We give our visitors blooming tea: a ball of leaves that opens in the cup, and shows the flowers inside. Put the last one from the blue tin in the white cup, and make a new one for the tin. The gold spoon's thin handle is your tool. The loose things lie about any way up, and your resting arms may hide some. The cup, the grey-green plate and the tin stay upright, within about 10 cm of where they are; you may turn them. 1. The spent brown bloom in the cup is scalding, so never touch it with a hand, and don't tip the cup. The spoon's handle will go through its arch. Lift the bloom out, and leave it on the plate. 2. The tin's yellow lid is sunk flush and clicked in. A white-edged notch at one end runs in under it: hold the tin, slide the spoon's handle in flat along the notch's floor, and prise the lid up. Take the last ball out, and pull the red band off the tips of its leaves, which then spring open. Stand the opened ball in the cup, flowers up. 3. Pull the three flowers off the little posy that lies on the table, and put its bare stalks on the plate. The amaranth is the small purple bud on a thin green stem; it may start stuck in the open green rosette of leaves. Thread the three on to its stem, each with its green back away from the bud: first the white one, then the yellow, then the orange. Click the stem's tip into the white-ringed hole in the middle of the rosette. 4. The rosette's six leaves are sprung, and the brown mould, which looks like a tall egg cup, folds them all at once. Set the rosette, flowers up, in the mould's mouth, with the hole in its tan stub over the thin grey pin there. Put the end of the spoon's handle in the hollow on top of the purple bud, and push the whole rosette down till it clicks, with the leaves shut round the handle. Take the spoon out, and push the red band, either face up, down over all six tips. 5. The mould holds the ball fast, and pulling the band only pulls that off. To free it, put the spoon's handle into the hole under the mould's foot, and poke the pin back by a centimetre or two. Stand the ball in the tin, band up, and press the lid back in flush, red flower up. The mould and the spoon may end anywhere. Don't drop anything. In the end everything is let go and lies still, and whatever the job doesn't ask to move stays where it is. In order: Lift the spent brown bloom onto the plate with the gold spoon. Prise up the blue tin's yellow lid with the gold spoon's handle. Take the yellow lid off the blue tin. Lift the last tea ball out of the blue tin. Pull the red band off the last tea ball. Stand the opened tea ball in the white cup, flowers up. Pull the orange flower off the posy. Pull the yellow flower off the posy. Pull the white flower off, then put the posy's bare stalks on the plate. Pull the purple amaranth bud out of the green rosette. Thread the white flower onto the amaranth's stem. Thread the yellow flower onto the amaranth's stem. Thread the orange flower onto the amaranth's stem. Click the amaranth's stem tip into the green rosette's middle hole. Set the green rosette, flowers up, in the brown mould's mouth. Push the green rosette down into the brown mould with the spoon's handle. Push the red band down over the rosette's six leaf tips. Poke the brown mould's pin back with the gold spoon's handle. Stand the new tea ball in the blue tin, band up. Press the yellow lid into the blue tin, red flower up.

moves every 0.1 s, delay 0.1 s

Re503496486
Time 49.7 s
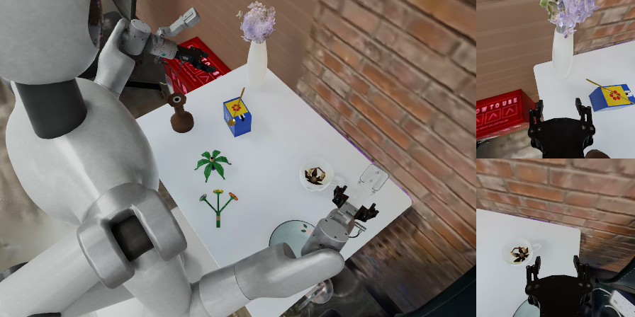C558 R579681332554555564578496438071e476678265 L478686463575559530538499407071e390680382

Re506491472
R500502498e509487466
R500503497e509485466
R500503497e510484467
R500502498e510482468
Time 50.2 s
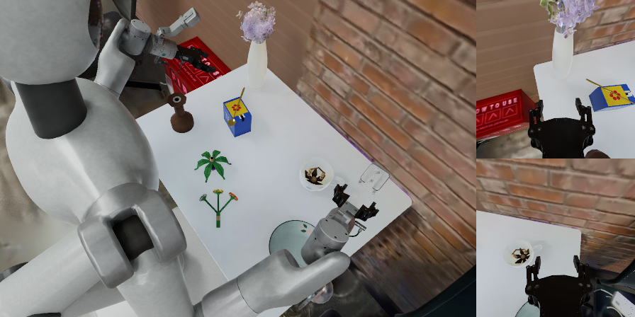C558 R579680333554554565578497437071e479673253 L478686463575559530538499407071e390680382

R500502498e511480470
R500503498e511478471
R500503497e512477472
R500503497e512475474
R500503498e513474476
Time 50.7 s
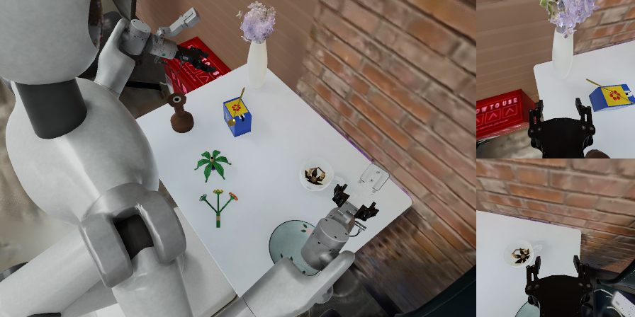C558 R579680333554554565578497437071e486662238 L478686463575559530538499407071e390680382

R499503498e514473477
R500502498e514471479
R500502498e515470481
R500503498e515469483
R500503498e515469485
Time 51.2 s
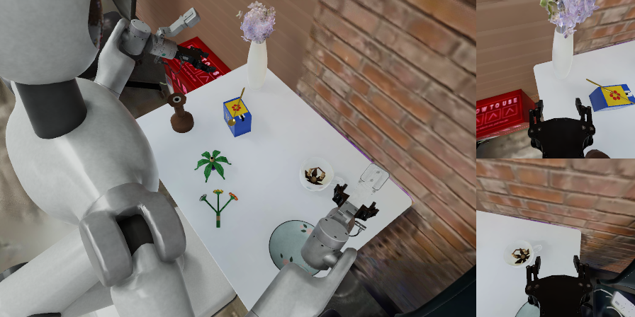C558 R579680333554554565578497437071e492650229 L478686463575559530538499407071e390680382

R500503498e510479491
R500502498
R500502499
hold
hold
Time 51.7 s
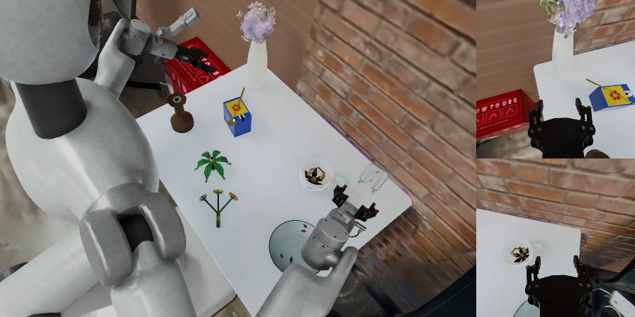C558 R579680333554555564578496438071e496643226 L478686463575559530538499407071e390680382

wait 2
R490501511498499501494
R479503522496497502494
R474500529496495503500
R485497520498497502500
R486496521498497501487
R479500524496497502487
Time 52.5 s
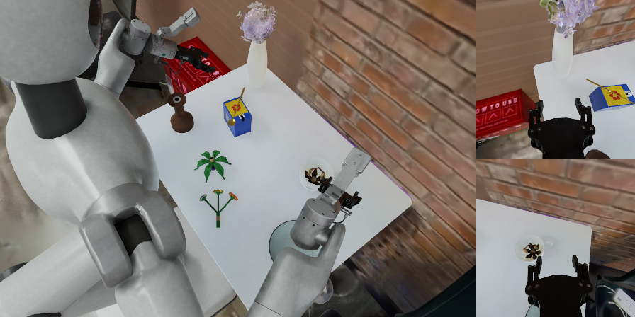C558 R570683341548563561581495442061e500646231 L478686463575559530538499407071e390680382

R475499530497496502492
R485496522
R484496522499497502500
R479500524496497503500e515508520
R475498531497496502500e518509525
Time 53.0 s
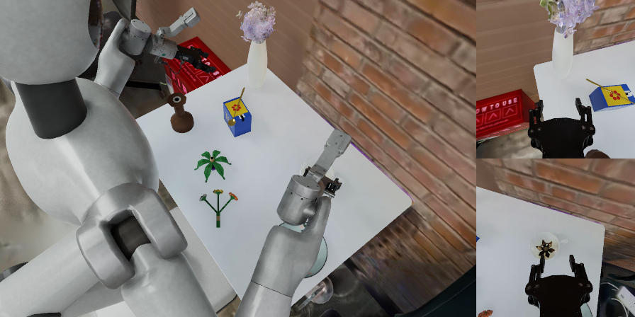C558 R560685351543568559584495446053e504652238 L478686463575559530538499407071e390680382

R486496520498497500500
R484497522498497501487
R479500525496497502487e513509527
R473499532497495504492e515509531
R487496520498497501500
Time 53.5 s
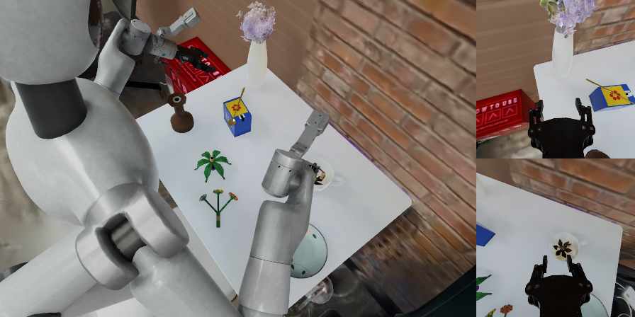C558 R549686362537574556587494451042e509657250 L478686463575559530538499407071e390680382

R486497522499497501500
R479501525496497503500e511505529
R473501531496496504500e514503534
R487496521498497500500
R484497521499497501489
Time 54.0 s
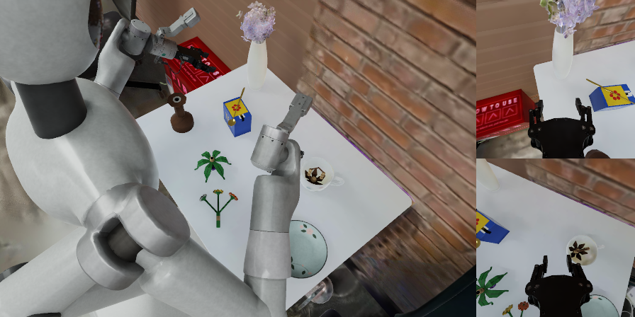C558 R539686374531579553590495456041e515659265 L478686463575559530538499407071e390680382

R479501524497497502489e514495527
R473501530496496503493e519489533
R487497519497497500500
R486496521498497501500
R480501524496497502500e514487530
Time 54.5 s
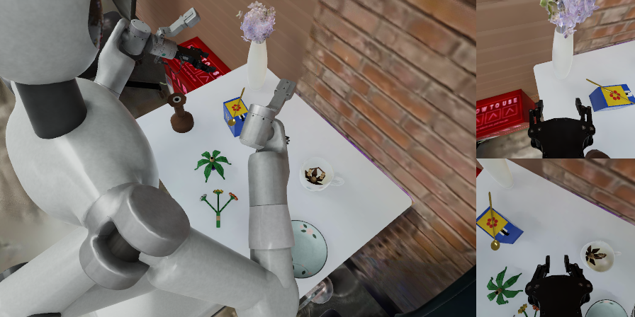C558 R530688383526584549591495460031e519657276 L478686463575559530538499407071e390680382

R474500530496496503500e517482535
R487497520498497500500
R486497521498497500500
R479501524496497502500e513477531
R476498529496496502500
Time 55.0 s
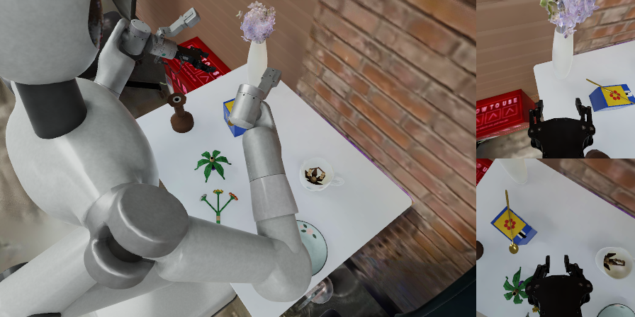C558 R518690395518589543594497465031e524651291 L478686463575559530538499407071e390680382

R487496520498497501500
R485498521498497501500
R479502524496496502500e503478533
R475500527496496502500e502474537
R486496520498497500500
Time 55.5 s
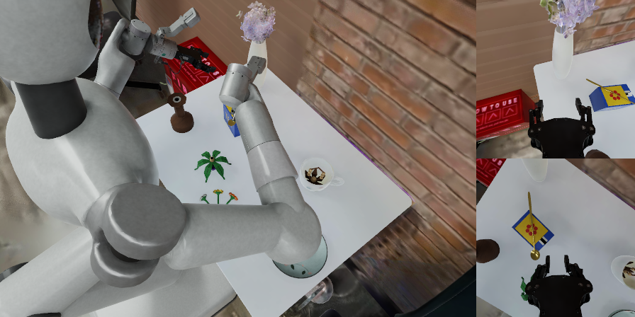C558 R509691404513592538595499470031e526643305 L478686463575559530538499407071e390680382

R487497517498497501500
R486500515497498502500e499481521
R486500515498498501500e501477520
R492497513499498500500
R492498510
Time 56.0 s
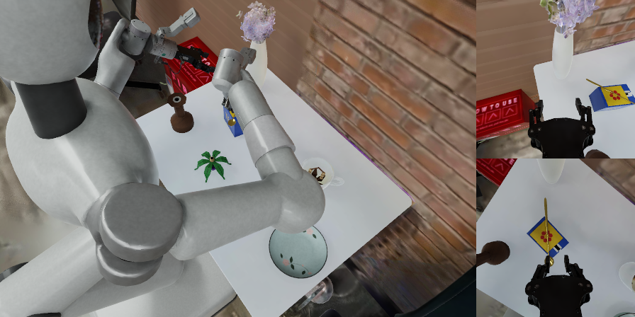C558 R503691412510594534596500473031e526634316 L478686463575559530538499407071e390680382

R492499508499499501500e501482511
R493500506e503477510
R499497507500499499500
R496498506
R493500505499498500500
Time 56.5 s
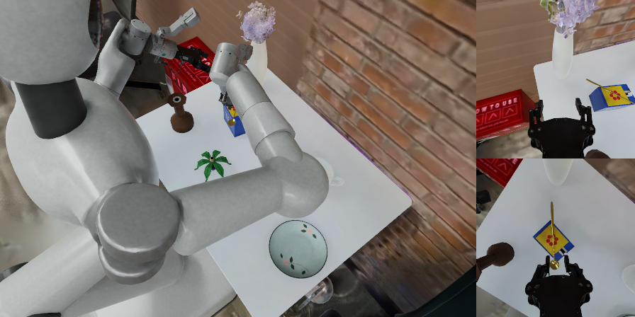C558 R500691415508594533597500474031e526627320 L478686463575559530538499407071e390680382

R494500505e499485509
R496499504e501485506
R501497502
R499499501
R498499501
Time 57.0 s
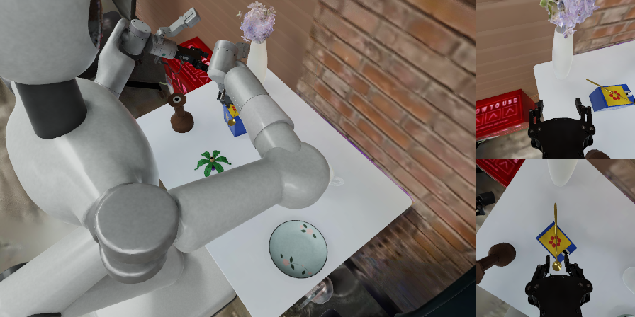C558 R499691416508594532597500475031e525624322 L478686463575559530538499407071e390680382

R498499501
R498499501
R498500500
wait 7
R501507503500500501482
R503512505500500501482
R503514504499501501489
R501511503
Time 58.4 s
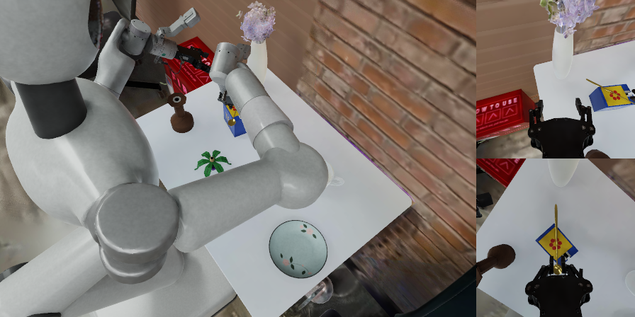C558 R499694418507594532597501475015e524625323 L478686463575559530538499407071e390680382

R500508502
R500507501
R500506501
R500507500
R499507500
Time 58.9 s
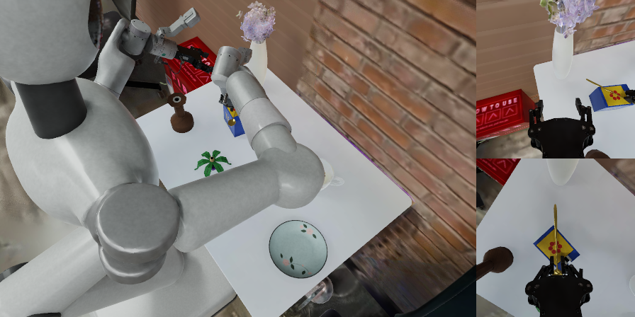C558 R500698419507594532597501475014e523627324 L478686463575559530538499407071e390680382

R499507500
R499505500
R500503500
hold
hold
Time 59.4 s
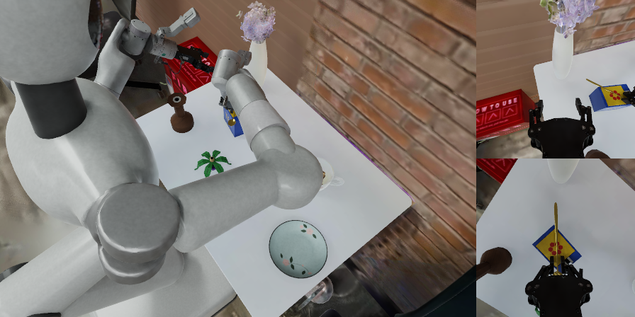C558 R500700418507595532597501475014e523628324 L478686463575559530538499407071e390680382

hold
hold
R500500500500500500495
R500501500500500500495
hold
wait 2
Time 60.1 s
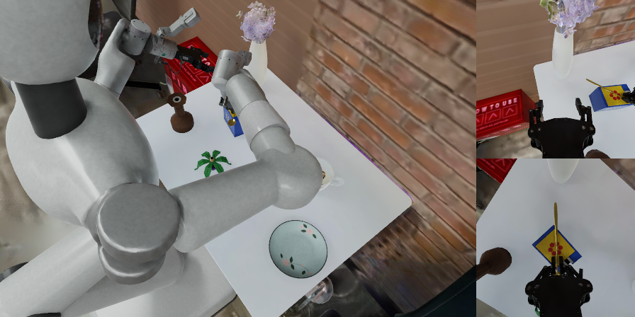C558 R500701418507595532597501475008e523628324 L478686463575559530538499407071e390680382

hold
R500505502
R500506502
R500504501
R500502500
hold
R500501499
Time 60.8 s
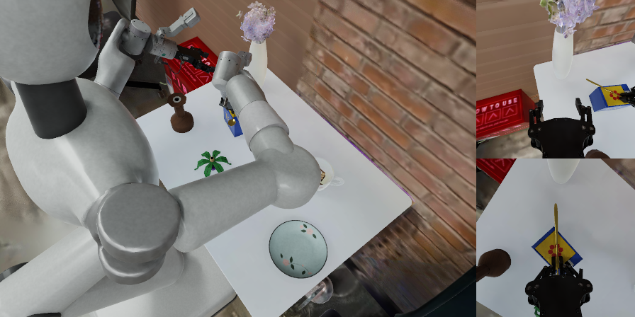C558 R500702419507594532597501475007e522629324 L478686463575559530538499407071e390680382

hold
hold
hold
R500500499
hold
hold
R500500499500500500493
R500500499500500500493
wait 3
R501504501
R501505501
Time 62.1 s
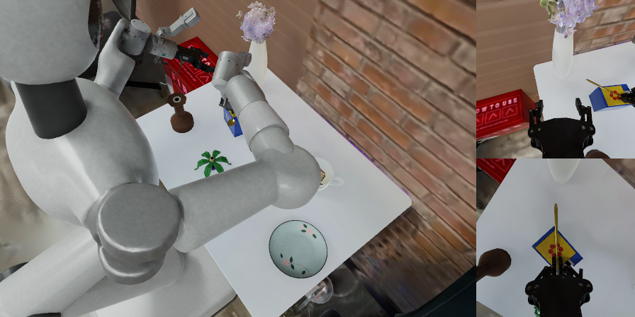C558 R500702419507594532597501475005e522629324 L478686463575559530538499407071e390680382

R500504500
R500503498
R500503498
R499502498
R499502498
R500502498
R500500500
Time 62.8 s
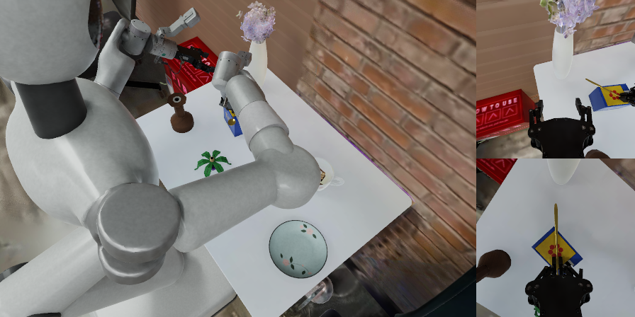C558 R500702420507594532597501475005e522629324 L478686463575559530538499407071e390680382

hold
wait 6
R500490500
R500480500
R501483502
R502493502
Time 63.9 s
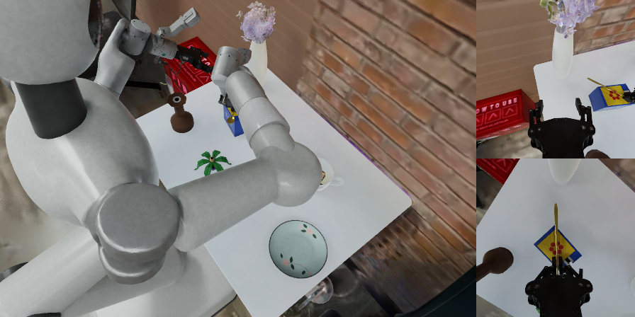C558 R500697420507595532597501475005e523627324 L478686463575559530538499407071e390680382

R501498501
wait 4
R507497487501501500496 L488501497500503497500
R513496473 L475502493500507494500
R517496466502501500496 L466506493500507493500
R511498478 L477505497500504497500
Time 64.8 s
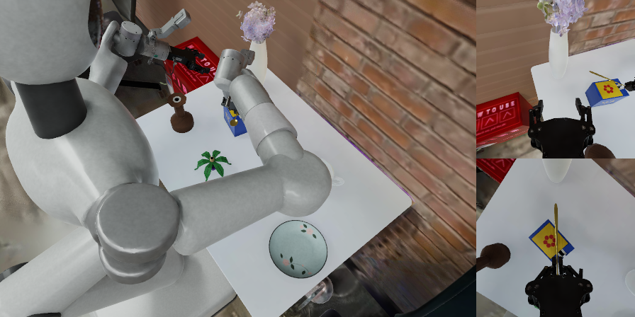C558 R503696413507594533597501475005e527626318 L473686460581554524531497405071e385679379

R511499477500501501496 L479506496499504497486e474493497
R512498472500502501496 L476503492499507493486e468491496
R517498466 L467508493500506495491
R511499478 L479506495500504497500
R511499478501501500496 L481505495499504496500e476490498
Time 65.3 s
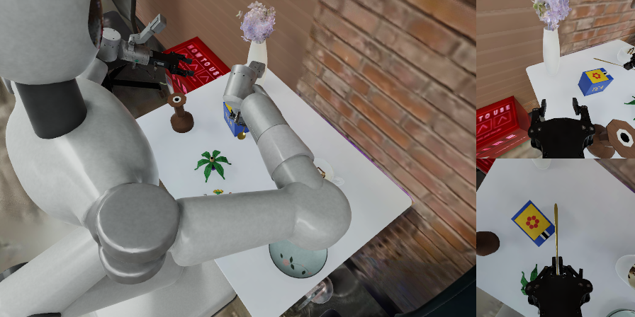C558 R510695399508594533596502472005e534626302 L460687456588545515520494402058e373675375

R512498472501501501496 L477504491500507493500e471487498
R516498466 L470509491500507495500
R510499478 L482506494499504497500
R510499478500502500496 L484505493500504496489e480488500
R511498472 L481505487500506493489e475485499
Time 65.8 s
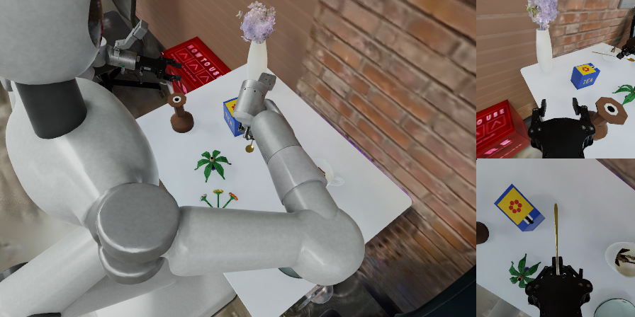C558 R515694388508594534596503471005e537625290 L452688452594535506509493401056e365672374

R515498466500503500496 L476512485499507495492
R510499478 L486508490499505497500
R510499478 L488506492500504495500e485489502
R511498472500501501496 L486506485501506492500e482486502
R515498465500503501496 L482514481500507494500
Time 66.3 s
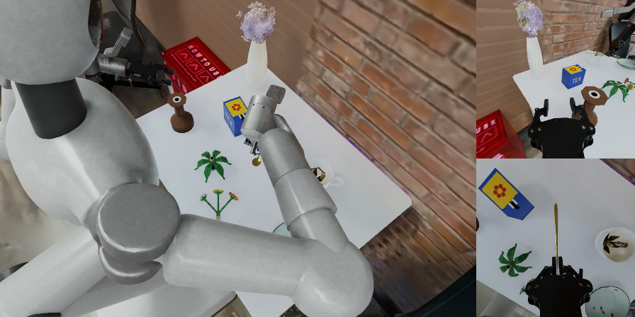C558 R520693375508594534595503469005e537623277 L444690446597523496498494400047e357667374

R510499477 L489509488499504497500
R510499477499502500496 L494508488500504496500e490491504
R511499472499502500496 L494510480501506492500e489491505
R516499466499503500496 L492516477500507493500
R510499477 L495511486499504496500
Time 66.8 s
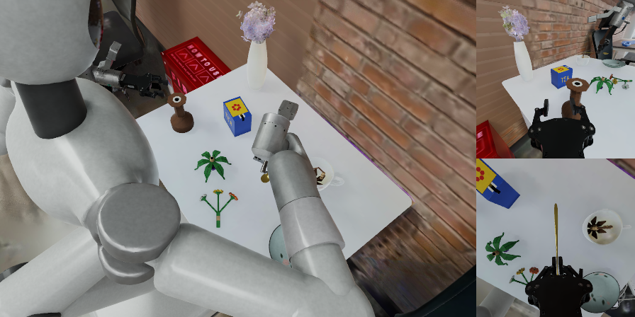C558 R527692361509594533594503466005e535620262 L440694437598511486487497401047e352663375

R510500478499502501496 L500511486500504496500e492492511
R512501472499502501496 L504513479501506493500e491489517
R517501466499504500496 L504519474500507493500
R510501478 L502513483500504496500
R511502478499502500496 L501505494e494490515
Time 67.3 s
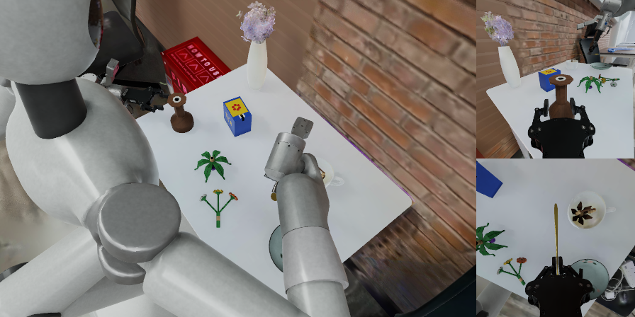C558 R533692348510595531592502462005e530617249 L440700428598501478478500402047e350660381

R514504473498502500496 Le491486517
R518505468498504500496 L498503498
R512504479499503501496 L499502499
R512506484499503500496 Le494489513
R513507487 Le493486517
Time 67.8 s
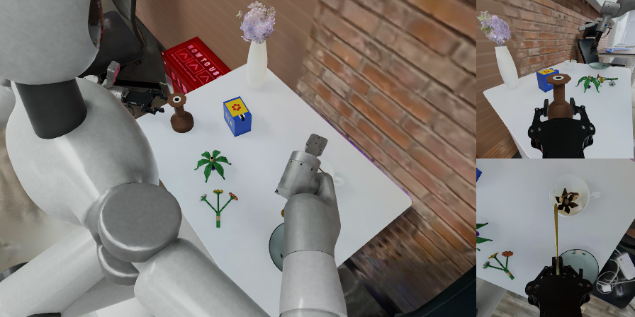C558 R541694336512595528591501458005e525615240 L441700428598499478478500402047e347656386

R512508486499502501496 L498503497
R509508488498502501496 L499502498
R506505492 Le497490513
R503505499 Le496487517
R502505504 L498503498
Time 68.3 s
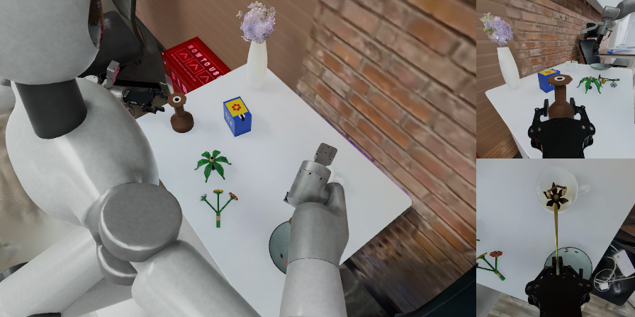C558 R546697332512596526590500456005e524614239 L441700428598499478478500402047e345651391

R501505506e506497507 L499502498
R501505505e505496506
R503502506 Le499490513
R502502506 Le498488516
R501504505 L499501498
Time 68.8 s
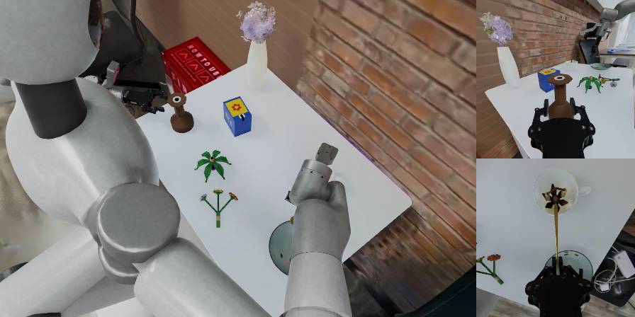C558 R547699334512596526590500456005e526614241 L441700427597500478478500403047e345648395

R501503503
R499502502
Le500497505
Le500497505
hold
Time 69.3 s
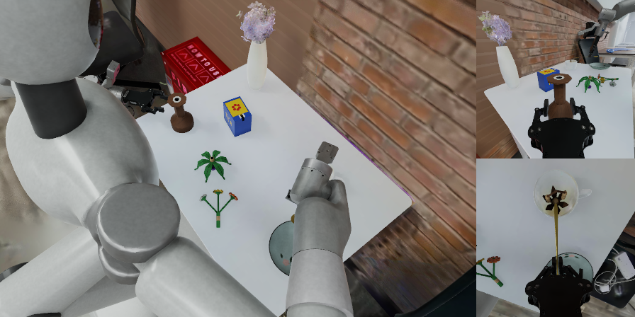C558 R547699335512596526590500456005e526614242 L441700427597500477477500403047e344646398

hold
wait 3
L509500497
L518500494
L521499493
L519499495
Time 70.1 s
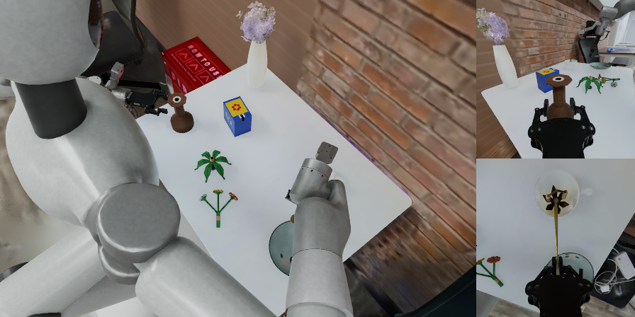C558 R547700335512596526590501456005e526614242 L445701426597501477477500403047e345646398

L515499496
L509499498e503500506
L508500498e503500506
L508500498
L508499498
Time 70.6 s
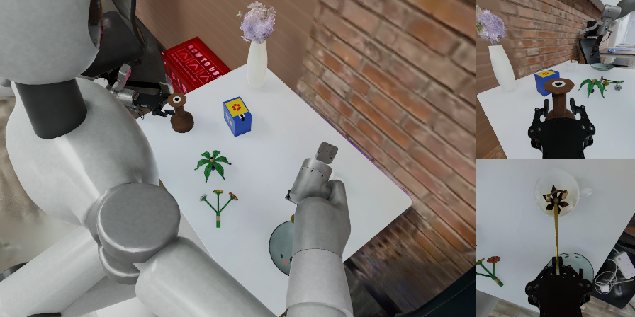C558 R547700335512596526590501456005e526614242 L451701424597500477477500403047e346648400

L507499498
L507499498
L507500498
L507500498
L505499499
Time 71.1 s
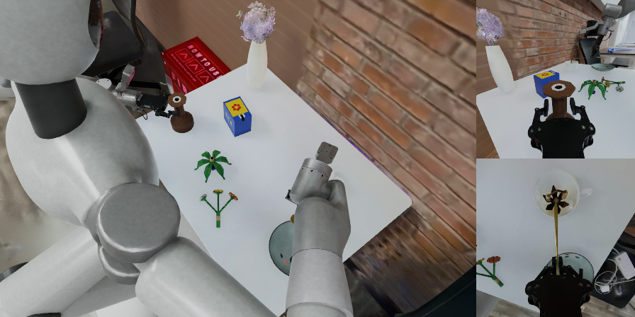C558 R547700335512596526590501456005e526614242 L453701424597500477477500403047e347648400

L503499499
hold
L501500500500501500460
L501500500500501500460
L501500501500500500466
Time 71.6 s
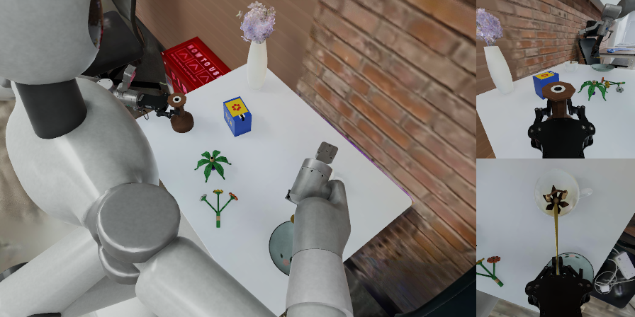C558 R547700335512596526590501456005e526614242 L454701423597500477477500403033e347649400

L501500500500500500469
L501500500500500500469
L501500501500500500469
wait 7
R503506503497500501496
R506513506495500503496
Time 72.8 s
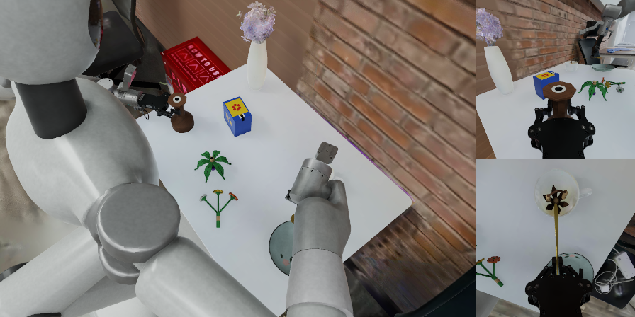C558 R547701335511596524590501456005e527615244 L454701424597500477477500403032e347649400

R509510512496500502496
R509505515
R509502516
R507501514
R506500511e507494513
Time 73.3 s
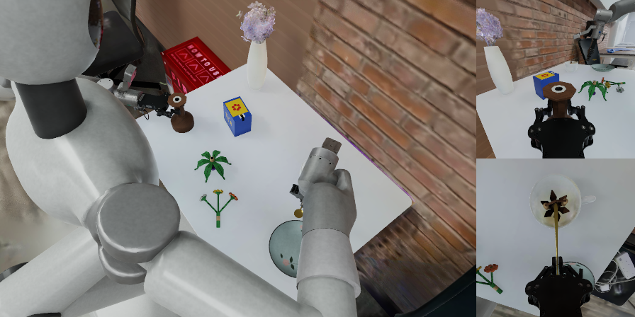C558 R550704341509597521590501456005e531617252 L454701423597500477477500403032e347649400

R504499506e505492509
R506497506
R505498507
R503499507
R503499506
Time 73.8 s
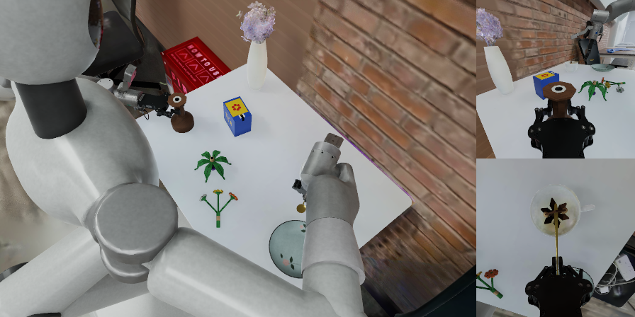C558 R552704345509597521590501456005e534615256 L454701423597500477477500403032e347649400

R504499506
R504499506e504492509
R502499504e504490507
R503497502
R502497502
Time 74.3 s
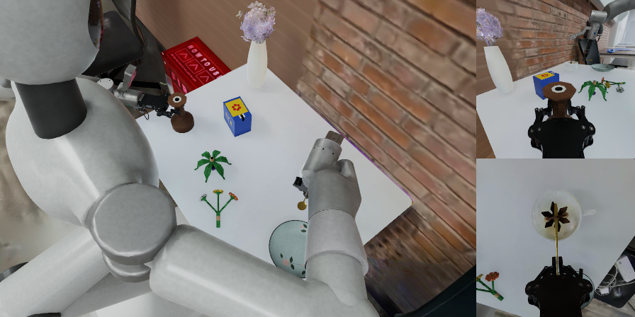C558 R553705346509597521590501456005e534613258 L454701423597500477477500403032e347649400

hold
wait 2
R501493500505500497496
R501487500511500494496
R500481497509500495496
R499477496505500497496
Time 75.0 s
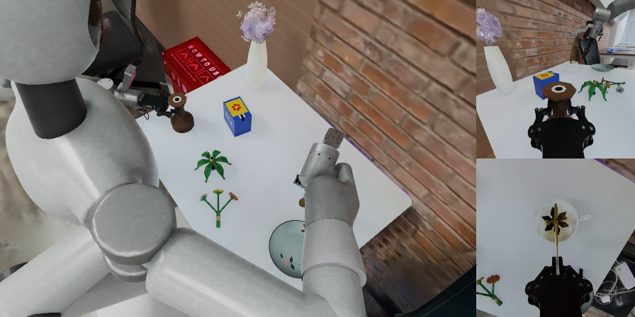C558 R554701347514594530590500457005e533612253 L454701423597500477477500403032e347649400

R501472500505500497496
R502472500505501497496
R502472499505501497496
R502472499505500497496
R502483499503500498496
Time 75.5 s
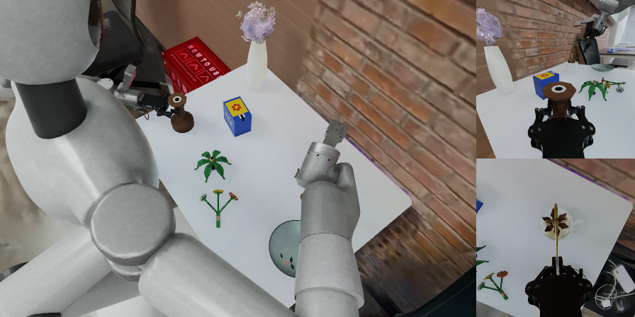C558 R553687347518590539590500456005e529610246 L454701423597500477477500403032e347649400

R502494500
hold
hold
hold
R500495487502498502496 L500488500499500501490
R500491473503497504496 L500476500
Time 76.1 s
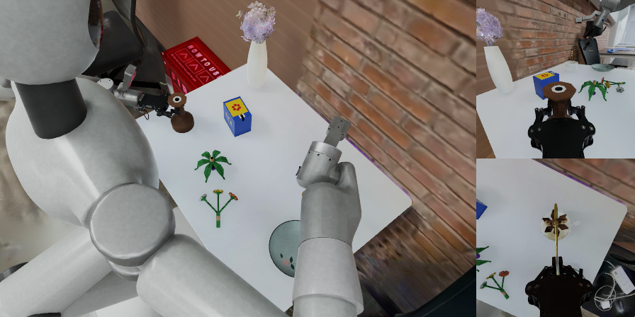C558 R553685346518590540591501457005e527609243 L455700423597500477477499403032e347648400

R503493464503498504496 L499480499496499506490
R502497464503497503496 L498491498492498511490
R500503463503497502496 L498497497490497514490
R499507463502497502496 L498500498490497515490
R497510463501497502496 L498502497489497516490
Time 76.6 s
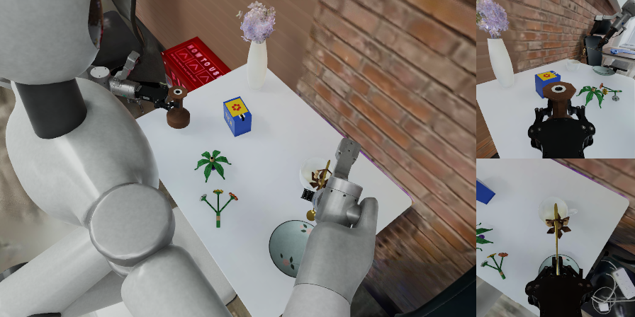C558 R553684330510588546593508465005e515608229 L455694424597513480482485403032e341634404

R497510465500497501496 L498503498489497516490e494477504
R495510464499497500496 L498503497489498516490e495482501
R494510465499498500496 L499502500490497515490
R493510465499498500496 L500502499490497515490
R493509465498498499496 L500503499490497515490
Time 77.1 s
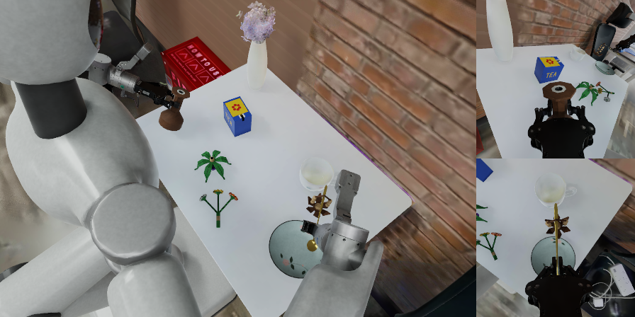C558 R552688313506588547596508472005e502607220 L454696424591537481496462408032e339623407

R493509465498498499496 L500503499490497515490
R492509465498498498496 L500503499490497515490
R493510464497498498496 L500504499490497515490
R493511465497498498496e480484494 L499504500490497515490e505501507
R495514473497499498496e489485497 L499504500490498515490e507502510
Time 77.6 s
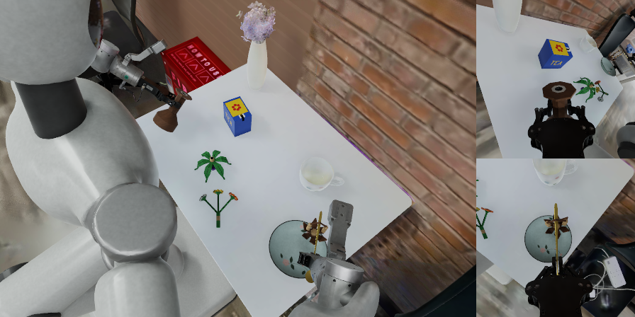C558 R549692295508589544597502478005e491604215 L453699424577559476518444419032e341619411

R495519478497500499496 L502502502490497514490
R496522489 L502503502491497515490
R498524495 L500505502491498516490
R498521499493500502496 L499506502491498516490
R499517499488500504496 L498509502491498516490
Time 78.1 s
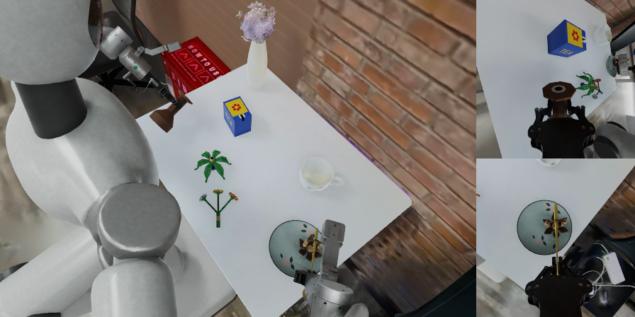C558 R548703289509592538597501476005e491601215 L453701425560573468539438432032e349615421

R500508503493499502496 L498511501491498516490
R500502503 L497513501491497516490
L496516501491498516490
L495520500491498517490
L495515500495499511490
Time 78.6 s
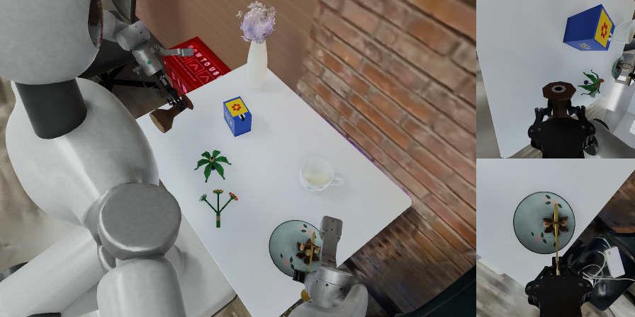C558 R548705289507594532597501477005e495603216 L453707425544579458558439445032e362607433

L495513499499501505490
L496513499498500503490
L498512499498500503490
L498509499
L498507498
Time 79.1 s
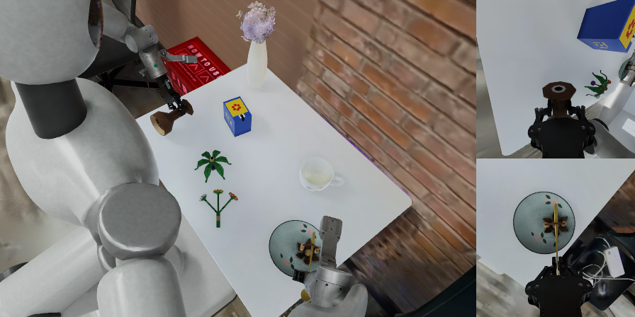C558 R548705289507594532597501477005e495603216 L452713425537581455563442448032e373603438

L499507499
L499507499
L498507499
L499507499
L499506499
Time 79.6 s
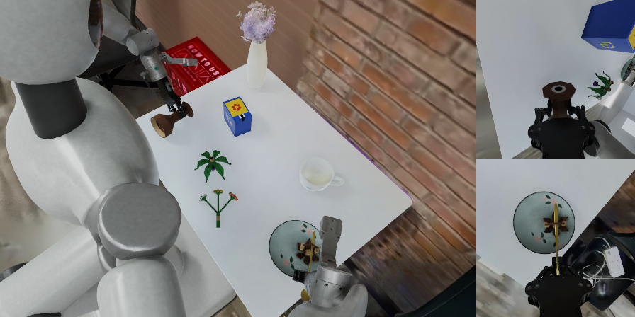C558 R548705289507594532597501477005e495603216 L451715425537581454563442448032e375603439

L499504499
hold
hold
hold
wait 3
R497500486 L500500500500500500514
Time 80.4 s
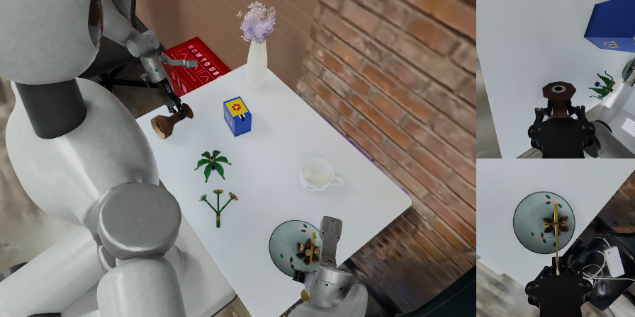C558 R548705289507594532597501477005e494602216 L451717425537581454563442448032e376604439

R494500473 L500500500500500500512
R491501465 L496489506500500500510
R491501465 L490479512
R489491485501500502496 L492474517501500499500
R488482505502498503496 L496473518502500499500
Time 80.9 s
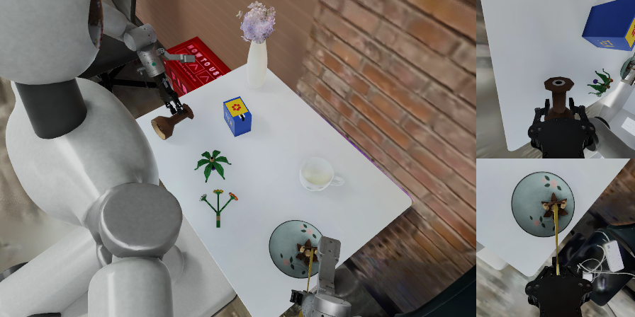C558 R544703277506594533597502478005e487598214 L448710429536581454563442448042e371603437

R490478522503497503496e500494501 L509478518506502497500
R492479527503497503496e506496502 L522483516508504495500
R490481529503496504496 L526485514509505495500
R493488520502497502496 L517490509506504496500
R495491524502497501496 L517493504506503496492
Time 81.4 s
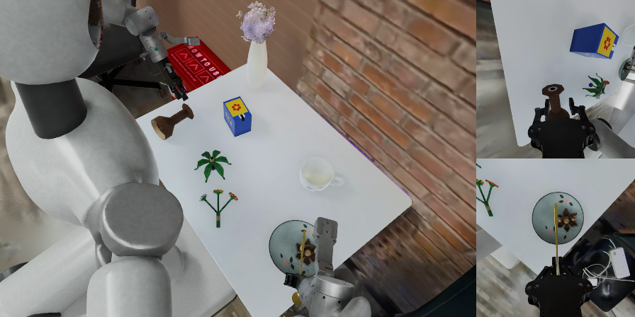C558 R540694287500593537598507482005e487597214 L455702436539584461557445439042e369602436

R494491531503496502496 L523493503508504495492
R494489538504494502496 L527491502509505494494e513491504
R496492525502496502496 L517494501506504497500
R496495526502496502496 L514496498506504497500
R495497533503496502496 L519495497508504495500
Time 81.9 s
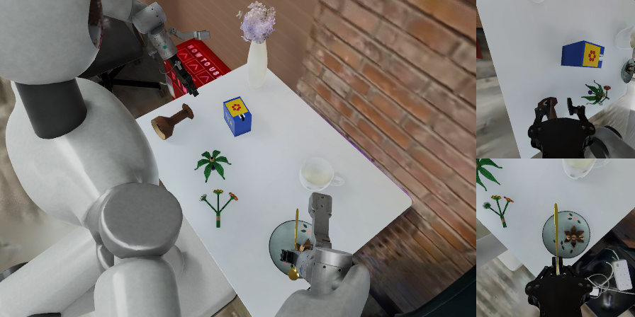C558 R537690301494592540599511489005e494601216 L466699438543585470548450428035e374599438

R495497539503495501496 L523494496509504494500
R497498526502496501496 L515496497506503496500
R496500527502495500496 L511498495505503496491
R496502532502495500496 L515497495507503494491
R494502538502493501496 L517496494509504494494
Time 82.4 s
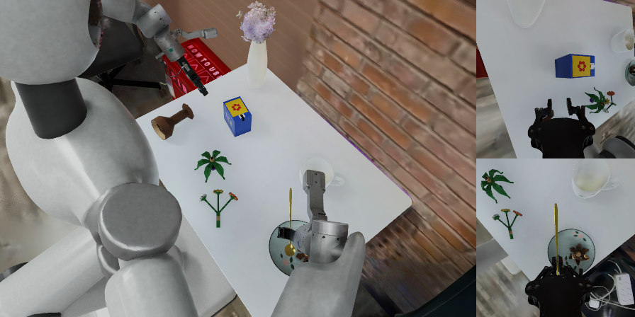C558 R535690317490590543599512497005e505605221 L475696437551583479538456419028e375598438

R496502526501495501496 L510498495506503497500e499505501
R497502527501495500496 L509498495505503496500e498507500
R496504532501494499496 L511498495507502494500
R494504539501493500496 L513497494508503494500
R495503526501495500496 L507499495505502496500
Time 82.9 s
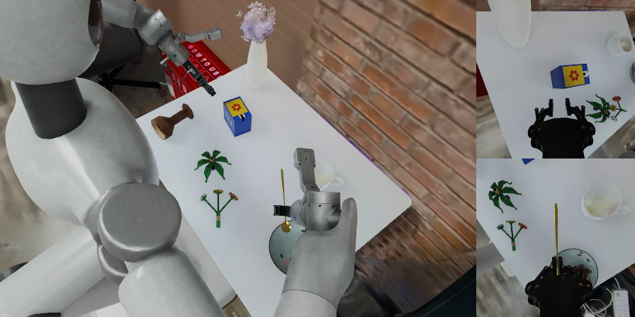C558 R533692332486590542599513506005e516610230 L482694435558581487530465411027e376600439

R495503526501495499496 L506499496506502496500
R495504531500493498496 L508498496508503494500
R492504538500491499496 L509498495508503494500
R495502527500494499496e515515521 L504500496505501497500
R494502526500494498496e514515523 L504500496505502496500
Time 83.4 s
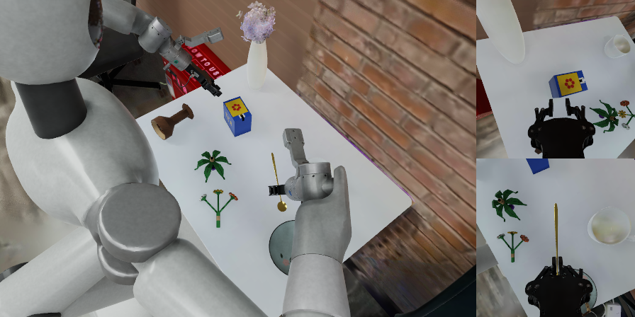C558 R531693344484590541598510516005e525615241 L487693434564576494524473407027e376600439

R490506531499493499496 L506499497507502494500
R488505537498491498496 L506499496508502494500
R493502526499494498496 L503500496505502496500
R491501526499493498496 L502501496505502496500
R492503530497492497496 L505500497508502495500
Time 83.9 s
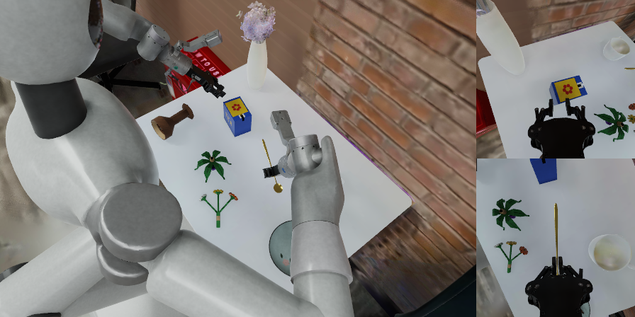C558 R528696359484592536596506527005e533621257 L490691433572569501517484403027e376601439

R488502538497490497496 L505500496508502494500
R492501526498493497496 L503500496505501496500
R492501523498494498496 L502502497505501497500
R493503524498494498496e507492532 L504500497506502496500
R492503525498494497496e506490533 L503501496505501496500
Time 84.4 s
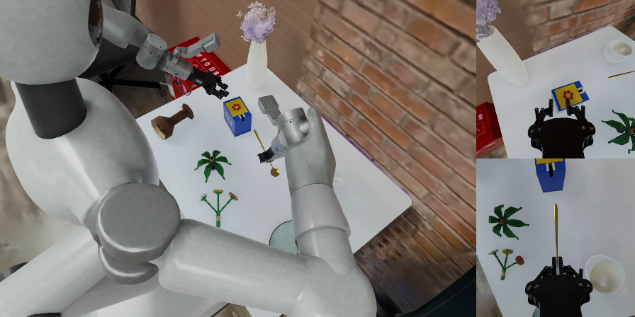C558 R524697371484594531593503538005e537621271 L493690433578562507514494401027e378602440

R496501520498495497496 L502501497505501496500
R496501516499496498496 L501502497504501498500
R497501509 L500502498
R496502507 L500501498
R497503507e501493510
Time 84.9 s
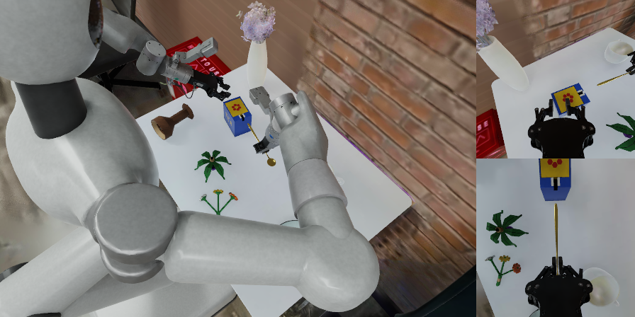C558 R522698379486595528590500543005e538619283 L495690432581558510512500401027e380602440

R496504507e501492511
R499502506
R498501506
R497502505
R497503505
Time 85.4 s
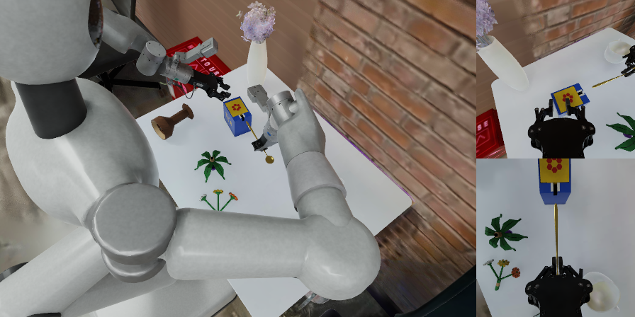C558 R521699382486595528590500543005e538617286 L495690432581558510512500401027e380602440

R497503504e500493508
R498501503e501492506
R501499501
hold
hold
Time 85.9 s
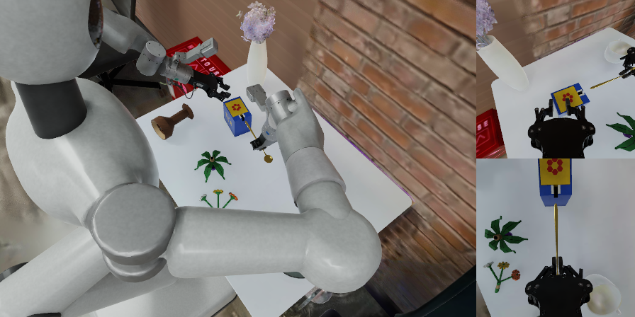C558 R520700383486595528590501543005e538616289 L494690432581558510512500401027e381603441

hold
R499504505498499499496 L503508503500500500489
R498509510496499499496 L507516505500500500489
R495507511497499499496 L508518506500500500477
R495504509 L507515504500501500483
R496503506e499493510 L506512504500501500493
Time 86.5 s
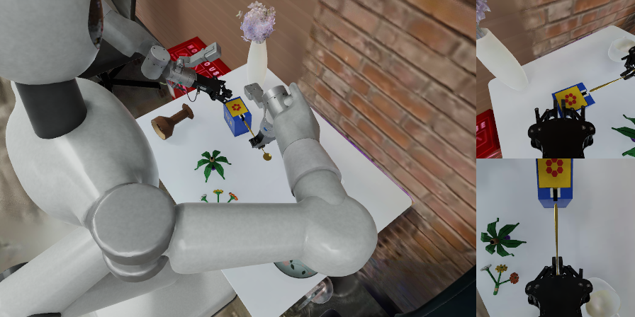C558 R519703386487596524590500544005e538616294 L497696433581558510512500401000e387604442

R497502506e499491510 L505509504
R500500506 L504507503
R499500506 L503505502e511499501
R498501505 L503504502e510499501
R498501503 L503502502
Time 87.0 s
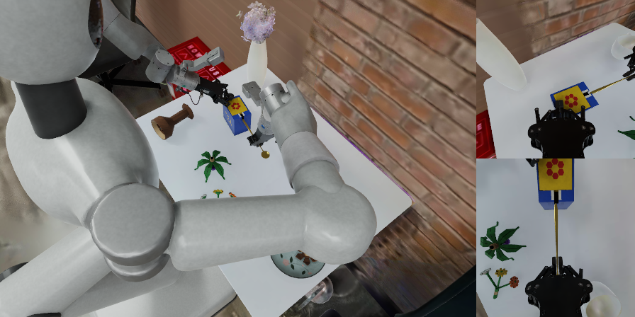C558 R518703388487596524590501544005e537614297 L498700434581558509512499401000e391605443

R498500502e500491505 L502502502
Re500488505 L501503501
R502499501 L501503501
R502499501 L501503500
L500503500
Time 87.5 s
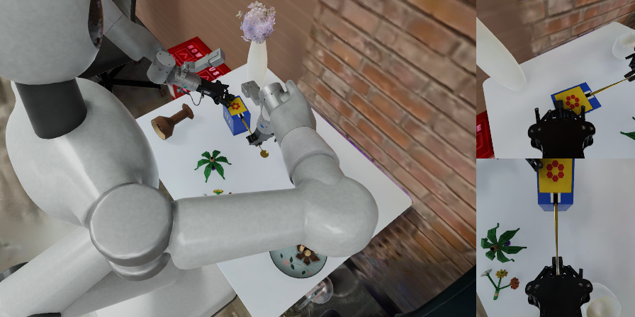C558 R518703389487596524590501544005e537612299 L499701434581557509512499401000e393605443

L499503501
L499503501
L498503501
L498503501
L498503501
L498503501
L498503501
R499502501 L498503501
R498504502 L498503501
R498504502 L498503501
R498503503 L498503501
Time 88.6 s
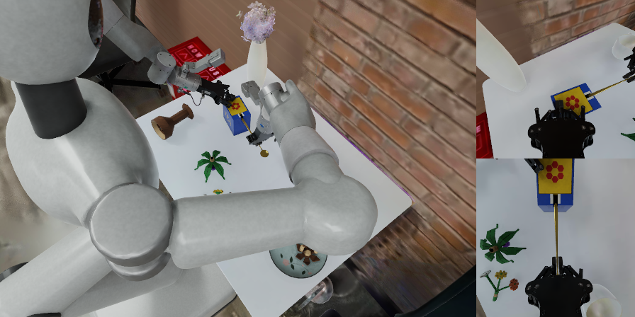C558 R517704390487596525590501544005e537612300 L500701434582557509512499401000e394605443

R497503504e499495507 L498503501
R498502503e499493507 L498503501
R499500503 L498503501
R499500505 L498503501
R498500505 L498503501
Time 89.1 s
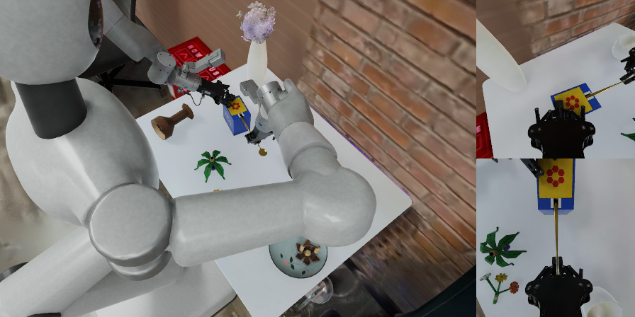C558 R516705391487596524590501544005e536611302 L500701434582557509512499401000e394605443

R497500505 L498503501
R497500505 L498503501
R497501505e498494508 L498503501
R498501503e498493506 L498503501
L498503501
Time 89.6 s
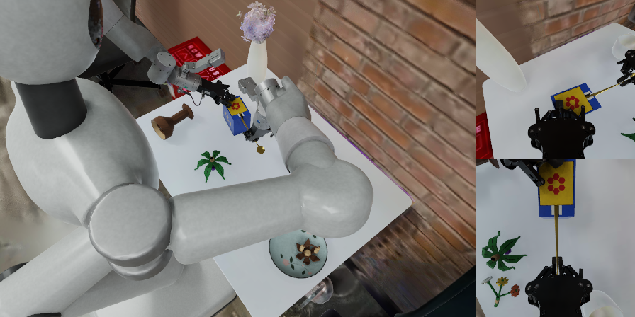C558 R515705394487596524590501544005e536610304 L500701434582557509512499401000e394605443

L498503501
L498503501
L498503501
L498503501
L498503501
L498503501
R500503500504500502496 L498503501
R499507500508501504496 L498503501
R501509498509501505496 L498503500
R500509498509501505496 L498503501
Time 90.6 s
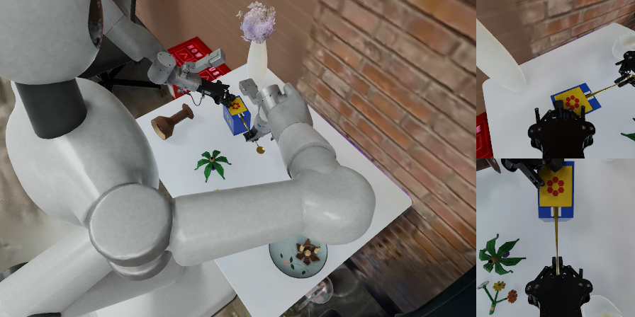C558 R515706395484594532590500544005e536611301 L500701434582557509512499401000e394605443

R500508499509501505496 L498503501
R500508499510500505496 L498503501
R500508499509500505496 L498503500
R500507499508501505496 L498503500
R500506499506501504496 L498503500
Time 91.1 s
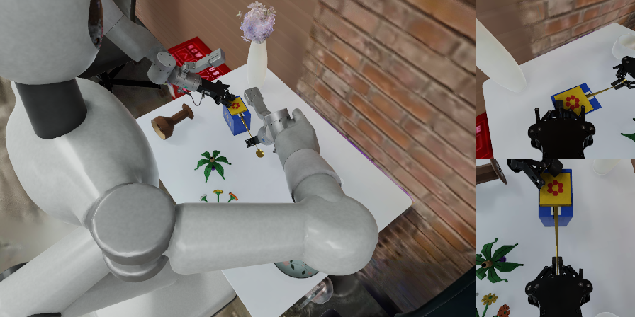C558 R515710395476585547590500544005e538617292 L500701434582557509512499401000e394605443

R500506499506500503496 L498503500
R500506500507500503496 L498503500
R499506500506501504496 L497503500
R500504499503501502496 L497503500
L497503501
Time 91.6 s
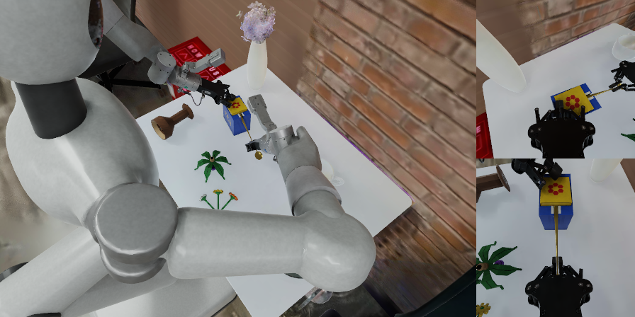C558 R514713396472578556590501544005e538621288 L500701434582557509512499401000e394605443

L497503501
L497503500
L497503500
L497503501
L497503501
L497503500
R500503497 L497503500
R501505495501500501496 L497503501
R501506494 L497503501
R501507495502501502496 L497503500
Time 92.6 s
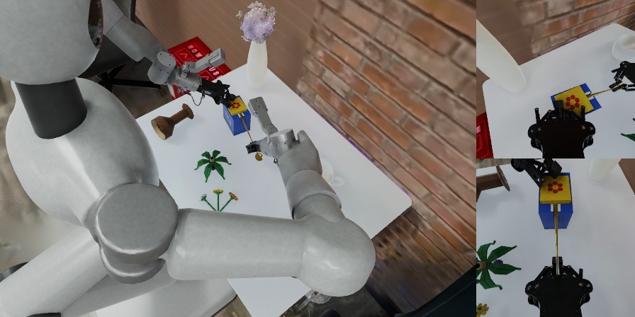C558 R515714395472577558590500544005e537623286 L500701434582557509512499401000e394605443

R500507497504500502496 L497503500
R500508497505500502496 L497503501
R500508497504500503496 L497503501
R500507497502500502496 L497503500
R500504498 L497503500
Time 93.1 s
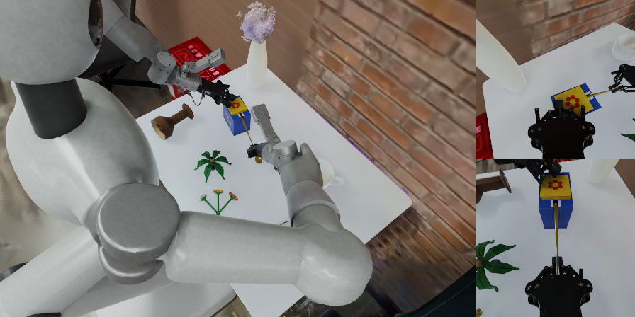C558 R515716394469571563590500544005e537625284 L500701434582557509512499401000e394605443

R500503498 L497503501
R500502498 L497503501
R500502498 L497503500
R500502498 L497503500
R500502499 L497503501
R499502499 L497503501
R499502499 L497503500
R499502499 L497503500
L497503501
L497503501
L497503500
R500501499500500500514 L497503500
R500500499500500500514 L497503501
R500499500500500500511 L498503501
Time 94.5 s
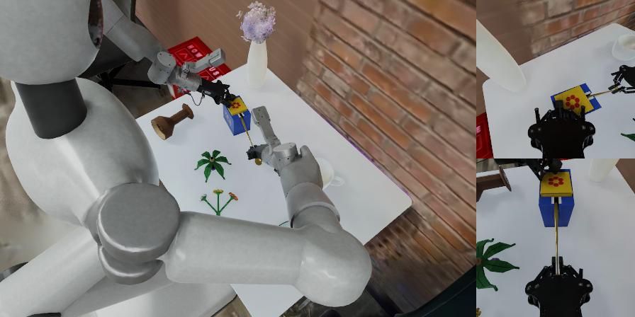C558 R515717393469571563590501544011e537626283 L500701434582557509512499401000e394605443

R501498502 L497503500
R501497502 L497503500
R500497502 L497503501
R500497502 L497503501
R504489495 L497503500
R507480487 L497503500
R504474498498501499515 L498503501
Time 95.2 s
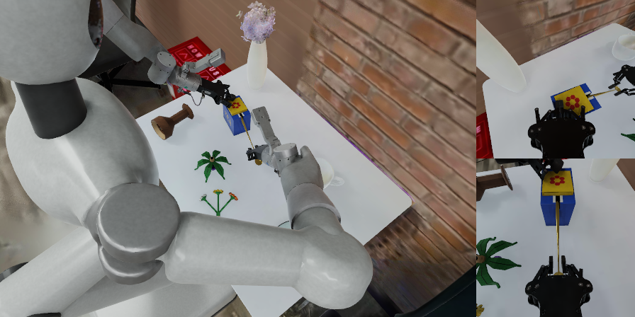C558 R515716391469572562590501544017e537624283 L500701434582557509512499401000e394605443

R497471514496501497515 L498503501
R490468528496500496531 L497501502
R488470531495499497524 L496499503
R488475528496499497514 L496498504
R489475528496499497519 L497499504
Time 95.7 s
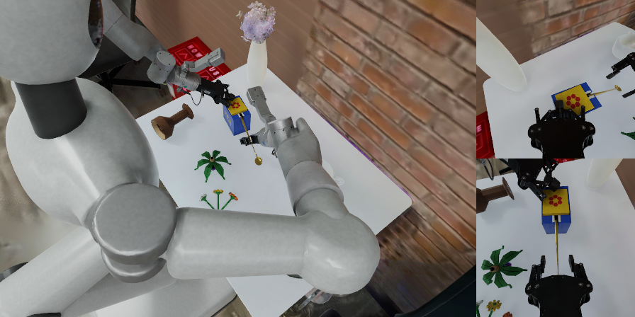C558 R512704399474580554591501542053e538618289 L499701435581558509512500401000e393605443

R489476527495499497517 L499500504
R490475527496499497511e496496528 L499500505
R493483518e497500516 L499500504
R493487515499500499500 L499501503
R494489513497500499500 L499501503
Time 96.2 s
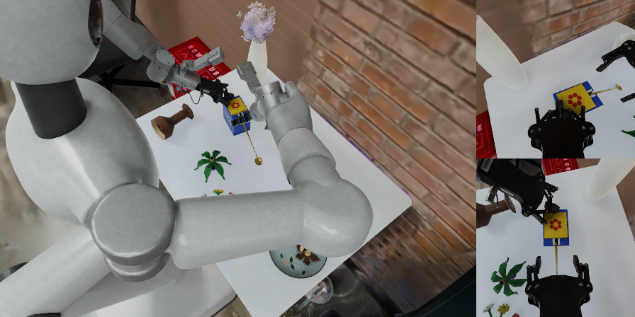C558 R508696407477585548591501542069e536615300 L498701436581558509511499401000e392605443

R494486515499500499500 L499502502
R495488512499500499500 L499502502
R496490510 L499502502
R496491509500499499500 L499502502
R498492508 L499503501
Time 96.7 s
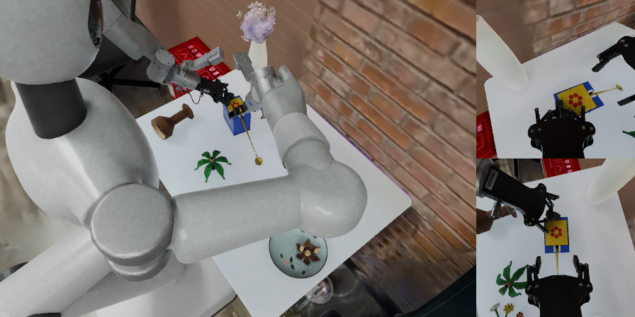C558 R506693412479587544591501542069e535613306 L498701436581557509512499401000e392605443

R497492507499500500500 L499503501
R497493507 L498503501
R497492507 L498503501
R497493505500500500500 L498503501
R498495504 L498503501
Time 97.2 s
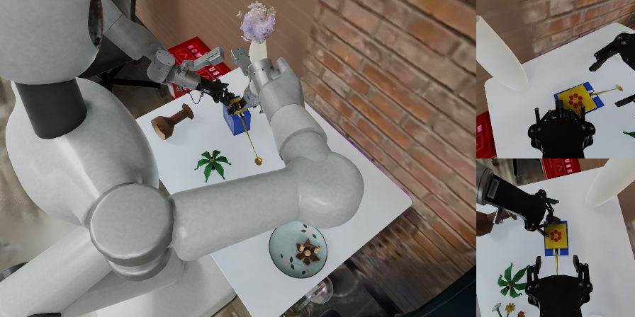C558 R505691414479588542591501542069e534612310 L499701436582557509512499401000e392605443

R499496504 L498503501
R500496503 L498503501
R500496502 L498503501
R499496502 L498503501
R499497502 L498503501
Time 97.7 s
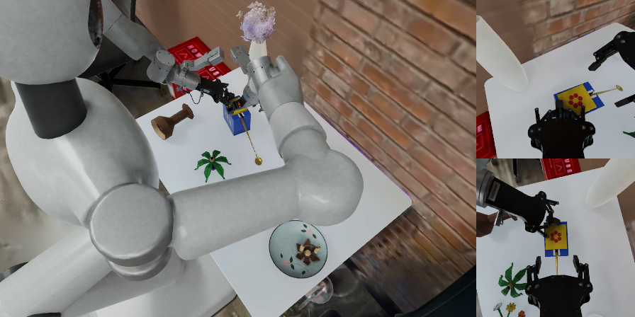C558 R505691414480588542591501542069e533612310 L499701436582557509512499401000e392605443

R499498501 L498503501
R499498501 L498503501
R500498501 L498503501
R500498502 L498503501
R500498501 L498503501
R499498501 L498503501
R499498501 L498503501
R499498501 L498503501
R499498501 L498503501
R500498501 L498503501
R500498501 L498503501
R500498501 L498503501
R500498501 L498503501
R500498501 L498503501
R500498501 L498503501
L498503501
L498503501
L498503501
L498503501
R497507507506500502500 L498503501
R494512513510500504500 L498503501
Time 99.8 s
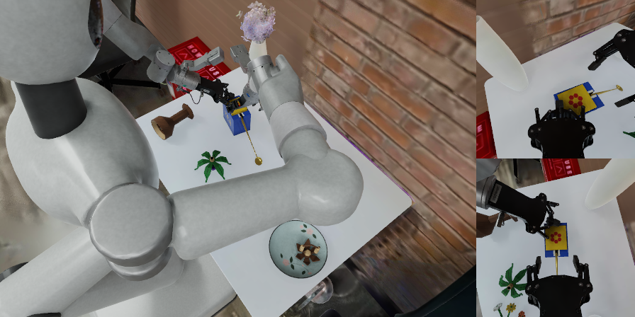C558 R505690416479587545591501542069e533612310 L499701436582557509512499401000e392605443

R494516508508500504500 L498503501
R496514506506500503500 L498503501
R498512504505500502500 L498503501
R498512503504500502500 L498503501
R498510502503500502500 L498503501
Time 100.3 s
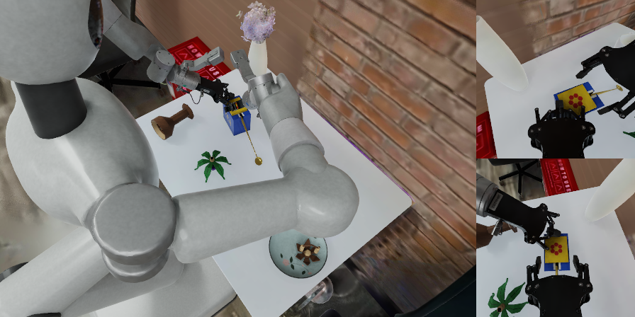C558 R502695421473578557590500543069e534619308 L499701436582557509512499401000e392605443

R499507501 L498503501
R500507500 L498503501
R500507499 L498503501
R498508499 L498503501
R498508499 L498503501
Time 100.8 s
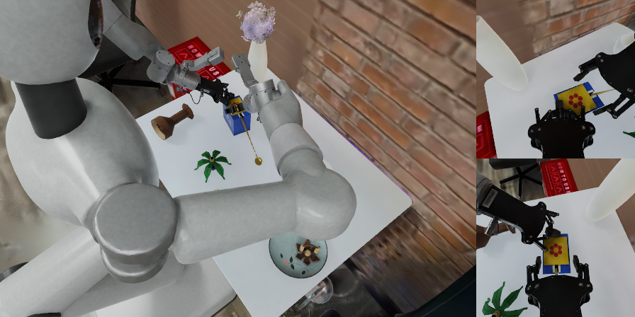C558 R502698421473577558590500543069e533621307 L499701436582557509512499401000e392605443

R498506499 L498503501
R499504499 L498503501
R499502500 L498503501
R498502500499500500460 L498503501
R498502500499500500460 L498503501
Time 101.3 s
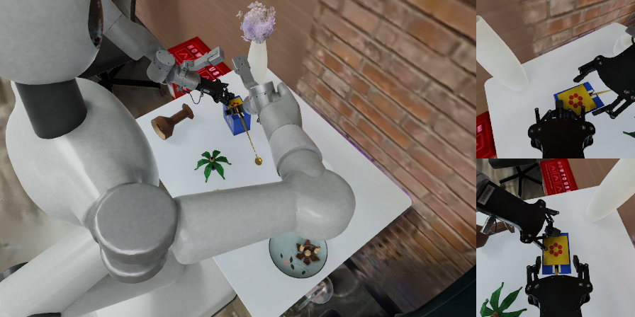C558 R502699421473577557590500543064e533622307 L499701436582557509512499401000e392605443

R499502500500500500460 L498503501
R499501500500500500460 L498503501
R499501500500500500460 L498503501
R499502499500500500460 L498503501
L498503501
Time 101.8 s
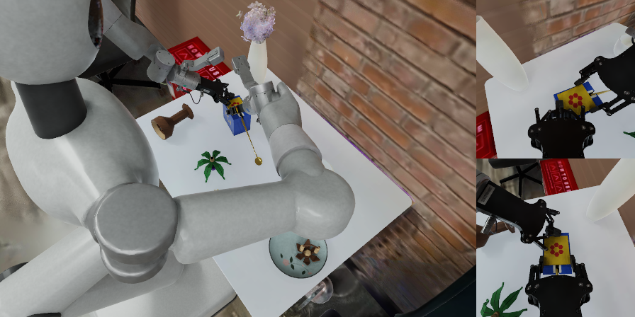C558 R502699421473577558591500542056e533622307 L499701436582557509512499401000e392605443

L498503501
L498503501
L498503501
L498503501
L498503501
L498503501
L498503501
R500496499 L498503501
R500492498 L498503501
R503490494 L498503501
R504489492 L498503501
R504493493 L498503501
R504494495 L498503501
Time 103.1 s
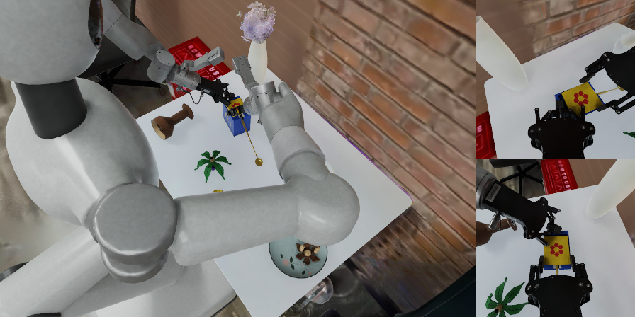C558 R503697418473578557591501542056e534621305 L499701436582557509511499401000e392605443

R504494495 L498503501
R504494495 L498503501
R503494496 L498503501
R503495497 L498503501
R503495497 L497503501
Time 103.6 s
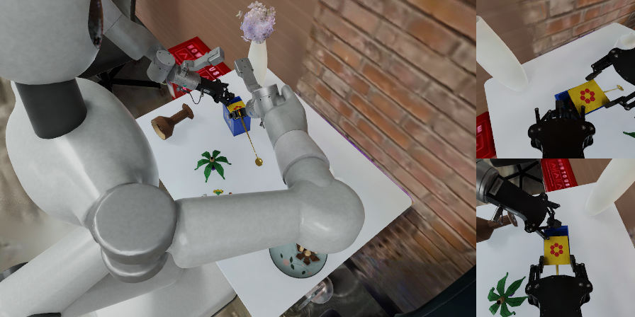C558 R504696415473578557591501542056e536620301 L499701436582557509511499401000e392605443

R503495496 L497503501
R502495498 L498503501
R501496501 L498503501
R500497502 L497503501
R500497502 L498503501
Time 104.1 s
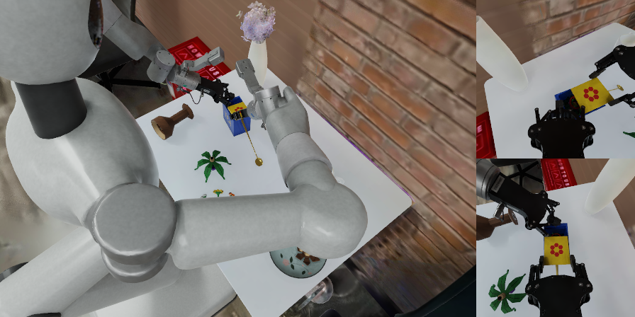C558 R505695413473578557591501542056e536619299 L499701436582557509512499401000e392605443

R500497502 L498503501
R500497502 L497503501
R500497502 L497503501
R500498501 L498503501
R500498501 L498503501
R500498501 L498503501
L498503501
L497503501
L497503500
L498503500
R507492491 L498503500
R514485482502501501490 L498503500
R527492478503504502490 L497503500
R533502477503506503490 L497503500
R532507477503506503490 L498503500
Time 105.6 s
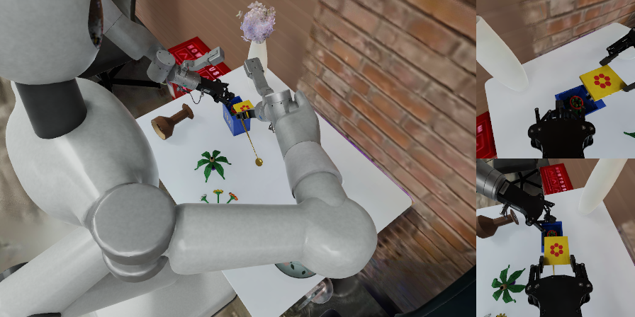C558 R512690409472574562591501540056e538617291 L499701436582557509512500401000e392605443

R529517479502507502490 L498503501
R529525482501508501490 L497503501
R526527484501508501490 L497503501
R523531491500507500490e496520492 L497503501
R521537496499507500490e495523500 L497503501
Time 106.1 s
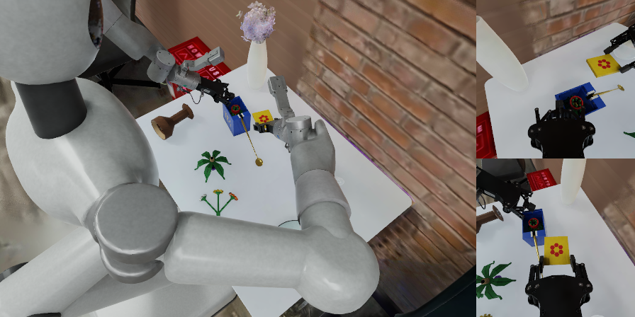C558 R526696402478569569595501530056e538621281 L499701436582557509512499401000e392605443

R516537499499507501490 L497503501
R512535500499506500490 L498503501
R509530501499504499490 L498503501
R506527500498503499490 L498503501
R505523500 L497503501
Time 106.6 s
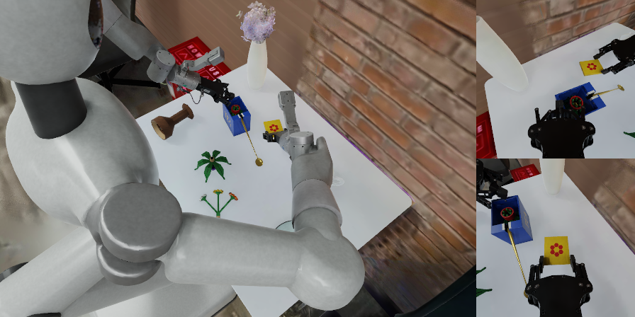C558 R534710404486568572598500519056e536630284 L499701436582557509512499401000e392605443

R504519499499502500490 L497503501
R501513497 L498503501
R500512496 L498503501
R500512497 L498503501
R499513497 L497503501
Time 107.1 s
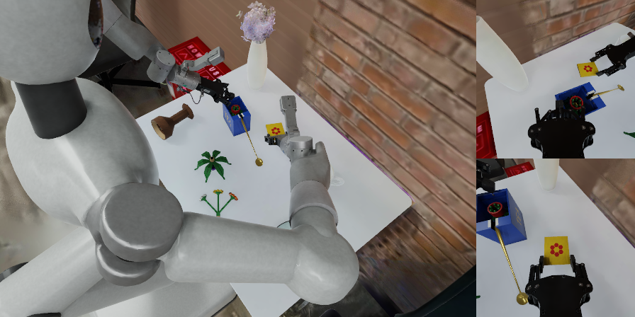C558 R536715405487568572598500518056e535632285 L499701436582557509511499401000e392605443

R498513497 L497503501
R499513496 L498503501
R499513496 L498503501
R499512496 L498503501
R498509496 L497503501
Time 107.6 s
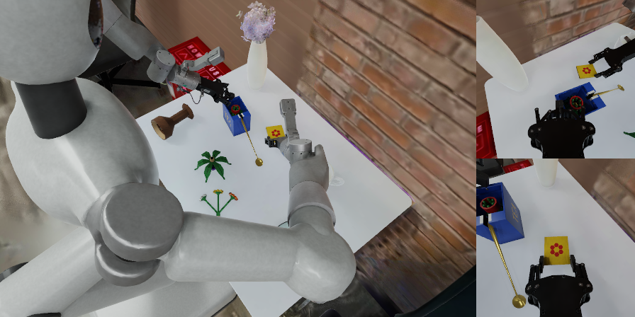C558 R536718405487568572598500518056e534634287 L499701436582557509511499401000e392605443

R498507496 L497503501
R498506497 L498503501
R499506497 L498503501
R499506496 L498503501
R499505496 L497503501
R499505496 L497503501
R499506496 L498503501
R499506496 L498503501
R499505496 L498503501
R499505496 L497503501
R499506496 L497503501
R500506496 L498503501
R500506496 L498503501
R499505496 L498503501
R499505496 L497503501
R499505496 L497503501
R499506496 L498503501
R499506496 L498503501
R500506496 L498503501
R499505496 L497503501
R499505496 L497503501
R499505496 L498503501
R500506496 L498503501
R500506496 L498503501
R500509496 L496489502500500501514
R499512496 L494475503500500501505
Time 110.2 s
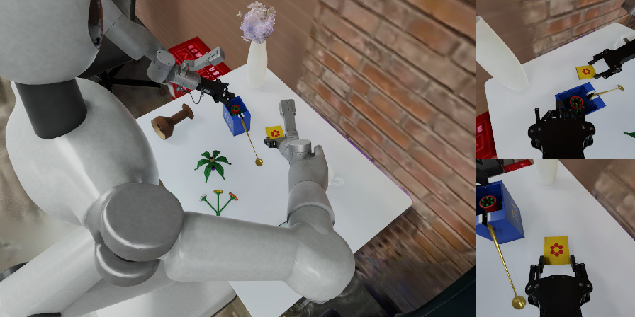C558 R536719405487568573598500518056e534634287 L497701436580559509511500401002e389604442

R498511496 L491465510500501499509
R498508496 L488465515501502498505
R499507496 L485467519501501499506
R499507495 L492477512
R498507495498500500514 L492476512501501497511
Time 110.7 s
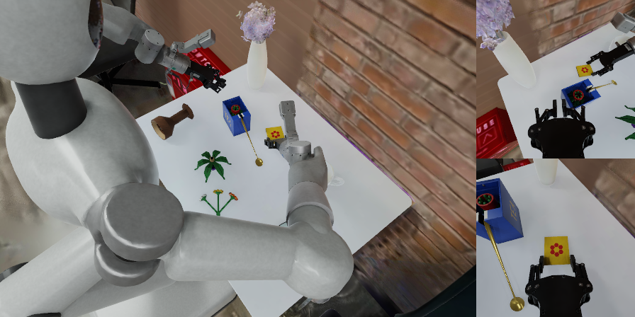C558 R536720405487568573598500518056e534635287 L491689441580560507509500400011e374602438

R498507495498500500510 L486473512501503498511
R499507495498500500508 L485468518500502498508
R496492497498499500500 L486469510500502495510
R493478498497498500500 L485470505501502491509
R487471503496496500490 L488481494500502489506
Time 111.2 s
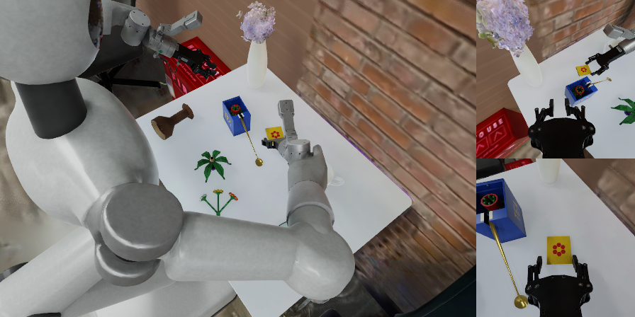C558 R533716405485569571598501519065e534633288 L481677445583556502503500400029e355611427

R482474506495494500490 L493490488500502488500
R477475509494492500493 L494496481500502489500
R486486506496495500500 L496499488499501494500
R485486508497495499486e500496509 L498501485499501493500
R479486507494494499487e500495513 L498502478500502488500
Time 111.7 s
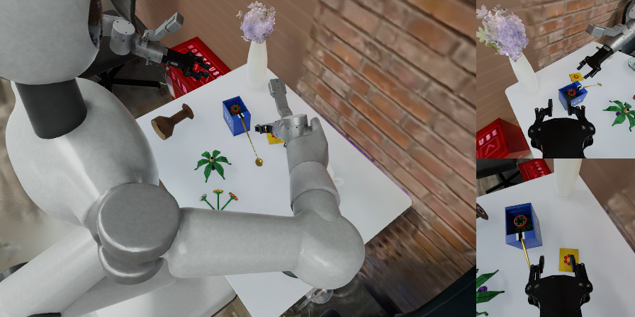C558 R525705408479574564596503528051e536626292 L479674438591542500500500400030e346620418

R473479513495493499492 L495507472499502487500
R472484515495493498490 L495507472499502488500
R471489516495494498491 L496506472500503488500
R472492516496495498494 L497505476500502488500
R483496510497497498500 L498503486500501493500
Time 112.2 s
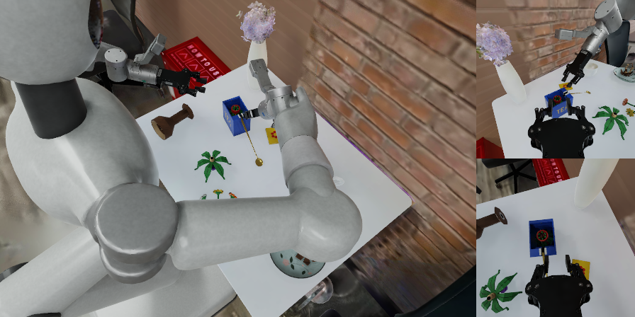C558 R512697415474579556593503538035e535623300 L476678425597522496495500400030e345622416

R487501508498498498500 L500499496e498508495
R488505508498499498500 L502496501e498506495
R486505508498499498500 L502496502
R489506506498499498500 L502496501
R491506504 L502496501
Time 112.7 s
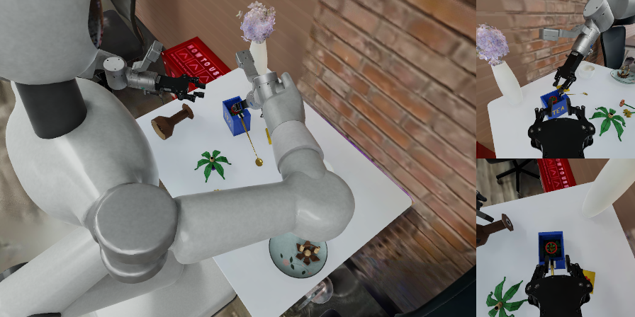C558 R504695421475581553591501541035e533622308 L476679422598519495495500400030e345625415

R494506502 L502496501
R495506501498499499500 L502496501
R496505501 L502496501
R496505500 L502496501
R497505500 L501497501
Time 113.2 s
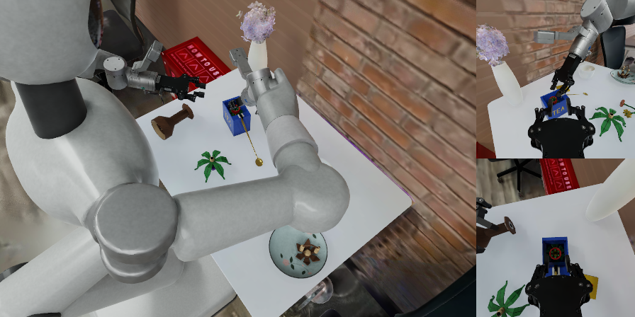C558 R501696423475581552591501542035e532623311 L476679422598519495495500400030e345625415

R497505501498500499500
R498505500
R499505498
R502505497
R502505497
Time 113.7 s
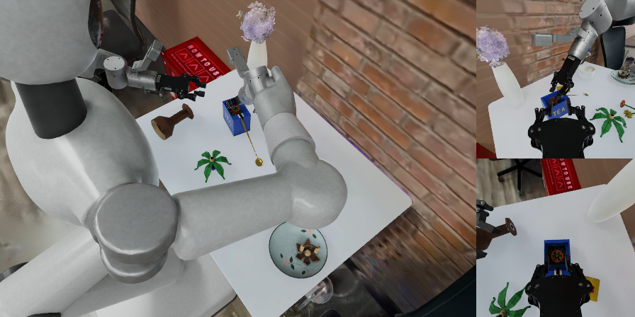C558 R500696424475582552591501542035e531623313 L476678423598518495495500400030e345625415

R502505497
R502505497
R501505497
R501504498
R501502499
R500502499
R500502499
R500502499
R500502499
R500502499
R500502499
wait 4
R499502501
R499504503
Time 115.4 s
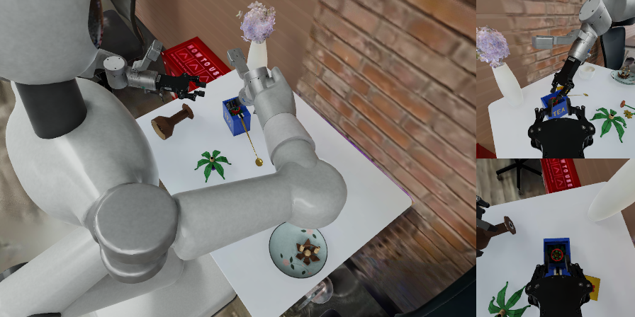C558 R500697423475582551591501542035e531623313 L476678423598518495495500400030e345625415

R498505504
R498504504
R497504504
R497504504
R497503502
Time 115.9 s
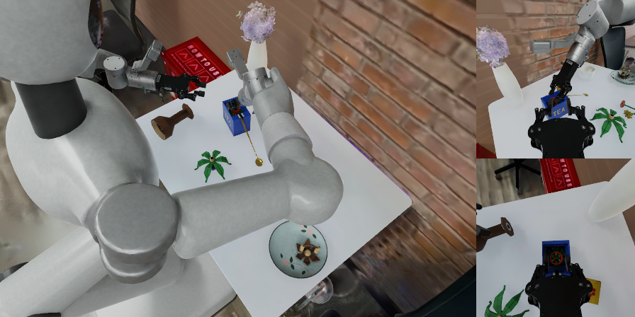C558 R500700425476583551591501542035e530624315 L476678423598518495495500400030e345625415

R498504500
R499505500
R499506500
R499506500
R499504500
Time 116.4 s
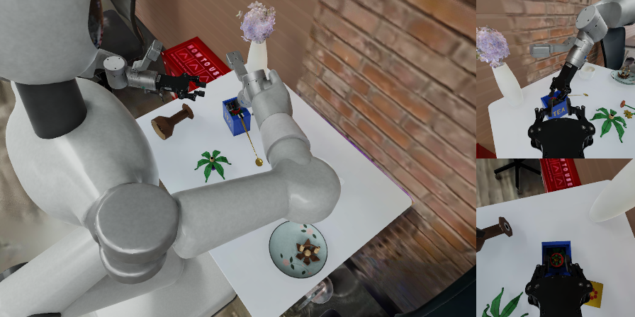C558 R500702426476583551591501542035e529625315 L476678423598518495495500400030e345625415

R499504500
R499505500
R499506499
R499506499
R499503500
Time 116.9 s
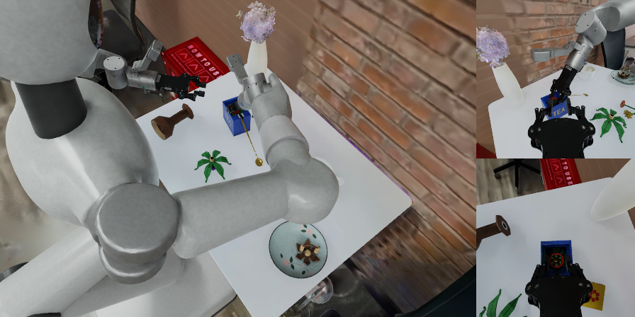C558 R500705426476583551591501542035e528626316 L476678423598518495495500400030e345625415

R498501500
hold
R499500500500500500465
R499500500500500500465
R500500500500500500472
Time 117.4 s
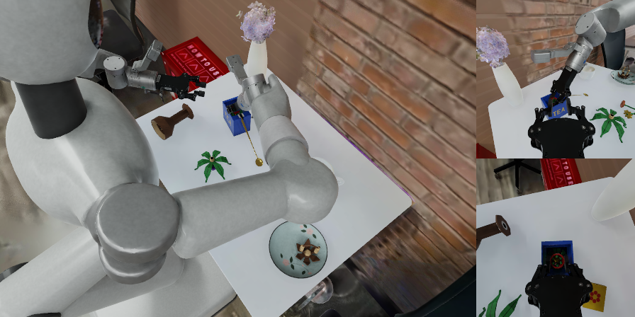C558 R499705426476582551591501542029e528626316 L476678423598518495495500400030e345625415

R500500500500500500472
R500500500500500500472
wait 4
R500487500
R500474500
R501464502
R502464501
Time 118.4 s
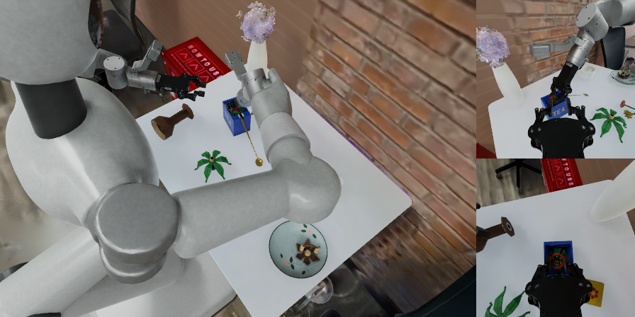C558 R499698425475583550591501542029e530623315 L476678423598518495495500400030e345625415

R502465501
R502465502
R503466493
R503467485
R506475475 L506502488500500498500
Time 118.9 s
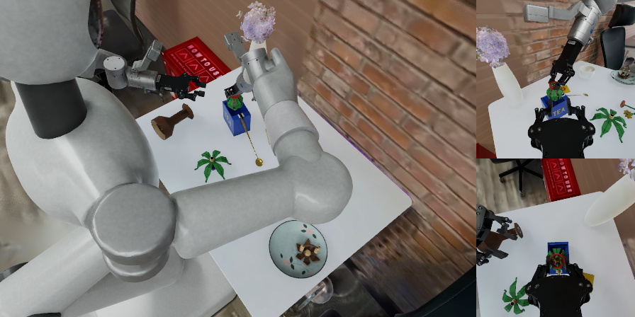C558 R499682422475583550591501542029e533617311 L476678423598518495495500400030e345626414

R506480470 L511504477499499497500
R507484467 L515502473499499496500
R506489481 L510500484
R506489480 L510500484499499497500
R504486472 L513503478500498497500
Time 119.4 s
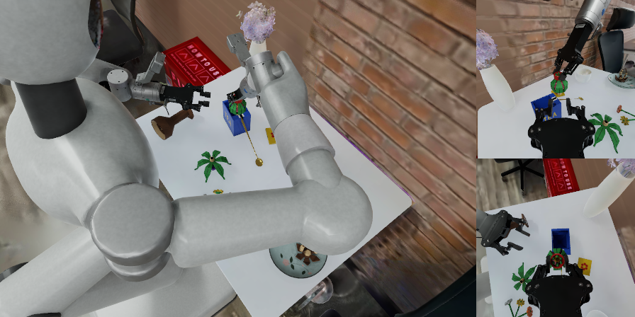C558 R501675409475583550590501543029e537613298 L481680413599514496496501400030e346635411

R507483467e506484465 L515503473499498496500
R505489480e503484479 L510500484499499497500
R507489480 L510501484499499497500e503521483
R505486474 L512502479500498496500
R506486471 L512503478498497496500
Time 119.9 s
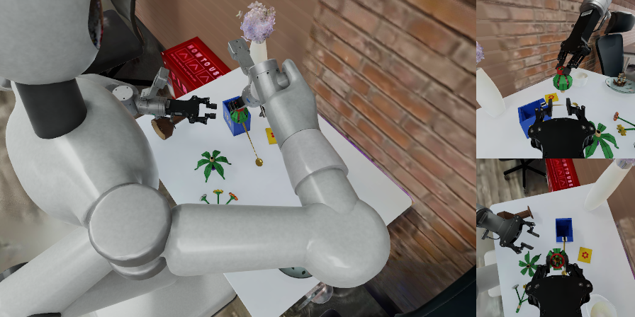C558 R503670397475583551591501543029e539608287 L486681402600509498498501400030e347645404

R504488479 L509503485499498497500
R502493490 L508502487
R501497498e499489497 L508501487500499498500
Re499488500 L508501488499499497500
R502498500 L507501491499498497500
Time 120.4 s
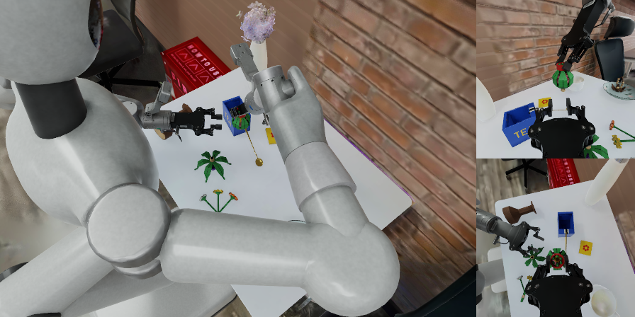C558 R504667390475583551591501542029e539605279 L491683394600504500500500400030e350654396

R500497501 L505501493
R499498501 L504500494
L504500496
Re499492501 L504501496500499499500
Re499490501 L504501496
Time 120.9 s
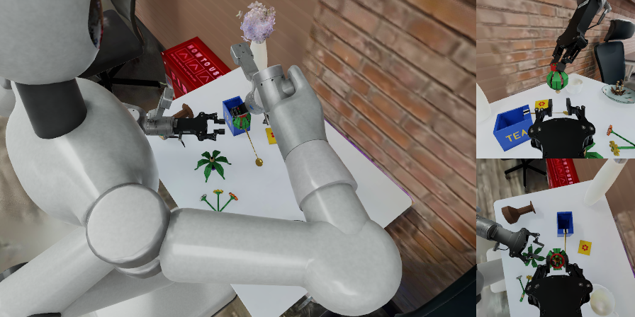C558 R504667390475583551591501542029e539603279 L493683391600502502502500400030e351658393

L503501496500500499500
L503500497
L502500499e501503495
hold
hold
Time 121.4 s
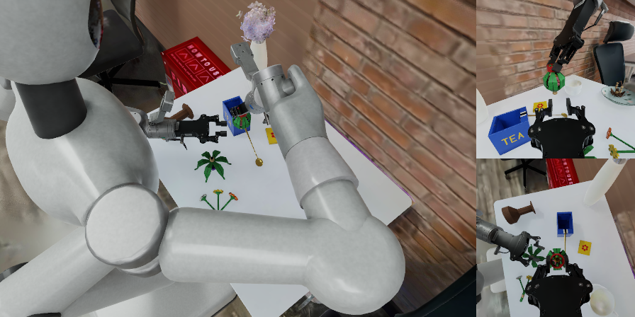C558 R505667390476583551591501542029e538601279 L494683389600500502502500400030e352659391

hold
hold
hold
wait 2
L506501501500499499500
L513501502501499498500
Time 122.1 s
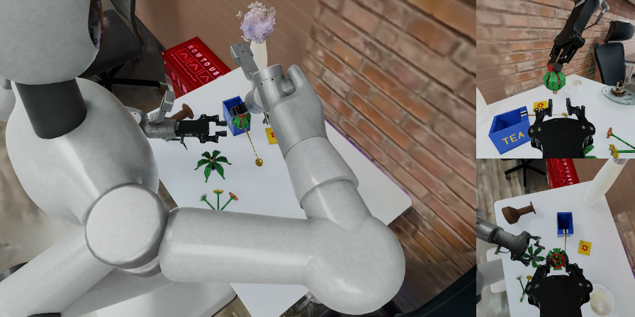C558 R504666390476583551591501542029e538601279 L494683389600500502502500400030e353660390

L518500503
L518500503500501498500
L511499501
L510498502500500498500
L511499501
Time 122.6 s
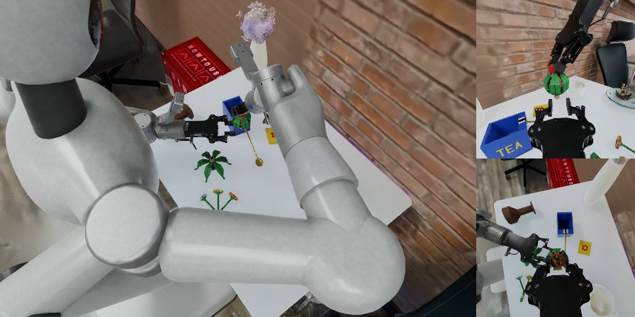C558 R504666390476583551591501542029e538601279 L501684391600498503503500400030e359665389

L511498501501500498500
L507499500
L506499501
L506498501
L506498501500500498500
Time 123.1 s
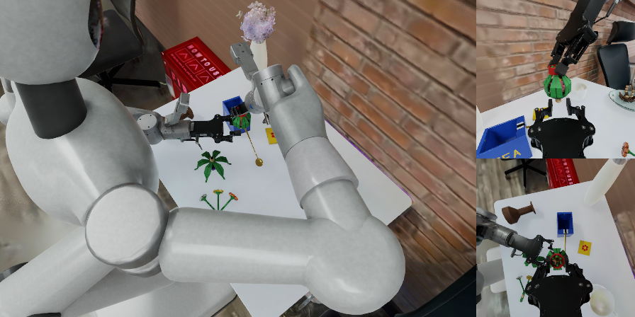C558 R504666390476583551591501542029e538601279 L505685391600497503503501400030e362667389

L506499500
L507499500
L506499500
L504499500
L502499499
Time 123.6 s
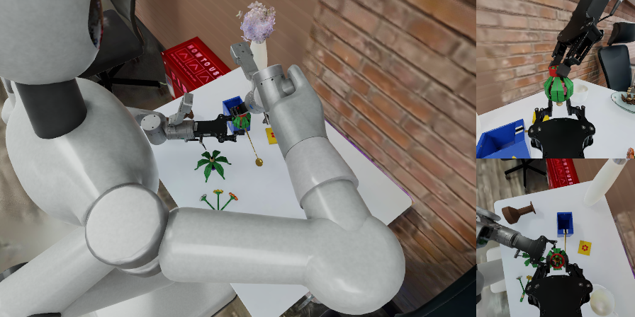C558 R504666390476583551591501542029e538601279 L507685392600495503503501400030e364669388

L501499499501500499470
L501499500501500499470
L501498500500500500482
L501498500500500500488
L501498501500500499488
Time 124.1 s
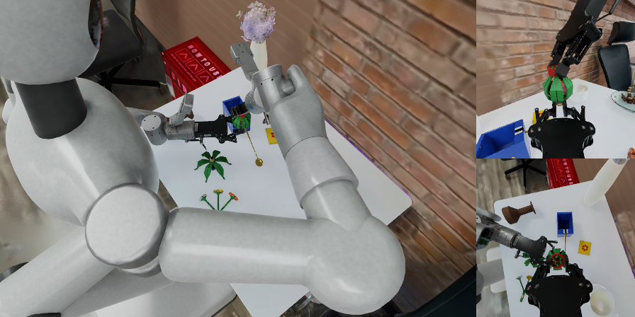C558 R504667390476583551591501542029e538601279 L508685391600495503503502400013e365669388

L500498501500500499488
L500498500
L501498500
L501498500
L500498500
L500498500
hold
L501498500
L501498500
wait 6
R500493500
R500485500
R499480500
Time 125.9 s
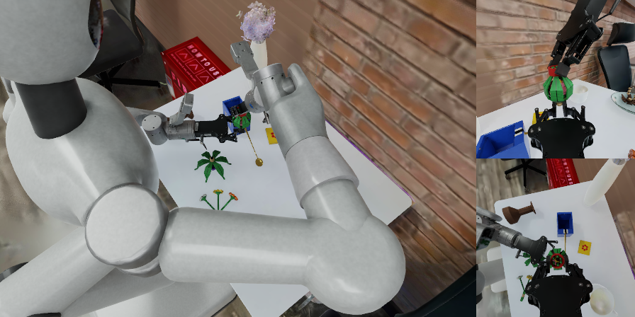C558 R504665390476583551591501542029e538600279 L508684391600494502503502400013e365669388

R499479501 L499505501
R500487500 L499503501
R501496500
hold
hold
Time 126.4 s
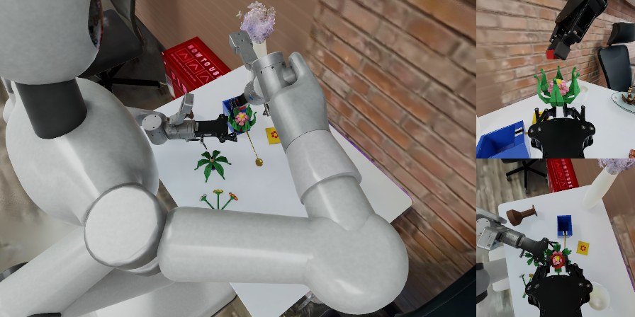C558 R504659390476582551591501542029e538598278 L508684392600494503503502400013e365669389

hold
R506503486
R512505472
R515506468
R514513472
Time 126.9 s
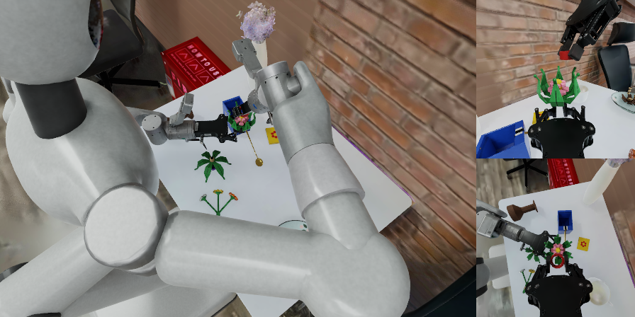C558 R507661382475583551590501543029e537599271 L508684392600495503503502400013e365669389

R512521474
R510524475
R508527479
R506532482
R504532483
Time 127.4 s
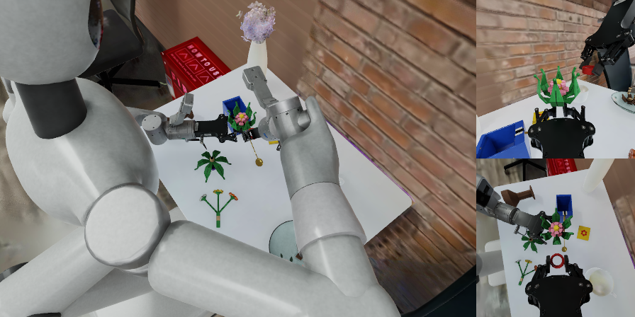C558 R512671373476582552591499543029e535602260 L508684392600495503503502400013e365669389

R504533484
R504535486
R504535487
R504536489
R505537490
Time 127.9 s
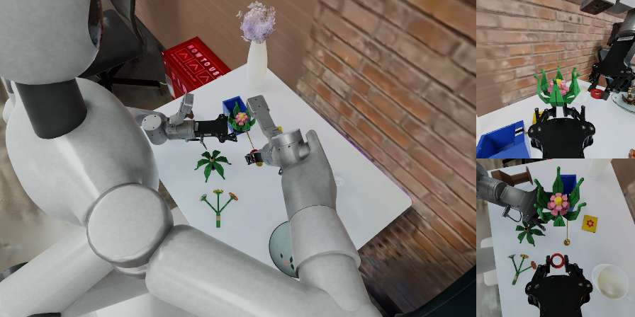C558 R515687366476582551590500543029e534607256 L508684392600494503503502400013e365669389

R504536490e499517499
R504536491e499518500
R502537492
R502537492
R502533493
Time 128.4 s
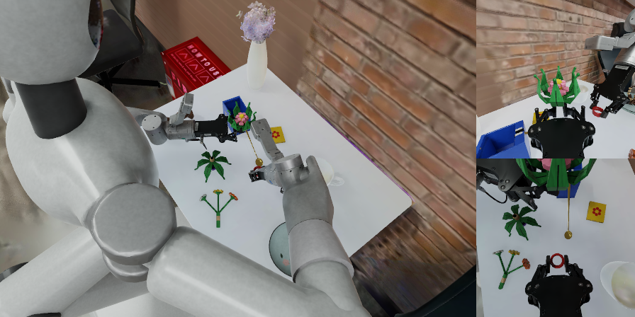C558 R518704363476582552591500542029e534614256 L508684392600494503503502400013e365669389

R503528494
R502524495
R501519496
R501516497
R501509498
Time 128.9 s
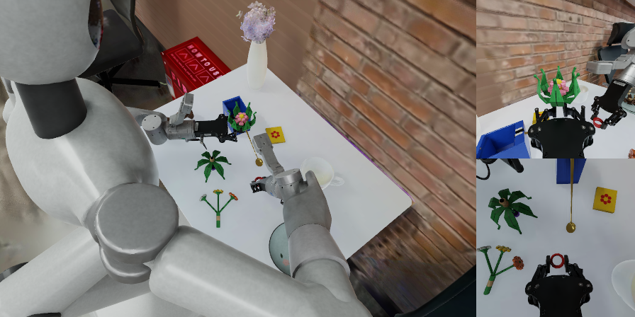C558 R519716361476582551591501542029e534618258 L508684392600494503503502400013e365669389

R500508499
R500508500
R499509499
R499508499
R499508499
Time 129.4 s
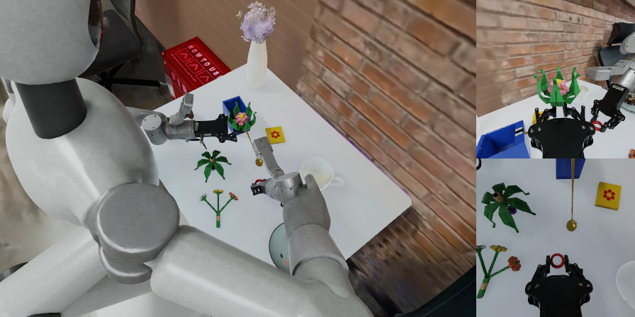C558 R519720361476582551591501542029e534620260 L508684392600494503503502400013e365669389

R500508499
R500507499
R500505499e498506499
R499503499e498505498
R499502498
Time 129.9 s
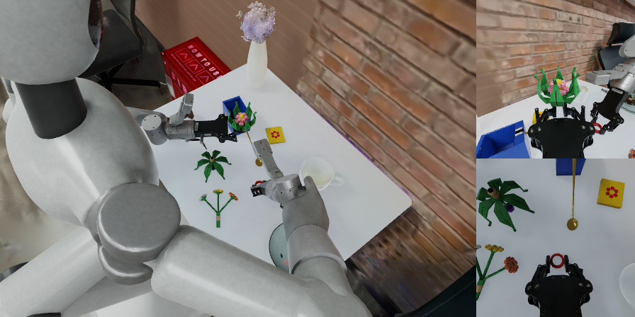C558 R519722361476582551591500542029e534621260 L508684392600494503503502400013e365669389

R500501498
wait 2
R500500499500500500514
R500500499500500500508
R500501499500500500506
hold
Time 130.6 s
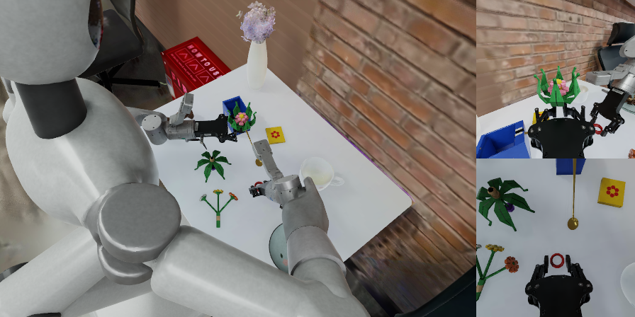C558 R519722361476582551591501542037e534621260 L508684392600494503503502400013e365669389

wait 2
R502486501498500499500
R504471503
R504474506
R508476507497500498500
R510471508494499498500
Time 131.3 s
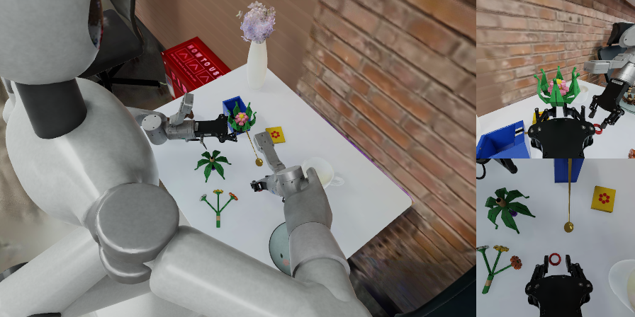C558 R521714361477585547591502541037e534617259 L508684392600494503503502400013e365669389

R512463516496498497500
R508476511497499497500
R508476510497499497500
R509471510495499497500e504492511
R513464514495499496500e505489515
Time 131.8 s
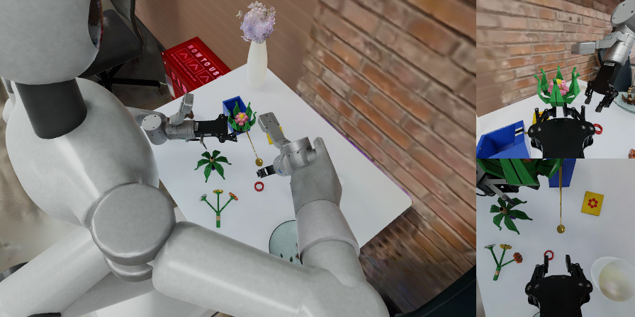C558 R525701365480590540590502543037e536612264 L508684392600494503503502400013e365669389

R508477510497500498500
R508477510496500498500
R510472509494499497500
R512464514494498496500
R509476510496499497500
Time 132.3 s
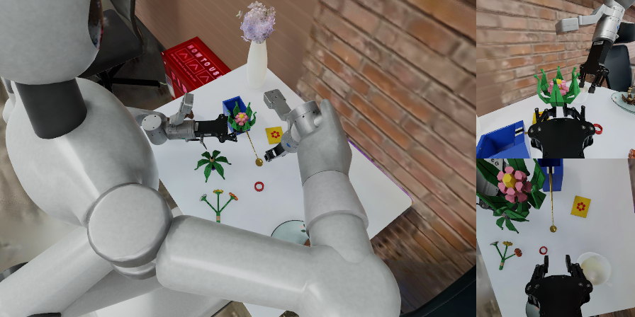C558 R530688369483594530590502543037e538606271 L508684392600494503503502400013e365669389

R509477510496499496500
R510472509494500496500
R512464514494499496500
R509477509496499497500
R509477509496499496500 L512499496499500501490
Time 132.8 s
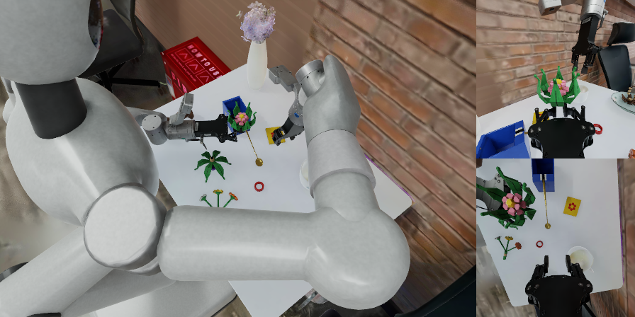C558 R535673374489597521590501544037e537594282 L508684392600494503503502400013e366670388

R510472508493500496500 L525498492
R513465513493499495500e487460532 L532495491500500501490
R509477510496499497500e488468522 L520497495
R511475509495499495500 L520496495
R511470508493500495500 L527498493500500501490
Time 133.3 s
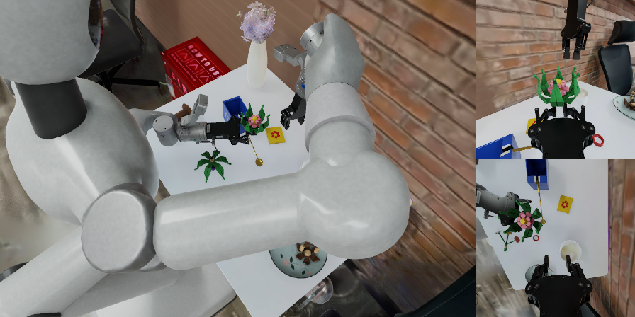C558 R539662377493599511590502544037e533582292 L518684389600497502502501400013e373674387

R512464513493499495500 L532494491499500501490
R509477509495499496500e480474525 L520495495
R504491505498500497500e485481513 L522495494
R503498500 L528496492500499501490
R502499500 L530493490e529508488
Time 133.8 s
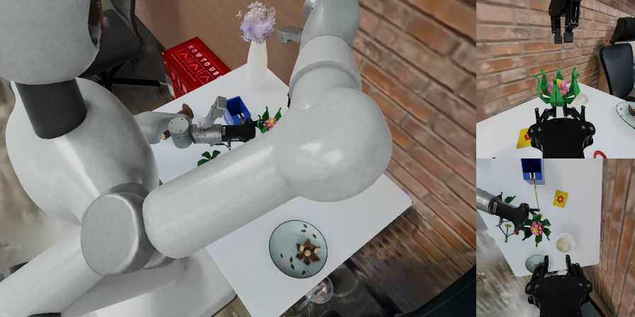C558 R543652380497600502589501545037e526571302 L530683385600499503503500400013e384678385

L519495494
Re493491504 L515496496500500501490
Re492490504 L515495496
R502498500 L515493495
L512495496
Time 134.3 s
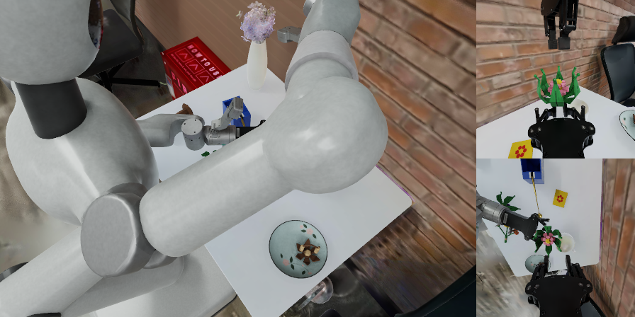C558 R543652380498600502589501545037e524569303 L539680382600500503503500400013e393680382

L510496497
L509497497
L508498498
L507498498
Re496496502 L506497498
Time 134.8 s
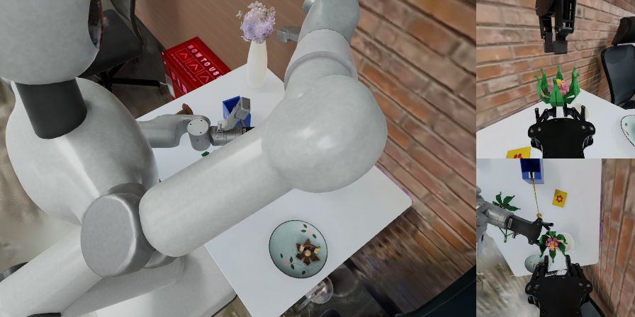C558 R543652380498600502589501545037e523568303 L543679381600500503503500400013e398680382

Re496495502 L506497498e507499507
L506498499e506499509
L503500500
hold
hold
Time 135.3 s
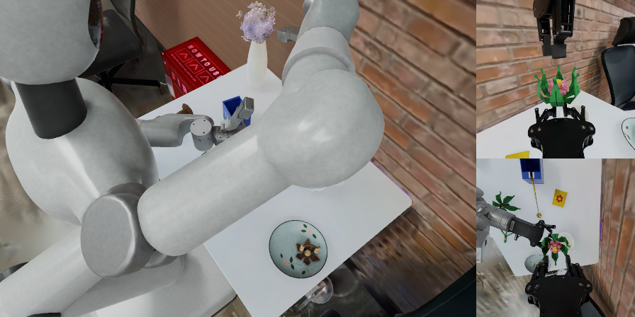C558 R543652380498600502589501545037e523568304 L545678380600500503503500400013e399680383

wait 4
R501511497501503501500
R501521493501506501500
R499517493500504501500
R498514496
R499515499500501501500
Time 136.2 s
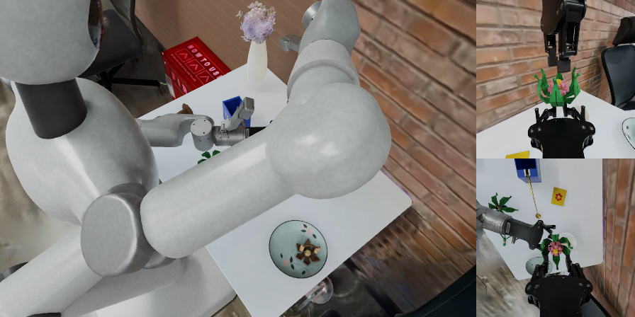C558 R543658379498600503591500540037e525570302 L545678380600500503503500400013e400680383

R499512498
R499510499
R500510500
R499511499
R499507499
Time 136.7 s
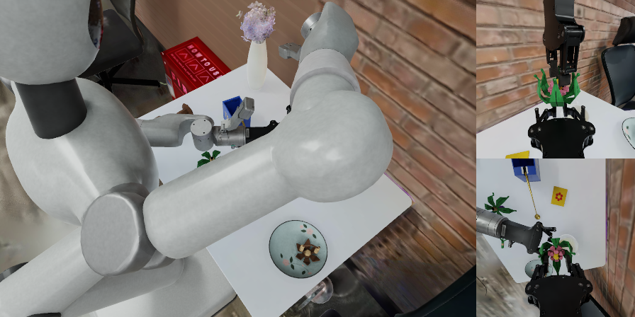C558 R543664378498600503592501540037e527573302 L545678380600500503503500400013e400680383

R499505499
R500505500
R500507500
R500507500
R499506500
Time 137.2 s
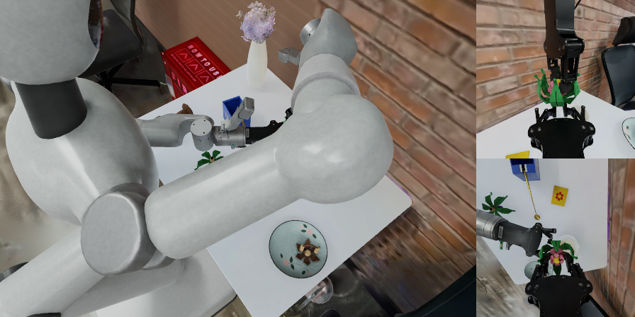C558 R543667378498600503592501540037e527574302 L545678380600500503503500400013e400680383

R499505500
R500503499
R500501499
R500501499500501500463
R500501499500501500463
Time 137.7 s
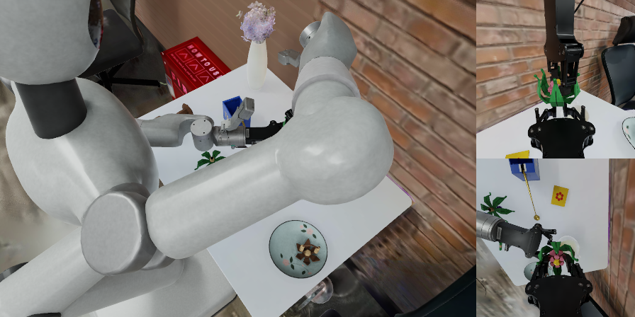C558 R543668378498600503592501539029e528575302 L545678381600500503503501400013e399680383

R500500500500500500472
R500500500500500500472
R500500500500500500472
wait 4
L500499499500500500514
L500499499500500500514
L500500499500500500511
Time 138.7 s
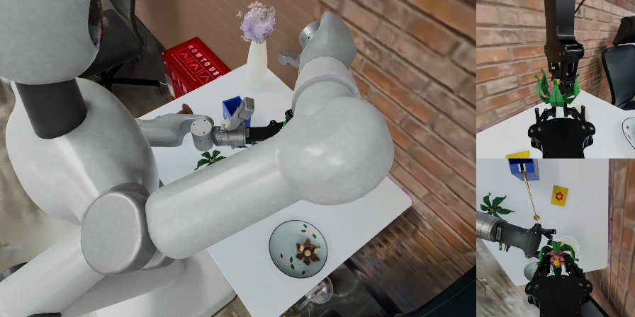C558 R543668378498600503592501539029e528575302 L545678380600499503503500400023e399680383

hold
hold
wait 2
L488503500
L475505500
L466507504500502503508
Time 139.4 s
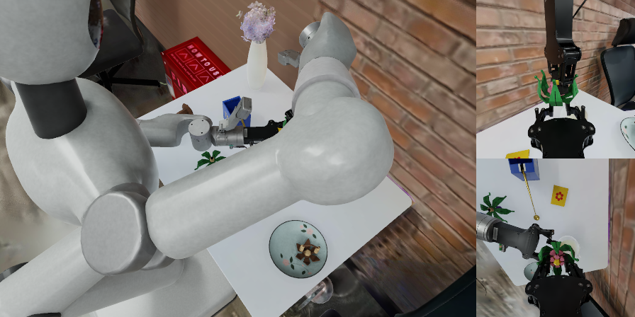C558 R543668378498600503592501539029e528575302 L542678380600499503503500400025e397680384

L464507508500504504508
L477504506500502502506
R509511494 L478505509501504504500
R517521488500498500490 L472503513501507505500
R522527484 L468505518502507506500
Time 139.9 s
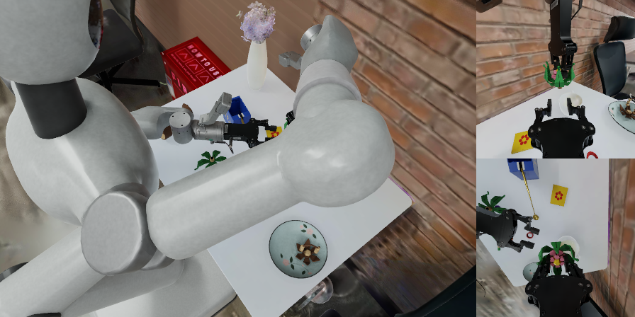C558 R545671377498600504591501540029e529577302 L528679383600505496496500400033e383676389

R522526485500499500490 L468505516502507507512
R522527484500498500490 L468505517502507507512e471482516
R522526484e511523490 L468504517502507506508e473481514
R522526484500499501490e512526490 L468504517501506506500
R519528485500499502490 L467505517502507507500
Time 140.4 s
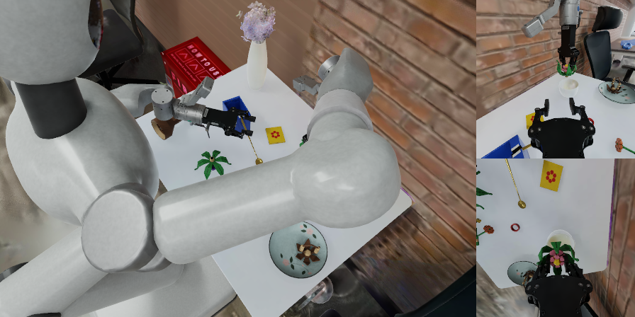C558 R557683370499600504590500544029e533584298 L512681391597515483483501402044e368667399

R519528485 L468505516502507507500
R511516491 L468505517502507507500
R504506496e503510495 L467505516502507506500
Re503508495 L470504515502507505500
R498501500 L481503509501504504500
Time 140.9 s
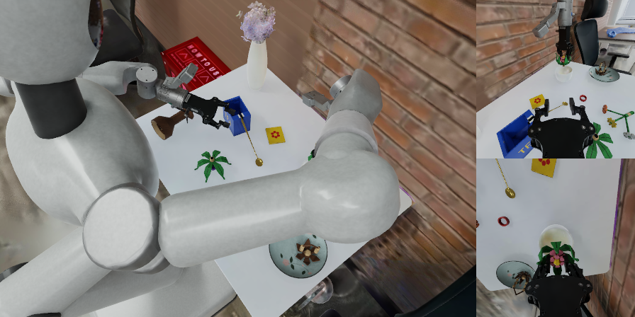C558 R563691366498600503590501545029e536592296 L495683398592526470468501405044e357653408

L485503509501503504500
L484503507500504504500
L485503508501503503500e493489503
L487503507501502503500e494492501
L489503506501502502500
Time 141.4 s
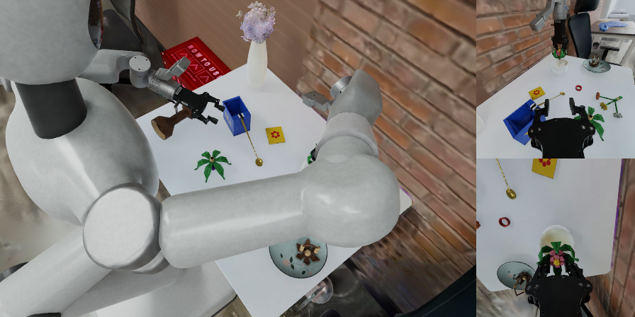C558 R563691366497600503590501544029e536592295 L489683402589531466464500407044e353646412

L491502505500502502500
L493502503
L494502503500501502500
L494502503
L494502504501502502500
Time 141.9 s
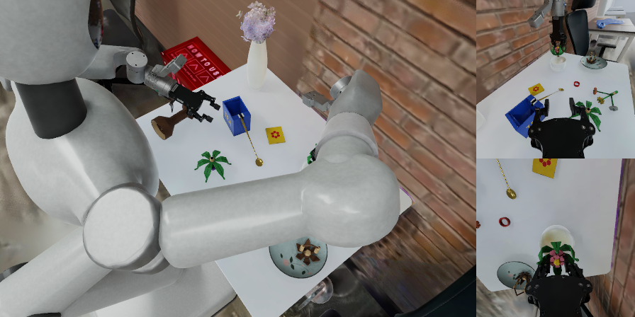C558 R563691366497600503590501544029e536592295 L485684403587533464462500408044e352643412

L494502502
Re501504497 L496501502
Re501504497 L498501501
hold
hold
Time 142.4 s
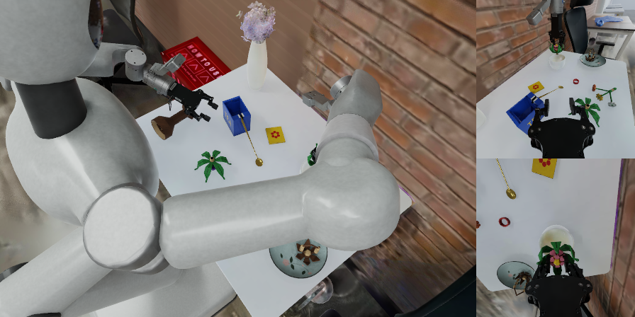C558 R563691366497600503590501544029e536594295 L483684404586535463460500408044e351641413

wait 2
R501513500
R501525501
R500532500
R499529501
R499521501
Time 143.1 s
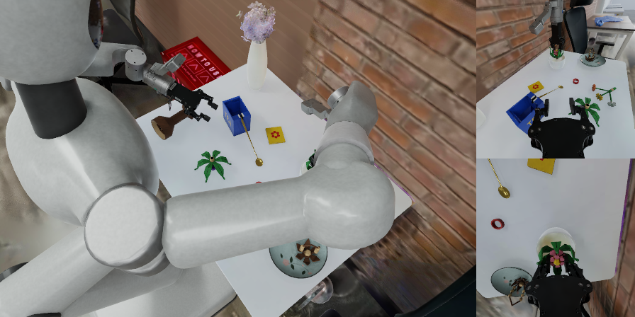C558 R563700366498600503590501544029e537598296 L483684404586535462460500408044e351641413

R499517501
R499515501
R499513501
R500510502
R500508502
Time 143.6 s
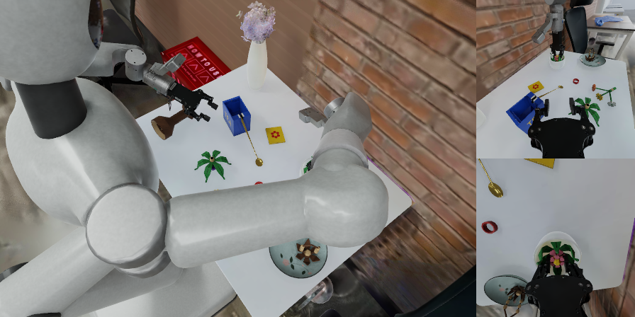C558 R563708365497600503590501544029e537603298 L483684404586535462460500408044e351641413

R500507501
R500506501
R500506502
R500506502
R500505502
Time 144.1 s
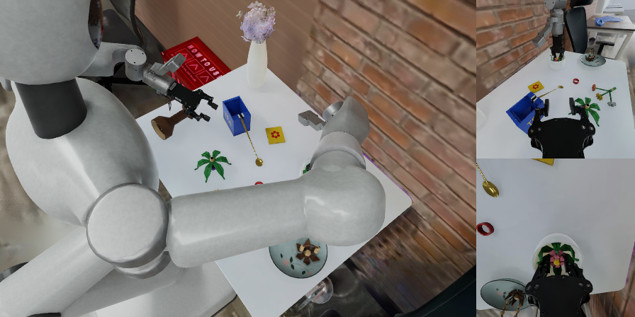C558 R563712365497600503590501544029e537605299 L483684404586535462460500408044e351641413

R500503502
hold
hold
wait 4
R500500500500499500514
hold
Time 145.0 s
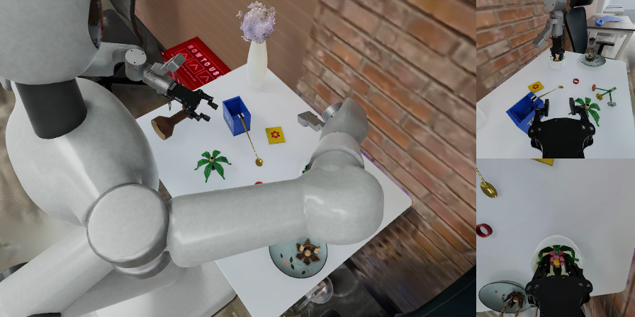C558 R563712366497600503589501545029e537606300 L483684404586535462460500408044e351641413

hold
R500500498500500500493
R500500498500500500490
R501500499500500500493
hold
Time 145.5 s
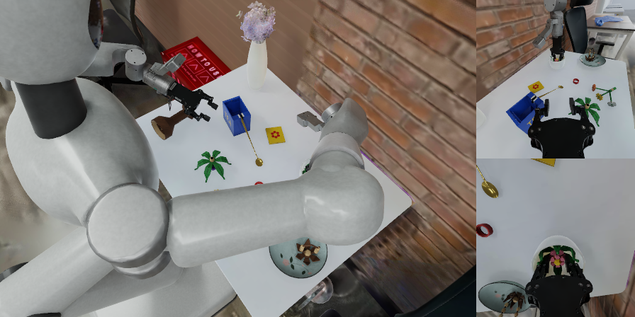C558 R563713366497600504589501545033e537606299 L483684404586535462460500408044e351641413

hold
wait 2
R500486499
R500472499
R500467500500498499500
R499470499500497499500
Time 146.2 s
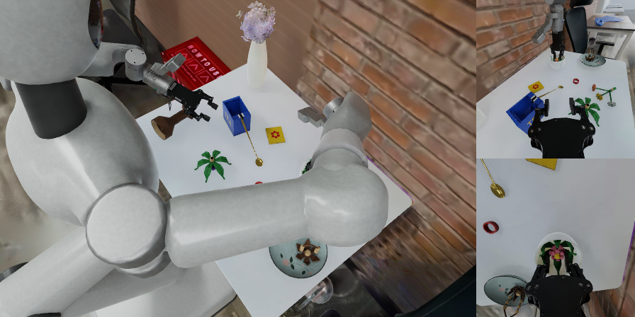C558 R562706366497600503589501546032e537602298 L483684404586535462460500408044e351641413

R492480497501490500500
R487488495501484500500
R483493492500482500500
R483494493500482500500
R483495493500482500500e501497487
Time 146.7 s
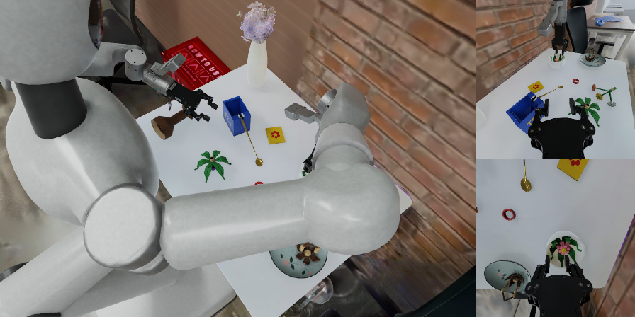C558 R557699364497600503575501566032e537595294 L483684404586535462460500408044e351641413

R482496493501481500500e501498486
R480498494501481501500
R482498493500482500500
R482498493500482500500
R482499493501481500500
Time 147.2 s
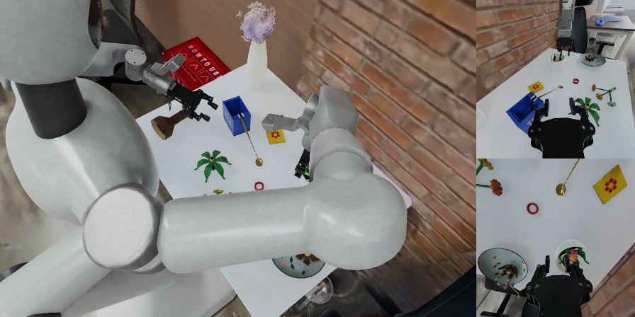C558 R547697361496600502548500588032e537593289 L483684404586535462460500408044e351641413

R482499493501481500492
R482500494501482500492e501502490
R482500494501481499495e501504491
R480502493500481500500
R480502493500482501500
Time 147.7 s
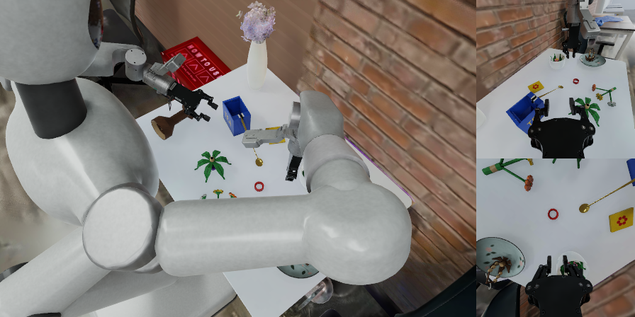C558 R538697357497600502514498599025e537592285 L483684404586535462460500408044e351641413

R481502494500482500500
R481502494501481500500
R480502494501481500500e501504494
R481503494500482500500e501506494
R479504494500482500500
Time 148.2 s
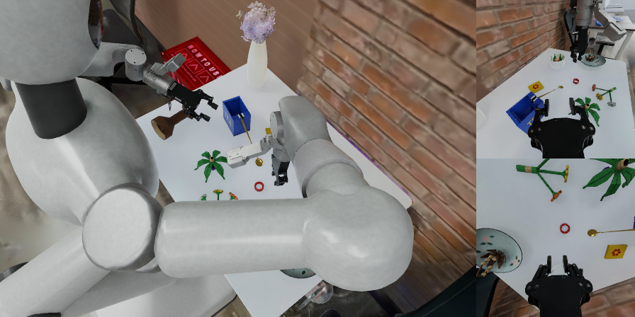C558 R529699354497600501479498598025e537591283 L483684404586535462460500408044e351641413

R480504493500481500500
R479503493501481500500
R480503494501481500500
R479503493500481500500
R480504494500481500500e502509498
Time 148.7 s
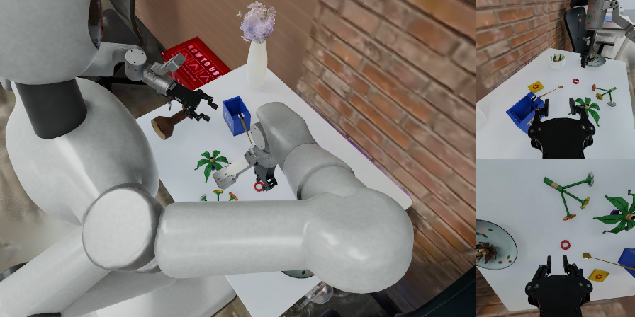C558 R519701351497600501446498584025e537592283 L483684404586535462460500408044e351641413

R479504494500481500500e502511497
R478505493500482501500
R478505493500481500500
R477504493500481500500
R476504492500481500500
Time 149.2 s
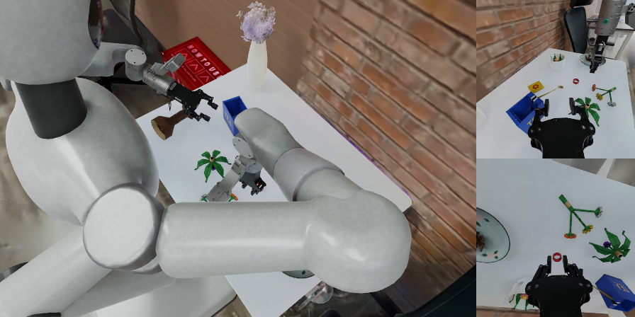C558 R508703347499600500418499557025e538595284 L483684404586535462460500408044e351641413

R477504493500481500500
R477505493500481500500e501509504
R477505493500481500500e502510505
R476505492500481501500
R478504493500482501500
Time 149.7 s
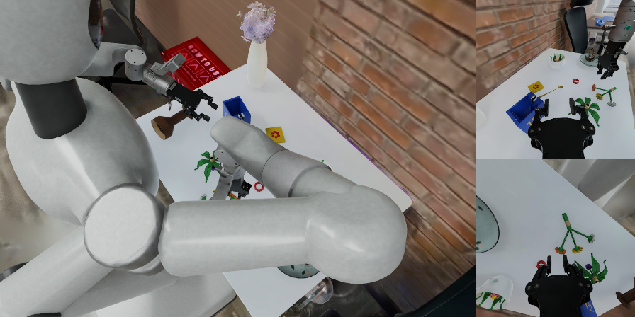C558 R498705343500600500403500525025e538597287 L483684404586535462460500408044e351641413

R481503494499485500500
R484503495499488500500
R490502497500493500500
R492502497500495501500
R492501498500494501500
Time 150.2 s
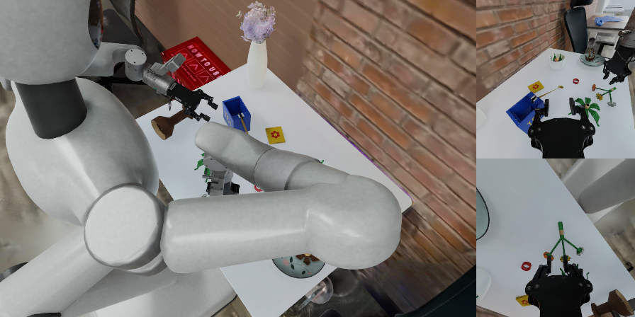C558 R492706342501600500400501508025e538598291 L483684404586535462460500408044e351641413

R491501497499494500500
R492501498500495500500
R493502498500494500500e501507501
R492502497500494501500e501507501
R492501498500496501500
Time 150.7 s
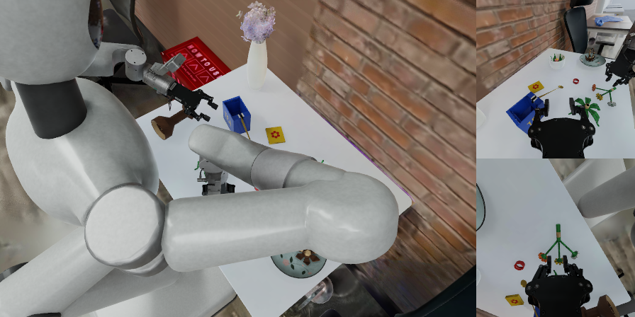C558 R489707341501600500400501497025e538599292 L483684404586535462460500408044e351641413

R495500498
R498500499
hold
hold
R499510492500500500495
R499520484500501500495
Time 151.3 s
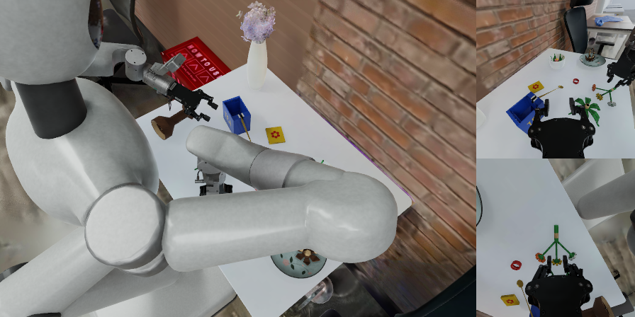C558 R488708340501600501400501494023e538601292 L483684404586535462460500408044e351641413

R497524479
R497521482
R497515486e501520486
R498513491e501520488
R498513494
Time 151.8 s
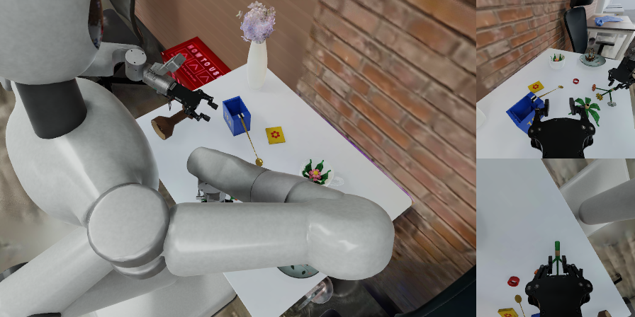C558 R488717333501600500400501495020e539608288 L483684404586535462460500408044e351641413

R499511496
R498508497
R499506499e499512495
R499506499e499513494
R499507499
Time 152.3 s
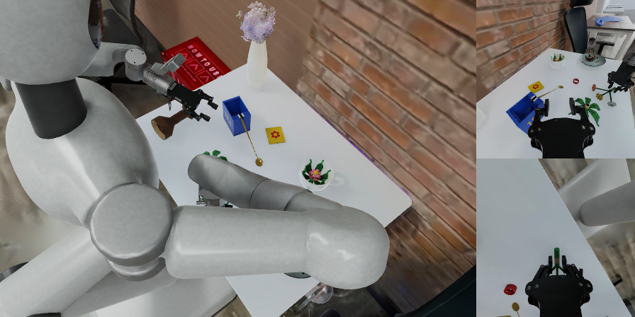C558 R488722332501600500400501495020e539613286 L483684404586535462460500408044e351641413

R499507499
R500506500
R499505500
R499503500e499507497
Re499506497
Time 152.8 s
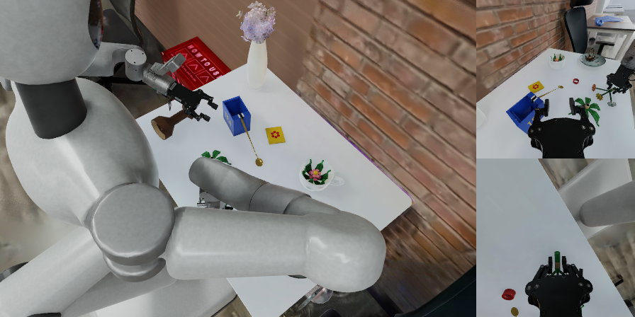C558 R488724332501600500400501495020e538616286 L483684404586535462460500408044e351641413

R500500500500501500480
R500500500500501500480
R500500500500501500490
R500500500500501500491
R500500500500500500491
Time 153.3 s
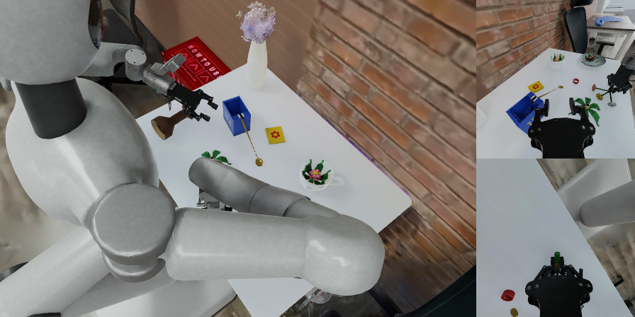C558 R488724331501600500400501496010e538617285 L483684404586535462460500408044e351641413

hold
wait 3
R500487501 L495503487497501506500
R500475501500501501491 L490507475495503512500
R502475504500505505491 L488507469495504514500
R503480506499509509491 L489507469495503514500
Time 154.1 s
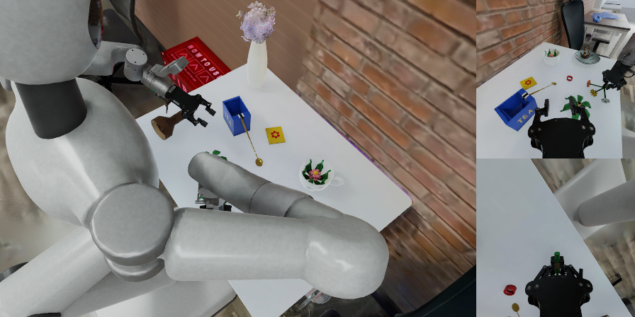C558 R487719331498600498400498497010e539614283 L481687398581543459459490409044e351640415

R504485507499512511491 L490506468495503513500
R505487508499512512491 L491506468494504513500
R504488507499512513491 L495506466494504513500
R504488508499513513491e497501480 L500506464494503513500
R504493505499508508491 L503501477497502507500
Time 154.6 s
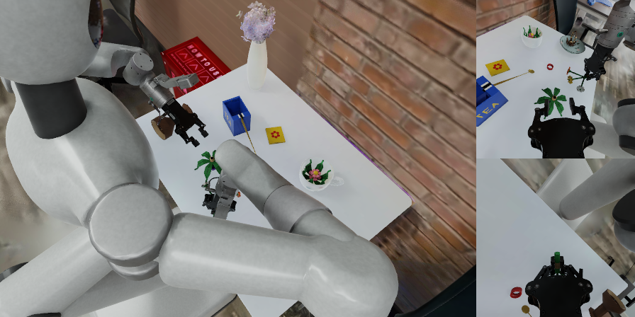C558 R487711334472596498406473519010e538610274 L476692380563559449460468414044e354641417

R502494505499508508491 L504497492
R499491506499511512491 L501499499
R502490509499512514491
R502490509498512514491
R502490510498513514491
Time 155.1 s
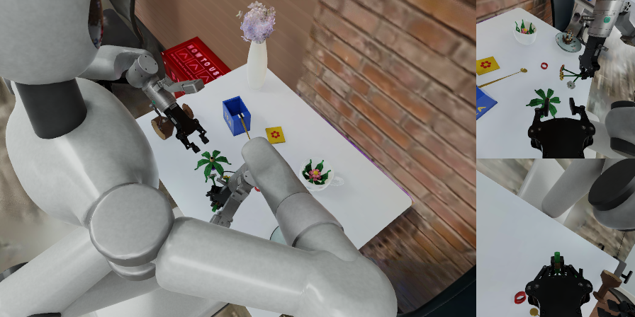C558 R486706338452588502418455536010e538611269 L477692378562559448459467415044e357644417

R502489510498513514491
R502490510498512514491e500498499
R502490511498512514491
R502490511498512513491
R501490512498512513491
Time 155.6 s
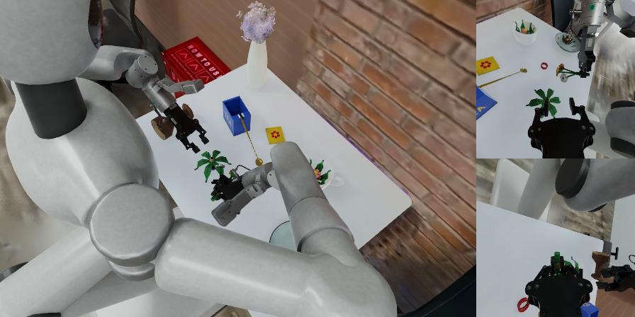C558 R486700343434574510440439552010e537611268 L477692378562559448459467415044e357644417

R500490511498512514491
R501490512498511514491
R501490512498511515491
R500490512498512514491
R500491512497512514491
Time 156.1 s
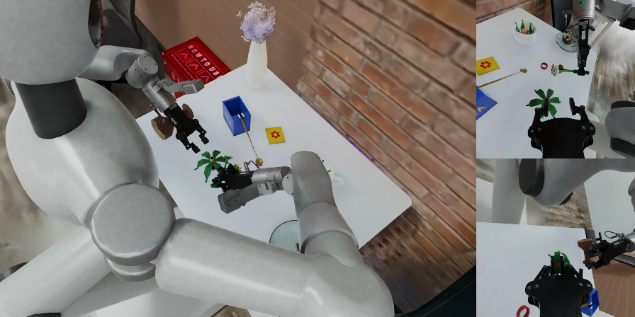C558 R486694349420555524470430564010e537613268 L477692378562559448459467415044e357645417

R500490513498511514491
R500490514498511514491
R500489514498511515491
R500489513498511515491
R499489514497511514491
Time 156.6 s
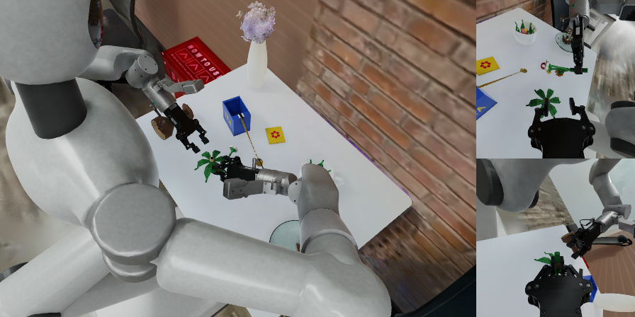C558 R486687357415534540504429570010e537616269 L477692378562559448459467415044e357645417

R499489514497511514491
R500488515498511514491
R500488515498511515491
R500488516497511515491
R500488516497511514491
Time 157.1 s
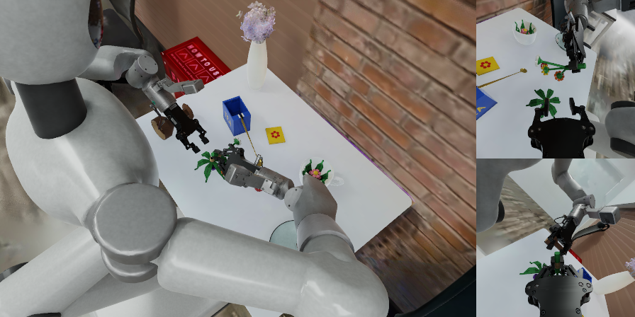C558 R486680365419513557537438569010e537618270 L477692378562559448459467415044e357645417

R499487516498510514491e497511495
R498487516498509514491e497513494
R499490513498509512491
R499492510498507509491
R500492509499505508491
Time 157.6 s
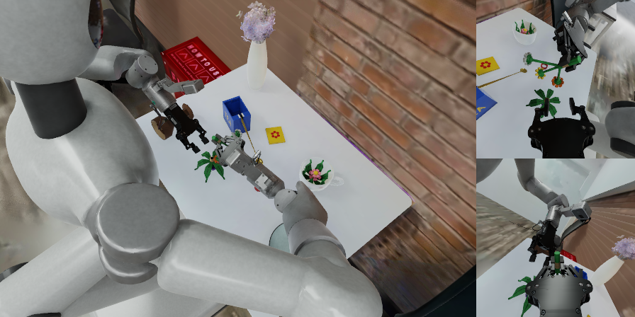C558 R487673374429497571564453561010e536622269 L477692378562559448459467415044e357645417

R500494508499504506491
R498496506499503505491e497507495
R499496505499503504491e497508493
R500497504499503504491
R500497503499502503491
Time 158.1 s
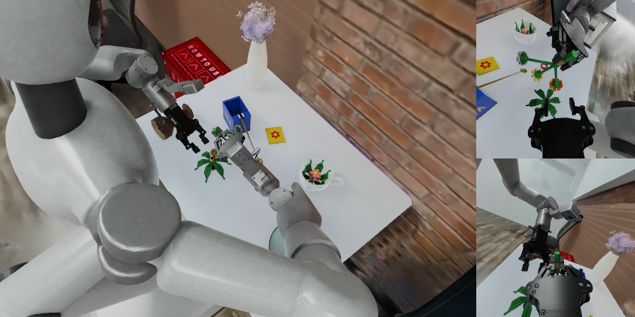C558 R487671378434492575571460558010e536624268 L477692378562559448459467415044e357645417

R500496504500502503491
R500496504500502503491
R499498503e498505496
R499499501e498505496
hold
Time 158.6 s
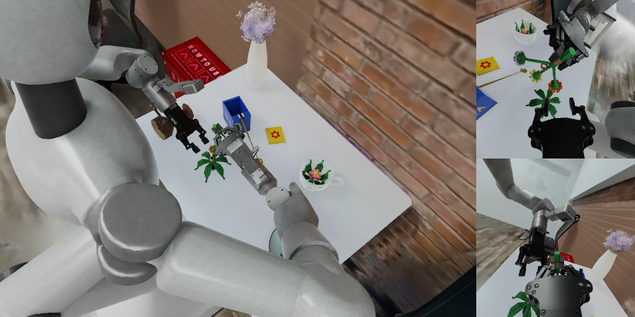C558 R487670379436490577574463556010e535625267 L477692378562559448459467415044e357645416

hold
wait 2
L507501497
L514502495
L511500498
L510500499
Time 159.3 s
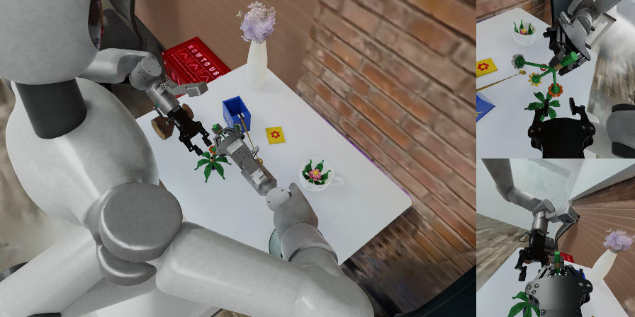C558 R487670379437490577574463556010e535626267 L479692376562559447459467415044e360648416

L511502498
L512501497
L507500500
L505500500
L505501500
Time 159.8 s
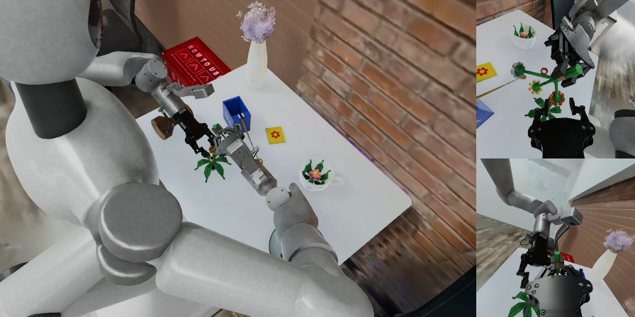C558 R487670379437490577574463556010e535626267 L484692375562558447459467415044e364653415

L506501499
L507501500
L507501500
L506501500
L504501500
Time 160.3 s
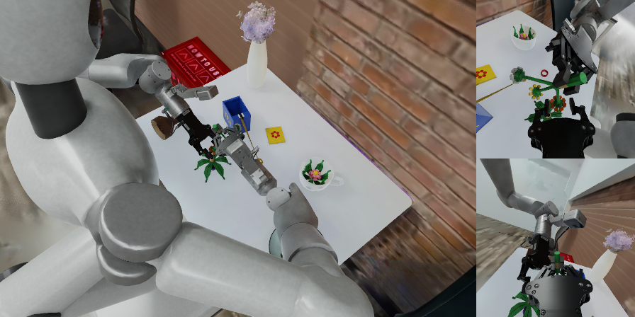C558 R487670379437490577574463556010e535626267 L486693374562558447459467415044e366655415

L502500501
L501500502
L500500502500500500493
L500500502500500500493
L500501502500500500486
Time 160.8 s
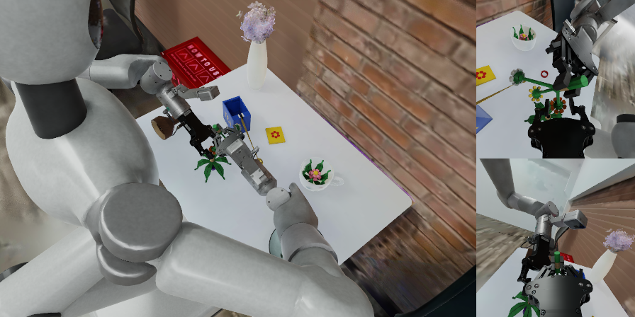C558 R487670379437490577574463556010e535626267 L487693374562558447459467415041e367656415

L500501502500500500486
L500500501500500500486
L500500501500500500486
L500500501500500500493
L500500501500500500493
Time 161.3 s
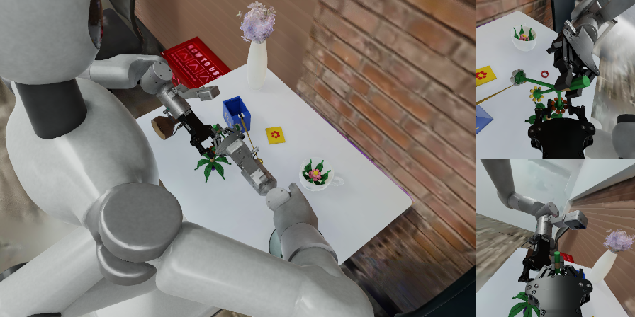C558 R487670379436490577574463557010e535626266 L487693374562558447459467415033e367656415

L499500501500500500493
hold
hold
hold
L498504500500500501468
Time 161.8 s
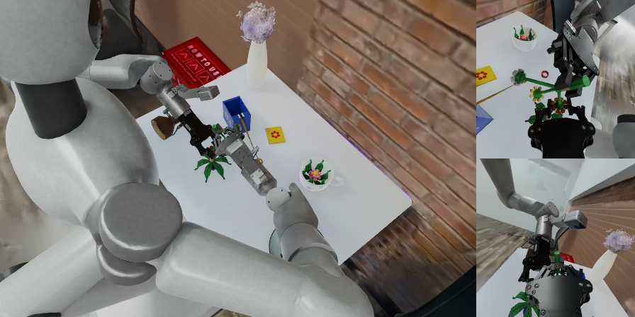C558 R487670379436490577574463557010e535626266 L487693374562558447459467415033e367656415

L498508499
L497510498
L497508498
L498506499
L498507499
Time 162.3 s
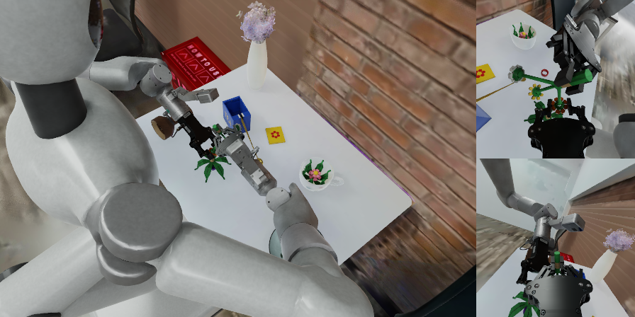C558 R487670379436491577574463557010e535626266 L486695374562558447459467415033e366656414

L498506499
L498506498
L498506498
L499504499
L499502500
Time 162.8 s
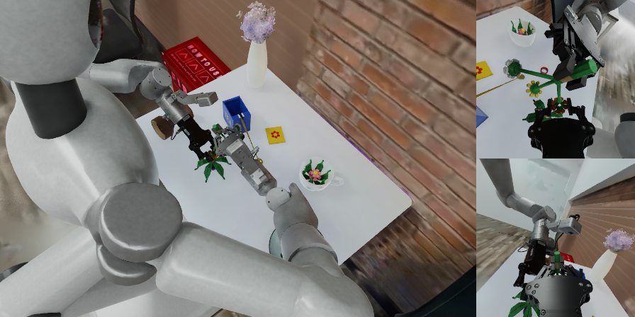C558 R487670379437491577574463556010e535626266 L486698373562558447459467415033e365655414

hold
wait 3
L489503490501501497490
L479505480501502494490
L474507477500502494490
L485509473503503494490
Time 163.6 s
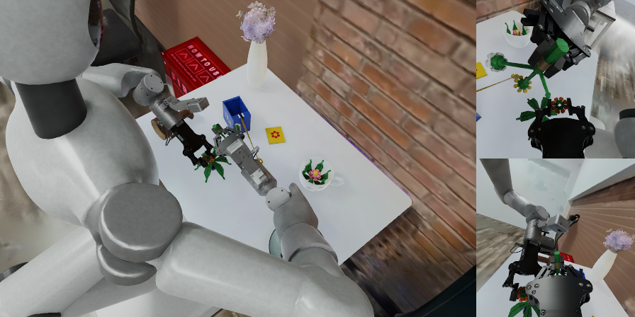C558 R487670379437491577574463556010e535626266 L481699368565555447456471415033e361653412

L496512468506503493490
L502508465505503492490
L505512467504502493490
L509516469505502493490
L510518471505502494490
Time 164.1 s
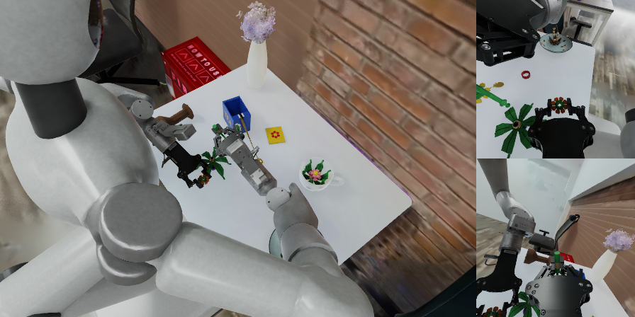C558 R487670379437491577574463556010e535626266 L480706354569552450449487415033e359656407

L514517478504502495490
L516517484503501496490
L516514489503501497490e513517486
L513511491502501498490
L511508493501500498490
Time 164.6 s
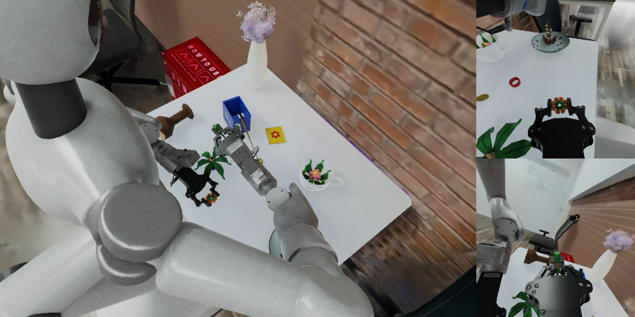C558 R487670379437491577574463556010e535626266 L486715345571551452446497416033e364664400

L507508495
L505508498501500499490
L504507499
L504505499
L504504499
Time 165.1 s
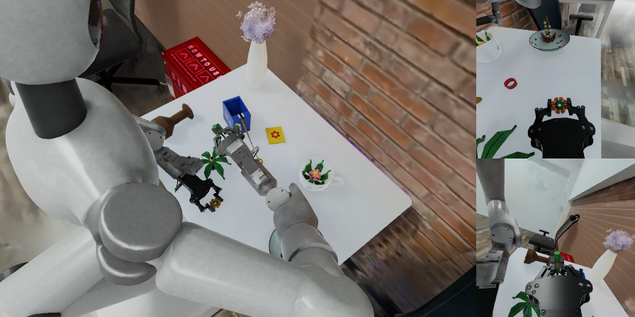C558 R487670379437491577574463556010e535626266 L488719343572551452445499416033e367667397

L504504500
L504504500501500499490
L503504499
L503502499
L502500500
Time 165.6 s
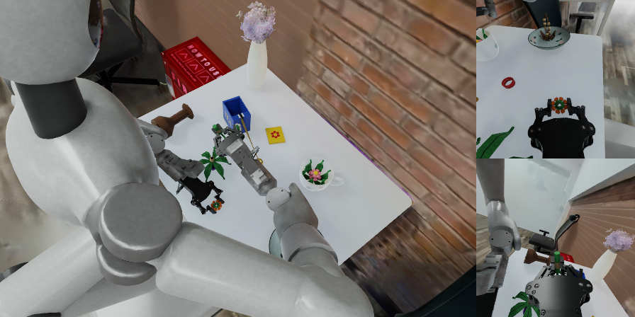C558 R487670379437491577574463556010e535626266 L489722342572551452445499417033e368668397

L502498501
L502498501
L502499501
L502499501
L502498501
L502499501
L502499501
L502499501
L502499501
L502499501
L502499500
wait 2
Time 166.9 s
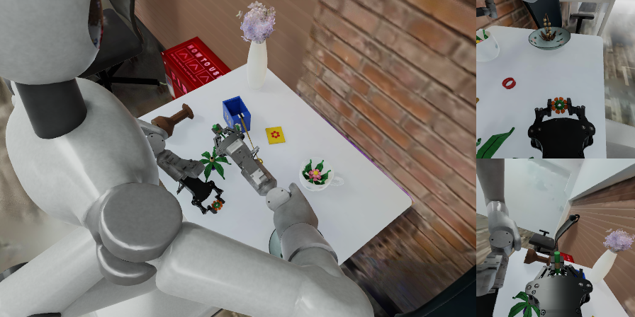C558 R487670379437491577574463556010e535626266 L490721342572550453445500416033e368668397

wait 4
L500500500500500500514
L500500500500500500511
L500500500500500500509
hold
hold
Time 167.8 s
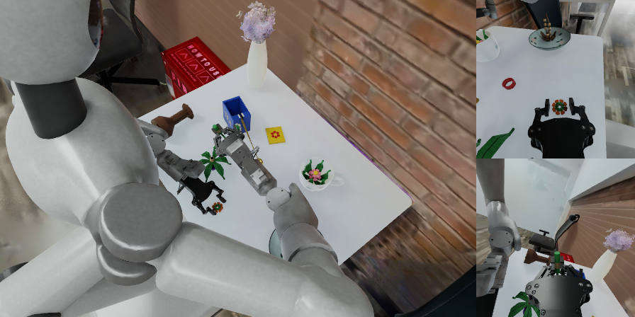C558 R487670379437490577574463556010e535626266 L490721342572550453445500416042e367667397

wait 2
L495487503
L490473506500501499500
L474469514501503498500
L460471521502505498500
L463479524503505499500
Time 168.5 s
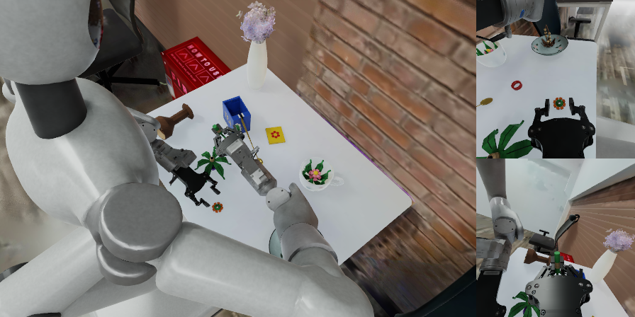C558 R487670379437490577574463556010e535626266 L483711346572549451443502418042e362661402

L472484524503504499500
L477485524502503498500
L484491515e488476510
L488493519502502498500e491478509
L489490527502502497500
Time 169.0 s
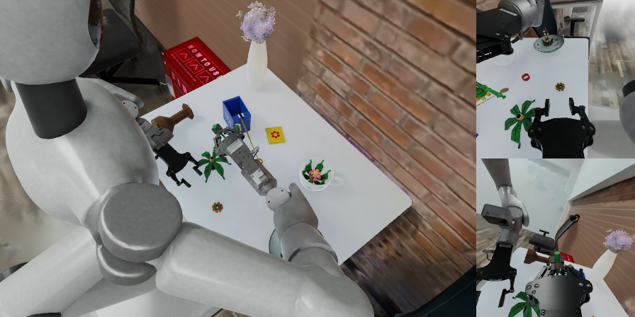C558 R487670379437490577574463556010e535626266 L471703358572548449439508421042e353643413

L487491533503502497500
L490496521502502498500
L496498523502501498500
L502495530502500496500
L503495536504499495500
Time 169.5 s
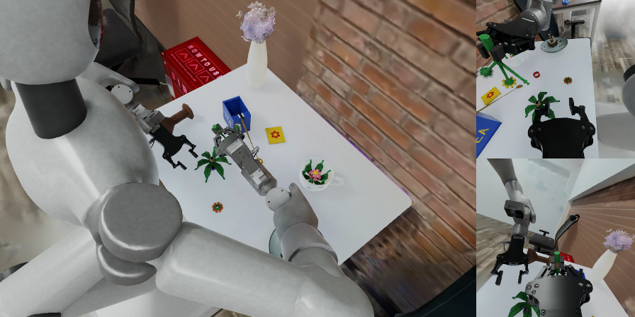C558 R487670379437490577574463556010e535626266 L468699371573546449438514423043e351632419

L501497523503500497500
L510497519503498496500
L520494521503496493500
L525491524504495491500
L517494516503497494500
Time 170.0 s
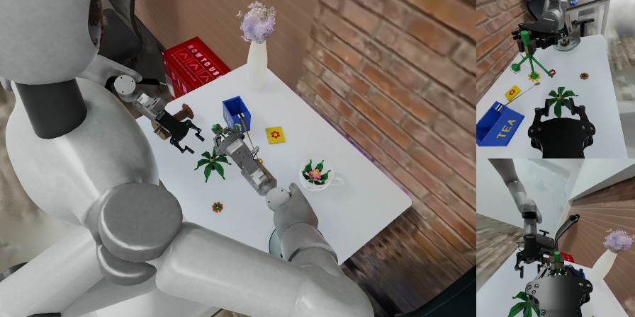C558 R487670379437490577574463556010e535626266 L475697385580540456444526421043e352632420

L516495508502497496500
L518495504501497496500
L518495502501497496500
L514497502501498497500
L511497502501498498500
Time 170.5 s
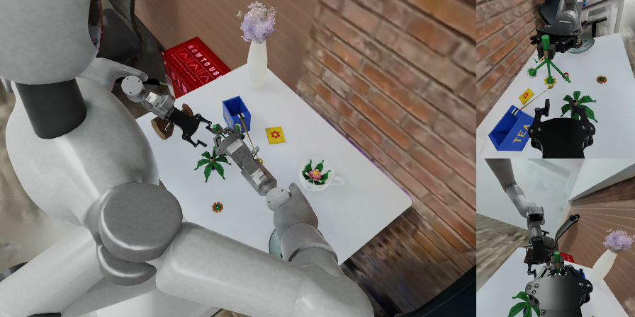C558 R487670379437490577574463556010e535626266 L483694387585536461450532420043e354640417

L509498502501498498500e501512493
L507498500e501510493
L506499500
L505500501500499499500
L506499501
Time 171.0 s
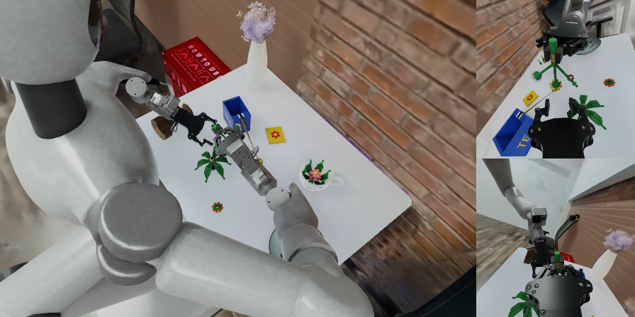C558 R487670379437490577574463556010e535626266 L487694388587535464452534419043e355644415

L505499500500499499500
L504499500
hold
hold
hold
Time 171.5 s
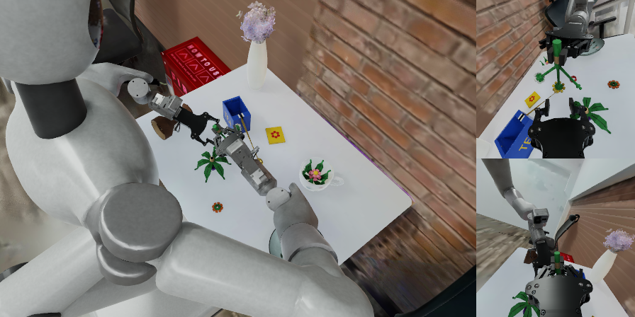C558 R487670379437490577574463556010e535626266 L488693389587534465454534418043e356647414

hold
L505500496
L511499492
L508497494
L508497494
L509498493
L509497493
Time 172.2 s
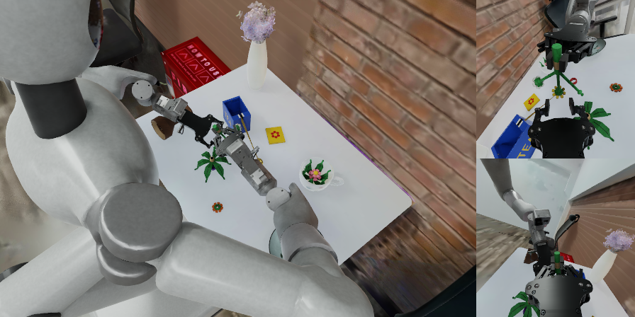C558 R487670379437490577574463556010e535626266 L493694386587534465454534418043e358650413

L505497496
L504498496
L504498496
L505498495
L505498496
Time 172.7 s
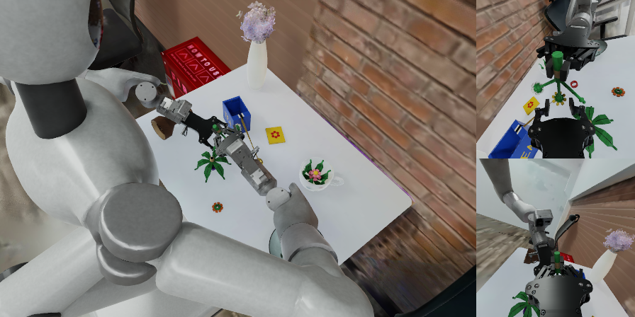C558 R487670379437490577574463556010e535626266 L495693384587534465454534418043e360653412

L505498496
L504498496
L502499497
L501499498
L500498499500500499493
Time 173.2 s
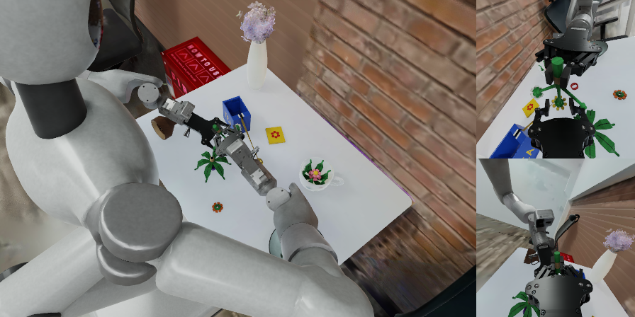C558 R487670379437490577574463556010e535626266 L497693383587534465454534418043e361654412

L500498499500500499493
L500499499500500500486
L499500499500500500486
L500499499500500500486
L500499499500500500486
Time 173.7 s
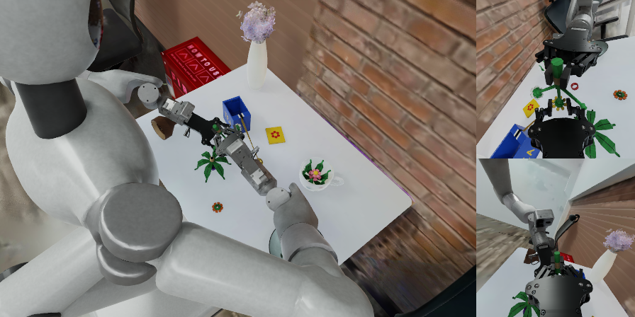C558 R487670379437490577574463556010e535626266 L497693383587534465454535418031e361654412

L500499499500500500493
L500499499500500500493
L500499499500500500493
hold
hold
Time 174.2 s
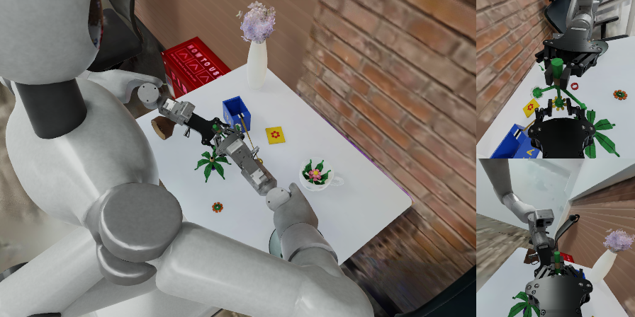C558 R487670379437490577574463556010e535626266 L497693383587534465454535418030e362655411

hold
L501503500500501499470
L502507501
L502509502
R498498500 L501507502
R497497500 L500508503
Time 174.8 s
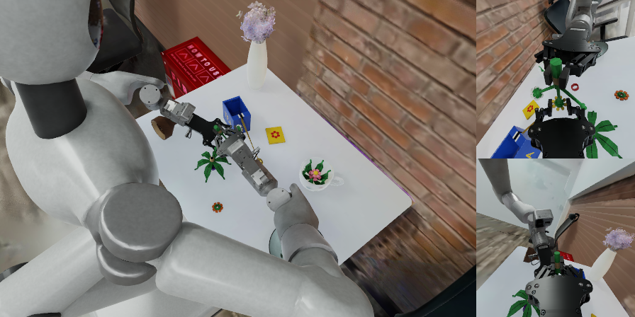C558 R488671379437491577574463556010e535626266 L498694383588532464454535419030e362656411

R497497500 L500510503
R497496500 L500511504
R497495500 L500513505
R496495500 L500513505
R496495500 L499511505
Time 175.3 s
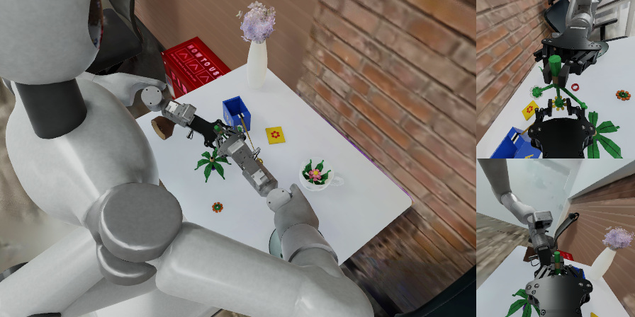C558 R487670379437491577574463556010e535626266 L499696383587533464453535419030e363656411

hold
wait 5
L485501502499502503490
L470502504498504506490
L464504506499505508490
L464505500498506509490
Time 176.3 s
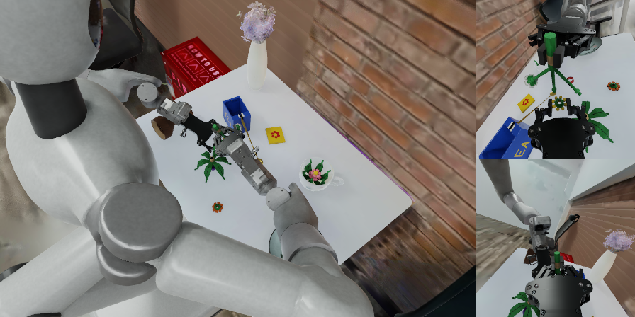C558 R487670379437490577574463556010e535626267 L491698385584537461449531420030e360651413

L463504495497506509490
L465504494497506509490
L469505485497504509490
L473505476497502509490
L475506473497502509490
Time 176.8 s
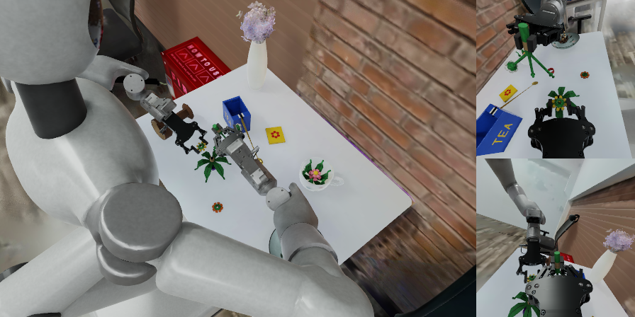C558 R487670379437490577574463556010e535626267 L473700379573548451438516424030e353637418

L480508470496500507490e492498493
L485510467496498505490e492507488
L487510467496498504490
L493513467496498503490
L499516466496496503490
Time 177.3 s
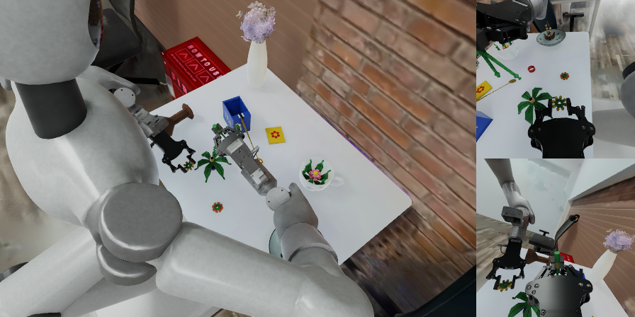C558 R487670379437490577574463556010e535626267 L467705366569552449437508422030e351638415

L501516468495495502490
L506517473496496502490
L510518479497496501490
L512513484498497500490
L509511487498498500490
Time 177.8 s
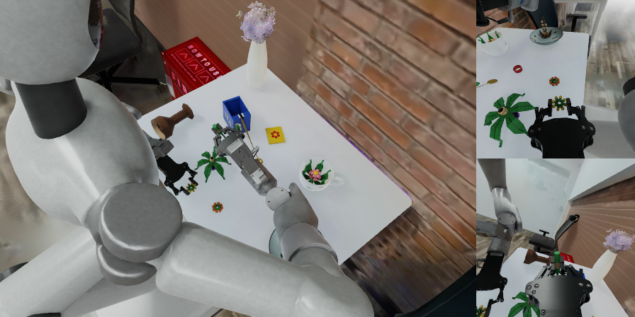C558 R487670379437490577574463556010e535626267 L470713352571551451443501418030e351650405

L508509490498498500490
L505509494
L503508497
L502507498
L502506498500499500490
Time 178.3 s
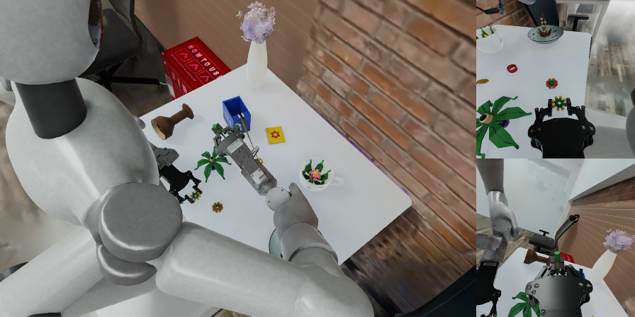C558 R487670379437490577574463556010e535626267 L472718349572550451444499417030e353655400

L502506499
L502505499
L502505499
L501504499
L500503499e499502494
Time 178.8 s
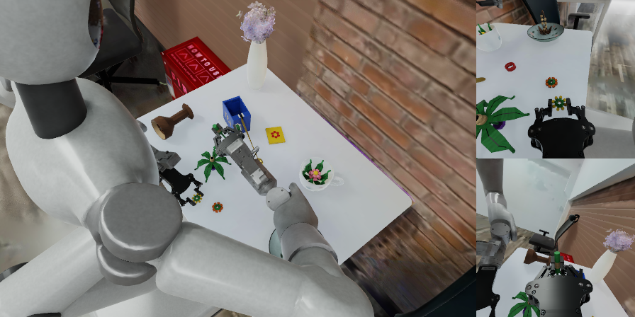C558 R487670379437490577574463556010e535626267 L473721348572550452445499417030e354657399

Le498501495
hold
hold
hold
L500500500500499500514
L500500500500499500509
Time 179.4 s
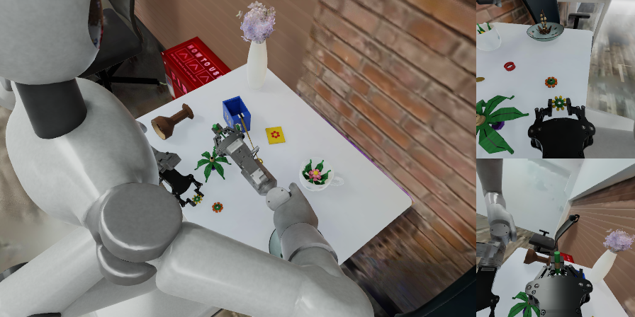C558 R487670379437490577574463556010e535626267 L473721348572550452445499416031e354658398

L500499500500500500507
hold
hold
hold
L499486504501500499500
L497473507502501498500
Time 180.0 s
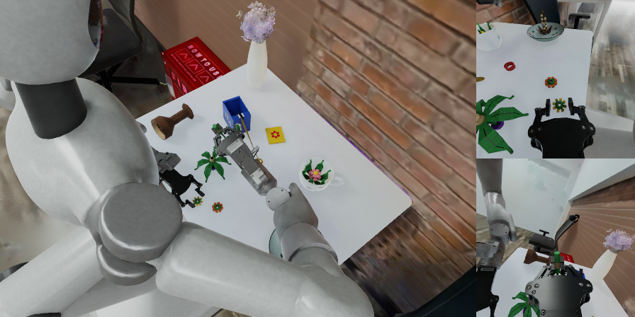C558 R487670379437490577574463556010e535626267 L473720348573550452445500416039e353656398

L490466517506504494500
L484463527509506490500
L485467534511506489500
L488471536512506489500
L493475537512507489500
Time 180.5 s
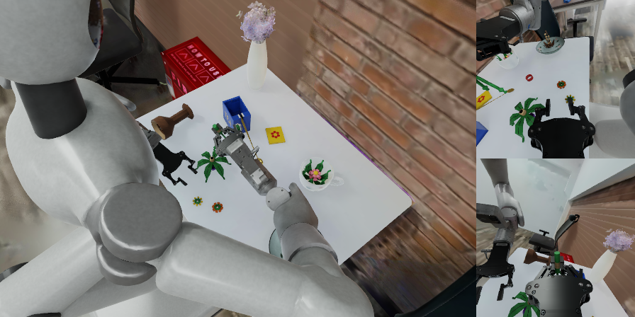C558 R487670379437490577574463556010e535626267 L468701362577544453440523423039e349639411

L496479537512507489500
L502483536512506489500e504473516
L505488534512505490500e504483510
L504493522507503493500
L508494522507503493500
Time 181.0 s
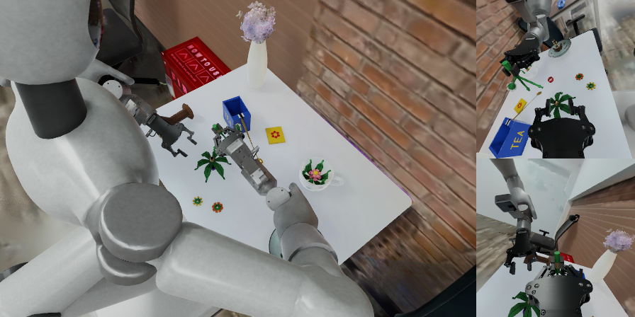C558 R487670379437490577574463556010e535626267 L468693377579539453439546436039e350626420

L513492528510504490500
L511493521508503493500
L514494518508503492500
L520492522511504489500
L527491524512504488500
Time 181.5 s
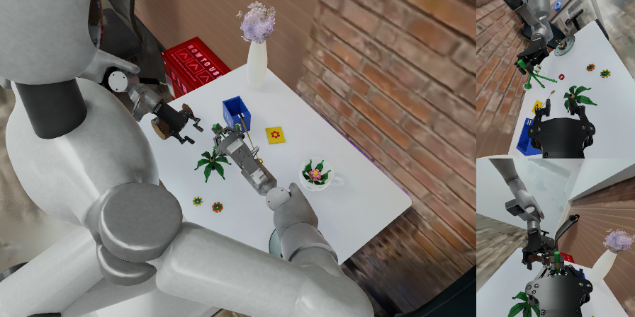C558 R487670379437490577574463556010e535626267 L474689387581535453443564449039e351629420

L530490521512504488500
L532490516511503488500
L530491511510503489500
L524492507507502492500
L520494504506501494500
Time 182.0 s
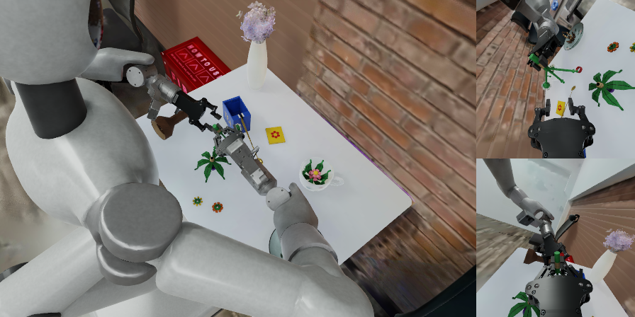C558 R487670379437490577574463556010e535626267 L487686395584529454454583468039e357644417

L516496502505502495500
L513496501503501496500
L511497502503501497500
L509498501503501498500
L507498501
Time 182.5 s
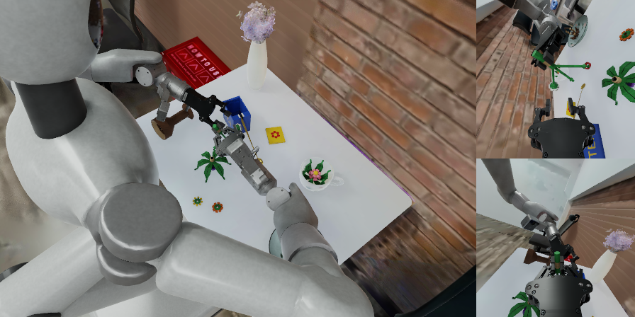C558 R487670379437490577574463556010e535626267 L494684397585526454459588476039e362650417

L506499500502500498500
L507499501e505508496
L507499500501500498500
L506498501
L504498501
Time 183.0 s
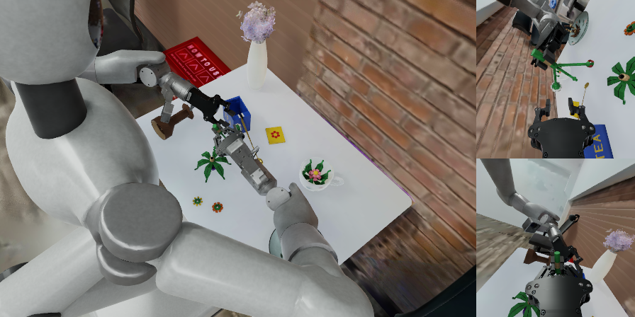C558 R487670379437490577574463556010e535626267 L497683397585526455462590479039e364653416

hold
hold
hold
L504501493
L508500487
L509499485
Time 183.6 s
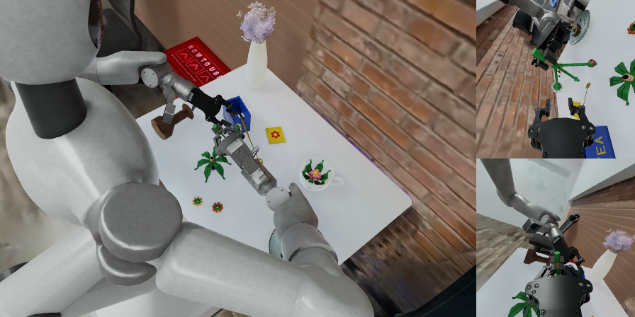C558 R487670379437490577574463556010e535626267 L499684396585526455462590479039e366654415

L508499488
L507499490
L504499494
L503499495
L503499495
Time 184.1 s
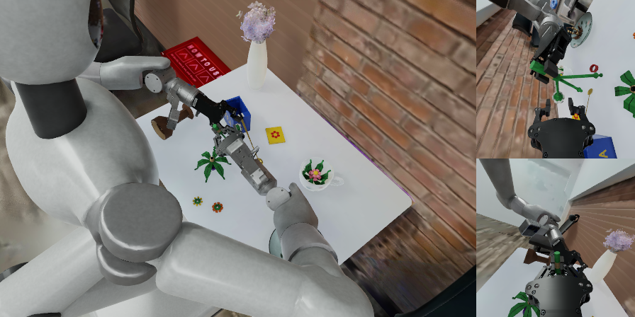C558 R487670379437490577574463556010e535626267 L502684391585525455462590479039e368657414

L503499494
L503500494
L504500494
L504499494
L502499496
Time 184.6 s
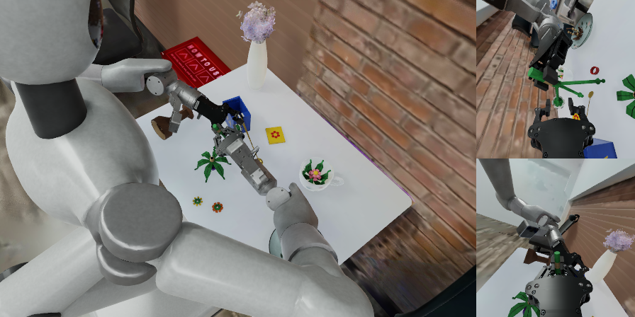C558 R487670379437490577574463556010e535626267 L504684389585525455462590479039e369659413

L501499498
hold
L500499499501501499493
L500499499501501500493
L500499500500500500486
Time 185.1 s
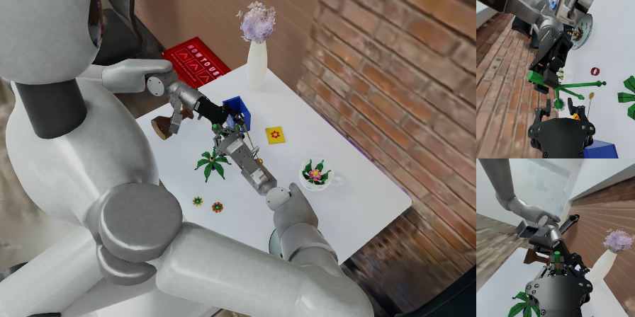C558 R487670379437490577574463556010e535626267 L504683388585525454462590480033e370659413

L500500500500500500486
L500500500500500500486
L500500500500500500486
L500500500500500500493
L500500500500500500493
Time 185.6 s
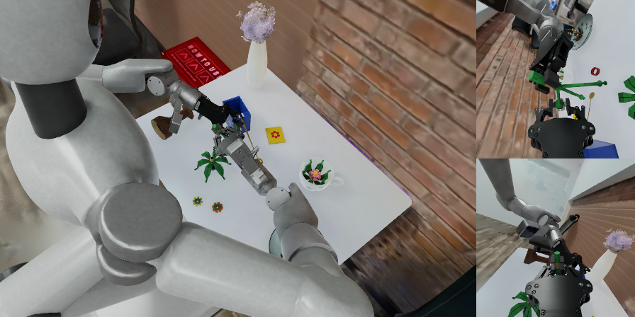C558 R487670379437490577574463556010e535626267 L504683388585525454462590480027e370659413

L500500500500500500493
hold
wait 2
L503502502500500500474
L506503504
L507504505
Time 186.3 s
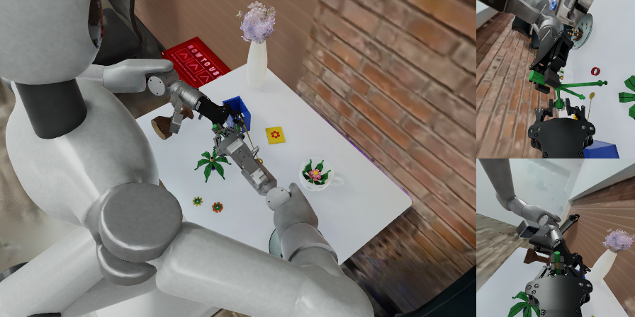C558 R487670379437491577574463556010e535626267 L505684389585525454462590479027e371659413

L504502503
L503502502
L503503502
L504503502
L504502502
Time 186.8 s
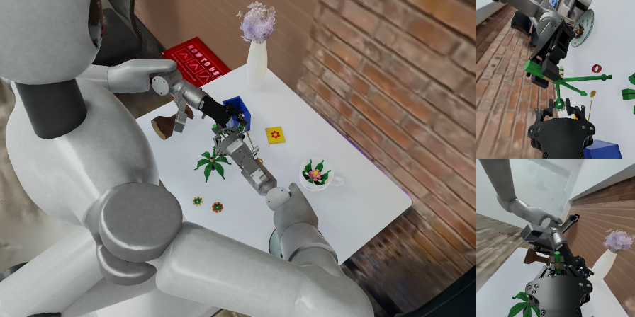C558 R487670379437491577574463556010e535626267 L507685390585525454462590479027e373661413

L504502502
L502501501
L501501500
hold
hold
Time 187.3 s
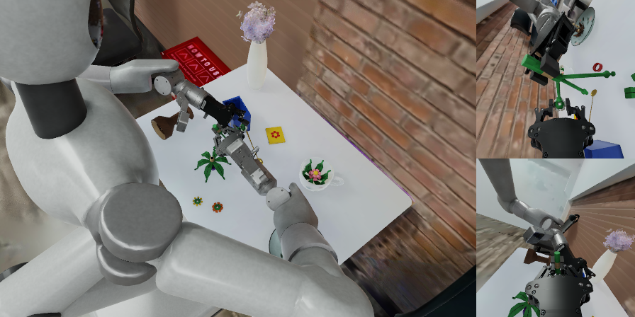C558 R487670379437490577574463556010e535626267 L508686391585525454462590479027e373661413

L492503506495496504490
L484506513490492508490
L479509514489491510490
L478510511488491510490
L477510507488491510490
L476510505488491510490
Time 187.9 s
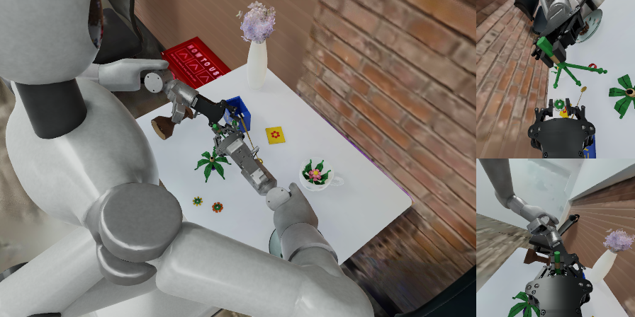C558 R487670379437490577574463556010e535626267 L499689397588530462454576454027e364655413

L476509501488491509490
L475509500488491509490
L474510497488491509490
L474510495488491509490
L473510492488491509490
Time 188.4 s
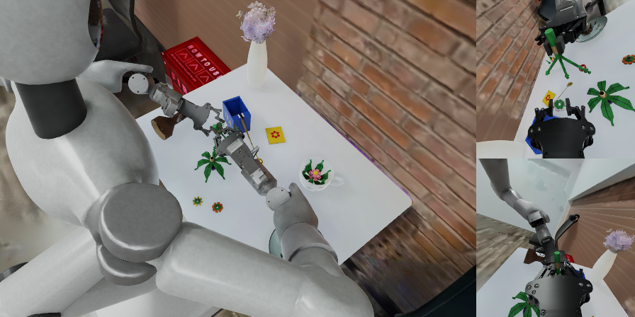C558 R487670379437491577574463556010e535626267 L489693397588535469453558433027e354648411

L472510491488491510490
L471512489487491510490e479483487
L471513489487490509490e480485484
L471515488487490508490
L471518487487491508490
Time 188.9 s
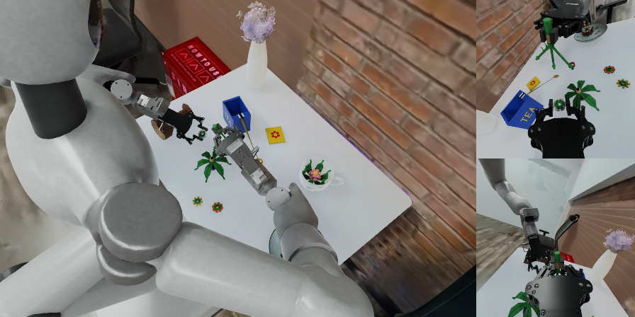C558 R487670379437490577574463556010e535626267 L474699392587543476461531413027e344639405

L472523489487490509490
L474526490487490509490
L484516493492494505490
L488517496494495504490
L489520497493495504490
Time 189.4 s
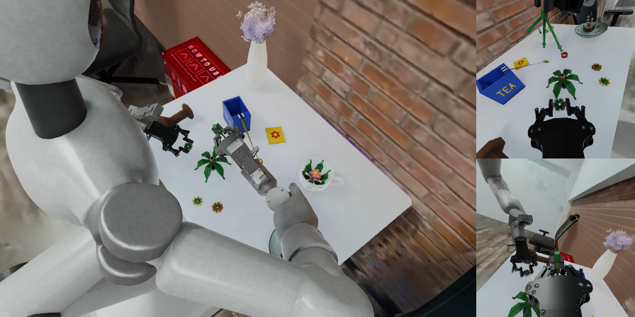C558 R487670379437491577574463556010e535626267 L464708388585548479470512405027e339636399

L489521496493495504490
L492517496495496503490e498507487
L495510498497498501490e498506490
L497509499498499501490
L498509500
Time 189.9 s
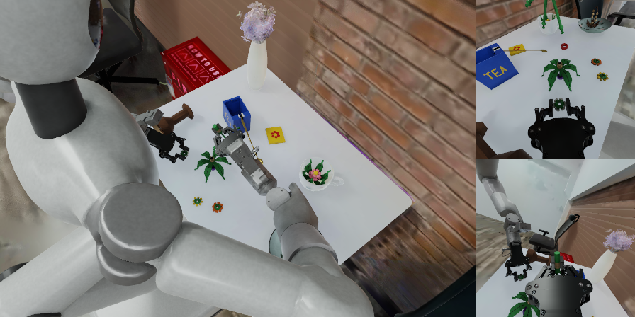C558 R487670379437490577574463556010e535626267 L460716386584550480475502403027e339639395

L499508500499499501490
L499507500
L499506500
L500506500
L500506499499499500490
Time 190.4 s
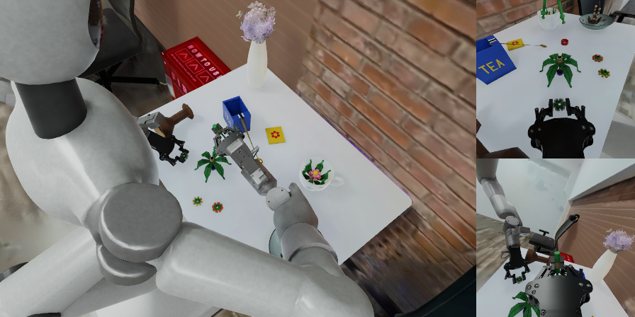C558 R487670379437490577574463556010e535626267 L460720386584551480476500403027e339640394

L499505499
L500503500
hold
hold
hold
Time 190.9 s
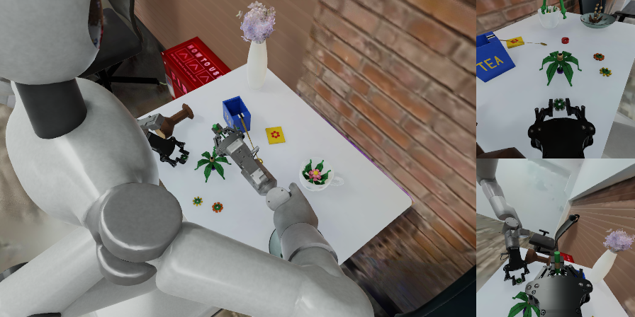C558 R487670379437490577574463556010e535625266 L460721386584551480477500403027e340642393

hold
R506507488495498494490 L499500500500500500514
R512514475491496488491 L499500500500500500506
R513509482494498491491
R513509483494498491491 L500488500500501501500
R513515475491496488490 L501476500500503501500
R513509482494498491490e494493482 L501481499
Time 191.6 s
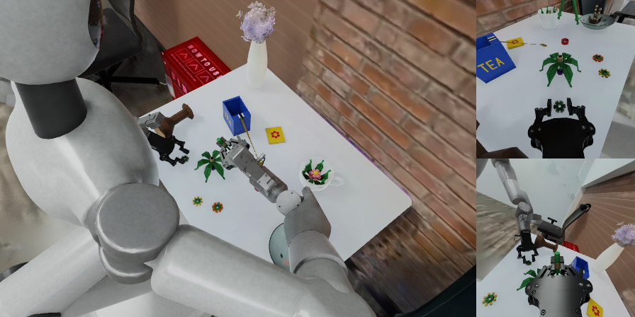C558 R492677368431514572562459567010e534619259 L460717386583551479476499403033e340640395

R513508483494498491490e493495482 L504482499501508501500
R513514475491496489490 L508476499501513502500
R512510481494498492490 L510479502502510501500
R513510482494498491490 L513484501501510501500
R514516475491496488490 L517484499500514501500
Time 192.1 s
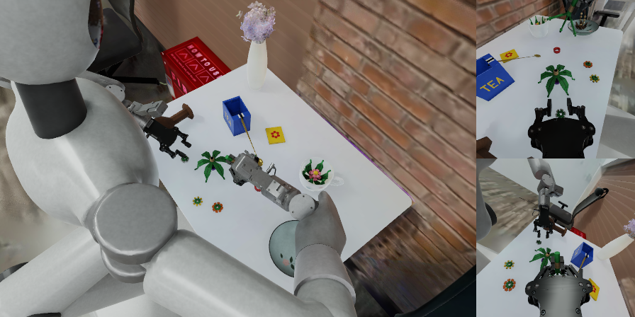C558 R497682358431533565551458575010e531614250 L463708385577554465460498408033e342636404

R513510481494498491490 L515486502502510500500
R513510481494498492490 L516490502502510500500
R514515474492496489490 L519491496501514501500
R513511480494497491490 L519492501502510500500
R513511481494498492490 L520493500502509499500
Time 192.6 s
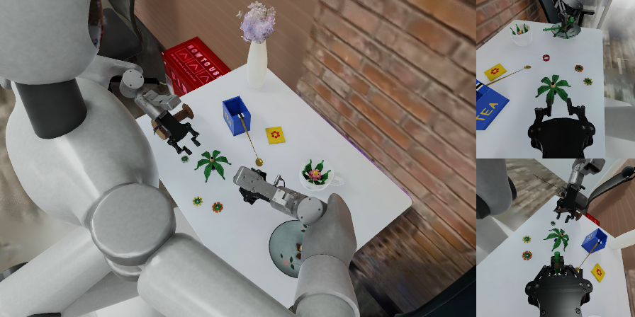C558 R504689347436553556538459583010e528611245 L471703384567556451441499419033e351642412

R515516475491497489490 L522495496501512500500
R513513479493497491490 L521494498501510499500
R513512480494497491490 L512495501501504499500
R515517474492497490490e492502490 L504499501
R513514478493498492490e493503490
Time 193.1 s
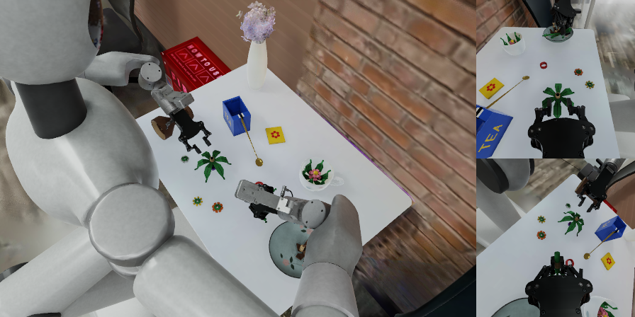C558 R511696337443569545526464589010e526609242 L477702383560556443432500427033e360649415

R512515478493497492490
R513519474492496490490
R512516477493497491490
R512516478494498492490
R512516480494498492490
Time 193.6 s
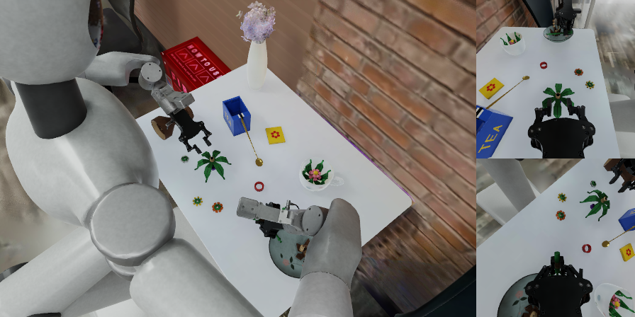C558 R519706324455584531514472595010e524610238 L477702383560556443432500427033e360649415

R510515482495498494490
R506510488496498496490
R507509492
R508508495
R508508496
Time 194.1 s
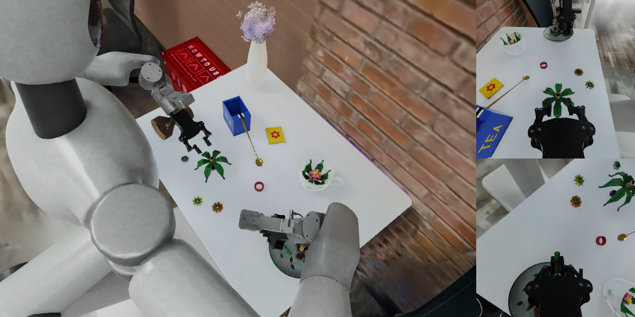C558 R523710318460588526510477597010e523610238 L477702383560556443432500427033e360649415

R505506497
R504505497
R504505498
R504505498
R503505498
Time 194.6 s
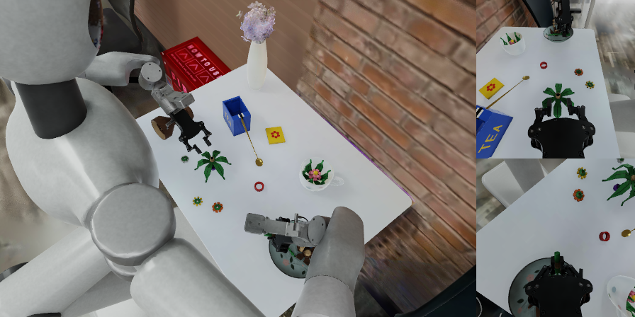C558 R526713317460588526510477597010e524610239 L477702383560556443432500427033e360649415

R504505498
R504505498
R503504498
R500502499
hold
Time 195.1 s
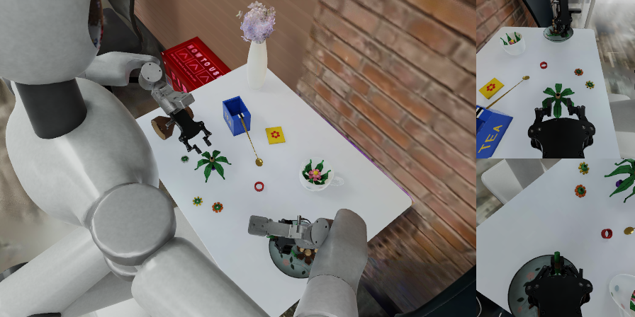C558 R528714317460588525510477597010e525611240 L477702383560556443432500427033e360650415

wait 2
L507503494500500500495
L513506488500500500495
L514504488
L511505492
L509506494
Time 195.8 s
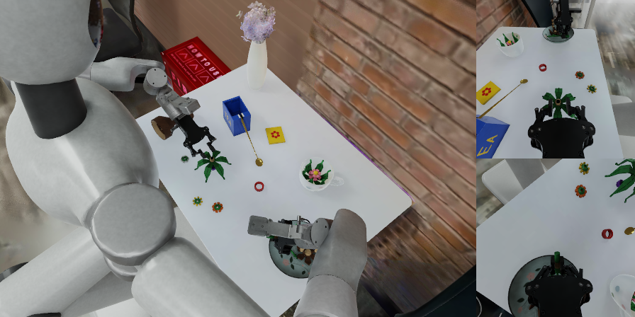C558 R527715317460588525510477597010e525611240 L482704379560557443431499427029e363654414

L507506495
L505504497
L502504499
L501505500
L501506500
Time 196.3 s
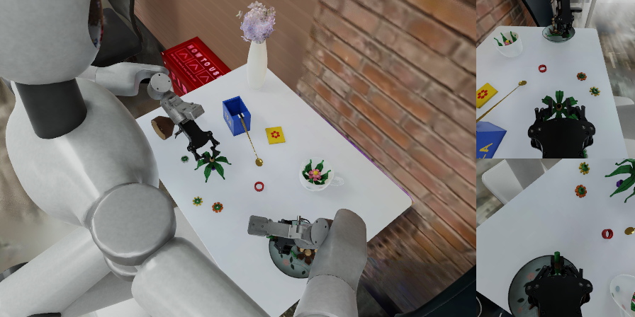C558 R527715317460588525510477597010e525611240 L483707377560557443431499427029e366657413

L501506500
L501505501
L501504501
hold
hold
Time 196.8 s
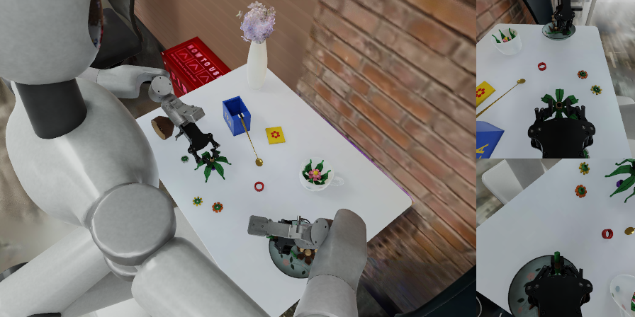C558 R527715317460588525510477597010e525611240 L484710377560557443431499427029e366657412

L501499500500500499471
L501499500500500499471
L500500500500500500483
L500500500500500500488
L500500500500500500488
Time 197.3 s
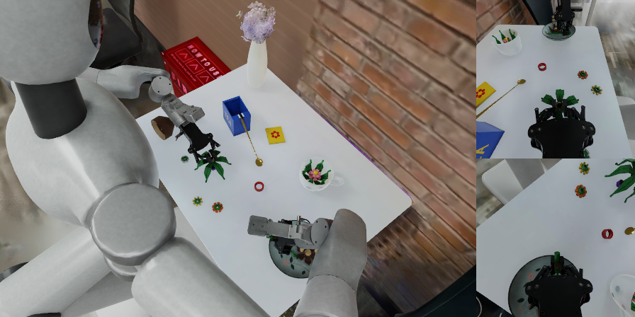C558 R527715317460588525510477597010e525611240 L484709377560556443431500427013e366657412

L500500500500500500488
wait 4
R500500500500500500515 L494488500
R500500500500500500515 L488476499
R494489503500500500512 L496471498495497498490
R487478505 L507472495490494496490
R488474513502503503500 L515473494487491494490
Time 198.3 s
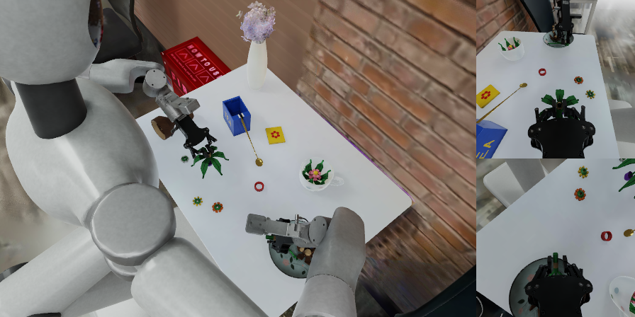C558 R525712317460588525510478597024e525610240 L482700377563552442433497425013e363655412

R492476518503506507500 L519473493486490493490
R496480522504508511500 L520473493485490493490
R498483524504509513500 L521473493484490493490
R499485523504509513508 L521473493485490493490
R498487522504509514508 L520473494485490494490
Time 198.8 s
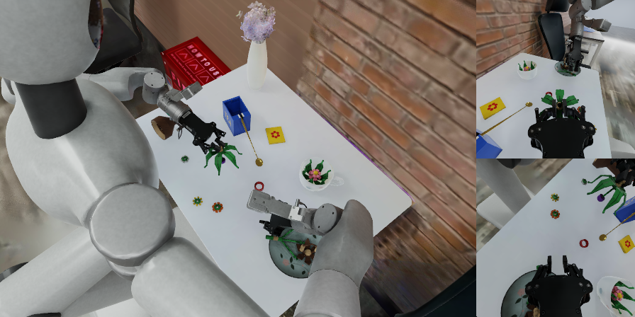C558 R520700329447576538530475592026e525610241 L494685373579526445448482417013e363662402

R498488521504510514506 L520472493484490493490e505519469
R498489520504509514500 L520472493484490493490e507519467
R498489519505509514500 L520472494484490493490
R497490519504510514500e502510505 L520472494485490493490
R497491518504510514500 L512483495491495496490
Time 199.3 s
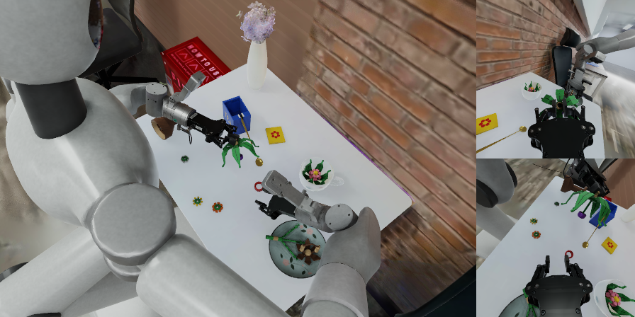C558 R519693340438558553551479584032e528612245 L504672371589504455459467415013e366669390

R496492516505509515500 L503494497497499499490
R496493516504509515500
R496493516504509514500
R497497509502505508500
R498498507502505507500
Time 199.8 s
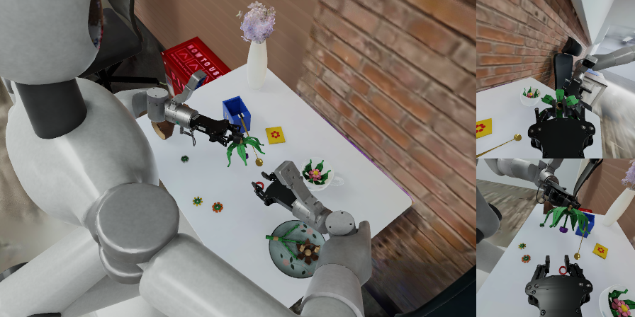C558 R516688349435536567568488572032e529616247 L506670370591500458460463416013e367671386

R499495509503506509500
R498497508503506508500
R498499504501503505500
R498499503501503504500
R499498505502503505500
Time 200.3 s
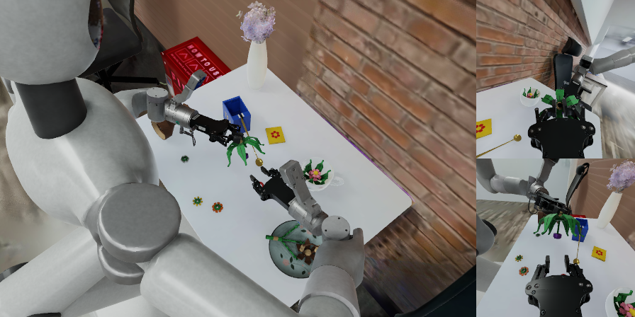C558 R516686352438526574575494566032e529618248 L506669370591500458460463416013e367671386

R499498505502503505500
R498499504501503505500
R499498504501503505500
R498498504501503504500
R499499502
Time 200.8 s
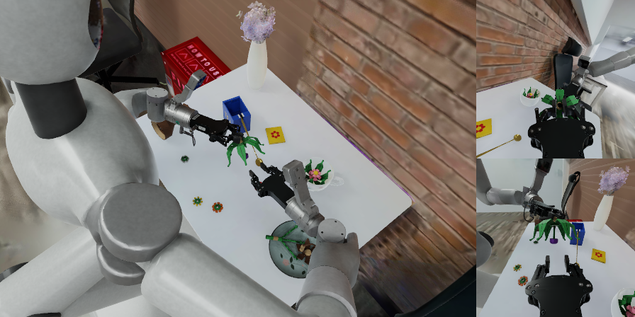C558 R515685355440519578579500561032e529619248 L506669370591500458461463416013e367671386

hold
hold
hold
R493495509
R486491516
R485490516
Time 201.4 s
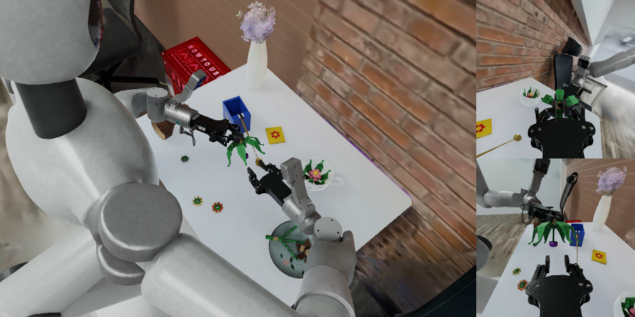C558 R512683358441518579580501560032e529620249 L506669370591500458461463416013e367671386

R489491514
R490493512
R491494510
R493495508
R495496507
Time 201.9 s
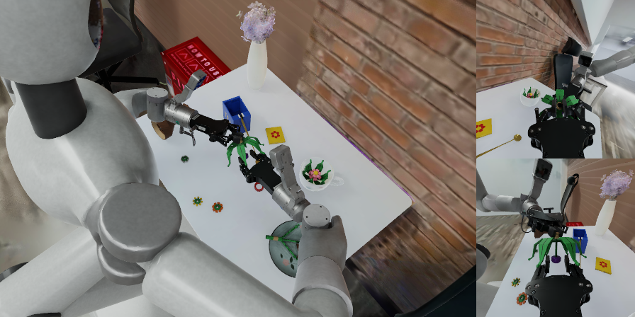C558 R507681363441518579580501560032e530619250 L506669370591500458461463416013e367671386

R498499503
R501502499
R503504498
R502506497
R501506497
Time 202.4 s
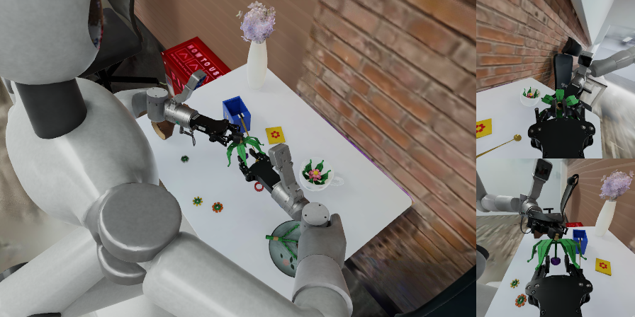C558 R508681364441518579580500560032e530619250 L506669370591500458461463416013e367671386

R500504498
hold
R499500500500499500468
R500500500500499500468
R500500500501500500480
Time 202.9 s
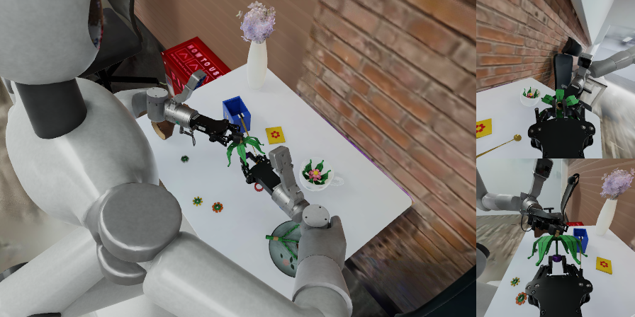C558 R507682363441518578580501560020e530620250 L506669370591500458461463416013e367671386

R500500500501500500481
R500500500500500500481
hold
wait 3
L498497502
L497493504
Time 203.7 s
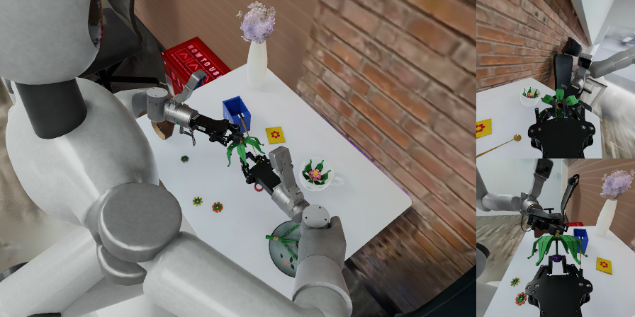C558 R507682363441517579580500560020e530620251 L505669370591500458461463416013e367671387

L496491506
L496491506
L496492505
L496492505
L497495502
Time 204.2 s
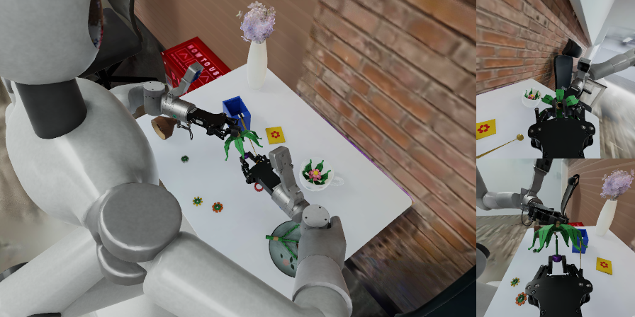C558 R507682363441517579580500560020e530620251 L504665373591500458461463416013e365670388

L498499500
hold
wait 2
L495489506
L490478514
L484479521502501500490
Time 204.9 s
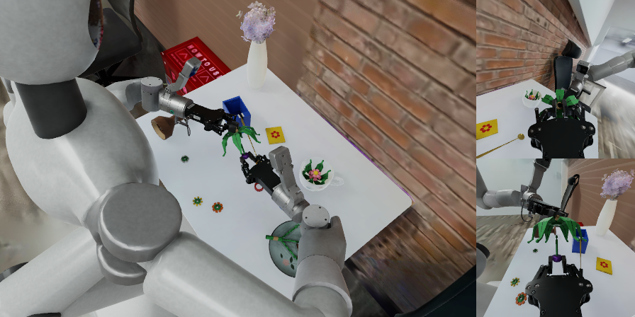C558 R507682363441517579580500560020e530620251 L502662375591500458461463416013e364668389

L481485524504502501490
L481502526508503504490
L482515525511504506490
L484519522510504506490
L488525515511504506490
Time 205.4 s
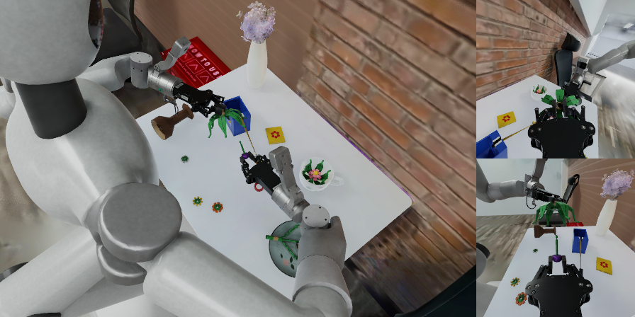C558 R507682363441517579580500560020e530620251 L492661388587511453457471414013e358661398

L490533509512505506490
L492531506510505505490e500495508
L493531501510504505490e501498504
L494532497510504505490
L493535494510504506490
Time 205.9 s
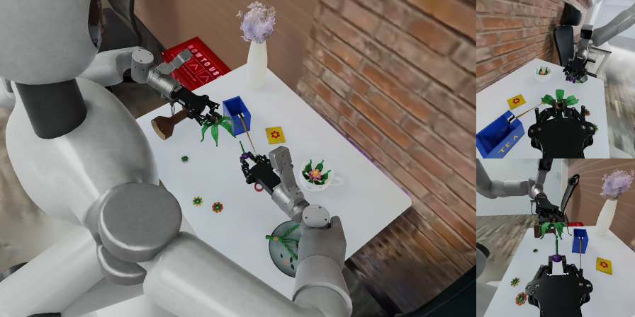C558 R507682363441517579580500560020e530620251 L487678390581530450453484413013e357657403

L496521497506502503490
L497520495506503503490
L495530492509504505490
L495534490510504506490
L498520494506502503490
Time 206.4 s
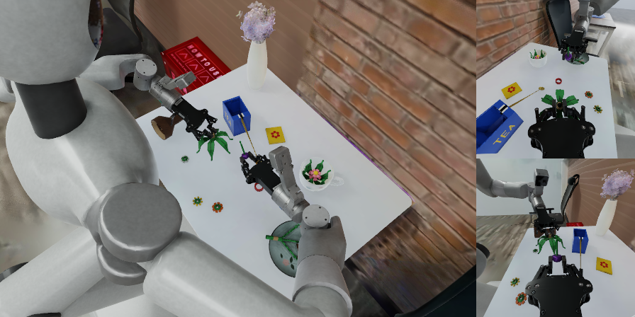C558 R507682363441517579580500560020e530620251 L484693386575544451448493415013e357656405

L500518494505502503490
L501522494507502504490
L501521492506502503490
L502516493505502502490
L502513495504502502490
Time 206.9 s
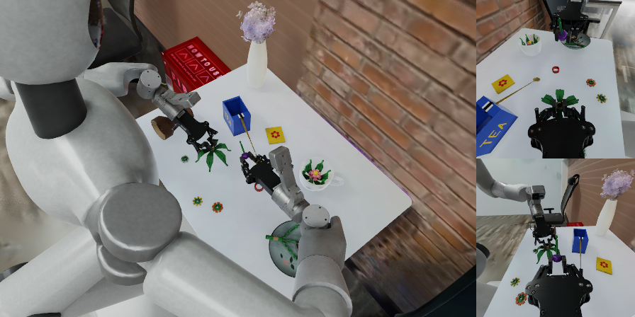C558 R507682363441517579580500560020e530620251 L484703383571553453446498416013e359657406

L502511498
L502509499
L502508500
L502506500
L501505500
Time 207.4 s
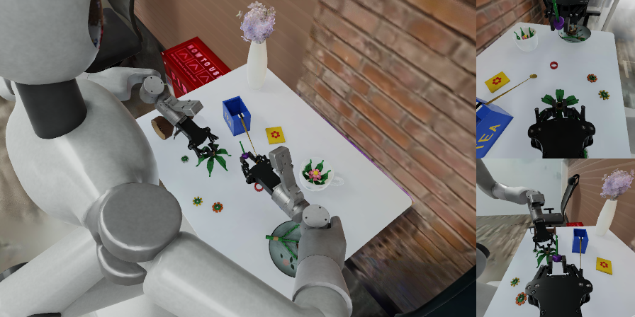C558 R507682363441517579580500560020e530620251 L484708382569555453445499417013e360658406

L501505500501500500490
L501506500
L502504500e502505495
L502502500e501504495
hold
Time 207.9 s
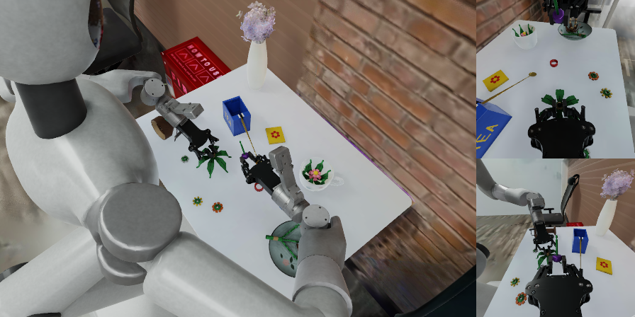C558 R507682363441517579580500560020e530620251 L485710382569555454445500417013e361659405

hold
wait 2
L500500500500500500516
L500500500500500500516
L500500500500500500514
hold
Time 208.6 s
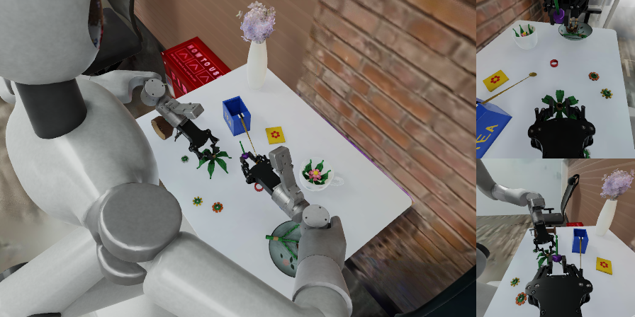C558 R507682363441517579580500560020e530620251 L485710382569555454445500417027e361659405

hold
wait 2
L499490501501500502500
L498479502502500503500
L494480504505500508509
L490488507508500513509
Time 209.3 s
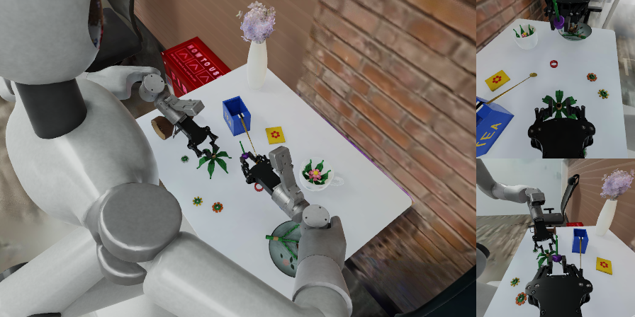C558 R507682363441517579580500560020e530620251 L483706383566560455445498416030e361658407

L489491507509501514506
L489494505509501514500
L490496504510501514500
L490497504510501514500
L489498503510501514508
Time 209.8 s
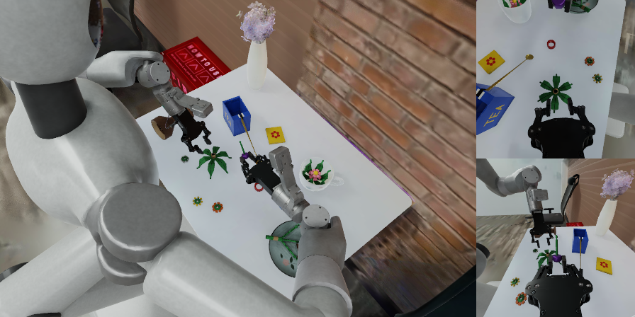C558 R507682363441517579580500560020e530620251 L476705385546582466446495416037e367655416

L489500503510502514508
L486502505509503511506
L493500504507501507500
L490501505510499511500e546422557
L482505509514499515500e561413553
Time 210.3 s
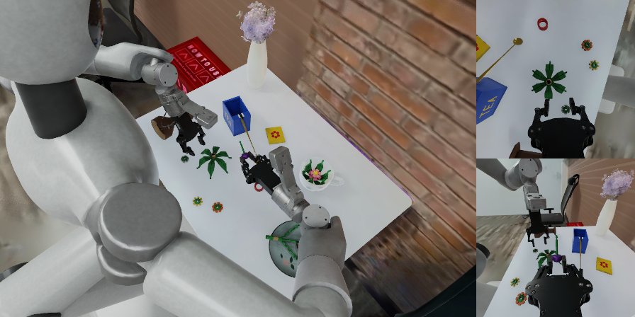C558 R507682363441517579580500560020e530620251 L472705383529592473444494418045e381643430

L471509517518498519500e563417542
L471510524518497517500e550432529
L471511525517498515500e540449518
L477509521514499511500e528467509
L489505510508501505500
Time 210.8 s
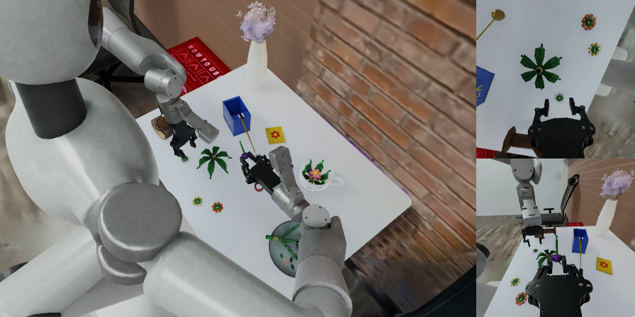C558 R507682363441517579580500560020e530620251 L462709386510599489446496416045e397624442

L493504502504501503500
L494504500503500502500
L495503500502500502500e513487502
L494503499502500502500e515483502
L496502503503501502500
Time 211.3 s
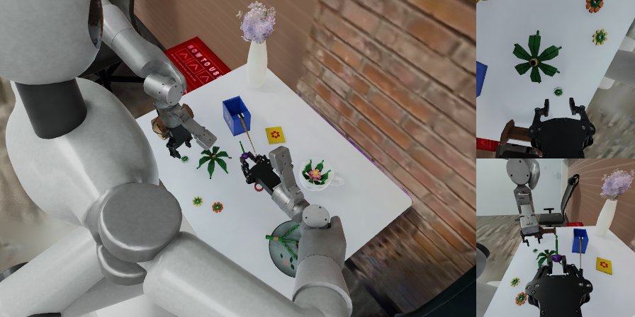C558 R507682363441517579580500560020e530620251 L459711386505600495446499416045e403620443

L496502501503501502500
L497502501
Le509488500
Le507487501
L500499502
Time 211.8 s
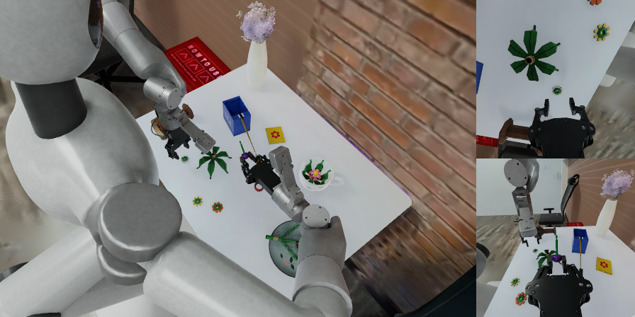C558 R507682363441517579580500560020e530620251 L457712387503600498445500416045e408616443

hold
hold
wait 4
L501509500500500500492
L502517500500500500492
L500519499500500501495e515499498
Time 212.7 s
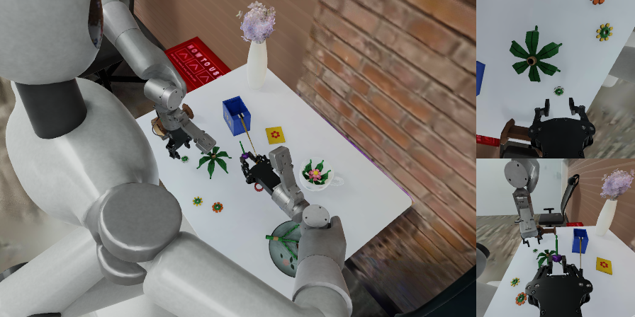C558 R507682363441517579580500560020e530620251 L458715387504600499445501416038e410615443

L500513499e516492498
L501509502
L501509502
L500510500
L499507500e511492498
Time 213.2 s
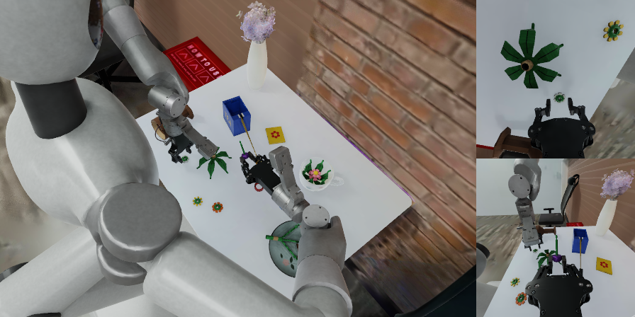C558 R507682363441517579580500560020e530620251 L458720387503600499445501416038e414615442

L498506500e512490498
L501505503
L500506501
L500506500
L499506500
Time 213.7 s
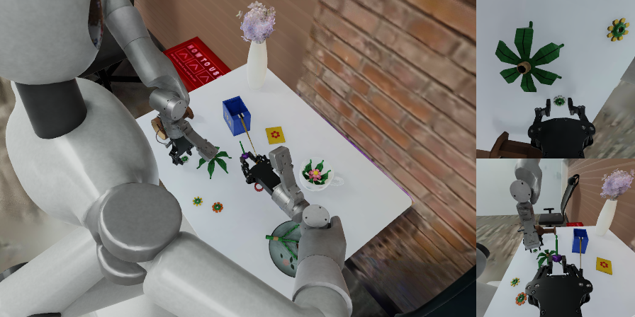C558 R507682363441517579580500560020e530620251 L458723386503600499445501416038e417614441

L499504500
L499502500
L499501500499500501463
L499501500499500501463
L500501501500500500474
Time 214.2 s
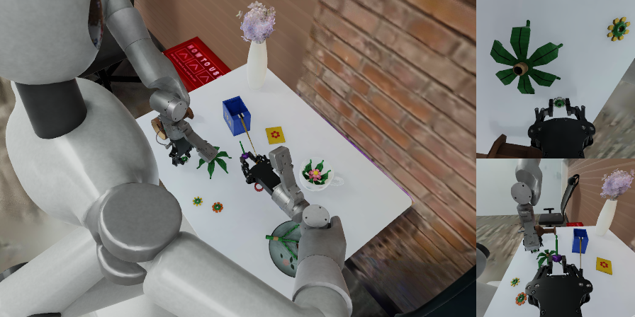C558 R507682363441517579580500560020e530620251 L458724386502600498445500416027e418614441

L501500502501500500474
L500500502501500500474
hold
hold
hold
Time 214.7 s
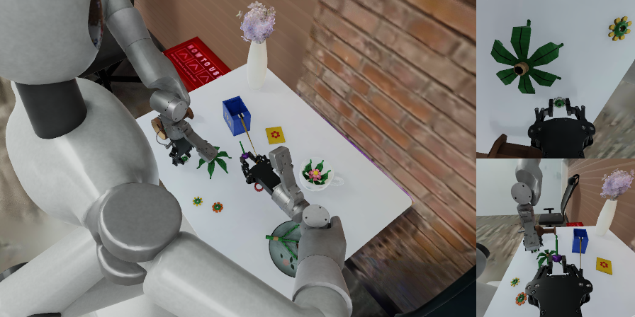C558 R507682363441517579580500560020e530620251 L458724386502600499445500416027e415612442

hold
L500485502498500499490
L500470503497500498490
L511457504492500494490
L518451502488500492490
L528451501488499491490
L534454497489500491490
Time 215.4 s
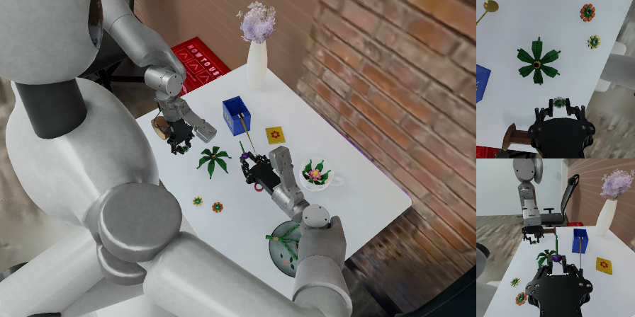C558 R507682363441517579580500560020e530620251 L463704386511598482444491418027e404604443

L539456495490500490490
L540458494490499491490
L539458493489499491490
L538457492489499491490
L537457492489499490490
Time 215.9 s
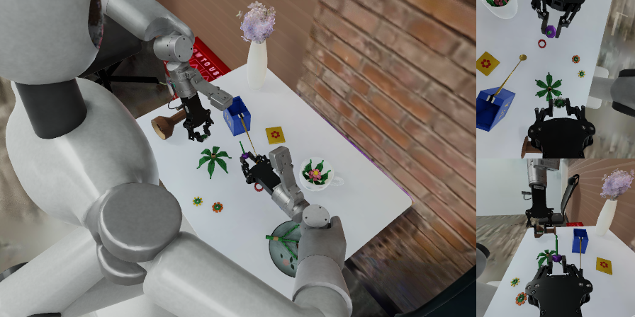C558 R507682363441517579580500560020e530620251 L480684382524591465442484420027e400598443

L537456491488499490490
L535459491488499490490
L535462491488499490490
L522481492493499494490
L509499495e505508501
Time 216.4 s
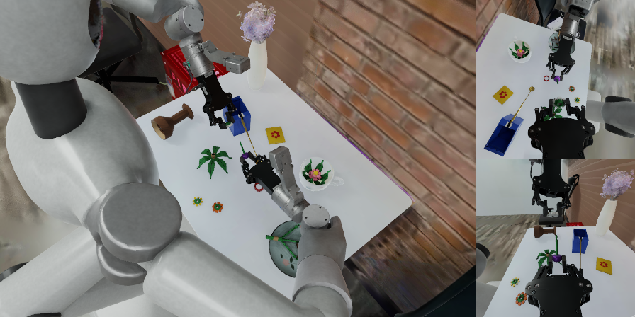C558 R507682363441517579580500560020e530620251 L498664377540576448441479422027e400597442

L503505495e504509501
L502505496
L503505497
L503504497
L503504497
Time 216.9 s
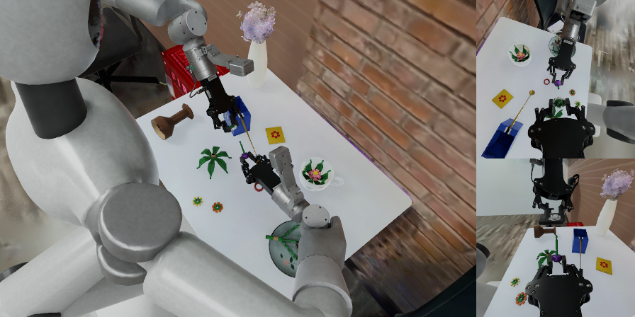C558 R507682363441517579580500560020e530620251 L499666375540576448441479423027e403599443

L502502498
hold
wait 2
L502501498
L503502496501500501490
L504503496502500502490
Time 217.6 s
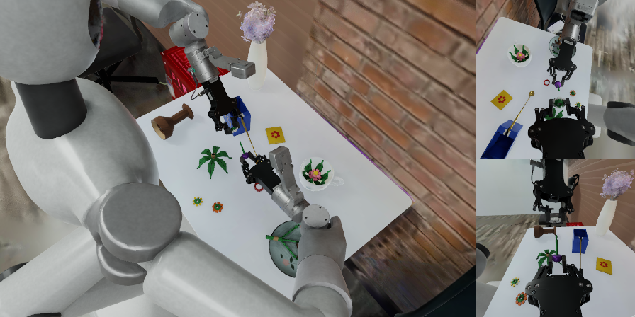C558 R507682363441517579580500560020e530620251 L500667374540576449441478422027e405599443

L503501497
L503500497501500501490
L503501497502500501490
L503501497503501501490
L502500498
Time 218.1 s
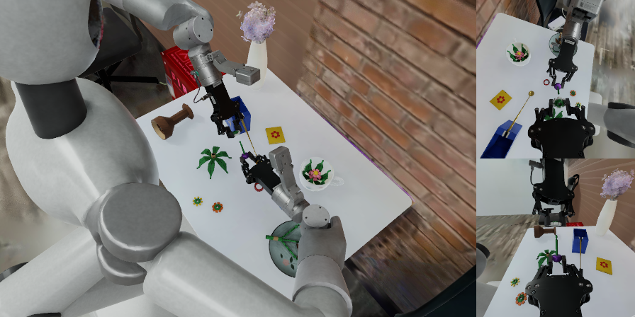C558 R507682363441517579580500560020e530620251 L502668372537579451441479422027e409598442

L503500498501500501490
L504501497502500501490
L504502496502500501490
L503500498
L502501499
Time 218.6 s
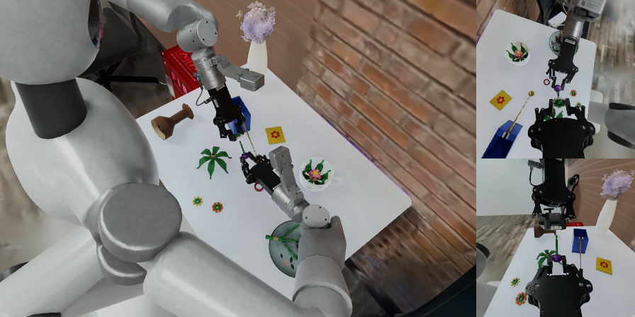C558 R507682363441517579580500560020e530620251 L503669371536580453442480421027e412598442

L502503498501500501490
L503504496
L502503498
L501503498
L501504498
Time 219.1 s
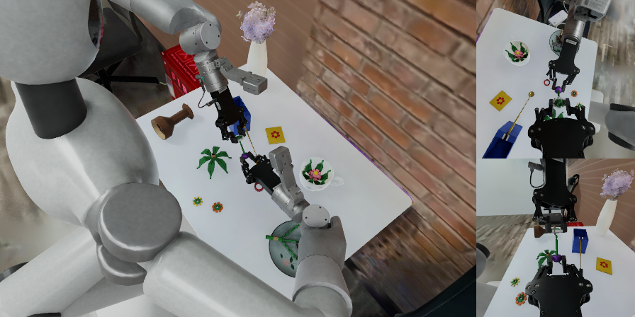C558 R507682363441517579580500560020e530620251 L504670370535581454442480421027e415598441

L502505497
L501504498
L501504498
L501504498
L501505498
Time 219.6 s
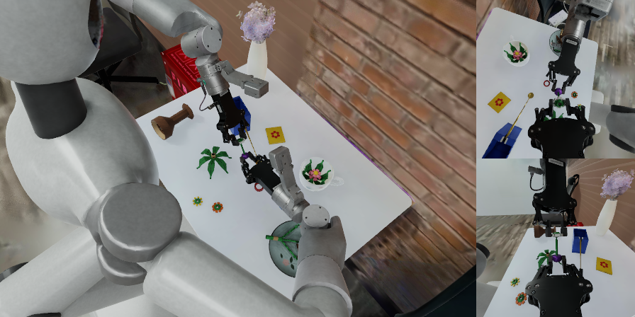C558 R507682363441517579580500560020e530620251 L505672369535581454442480421027e416599441

L501504498
L501504498
L501505497
L502506497
L501504498
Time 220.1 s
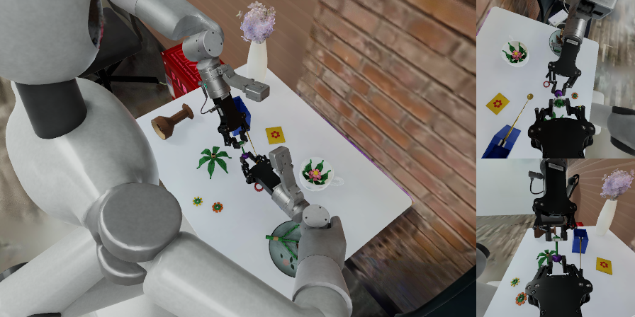C558 R507682363441517579580500560020e530620251 L506674368535581454442480421027e418600441

L501504498
L501505497
L501506497e503508500
L500504498e501507500
hold
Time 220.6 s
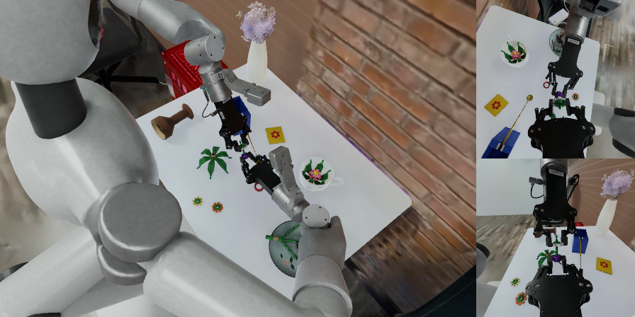C558 R507682363441517579580500560020e530620251 L506676367535581454442480421027e419601441

hold
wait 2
L500500500500500500514
L500500500500500500512
L500500500500500500510
hold
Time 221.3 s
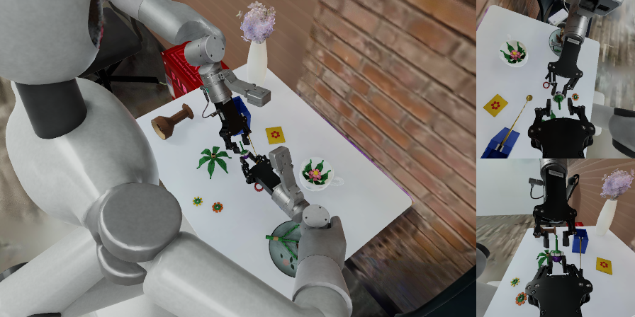C558 R507682363441517579580500560020e530620251 L506676367535581454442480421037e419602441

hold
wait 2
L496489506
L492478511
L484483513503501500508
L476495512505502501508
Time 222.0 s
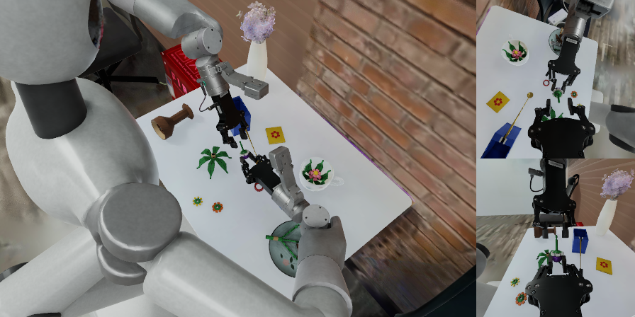C558 R507682363441517579580500560020e530620251 L503671370534582455441481421040e416600441

L473510504507503503505
L474520498509503505500
L474523494509504505500
L478524488509504505500
L480526483509504506500
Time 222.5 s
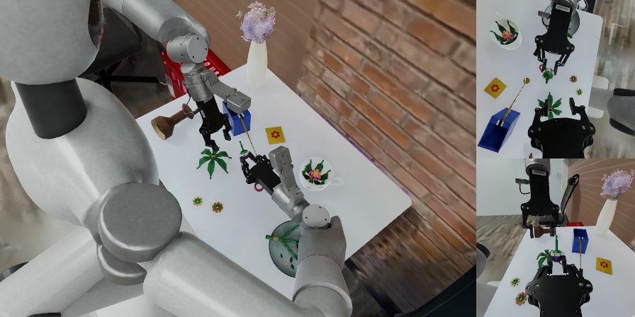C558 R507682363441517579580500560020e530620251 L491679371527590465439488422045e414598441

L480527480509505506500
L481527480509504506500
L480527479508504506500
L481526480508504506500
L481526481508503506500e538499479
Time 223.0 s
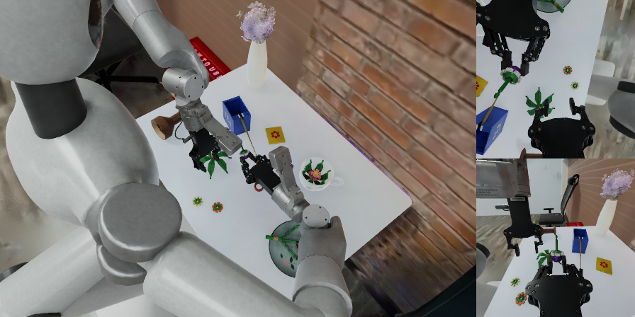C558 R507682363441517579580500560020e530620251 L482692361516596479435494424045e430600436

L482526481508503505500e538500477
L484524485508503504500
L489516490504502503500
L492513492503501503500
L494514493504500503500
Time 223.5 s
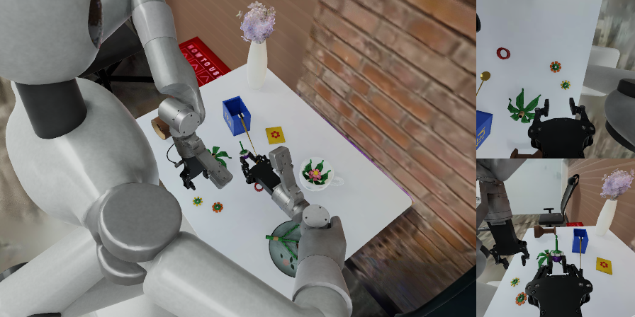C558 R507682363441517579580500560020e530620251 L475704354508599490433498426045e446602426

L493514491504501503500
L495511493503501502500
L496509495
L496507497502500501500
L497506498
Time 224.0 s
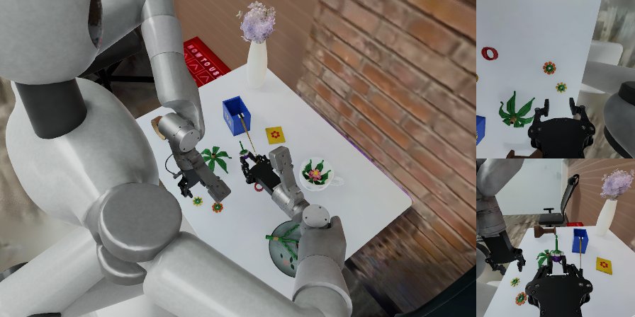C558 R507682363441517579580500560020e530620251 L473709350505600495432499427045e452605422

L498506497501501501500e503512498
L498506498501500501500e501514499
L498505496501500501500
L498504497
L498502498
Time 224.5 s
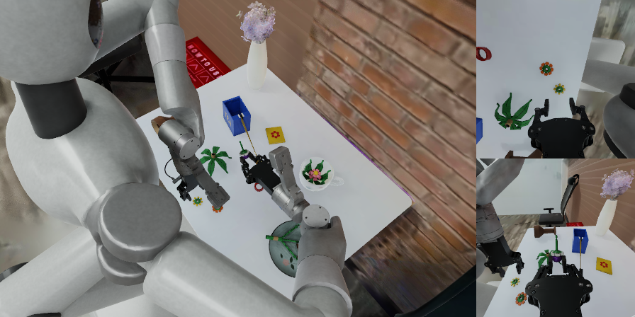C558 R507682363441517579580500560020e530620251 L472711349503600497431500428045e454609420

hold
hold
hold
L500511499
L501519498
L500519498
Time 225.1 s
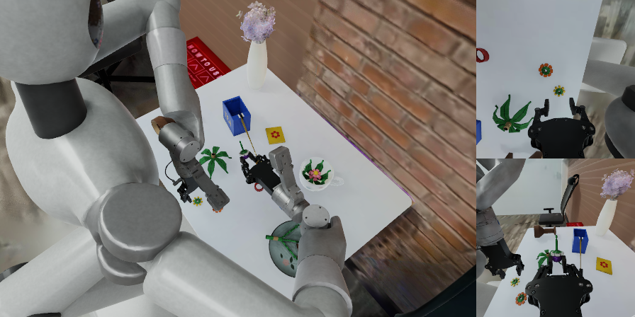C558 R507682363441517579580500560020e530620251 L472714349503600498431501427045e455611419

L500513498e498520500
L500511499e496520502
L500510499
L500508500
L499506500
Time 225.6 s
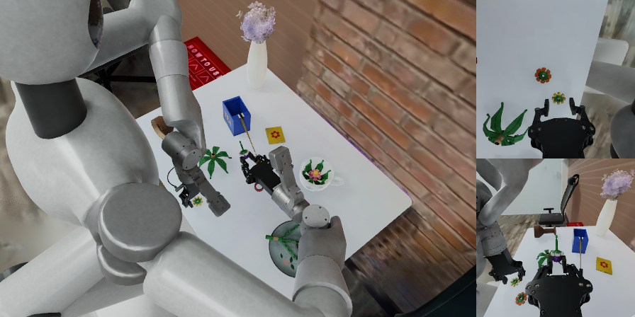C558 R507682363441517579580500560020e530620251 L472721348503600497431500427045e454619419

L500506500
L500506500e497512501
L500506500e496513501
L500506500
L501505501
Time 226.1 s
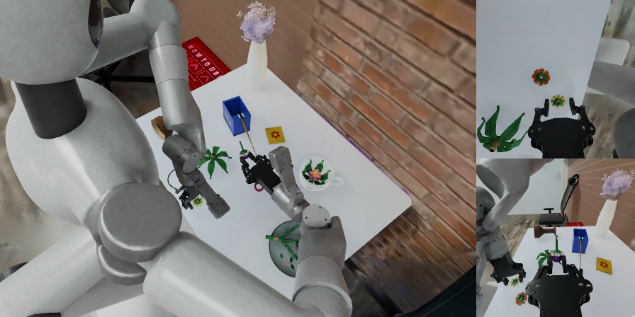C558 R507682363441517579580500560020e530620251 L472723348503600497431500428045e453622419

L500503501
hold
L500500501501500501460
L501500501501500501460
L502500501500500500468
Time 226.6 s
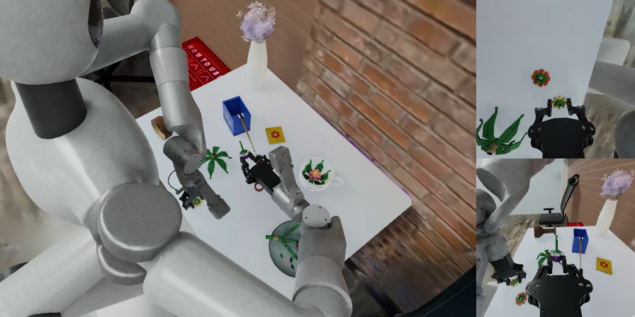C558 R507682363441517579580500560020e530620251 L471724348502600498431500427032e453623418

L502500501500500499470
L501500501500499499470
L501500501500500500470
hold
hold
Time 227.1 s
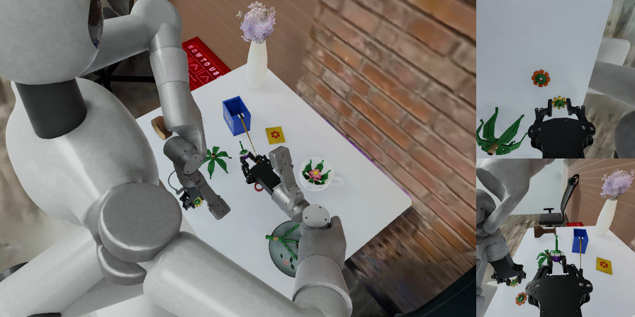C558 R507682363441517579580500560020e530620251 L472724348502600498431500428031e453623419

hold
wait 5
L502485504499500499490
L503471506498500498490
L509460514494501495490
L514456522491502493490
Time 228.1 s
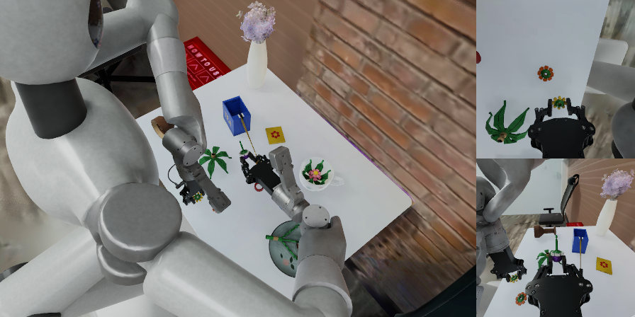C558 R507682363441517579580500560020e530620251 L473717350504600495431499428031e450618423

L518454527491501493490
L519454525490501493490e456467529
L521453525490500492490e455467524
L521453526490500492490
L520453524490500492490
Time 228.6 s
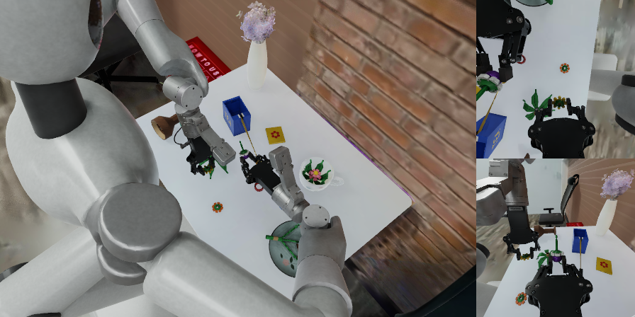C558 R507682363441517579580500560020e530620251 L482694362516596477428495430031e428604437

L519453524490499492490
L522453522489498492490
L525453522489497492490
L528458518490497492490
L531462514490497493490
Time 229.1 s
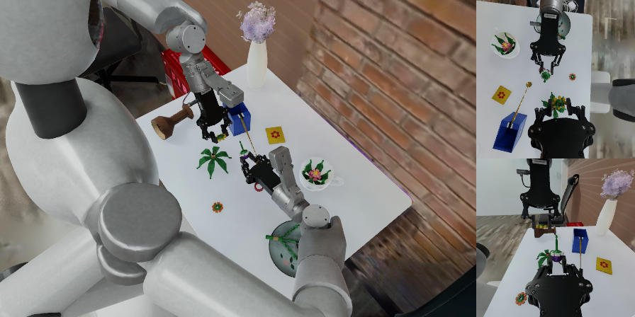C558 R507682363441517579580500560020e530620251 L494668374531585458429491430031e409597442

L520481505494498496490
L509498500
L502505495
L501505494
L501506494
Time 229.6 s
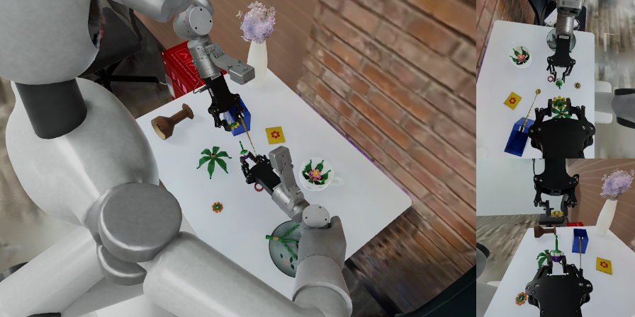C558 R507682363441517579580500560020e530620251 L500664376535582455430491429031e408596442

L501506495
L501505495
L500503496
L499502497
L499501497
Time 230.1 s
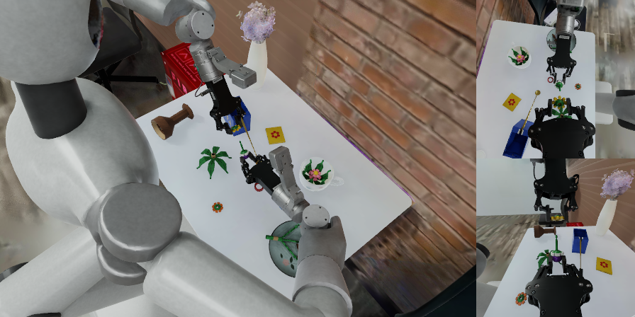C558 R507682363441517579580500560020e530620251 L501666375535582454430490429031e409597442

L499501497
L499501497
L499501497
L499501497
L499501498
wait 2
L500502498
L501503497
L502504496
L502502497
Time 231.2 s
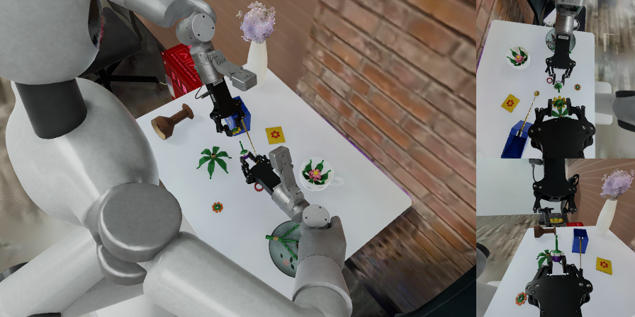C558 R507682363441517579580500560020e530620251 L501667373535582454430490429031e410597442

L502502497
L503503497
L503503496499500500490
L502502498
L502503499
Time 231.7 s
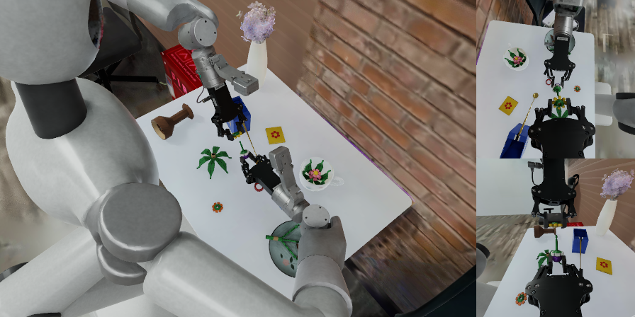C558 R507682363441517579580500560020e530620251 L502669371535581453430490430031e412598442

L503503498
L503504497
L502503498
L502503499
L502504499
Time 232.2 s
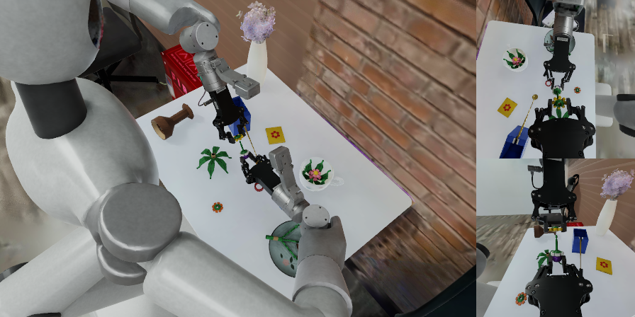C558 R507682363441517579580500560020e530620251 L503670370535581453430490430031e414599442

L502505498
L502503498
L502503498
L502504499
L502505498
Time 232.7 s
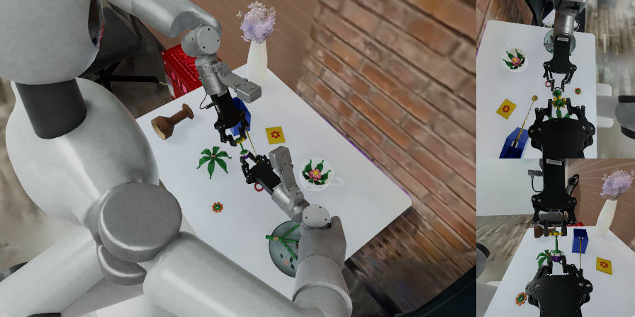C558 R507682363441517579580500560020e530620251 L504672369535581453430490429031e416600441

L501504498
L501504498
L501505498
L502505498
L501504498
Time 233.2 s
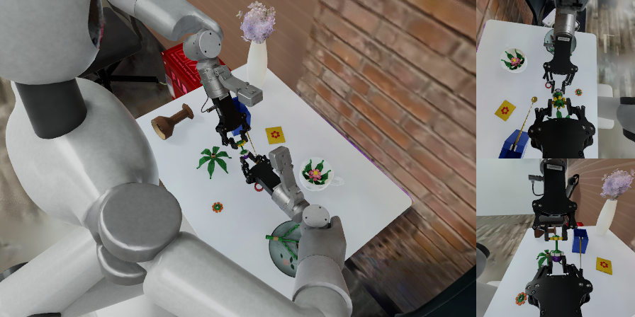C558 R507682363441517579580500560020e530620251 L505674368535581453430490429031e417601441

L501504498
L501505498
L502505497
L501504498
L500502499e500506500
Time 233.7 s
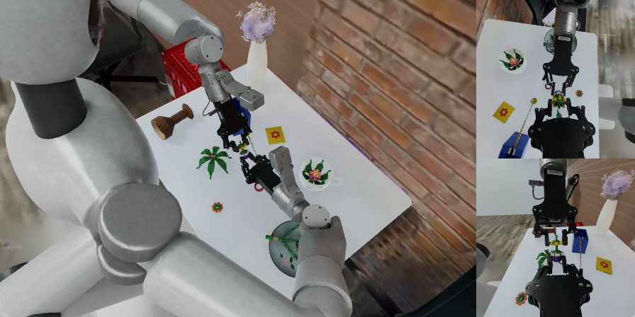C558 R507682363441517579580500560020e530620251 L506676367535581453430490429031e419602441

Le499505501
hold
hold
hold
L500500501500500500515
L500500501500500500515
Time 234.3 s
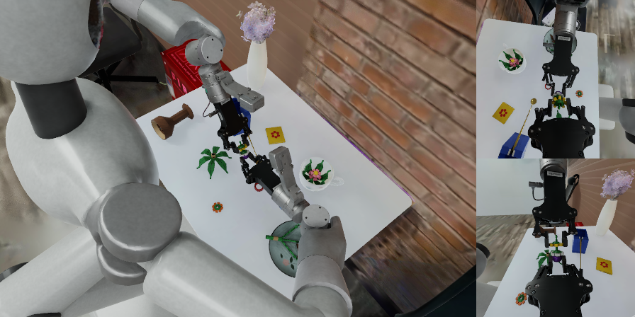C558 R507682363440517578580500560020e530620251 L506676367535581453430490430031e419603441

L500500500500500500513
hold
hold
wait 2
L497489506
L493479512
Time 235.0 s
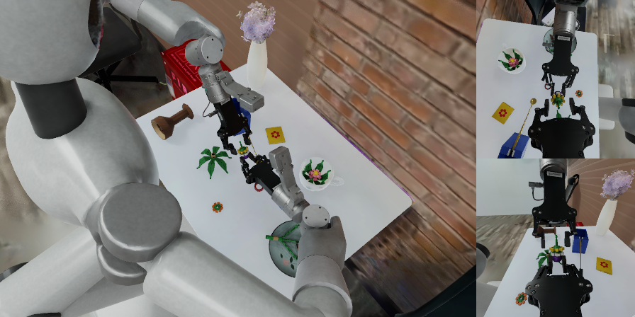C558 R507682363440517579580500560020e530620251 L505676367534581453430489430044e417603441

L485485515502501500500
L477497514504501501500
L473513507506501502500
L474522500507502503500
L476524497507502503500e498509501
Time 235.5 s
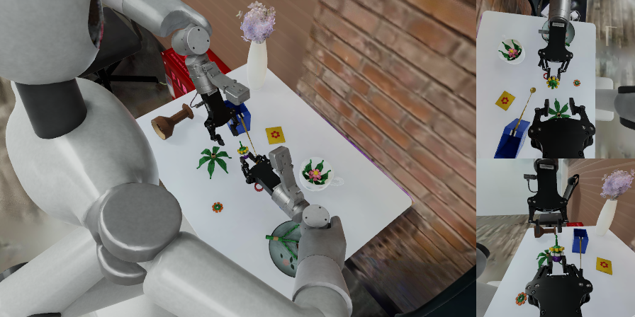C558 R507682363440517579580500560020e530620251 L496675372532585458429493430044e411601442

L481525490507502503500e510512499
L485526481507503504500
L487525477507504504500
L490526476507504504500
L492527475507504505500
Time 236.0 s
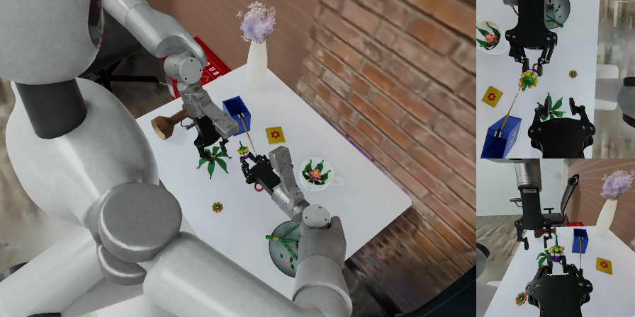C558 R507682363441517579580500560020e530620251 L488688366526592470427498432044e419605441

L494525475506504505500
L496525476506503504500e541503481
L497527476506503504500e542500477
L498524480506504504500
L499515487504503503500
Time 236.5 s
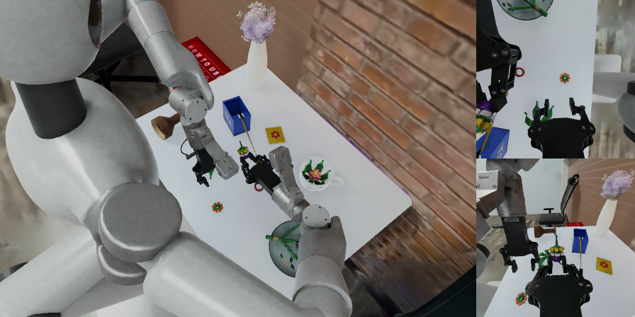C558 R507682363441517579580500560020e530620251 L486701354517596479423500436044e438609433

L500513489503502502500
L501513490503502502500e521493483
L500513490502502502500e521489482
L503509494503502501500
L501508495
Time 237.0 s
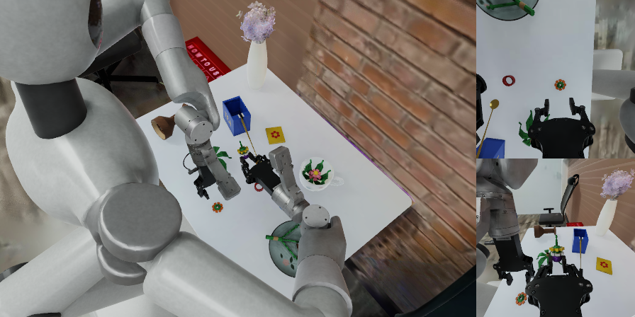C558 R507682363441517579580500560020e530620251 L486708348512598483421499439044e449609425

L501507496501501501500
L500506496
L501505496501500501500e509495491
L500505497502501501500e509494490
L502504498
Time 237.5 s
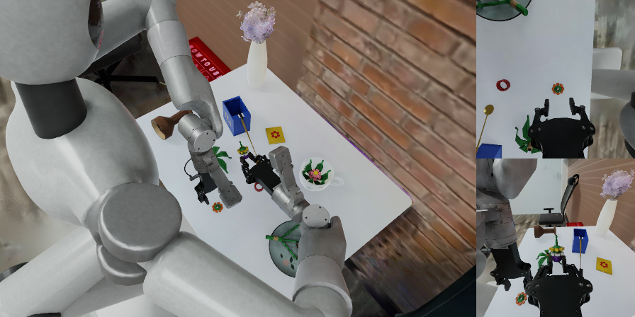C558 R507682363441517579580500560020e530620251 L486711345510598485420499440044e453609421

L502504498
L501503499
hold
hold
hold
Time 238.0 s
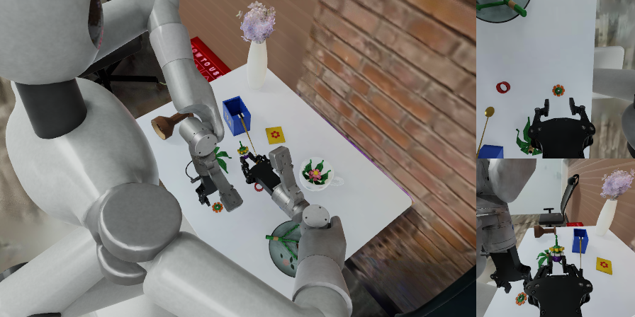C558 R507682363441517579580500560020e530620251 L487712345510598485420499440044e454609419

L502510497
L503518495
L502519494
L501512496
L500510498
L500510499
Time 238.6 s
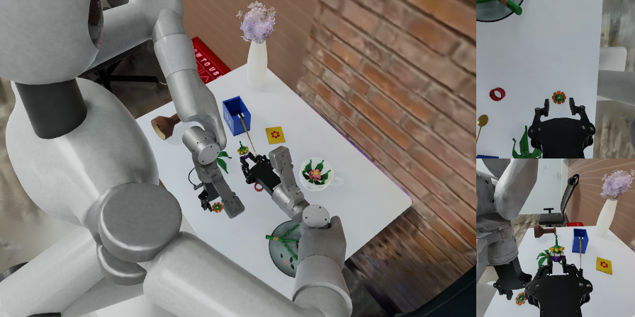C558 R507682363441517579580500560020e530620251 L488718343510598486420500440044e456614417

L499509499
L500506499e498511500
L500505499e498512501
L500505499
L501505501
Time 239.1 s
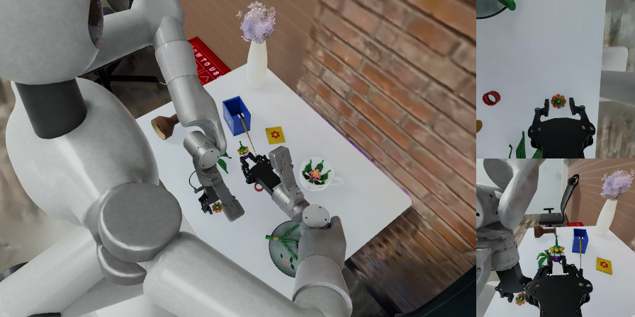C558 R507682363441517579580500560020e530620251 L488722343510598485420499440044e456618417

L501506501
L500505500
L499503499
hold
L500500500500500501460
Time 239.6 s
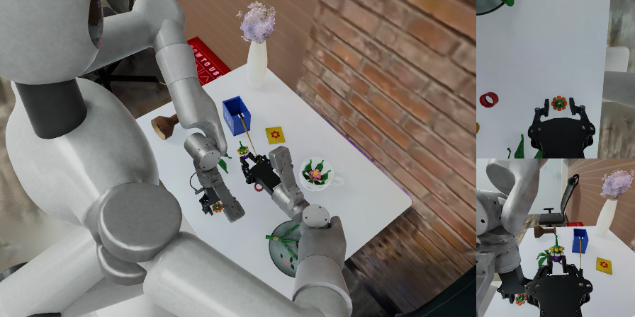C558 R507682363441517579580500560020e530620251 L488724343510598485420499440044e456619416

L500500500500500500460
L500500500500500500468
L500499500500500500468
L500500500500500500468
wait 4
L499485503499500499490
L498470506498500498490
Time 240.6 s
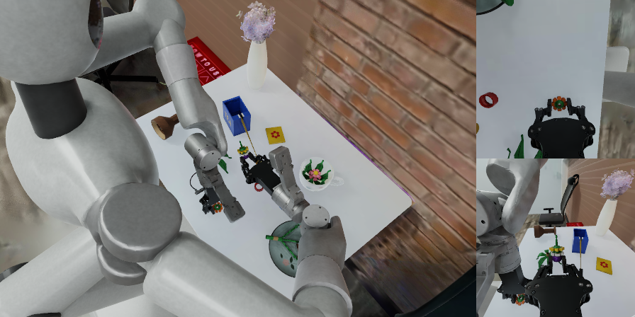C558 R507682363441517579580500560020e530620251 L488723343510598485420499440033e454618418

L500459519495500495490
L499455529491501492490
L500454535490500491490
L500454535491500491490
L502455535491500492490e435479532
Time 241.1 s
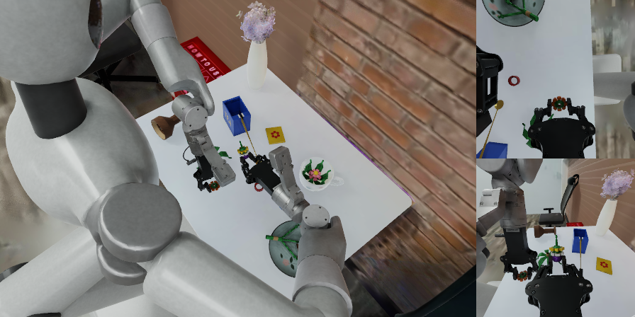C558 R507682363441517579580500560020e530620251 L486703353520594472419500442033e437605432

L503454535490499492490e432485526
L506452532489498491490
L507450530489499491490
L513451527489499492490
L519452525489499492490
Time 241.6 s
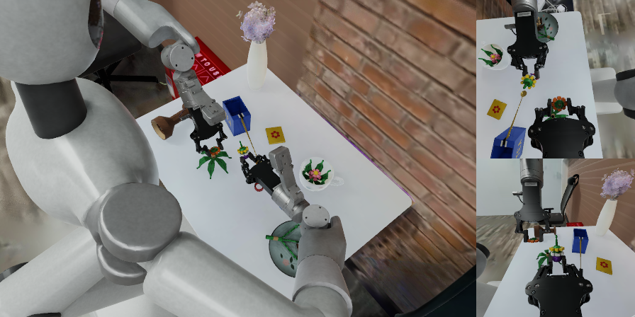C558 R507682363441517579580500560020e530620251 L488679368532583454418499442033e408597442

L528458521491498492490e483504501
L534465518493498494490e499506501
L522484507496499497490
L510499500
L503504496
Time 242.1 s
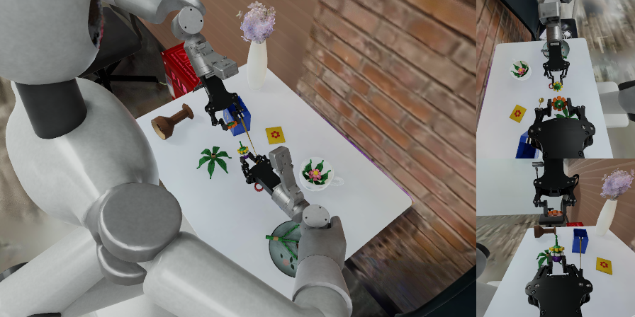C558 R507682363441517579580500560020e530620251 L499664376540573445420500441033e401597443

L503504497
L503504497
L502504497
L502504497
L501502498
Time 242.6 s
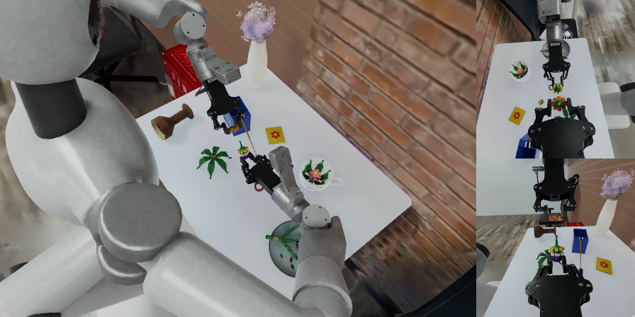C558 R507682363441517579580500560020e530620251 L501666374541573445420500441033e403598443

hold
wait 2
L501501499
L503502497499500500490
L503503496
L502502497
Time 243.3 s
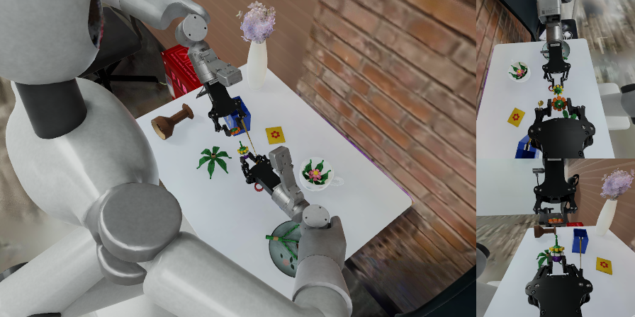C558 R507682363441517579580500560020e530620251 L501667373540572444420499441033e405599443

L502502497
L503502497
L503502496
L502501497
L503501497
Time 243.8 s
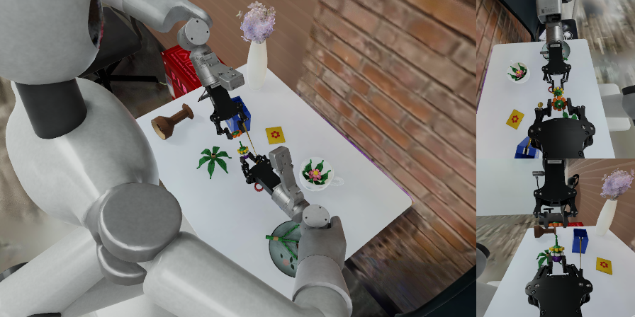C558 R507682363441517579580500560020e530620251 L502668372540573444420499441033e407599443

L504502497
L503502496499501499490
L503503496
L502504497
L502504497
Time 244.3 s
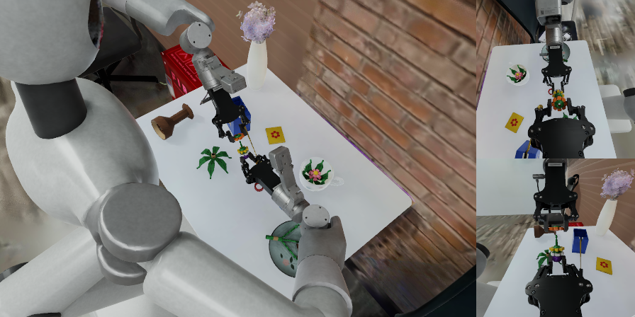C558 R507682363441517579580500560020e530620251 L504669370541572443419499441033e409600442

L502505498
L502505498
L502505498
L502505497
L502506497
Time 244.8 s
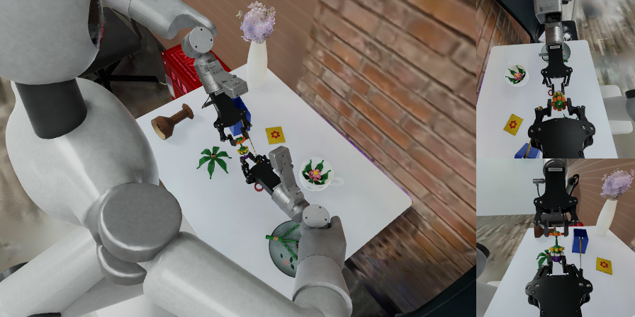C558 R507682363441517579580500560020e530620251 L505671369541572443419499441033e411601442

L502506498
L501504499
L501503498
L502504498
L502505497
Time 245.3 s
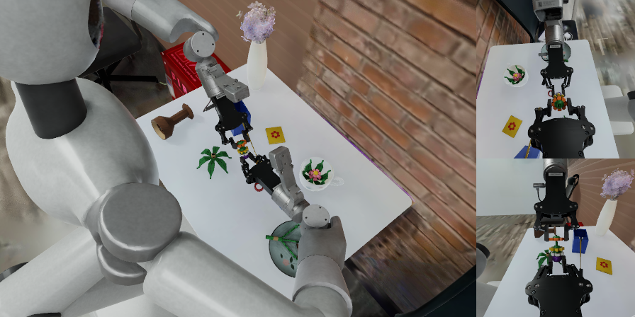C558 R507682363441517579580500560020e530620251 L506673368541572443419499441033e412602442

L501504499
hold
hold
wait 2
L500500500500500500514
L500500500500500500508
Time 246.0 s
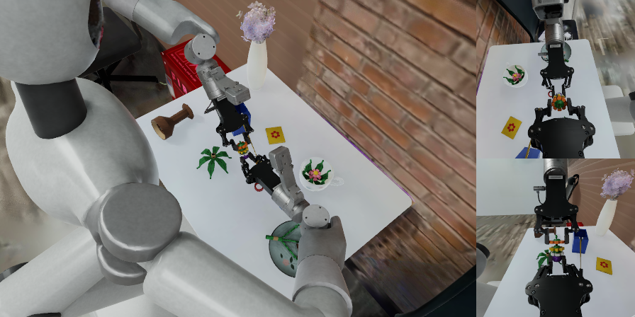C558 R507682363441517579580500560020e530620251 L506674367541572443419499441033e413602442

L500500500500500500506
hold
hold
hold
L495489505
L491478511
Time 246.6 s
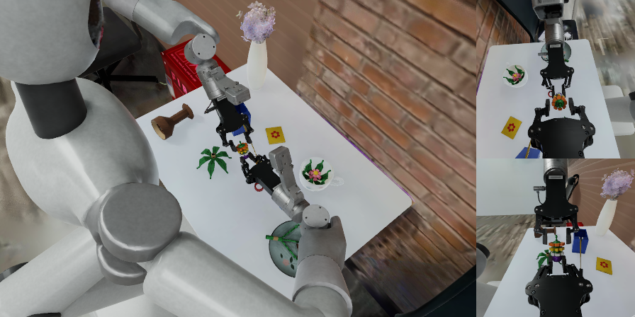C558 R507682363441517579580500560020e530620251 L506674368540572443419499441041e412602442

L487492516502499501500
L482513517504499502500
L483517512503500503500
L484519511503500503491
L482524512504500503491e486511502
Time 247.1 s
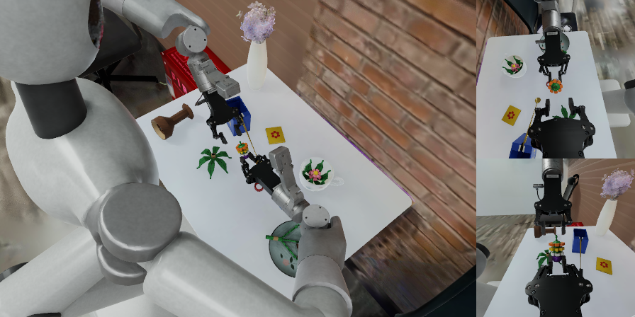C558 R507682363441517579580500560020e530620251 L499676374538575447419499441039e405601443

L479527513504499503494e484513502
L479527512503499503500
L479528513503499503500
L481525512503500503500
L488516507502500502500
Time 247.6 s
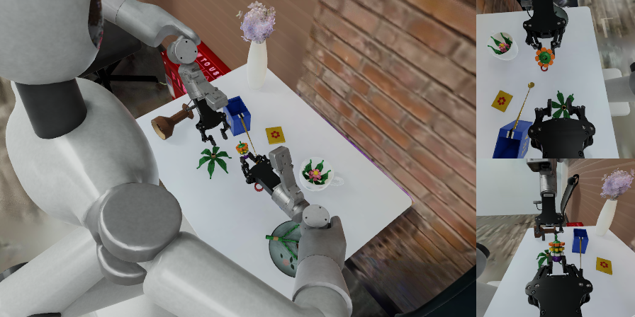C558 R507682363441517579580500560020e530620251 L489690381535581453420500441033e399605443

L490513505502500502500
L490513506
L490513506502499501500
L492510505
L493508503501500501500
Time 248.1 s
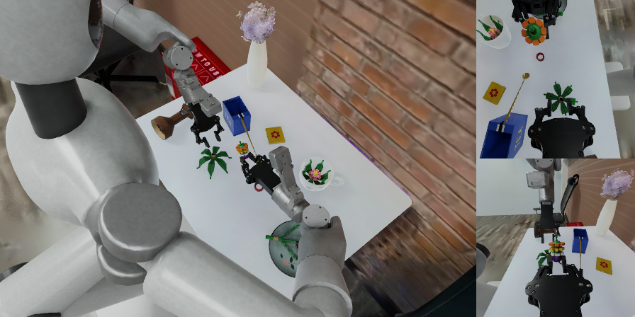C558 R507682363441517579580500560020e530620251 L484697385533583456420500440033e397607443

L495506503
L496505503501500501500
L496505503
L497505503e496506500
L497505503e496506500
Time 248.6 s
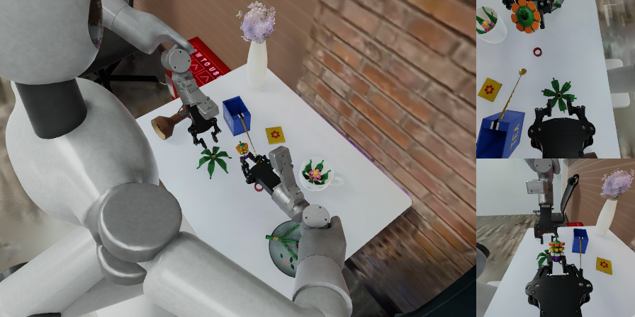C558 R507682363441517579580500560020e530620251 L481700386532584457419500441033e396607443

L497504503501499501500
L498502502
hold
hold
hold
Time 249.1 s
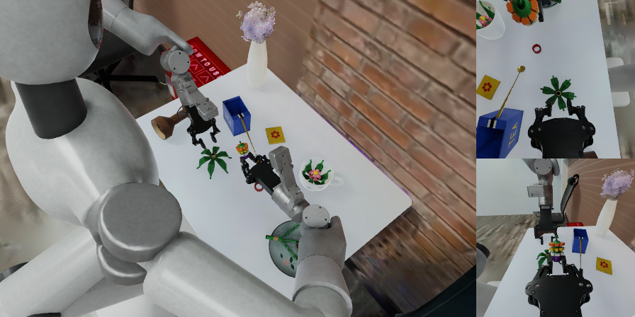C558 R507682363441517579580500560020e530620251 L480701386531585458420500440033e396609443

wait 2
L504508495
L508514491
L506513489
L505511492
L504511494
L503510495
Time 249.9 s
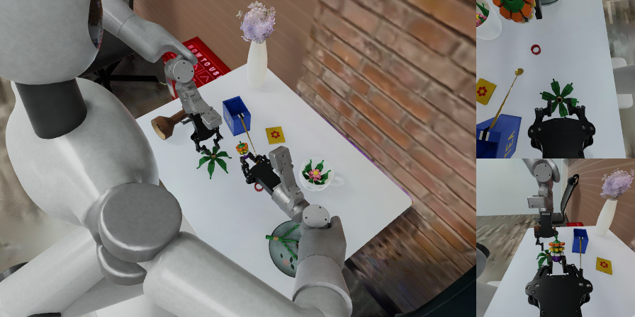C558 R507682363441517579580500560020e530620251 L483707384531585458420500440033e401611443

L502507496
L501506497
L500506498
L500507499
L500507499
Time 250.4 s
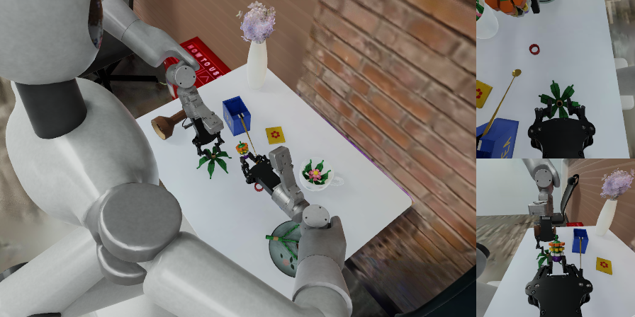C558 R507682363441517579580500560020e530620251 L484710382531585458420500440033e403613443

L500506499
L500505499
L500503499
hold
L500500499499500500468
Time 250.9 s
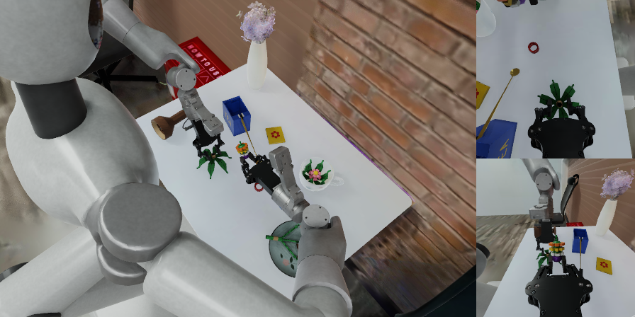C558 R507682363441517579580500560020e530620251 L484712382531585458420500440033e404614443

L500500499499500500468
L500501500500500500480
L500501500500500500488
L500501500500500500488
L500501500500500500488
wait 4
L494489499
L488477498
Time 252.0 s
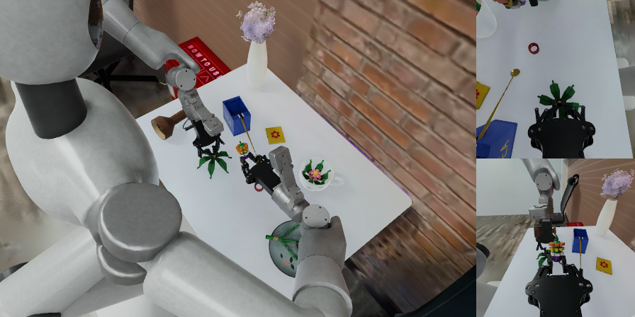C558 R507682363441517579580500560020e530620251 L483711382532585458420500440013e402613443

L494462502495498498490
L503454507490496495490
L510448513487494492490
L512446514486493491490e460499494
L514445514486492491490e464502493
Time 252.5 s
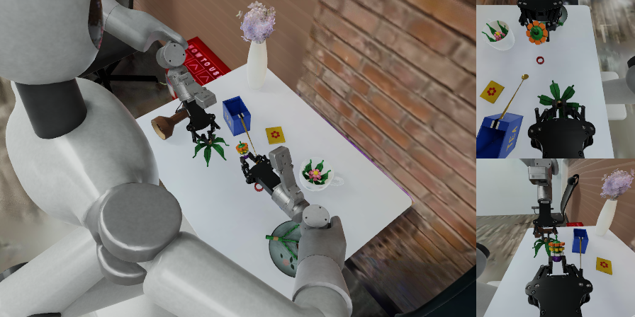C558 R507682363441517579580500560020e530620251 L483688386542574447424496435013e387609442

L513446512485492491490
L514448507485492491490
L515449503485492492490
L518456493486493492490
L522463485487493491490
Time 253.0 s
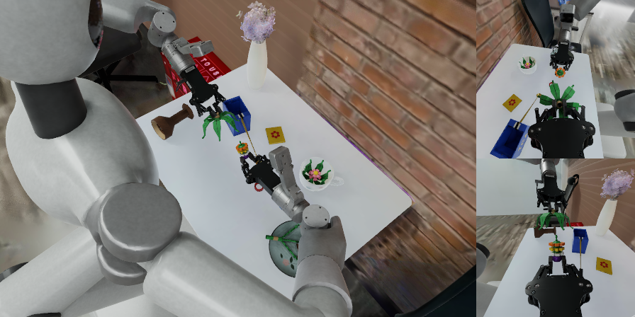C558 R507682363441517579580500560020e530620251 L491663388560550437434487426013e376609439

L514484486493497495490
L504500490
L502504494
L502504495
L502504496
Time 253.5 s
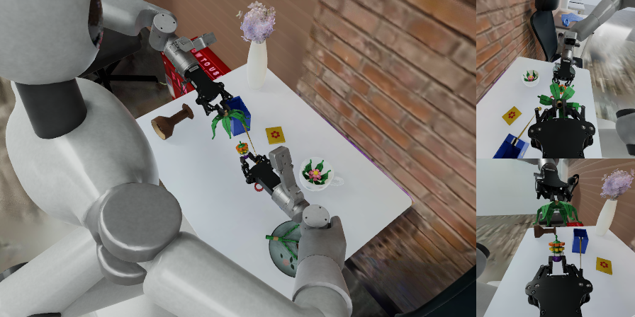C558 R507682363441517579580500560020e530620251 L495660384564543436435486425013e378610440

L502504496e502506501
L502504496e502507500
L501502497
hold
hold
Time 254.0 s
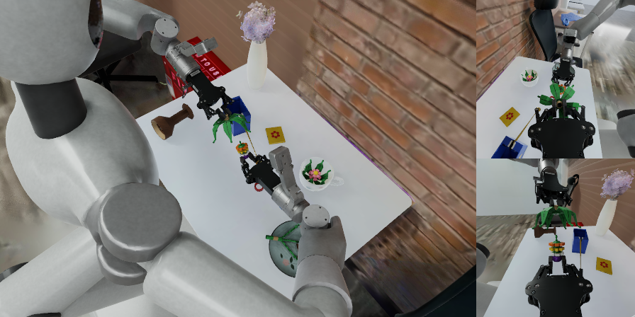C558 R507682363441517579580500560020e530620251 L496662382564543436435486425013e380612440

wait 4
L506497492
L512495483
L512496478499500499490
L510499480
L505500487
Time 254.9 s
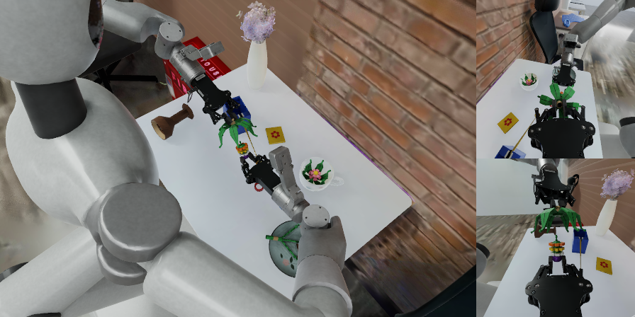C558 R507682363441517579580500560019e530620251 L501661377565543437436486425013e384612441

L503504491
L503508494
L503509494
L501506497
L501505497
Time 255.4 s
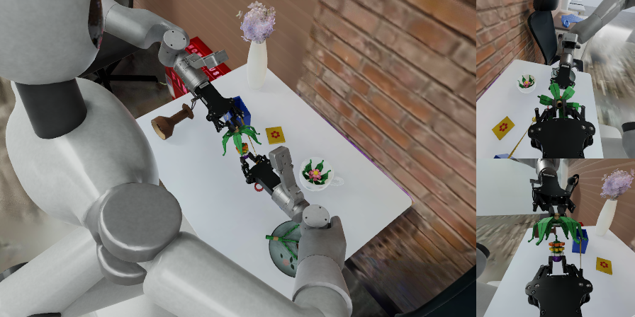C558 R507682363441517579580500560019e530620251 L503663373565542436435486425013e388614442

L502505498
L501505497
L501505497
L501506497
L502506497
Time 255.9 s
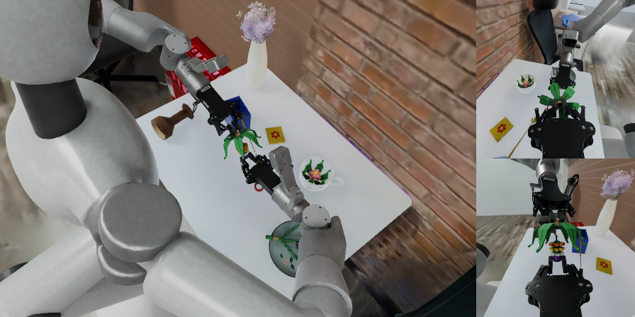C558 R507682363441517579580500560019e530620251 L504666372565542436435486425013e390615442

L501503498
hold
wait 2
L500502499
L501504498
L501506497
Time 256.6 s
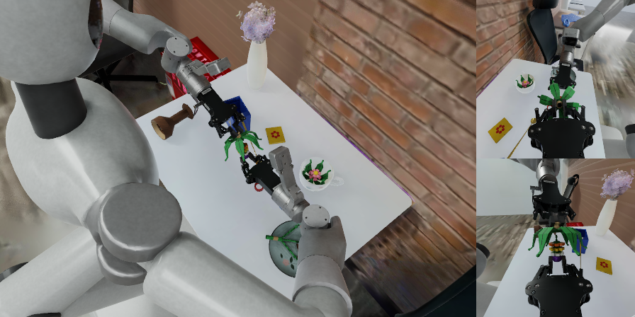C558 R507682363441517579580500560019e530620251 L504667371565542436436486425013e391615443

L501506497
L501505498
L501505498
L502505498
L502506497
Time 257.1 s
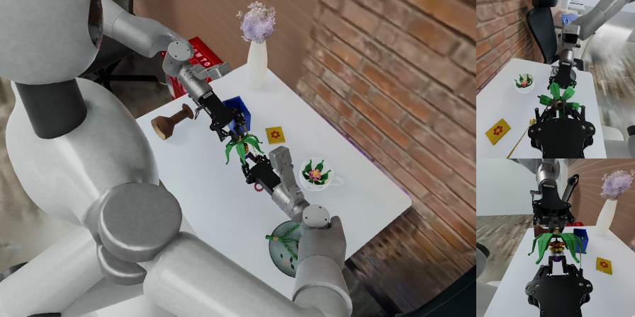C558 R507682363441517579580500560019e530620251 L505669370565542436435486425013e393617443

L501506497
L501505497
L501505498
L501506497500501500490
R499498501 L500505497
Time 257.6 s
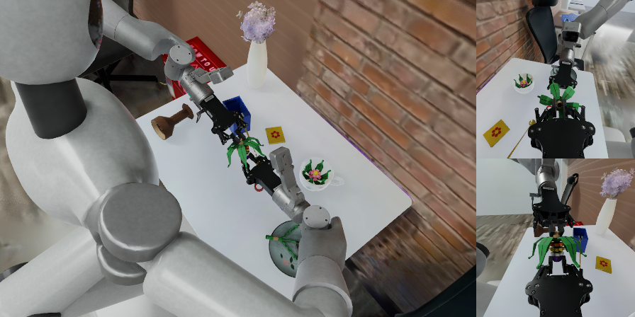C558 R508683363441518579580501560019e530620250 L506671369565542436435486425013e394617443

R498497502 L500500500
R497497502 L500500500
R497497502
R498497502
R498496502
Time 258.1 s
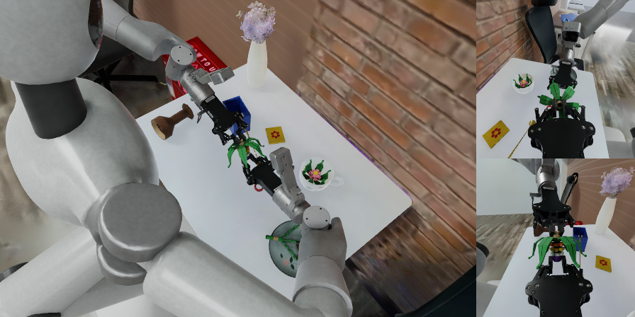C558 R508683363441518579580501560019e530620250 L506671369565542436435486425013e395618443

R498496502 L500500500500500500518
R498497502 L500500500500500500518
R498497501 L500500500500500500515
hold
hold
hold
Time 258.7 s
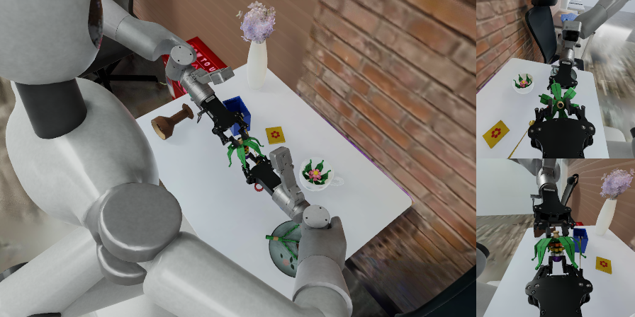C558 R508683363441517579580500560019e530620251 L506671369565542436435486425029e394617443

hold
L495491506501501499500
L489482513502501499500
L483488521508505497500
L478498524512510495500
L476506525514511496508
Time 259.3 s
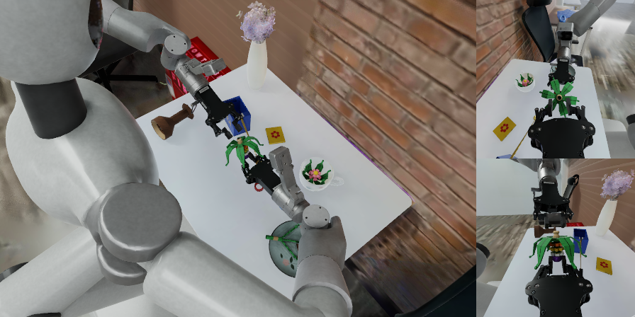C558 R507682363440517579580500560019e530620251 L500668374561545435430493429030e388614442

L477508526514511496508
L478508525514511496506
L479509525514511496500
L478510523514511496500e484501495
L478510522515511496500e484502495
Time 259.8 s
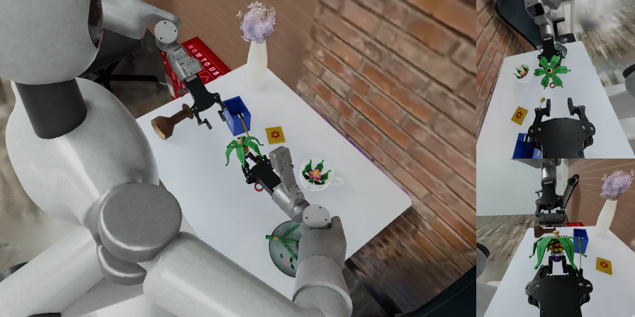C558 R508682363441517579580500560019e530620251 L486674387549560437415518450038e379611440

L479510521514511497500
L479510520514512497500
L480510521514512496508
L480510520514512497508
L480510520514512498506
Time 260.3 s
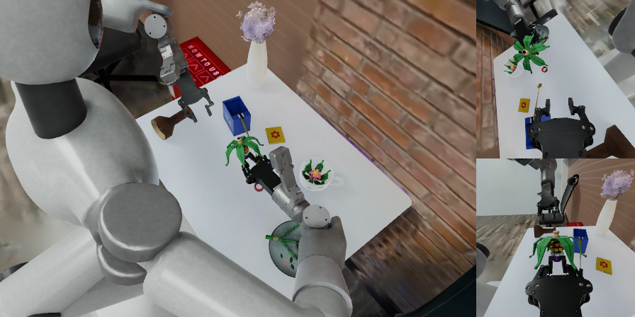C558 R508682363441517579580500560019e530620251 L475680397539573445408532477044e373610438

L480509520514512497500
L479509520514512497500
L479509519513513498500
L480509518513513498500
L481509519514513498500
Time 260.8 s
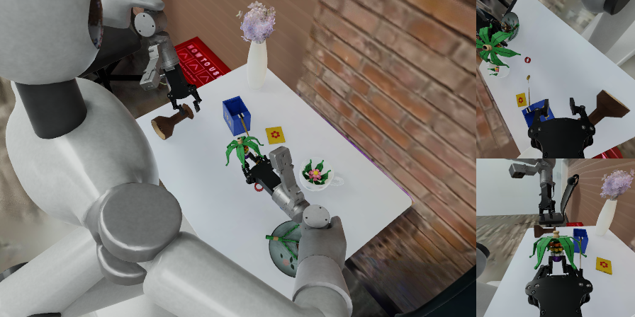C558 R508682363441517579580500560019e530620251 L465685406532584455408538506045e368609436

L480510519513513498500
L480510518513513498500
L480512518513513498500
L480513517513514498500
L480515516511513498500
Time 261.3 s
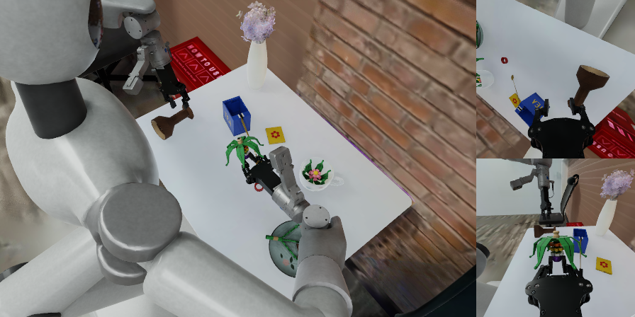C558 R508682363441517579580500560019e530620251 L454692417525593473416535542046e362609433

L483515513509511499500
L486513510507508500500
L489511506505506500500
L490510505504505499500
L492508503504504500500
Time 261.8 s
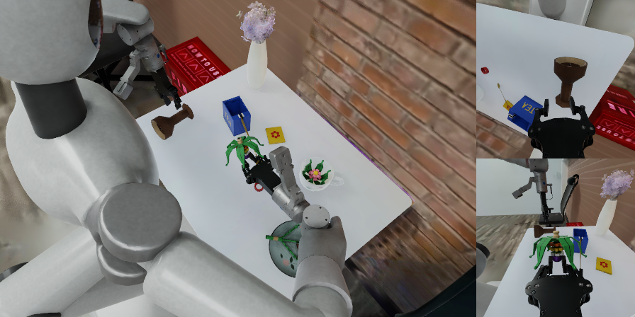C558 R508682363441517579580500560019e530620251 L448698423523595481424530557046e359609431

L493506503503503500500
L495505503502503500500
L494505502502502500500
L495505502502502500500
L495504502501502500500
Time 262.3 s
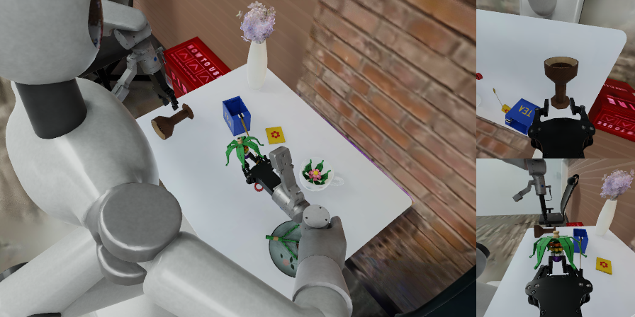C558 R508682363441517579580500560019e530620251 L445701425523596485427527563046e358609430

L496504502501502500500
L496504502501501500500
L497502501
hold
hold
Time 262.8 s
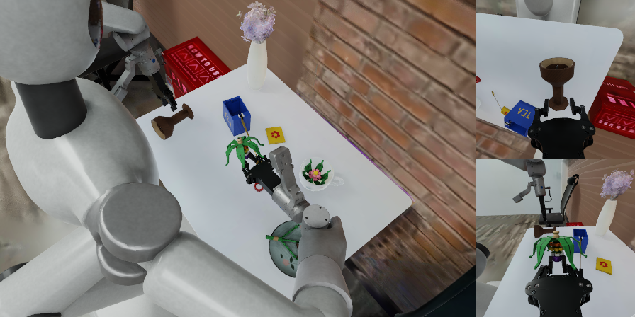C558 R508682363441517579580500560019e530620251 L444702425523596486429527565046e357609429

hold
L502511499
L505521497501501501500
L503516496
L503514497
L504516498
L503516497
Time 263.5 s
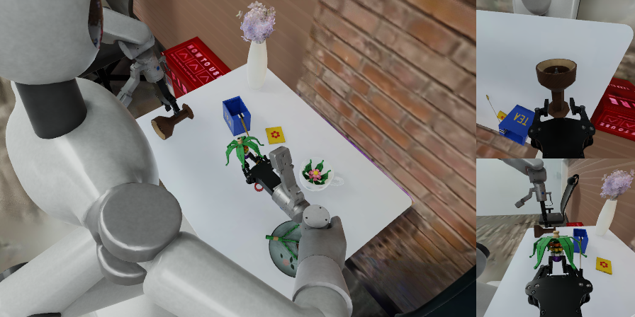C558 R508682363441517579580500560019e530620251 L446709424522597486429526566046e361610432

L501509498
L501507499
L502508499
L502509498
L502507498
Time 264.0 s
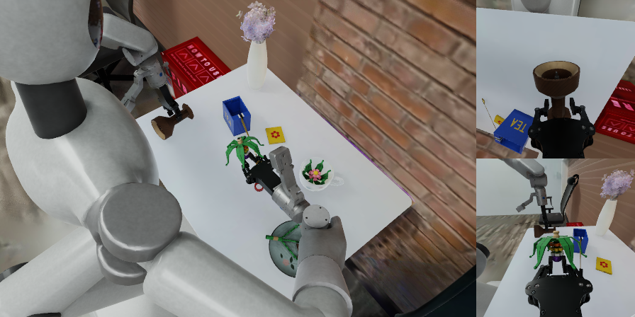C558 R508682363441517579580500560019e530620251 L447714424522597486429526566046e364611434

L502506499
L502506499
L501506499
L501506499
L501503500
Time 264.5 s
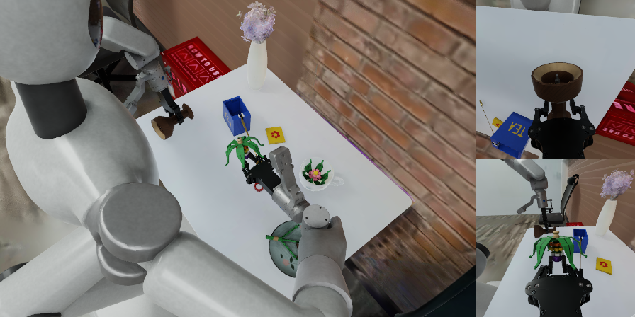C558 R508682363441517579580500560019e530620251 L447718423522597486429526566046e367612435

hold
L501501500500500500460
L501501500500500500460
L500500500501500500467
L500500500501500500470
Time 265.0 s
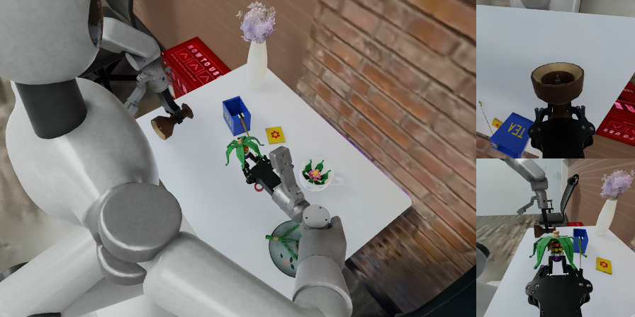C558 R508682363441517579580500560019e530620251 L448718423522597486429526566031e367612435

L500500500500500500469
L500501500500500500469
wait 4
L500488500
L500475499499499500490
L507476497494495499490
L510485495490491498490
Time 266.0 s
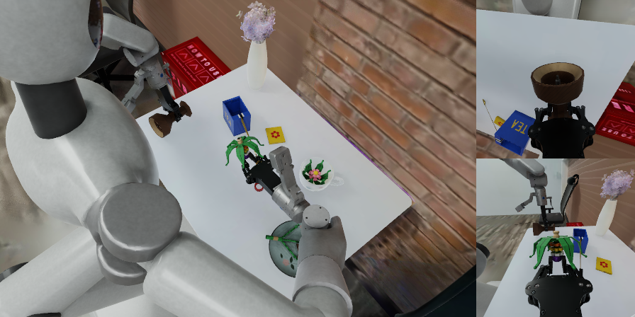C558 R508682363441517579580500560019e530620251 L447713422522596484428527564031e365611434

L510493495488489498490
L511495493487488498490
L510497492486488499490
L510498491486488499490
L509499491486488499490
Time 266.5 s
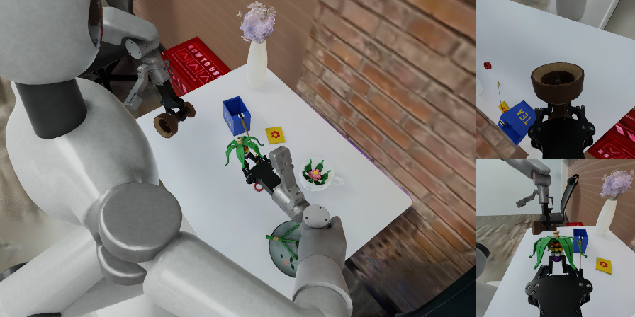C558 R508682363441517579580500560019e530620251 L453709417530589465417543536031e365611434

L510498490486488499490
R497497503504498494490 L509498491486488499490
R495495506509495487490 L509499491486488499490
R494492508512494485490 L509499490485488499490
R493492508511494486490 L509498489485488499490
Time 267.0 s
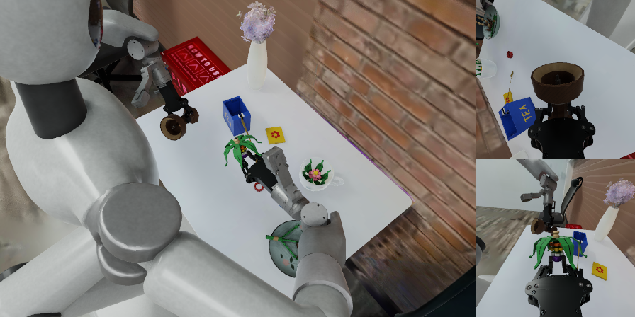C558 R506681364439518577576485563019e531620251 L458708412541578453414550508031e367612435

R493492507511494486490 L509499490486488499490
R493491508511494486490 L509499490486488499490
R493492508511495486490 L509499489485488499490
R493491508512494486490 L509499489485488499490
R493492508511494486490 L508499489485488499490
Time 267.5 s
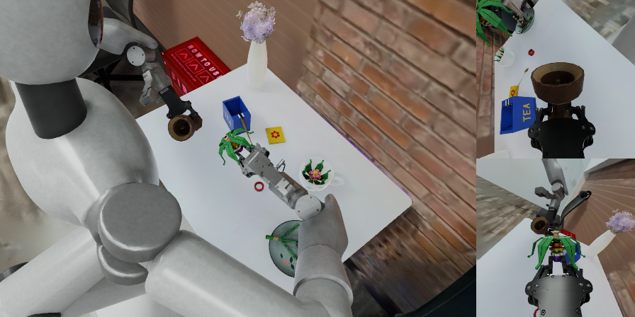C558 R503678367436520574561453564019e531620253 L463707407555563445417550474031e368614436

R493493508511495486490e499507500 L508498489485488499490
R492492507511494486490e498508499 L508498489485488499490
R492493506511494486490 L509498488485488499490
R492493507511494486490 L509499488485488499490
R491492508511494487490 L509499488485488498490e501512499
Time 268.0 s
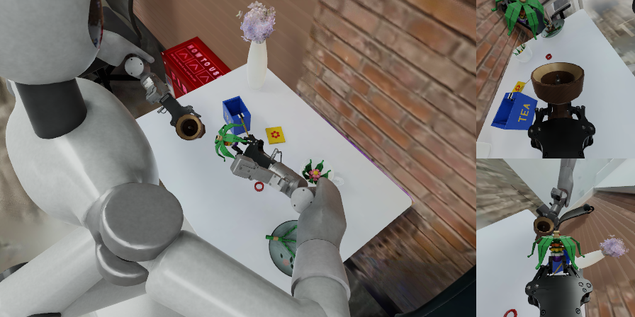C558 R501675370434523572537427557019e531623253 L468706403569546445428540443031e370617436

R491492508511494487490 L508499488485488498490e501513498
R491492507511494486490 L508498488485488499490
R491492507512494486490 L509498488485489499490
R491492508512494486490 L509497487485489498490
R491493507511494486490 L509498487485488498490
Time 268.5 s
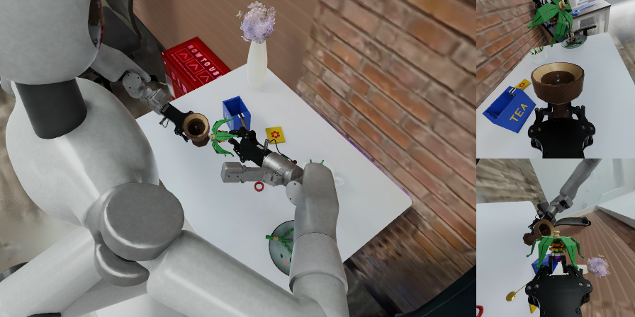C558 R497672374433526570509410543019e531624254 L473705398583530452445524420031e372623436

R491493507511494487490 L509498488485488499490
R491493508511494487490 L509498486485489499490
R490493508511494486490 L509498487485490498490
R490492508511494486490 L506504489489493498490
R490492507511494486490e498508502 L503509494494496499490
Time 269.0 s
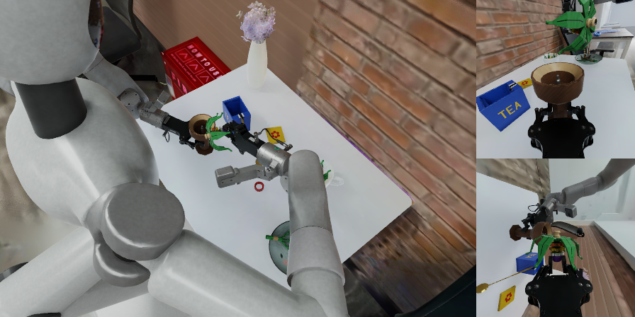C558 R494670377434531568480405524019e531626256 L478705393592516464463503407031e376630436

R491493507512494486490e498509502 L502513497497498500490
R490494508512494487490 L501515499
R489494508511494487490 L501508500e500509496
R489493508511494487490 Le496504497
R489493507511494486490 L501499501
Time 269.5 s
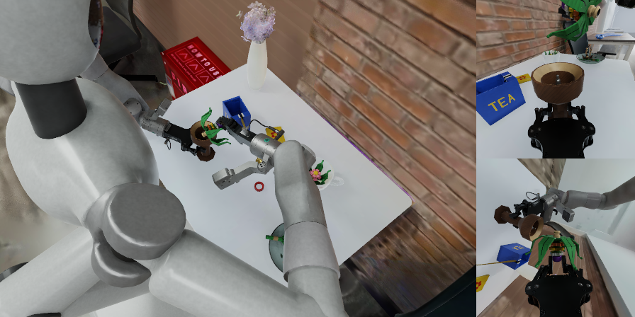C558 R490667381435534568454411501019e531628257 L478711392593515466466500406031e379636434

R490493507511494486490
R490493508511494486490 L501498501
R489493508511494486490 L501498501
R488493508512494486490 L501498501
R489493508512493486490 L501498501
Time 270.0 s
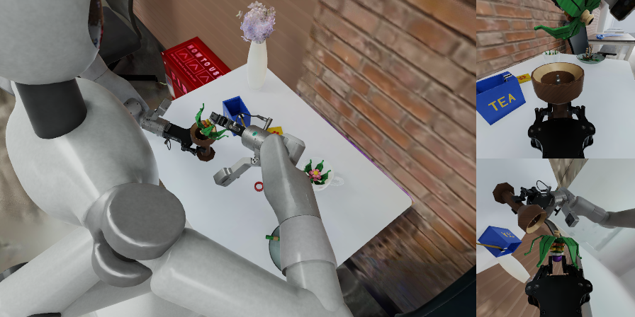C558 R486665385439538570431431477019e532629260 L478711392593515466466499406031e378636434

R489494507511493486490 L501498501
R489494508511494486490
R488494508511494486490
R487494507511494486490
R487495507511493486490
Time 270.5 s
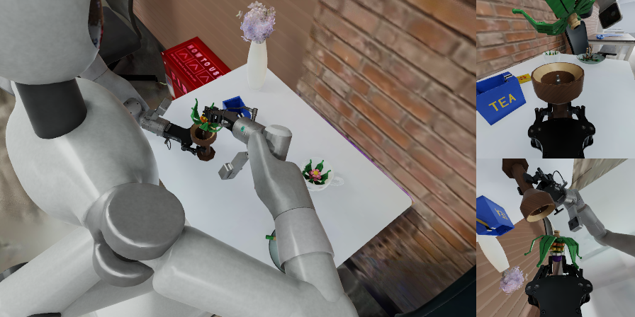C558 R482663389442539571420456459019e533629263 L478711392593515466466500406031e378636434

R488496507510493486490
R488495508510494486490
R488495508511494485490e501505508
R488497508511494486490e500506508
R488498507510494488490
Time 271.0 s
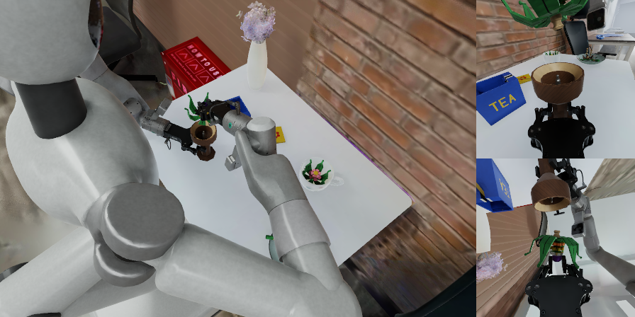C558 R478661393446541573417489445019e534629266 L478710392593515466466500406031e378636434

R491500503505496494490
R495503501 Le495502497
R497506500 Le495502497
R498507500500500499490 L498503499
R498506500 L498502498
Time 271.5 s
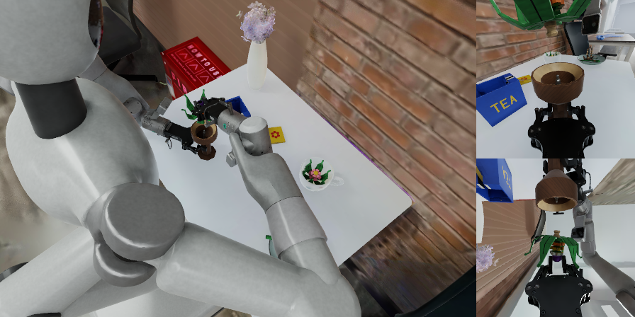C558 R475662394446540574419499441019e534630268 L479710392593514466466500406031e377637434

R497506500 L499502499
R497506500 L499502499
R498506501501499500490 L499502499
R499503501 L499502499
R498502499 L499502499
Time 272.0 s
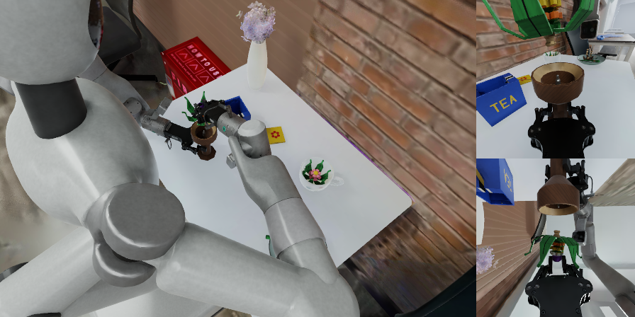C558 R475665395446540574419501441019e534631268 L479710392593514466466500406031e377637434

R498500499 L499502499
R498500499
R498500499
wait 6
R501508496
R503515492
R503519494
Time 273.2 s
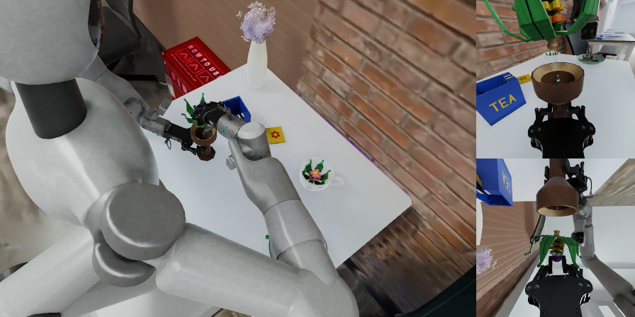C558 R475667393446540574420501440019e533632268 L478710392593515466466500406031e377637433

R502518498
R500513500
R499510501
R499508501
R500507501
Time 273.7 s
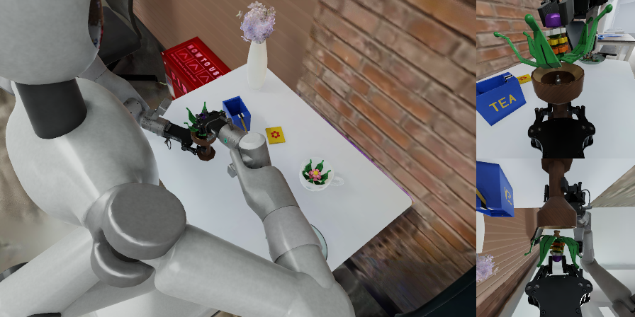C558 R476674392446540574420501441019e533633267 L478710392593515466466500406031e377637433

R500506501
R500506501
R499504500
R500504500
R500505501
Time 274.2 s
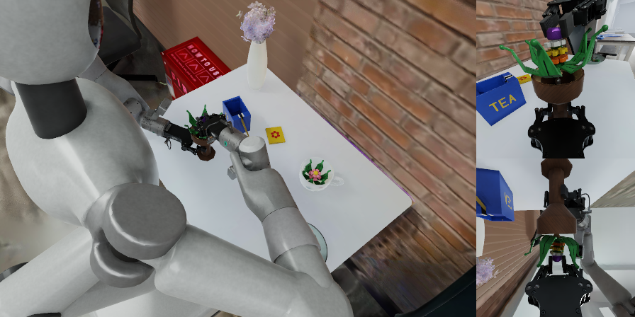C558 R475677392446540574420500441019e532634267 L478710392593515466466500406031e377637433

R500505501
R499503501
hold
hold
hold
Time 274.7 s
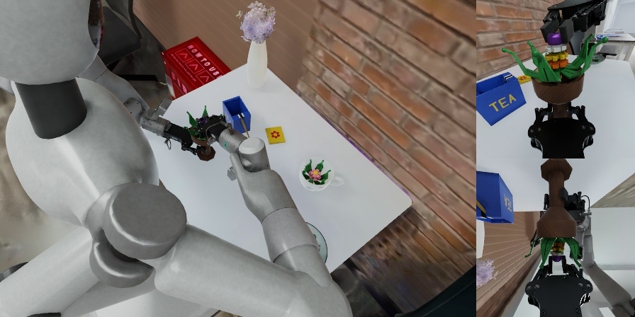C558 R475678392446540574420500441019e532635267 L478710392593515466466500406031e377637433

hold
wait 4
R501500500500500500514
R500500500500500500514
R500500500500500500511
hold
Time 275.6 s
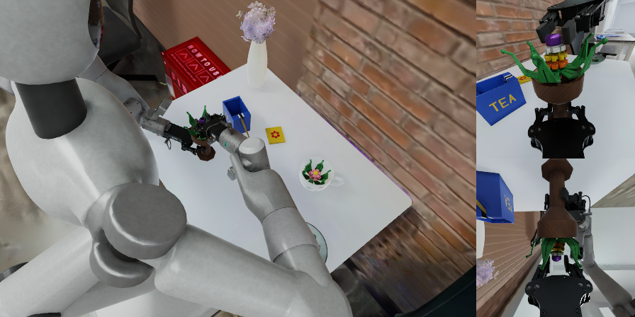C558 R475678392446540574420500441030e532635267 L478710392593515466466500406031e377637433

hold
hold
hold
R500486500
R501473500
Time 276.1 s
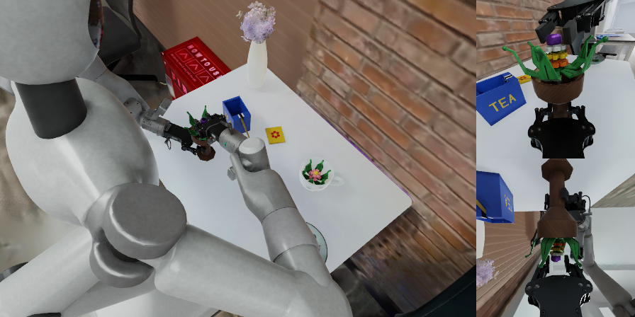C558 R475677392446540574420500441031e532635267 L478710392593515466466500406031e377637433

R510473501498503504494
R518481500495506508494
R523491500493508511495
R526497501493509513500
R524502501492509514500
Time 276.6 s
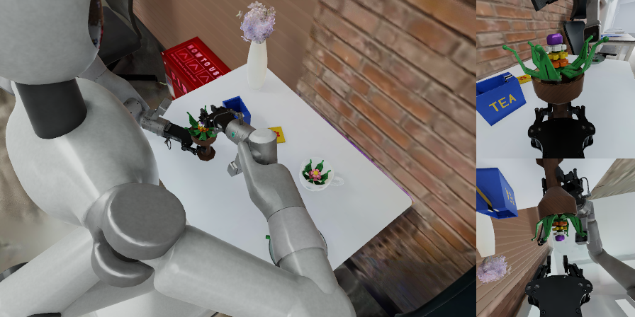C558 R483668393447538576415481450025e532632264 L478710392593515466466500406031e377637433

R522504500491509514500
R519505500492510514500
R519507501492510514500
R516509500491509515500
R515508501491509514500
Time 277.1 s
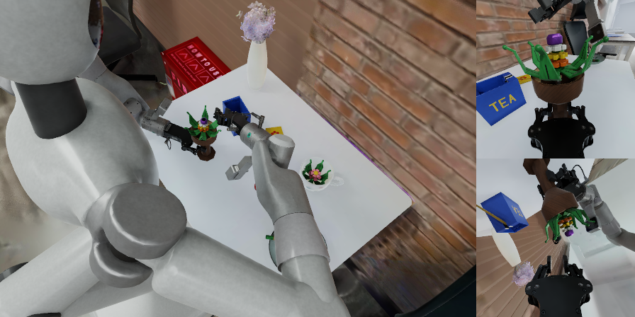C558 R492671393449536578418451470025e531633262 L478710392593515466466500406031e377637433

R513509501492509514500
R513509501492509515500
R511510500491509515500
R510510501491509514500
R509510500492509514500
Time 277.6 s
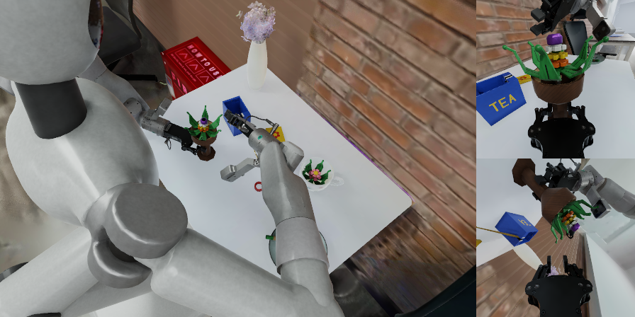C558 R498675394453536580431428492025e530636262 L478710392593515466466500406031e377637433

R509510500492509514500
R508511500492509515500
R508510500492508515500
R507511500491508514500
R508510500491509514500
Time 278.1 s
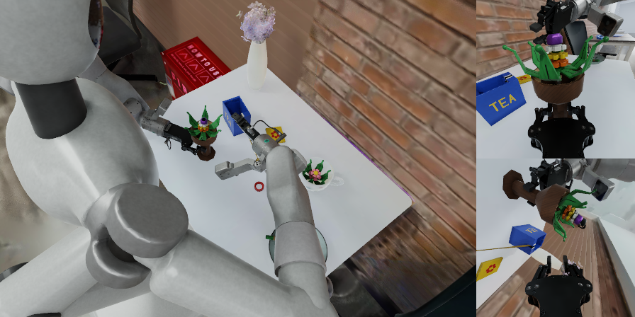C558 R502680394456537582454412515025e529638261 L478710392593515466466500406031e377637433

R506510500492509515500e495509499
R507511500492509514500e495509499
R505511500492508515500
R505510500492508515500
R506510500492509514500
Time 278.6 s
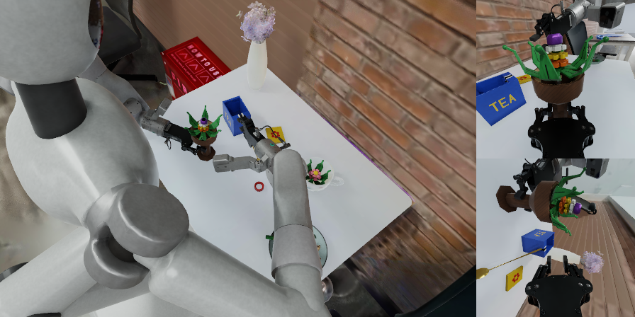C558 R504685394459538583480408532025e527641261 L478710392593515466466500406031e377637433

R506510500492509514500
R505511499491509514500
R505511499491509514500
R504510500492508515500
R505510500492508515500
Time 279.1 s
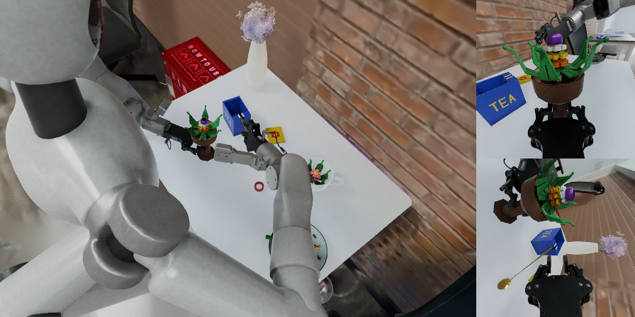C558 R507691394462541583511413548025e527642261 L478710392593515466466500406031e377637433

R505510500492509514500
R505509500492509514500
R504509499492508514500
R505509500492508514500
R505510500491509515500
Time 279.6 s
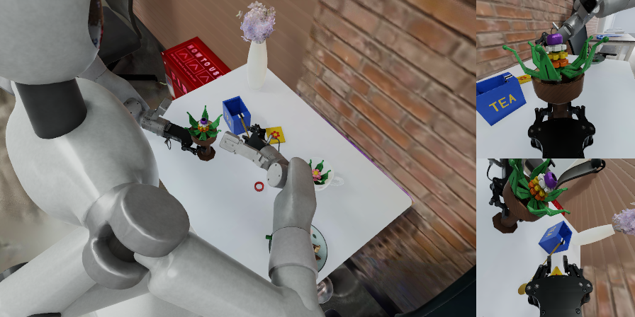C558 R509696394464544582541429557025e526644262 L478710392593515466466500406031e377637433

R504510500491509515500
R504509500492509514500
R505509500492509514500
R504509499492508514500
R504509500492508514500e495509502
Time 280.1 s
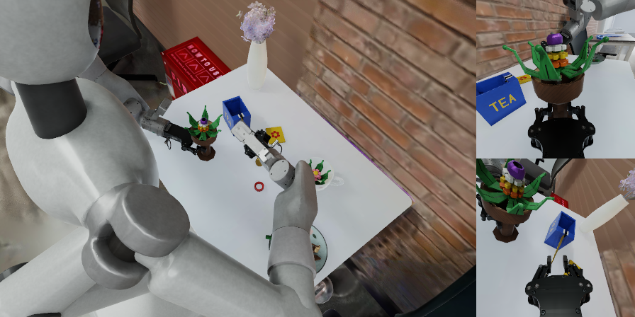C558 R512701393464548580569456557025e525647263 L478710392593515466466500406031e377637433

R505508500492509515500e494510503
R504508500492509515500
R502506500495505508500
R502504500496504507500
R503504500495505509500
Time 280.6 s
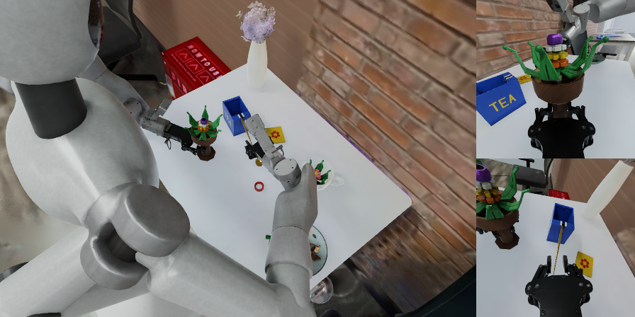C558 R513705393464550578582477552025e523649264 L478710392593515466466500406031e377637433

R504505500495506509500
R503505501495506509500
R503505500495505509500
R503504500495505509500
R503503500497504506500
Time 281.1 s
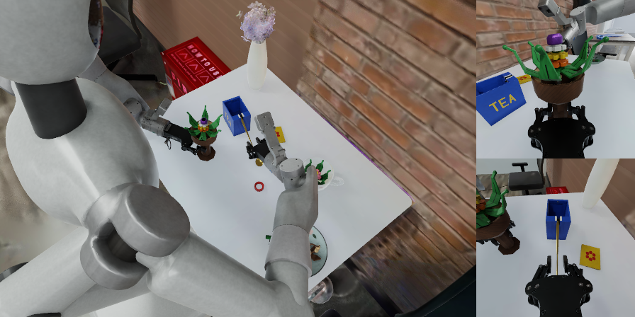C558 R514708393463552577589497545025e523651265 L478710392593515466466500406031e377637433

hold
hold
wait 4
R498504506500500500493
R495509512500500500493
R493510514500500500495
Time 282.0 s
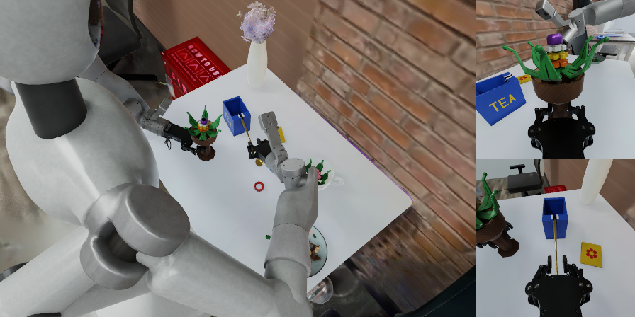C558 R514710394463552577590501543021e522652267 L478710392593515466466500406031e377637433

R494507512
R496506510
R498503506
R498503505
R499503505
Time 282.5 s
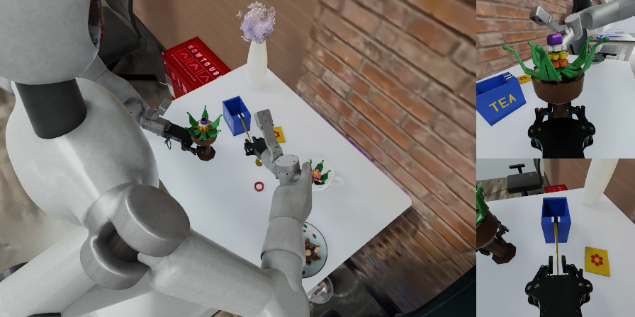C558 R512713399463552577590501543018e521655272 L478710392593515466466500406031e377637433

R497503505
R498503505
R498504505
R498503505
R499501503
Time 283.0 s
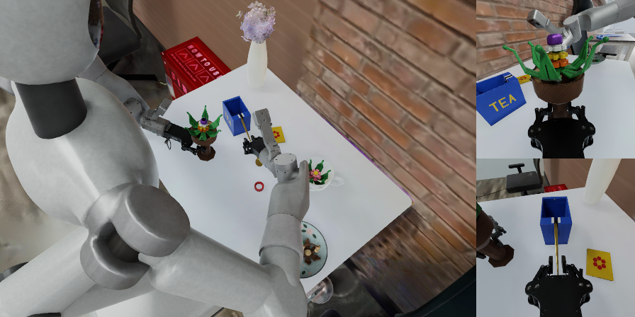C558 R511715401463552577590501543018e521656274 L478710392593515466466500406031e377637433

hold
R501500501500500499482
R501500501500500499482
R500500500500500500491
hold
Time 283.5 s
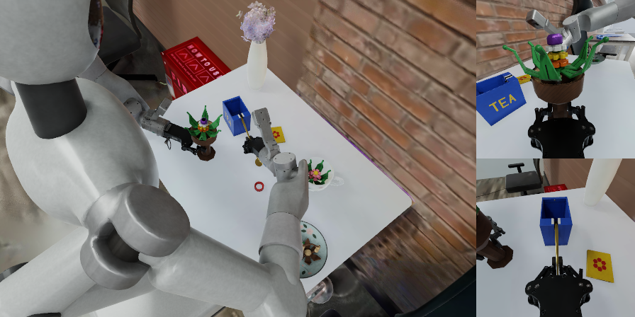C558 R511715402463552577590501543005e521655274 L478710392593515466466500406031e377637433

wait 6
R504489493
R507477485
R506467486502498496496
R502464491504496494496
R495462498507493490495
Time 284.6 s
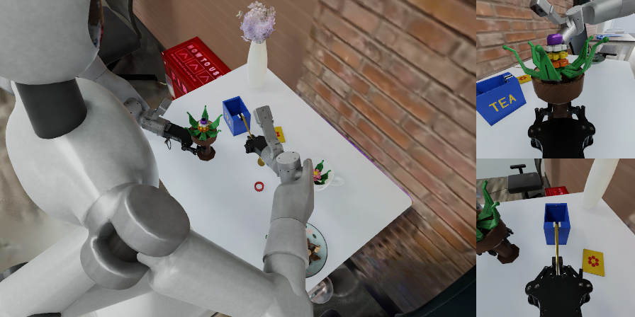C558 R512704397463552577589497545005e523651269 L478710392593515466466500406031e377637433

R492462502508491486495
R489465504509489486495
R490469503510489486495
R490474501509490486495
R490476501509490485496
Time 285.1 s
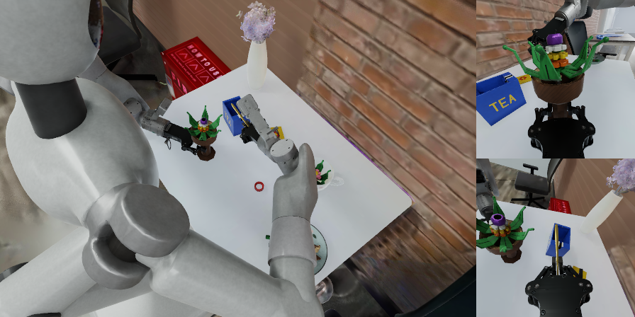C558 R507688398461548578575467557005e526646266 L478710392593515466466500406031e377637433

R490479501509490485495
R490481501509490486495
R491482500509490486495
R491483500509490486495
R491484500509491485495
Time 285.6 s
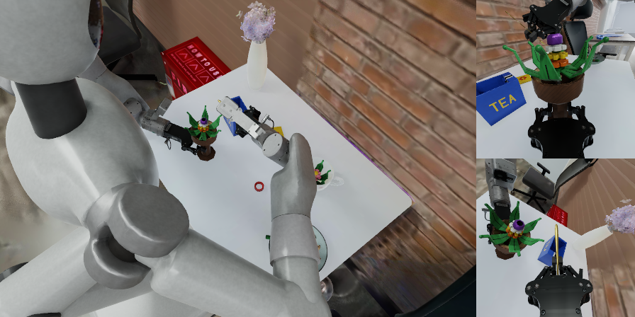C558 R502679398459546579554443562005e528643265 L478710392593515466466500406031e377637433

R491485500509491485495
R491486500509490486495e500499500
R492486500509490486495e500500501
R490487500508490486495
R490488500509490486495
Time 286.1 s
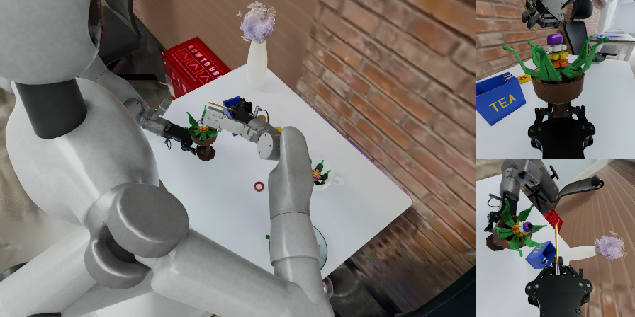C558 R497672398457545578522421557005e529641265 L478710392593515466466500406031e377637433

R491488501509491486495
R491489500509491486495
R491488500509490485495
R492490499508490485495
R491490500509490486495
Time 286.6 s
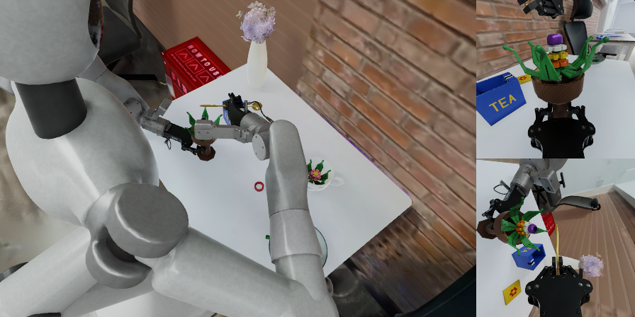C558 R493667398455544578493411545005e530639265 L478710392593515466466500406031e377637433

R491490500509490486495
R490491499509490486495
R490490500509490486495
R490491500509490486495
R490491500509490486495
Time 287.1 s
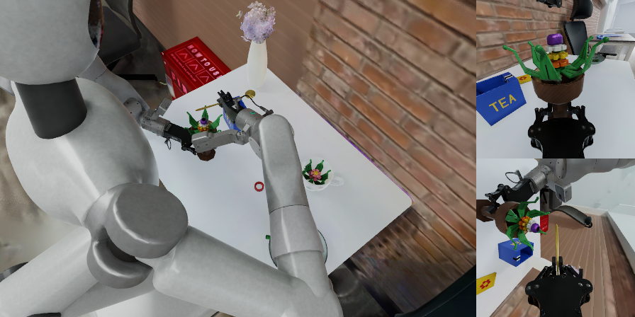C558 R488663397452543577460412524005e531638267 L478710392593515466466500406031e377637433

R490491500509490486495
R491491500509490486495
R491491500509490486495
R491491500509490485495
R490491500509490485495
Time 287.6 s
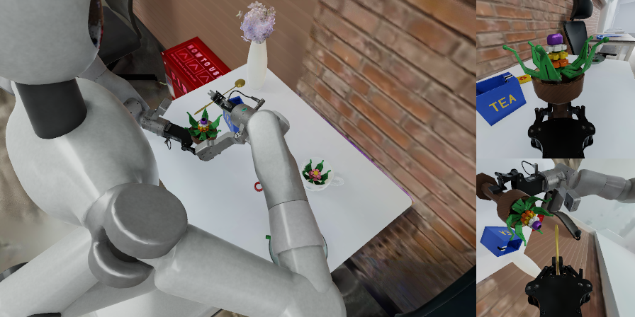C558 R485660397450544575437422504005e531637268 L478710392593515466466500406031e377637433

R490491499509490486495e500503505
R491492499508490486495e500503505
R490493500508490487495
R490492500509490486496
R491492499509490486496
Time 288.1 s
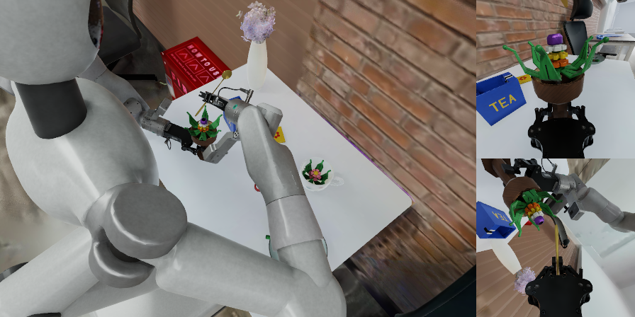C558 R481657396449546573419446478005e532636271 L478710392593515466466500406031e377637433

R491493499509490486496
R491493499508490485496
R491493499508490485496
R491492500509489486496
R491493499509489486496
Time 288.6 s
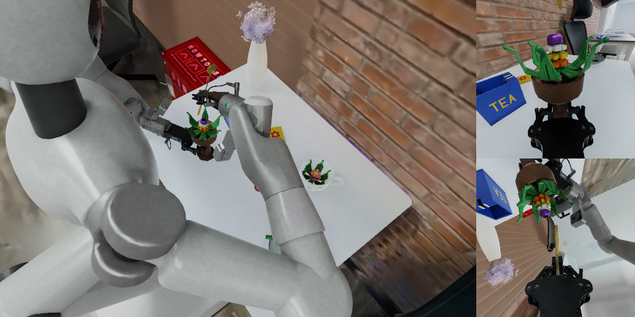C558 R477655396449548571414471458005e534634273 L478710392593515466466500406031e377637433

R492493499508490485496
R492495499508491486496
R492495500508491487496
R494501499504494493496
R497504500502497498496
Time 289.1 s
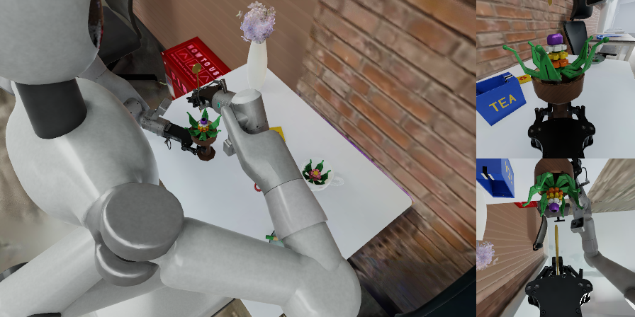C558 R474653395449551570419499442005e535629275 L478710392593515466466500406031e377637433

R498506500
R499506500
R500506500500500499495
R500507500
R499505500
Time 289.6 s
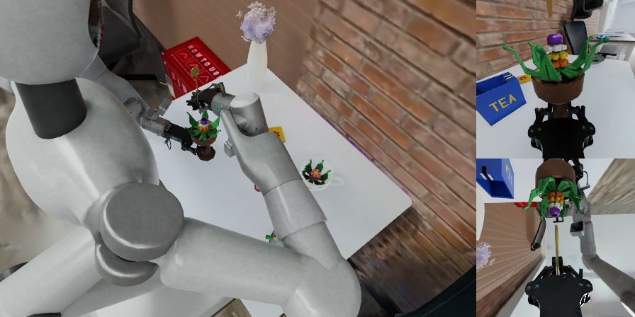C558 R473656395449551569420500441005e535630275 L478710392593515466466500406031e377637433

R500502500
hold
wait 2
R502501499
R504502498
R503502497
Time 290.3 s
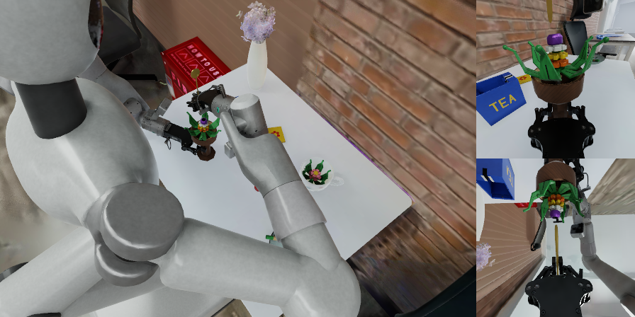C558 R474657395449551570419500441006e535630274 L478710392593515466466500406031e377637433

R504502497
R504503497
R504503497
R502502498
hold
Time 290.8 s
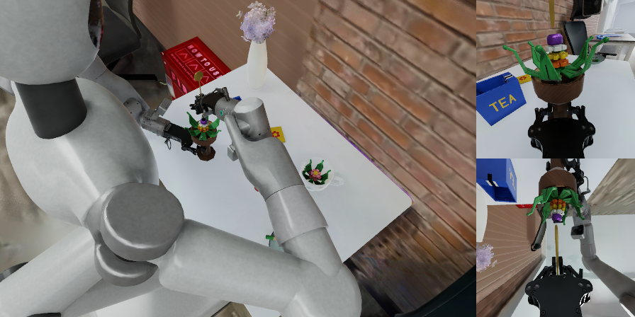C558 R476658394449551570419500441006e535630272 L478710392593515466466500406031e377637433

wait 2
R499502500
R499505500
R499506500
R500504500
R500504500
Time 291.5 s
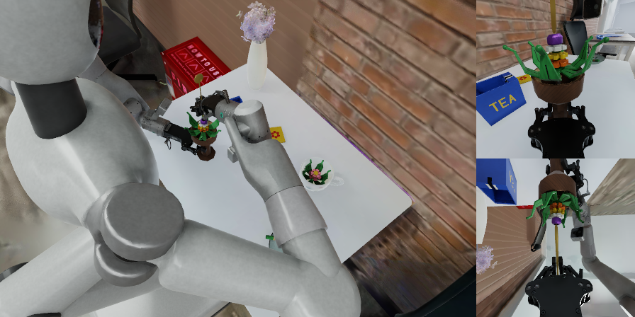C558 R476660394449551569420500441006e535630272 L478710392593515466466500406031e377637433

R500505500
R499506499
R499504499
R500504500
R500505500
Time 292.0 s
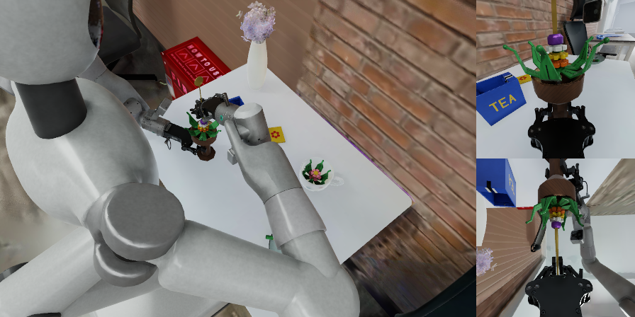C558 R475662394449551569420500441006e534631272 L478710392593515466466500406031e377637433

R499507500
R500506500
R500506500
R500507500
R499508500
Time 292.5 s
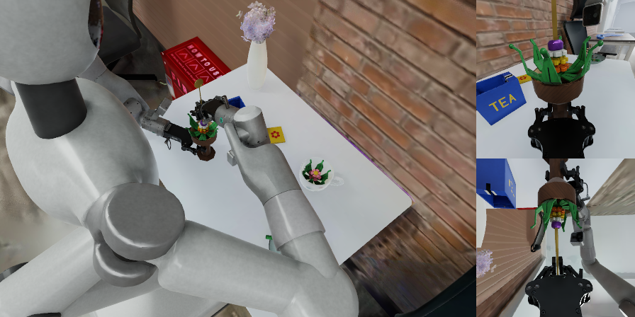C558 R475663394449550570420500441006e534631271 L478711392593515466466500406031e377637433

R499506500
R500506500
R500507500
R500509499
R500507499
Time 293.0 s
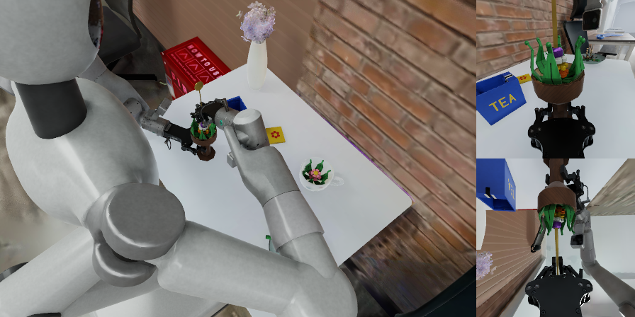C558 R475666394449550570420501441006e534632271 L478711392593515466466500406031e377637433

R500507499
R500507500
R500509500
R500507500
R500507499
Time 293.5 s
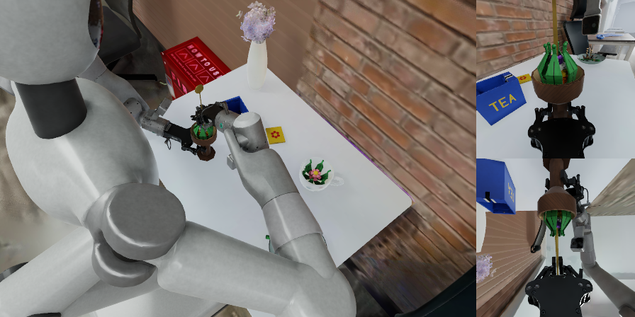C558 R475669394449550570420500441006e534633271 L478711392593515466466500406031e377637433

R500507500
R500507500
R500505500
R500505500
R500507500
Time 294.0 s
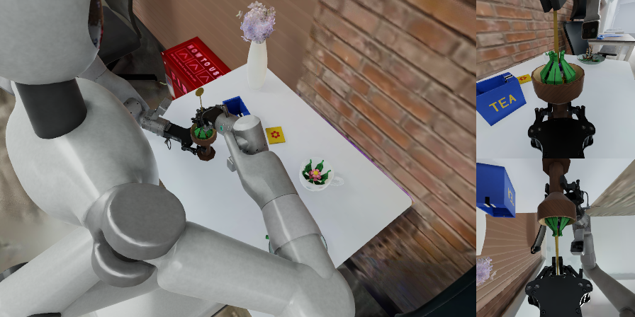C558 R475671394449550570420500441006e533634271 L478710392593515466466500406031e377637433

R500508500
R500506500
R500507500
R500508500
R500508499
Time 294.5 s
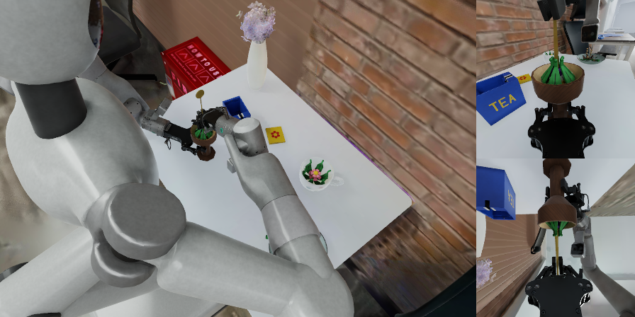C558 R475674394449550570420500441006e533634271 L478710392593515466466500406031e377637433

R500505500
R500505499
R501504499
R500504499
R501504499
R501504499
R501504499
R501504499
R501504499
R500490499
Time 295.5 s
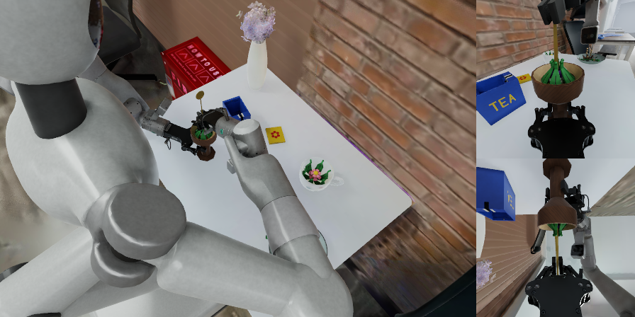C558 R475674394449550570420500441006e533634271 L478711392593515466466500406031e377637433

R500477499
R502467501
R503466501 L500502501
R504477496497503505495 L500502501
R506489492494505509495
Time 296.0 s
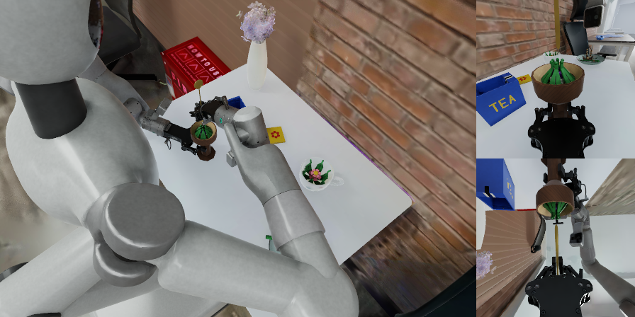C558 R475663393448551569419497441006e534631271 L478710392593514466466499406031e377637433

R510499489491507511495
R510503488490508513495
R511505488490509514495
R511506487490509514495
R511506487490509513495
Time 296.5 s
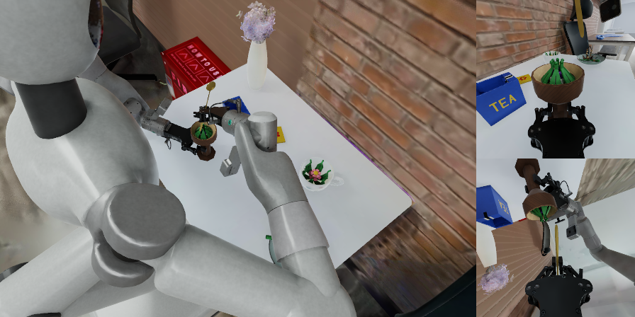C558 R478662387445550567417469455005e533631265 L478710392593515466466500406031e377637434

R511506487489509513495
R510506487489509514495
R511506487490509514495
R511507486490508513495
R511507486489508513495
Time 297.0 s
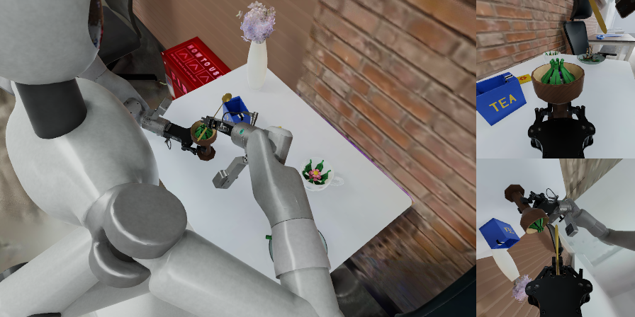C558 R483665379442548566424438478005e530631256 L478710392593515466466500406031e377637434

R511506487489509513495 L500500500500500500514
R511506487489509513495 L500500500500500500513
R510506487490508514495 L487499504500500500512
R510507487490508514495 L475498509
R510508486489509513495 L466500510e478488496
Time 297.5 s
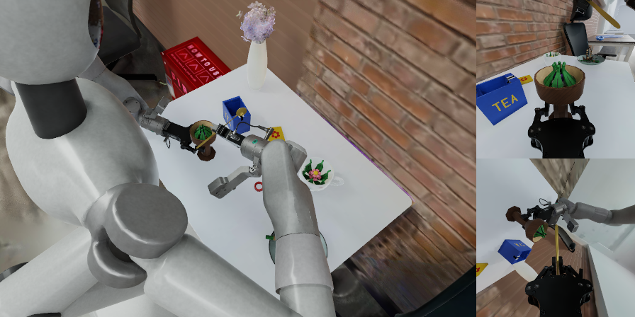C558 R488667373439545566442418502005e528628250 L474709394593514466466500406044e374635433

R510507485489508513496 L466499509e478488495
R509506487490507512495 L468494497498502502500
R509506489491507510496 L470489485495503502500
R507505490493505509495 L472488482494503502500
R506505491493505508495 L476487478494504503500
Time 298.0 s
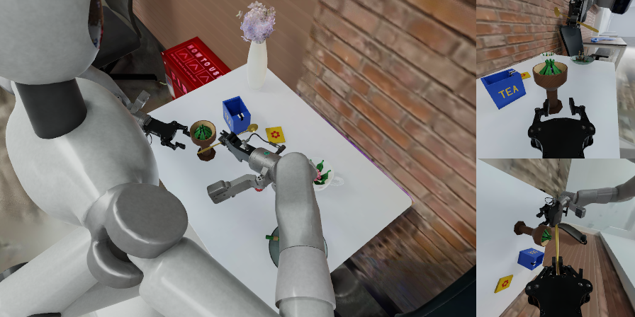C558 R491669367438543566460411521005e526626245 L461706392592514463463496407044e367629432

R506505491493506509495 L481484474494505503500
R507504490493505509495 L482484473494505504500
R507505490492505509495 L493484472495504505500
R507504491493506509495 L504484470496505506500
R507504491493506508495 L509483471496505505500
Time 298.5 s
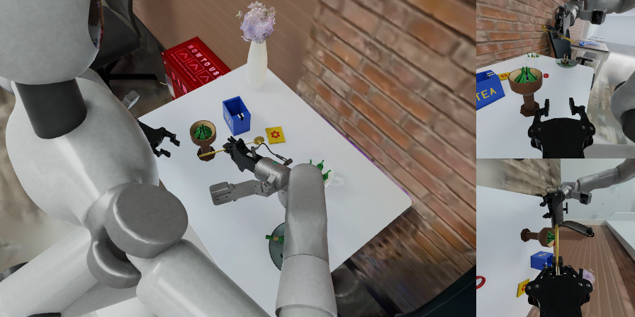C558 R494671363437541566479409536006e525624242 L454698378587516453456484412044e362622431

R507505490493505509495 L516486475498504506500
R506504491493505509495 L523489476500504506500
R507504491493505509495 L527487477501504505500
R504503494496503505495 L517491486501502503500e500505499
R504503494496503504495 L518494488502502504500e502507499
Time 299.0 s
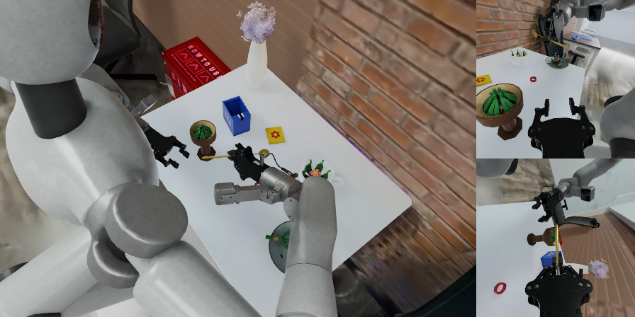C558 R497673358437539567498413548006e523622240 L465691366581524447451478415044e364622432

R505503492494505508495 L523500484503503508500
R506504491493505509495 L531495481504504507500
R505503494495503505495 L520494489503502503500
R505502494495503505495 L521497491504501504500
R506503492493505508495 L528505489507502509500
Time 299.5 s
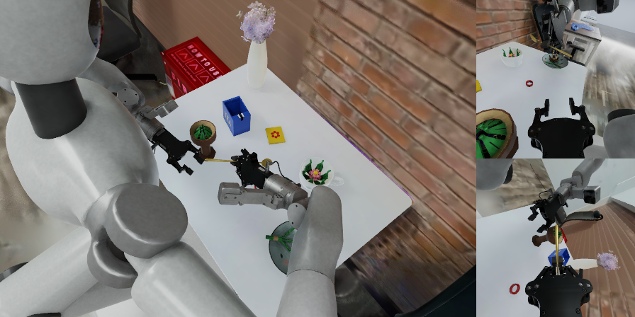C558 R499674355437538568511418556006e522620238 L475692360576537446451477416044e369627433

R506504491493505508495 L531499487507503507500
R507504490493506510495 L531502490509502508500
R508504488491507512495 L533507492511502510500
R506505491493505508495 L524502494508502505500
R507504491493505508495 L524506499509500506500e531519496
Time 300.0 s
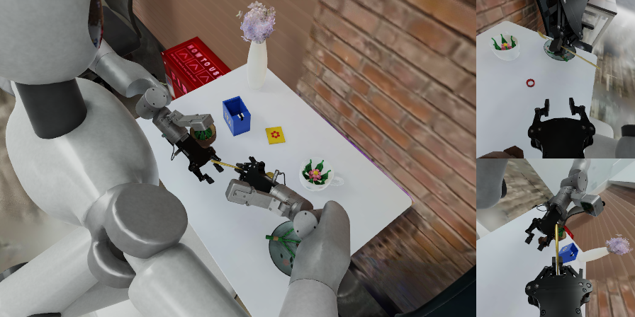C558 R502675351438536570532430564006e521618235 L489696355565557450452481415044e386638435

R508504488491507512495 L527515502512499512500e543523493
R509506486490508513495 L533513500512500511500
R509506486490508514495 L534514504513500511500
R508506486490508513495 L532517508513498511500
R508506486490507513495 L532516510513498510500
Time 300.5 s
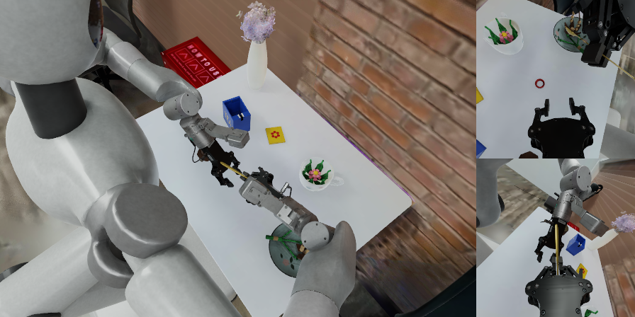C558 R506677345439534572554451568005e519616233 L503704358551579466456490411044e408646432

R505504491493504508495 L520511507508499507500
R505504492494504507495 L519509506507499505500
R505502492494505508495 L518513510508498507500
R505504492494504507495 L519510507507498506500e535486493
R503502494496503505495 L514508506506498504500e529480499
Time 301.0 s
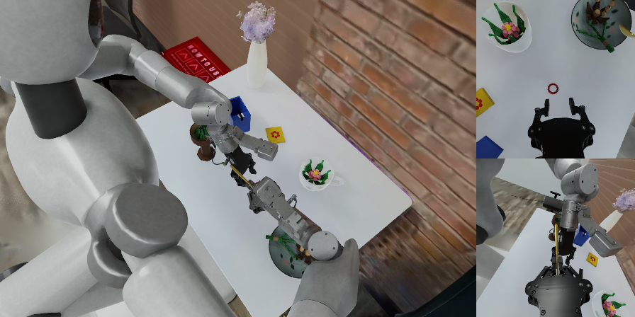C558 R510679340441533573567470568006e517615231 L513711361540590479459497409044e426649426

R504503493495504507495 L508504507505500502500
R505503491493505510495 L502502502
R505504491494505509495 L499501501
R502502494497502504495 L498501500e506484506
R501502495497502504495 L499501501e507481507
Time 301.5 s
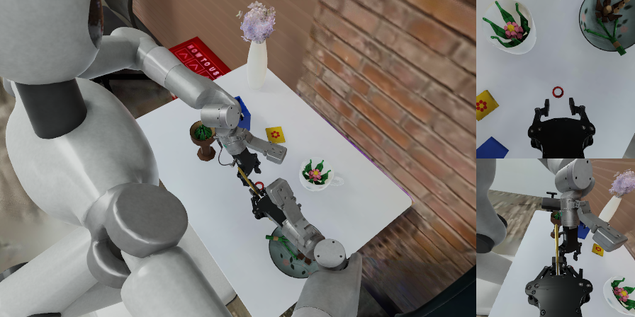C558 R512681337442533575575487564006e516614230 L516712362537591483460499408044e433643426

R503501496496503505495 L501500504
R503502495496502505495 L499501501
R503502495497502505495 L499501500
R503502495497503505495 L499501500e504489504
R502502495497502504495 Le505486504
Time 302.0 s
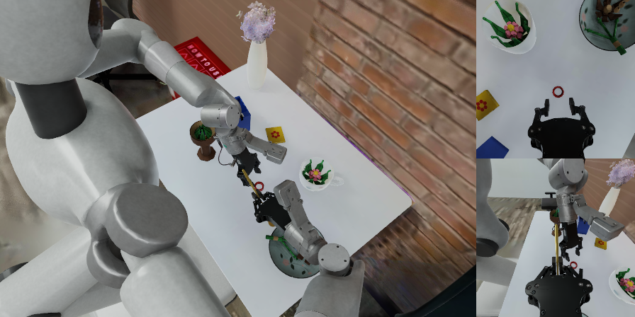C558 R513681335443532575579497561006e516613230 L516712363537591484460500408044e435639427

R500501497 L500501502
hold
hold
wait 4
L505508499
L509514497
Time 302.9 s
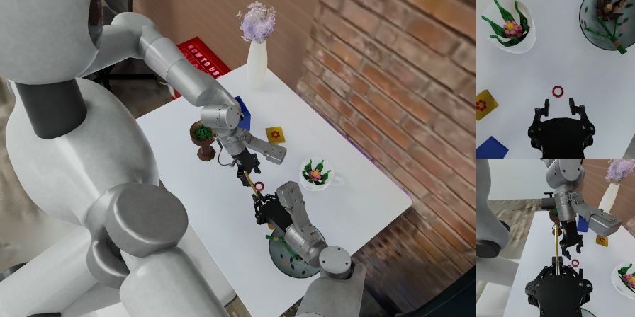C558 R514682334443532575580500560006e515613229 L517713363537591484460500408044e437636427

L508515496
L506513496
L503508498
L500508499
L500508500
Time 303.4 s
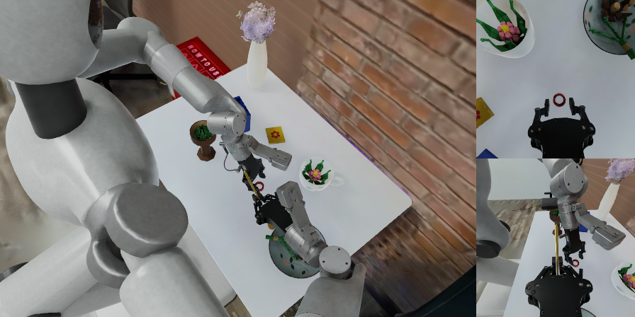C558 R514682334443532575580500560006e515613229 L521718362537591484460500408044e440638424

L499509499
L499507499
L498507499
L499507500
L499507500
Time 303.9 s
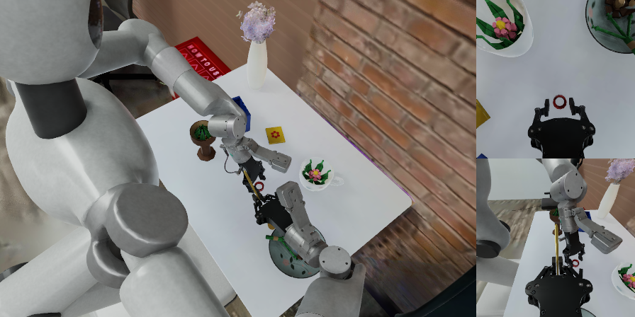C558 R514682334443532575580500560006e515613229 L521721362537591484460500408044e440639424

L499505500
L498503499
L499501499499500500460
L499501499499500500460
L499501501500500500469
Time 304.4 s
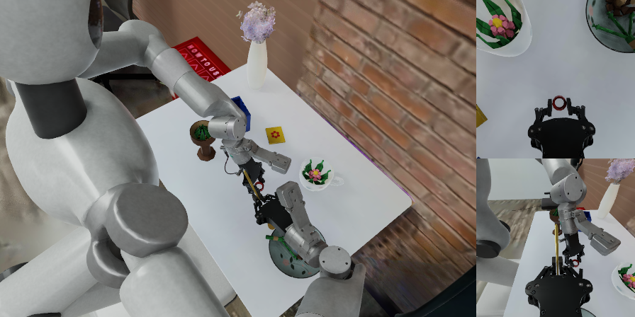C558 R514682334443532575580500560006e515613229 L521722361537591483460500408031e440639424

L499502501500500500470
L498502501500499500470
L498501501500499500470
L498501501e502496501
L498502501e502496501
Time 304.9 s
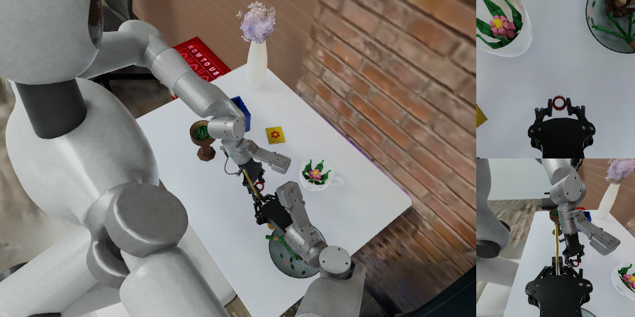C558 R514682334443532575580500560006e515613229 L521722361538591483460500408030e440639424

L498502502
L498501501
L498501501
L498502501
L498502501
L498501501
L498501501
L498502501
L498502501
L498501500
L498501500
L498502501
L498502501
L498501501
L498501501
L498502501
L498502501
L498501500
L498501500
L498502501
L498502501
L498501501
L498501501
L497489501
L496477502501501501490
L489467512500506500490
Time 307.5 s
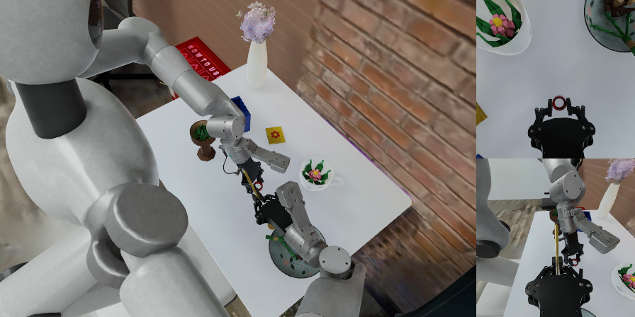C558 R514682334443532575580500560006e515613229 L520720361537591483460500408030e439636425

L479465521500511500490
L475465529501512499490
L473465528501513499490
L471465529501513500490
L472464529501513500490
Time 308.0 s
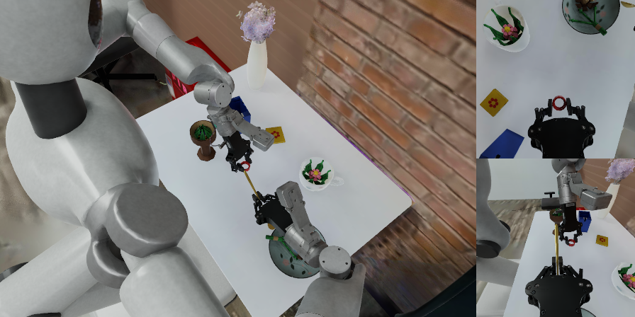C558 R514682334443532575580500560006e515613229 L507702370533591475441499419030e428622436

L472464528501512500490
L472465528501512499490
L472466528500512499490
L471467529500512499490
L473474527501510499490
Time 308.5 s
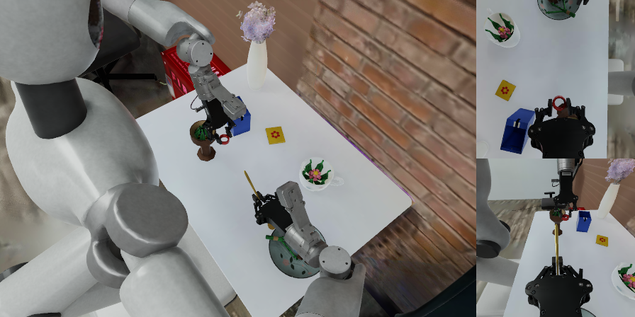C558 R514682334443532575580500560006e515613229 L490683384524591467421498438030e408603443

L475481523501508499490
L478485518501508500490
L487491512500504500490
L489496510500503499490
L486499510500504499490
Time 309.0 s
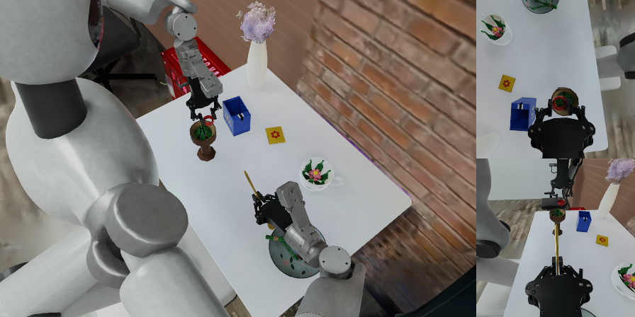C558 R514682334443532575580500560006e515613229 L481677392521591465415499448030e395597442

L487499509500503500490
L490499507500502500490
L492500506500502500490
L493500505500502500490
L495499504
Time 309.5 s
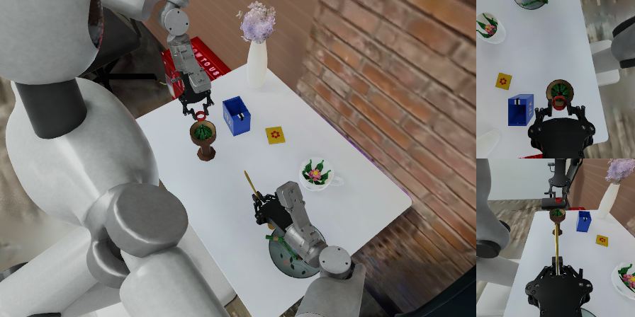C558 R514682334443532575580500560006e515613229 L475677395519591464412500453030e389598442

L496499504500501500490
L495500503
L495500504500501500490e493506500
L496500503
L498500501
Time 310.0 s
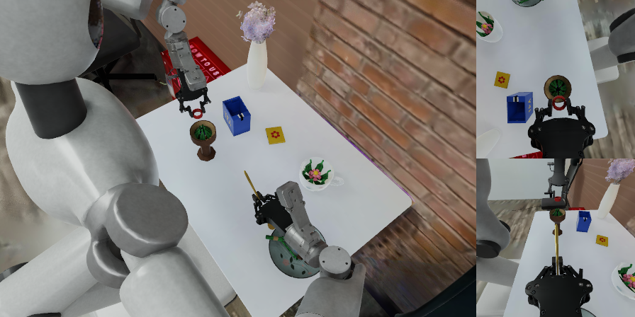C558 R514682334443532575580500560006e515613229 L473677397518592464411500455030e387598441

hold
hold
hold
L504503494
L507506488
L504505489
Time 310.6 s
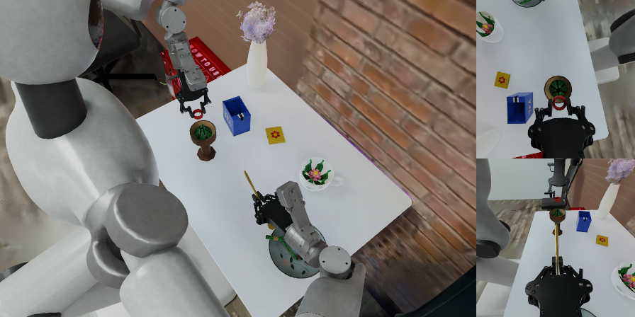C558 R514682334443532575580500560006e515613229 L474678396518591464411500454030e388599442

L503506492
L504506493
L503506493
L503504495
L501504497
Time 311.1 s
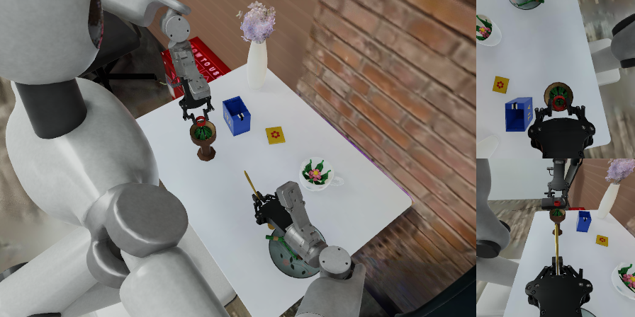C558 R514682334443532575580500560006e515613229 L475680393518591464411500455030e391599442

L501505499
L500507500
L500507500
L500506500
L500504500
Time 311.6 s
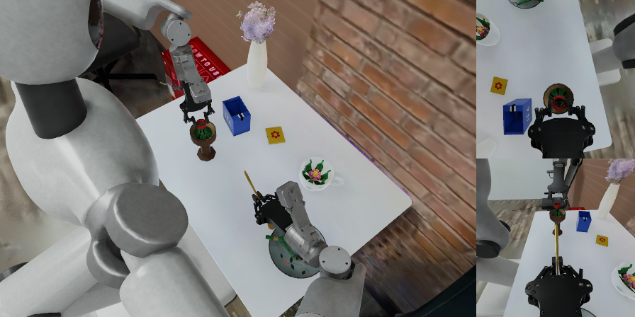C558 R514682334443532575580500560006e515613229 L476683392518591463411500455030e392600443

L500502500
hold
hold
L500503500
L500505500
L500504500
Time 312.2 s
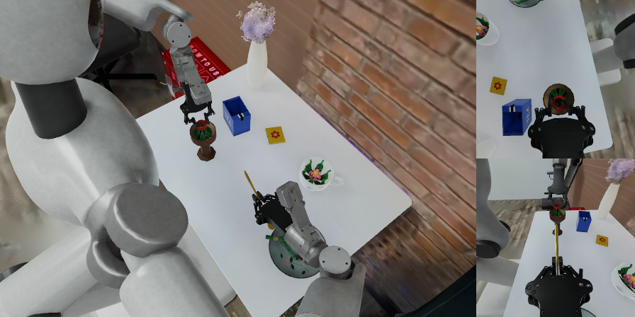C558 R514682334443532575580500560006e515613229 L476684392518591464411500455030e393601443

L500504500
L500505500
L500504500
L500504500
L501505500
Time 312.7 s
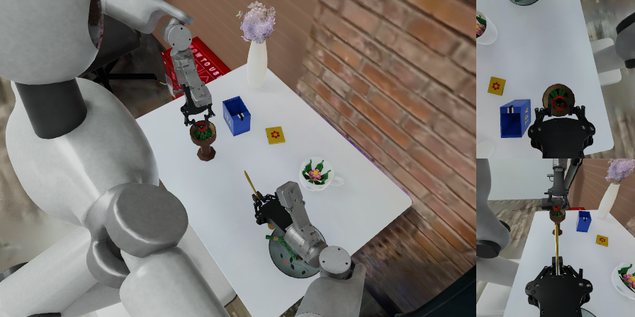C558 R514682334443532575580500560006e515613229 L476686392518591464411500455030e393601443

L500504500
L500504500
L500505500
L500504500
L500504500
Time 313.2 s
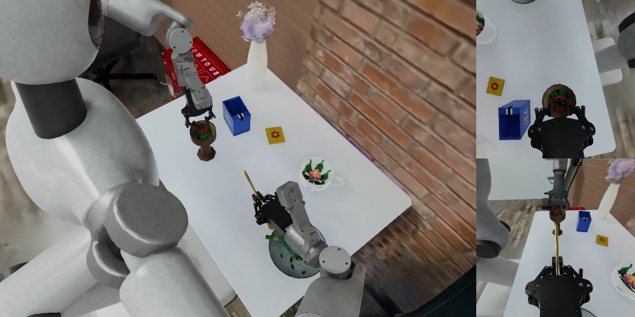C558 R514682334443532575580500560006e515613229 L476688392518591464411499455030e394602443

L500505500
L499504500
L500500500
hold
L500499500
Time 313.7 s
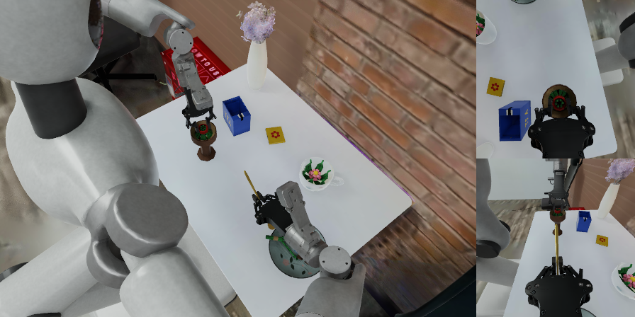C558 R514682334443532575580500560006e515613229 L476688392518591463411500455030e394602443

L499498500
hold
hold
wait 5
L500500500500500499517
L500500500500500499517
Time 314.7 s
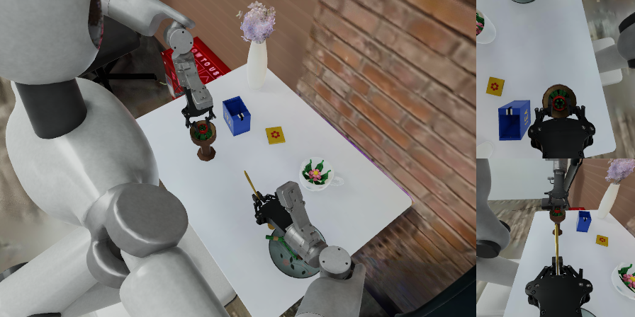C558 R514682334443532575580500560006e515613229 L476688392518591464411500455031e394602443

L501500501500500499514
hold
hold
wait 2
L499489502
L497477503498500499500
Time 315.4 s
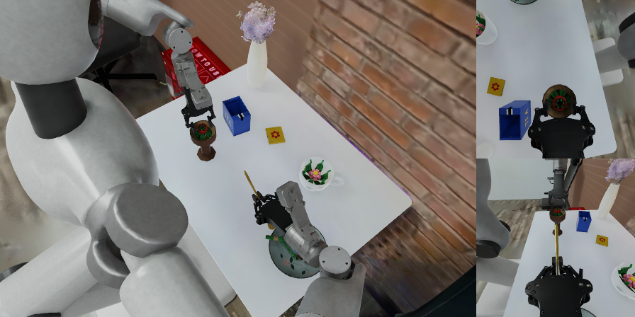C558 R514682334443532575580500560006e515613229 L476687392519591463411500455045e392602442

L490478513493498495500
L482487522488497491500
L479502525486494491500
L481512524485492491500
L483522520486491492500
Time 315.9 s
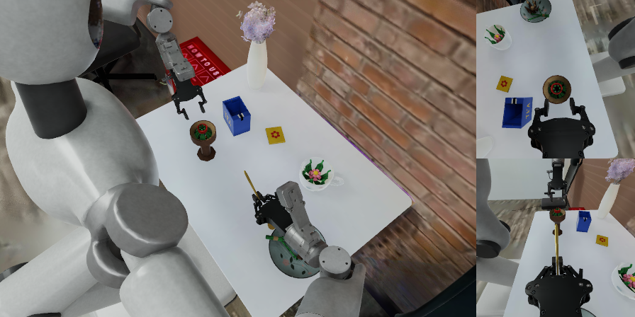C558 R514682334443532575580500560006e515613229 L470681400532580449413504451045e374605438

L486528519486490493500
L488533514486489493500
L490536512487487494500
L490536506488487495500
L491536502490487494500
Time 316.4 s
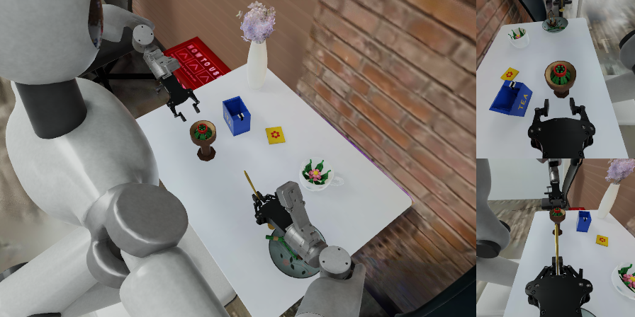C558 R514682334443532575580500560006e515613229 L465696408557557442427504432045e366610435

L493532496490486494500
L493529492490486495500
L495522486492486495500e502514500
L496517483494487496500e499513498
L496511484495491497500
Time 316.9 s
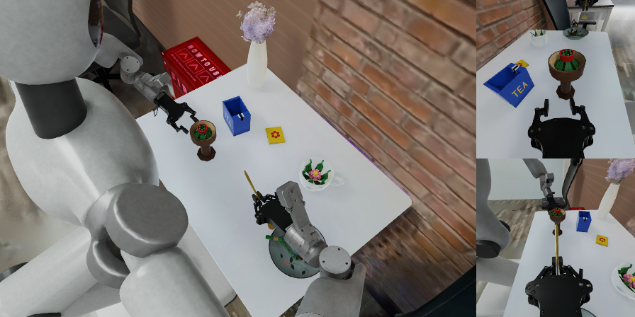C558 R514682334443532575580500560006e515613229 L465707407576543452446503416045e368615436

L498506486496494498500
L499503486497495498500
L499502487498496499500
L499502489498497499500
L500502491499497499500
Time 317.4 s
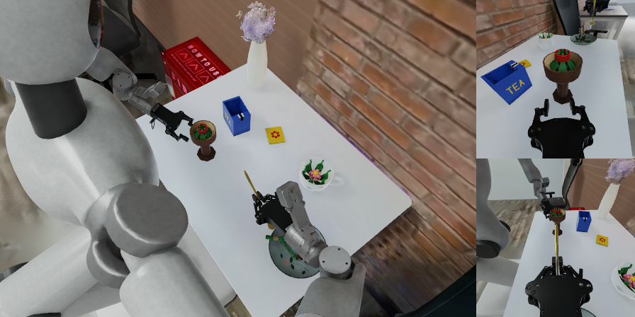C558 R514682334443532575580500560006e515613229 L464708402584537459456501410045e368618435

L500502490499498499500
L500501490498498499500
L499501491498497499500
L499502493
L499502495
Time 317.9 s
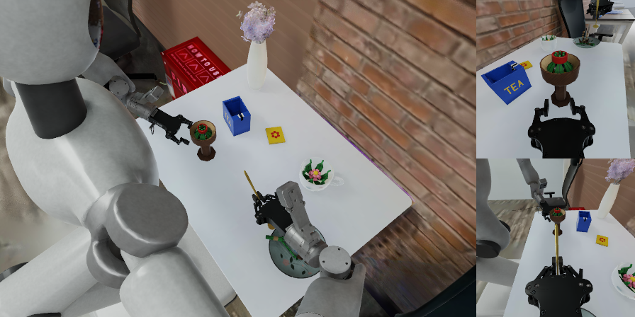C558 R514682334443532575580500560006e515613229 L465709399587534464461501408045e369619436

L500501497
L499501498
L499501498
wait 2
L508502495
L516503491
L512501493
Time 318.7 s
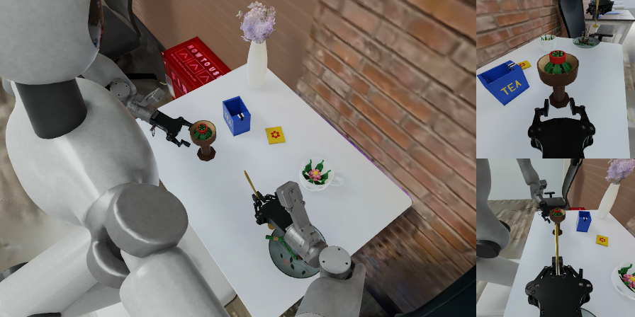C558 R514682334443532575580500560006e515613229 L467710397586534463461500408045e371620436

L511501494
L513502495
L513501493
L507501496
L506501497
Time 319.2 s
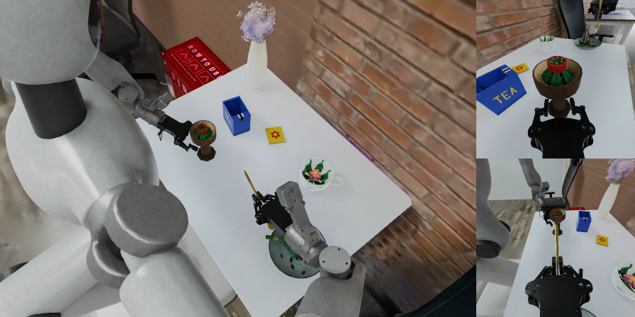C558 R514682334443532575580500560006e515613229 L473710394586534463461500408045e375623437

L507501497
L507501497
L506501498
L506501498
L506501499
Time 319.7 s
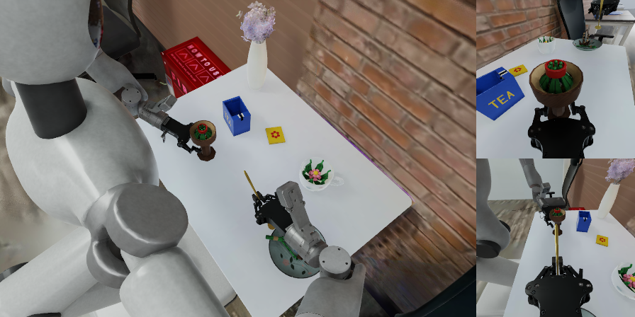C558 R514682334443532575580500560006e515613229 L475711392586534463461500408045e377625438

L506501499
L504501500
hold
hold
L500501501500500501460
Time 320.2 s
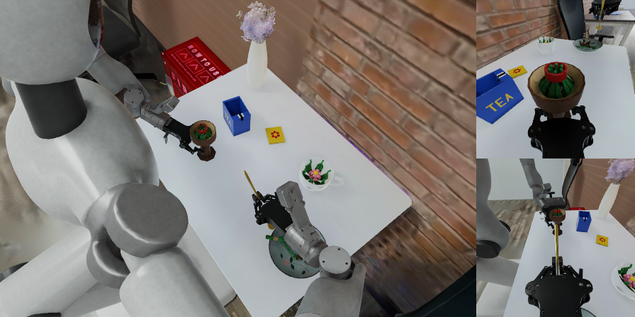C558 R514682334443532575580500560006e515613229 L477711392586534463461500408045e379625438

L500501501500501501460
L500499500500501500467
L500499500500500500469
L500499500500500500469
L500500501500500500469
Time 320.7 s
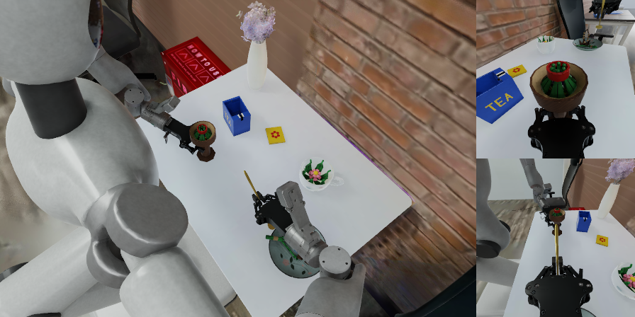C558 R514682334443532575580500560006e516614230 L477711392586535462460500408032e378625438

L500500501
L500499500
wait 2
R498507509506500504495 L500487500
R495514518512500509495 L501474500
R493514513507499507495 L507465494496501496490
R494508504 L512464487493503492490
L511469486493503492490
L512471485493503493490
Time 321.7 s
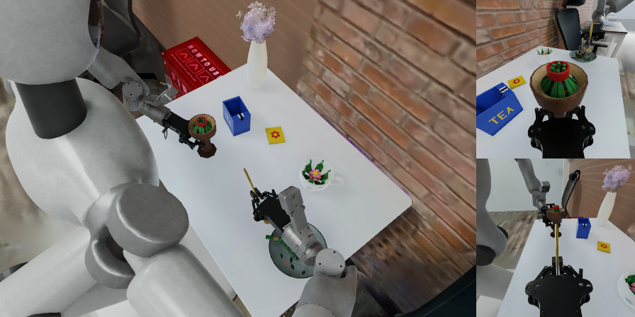C558 R512685338441520578580500560006e520620235 L479699388587528459458496409032e375622438

L513469481492504492490
L514467480491505491490
L513468480491505491490e505508500
L514467480492504491490e506509500
L512469479491504492490
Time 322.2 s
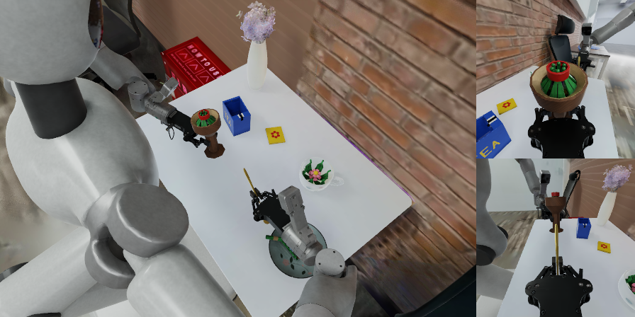C558 R512685338441520578580500561006e520620235 L485684380586510450451490413032e378624438

L512469478491504491490
L512469479491504491490
L511469479491504492490
L511469478492505491490
L511470477492505491490
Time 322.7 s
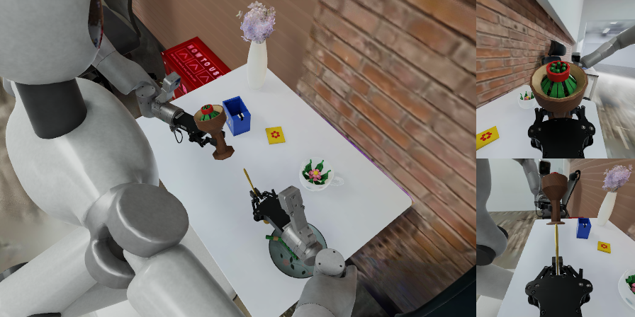C558 R512685338441520578580500561006e520620235 L492667369582487444443484420032e385629439

L511473480492504492490e514516497
L507483487495502495490e506513497
L506487489496502495490
L506487488496502495490
L506487488496502496490
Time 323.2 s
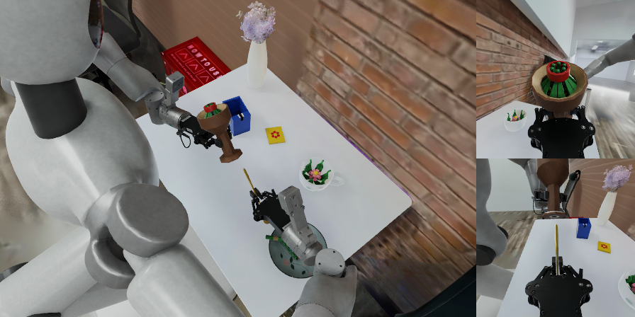C558 R512685338441520578580500561006e520620235 L496658361577474442437483424032e391634438

L505490492497502497490
L504491494497501497490
L503492494498501497490e502509496
L502494495498501497490e500509496
L502495496
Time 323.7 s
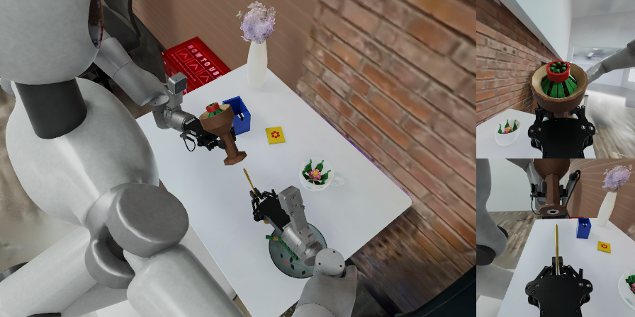C558 R512685338441520578580500561006e520620235 L498655358575468442435482426032e395637437

L502494495499501498490
L502494495
L502494496498501498490
L501496497
L500498499
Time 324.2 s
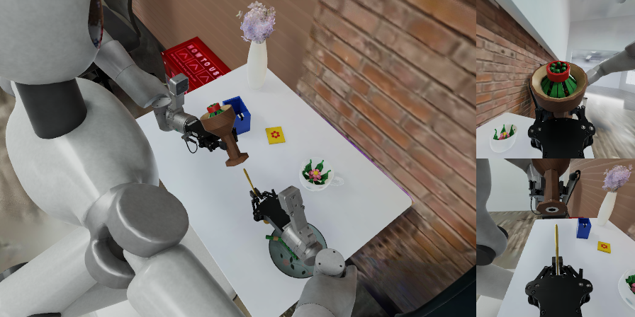C558 R512685338441520578580500561006e520620235 L499653356574466442434482427032e396639437

hold
L500498500
L500498500
L500498500
L500498500
L500498500
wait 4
R498493497
R495486495
R496485499
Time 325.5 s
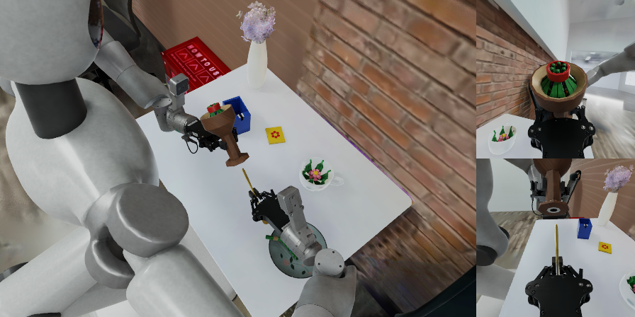C558 R511684338440520578579500561006e519619234 L499653356573465442434482427032e397639436

R496487505
R498492505
R501496502
R502499500
R502499500
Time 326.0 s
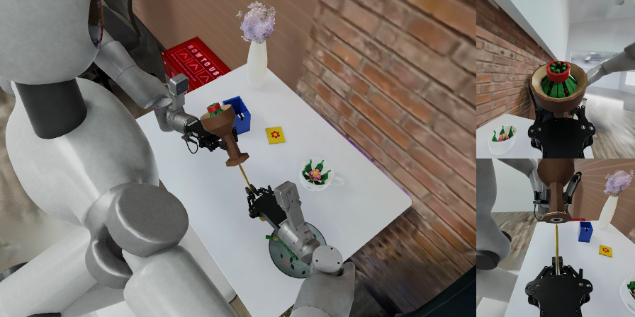C558 R510680338440520578579500561006e518617232 L499653356573465442434482427032e397639436

R502499500
R502499500
R502499500
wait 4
R499498502
R498496503
R497495504
R497496503
R497496503
R498496503
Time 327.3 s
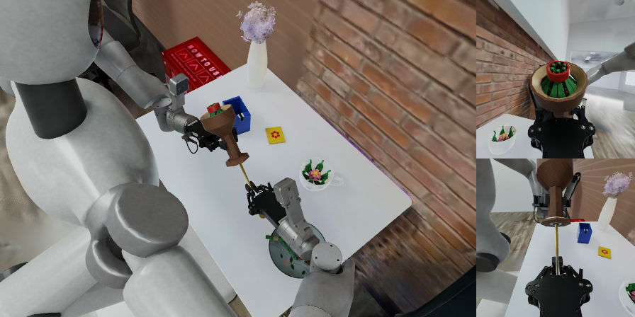C558 R509678340441520578580500561006e517616232 L499653356573465442434482427032e397639436

R498495504
R497495504
R497495504
R497494504
R498494504
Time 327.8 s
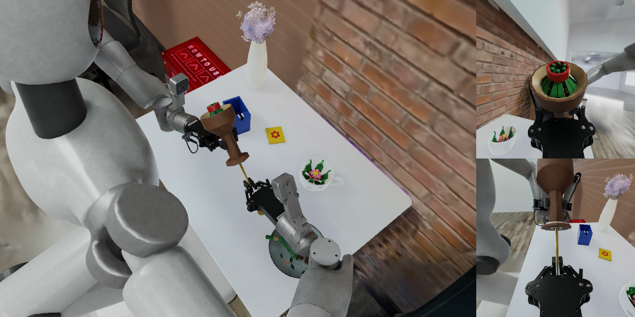C558 R508676341440520578579500561006e517616231 L499652356573464442434482427032e397639436

R498495504
R498495504
R498494504
R498494504
R497493505
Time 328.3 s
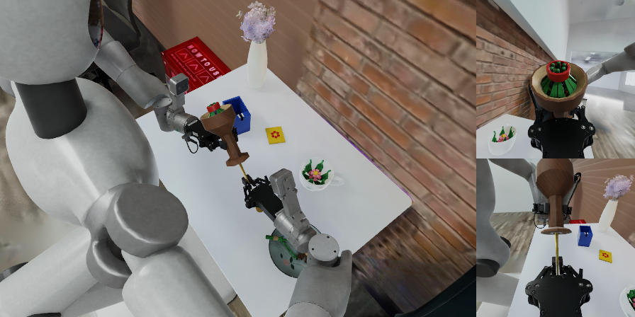C558 R507674342441521578580501561006e517615231 L499652356573464442434482427032e397639436

R497493505
R496492506
R497493505
R497493505
R497493505
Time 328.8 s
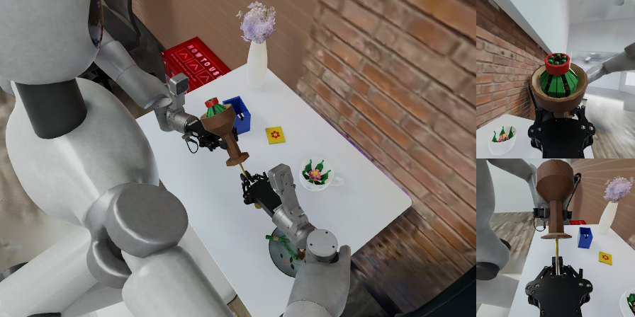C558 R506672344441521578579501561006e517615231 L499652356573464442434482427032e397639436

R498495503
R499497502
R500497502
R500497502
R500497502
R500497502
R500497502
R500497501
R504506495
R508514490
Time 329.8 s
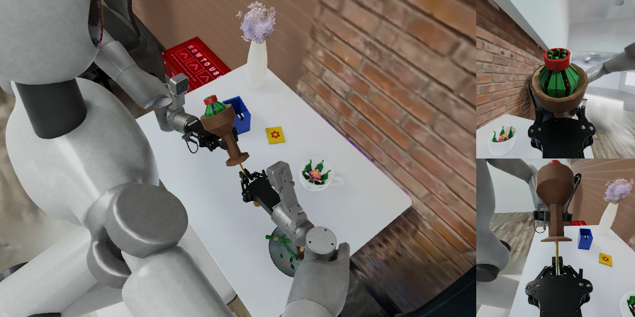C558 R505671344440520578579499561006e517615231 L499653356573465442434482427032e397639436

R509519487
R505514491
R504512492499501500495 L499498500
R504512492 L499498500
R504513492
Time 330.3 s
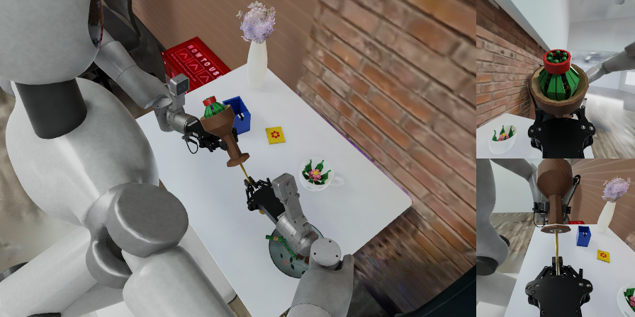C558 R509676341441519578580498560005e517616231 L499653356573465442434482427032e397639436

R503511493
R501510493
R500509494
R500509494
R500509494
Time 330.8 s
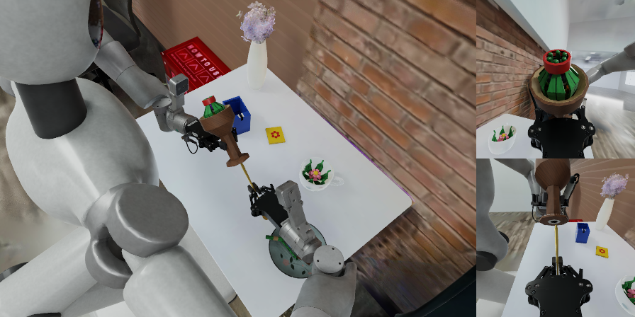C558 R511679339442519579580498560005e518616232 L499653356573465442434482427032e397639436

R499509494
R498507496
R497505497
R497504497
R497504497
R497504497
R497504497
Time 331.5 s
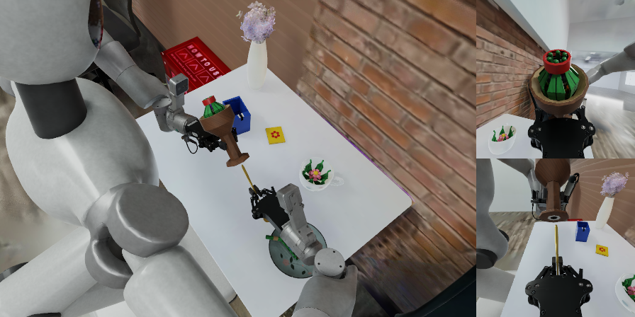C558 R511680338442519579580499560005e518617232 L499653356573465442434482427032e397639436

R498503498
R499502499
hold
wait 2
L496512508504498503490
L491524517507495507490
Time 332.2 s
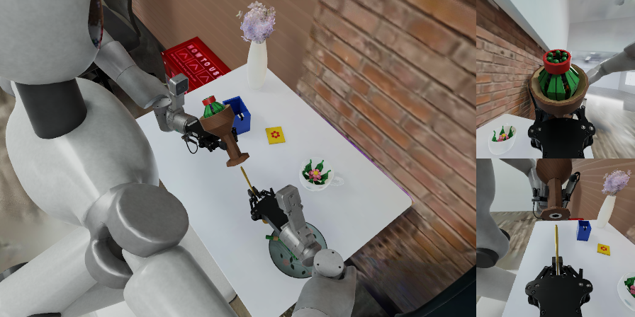C558 R511681337441520578580499560005e518617232 L499653356574466442434483427032e396639437

L489529520508494509490
L488528519508495509490
L488529520508495509490
L489528519508495508490e477492498
R503509507496500497495 L489528519508495508490e478493497
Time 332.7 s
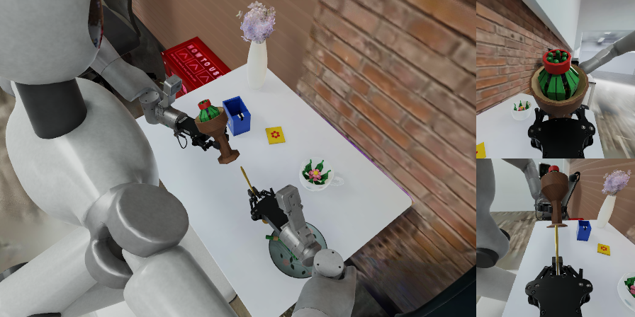C558 R511681337441520578580499560005e518617232 L493667366582485445443485419032e385633437

R505517515491500494495 L488529521507494509490
R506515521491500493495 L488528520507494508490
R506514521491500492495 L488528519508495508490
R506516521491500492495 L488530519508495509490
R506514521492500493495 L488528519507495509490
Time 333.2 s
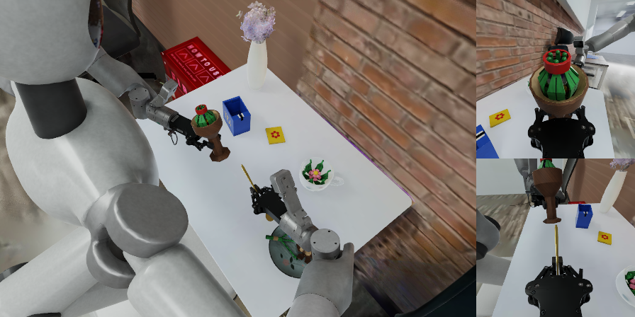C558 R513691344444540573580501560005e521619236 L487681376588504452453489412032e376629436

R505514522492500493495 L488528519507495508490
R506515522491500492495 L487529520508495508490
R505515521491499492495 L487530520508495509490
R505515522491499492495 L488529520508494509490
R506516523491500492495 L488530521508494509490
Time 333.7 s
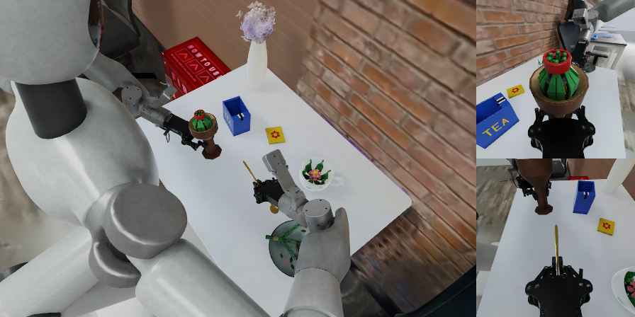C558 R516702353451560564580501560005e525623244 L481695385590523462462495407032e372626435

R505514522492500493495 L487528518507495508490
R505518523490499492495 L492523512505497505490
R507521525488499491495 L496519506502499502490
R504513522492499493495 L498514502e500508498
R503511519494499494495 L499511500e499508497
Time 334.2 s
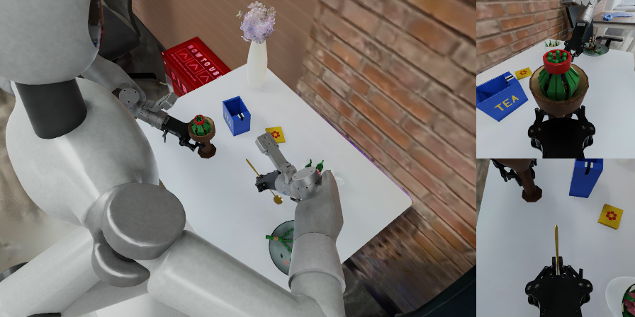C558 R519712363461577550580502560005e531628257 L477706392589534470468500405032e371626435

R505513515494500494495e504510522 L499511500
R503512515494500495495e503510522 L499510500
R501510513495500497495 L500507500
R500505509498499498495 L500505500
R501505504 L500503500
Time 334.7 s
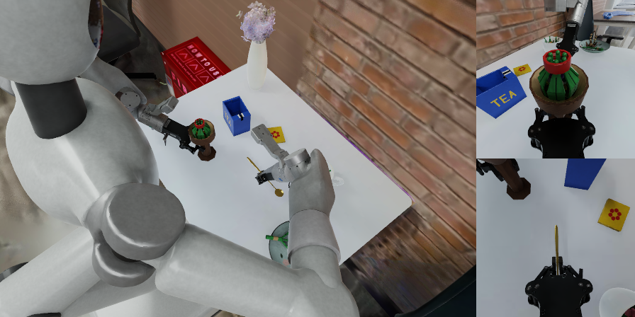C558 R520718370468585541580501560005e533632267 L477711392589534470468500405032e371629434

R501507501
R500507501
R500506502499500500495
R501506502
R500505501
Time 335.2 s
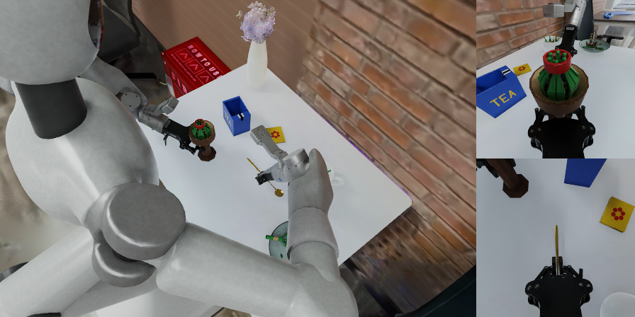C558 R521721370468586540580501560005e533633269 L477711392589534470468500405032e371629434

R500505500
R500504501
R501502501
hold
hold
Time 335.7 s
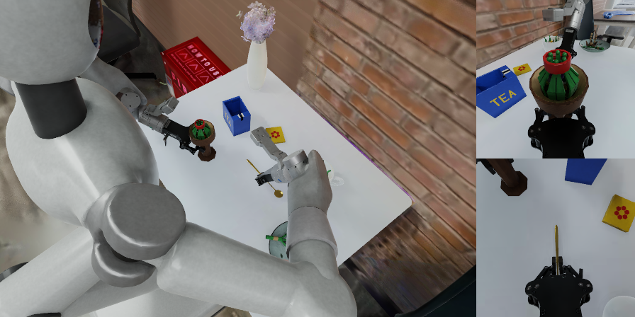C558 R521723370468586540580502561006e533634270 L477711392589534470468500405032e371629434

hold
R500500501500501499514 L500500500501500501514
R500500501500501499511 L500500500501500501511
R499499500500500500509 L500500500500500500510
hold
hold
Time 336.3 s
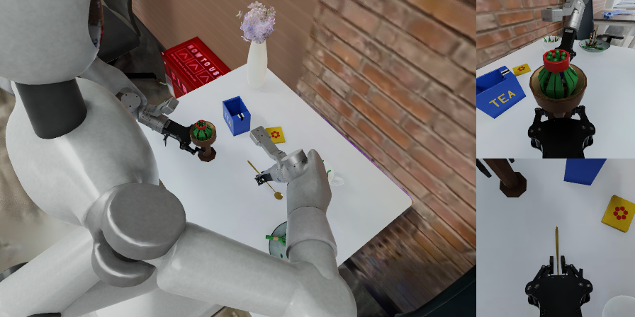C558 R521723371469586540580501560015e533633270 L477711392589534470468500405042e371629434

hold
hold
R501489500 L488499505
R501477500 L475498509
R508476515501506500520 L469498511
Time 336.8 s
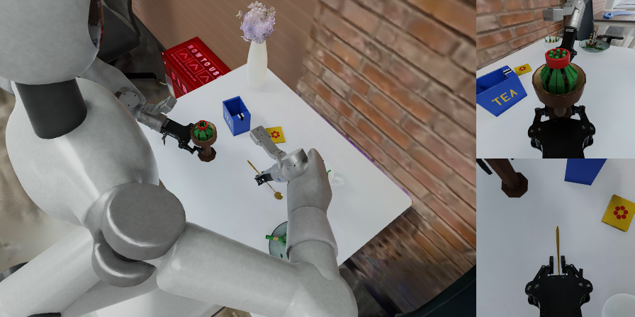C558 R520721370469586539580502560016e533633270 L474710393589534470468500405042e370627434

R514482528502511500520 L471497510
R510489525502508499513 L480498507500501501500
R508492525501508499523 L484491510503504505500
R511493531500512500521 L483481516505508507500
R509493529501510500513 L488478520505506505500
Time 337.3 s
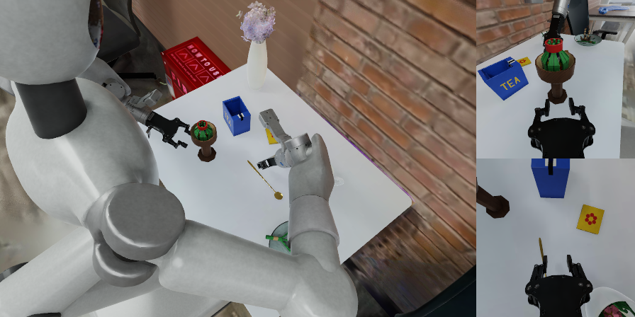C558 R526714381477586545589500545048e534633274 L462708397585539466463500407042e362619432

R509493529501510500517 L492478518505506505500
R512494532500512500515 L493476516506509507500
R508494529501509500510 L496479516506507506500
R508494528500509500500 L499479513506507505500
R513494531500512500500 L499479509506510507500
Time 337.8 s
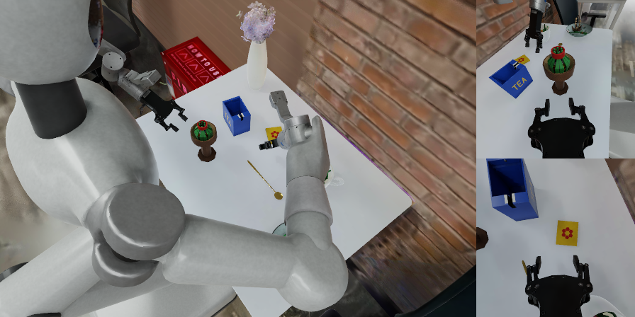C558 R532712395486587548596500527070e533637284 L457699404574553459450502413042e354607427

R509493530501510500500e493510524 L502481509506508505500
R502497515500504500500 L505479508507509506500
R498499505 L505478506508512509500
L512475504510512508500
L514477500510513508500
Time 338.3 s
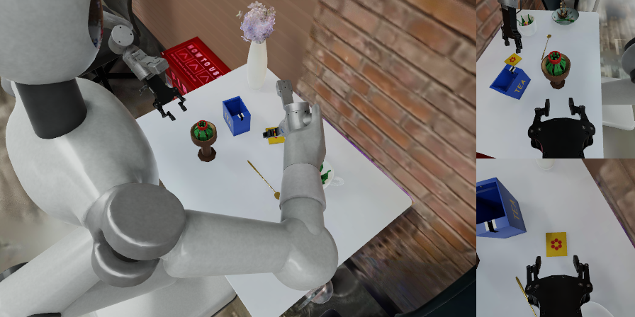C558 R536710403492587549599500517070e531640292 L457690408556569454435503424042e353605426

L516479496510513508500
L518480495510513507500
L519480491510513507500
L519481490511512508500
L520480485512512507500
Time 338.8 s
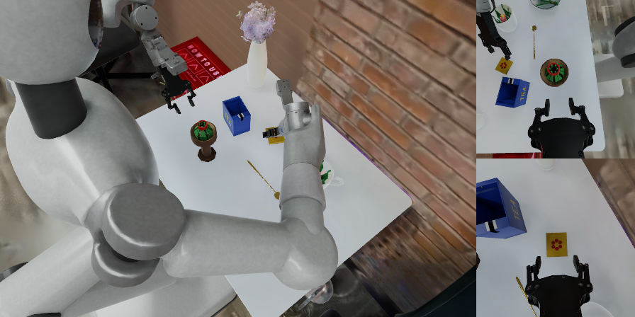C558 R535710403492587549599500517070e531639292 L464681405530586459418501443042e366612434

Re503494500 L519481483511511506500
Re503493500 L514487487507507504500e533508511
R503500499 L511490489505504502500e525504507
R503500499 L508493489504503502500
R502501499 L507493489504504502500
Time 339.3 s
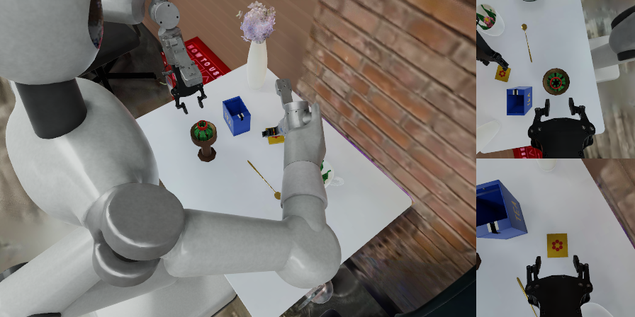C558 R535710404492587549598500517070e532638292 L470675400519593467412501452042e381616441

R502501499 L505494491504503502500
R501501498 L505495493503502502500e516488504
L504496494502502501500e513485503
L504496497503501501500
L503496497
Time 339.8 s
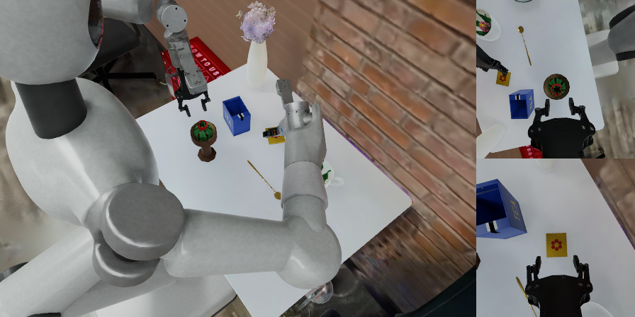C558 R536710403492587549599500517070e532638292 L473673396514595472410500456042e390612443

L503496496502501501500
Re503494500 L502497497502501501500e510484501
Re503494500 L502498497e507482501
R503499500 L501498502
R501499501
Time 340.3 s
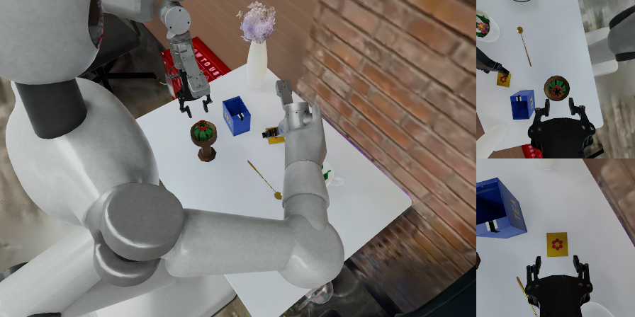C558 R535710403492587549599500517070e532637292 L474672394513596474410500457042e394608443

hold
hold
L503509497
L505517494
L503519492
L502511495e508497500
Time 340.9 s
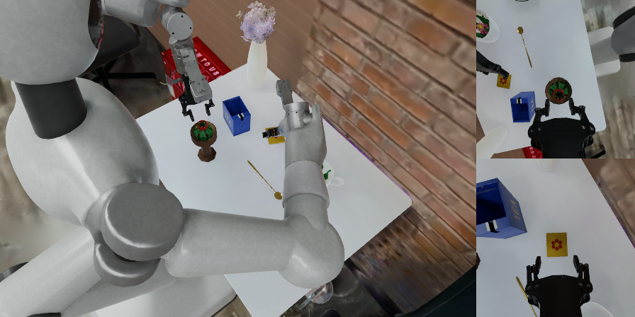C558 R535710403492587549599500517070e533637292 L476676393513596474410501457042e395609443

L501510498e506495500
L502509500
L500509499
L500507498
L500507499
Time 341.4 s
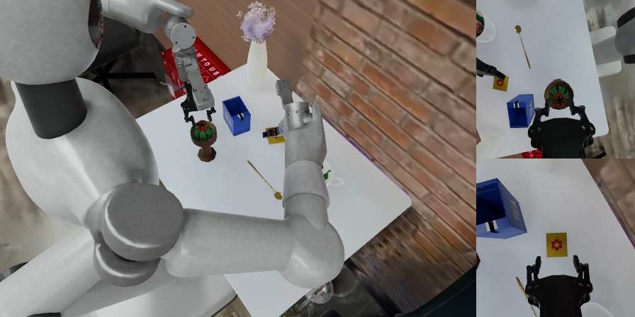C558 R535710403492587549599500517070e533636292 L476681392513596474410500457042e397609443

L500507500
L499507500
L500506500e503497500
L500507500e504497500
L500503500
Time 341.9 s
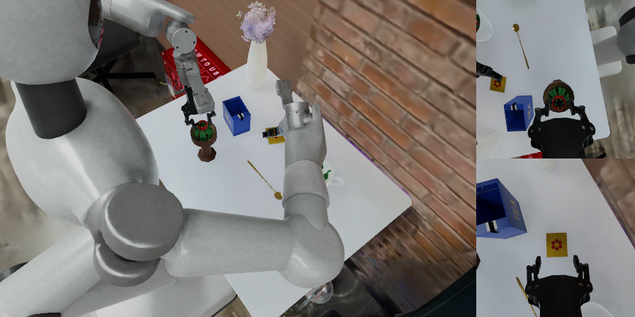C558 R535710403492587549599500517070e533636292 L476684392513596474410500457042e398609443

hold
hold
L500500500501501500460
L500500500501501500460
L500500500500500500471
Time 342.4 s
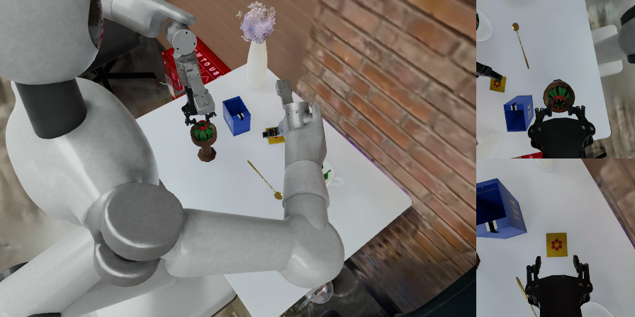C558 R535710403492587549599500517070e533636292 L476684392513596474410501457030e398608443

L500500500500500501471
L500500500500500501471
hold
hold
hold
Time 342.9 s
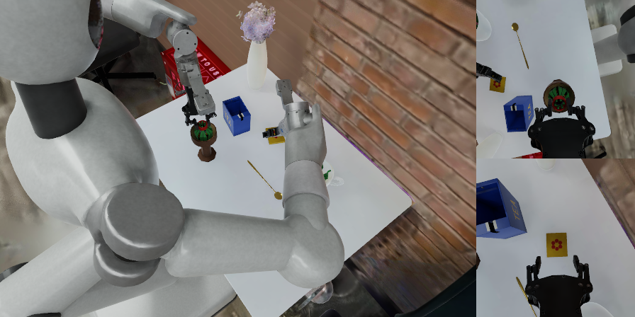C558 R535710403492587549599500517070e533636292 L476684392512596474409500457030e399608443

hold
L500486500
L500473500
L502466500
L501466501
L510478512
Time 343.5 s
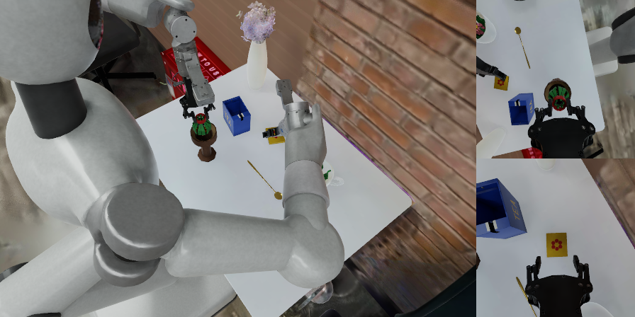C558 R535710403492587549599500517070e533636292 L476673391511596474410499457030e399604443

L518490522
L521502528
L521508528e510493499
L521511528e512493499
L514506519
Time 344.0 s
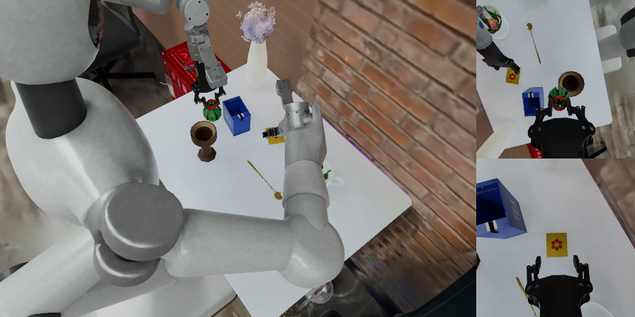C558 R535710403492587549599500517070e533636292 L486673404512596474409500458030e402601443

L513507518
L517509523
L519512526
L512509518
L510507514e509493498
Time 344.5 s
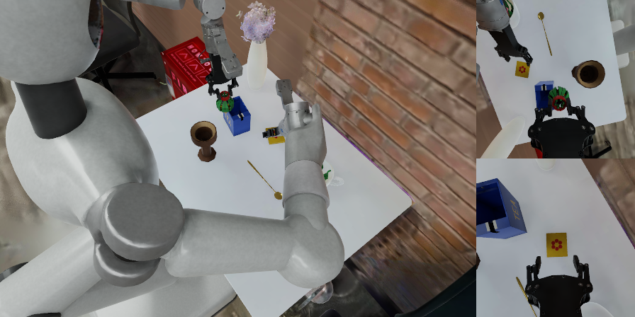C558 R535710403492587549599500517070e533636292 L493676414512596474410500457030e407601443

L510507514e510491497
L511505515
L508504511
L506504508
L504504506
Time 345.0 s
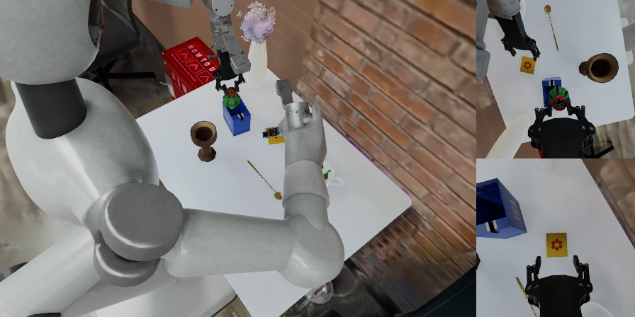C558 R535710403492587549599500517070e533636292 L498679421512596474410500457030e412599442

L504504505e505492498
L503504505e505490497
L504501507
L504501505
L504501504
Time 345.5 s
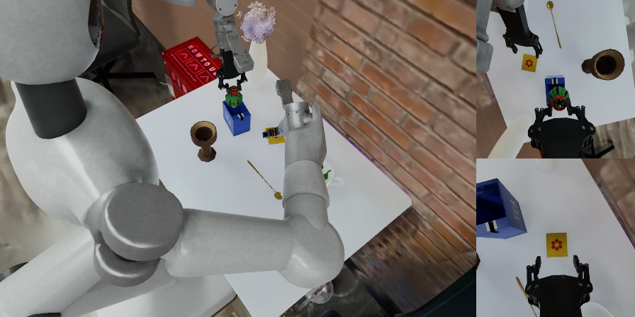C558 R535710403492587549599500517070e533636292 L499680424512596474410500457030e415597441

L502502502
L500502500
L499502499e501494499
Le501494499
hold
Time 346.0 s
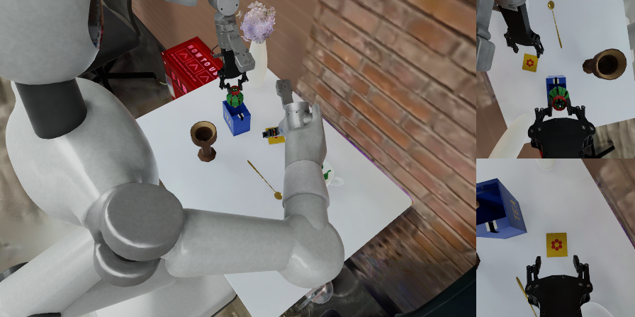C558 R535710403492587549599500517070e533636292 L500680424512596474410499457030e416597441

hold
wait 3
L501508504
L501516508
L499523506
L498524502
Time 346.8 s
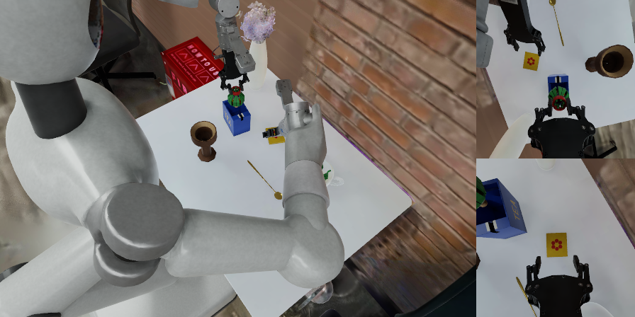C558 R535710403492587549599500517070e533636292 L501684426513596474409500457030e417597441

L498524500
L498524501
L499515500
L498514500
L499515501
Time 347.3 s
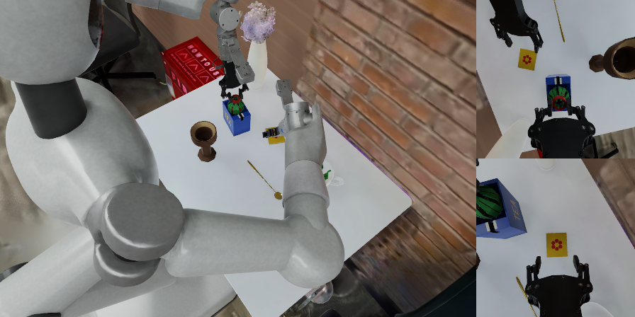C558 R535710403492587549599500517070e533636292 L501694426513596474410500457030e419602441

L498516500
L499509500
L499508500
L499509501
L498509500e503499499
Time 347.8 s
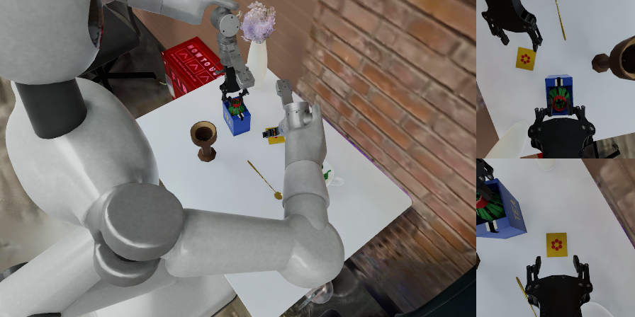C558 R535710403492587549599500517070e533636292 L501698426512596474410500457030e420603441

L499508500e503499499
L500506501
L500506501
L498507501
L498505501
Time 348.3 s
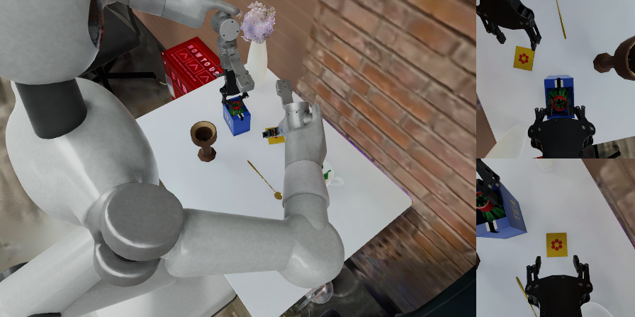C558 R535710403492587549599500517070e533636292 L500701426512596474410500457030e421604440

L499503500
L499502500
L499502501
L499502501
L499502500
L499502500
L499502500
L499502500
L499502500
L499502500
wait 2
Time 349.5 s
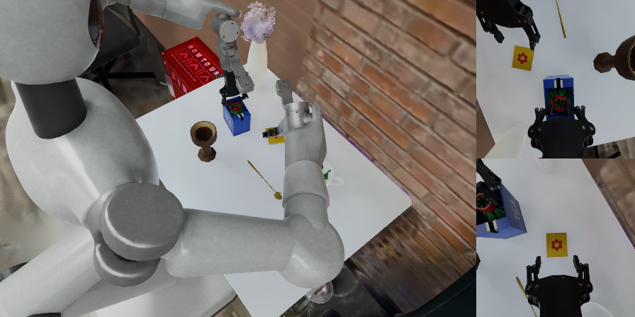C558 R535710403492587549599500517070e533636292 L500702426512596474410500457030e421605440

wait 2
L500502501
L500505501
L499504500
L499504499
L499505500
L499504500
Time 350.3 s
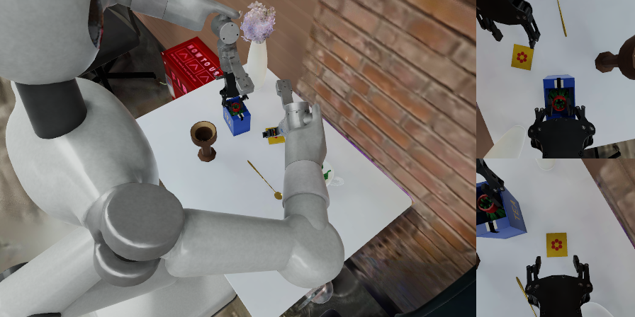C558 R535710403492587549599500517070e533636292 L500704426512596474410500457030e421605440

L499504500
L499505500
L499504500
L499504500
L499506500500501500490
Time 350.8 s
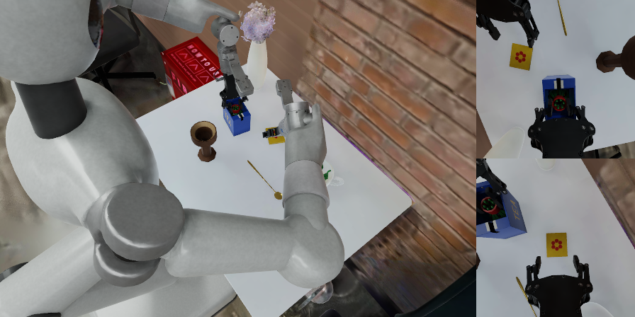C558 R535710403492587549599500517070e533636292 L500706426512596474410500457030e422606440

L498505500
L500500500
hold
L499499500
hold
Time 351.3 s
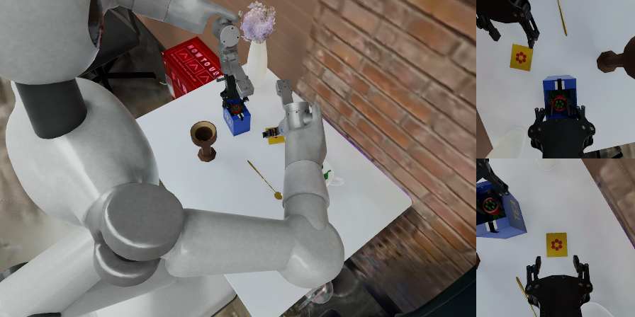C558 R535710403492587549599500517070e532637293 L501706426512596474409500458030e422607440

hold
R499508509
R499515516
R496515514
R496513510500500501500
R497513509
R497512508
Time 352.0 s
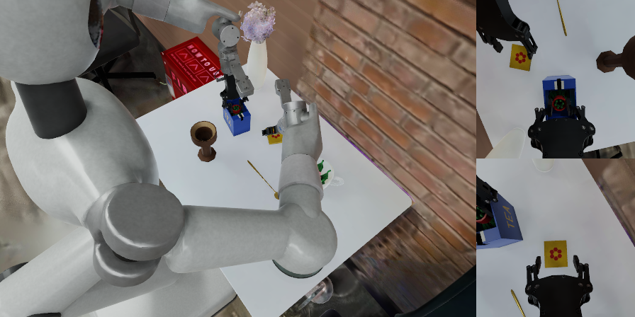C558 R535716410492586550599500516070e530639299 L500706426512596474409500458030e422606440

R497509506
R498507504500499501500
R498507502
R499507500
R499507499
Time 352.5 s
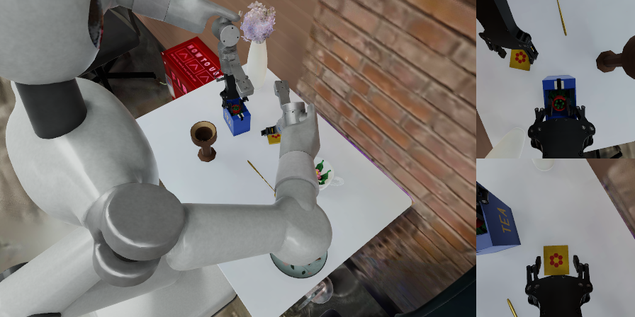C558 R535719412491586550599500517070e529640302 L500706426512596474409500458030e422606440

R499508499
R499507499
R498505499
R499502500
R499501500500500500460
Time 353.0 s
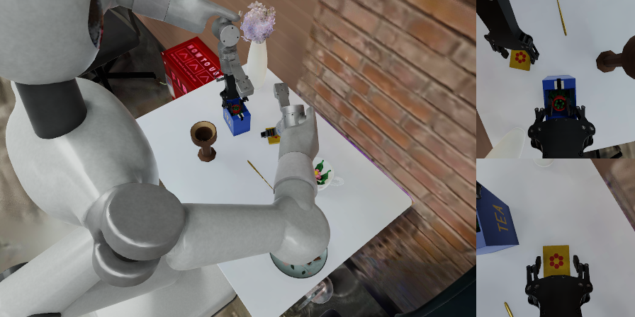C558 R535722412491586550599500517070e528641303 L500706426512596474409500458030e422606440

R499501500500500500460
R499501499500500500460
R499501499500500500460
R500501499500500500460
R501501499500500500460
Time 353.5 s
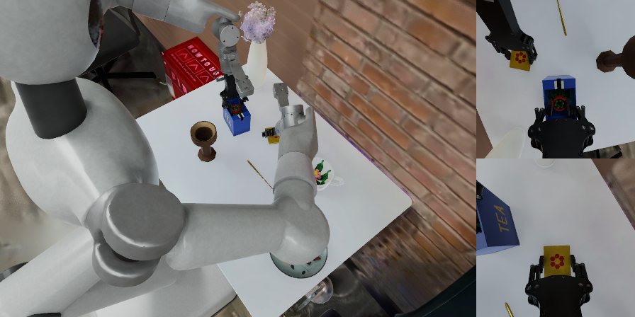C558 R534722412491586550598500517056e528641303 L500706426512596474409500458030e422606440

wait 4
L500499500500500499514
L500499500500500499511
L501500500500500500510
hold
hold
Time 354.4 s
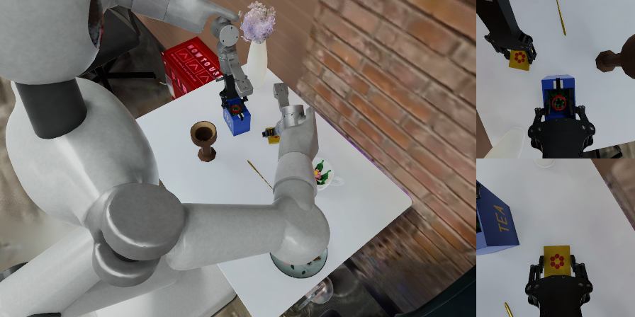C558 R535722412491586550598500517056e528641303 L500706426512596474409500458040e421605440

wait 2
L501487500
L501473500
R499487500 L489467502498495498500
R498473501 L476470503497490497500
R494461509502499500490 L469476508496488497507
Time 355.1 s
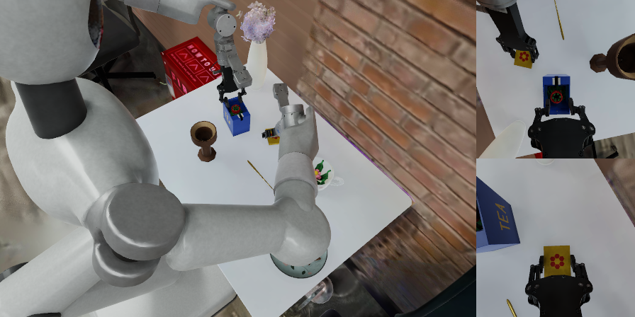C558 R534718411491587548599501517057e529639302 L495695427515595473412500452040e413602441

R490460513502498500490 L470480508496488497507
R487461513502497501490 L470482510497488498505
R491474510 L482489505498493499500
R488476510502497500490 L482490506498493498509e470505499
R482472510501495500490 L475487509497491498509
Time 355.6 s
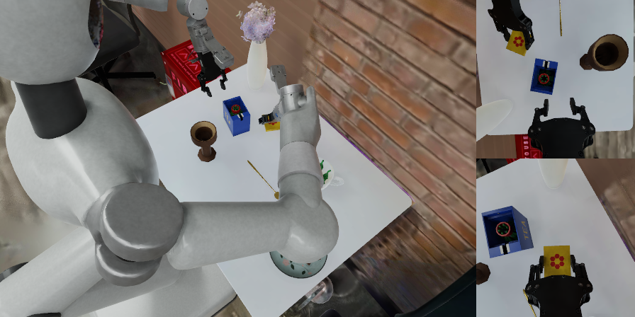C558 R530705414489586549598502520057e531635303 L484688430522593472421500439048e394600442

R478464514502494500490 L469485513497488498506
R472471513502493500490 L472486512497488497516
R465479511502492500490 L473488511497488497515
R462483509501491500490 L473489511497488497510
R462488510500491499490e499487514 L476493508498488497500
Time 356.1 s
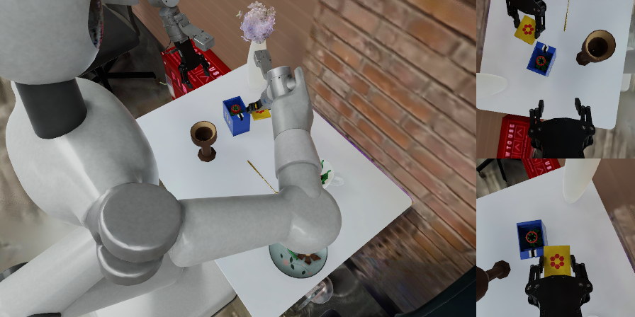C558 R517694417483586548595502530057e531631306 L469682436531591472435499424069e374603438

R463493510500491499490e499486516 L479497507498489497500
R470495509501492498490 L484499505499491497500
R475495508501493499490 L487499504499492498500
R485496506501496500490 L493499501499496499500
R493496504 L494503502500496498500
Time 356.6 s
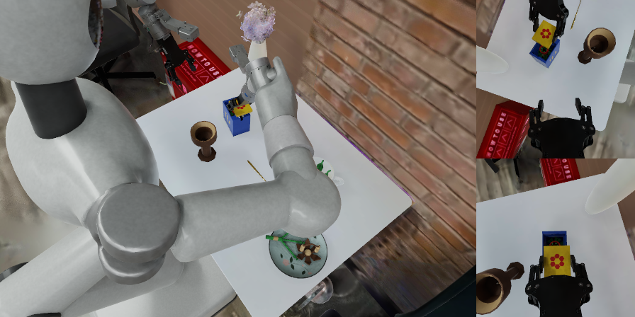C558 R502693420478587545591501542057e530627311 L460681439539589476449499414070e360608431

R498497502e502491502 L493507503500495498500
R498497502e502489503 L492509502499494498500
R501495502 L494507501499496498500
R500495503 L494506500499497499500
R499496503 L495505500499497499500
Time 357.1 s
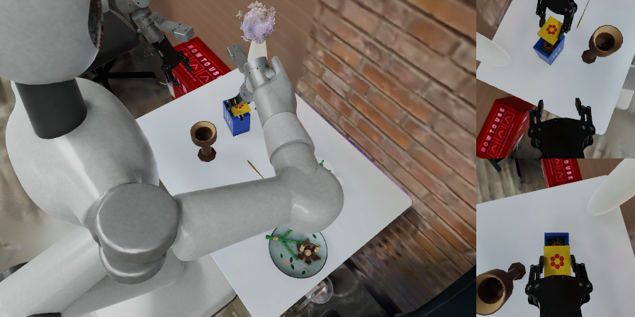C558 R502693420478586545591501542057e531625312 L457684441544587479456500410070e356609428

R499497502 L496505500499497499500
R498497502 L496505500499497499500
R498497502e501490503 L496505500
R498497502e501488503 L496504500500498499500
R501495503 L498502500
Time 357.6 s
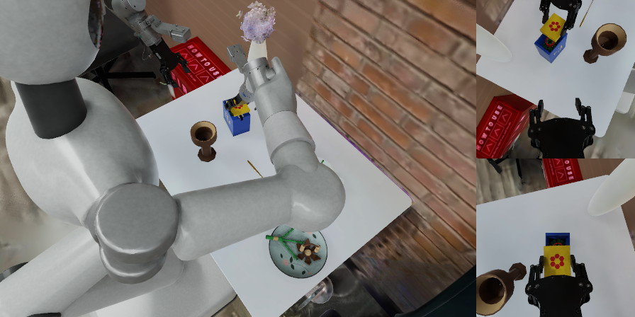C558 R502693420477586545591502542057e531624312 L456686441546587480460500408070e353610426

R499495503 L499501498
R499497502
R498497502
R498497502
R498497502
R498497502
R498497502
R499497502
R499498502
R499498501
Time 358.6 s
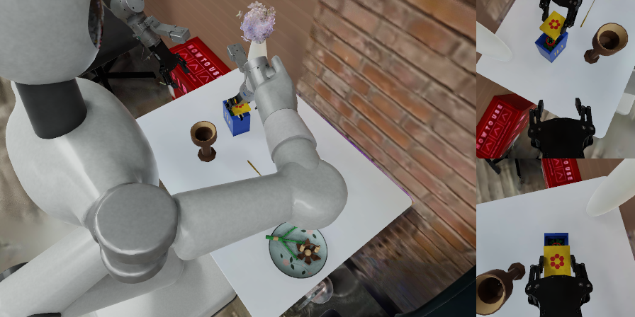C558 R502693420478586545590501543057e531622313 L455686441547586481461501408070e353610426

R499499501
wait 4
R497502507500501500490
R495505512
R494506509499501500490
R495506507
R496506506500501499490
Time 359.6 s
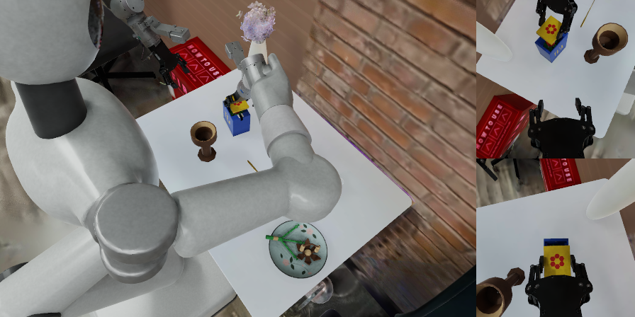C558 R500694424479587545591501541057e529623316 L455686441547586481461501408070e353610426

R496506506
R497505504e498496506
R499506502e499494504
R502506500
R501506500
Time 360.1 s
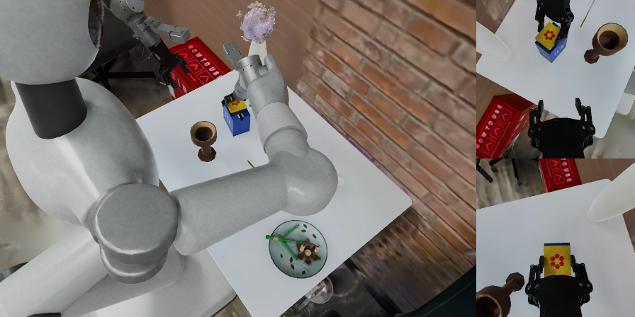C558 R499697426480586546591500541057e528623319 L455686441547586481461501408070e353610426

R500506500
R500505500
R500503499
hold
hold
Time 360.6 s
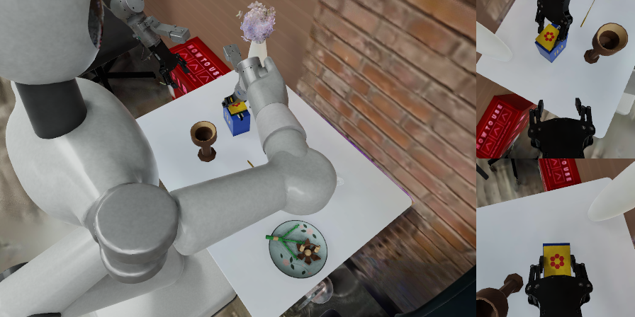C558 R499698426480587546591500541057e527624319 L455686441547586481461501408070e353610426

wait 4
R501502500500501500490
R501503500
R500503499
R500503500
R501504500
R501504500499501501490
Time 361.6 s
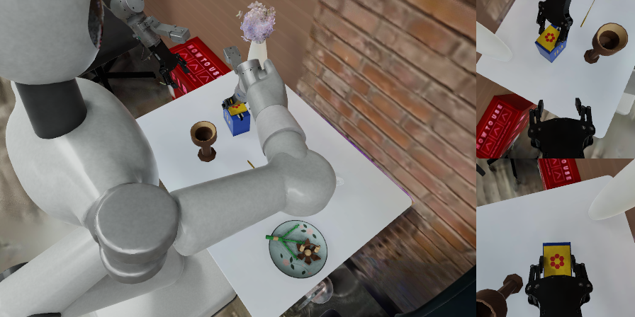C558 R499700426480587546592500540057e527625319 L455686441547586481461501408070e353610426

R500504500
R499504499
R500500500
hold
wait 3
R500501500500500500514
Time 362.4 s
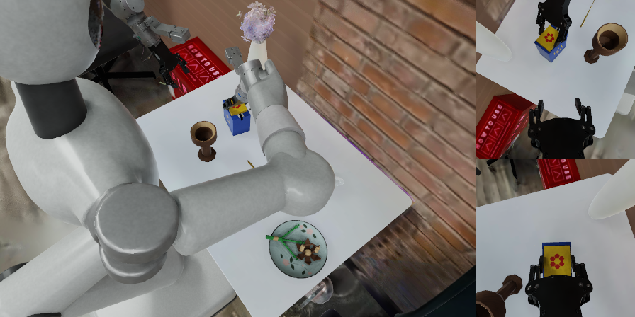C558 R500700426480587546592501539056e527625319 L455686441547586481461501408070e353610426

R500501500500500500510
R500500500500500500508
hold
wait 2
R499493501
R499487501
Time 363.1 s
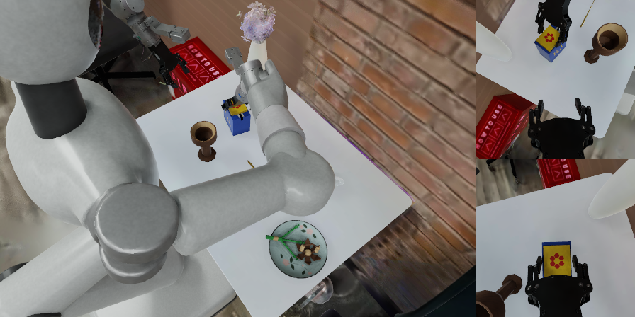C558 R500700426480587545592501539066e527625319 L455686441547586481461501408070e353610426

R500490500501500500460
R500497498501500500460
R501501498500500500472
R500500500500500500491
hold
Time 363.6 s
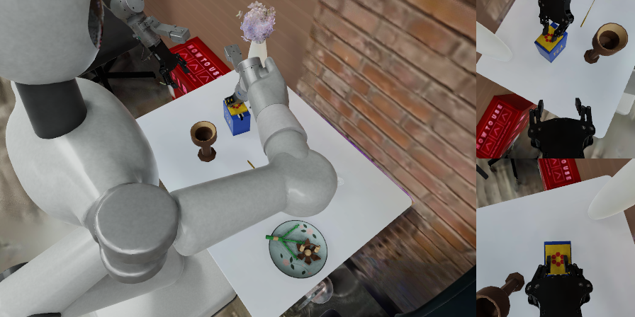C558 R499698426480587546592501539027e528624318 L455686441547586481461501408070e353610426

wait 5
R500502500
R500505500
R500507500
R501507500
R501507500
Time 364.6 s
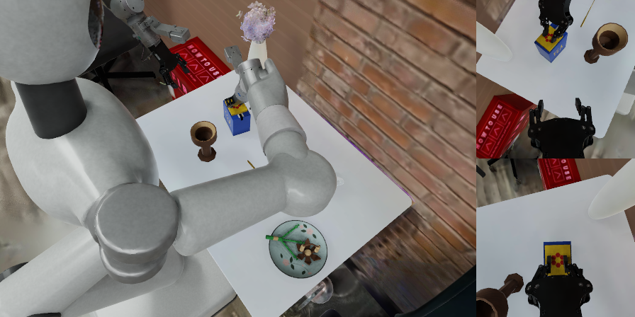C558 R499699426480586546592501539026e527624319 L455686441547586481461501408070e353610426

R500509498
R500511497
R500510498
R500508498
R500507496
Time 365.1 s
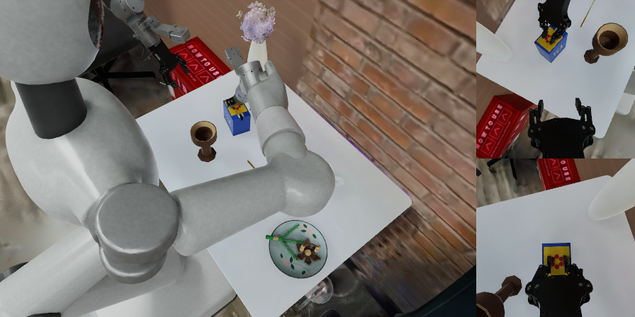C558 R500701427480586547592500539025e527625319 L455686441547586481461501408070e353610426

R500507496
R500507496
R500507495
R500507495
R500507496
R500507496
R500493495
R500479495
R505466491501501500524
R509460485501501499524
R515459473500500499537
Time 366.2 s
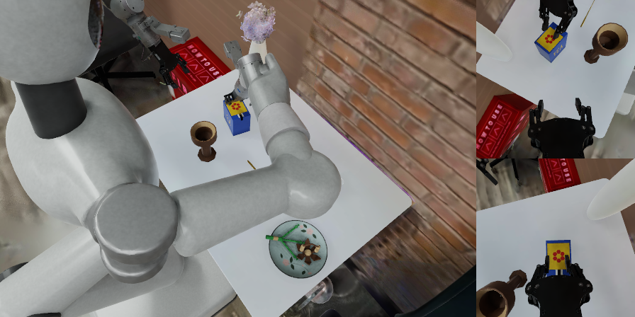C558 R500692423480587546592501539040e529622316 L455686441547586481461501408070e353610426

R517456468501500500524
R514473479501501500514
R507491493e504488492
Re501492500
R503499500
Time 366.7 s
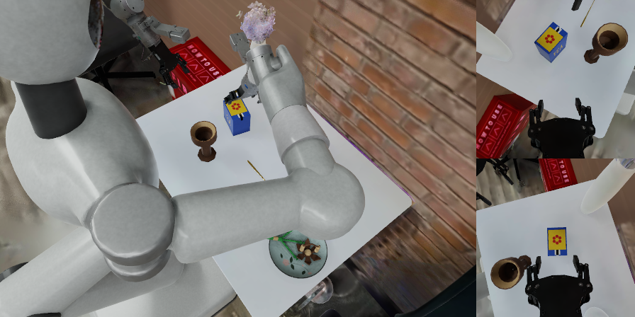C558 R504679414480586546592501539070e535614306 L455686441547586481461501408070e353610426

hold
hold
hold
hold
hold
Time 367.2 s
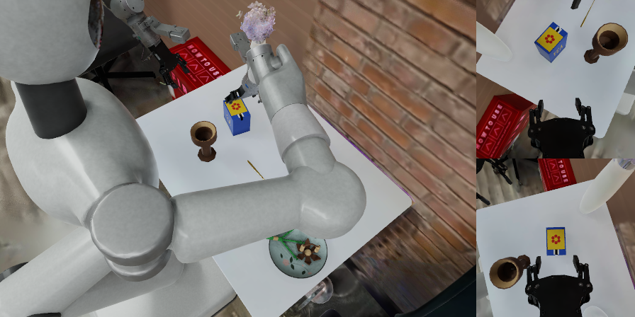C558 R504679414480586546592500539070e535613306 L455686441547586481461501408070e353610426

hold
hold
hold
hold
hold
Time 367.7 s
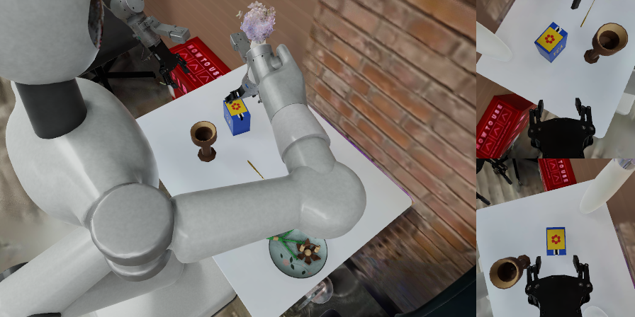C558 R504679414480586546592500539070e535613306 L455686441547586481461501408070e353610426

hold
hold
hold
hold
hold
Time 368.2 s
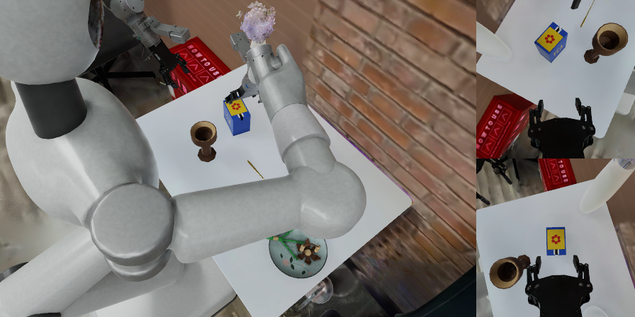C558 R504679414480586546592500539070e535613306 L455686441547586481461501408070e353610426

done
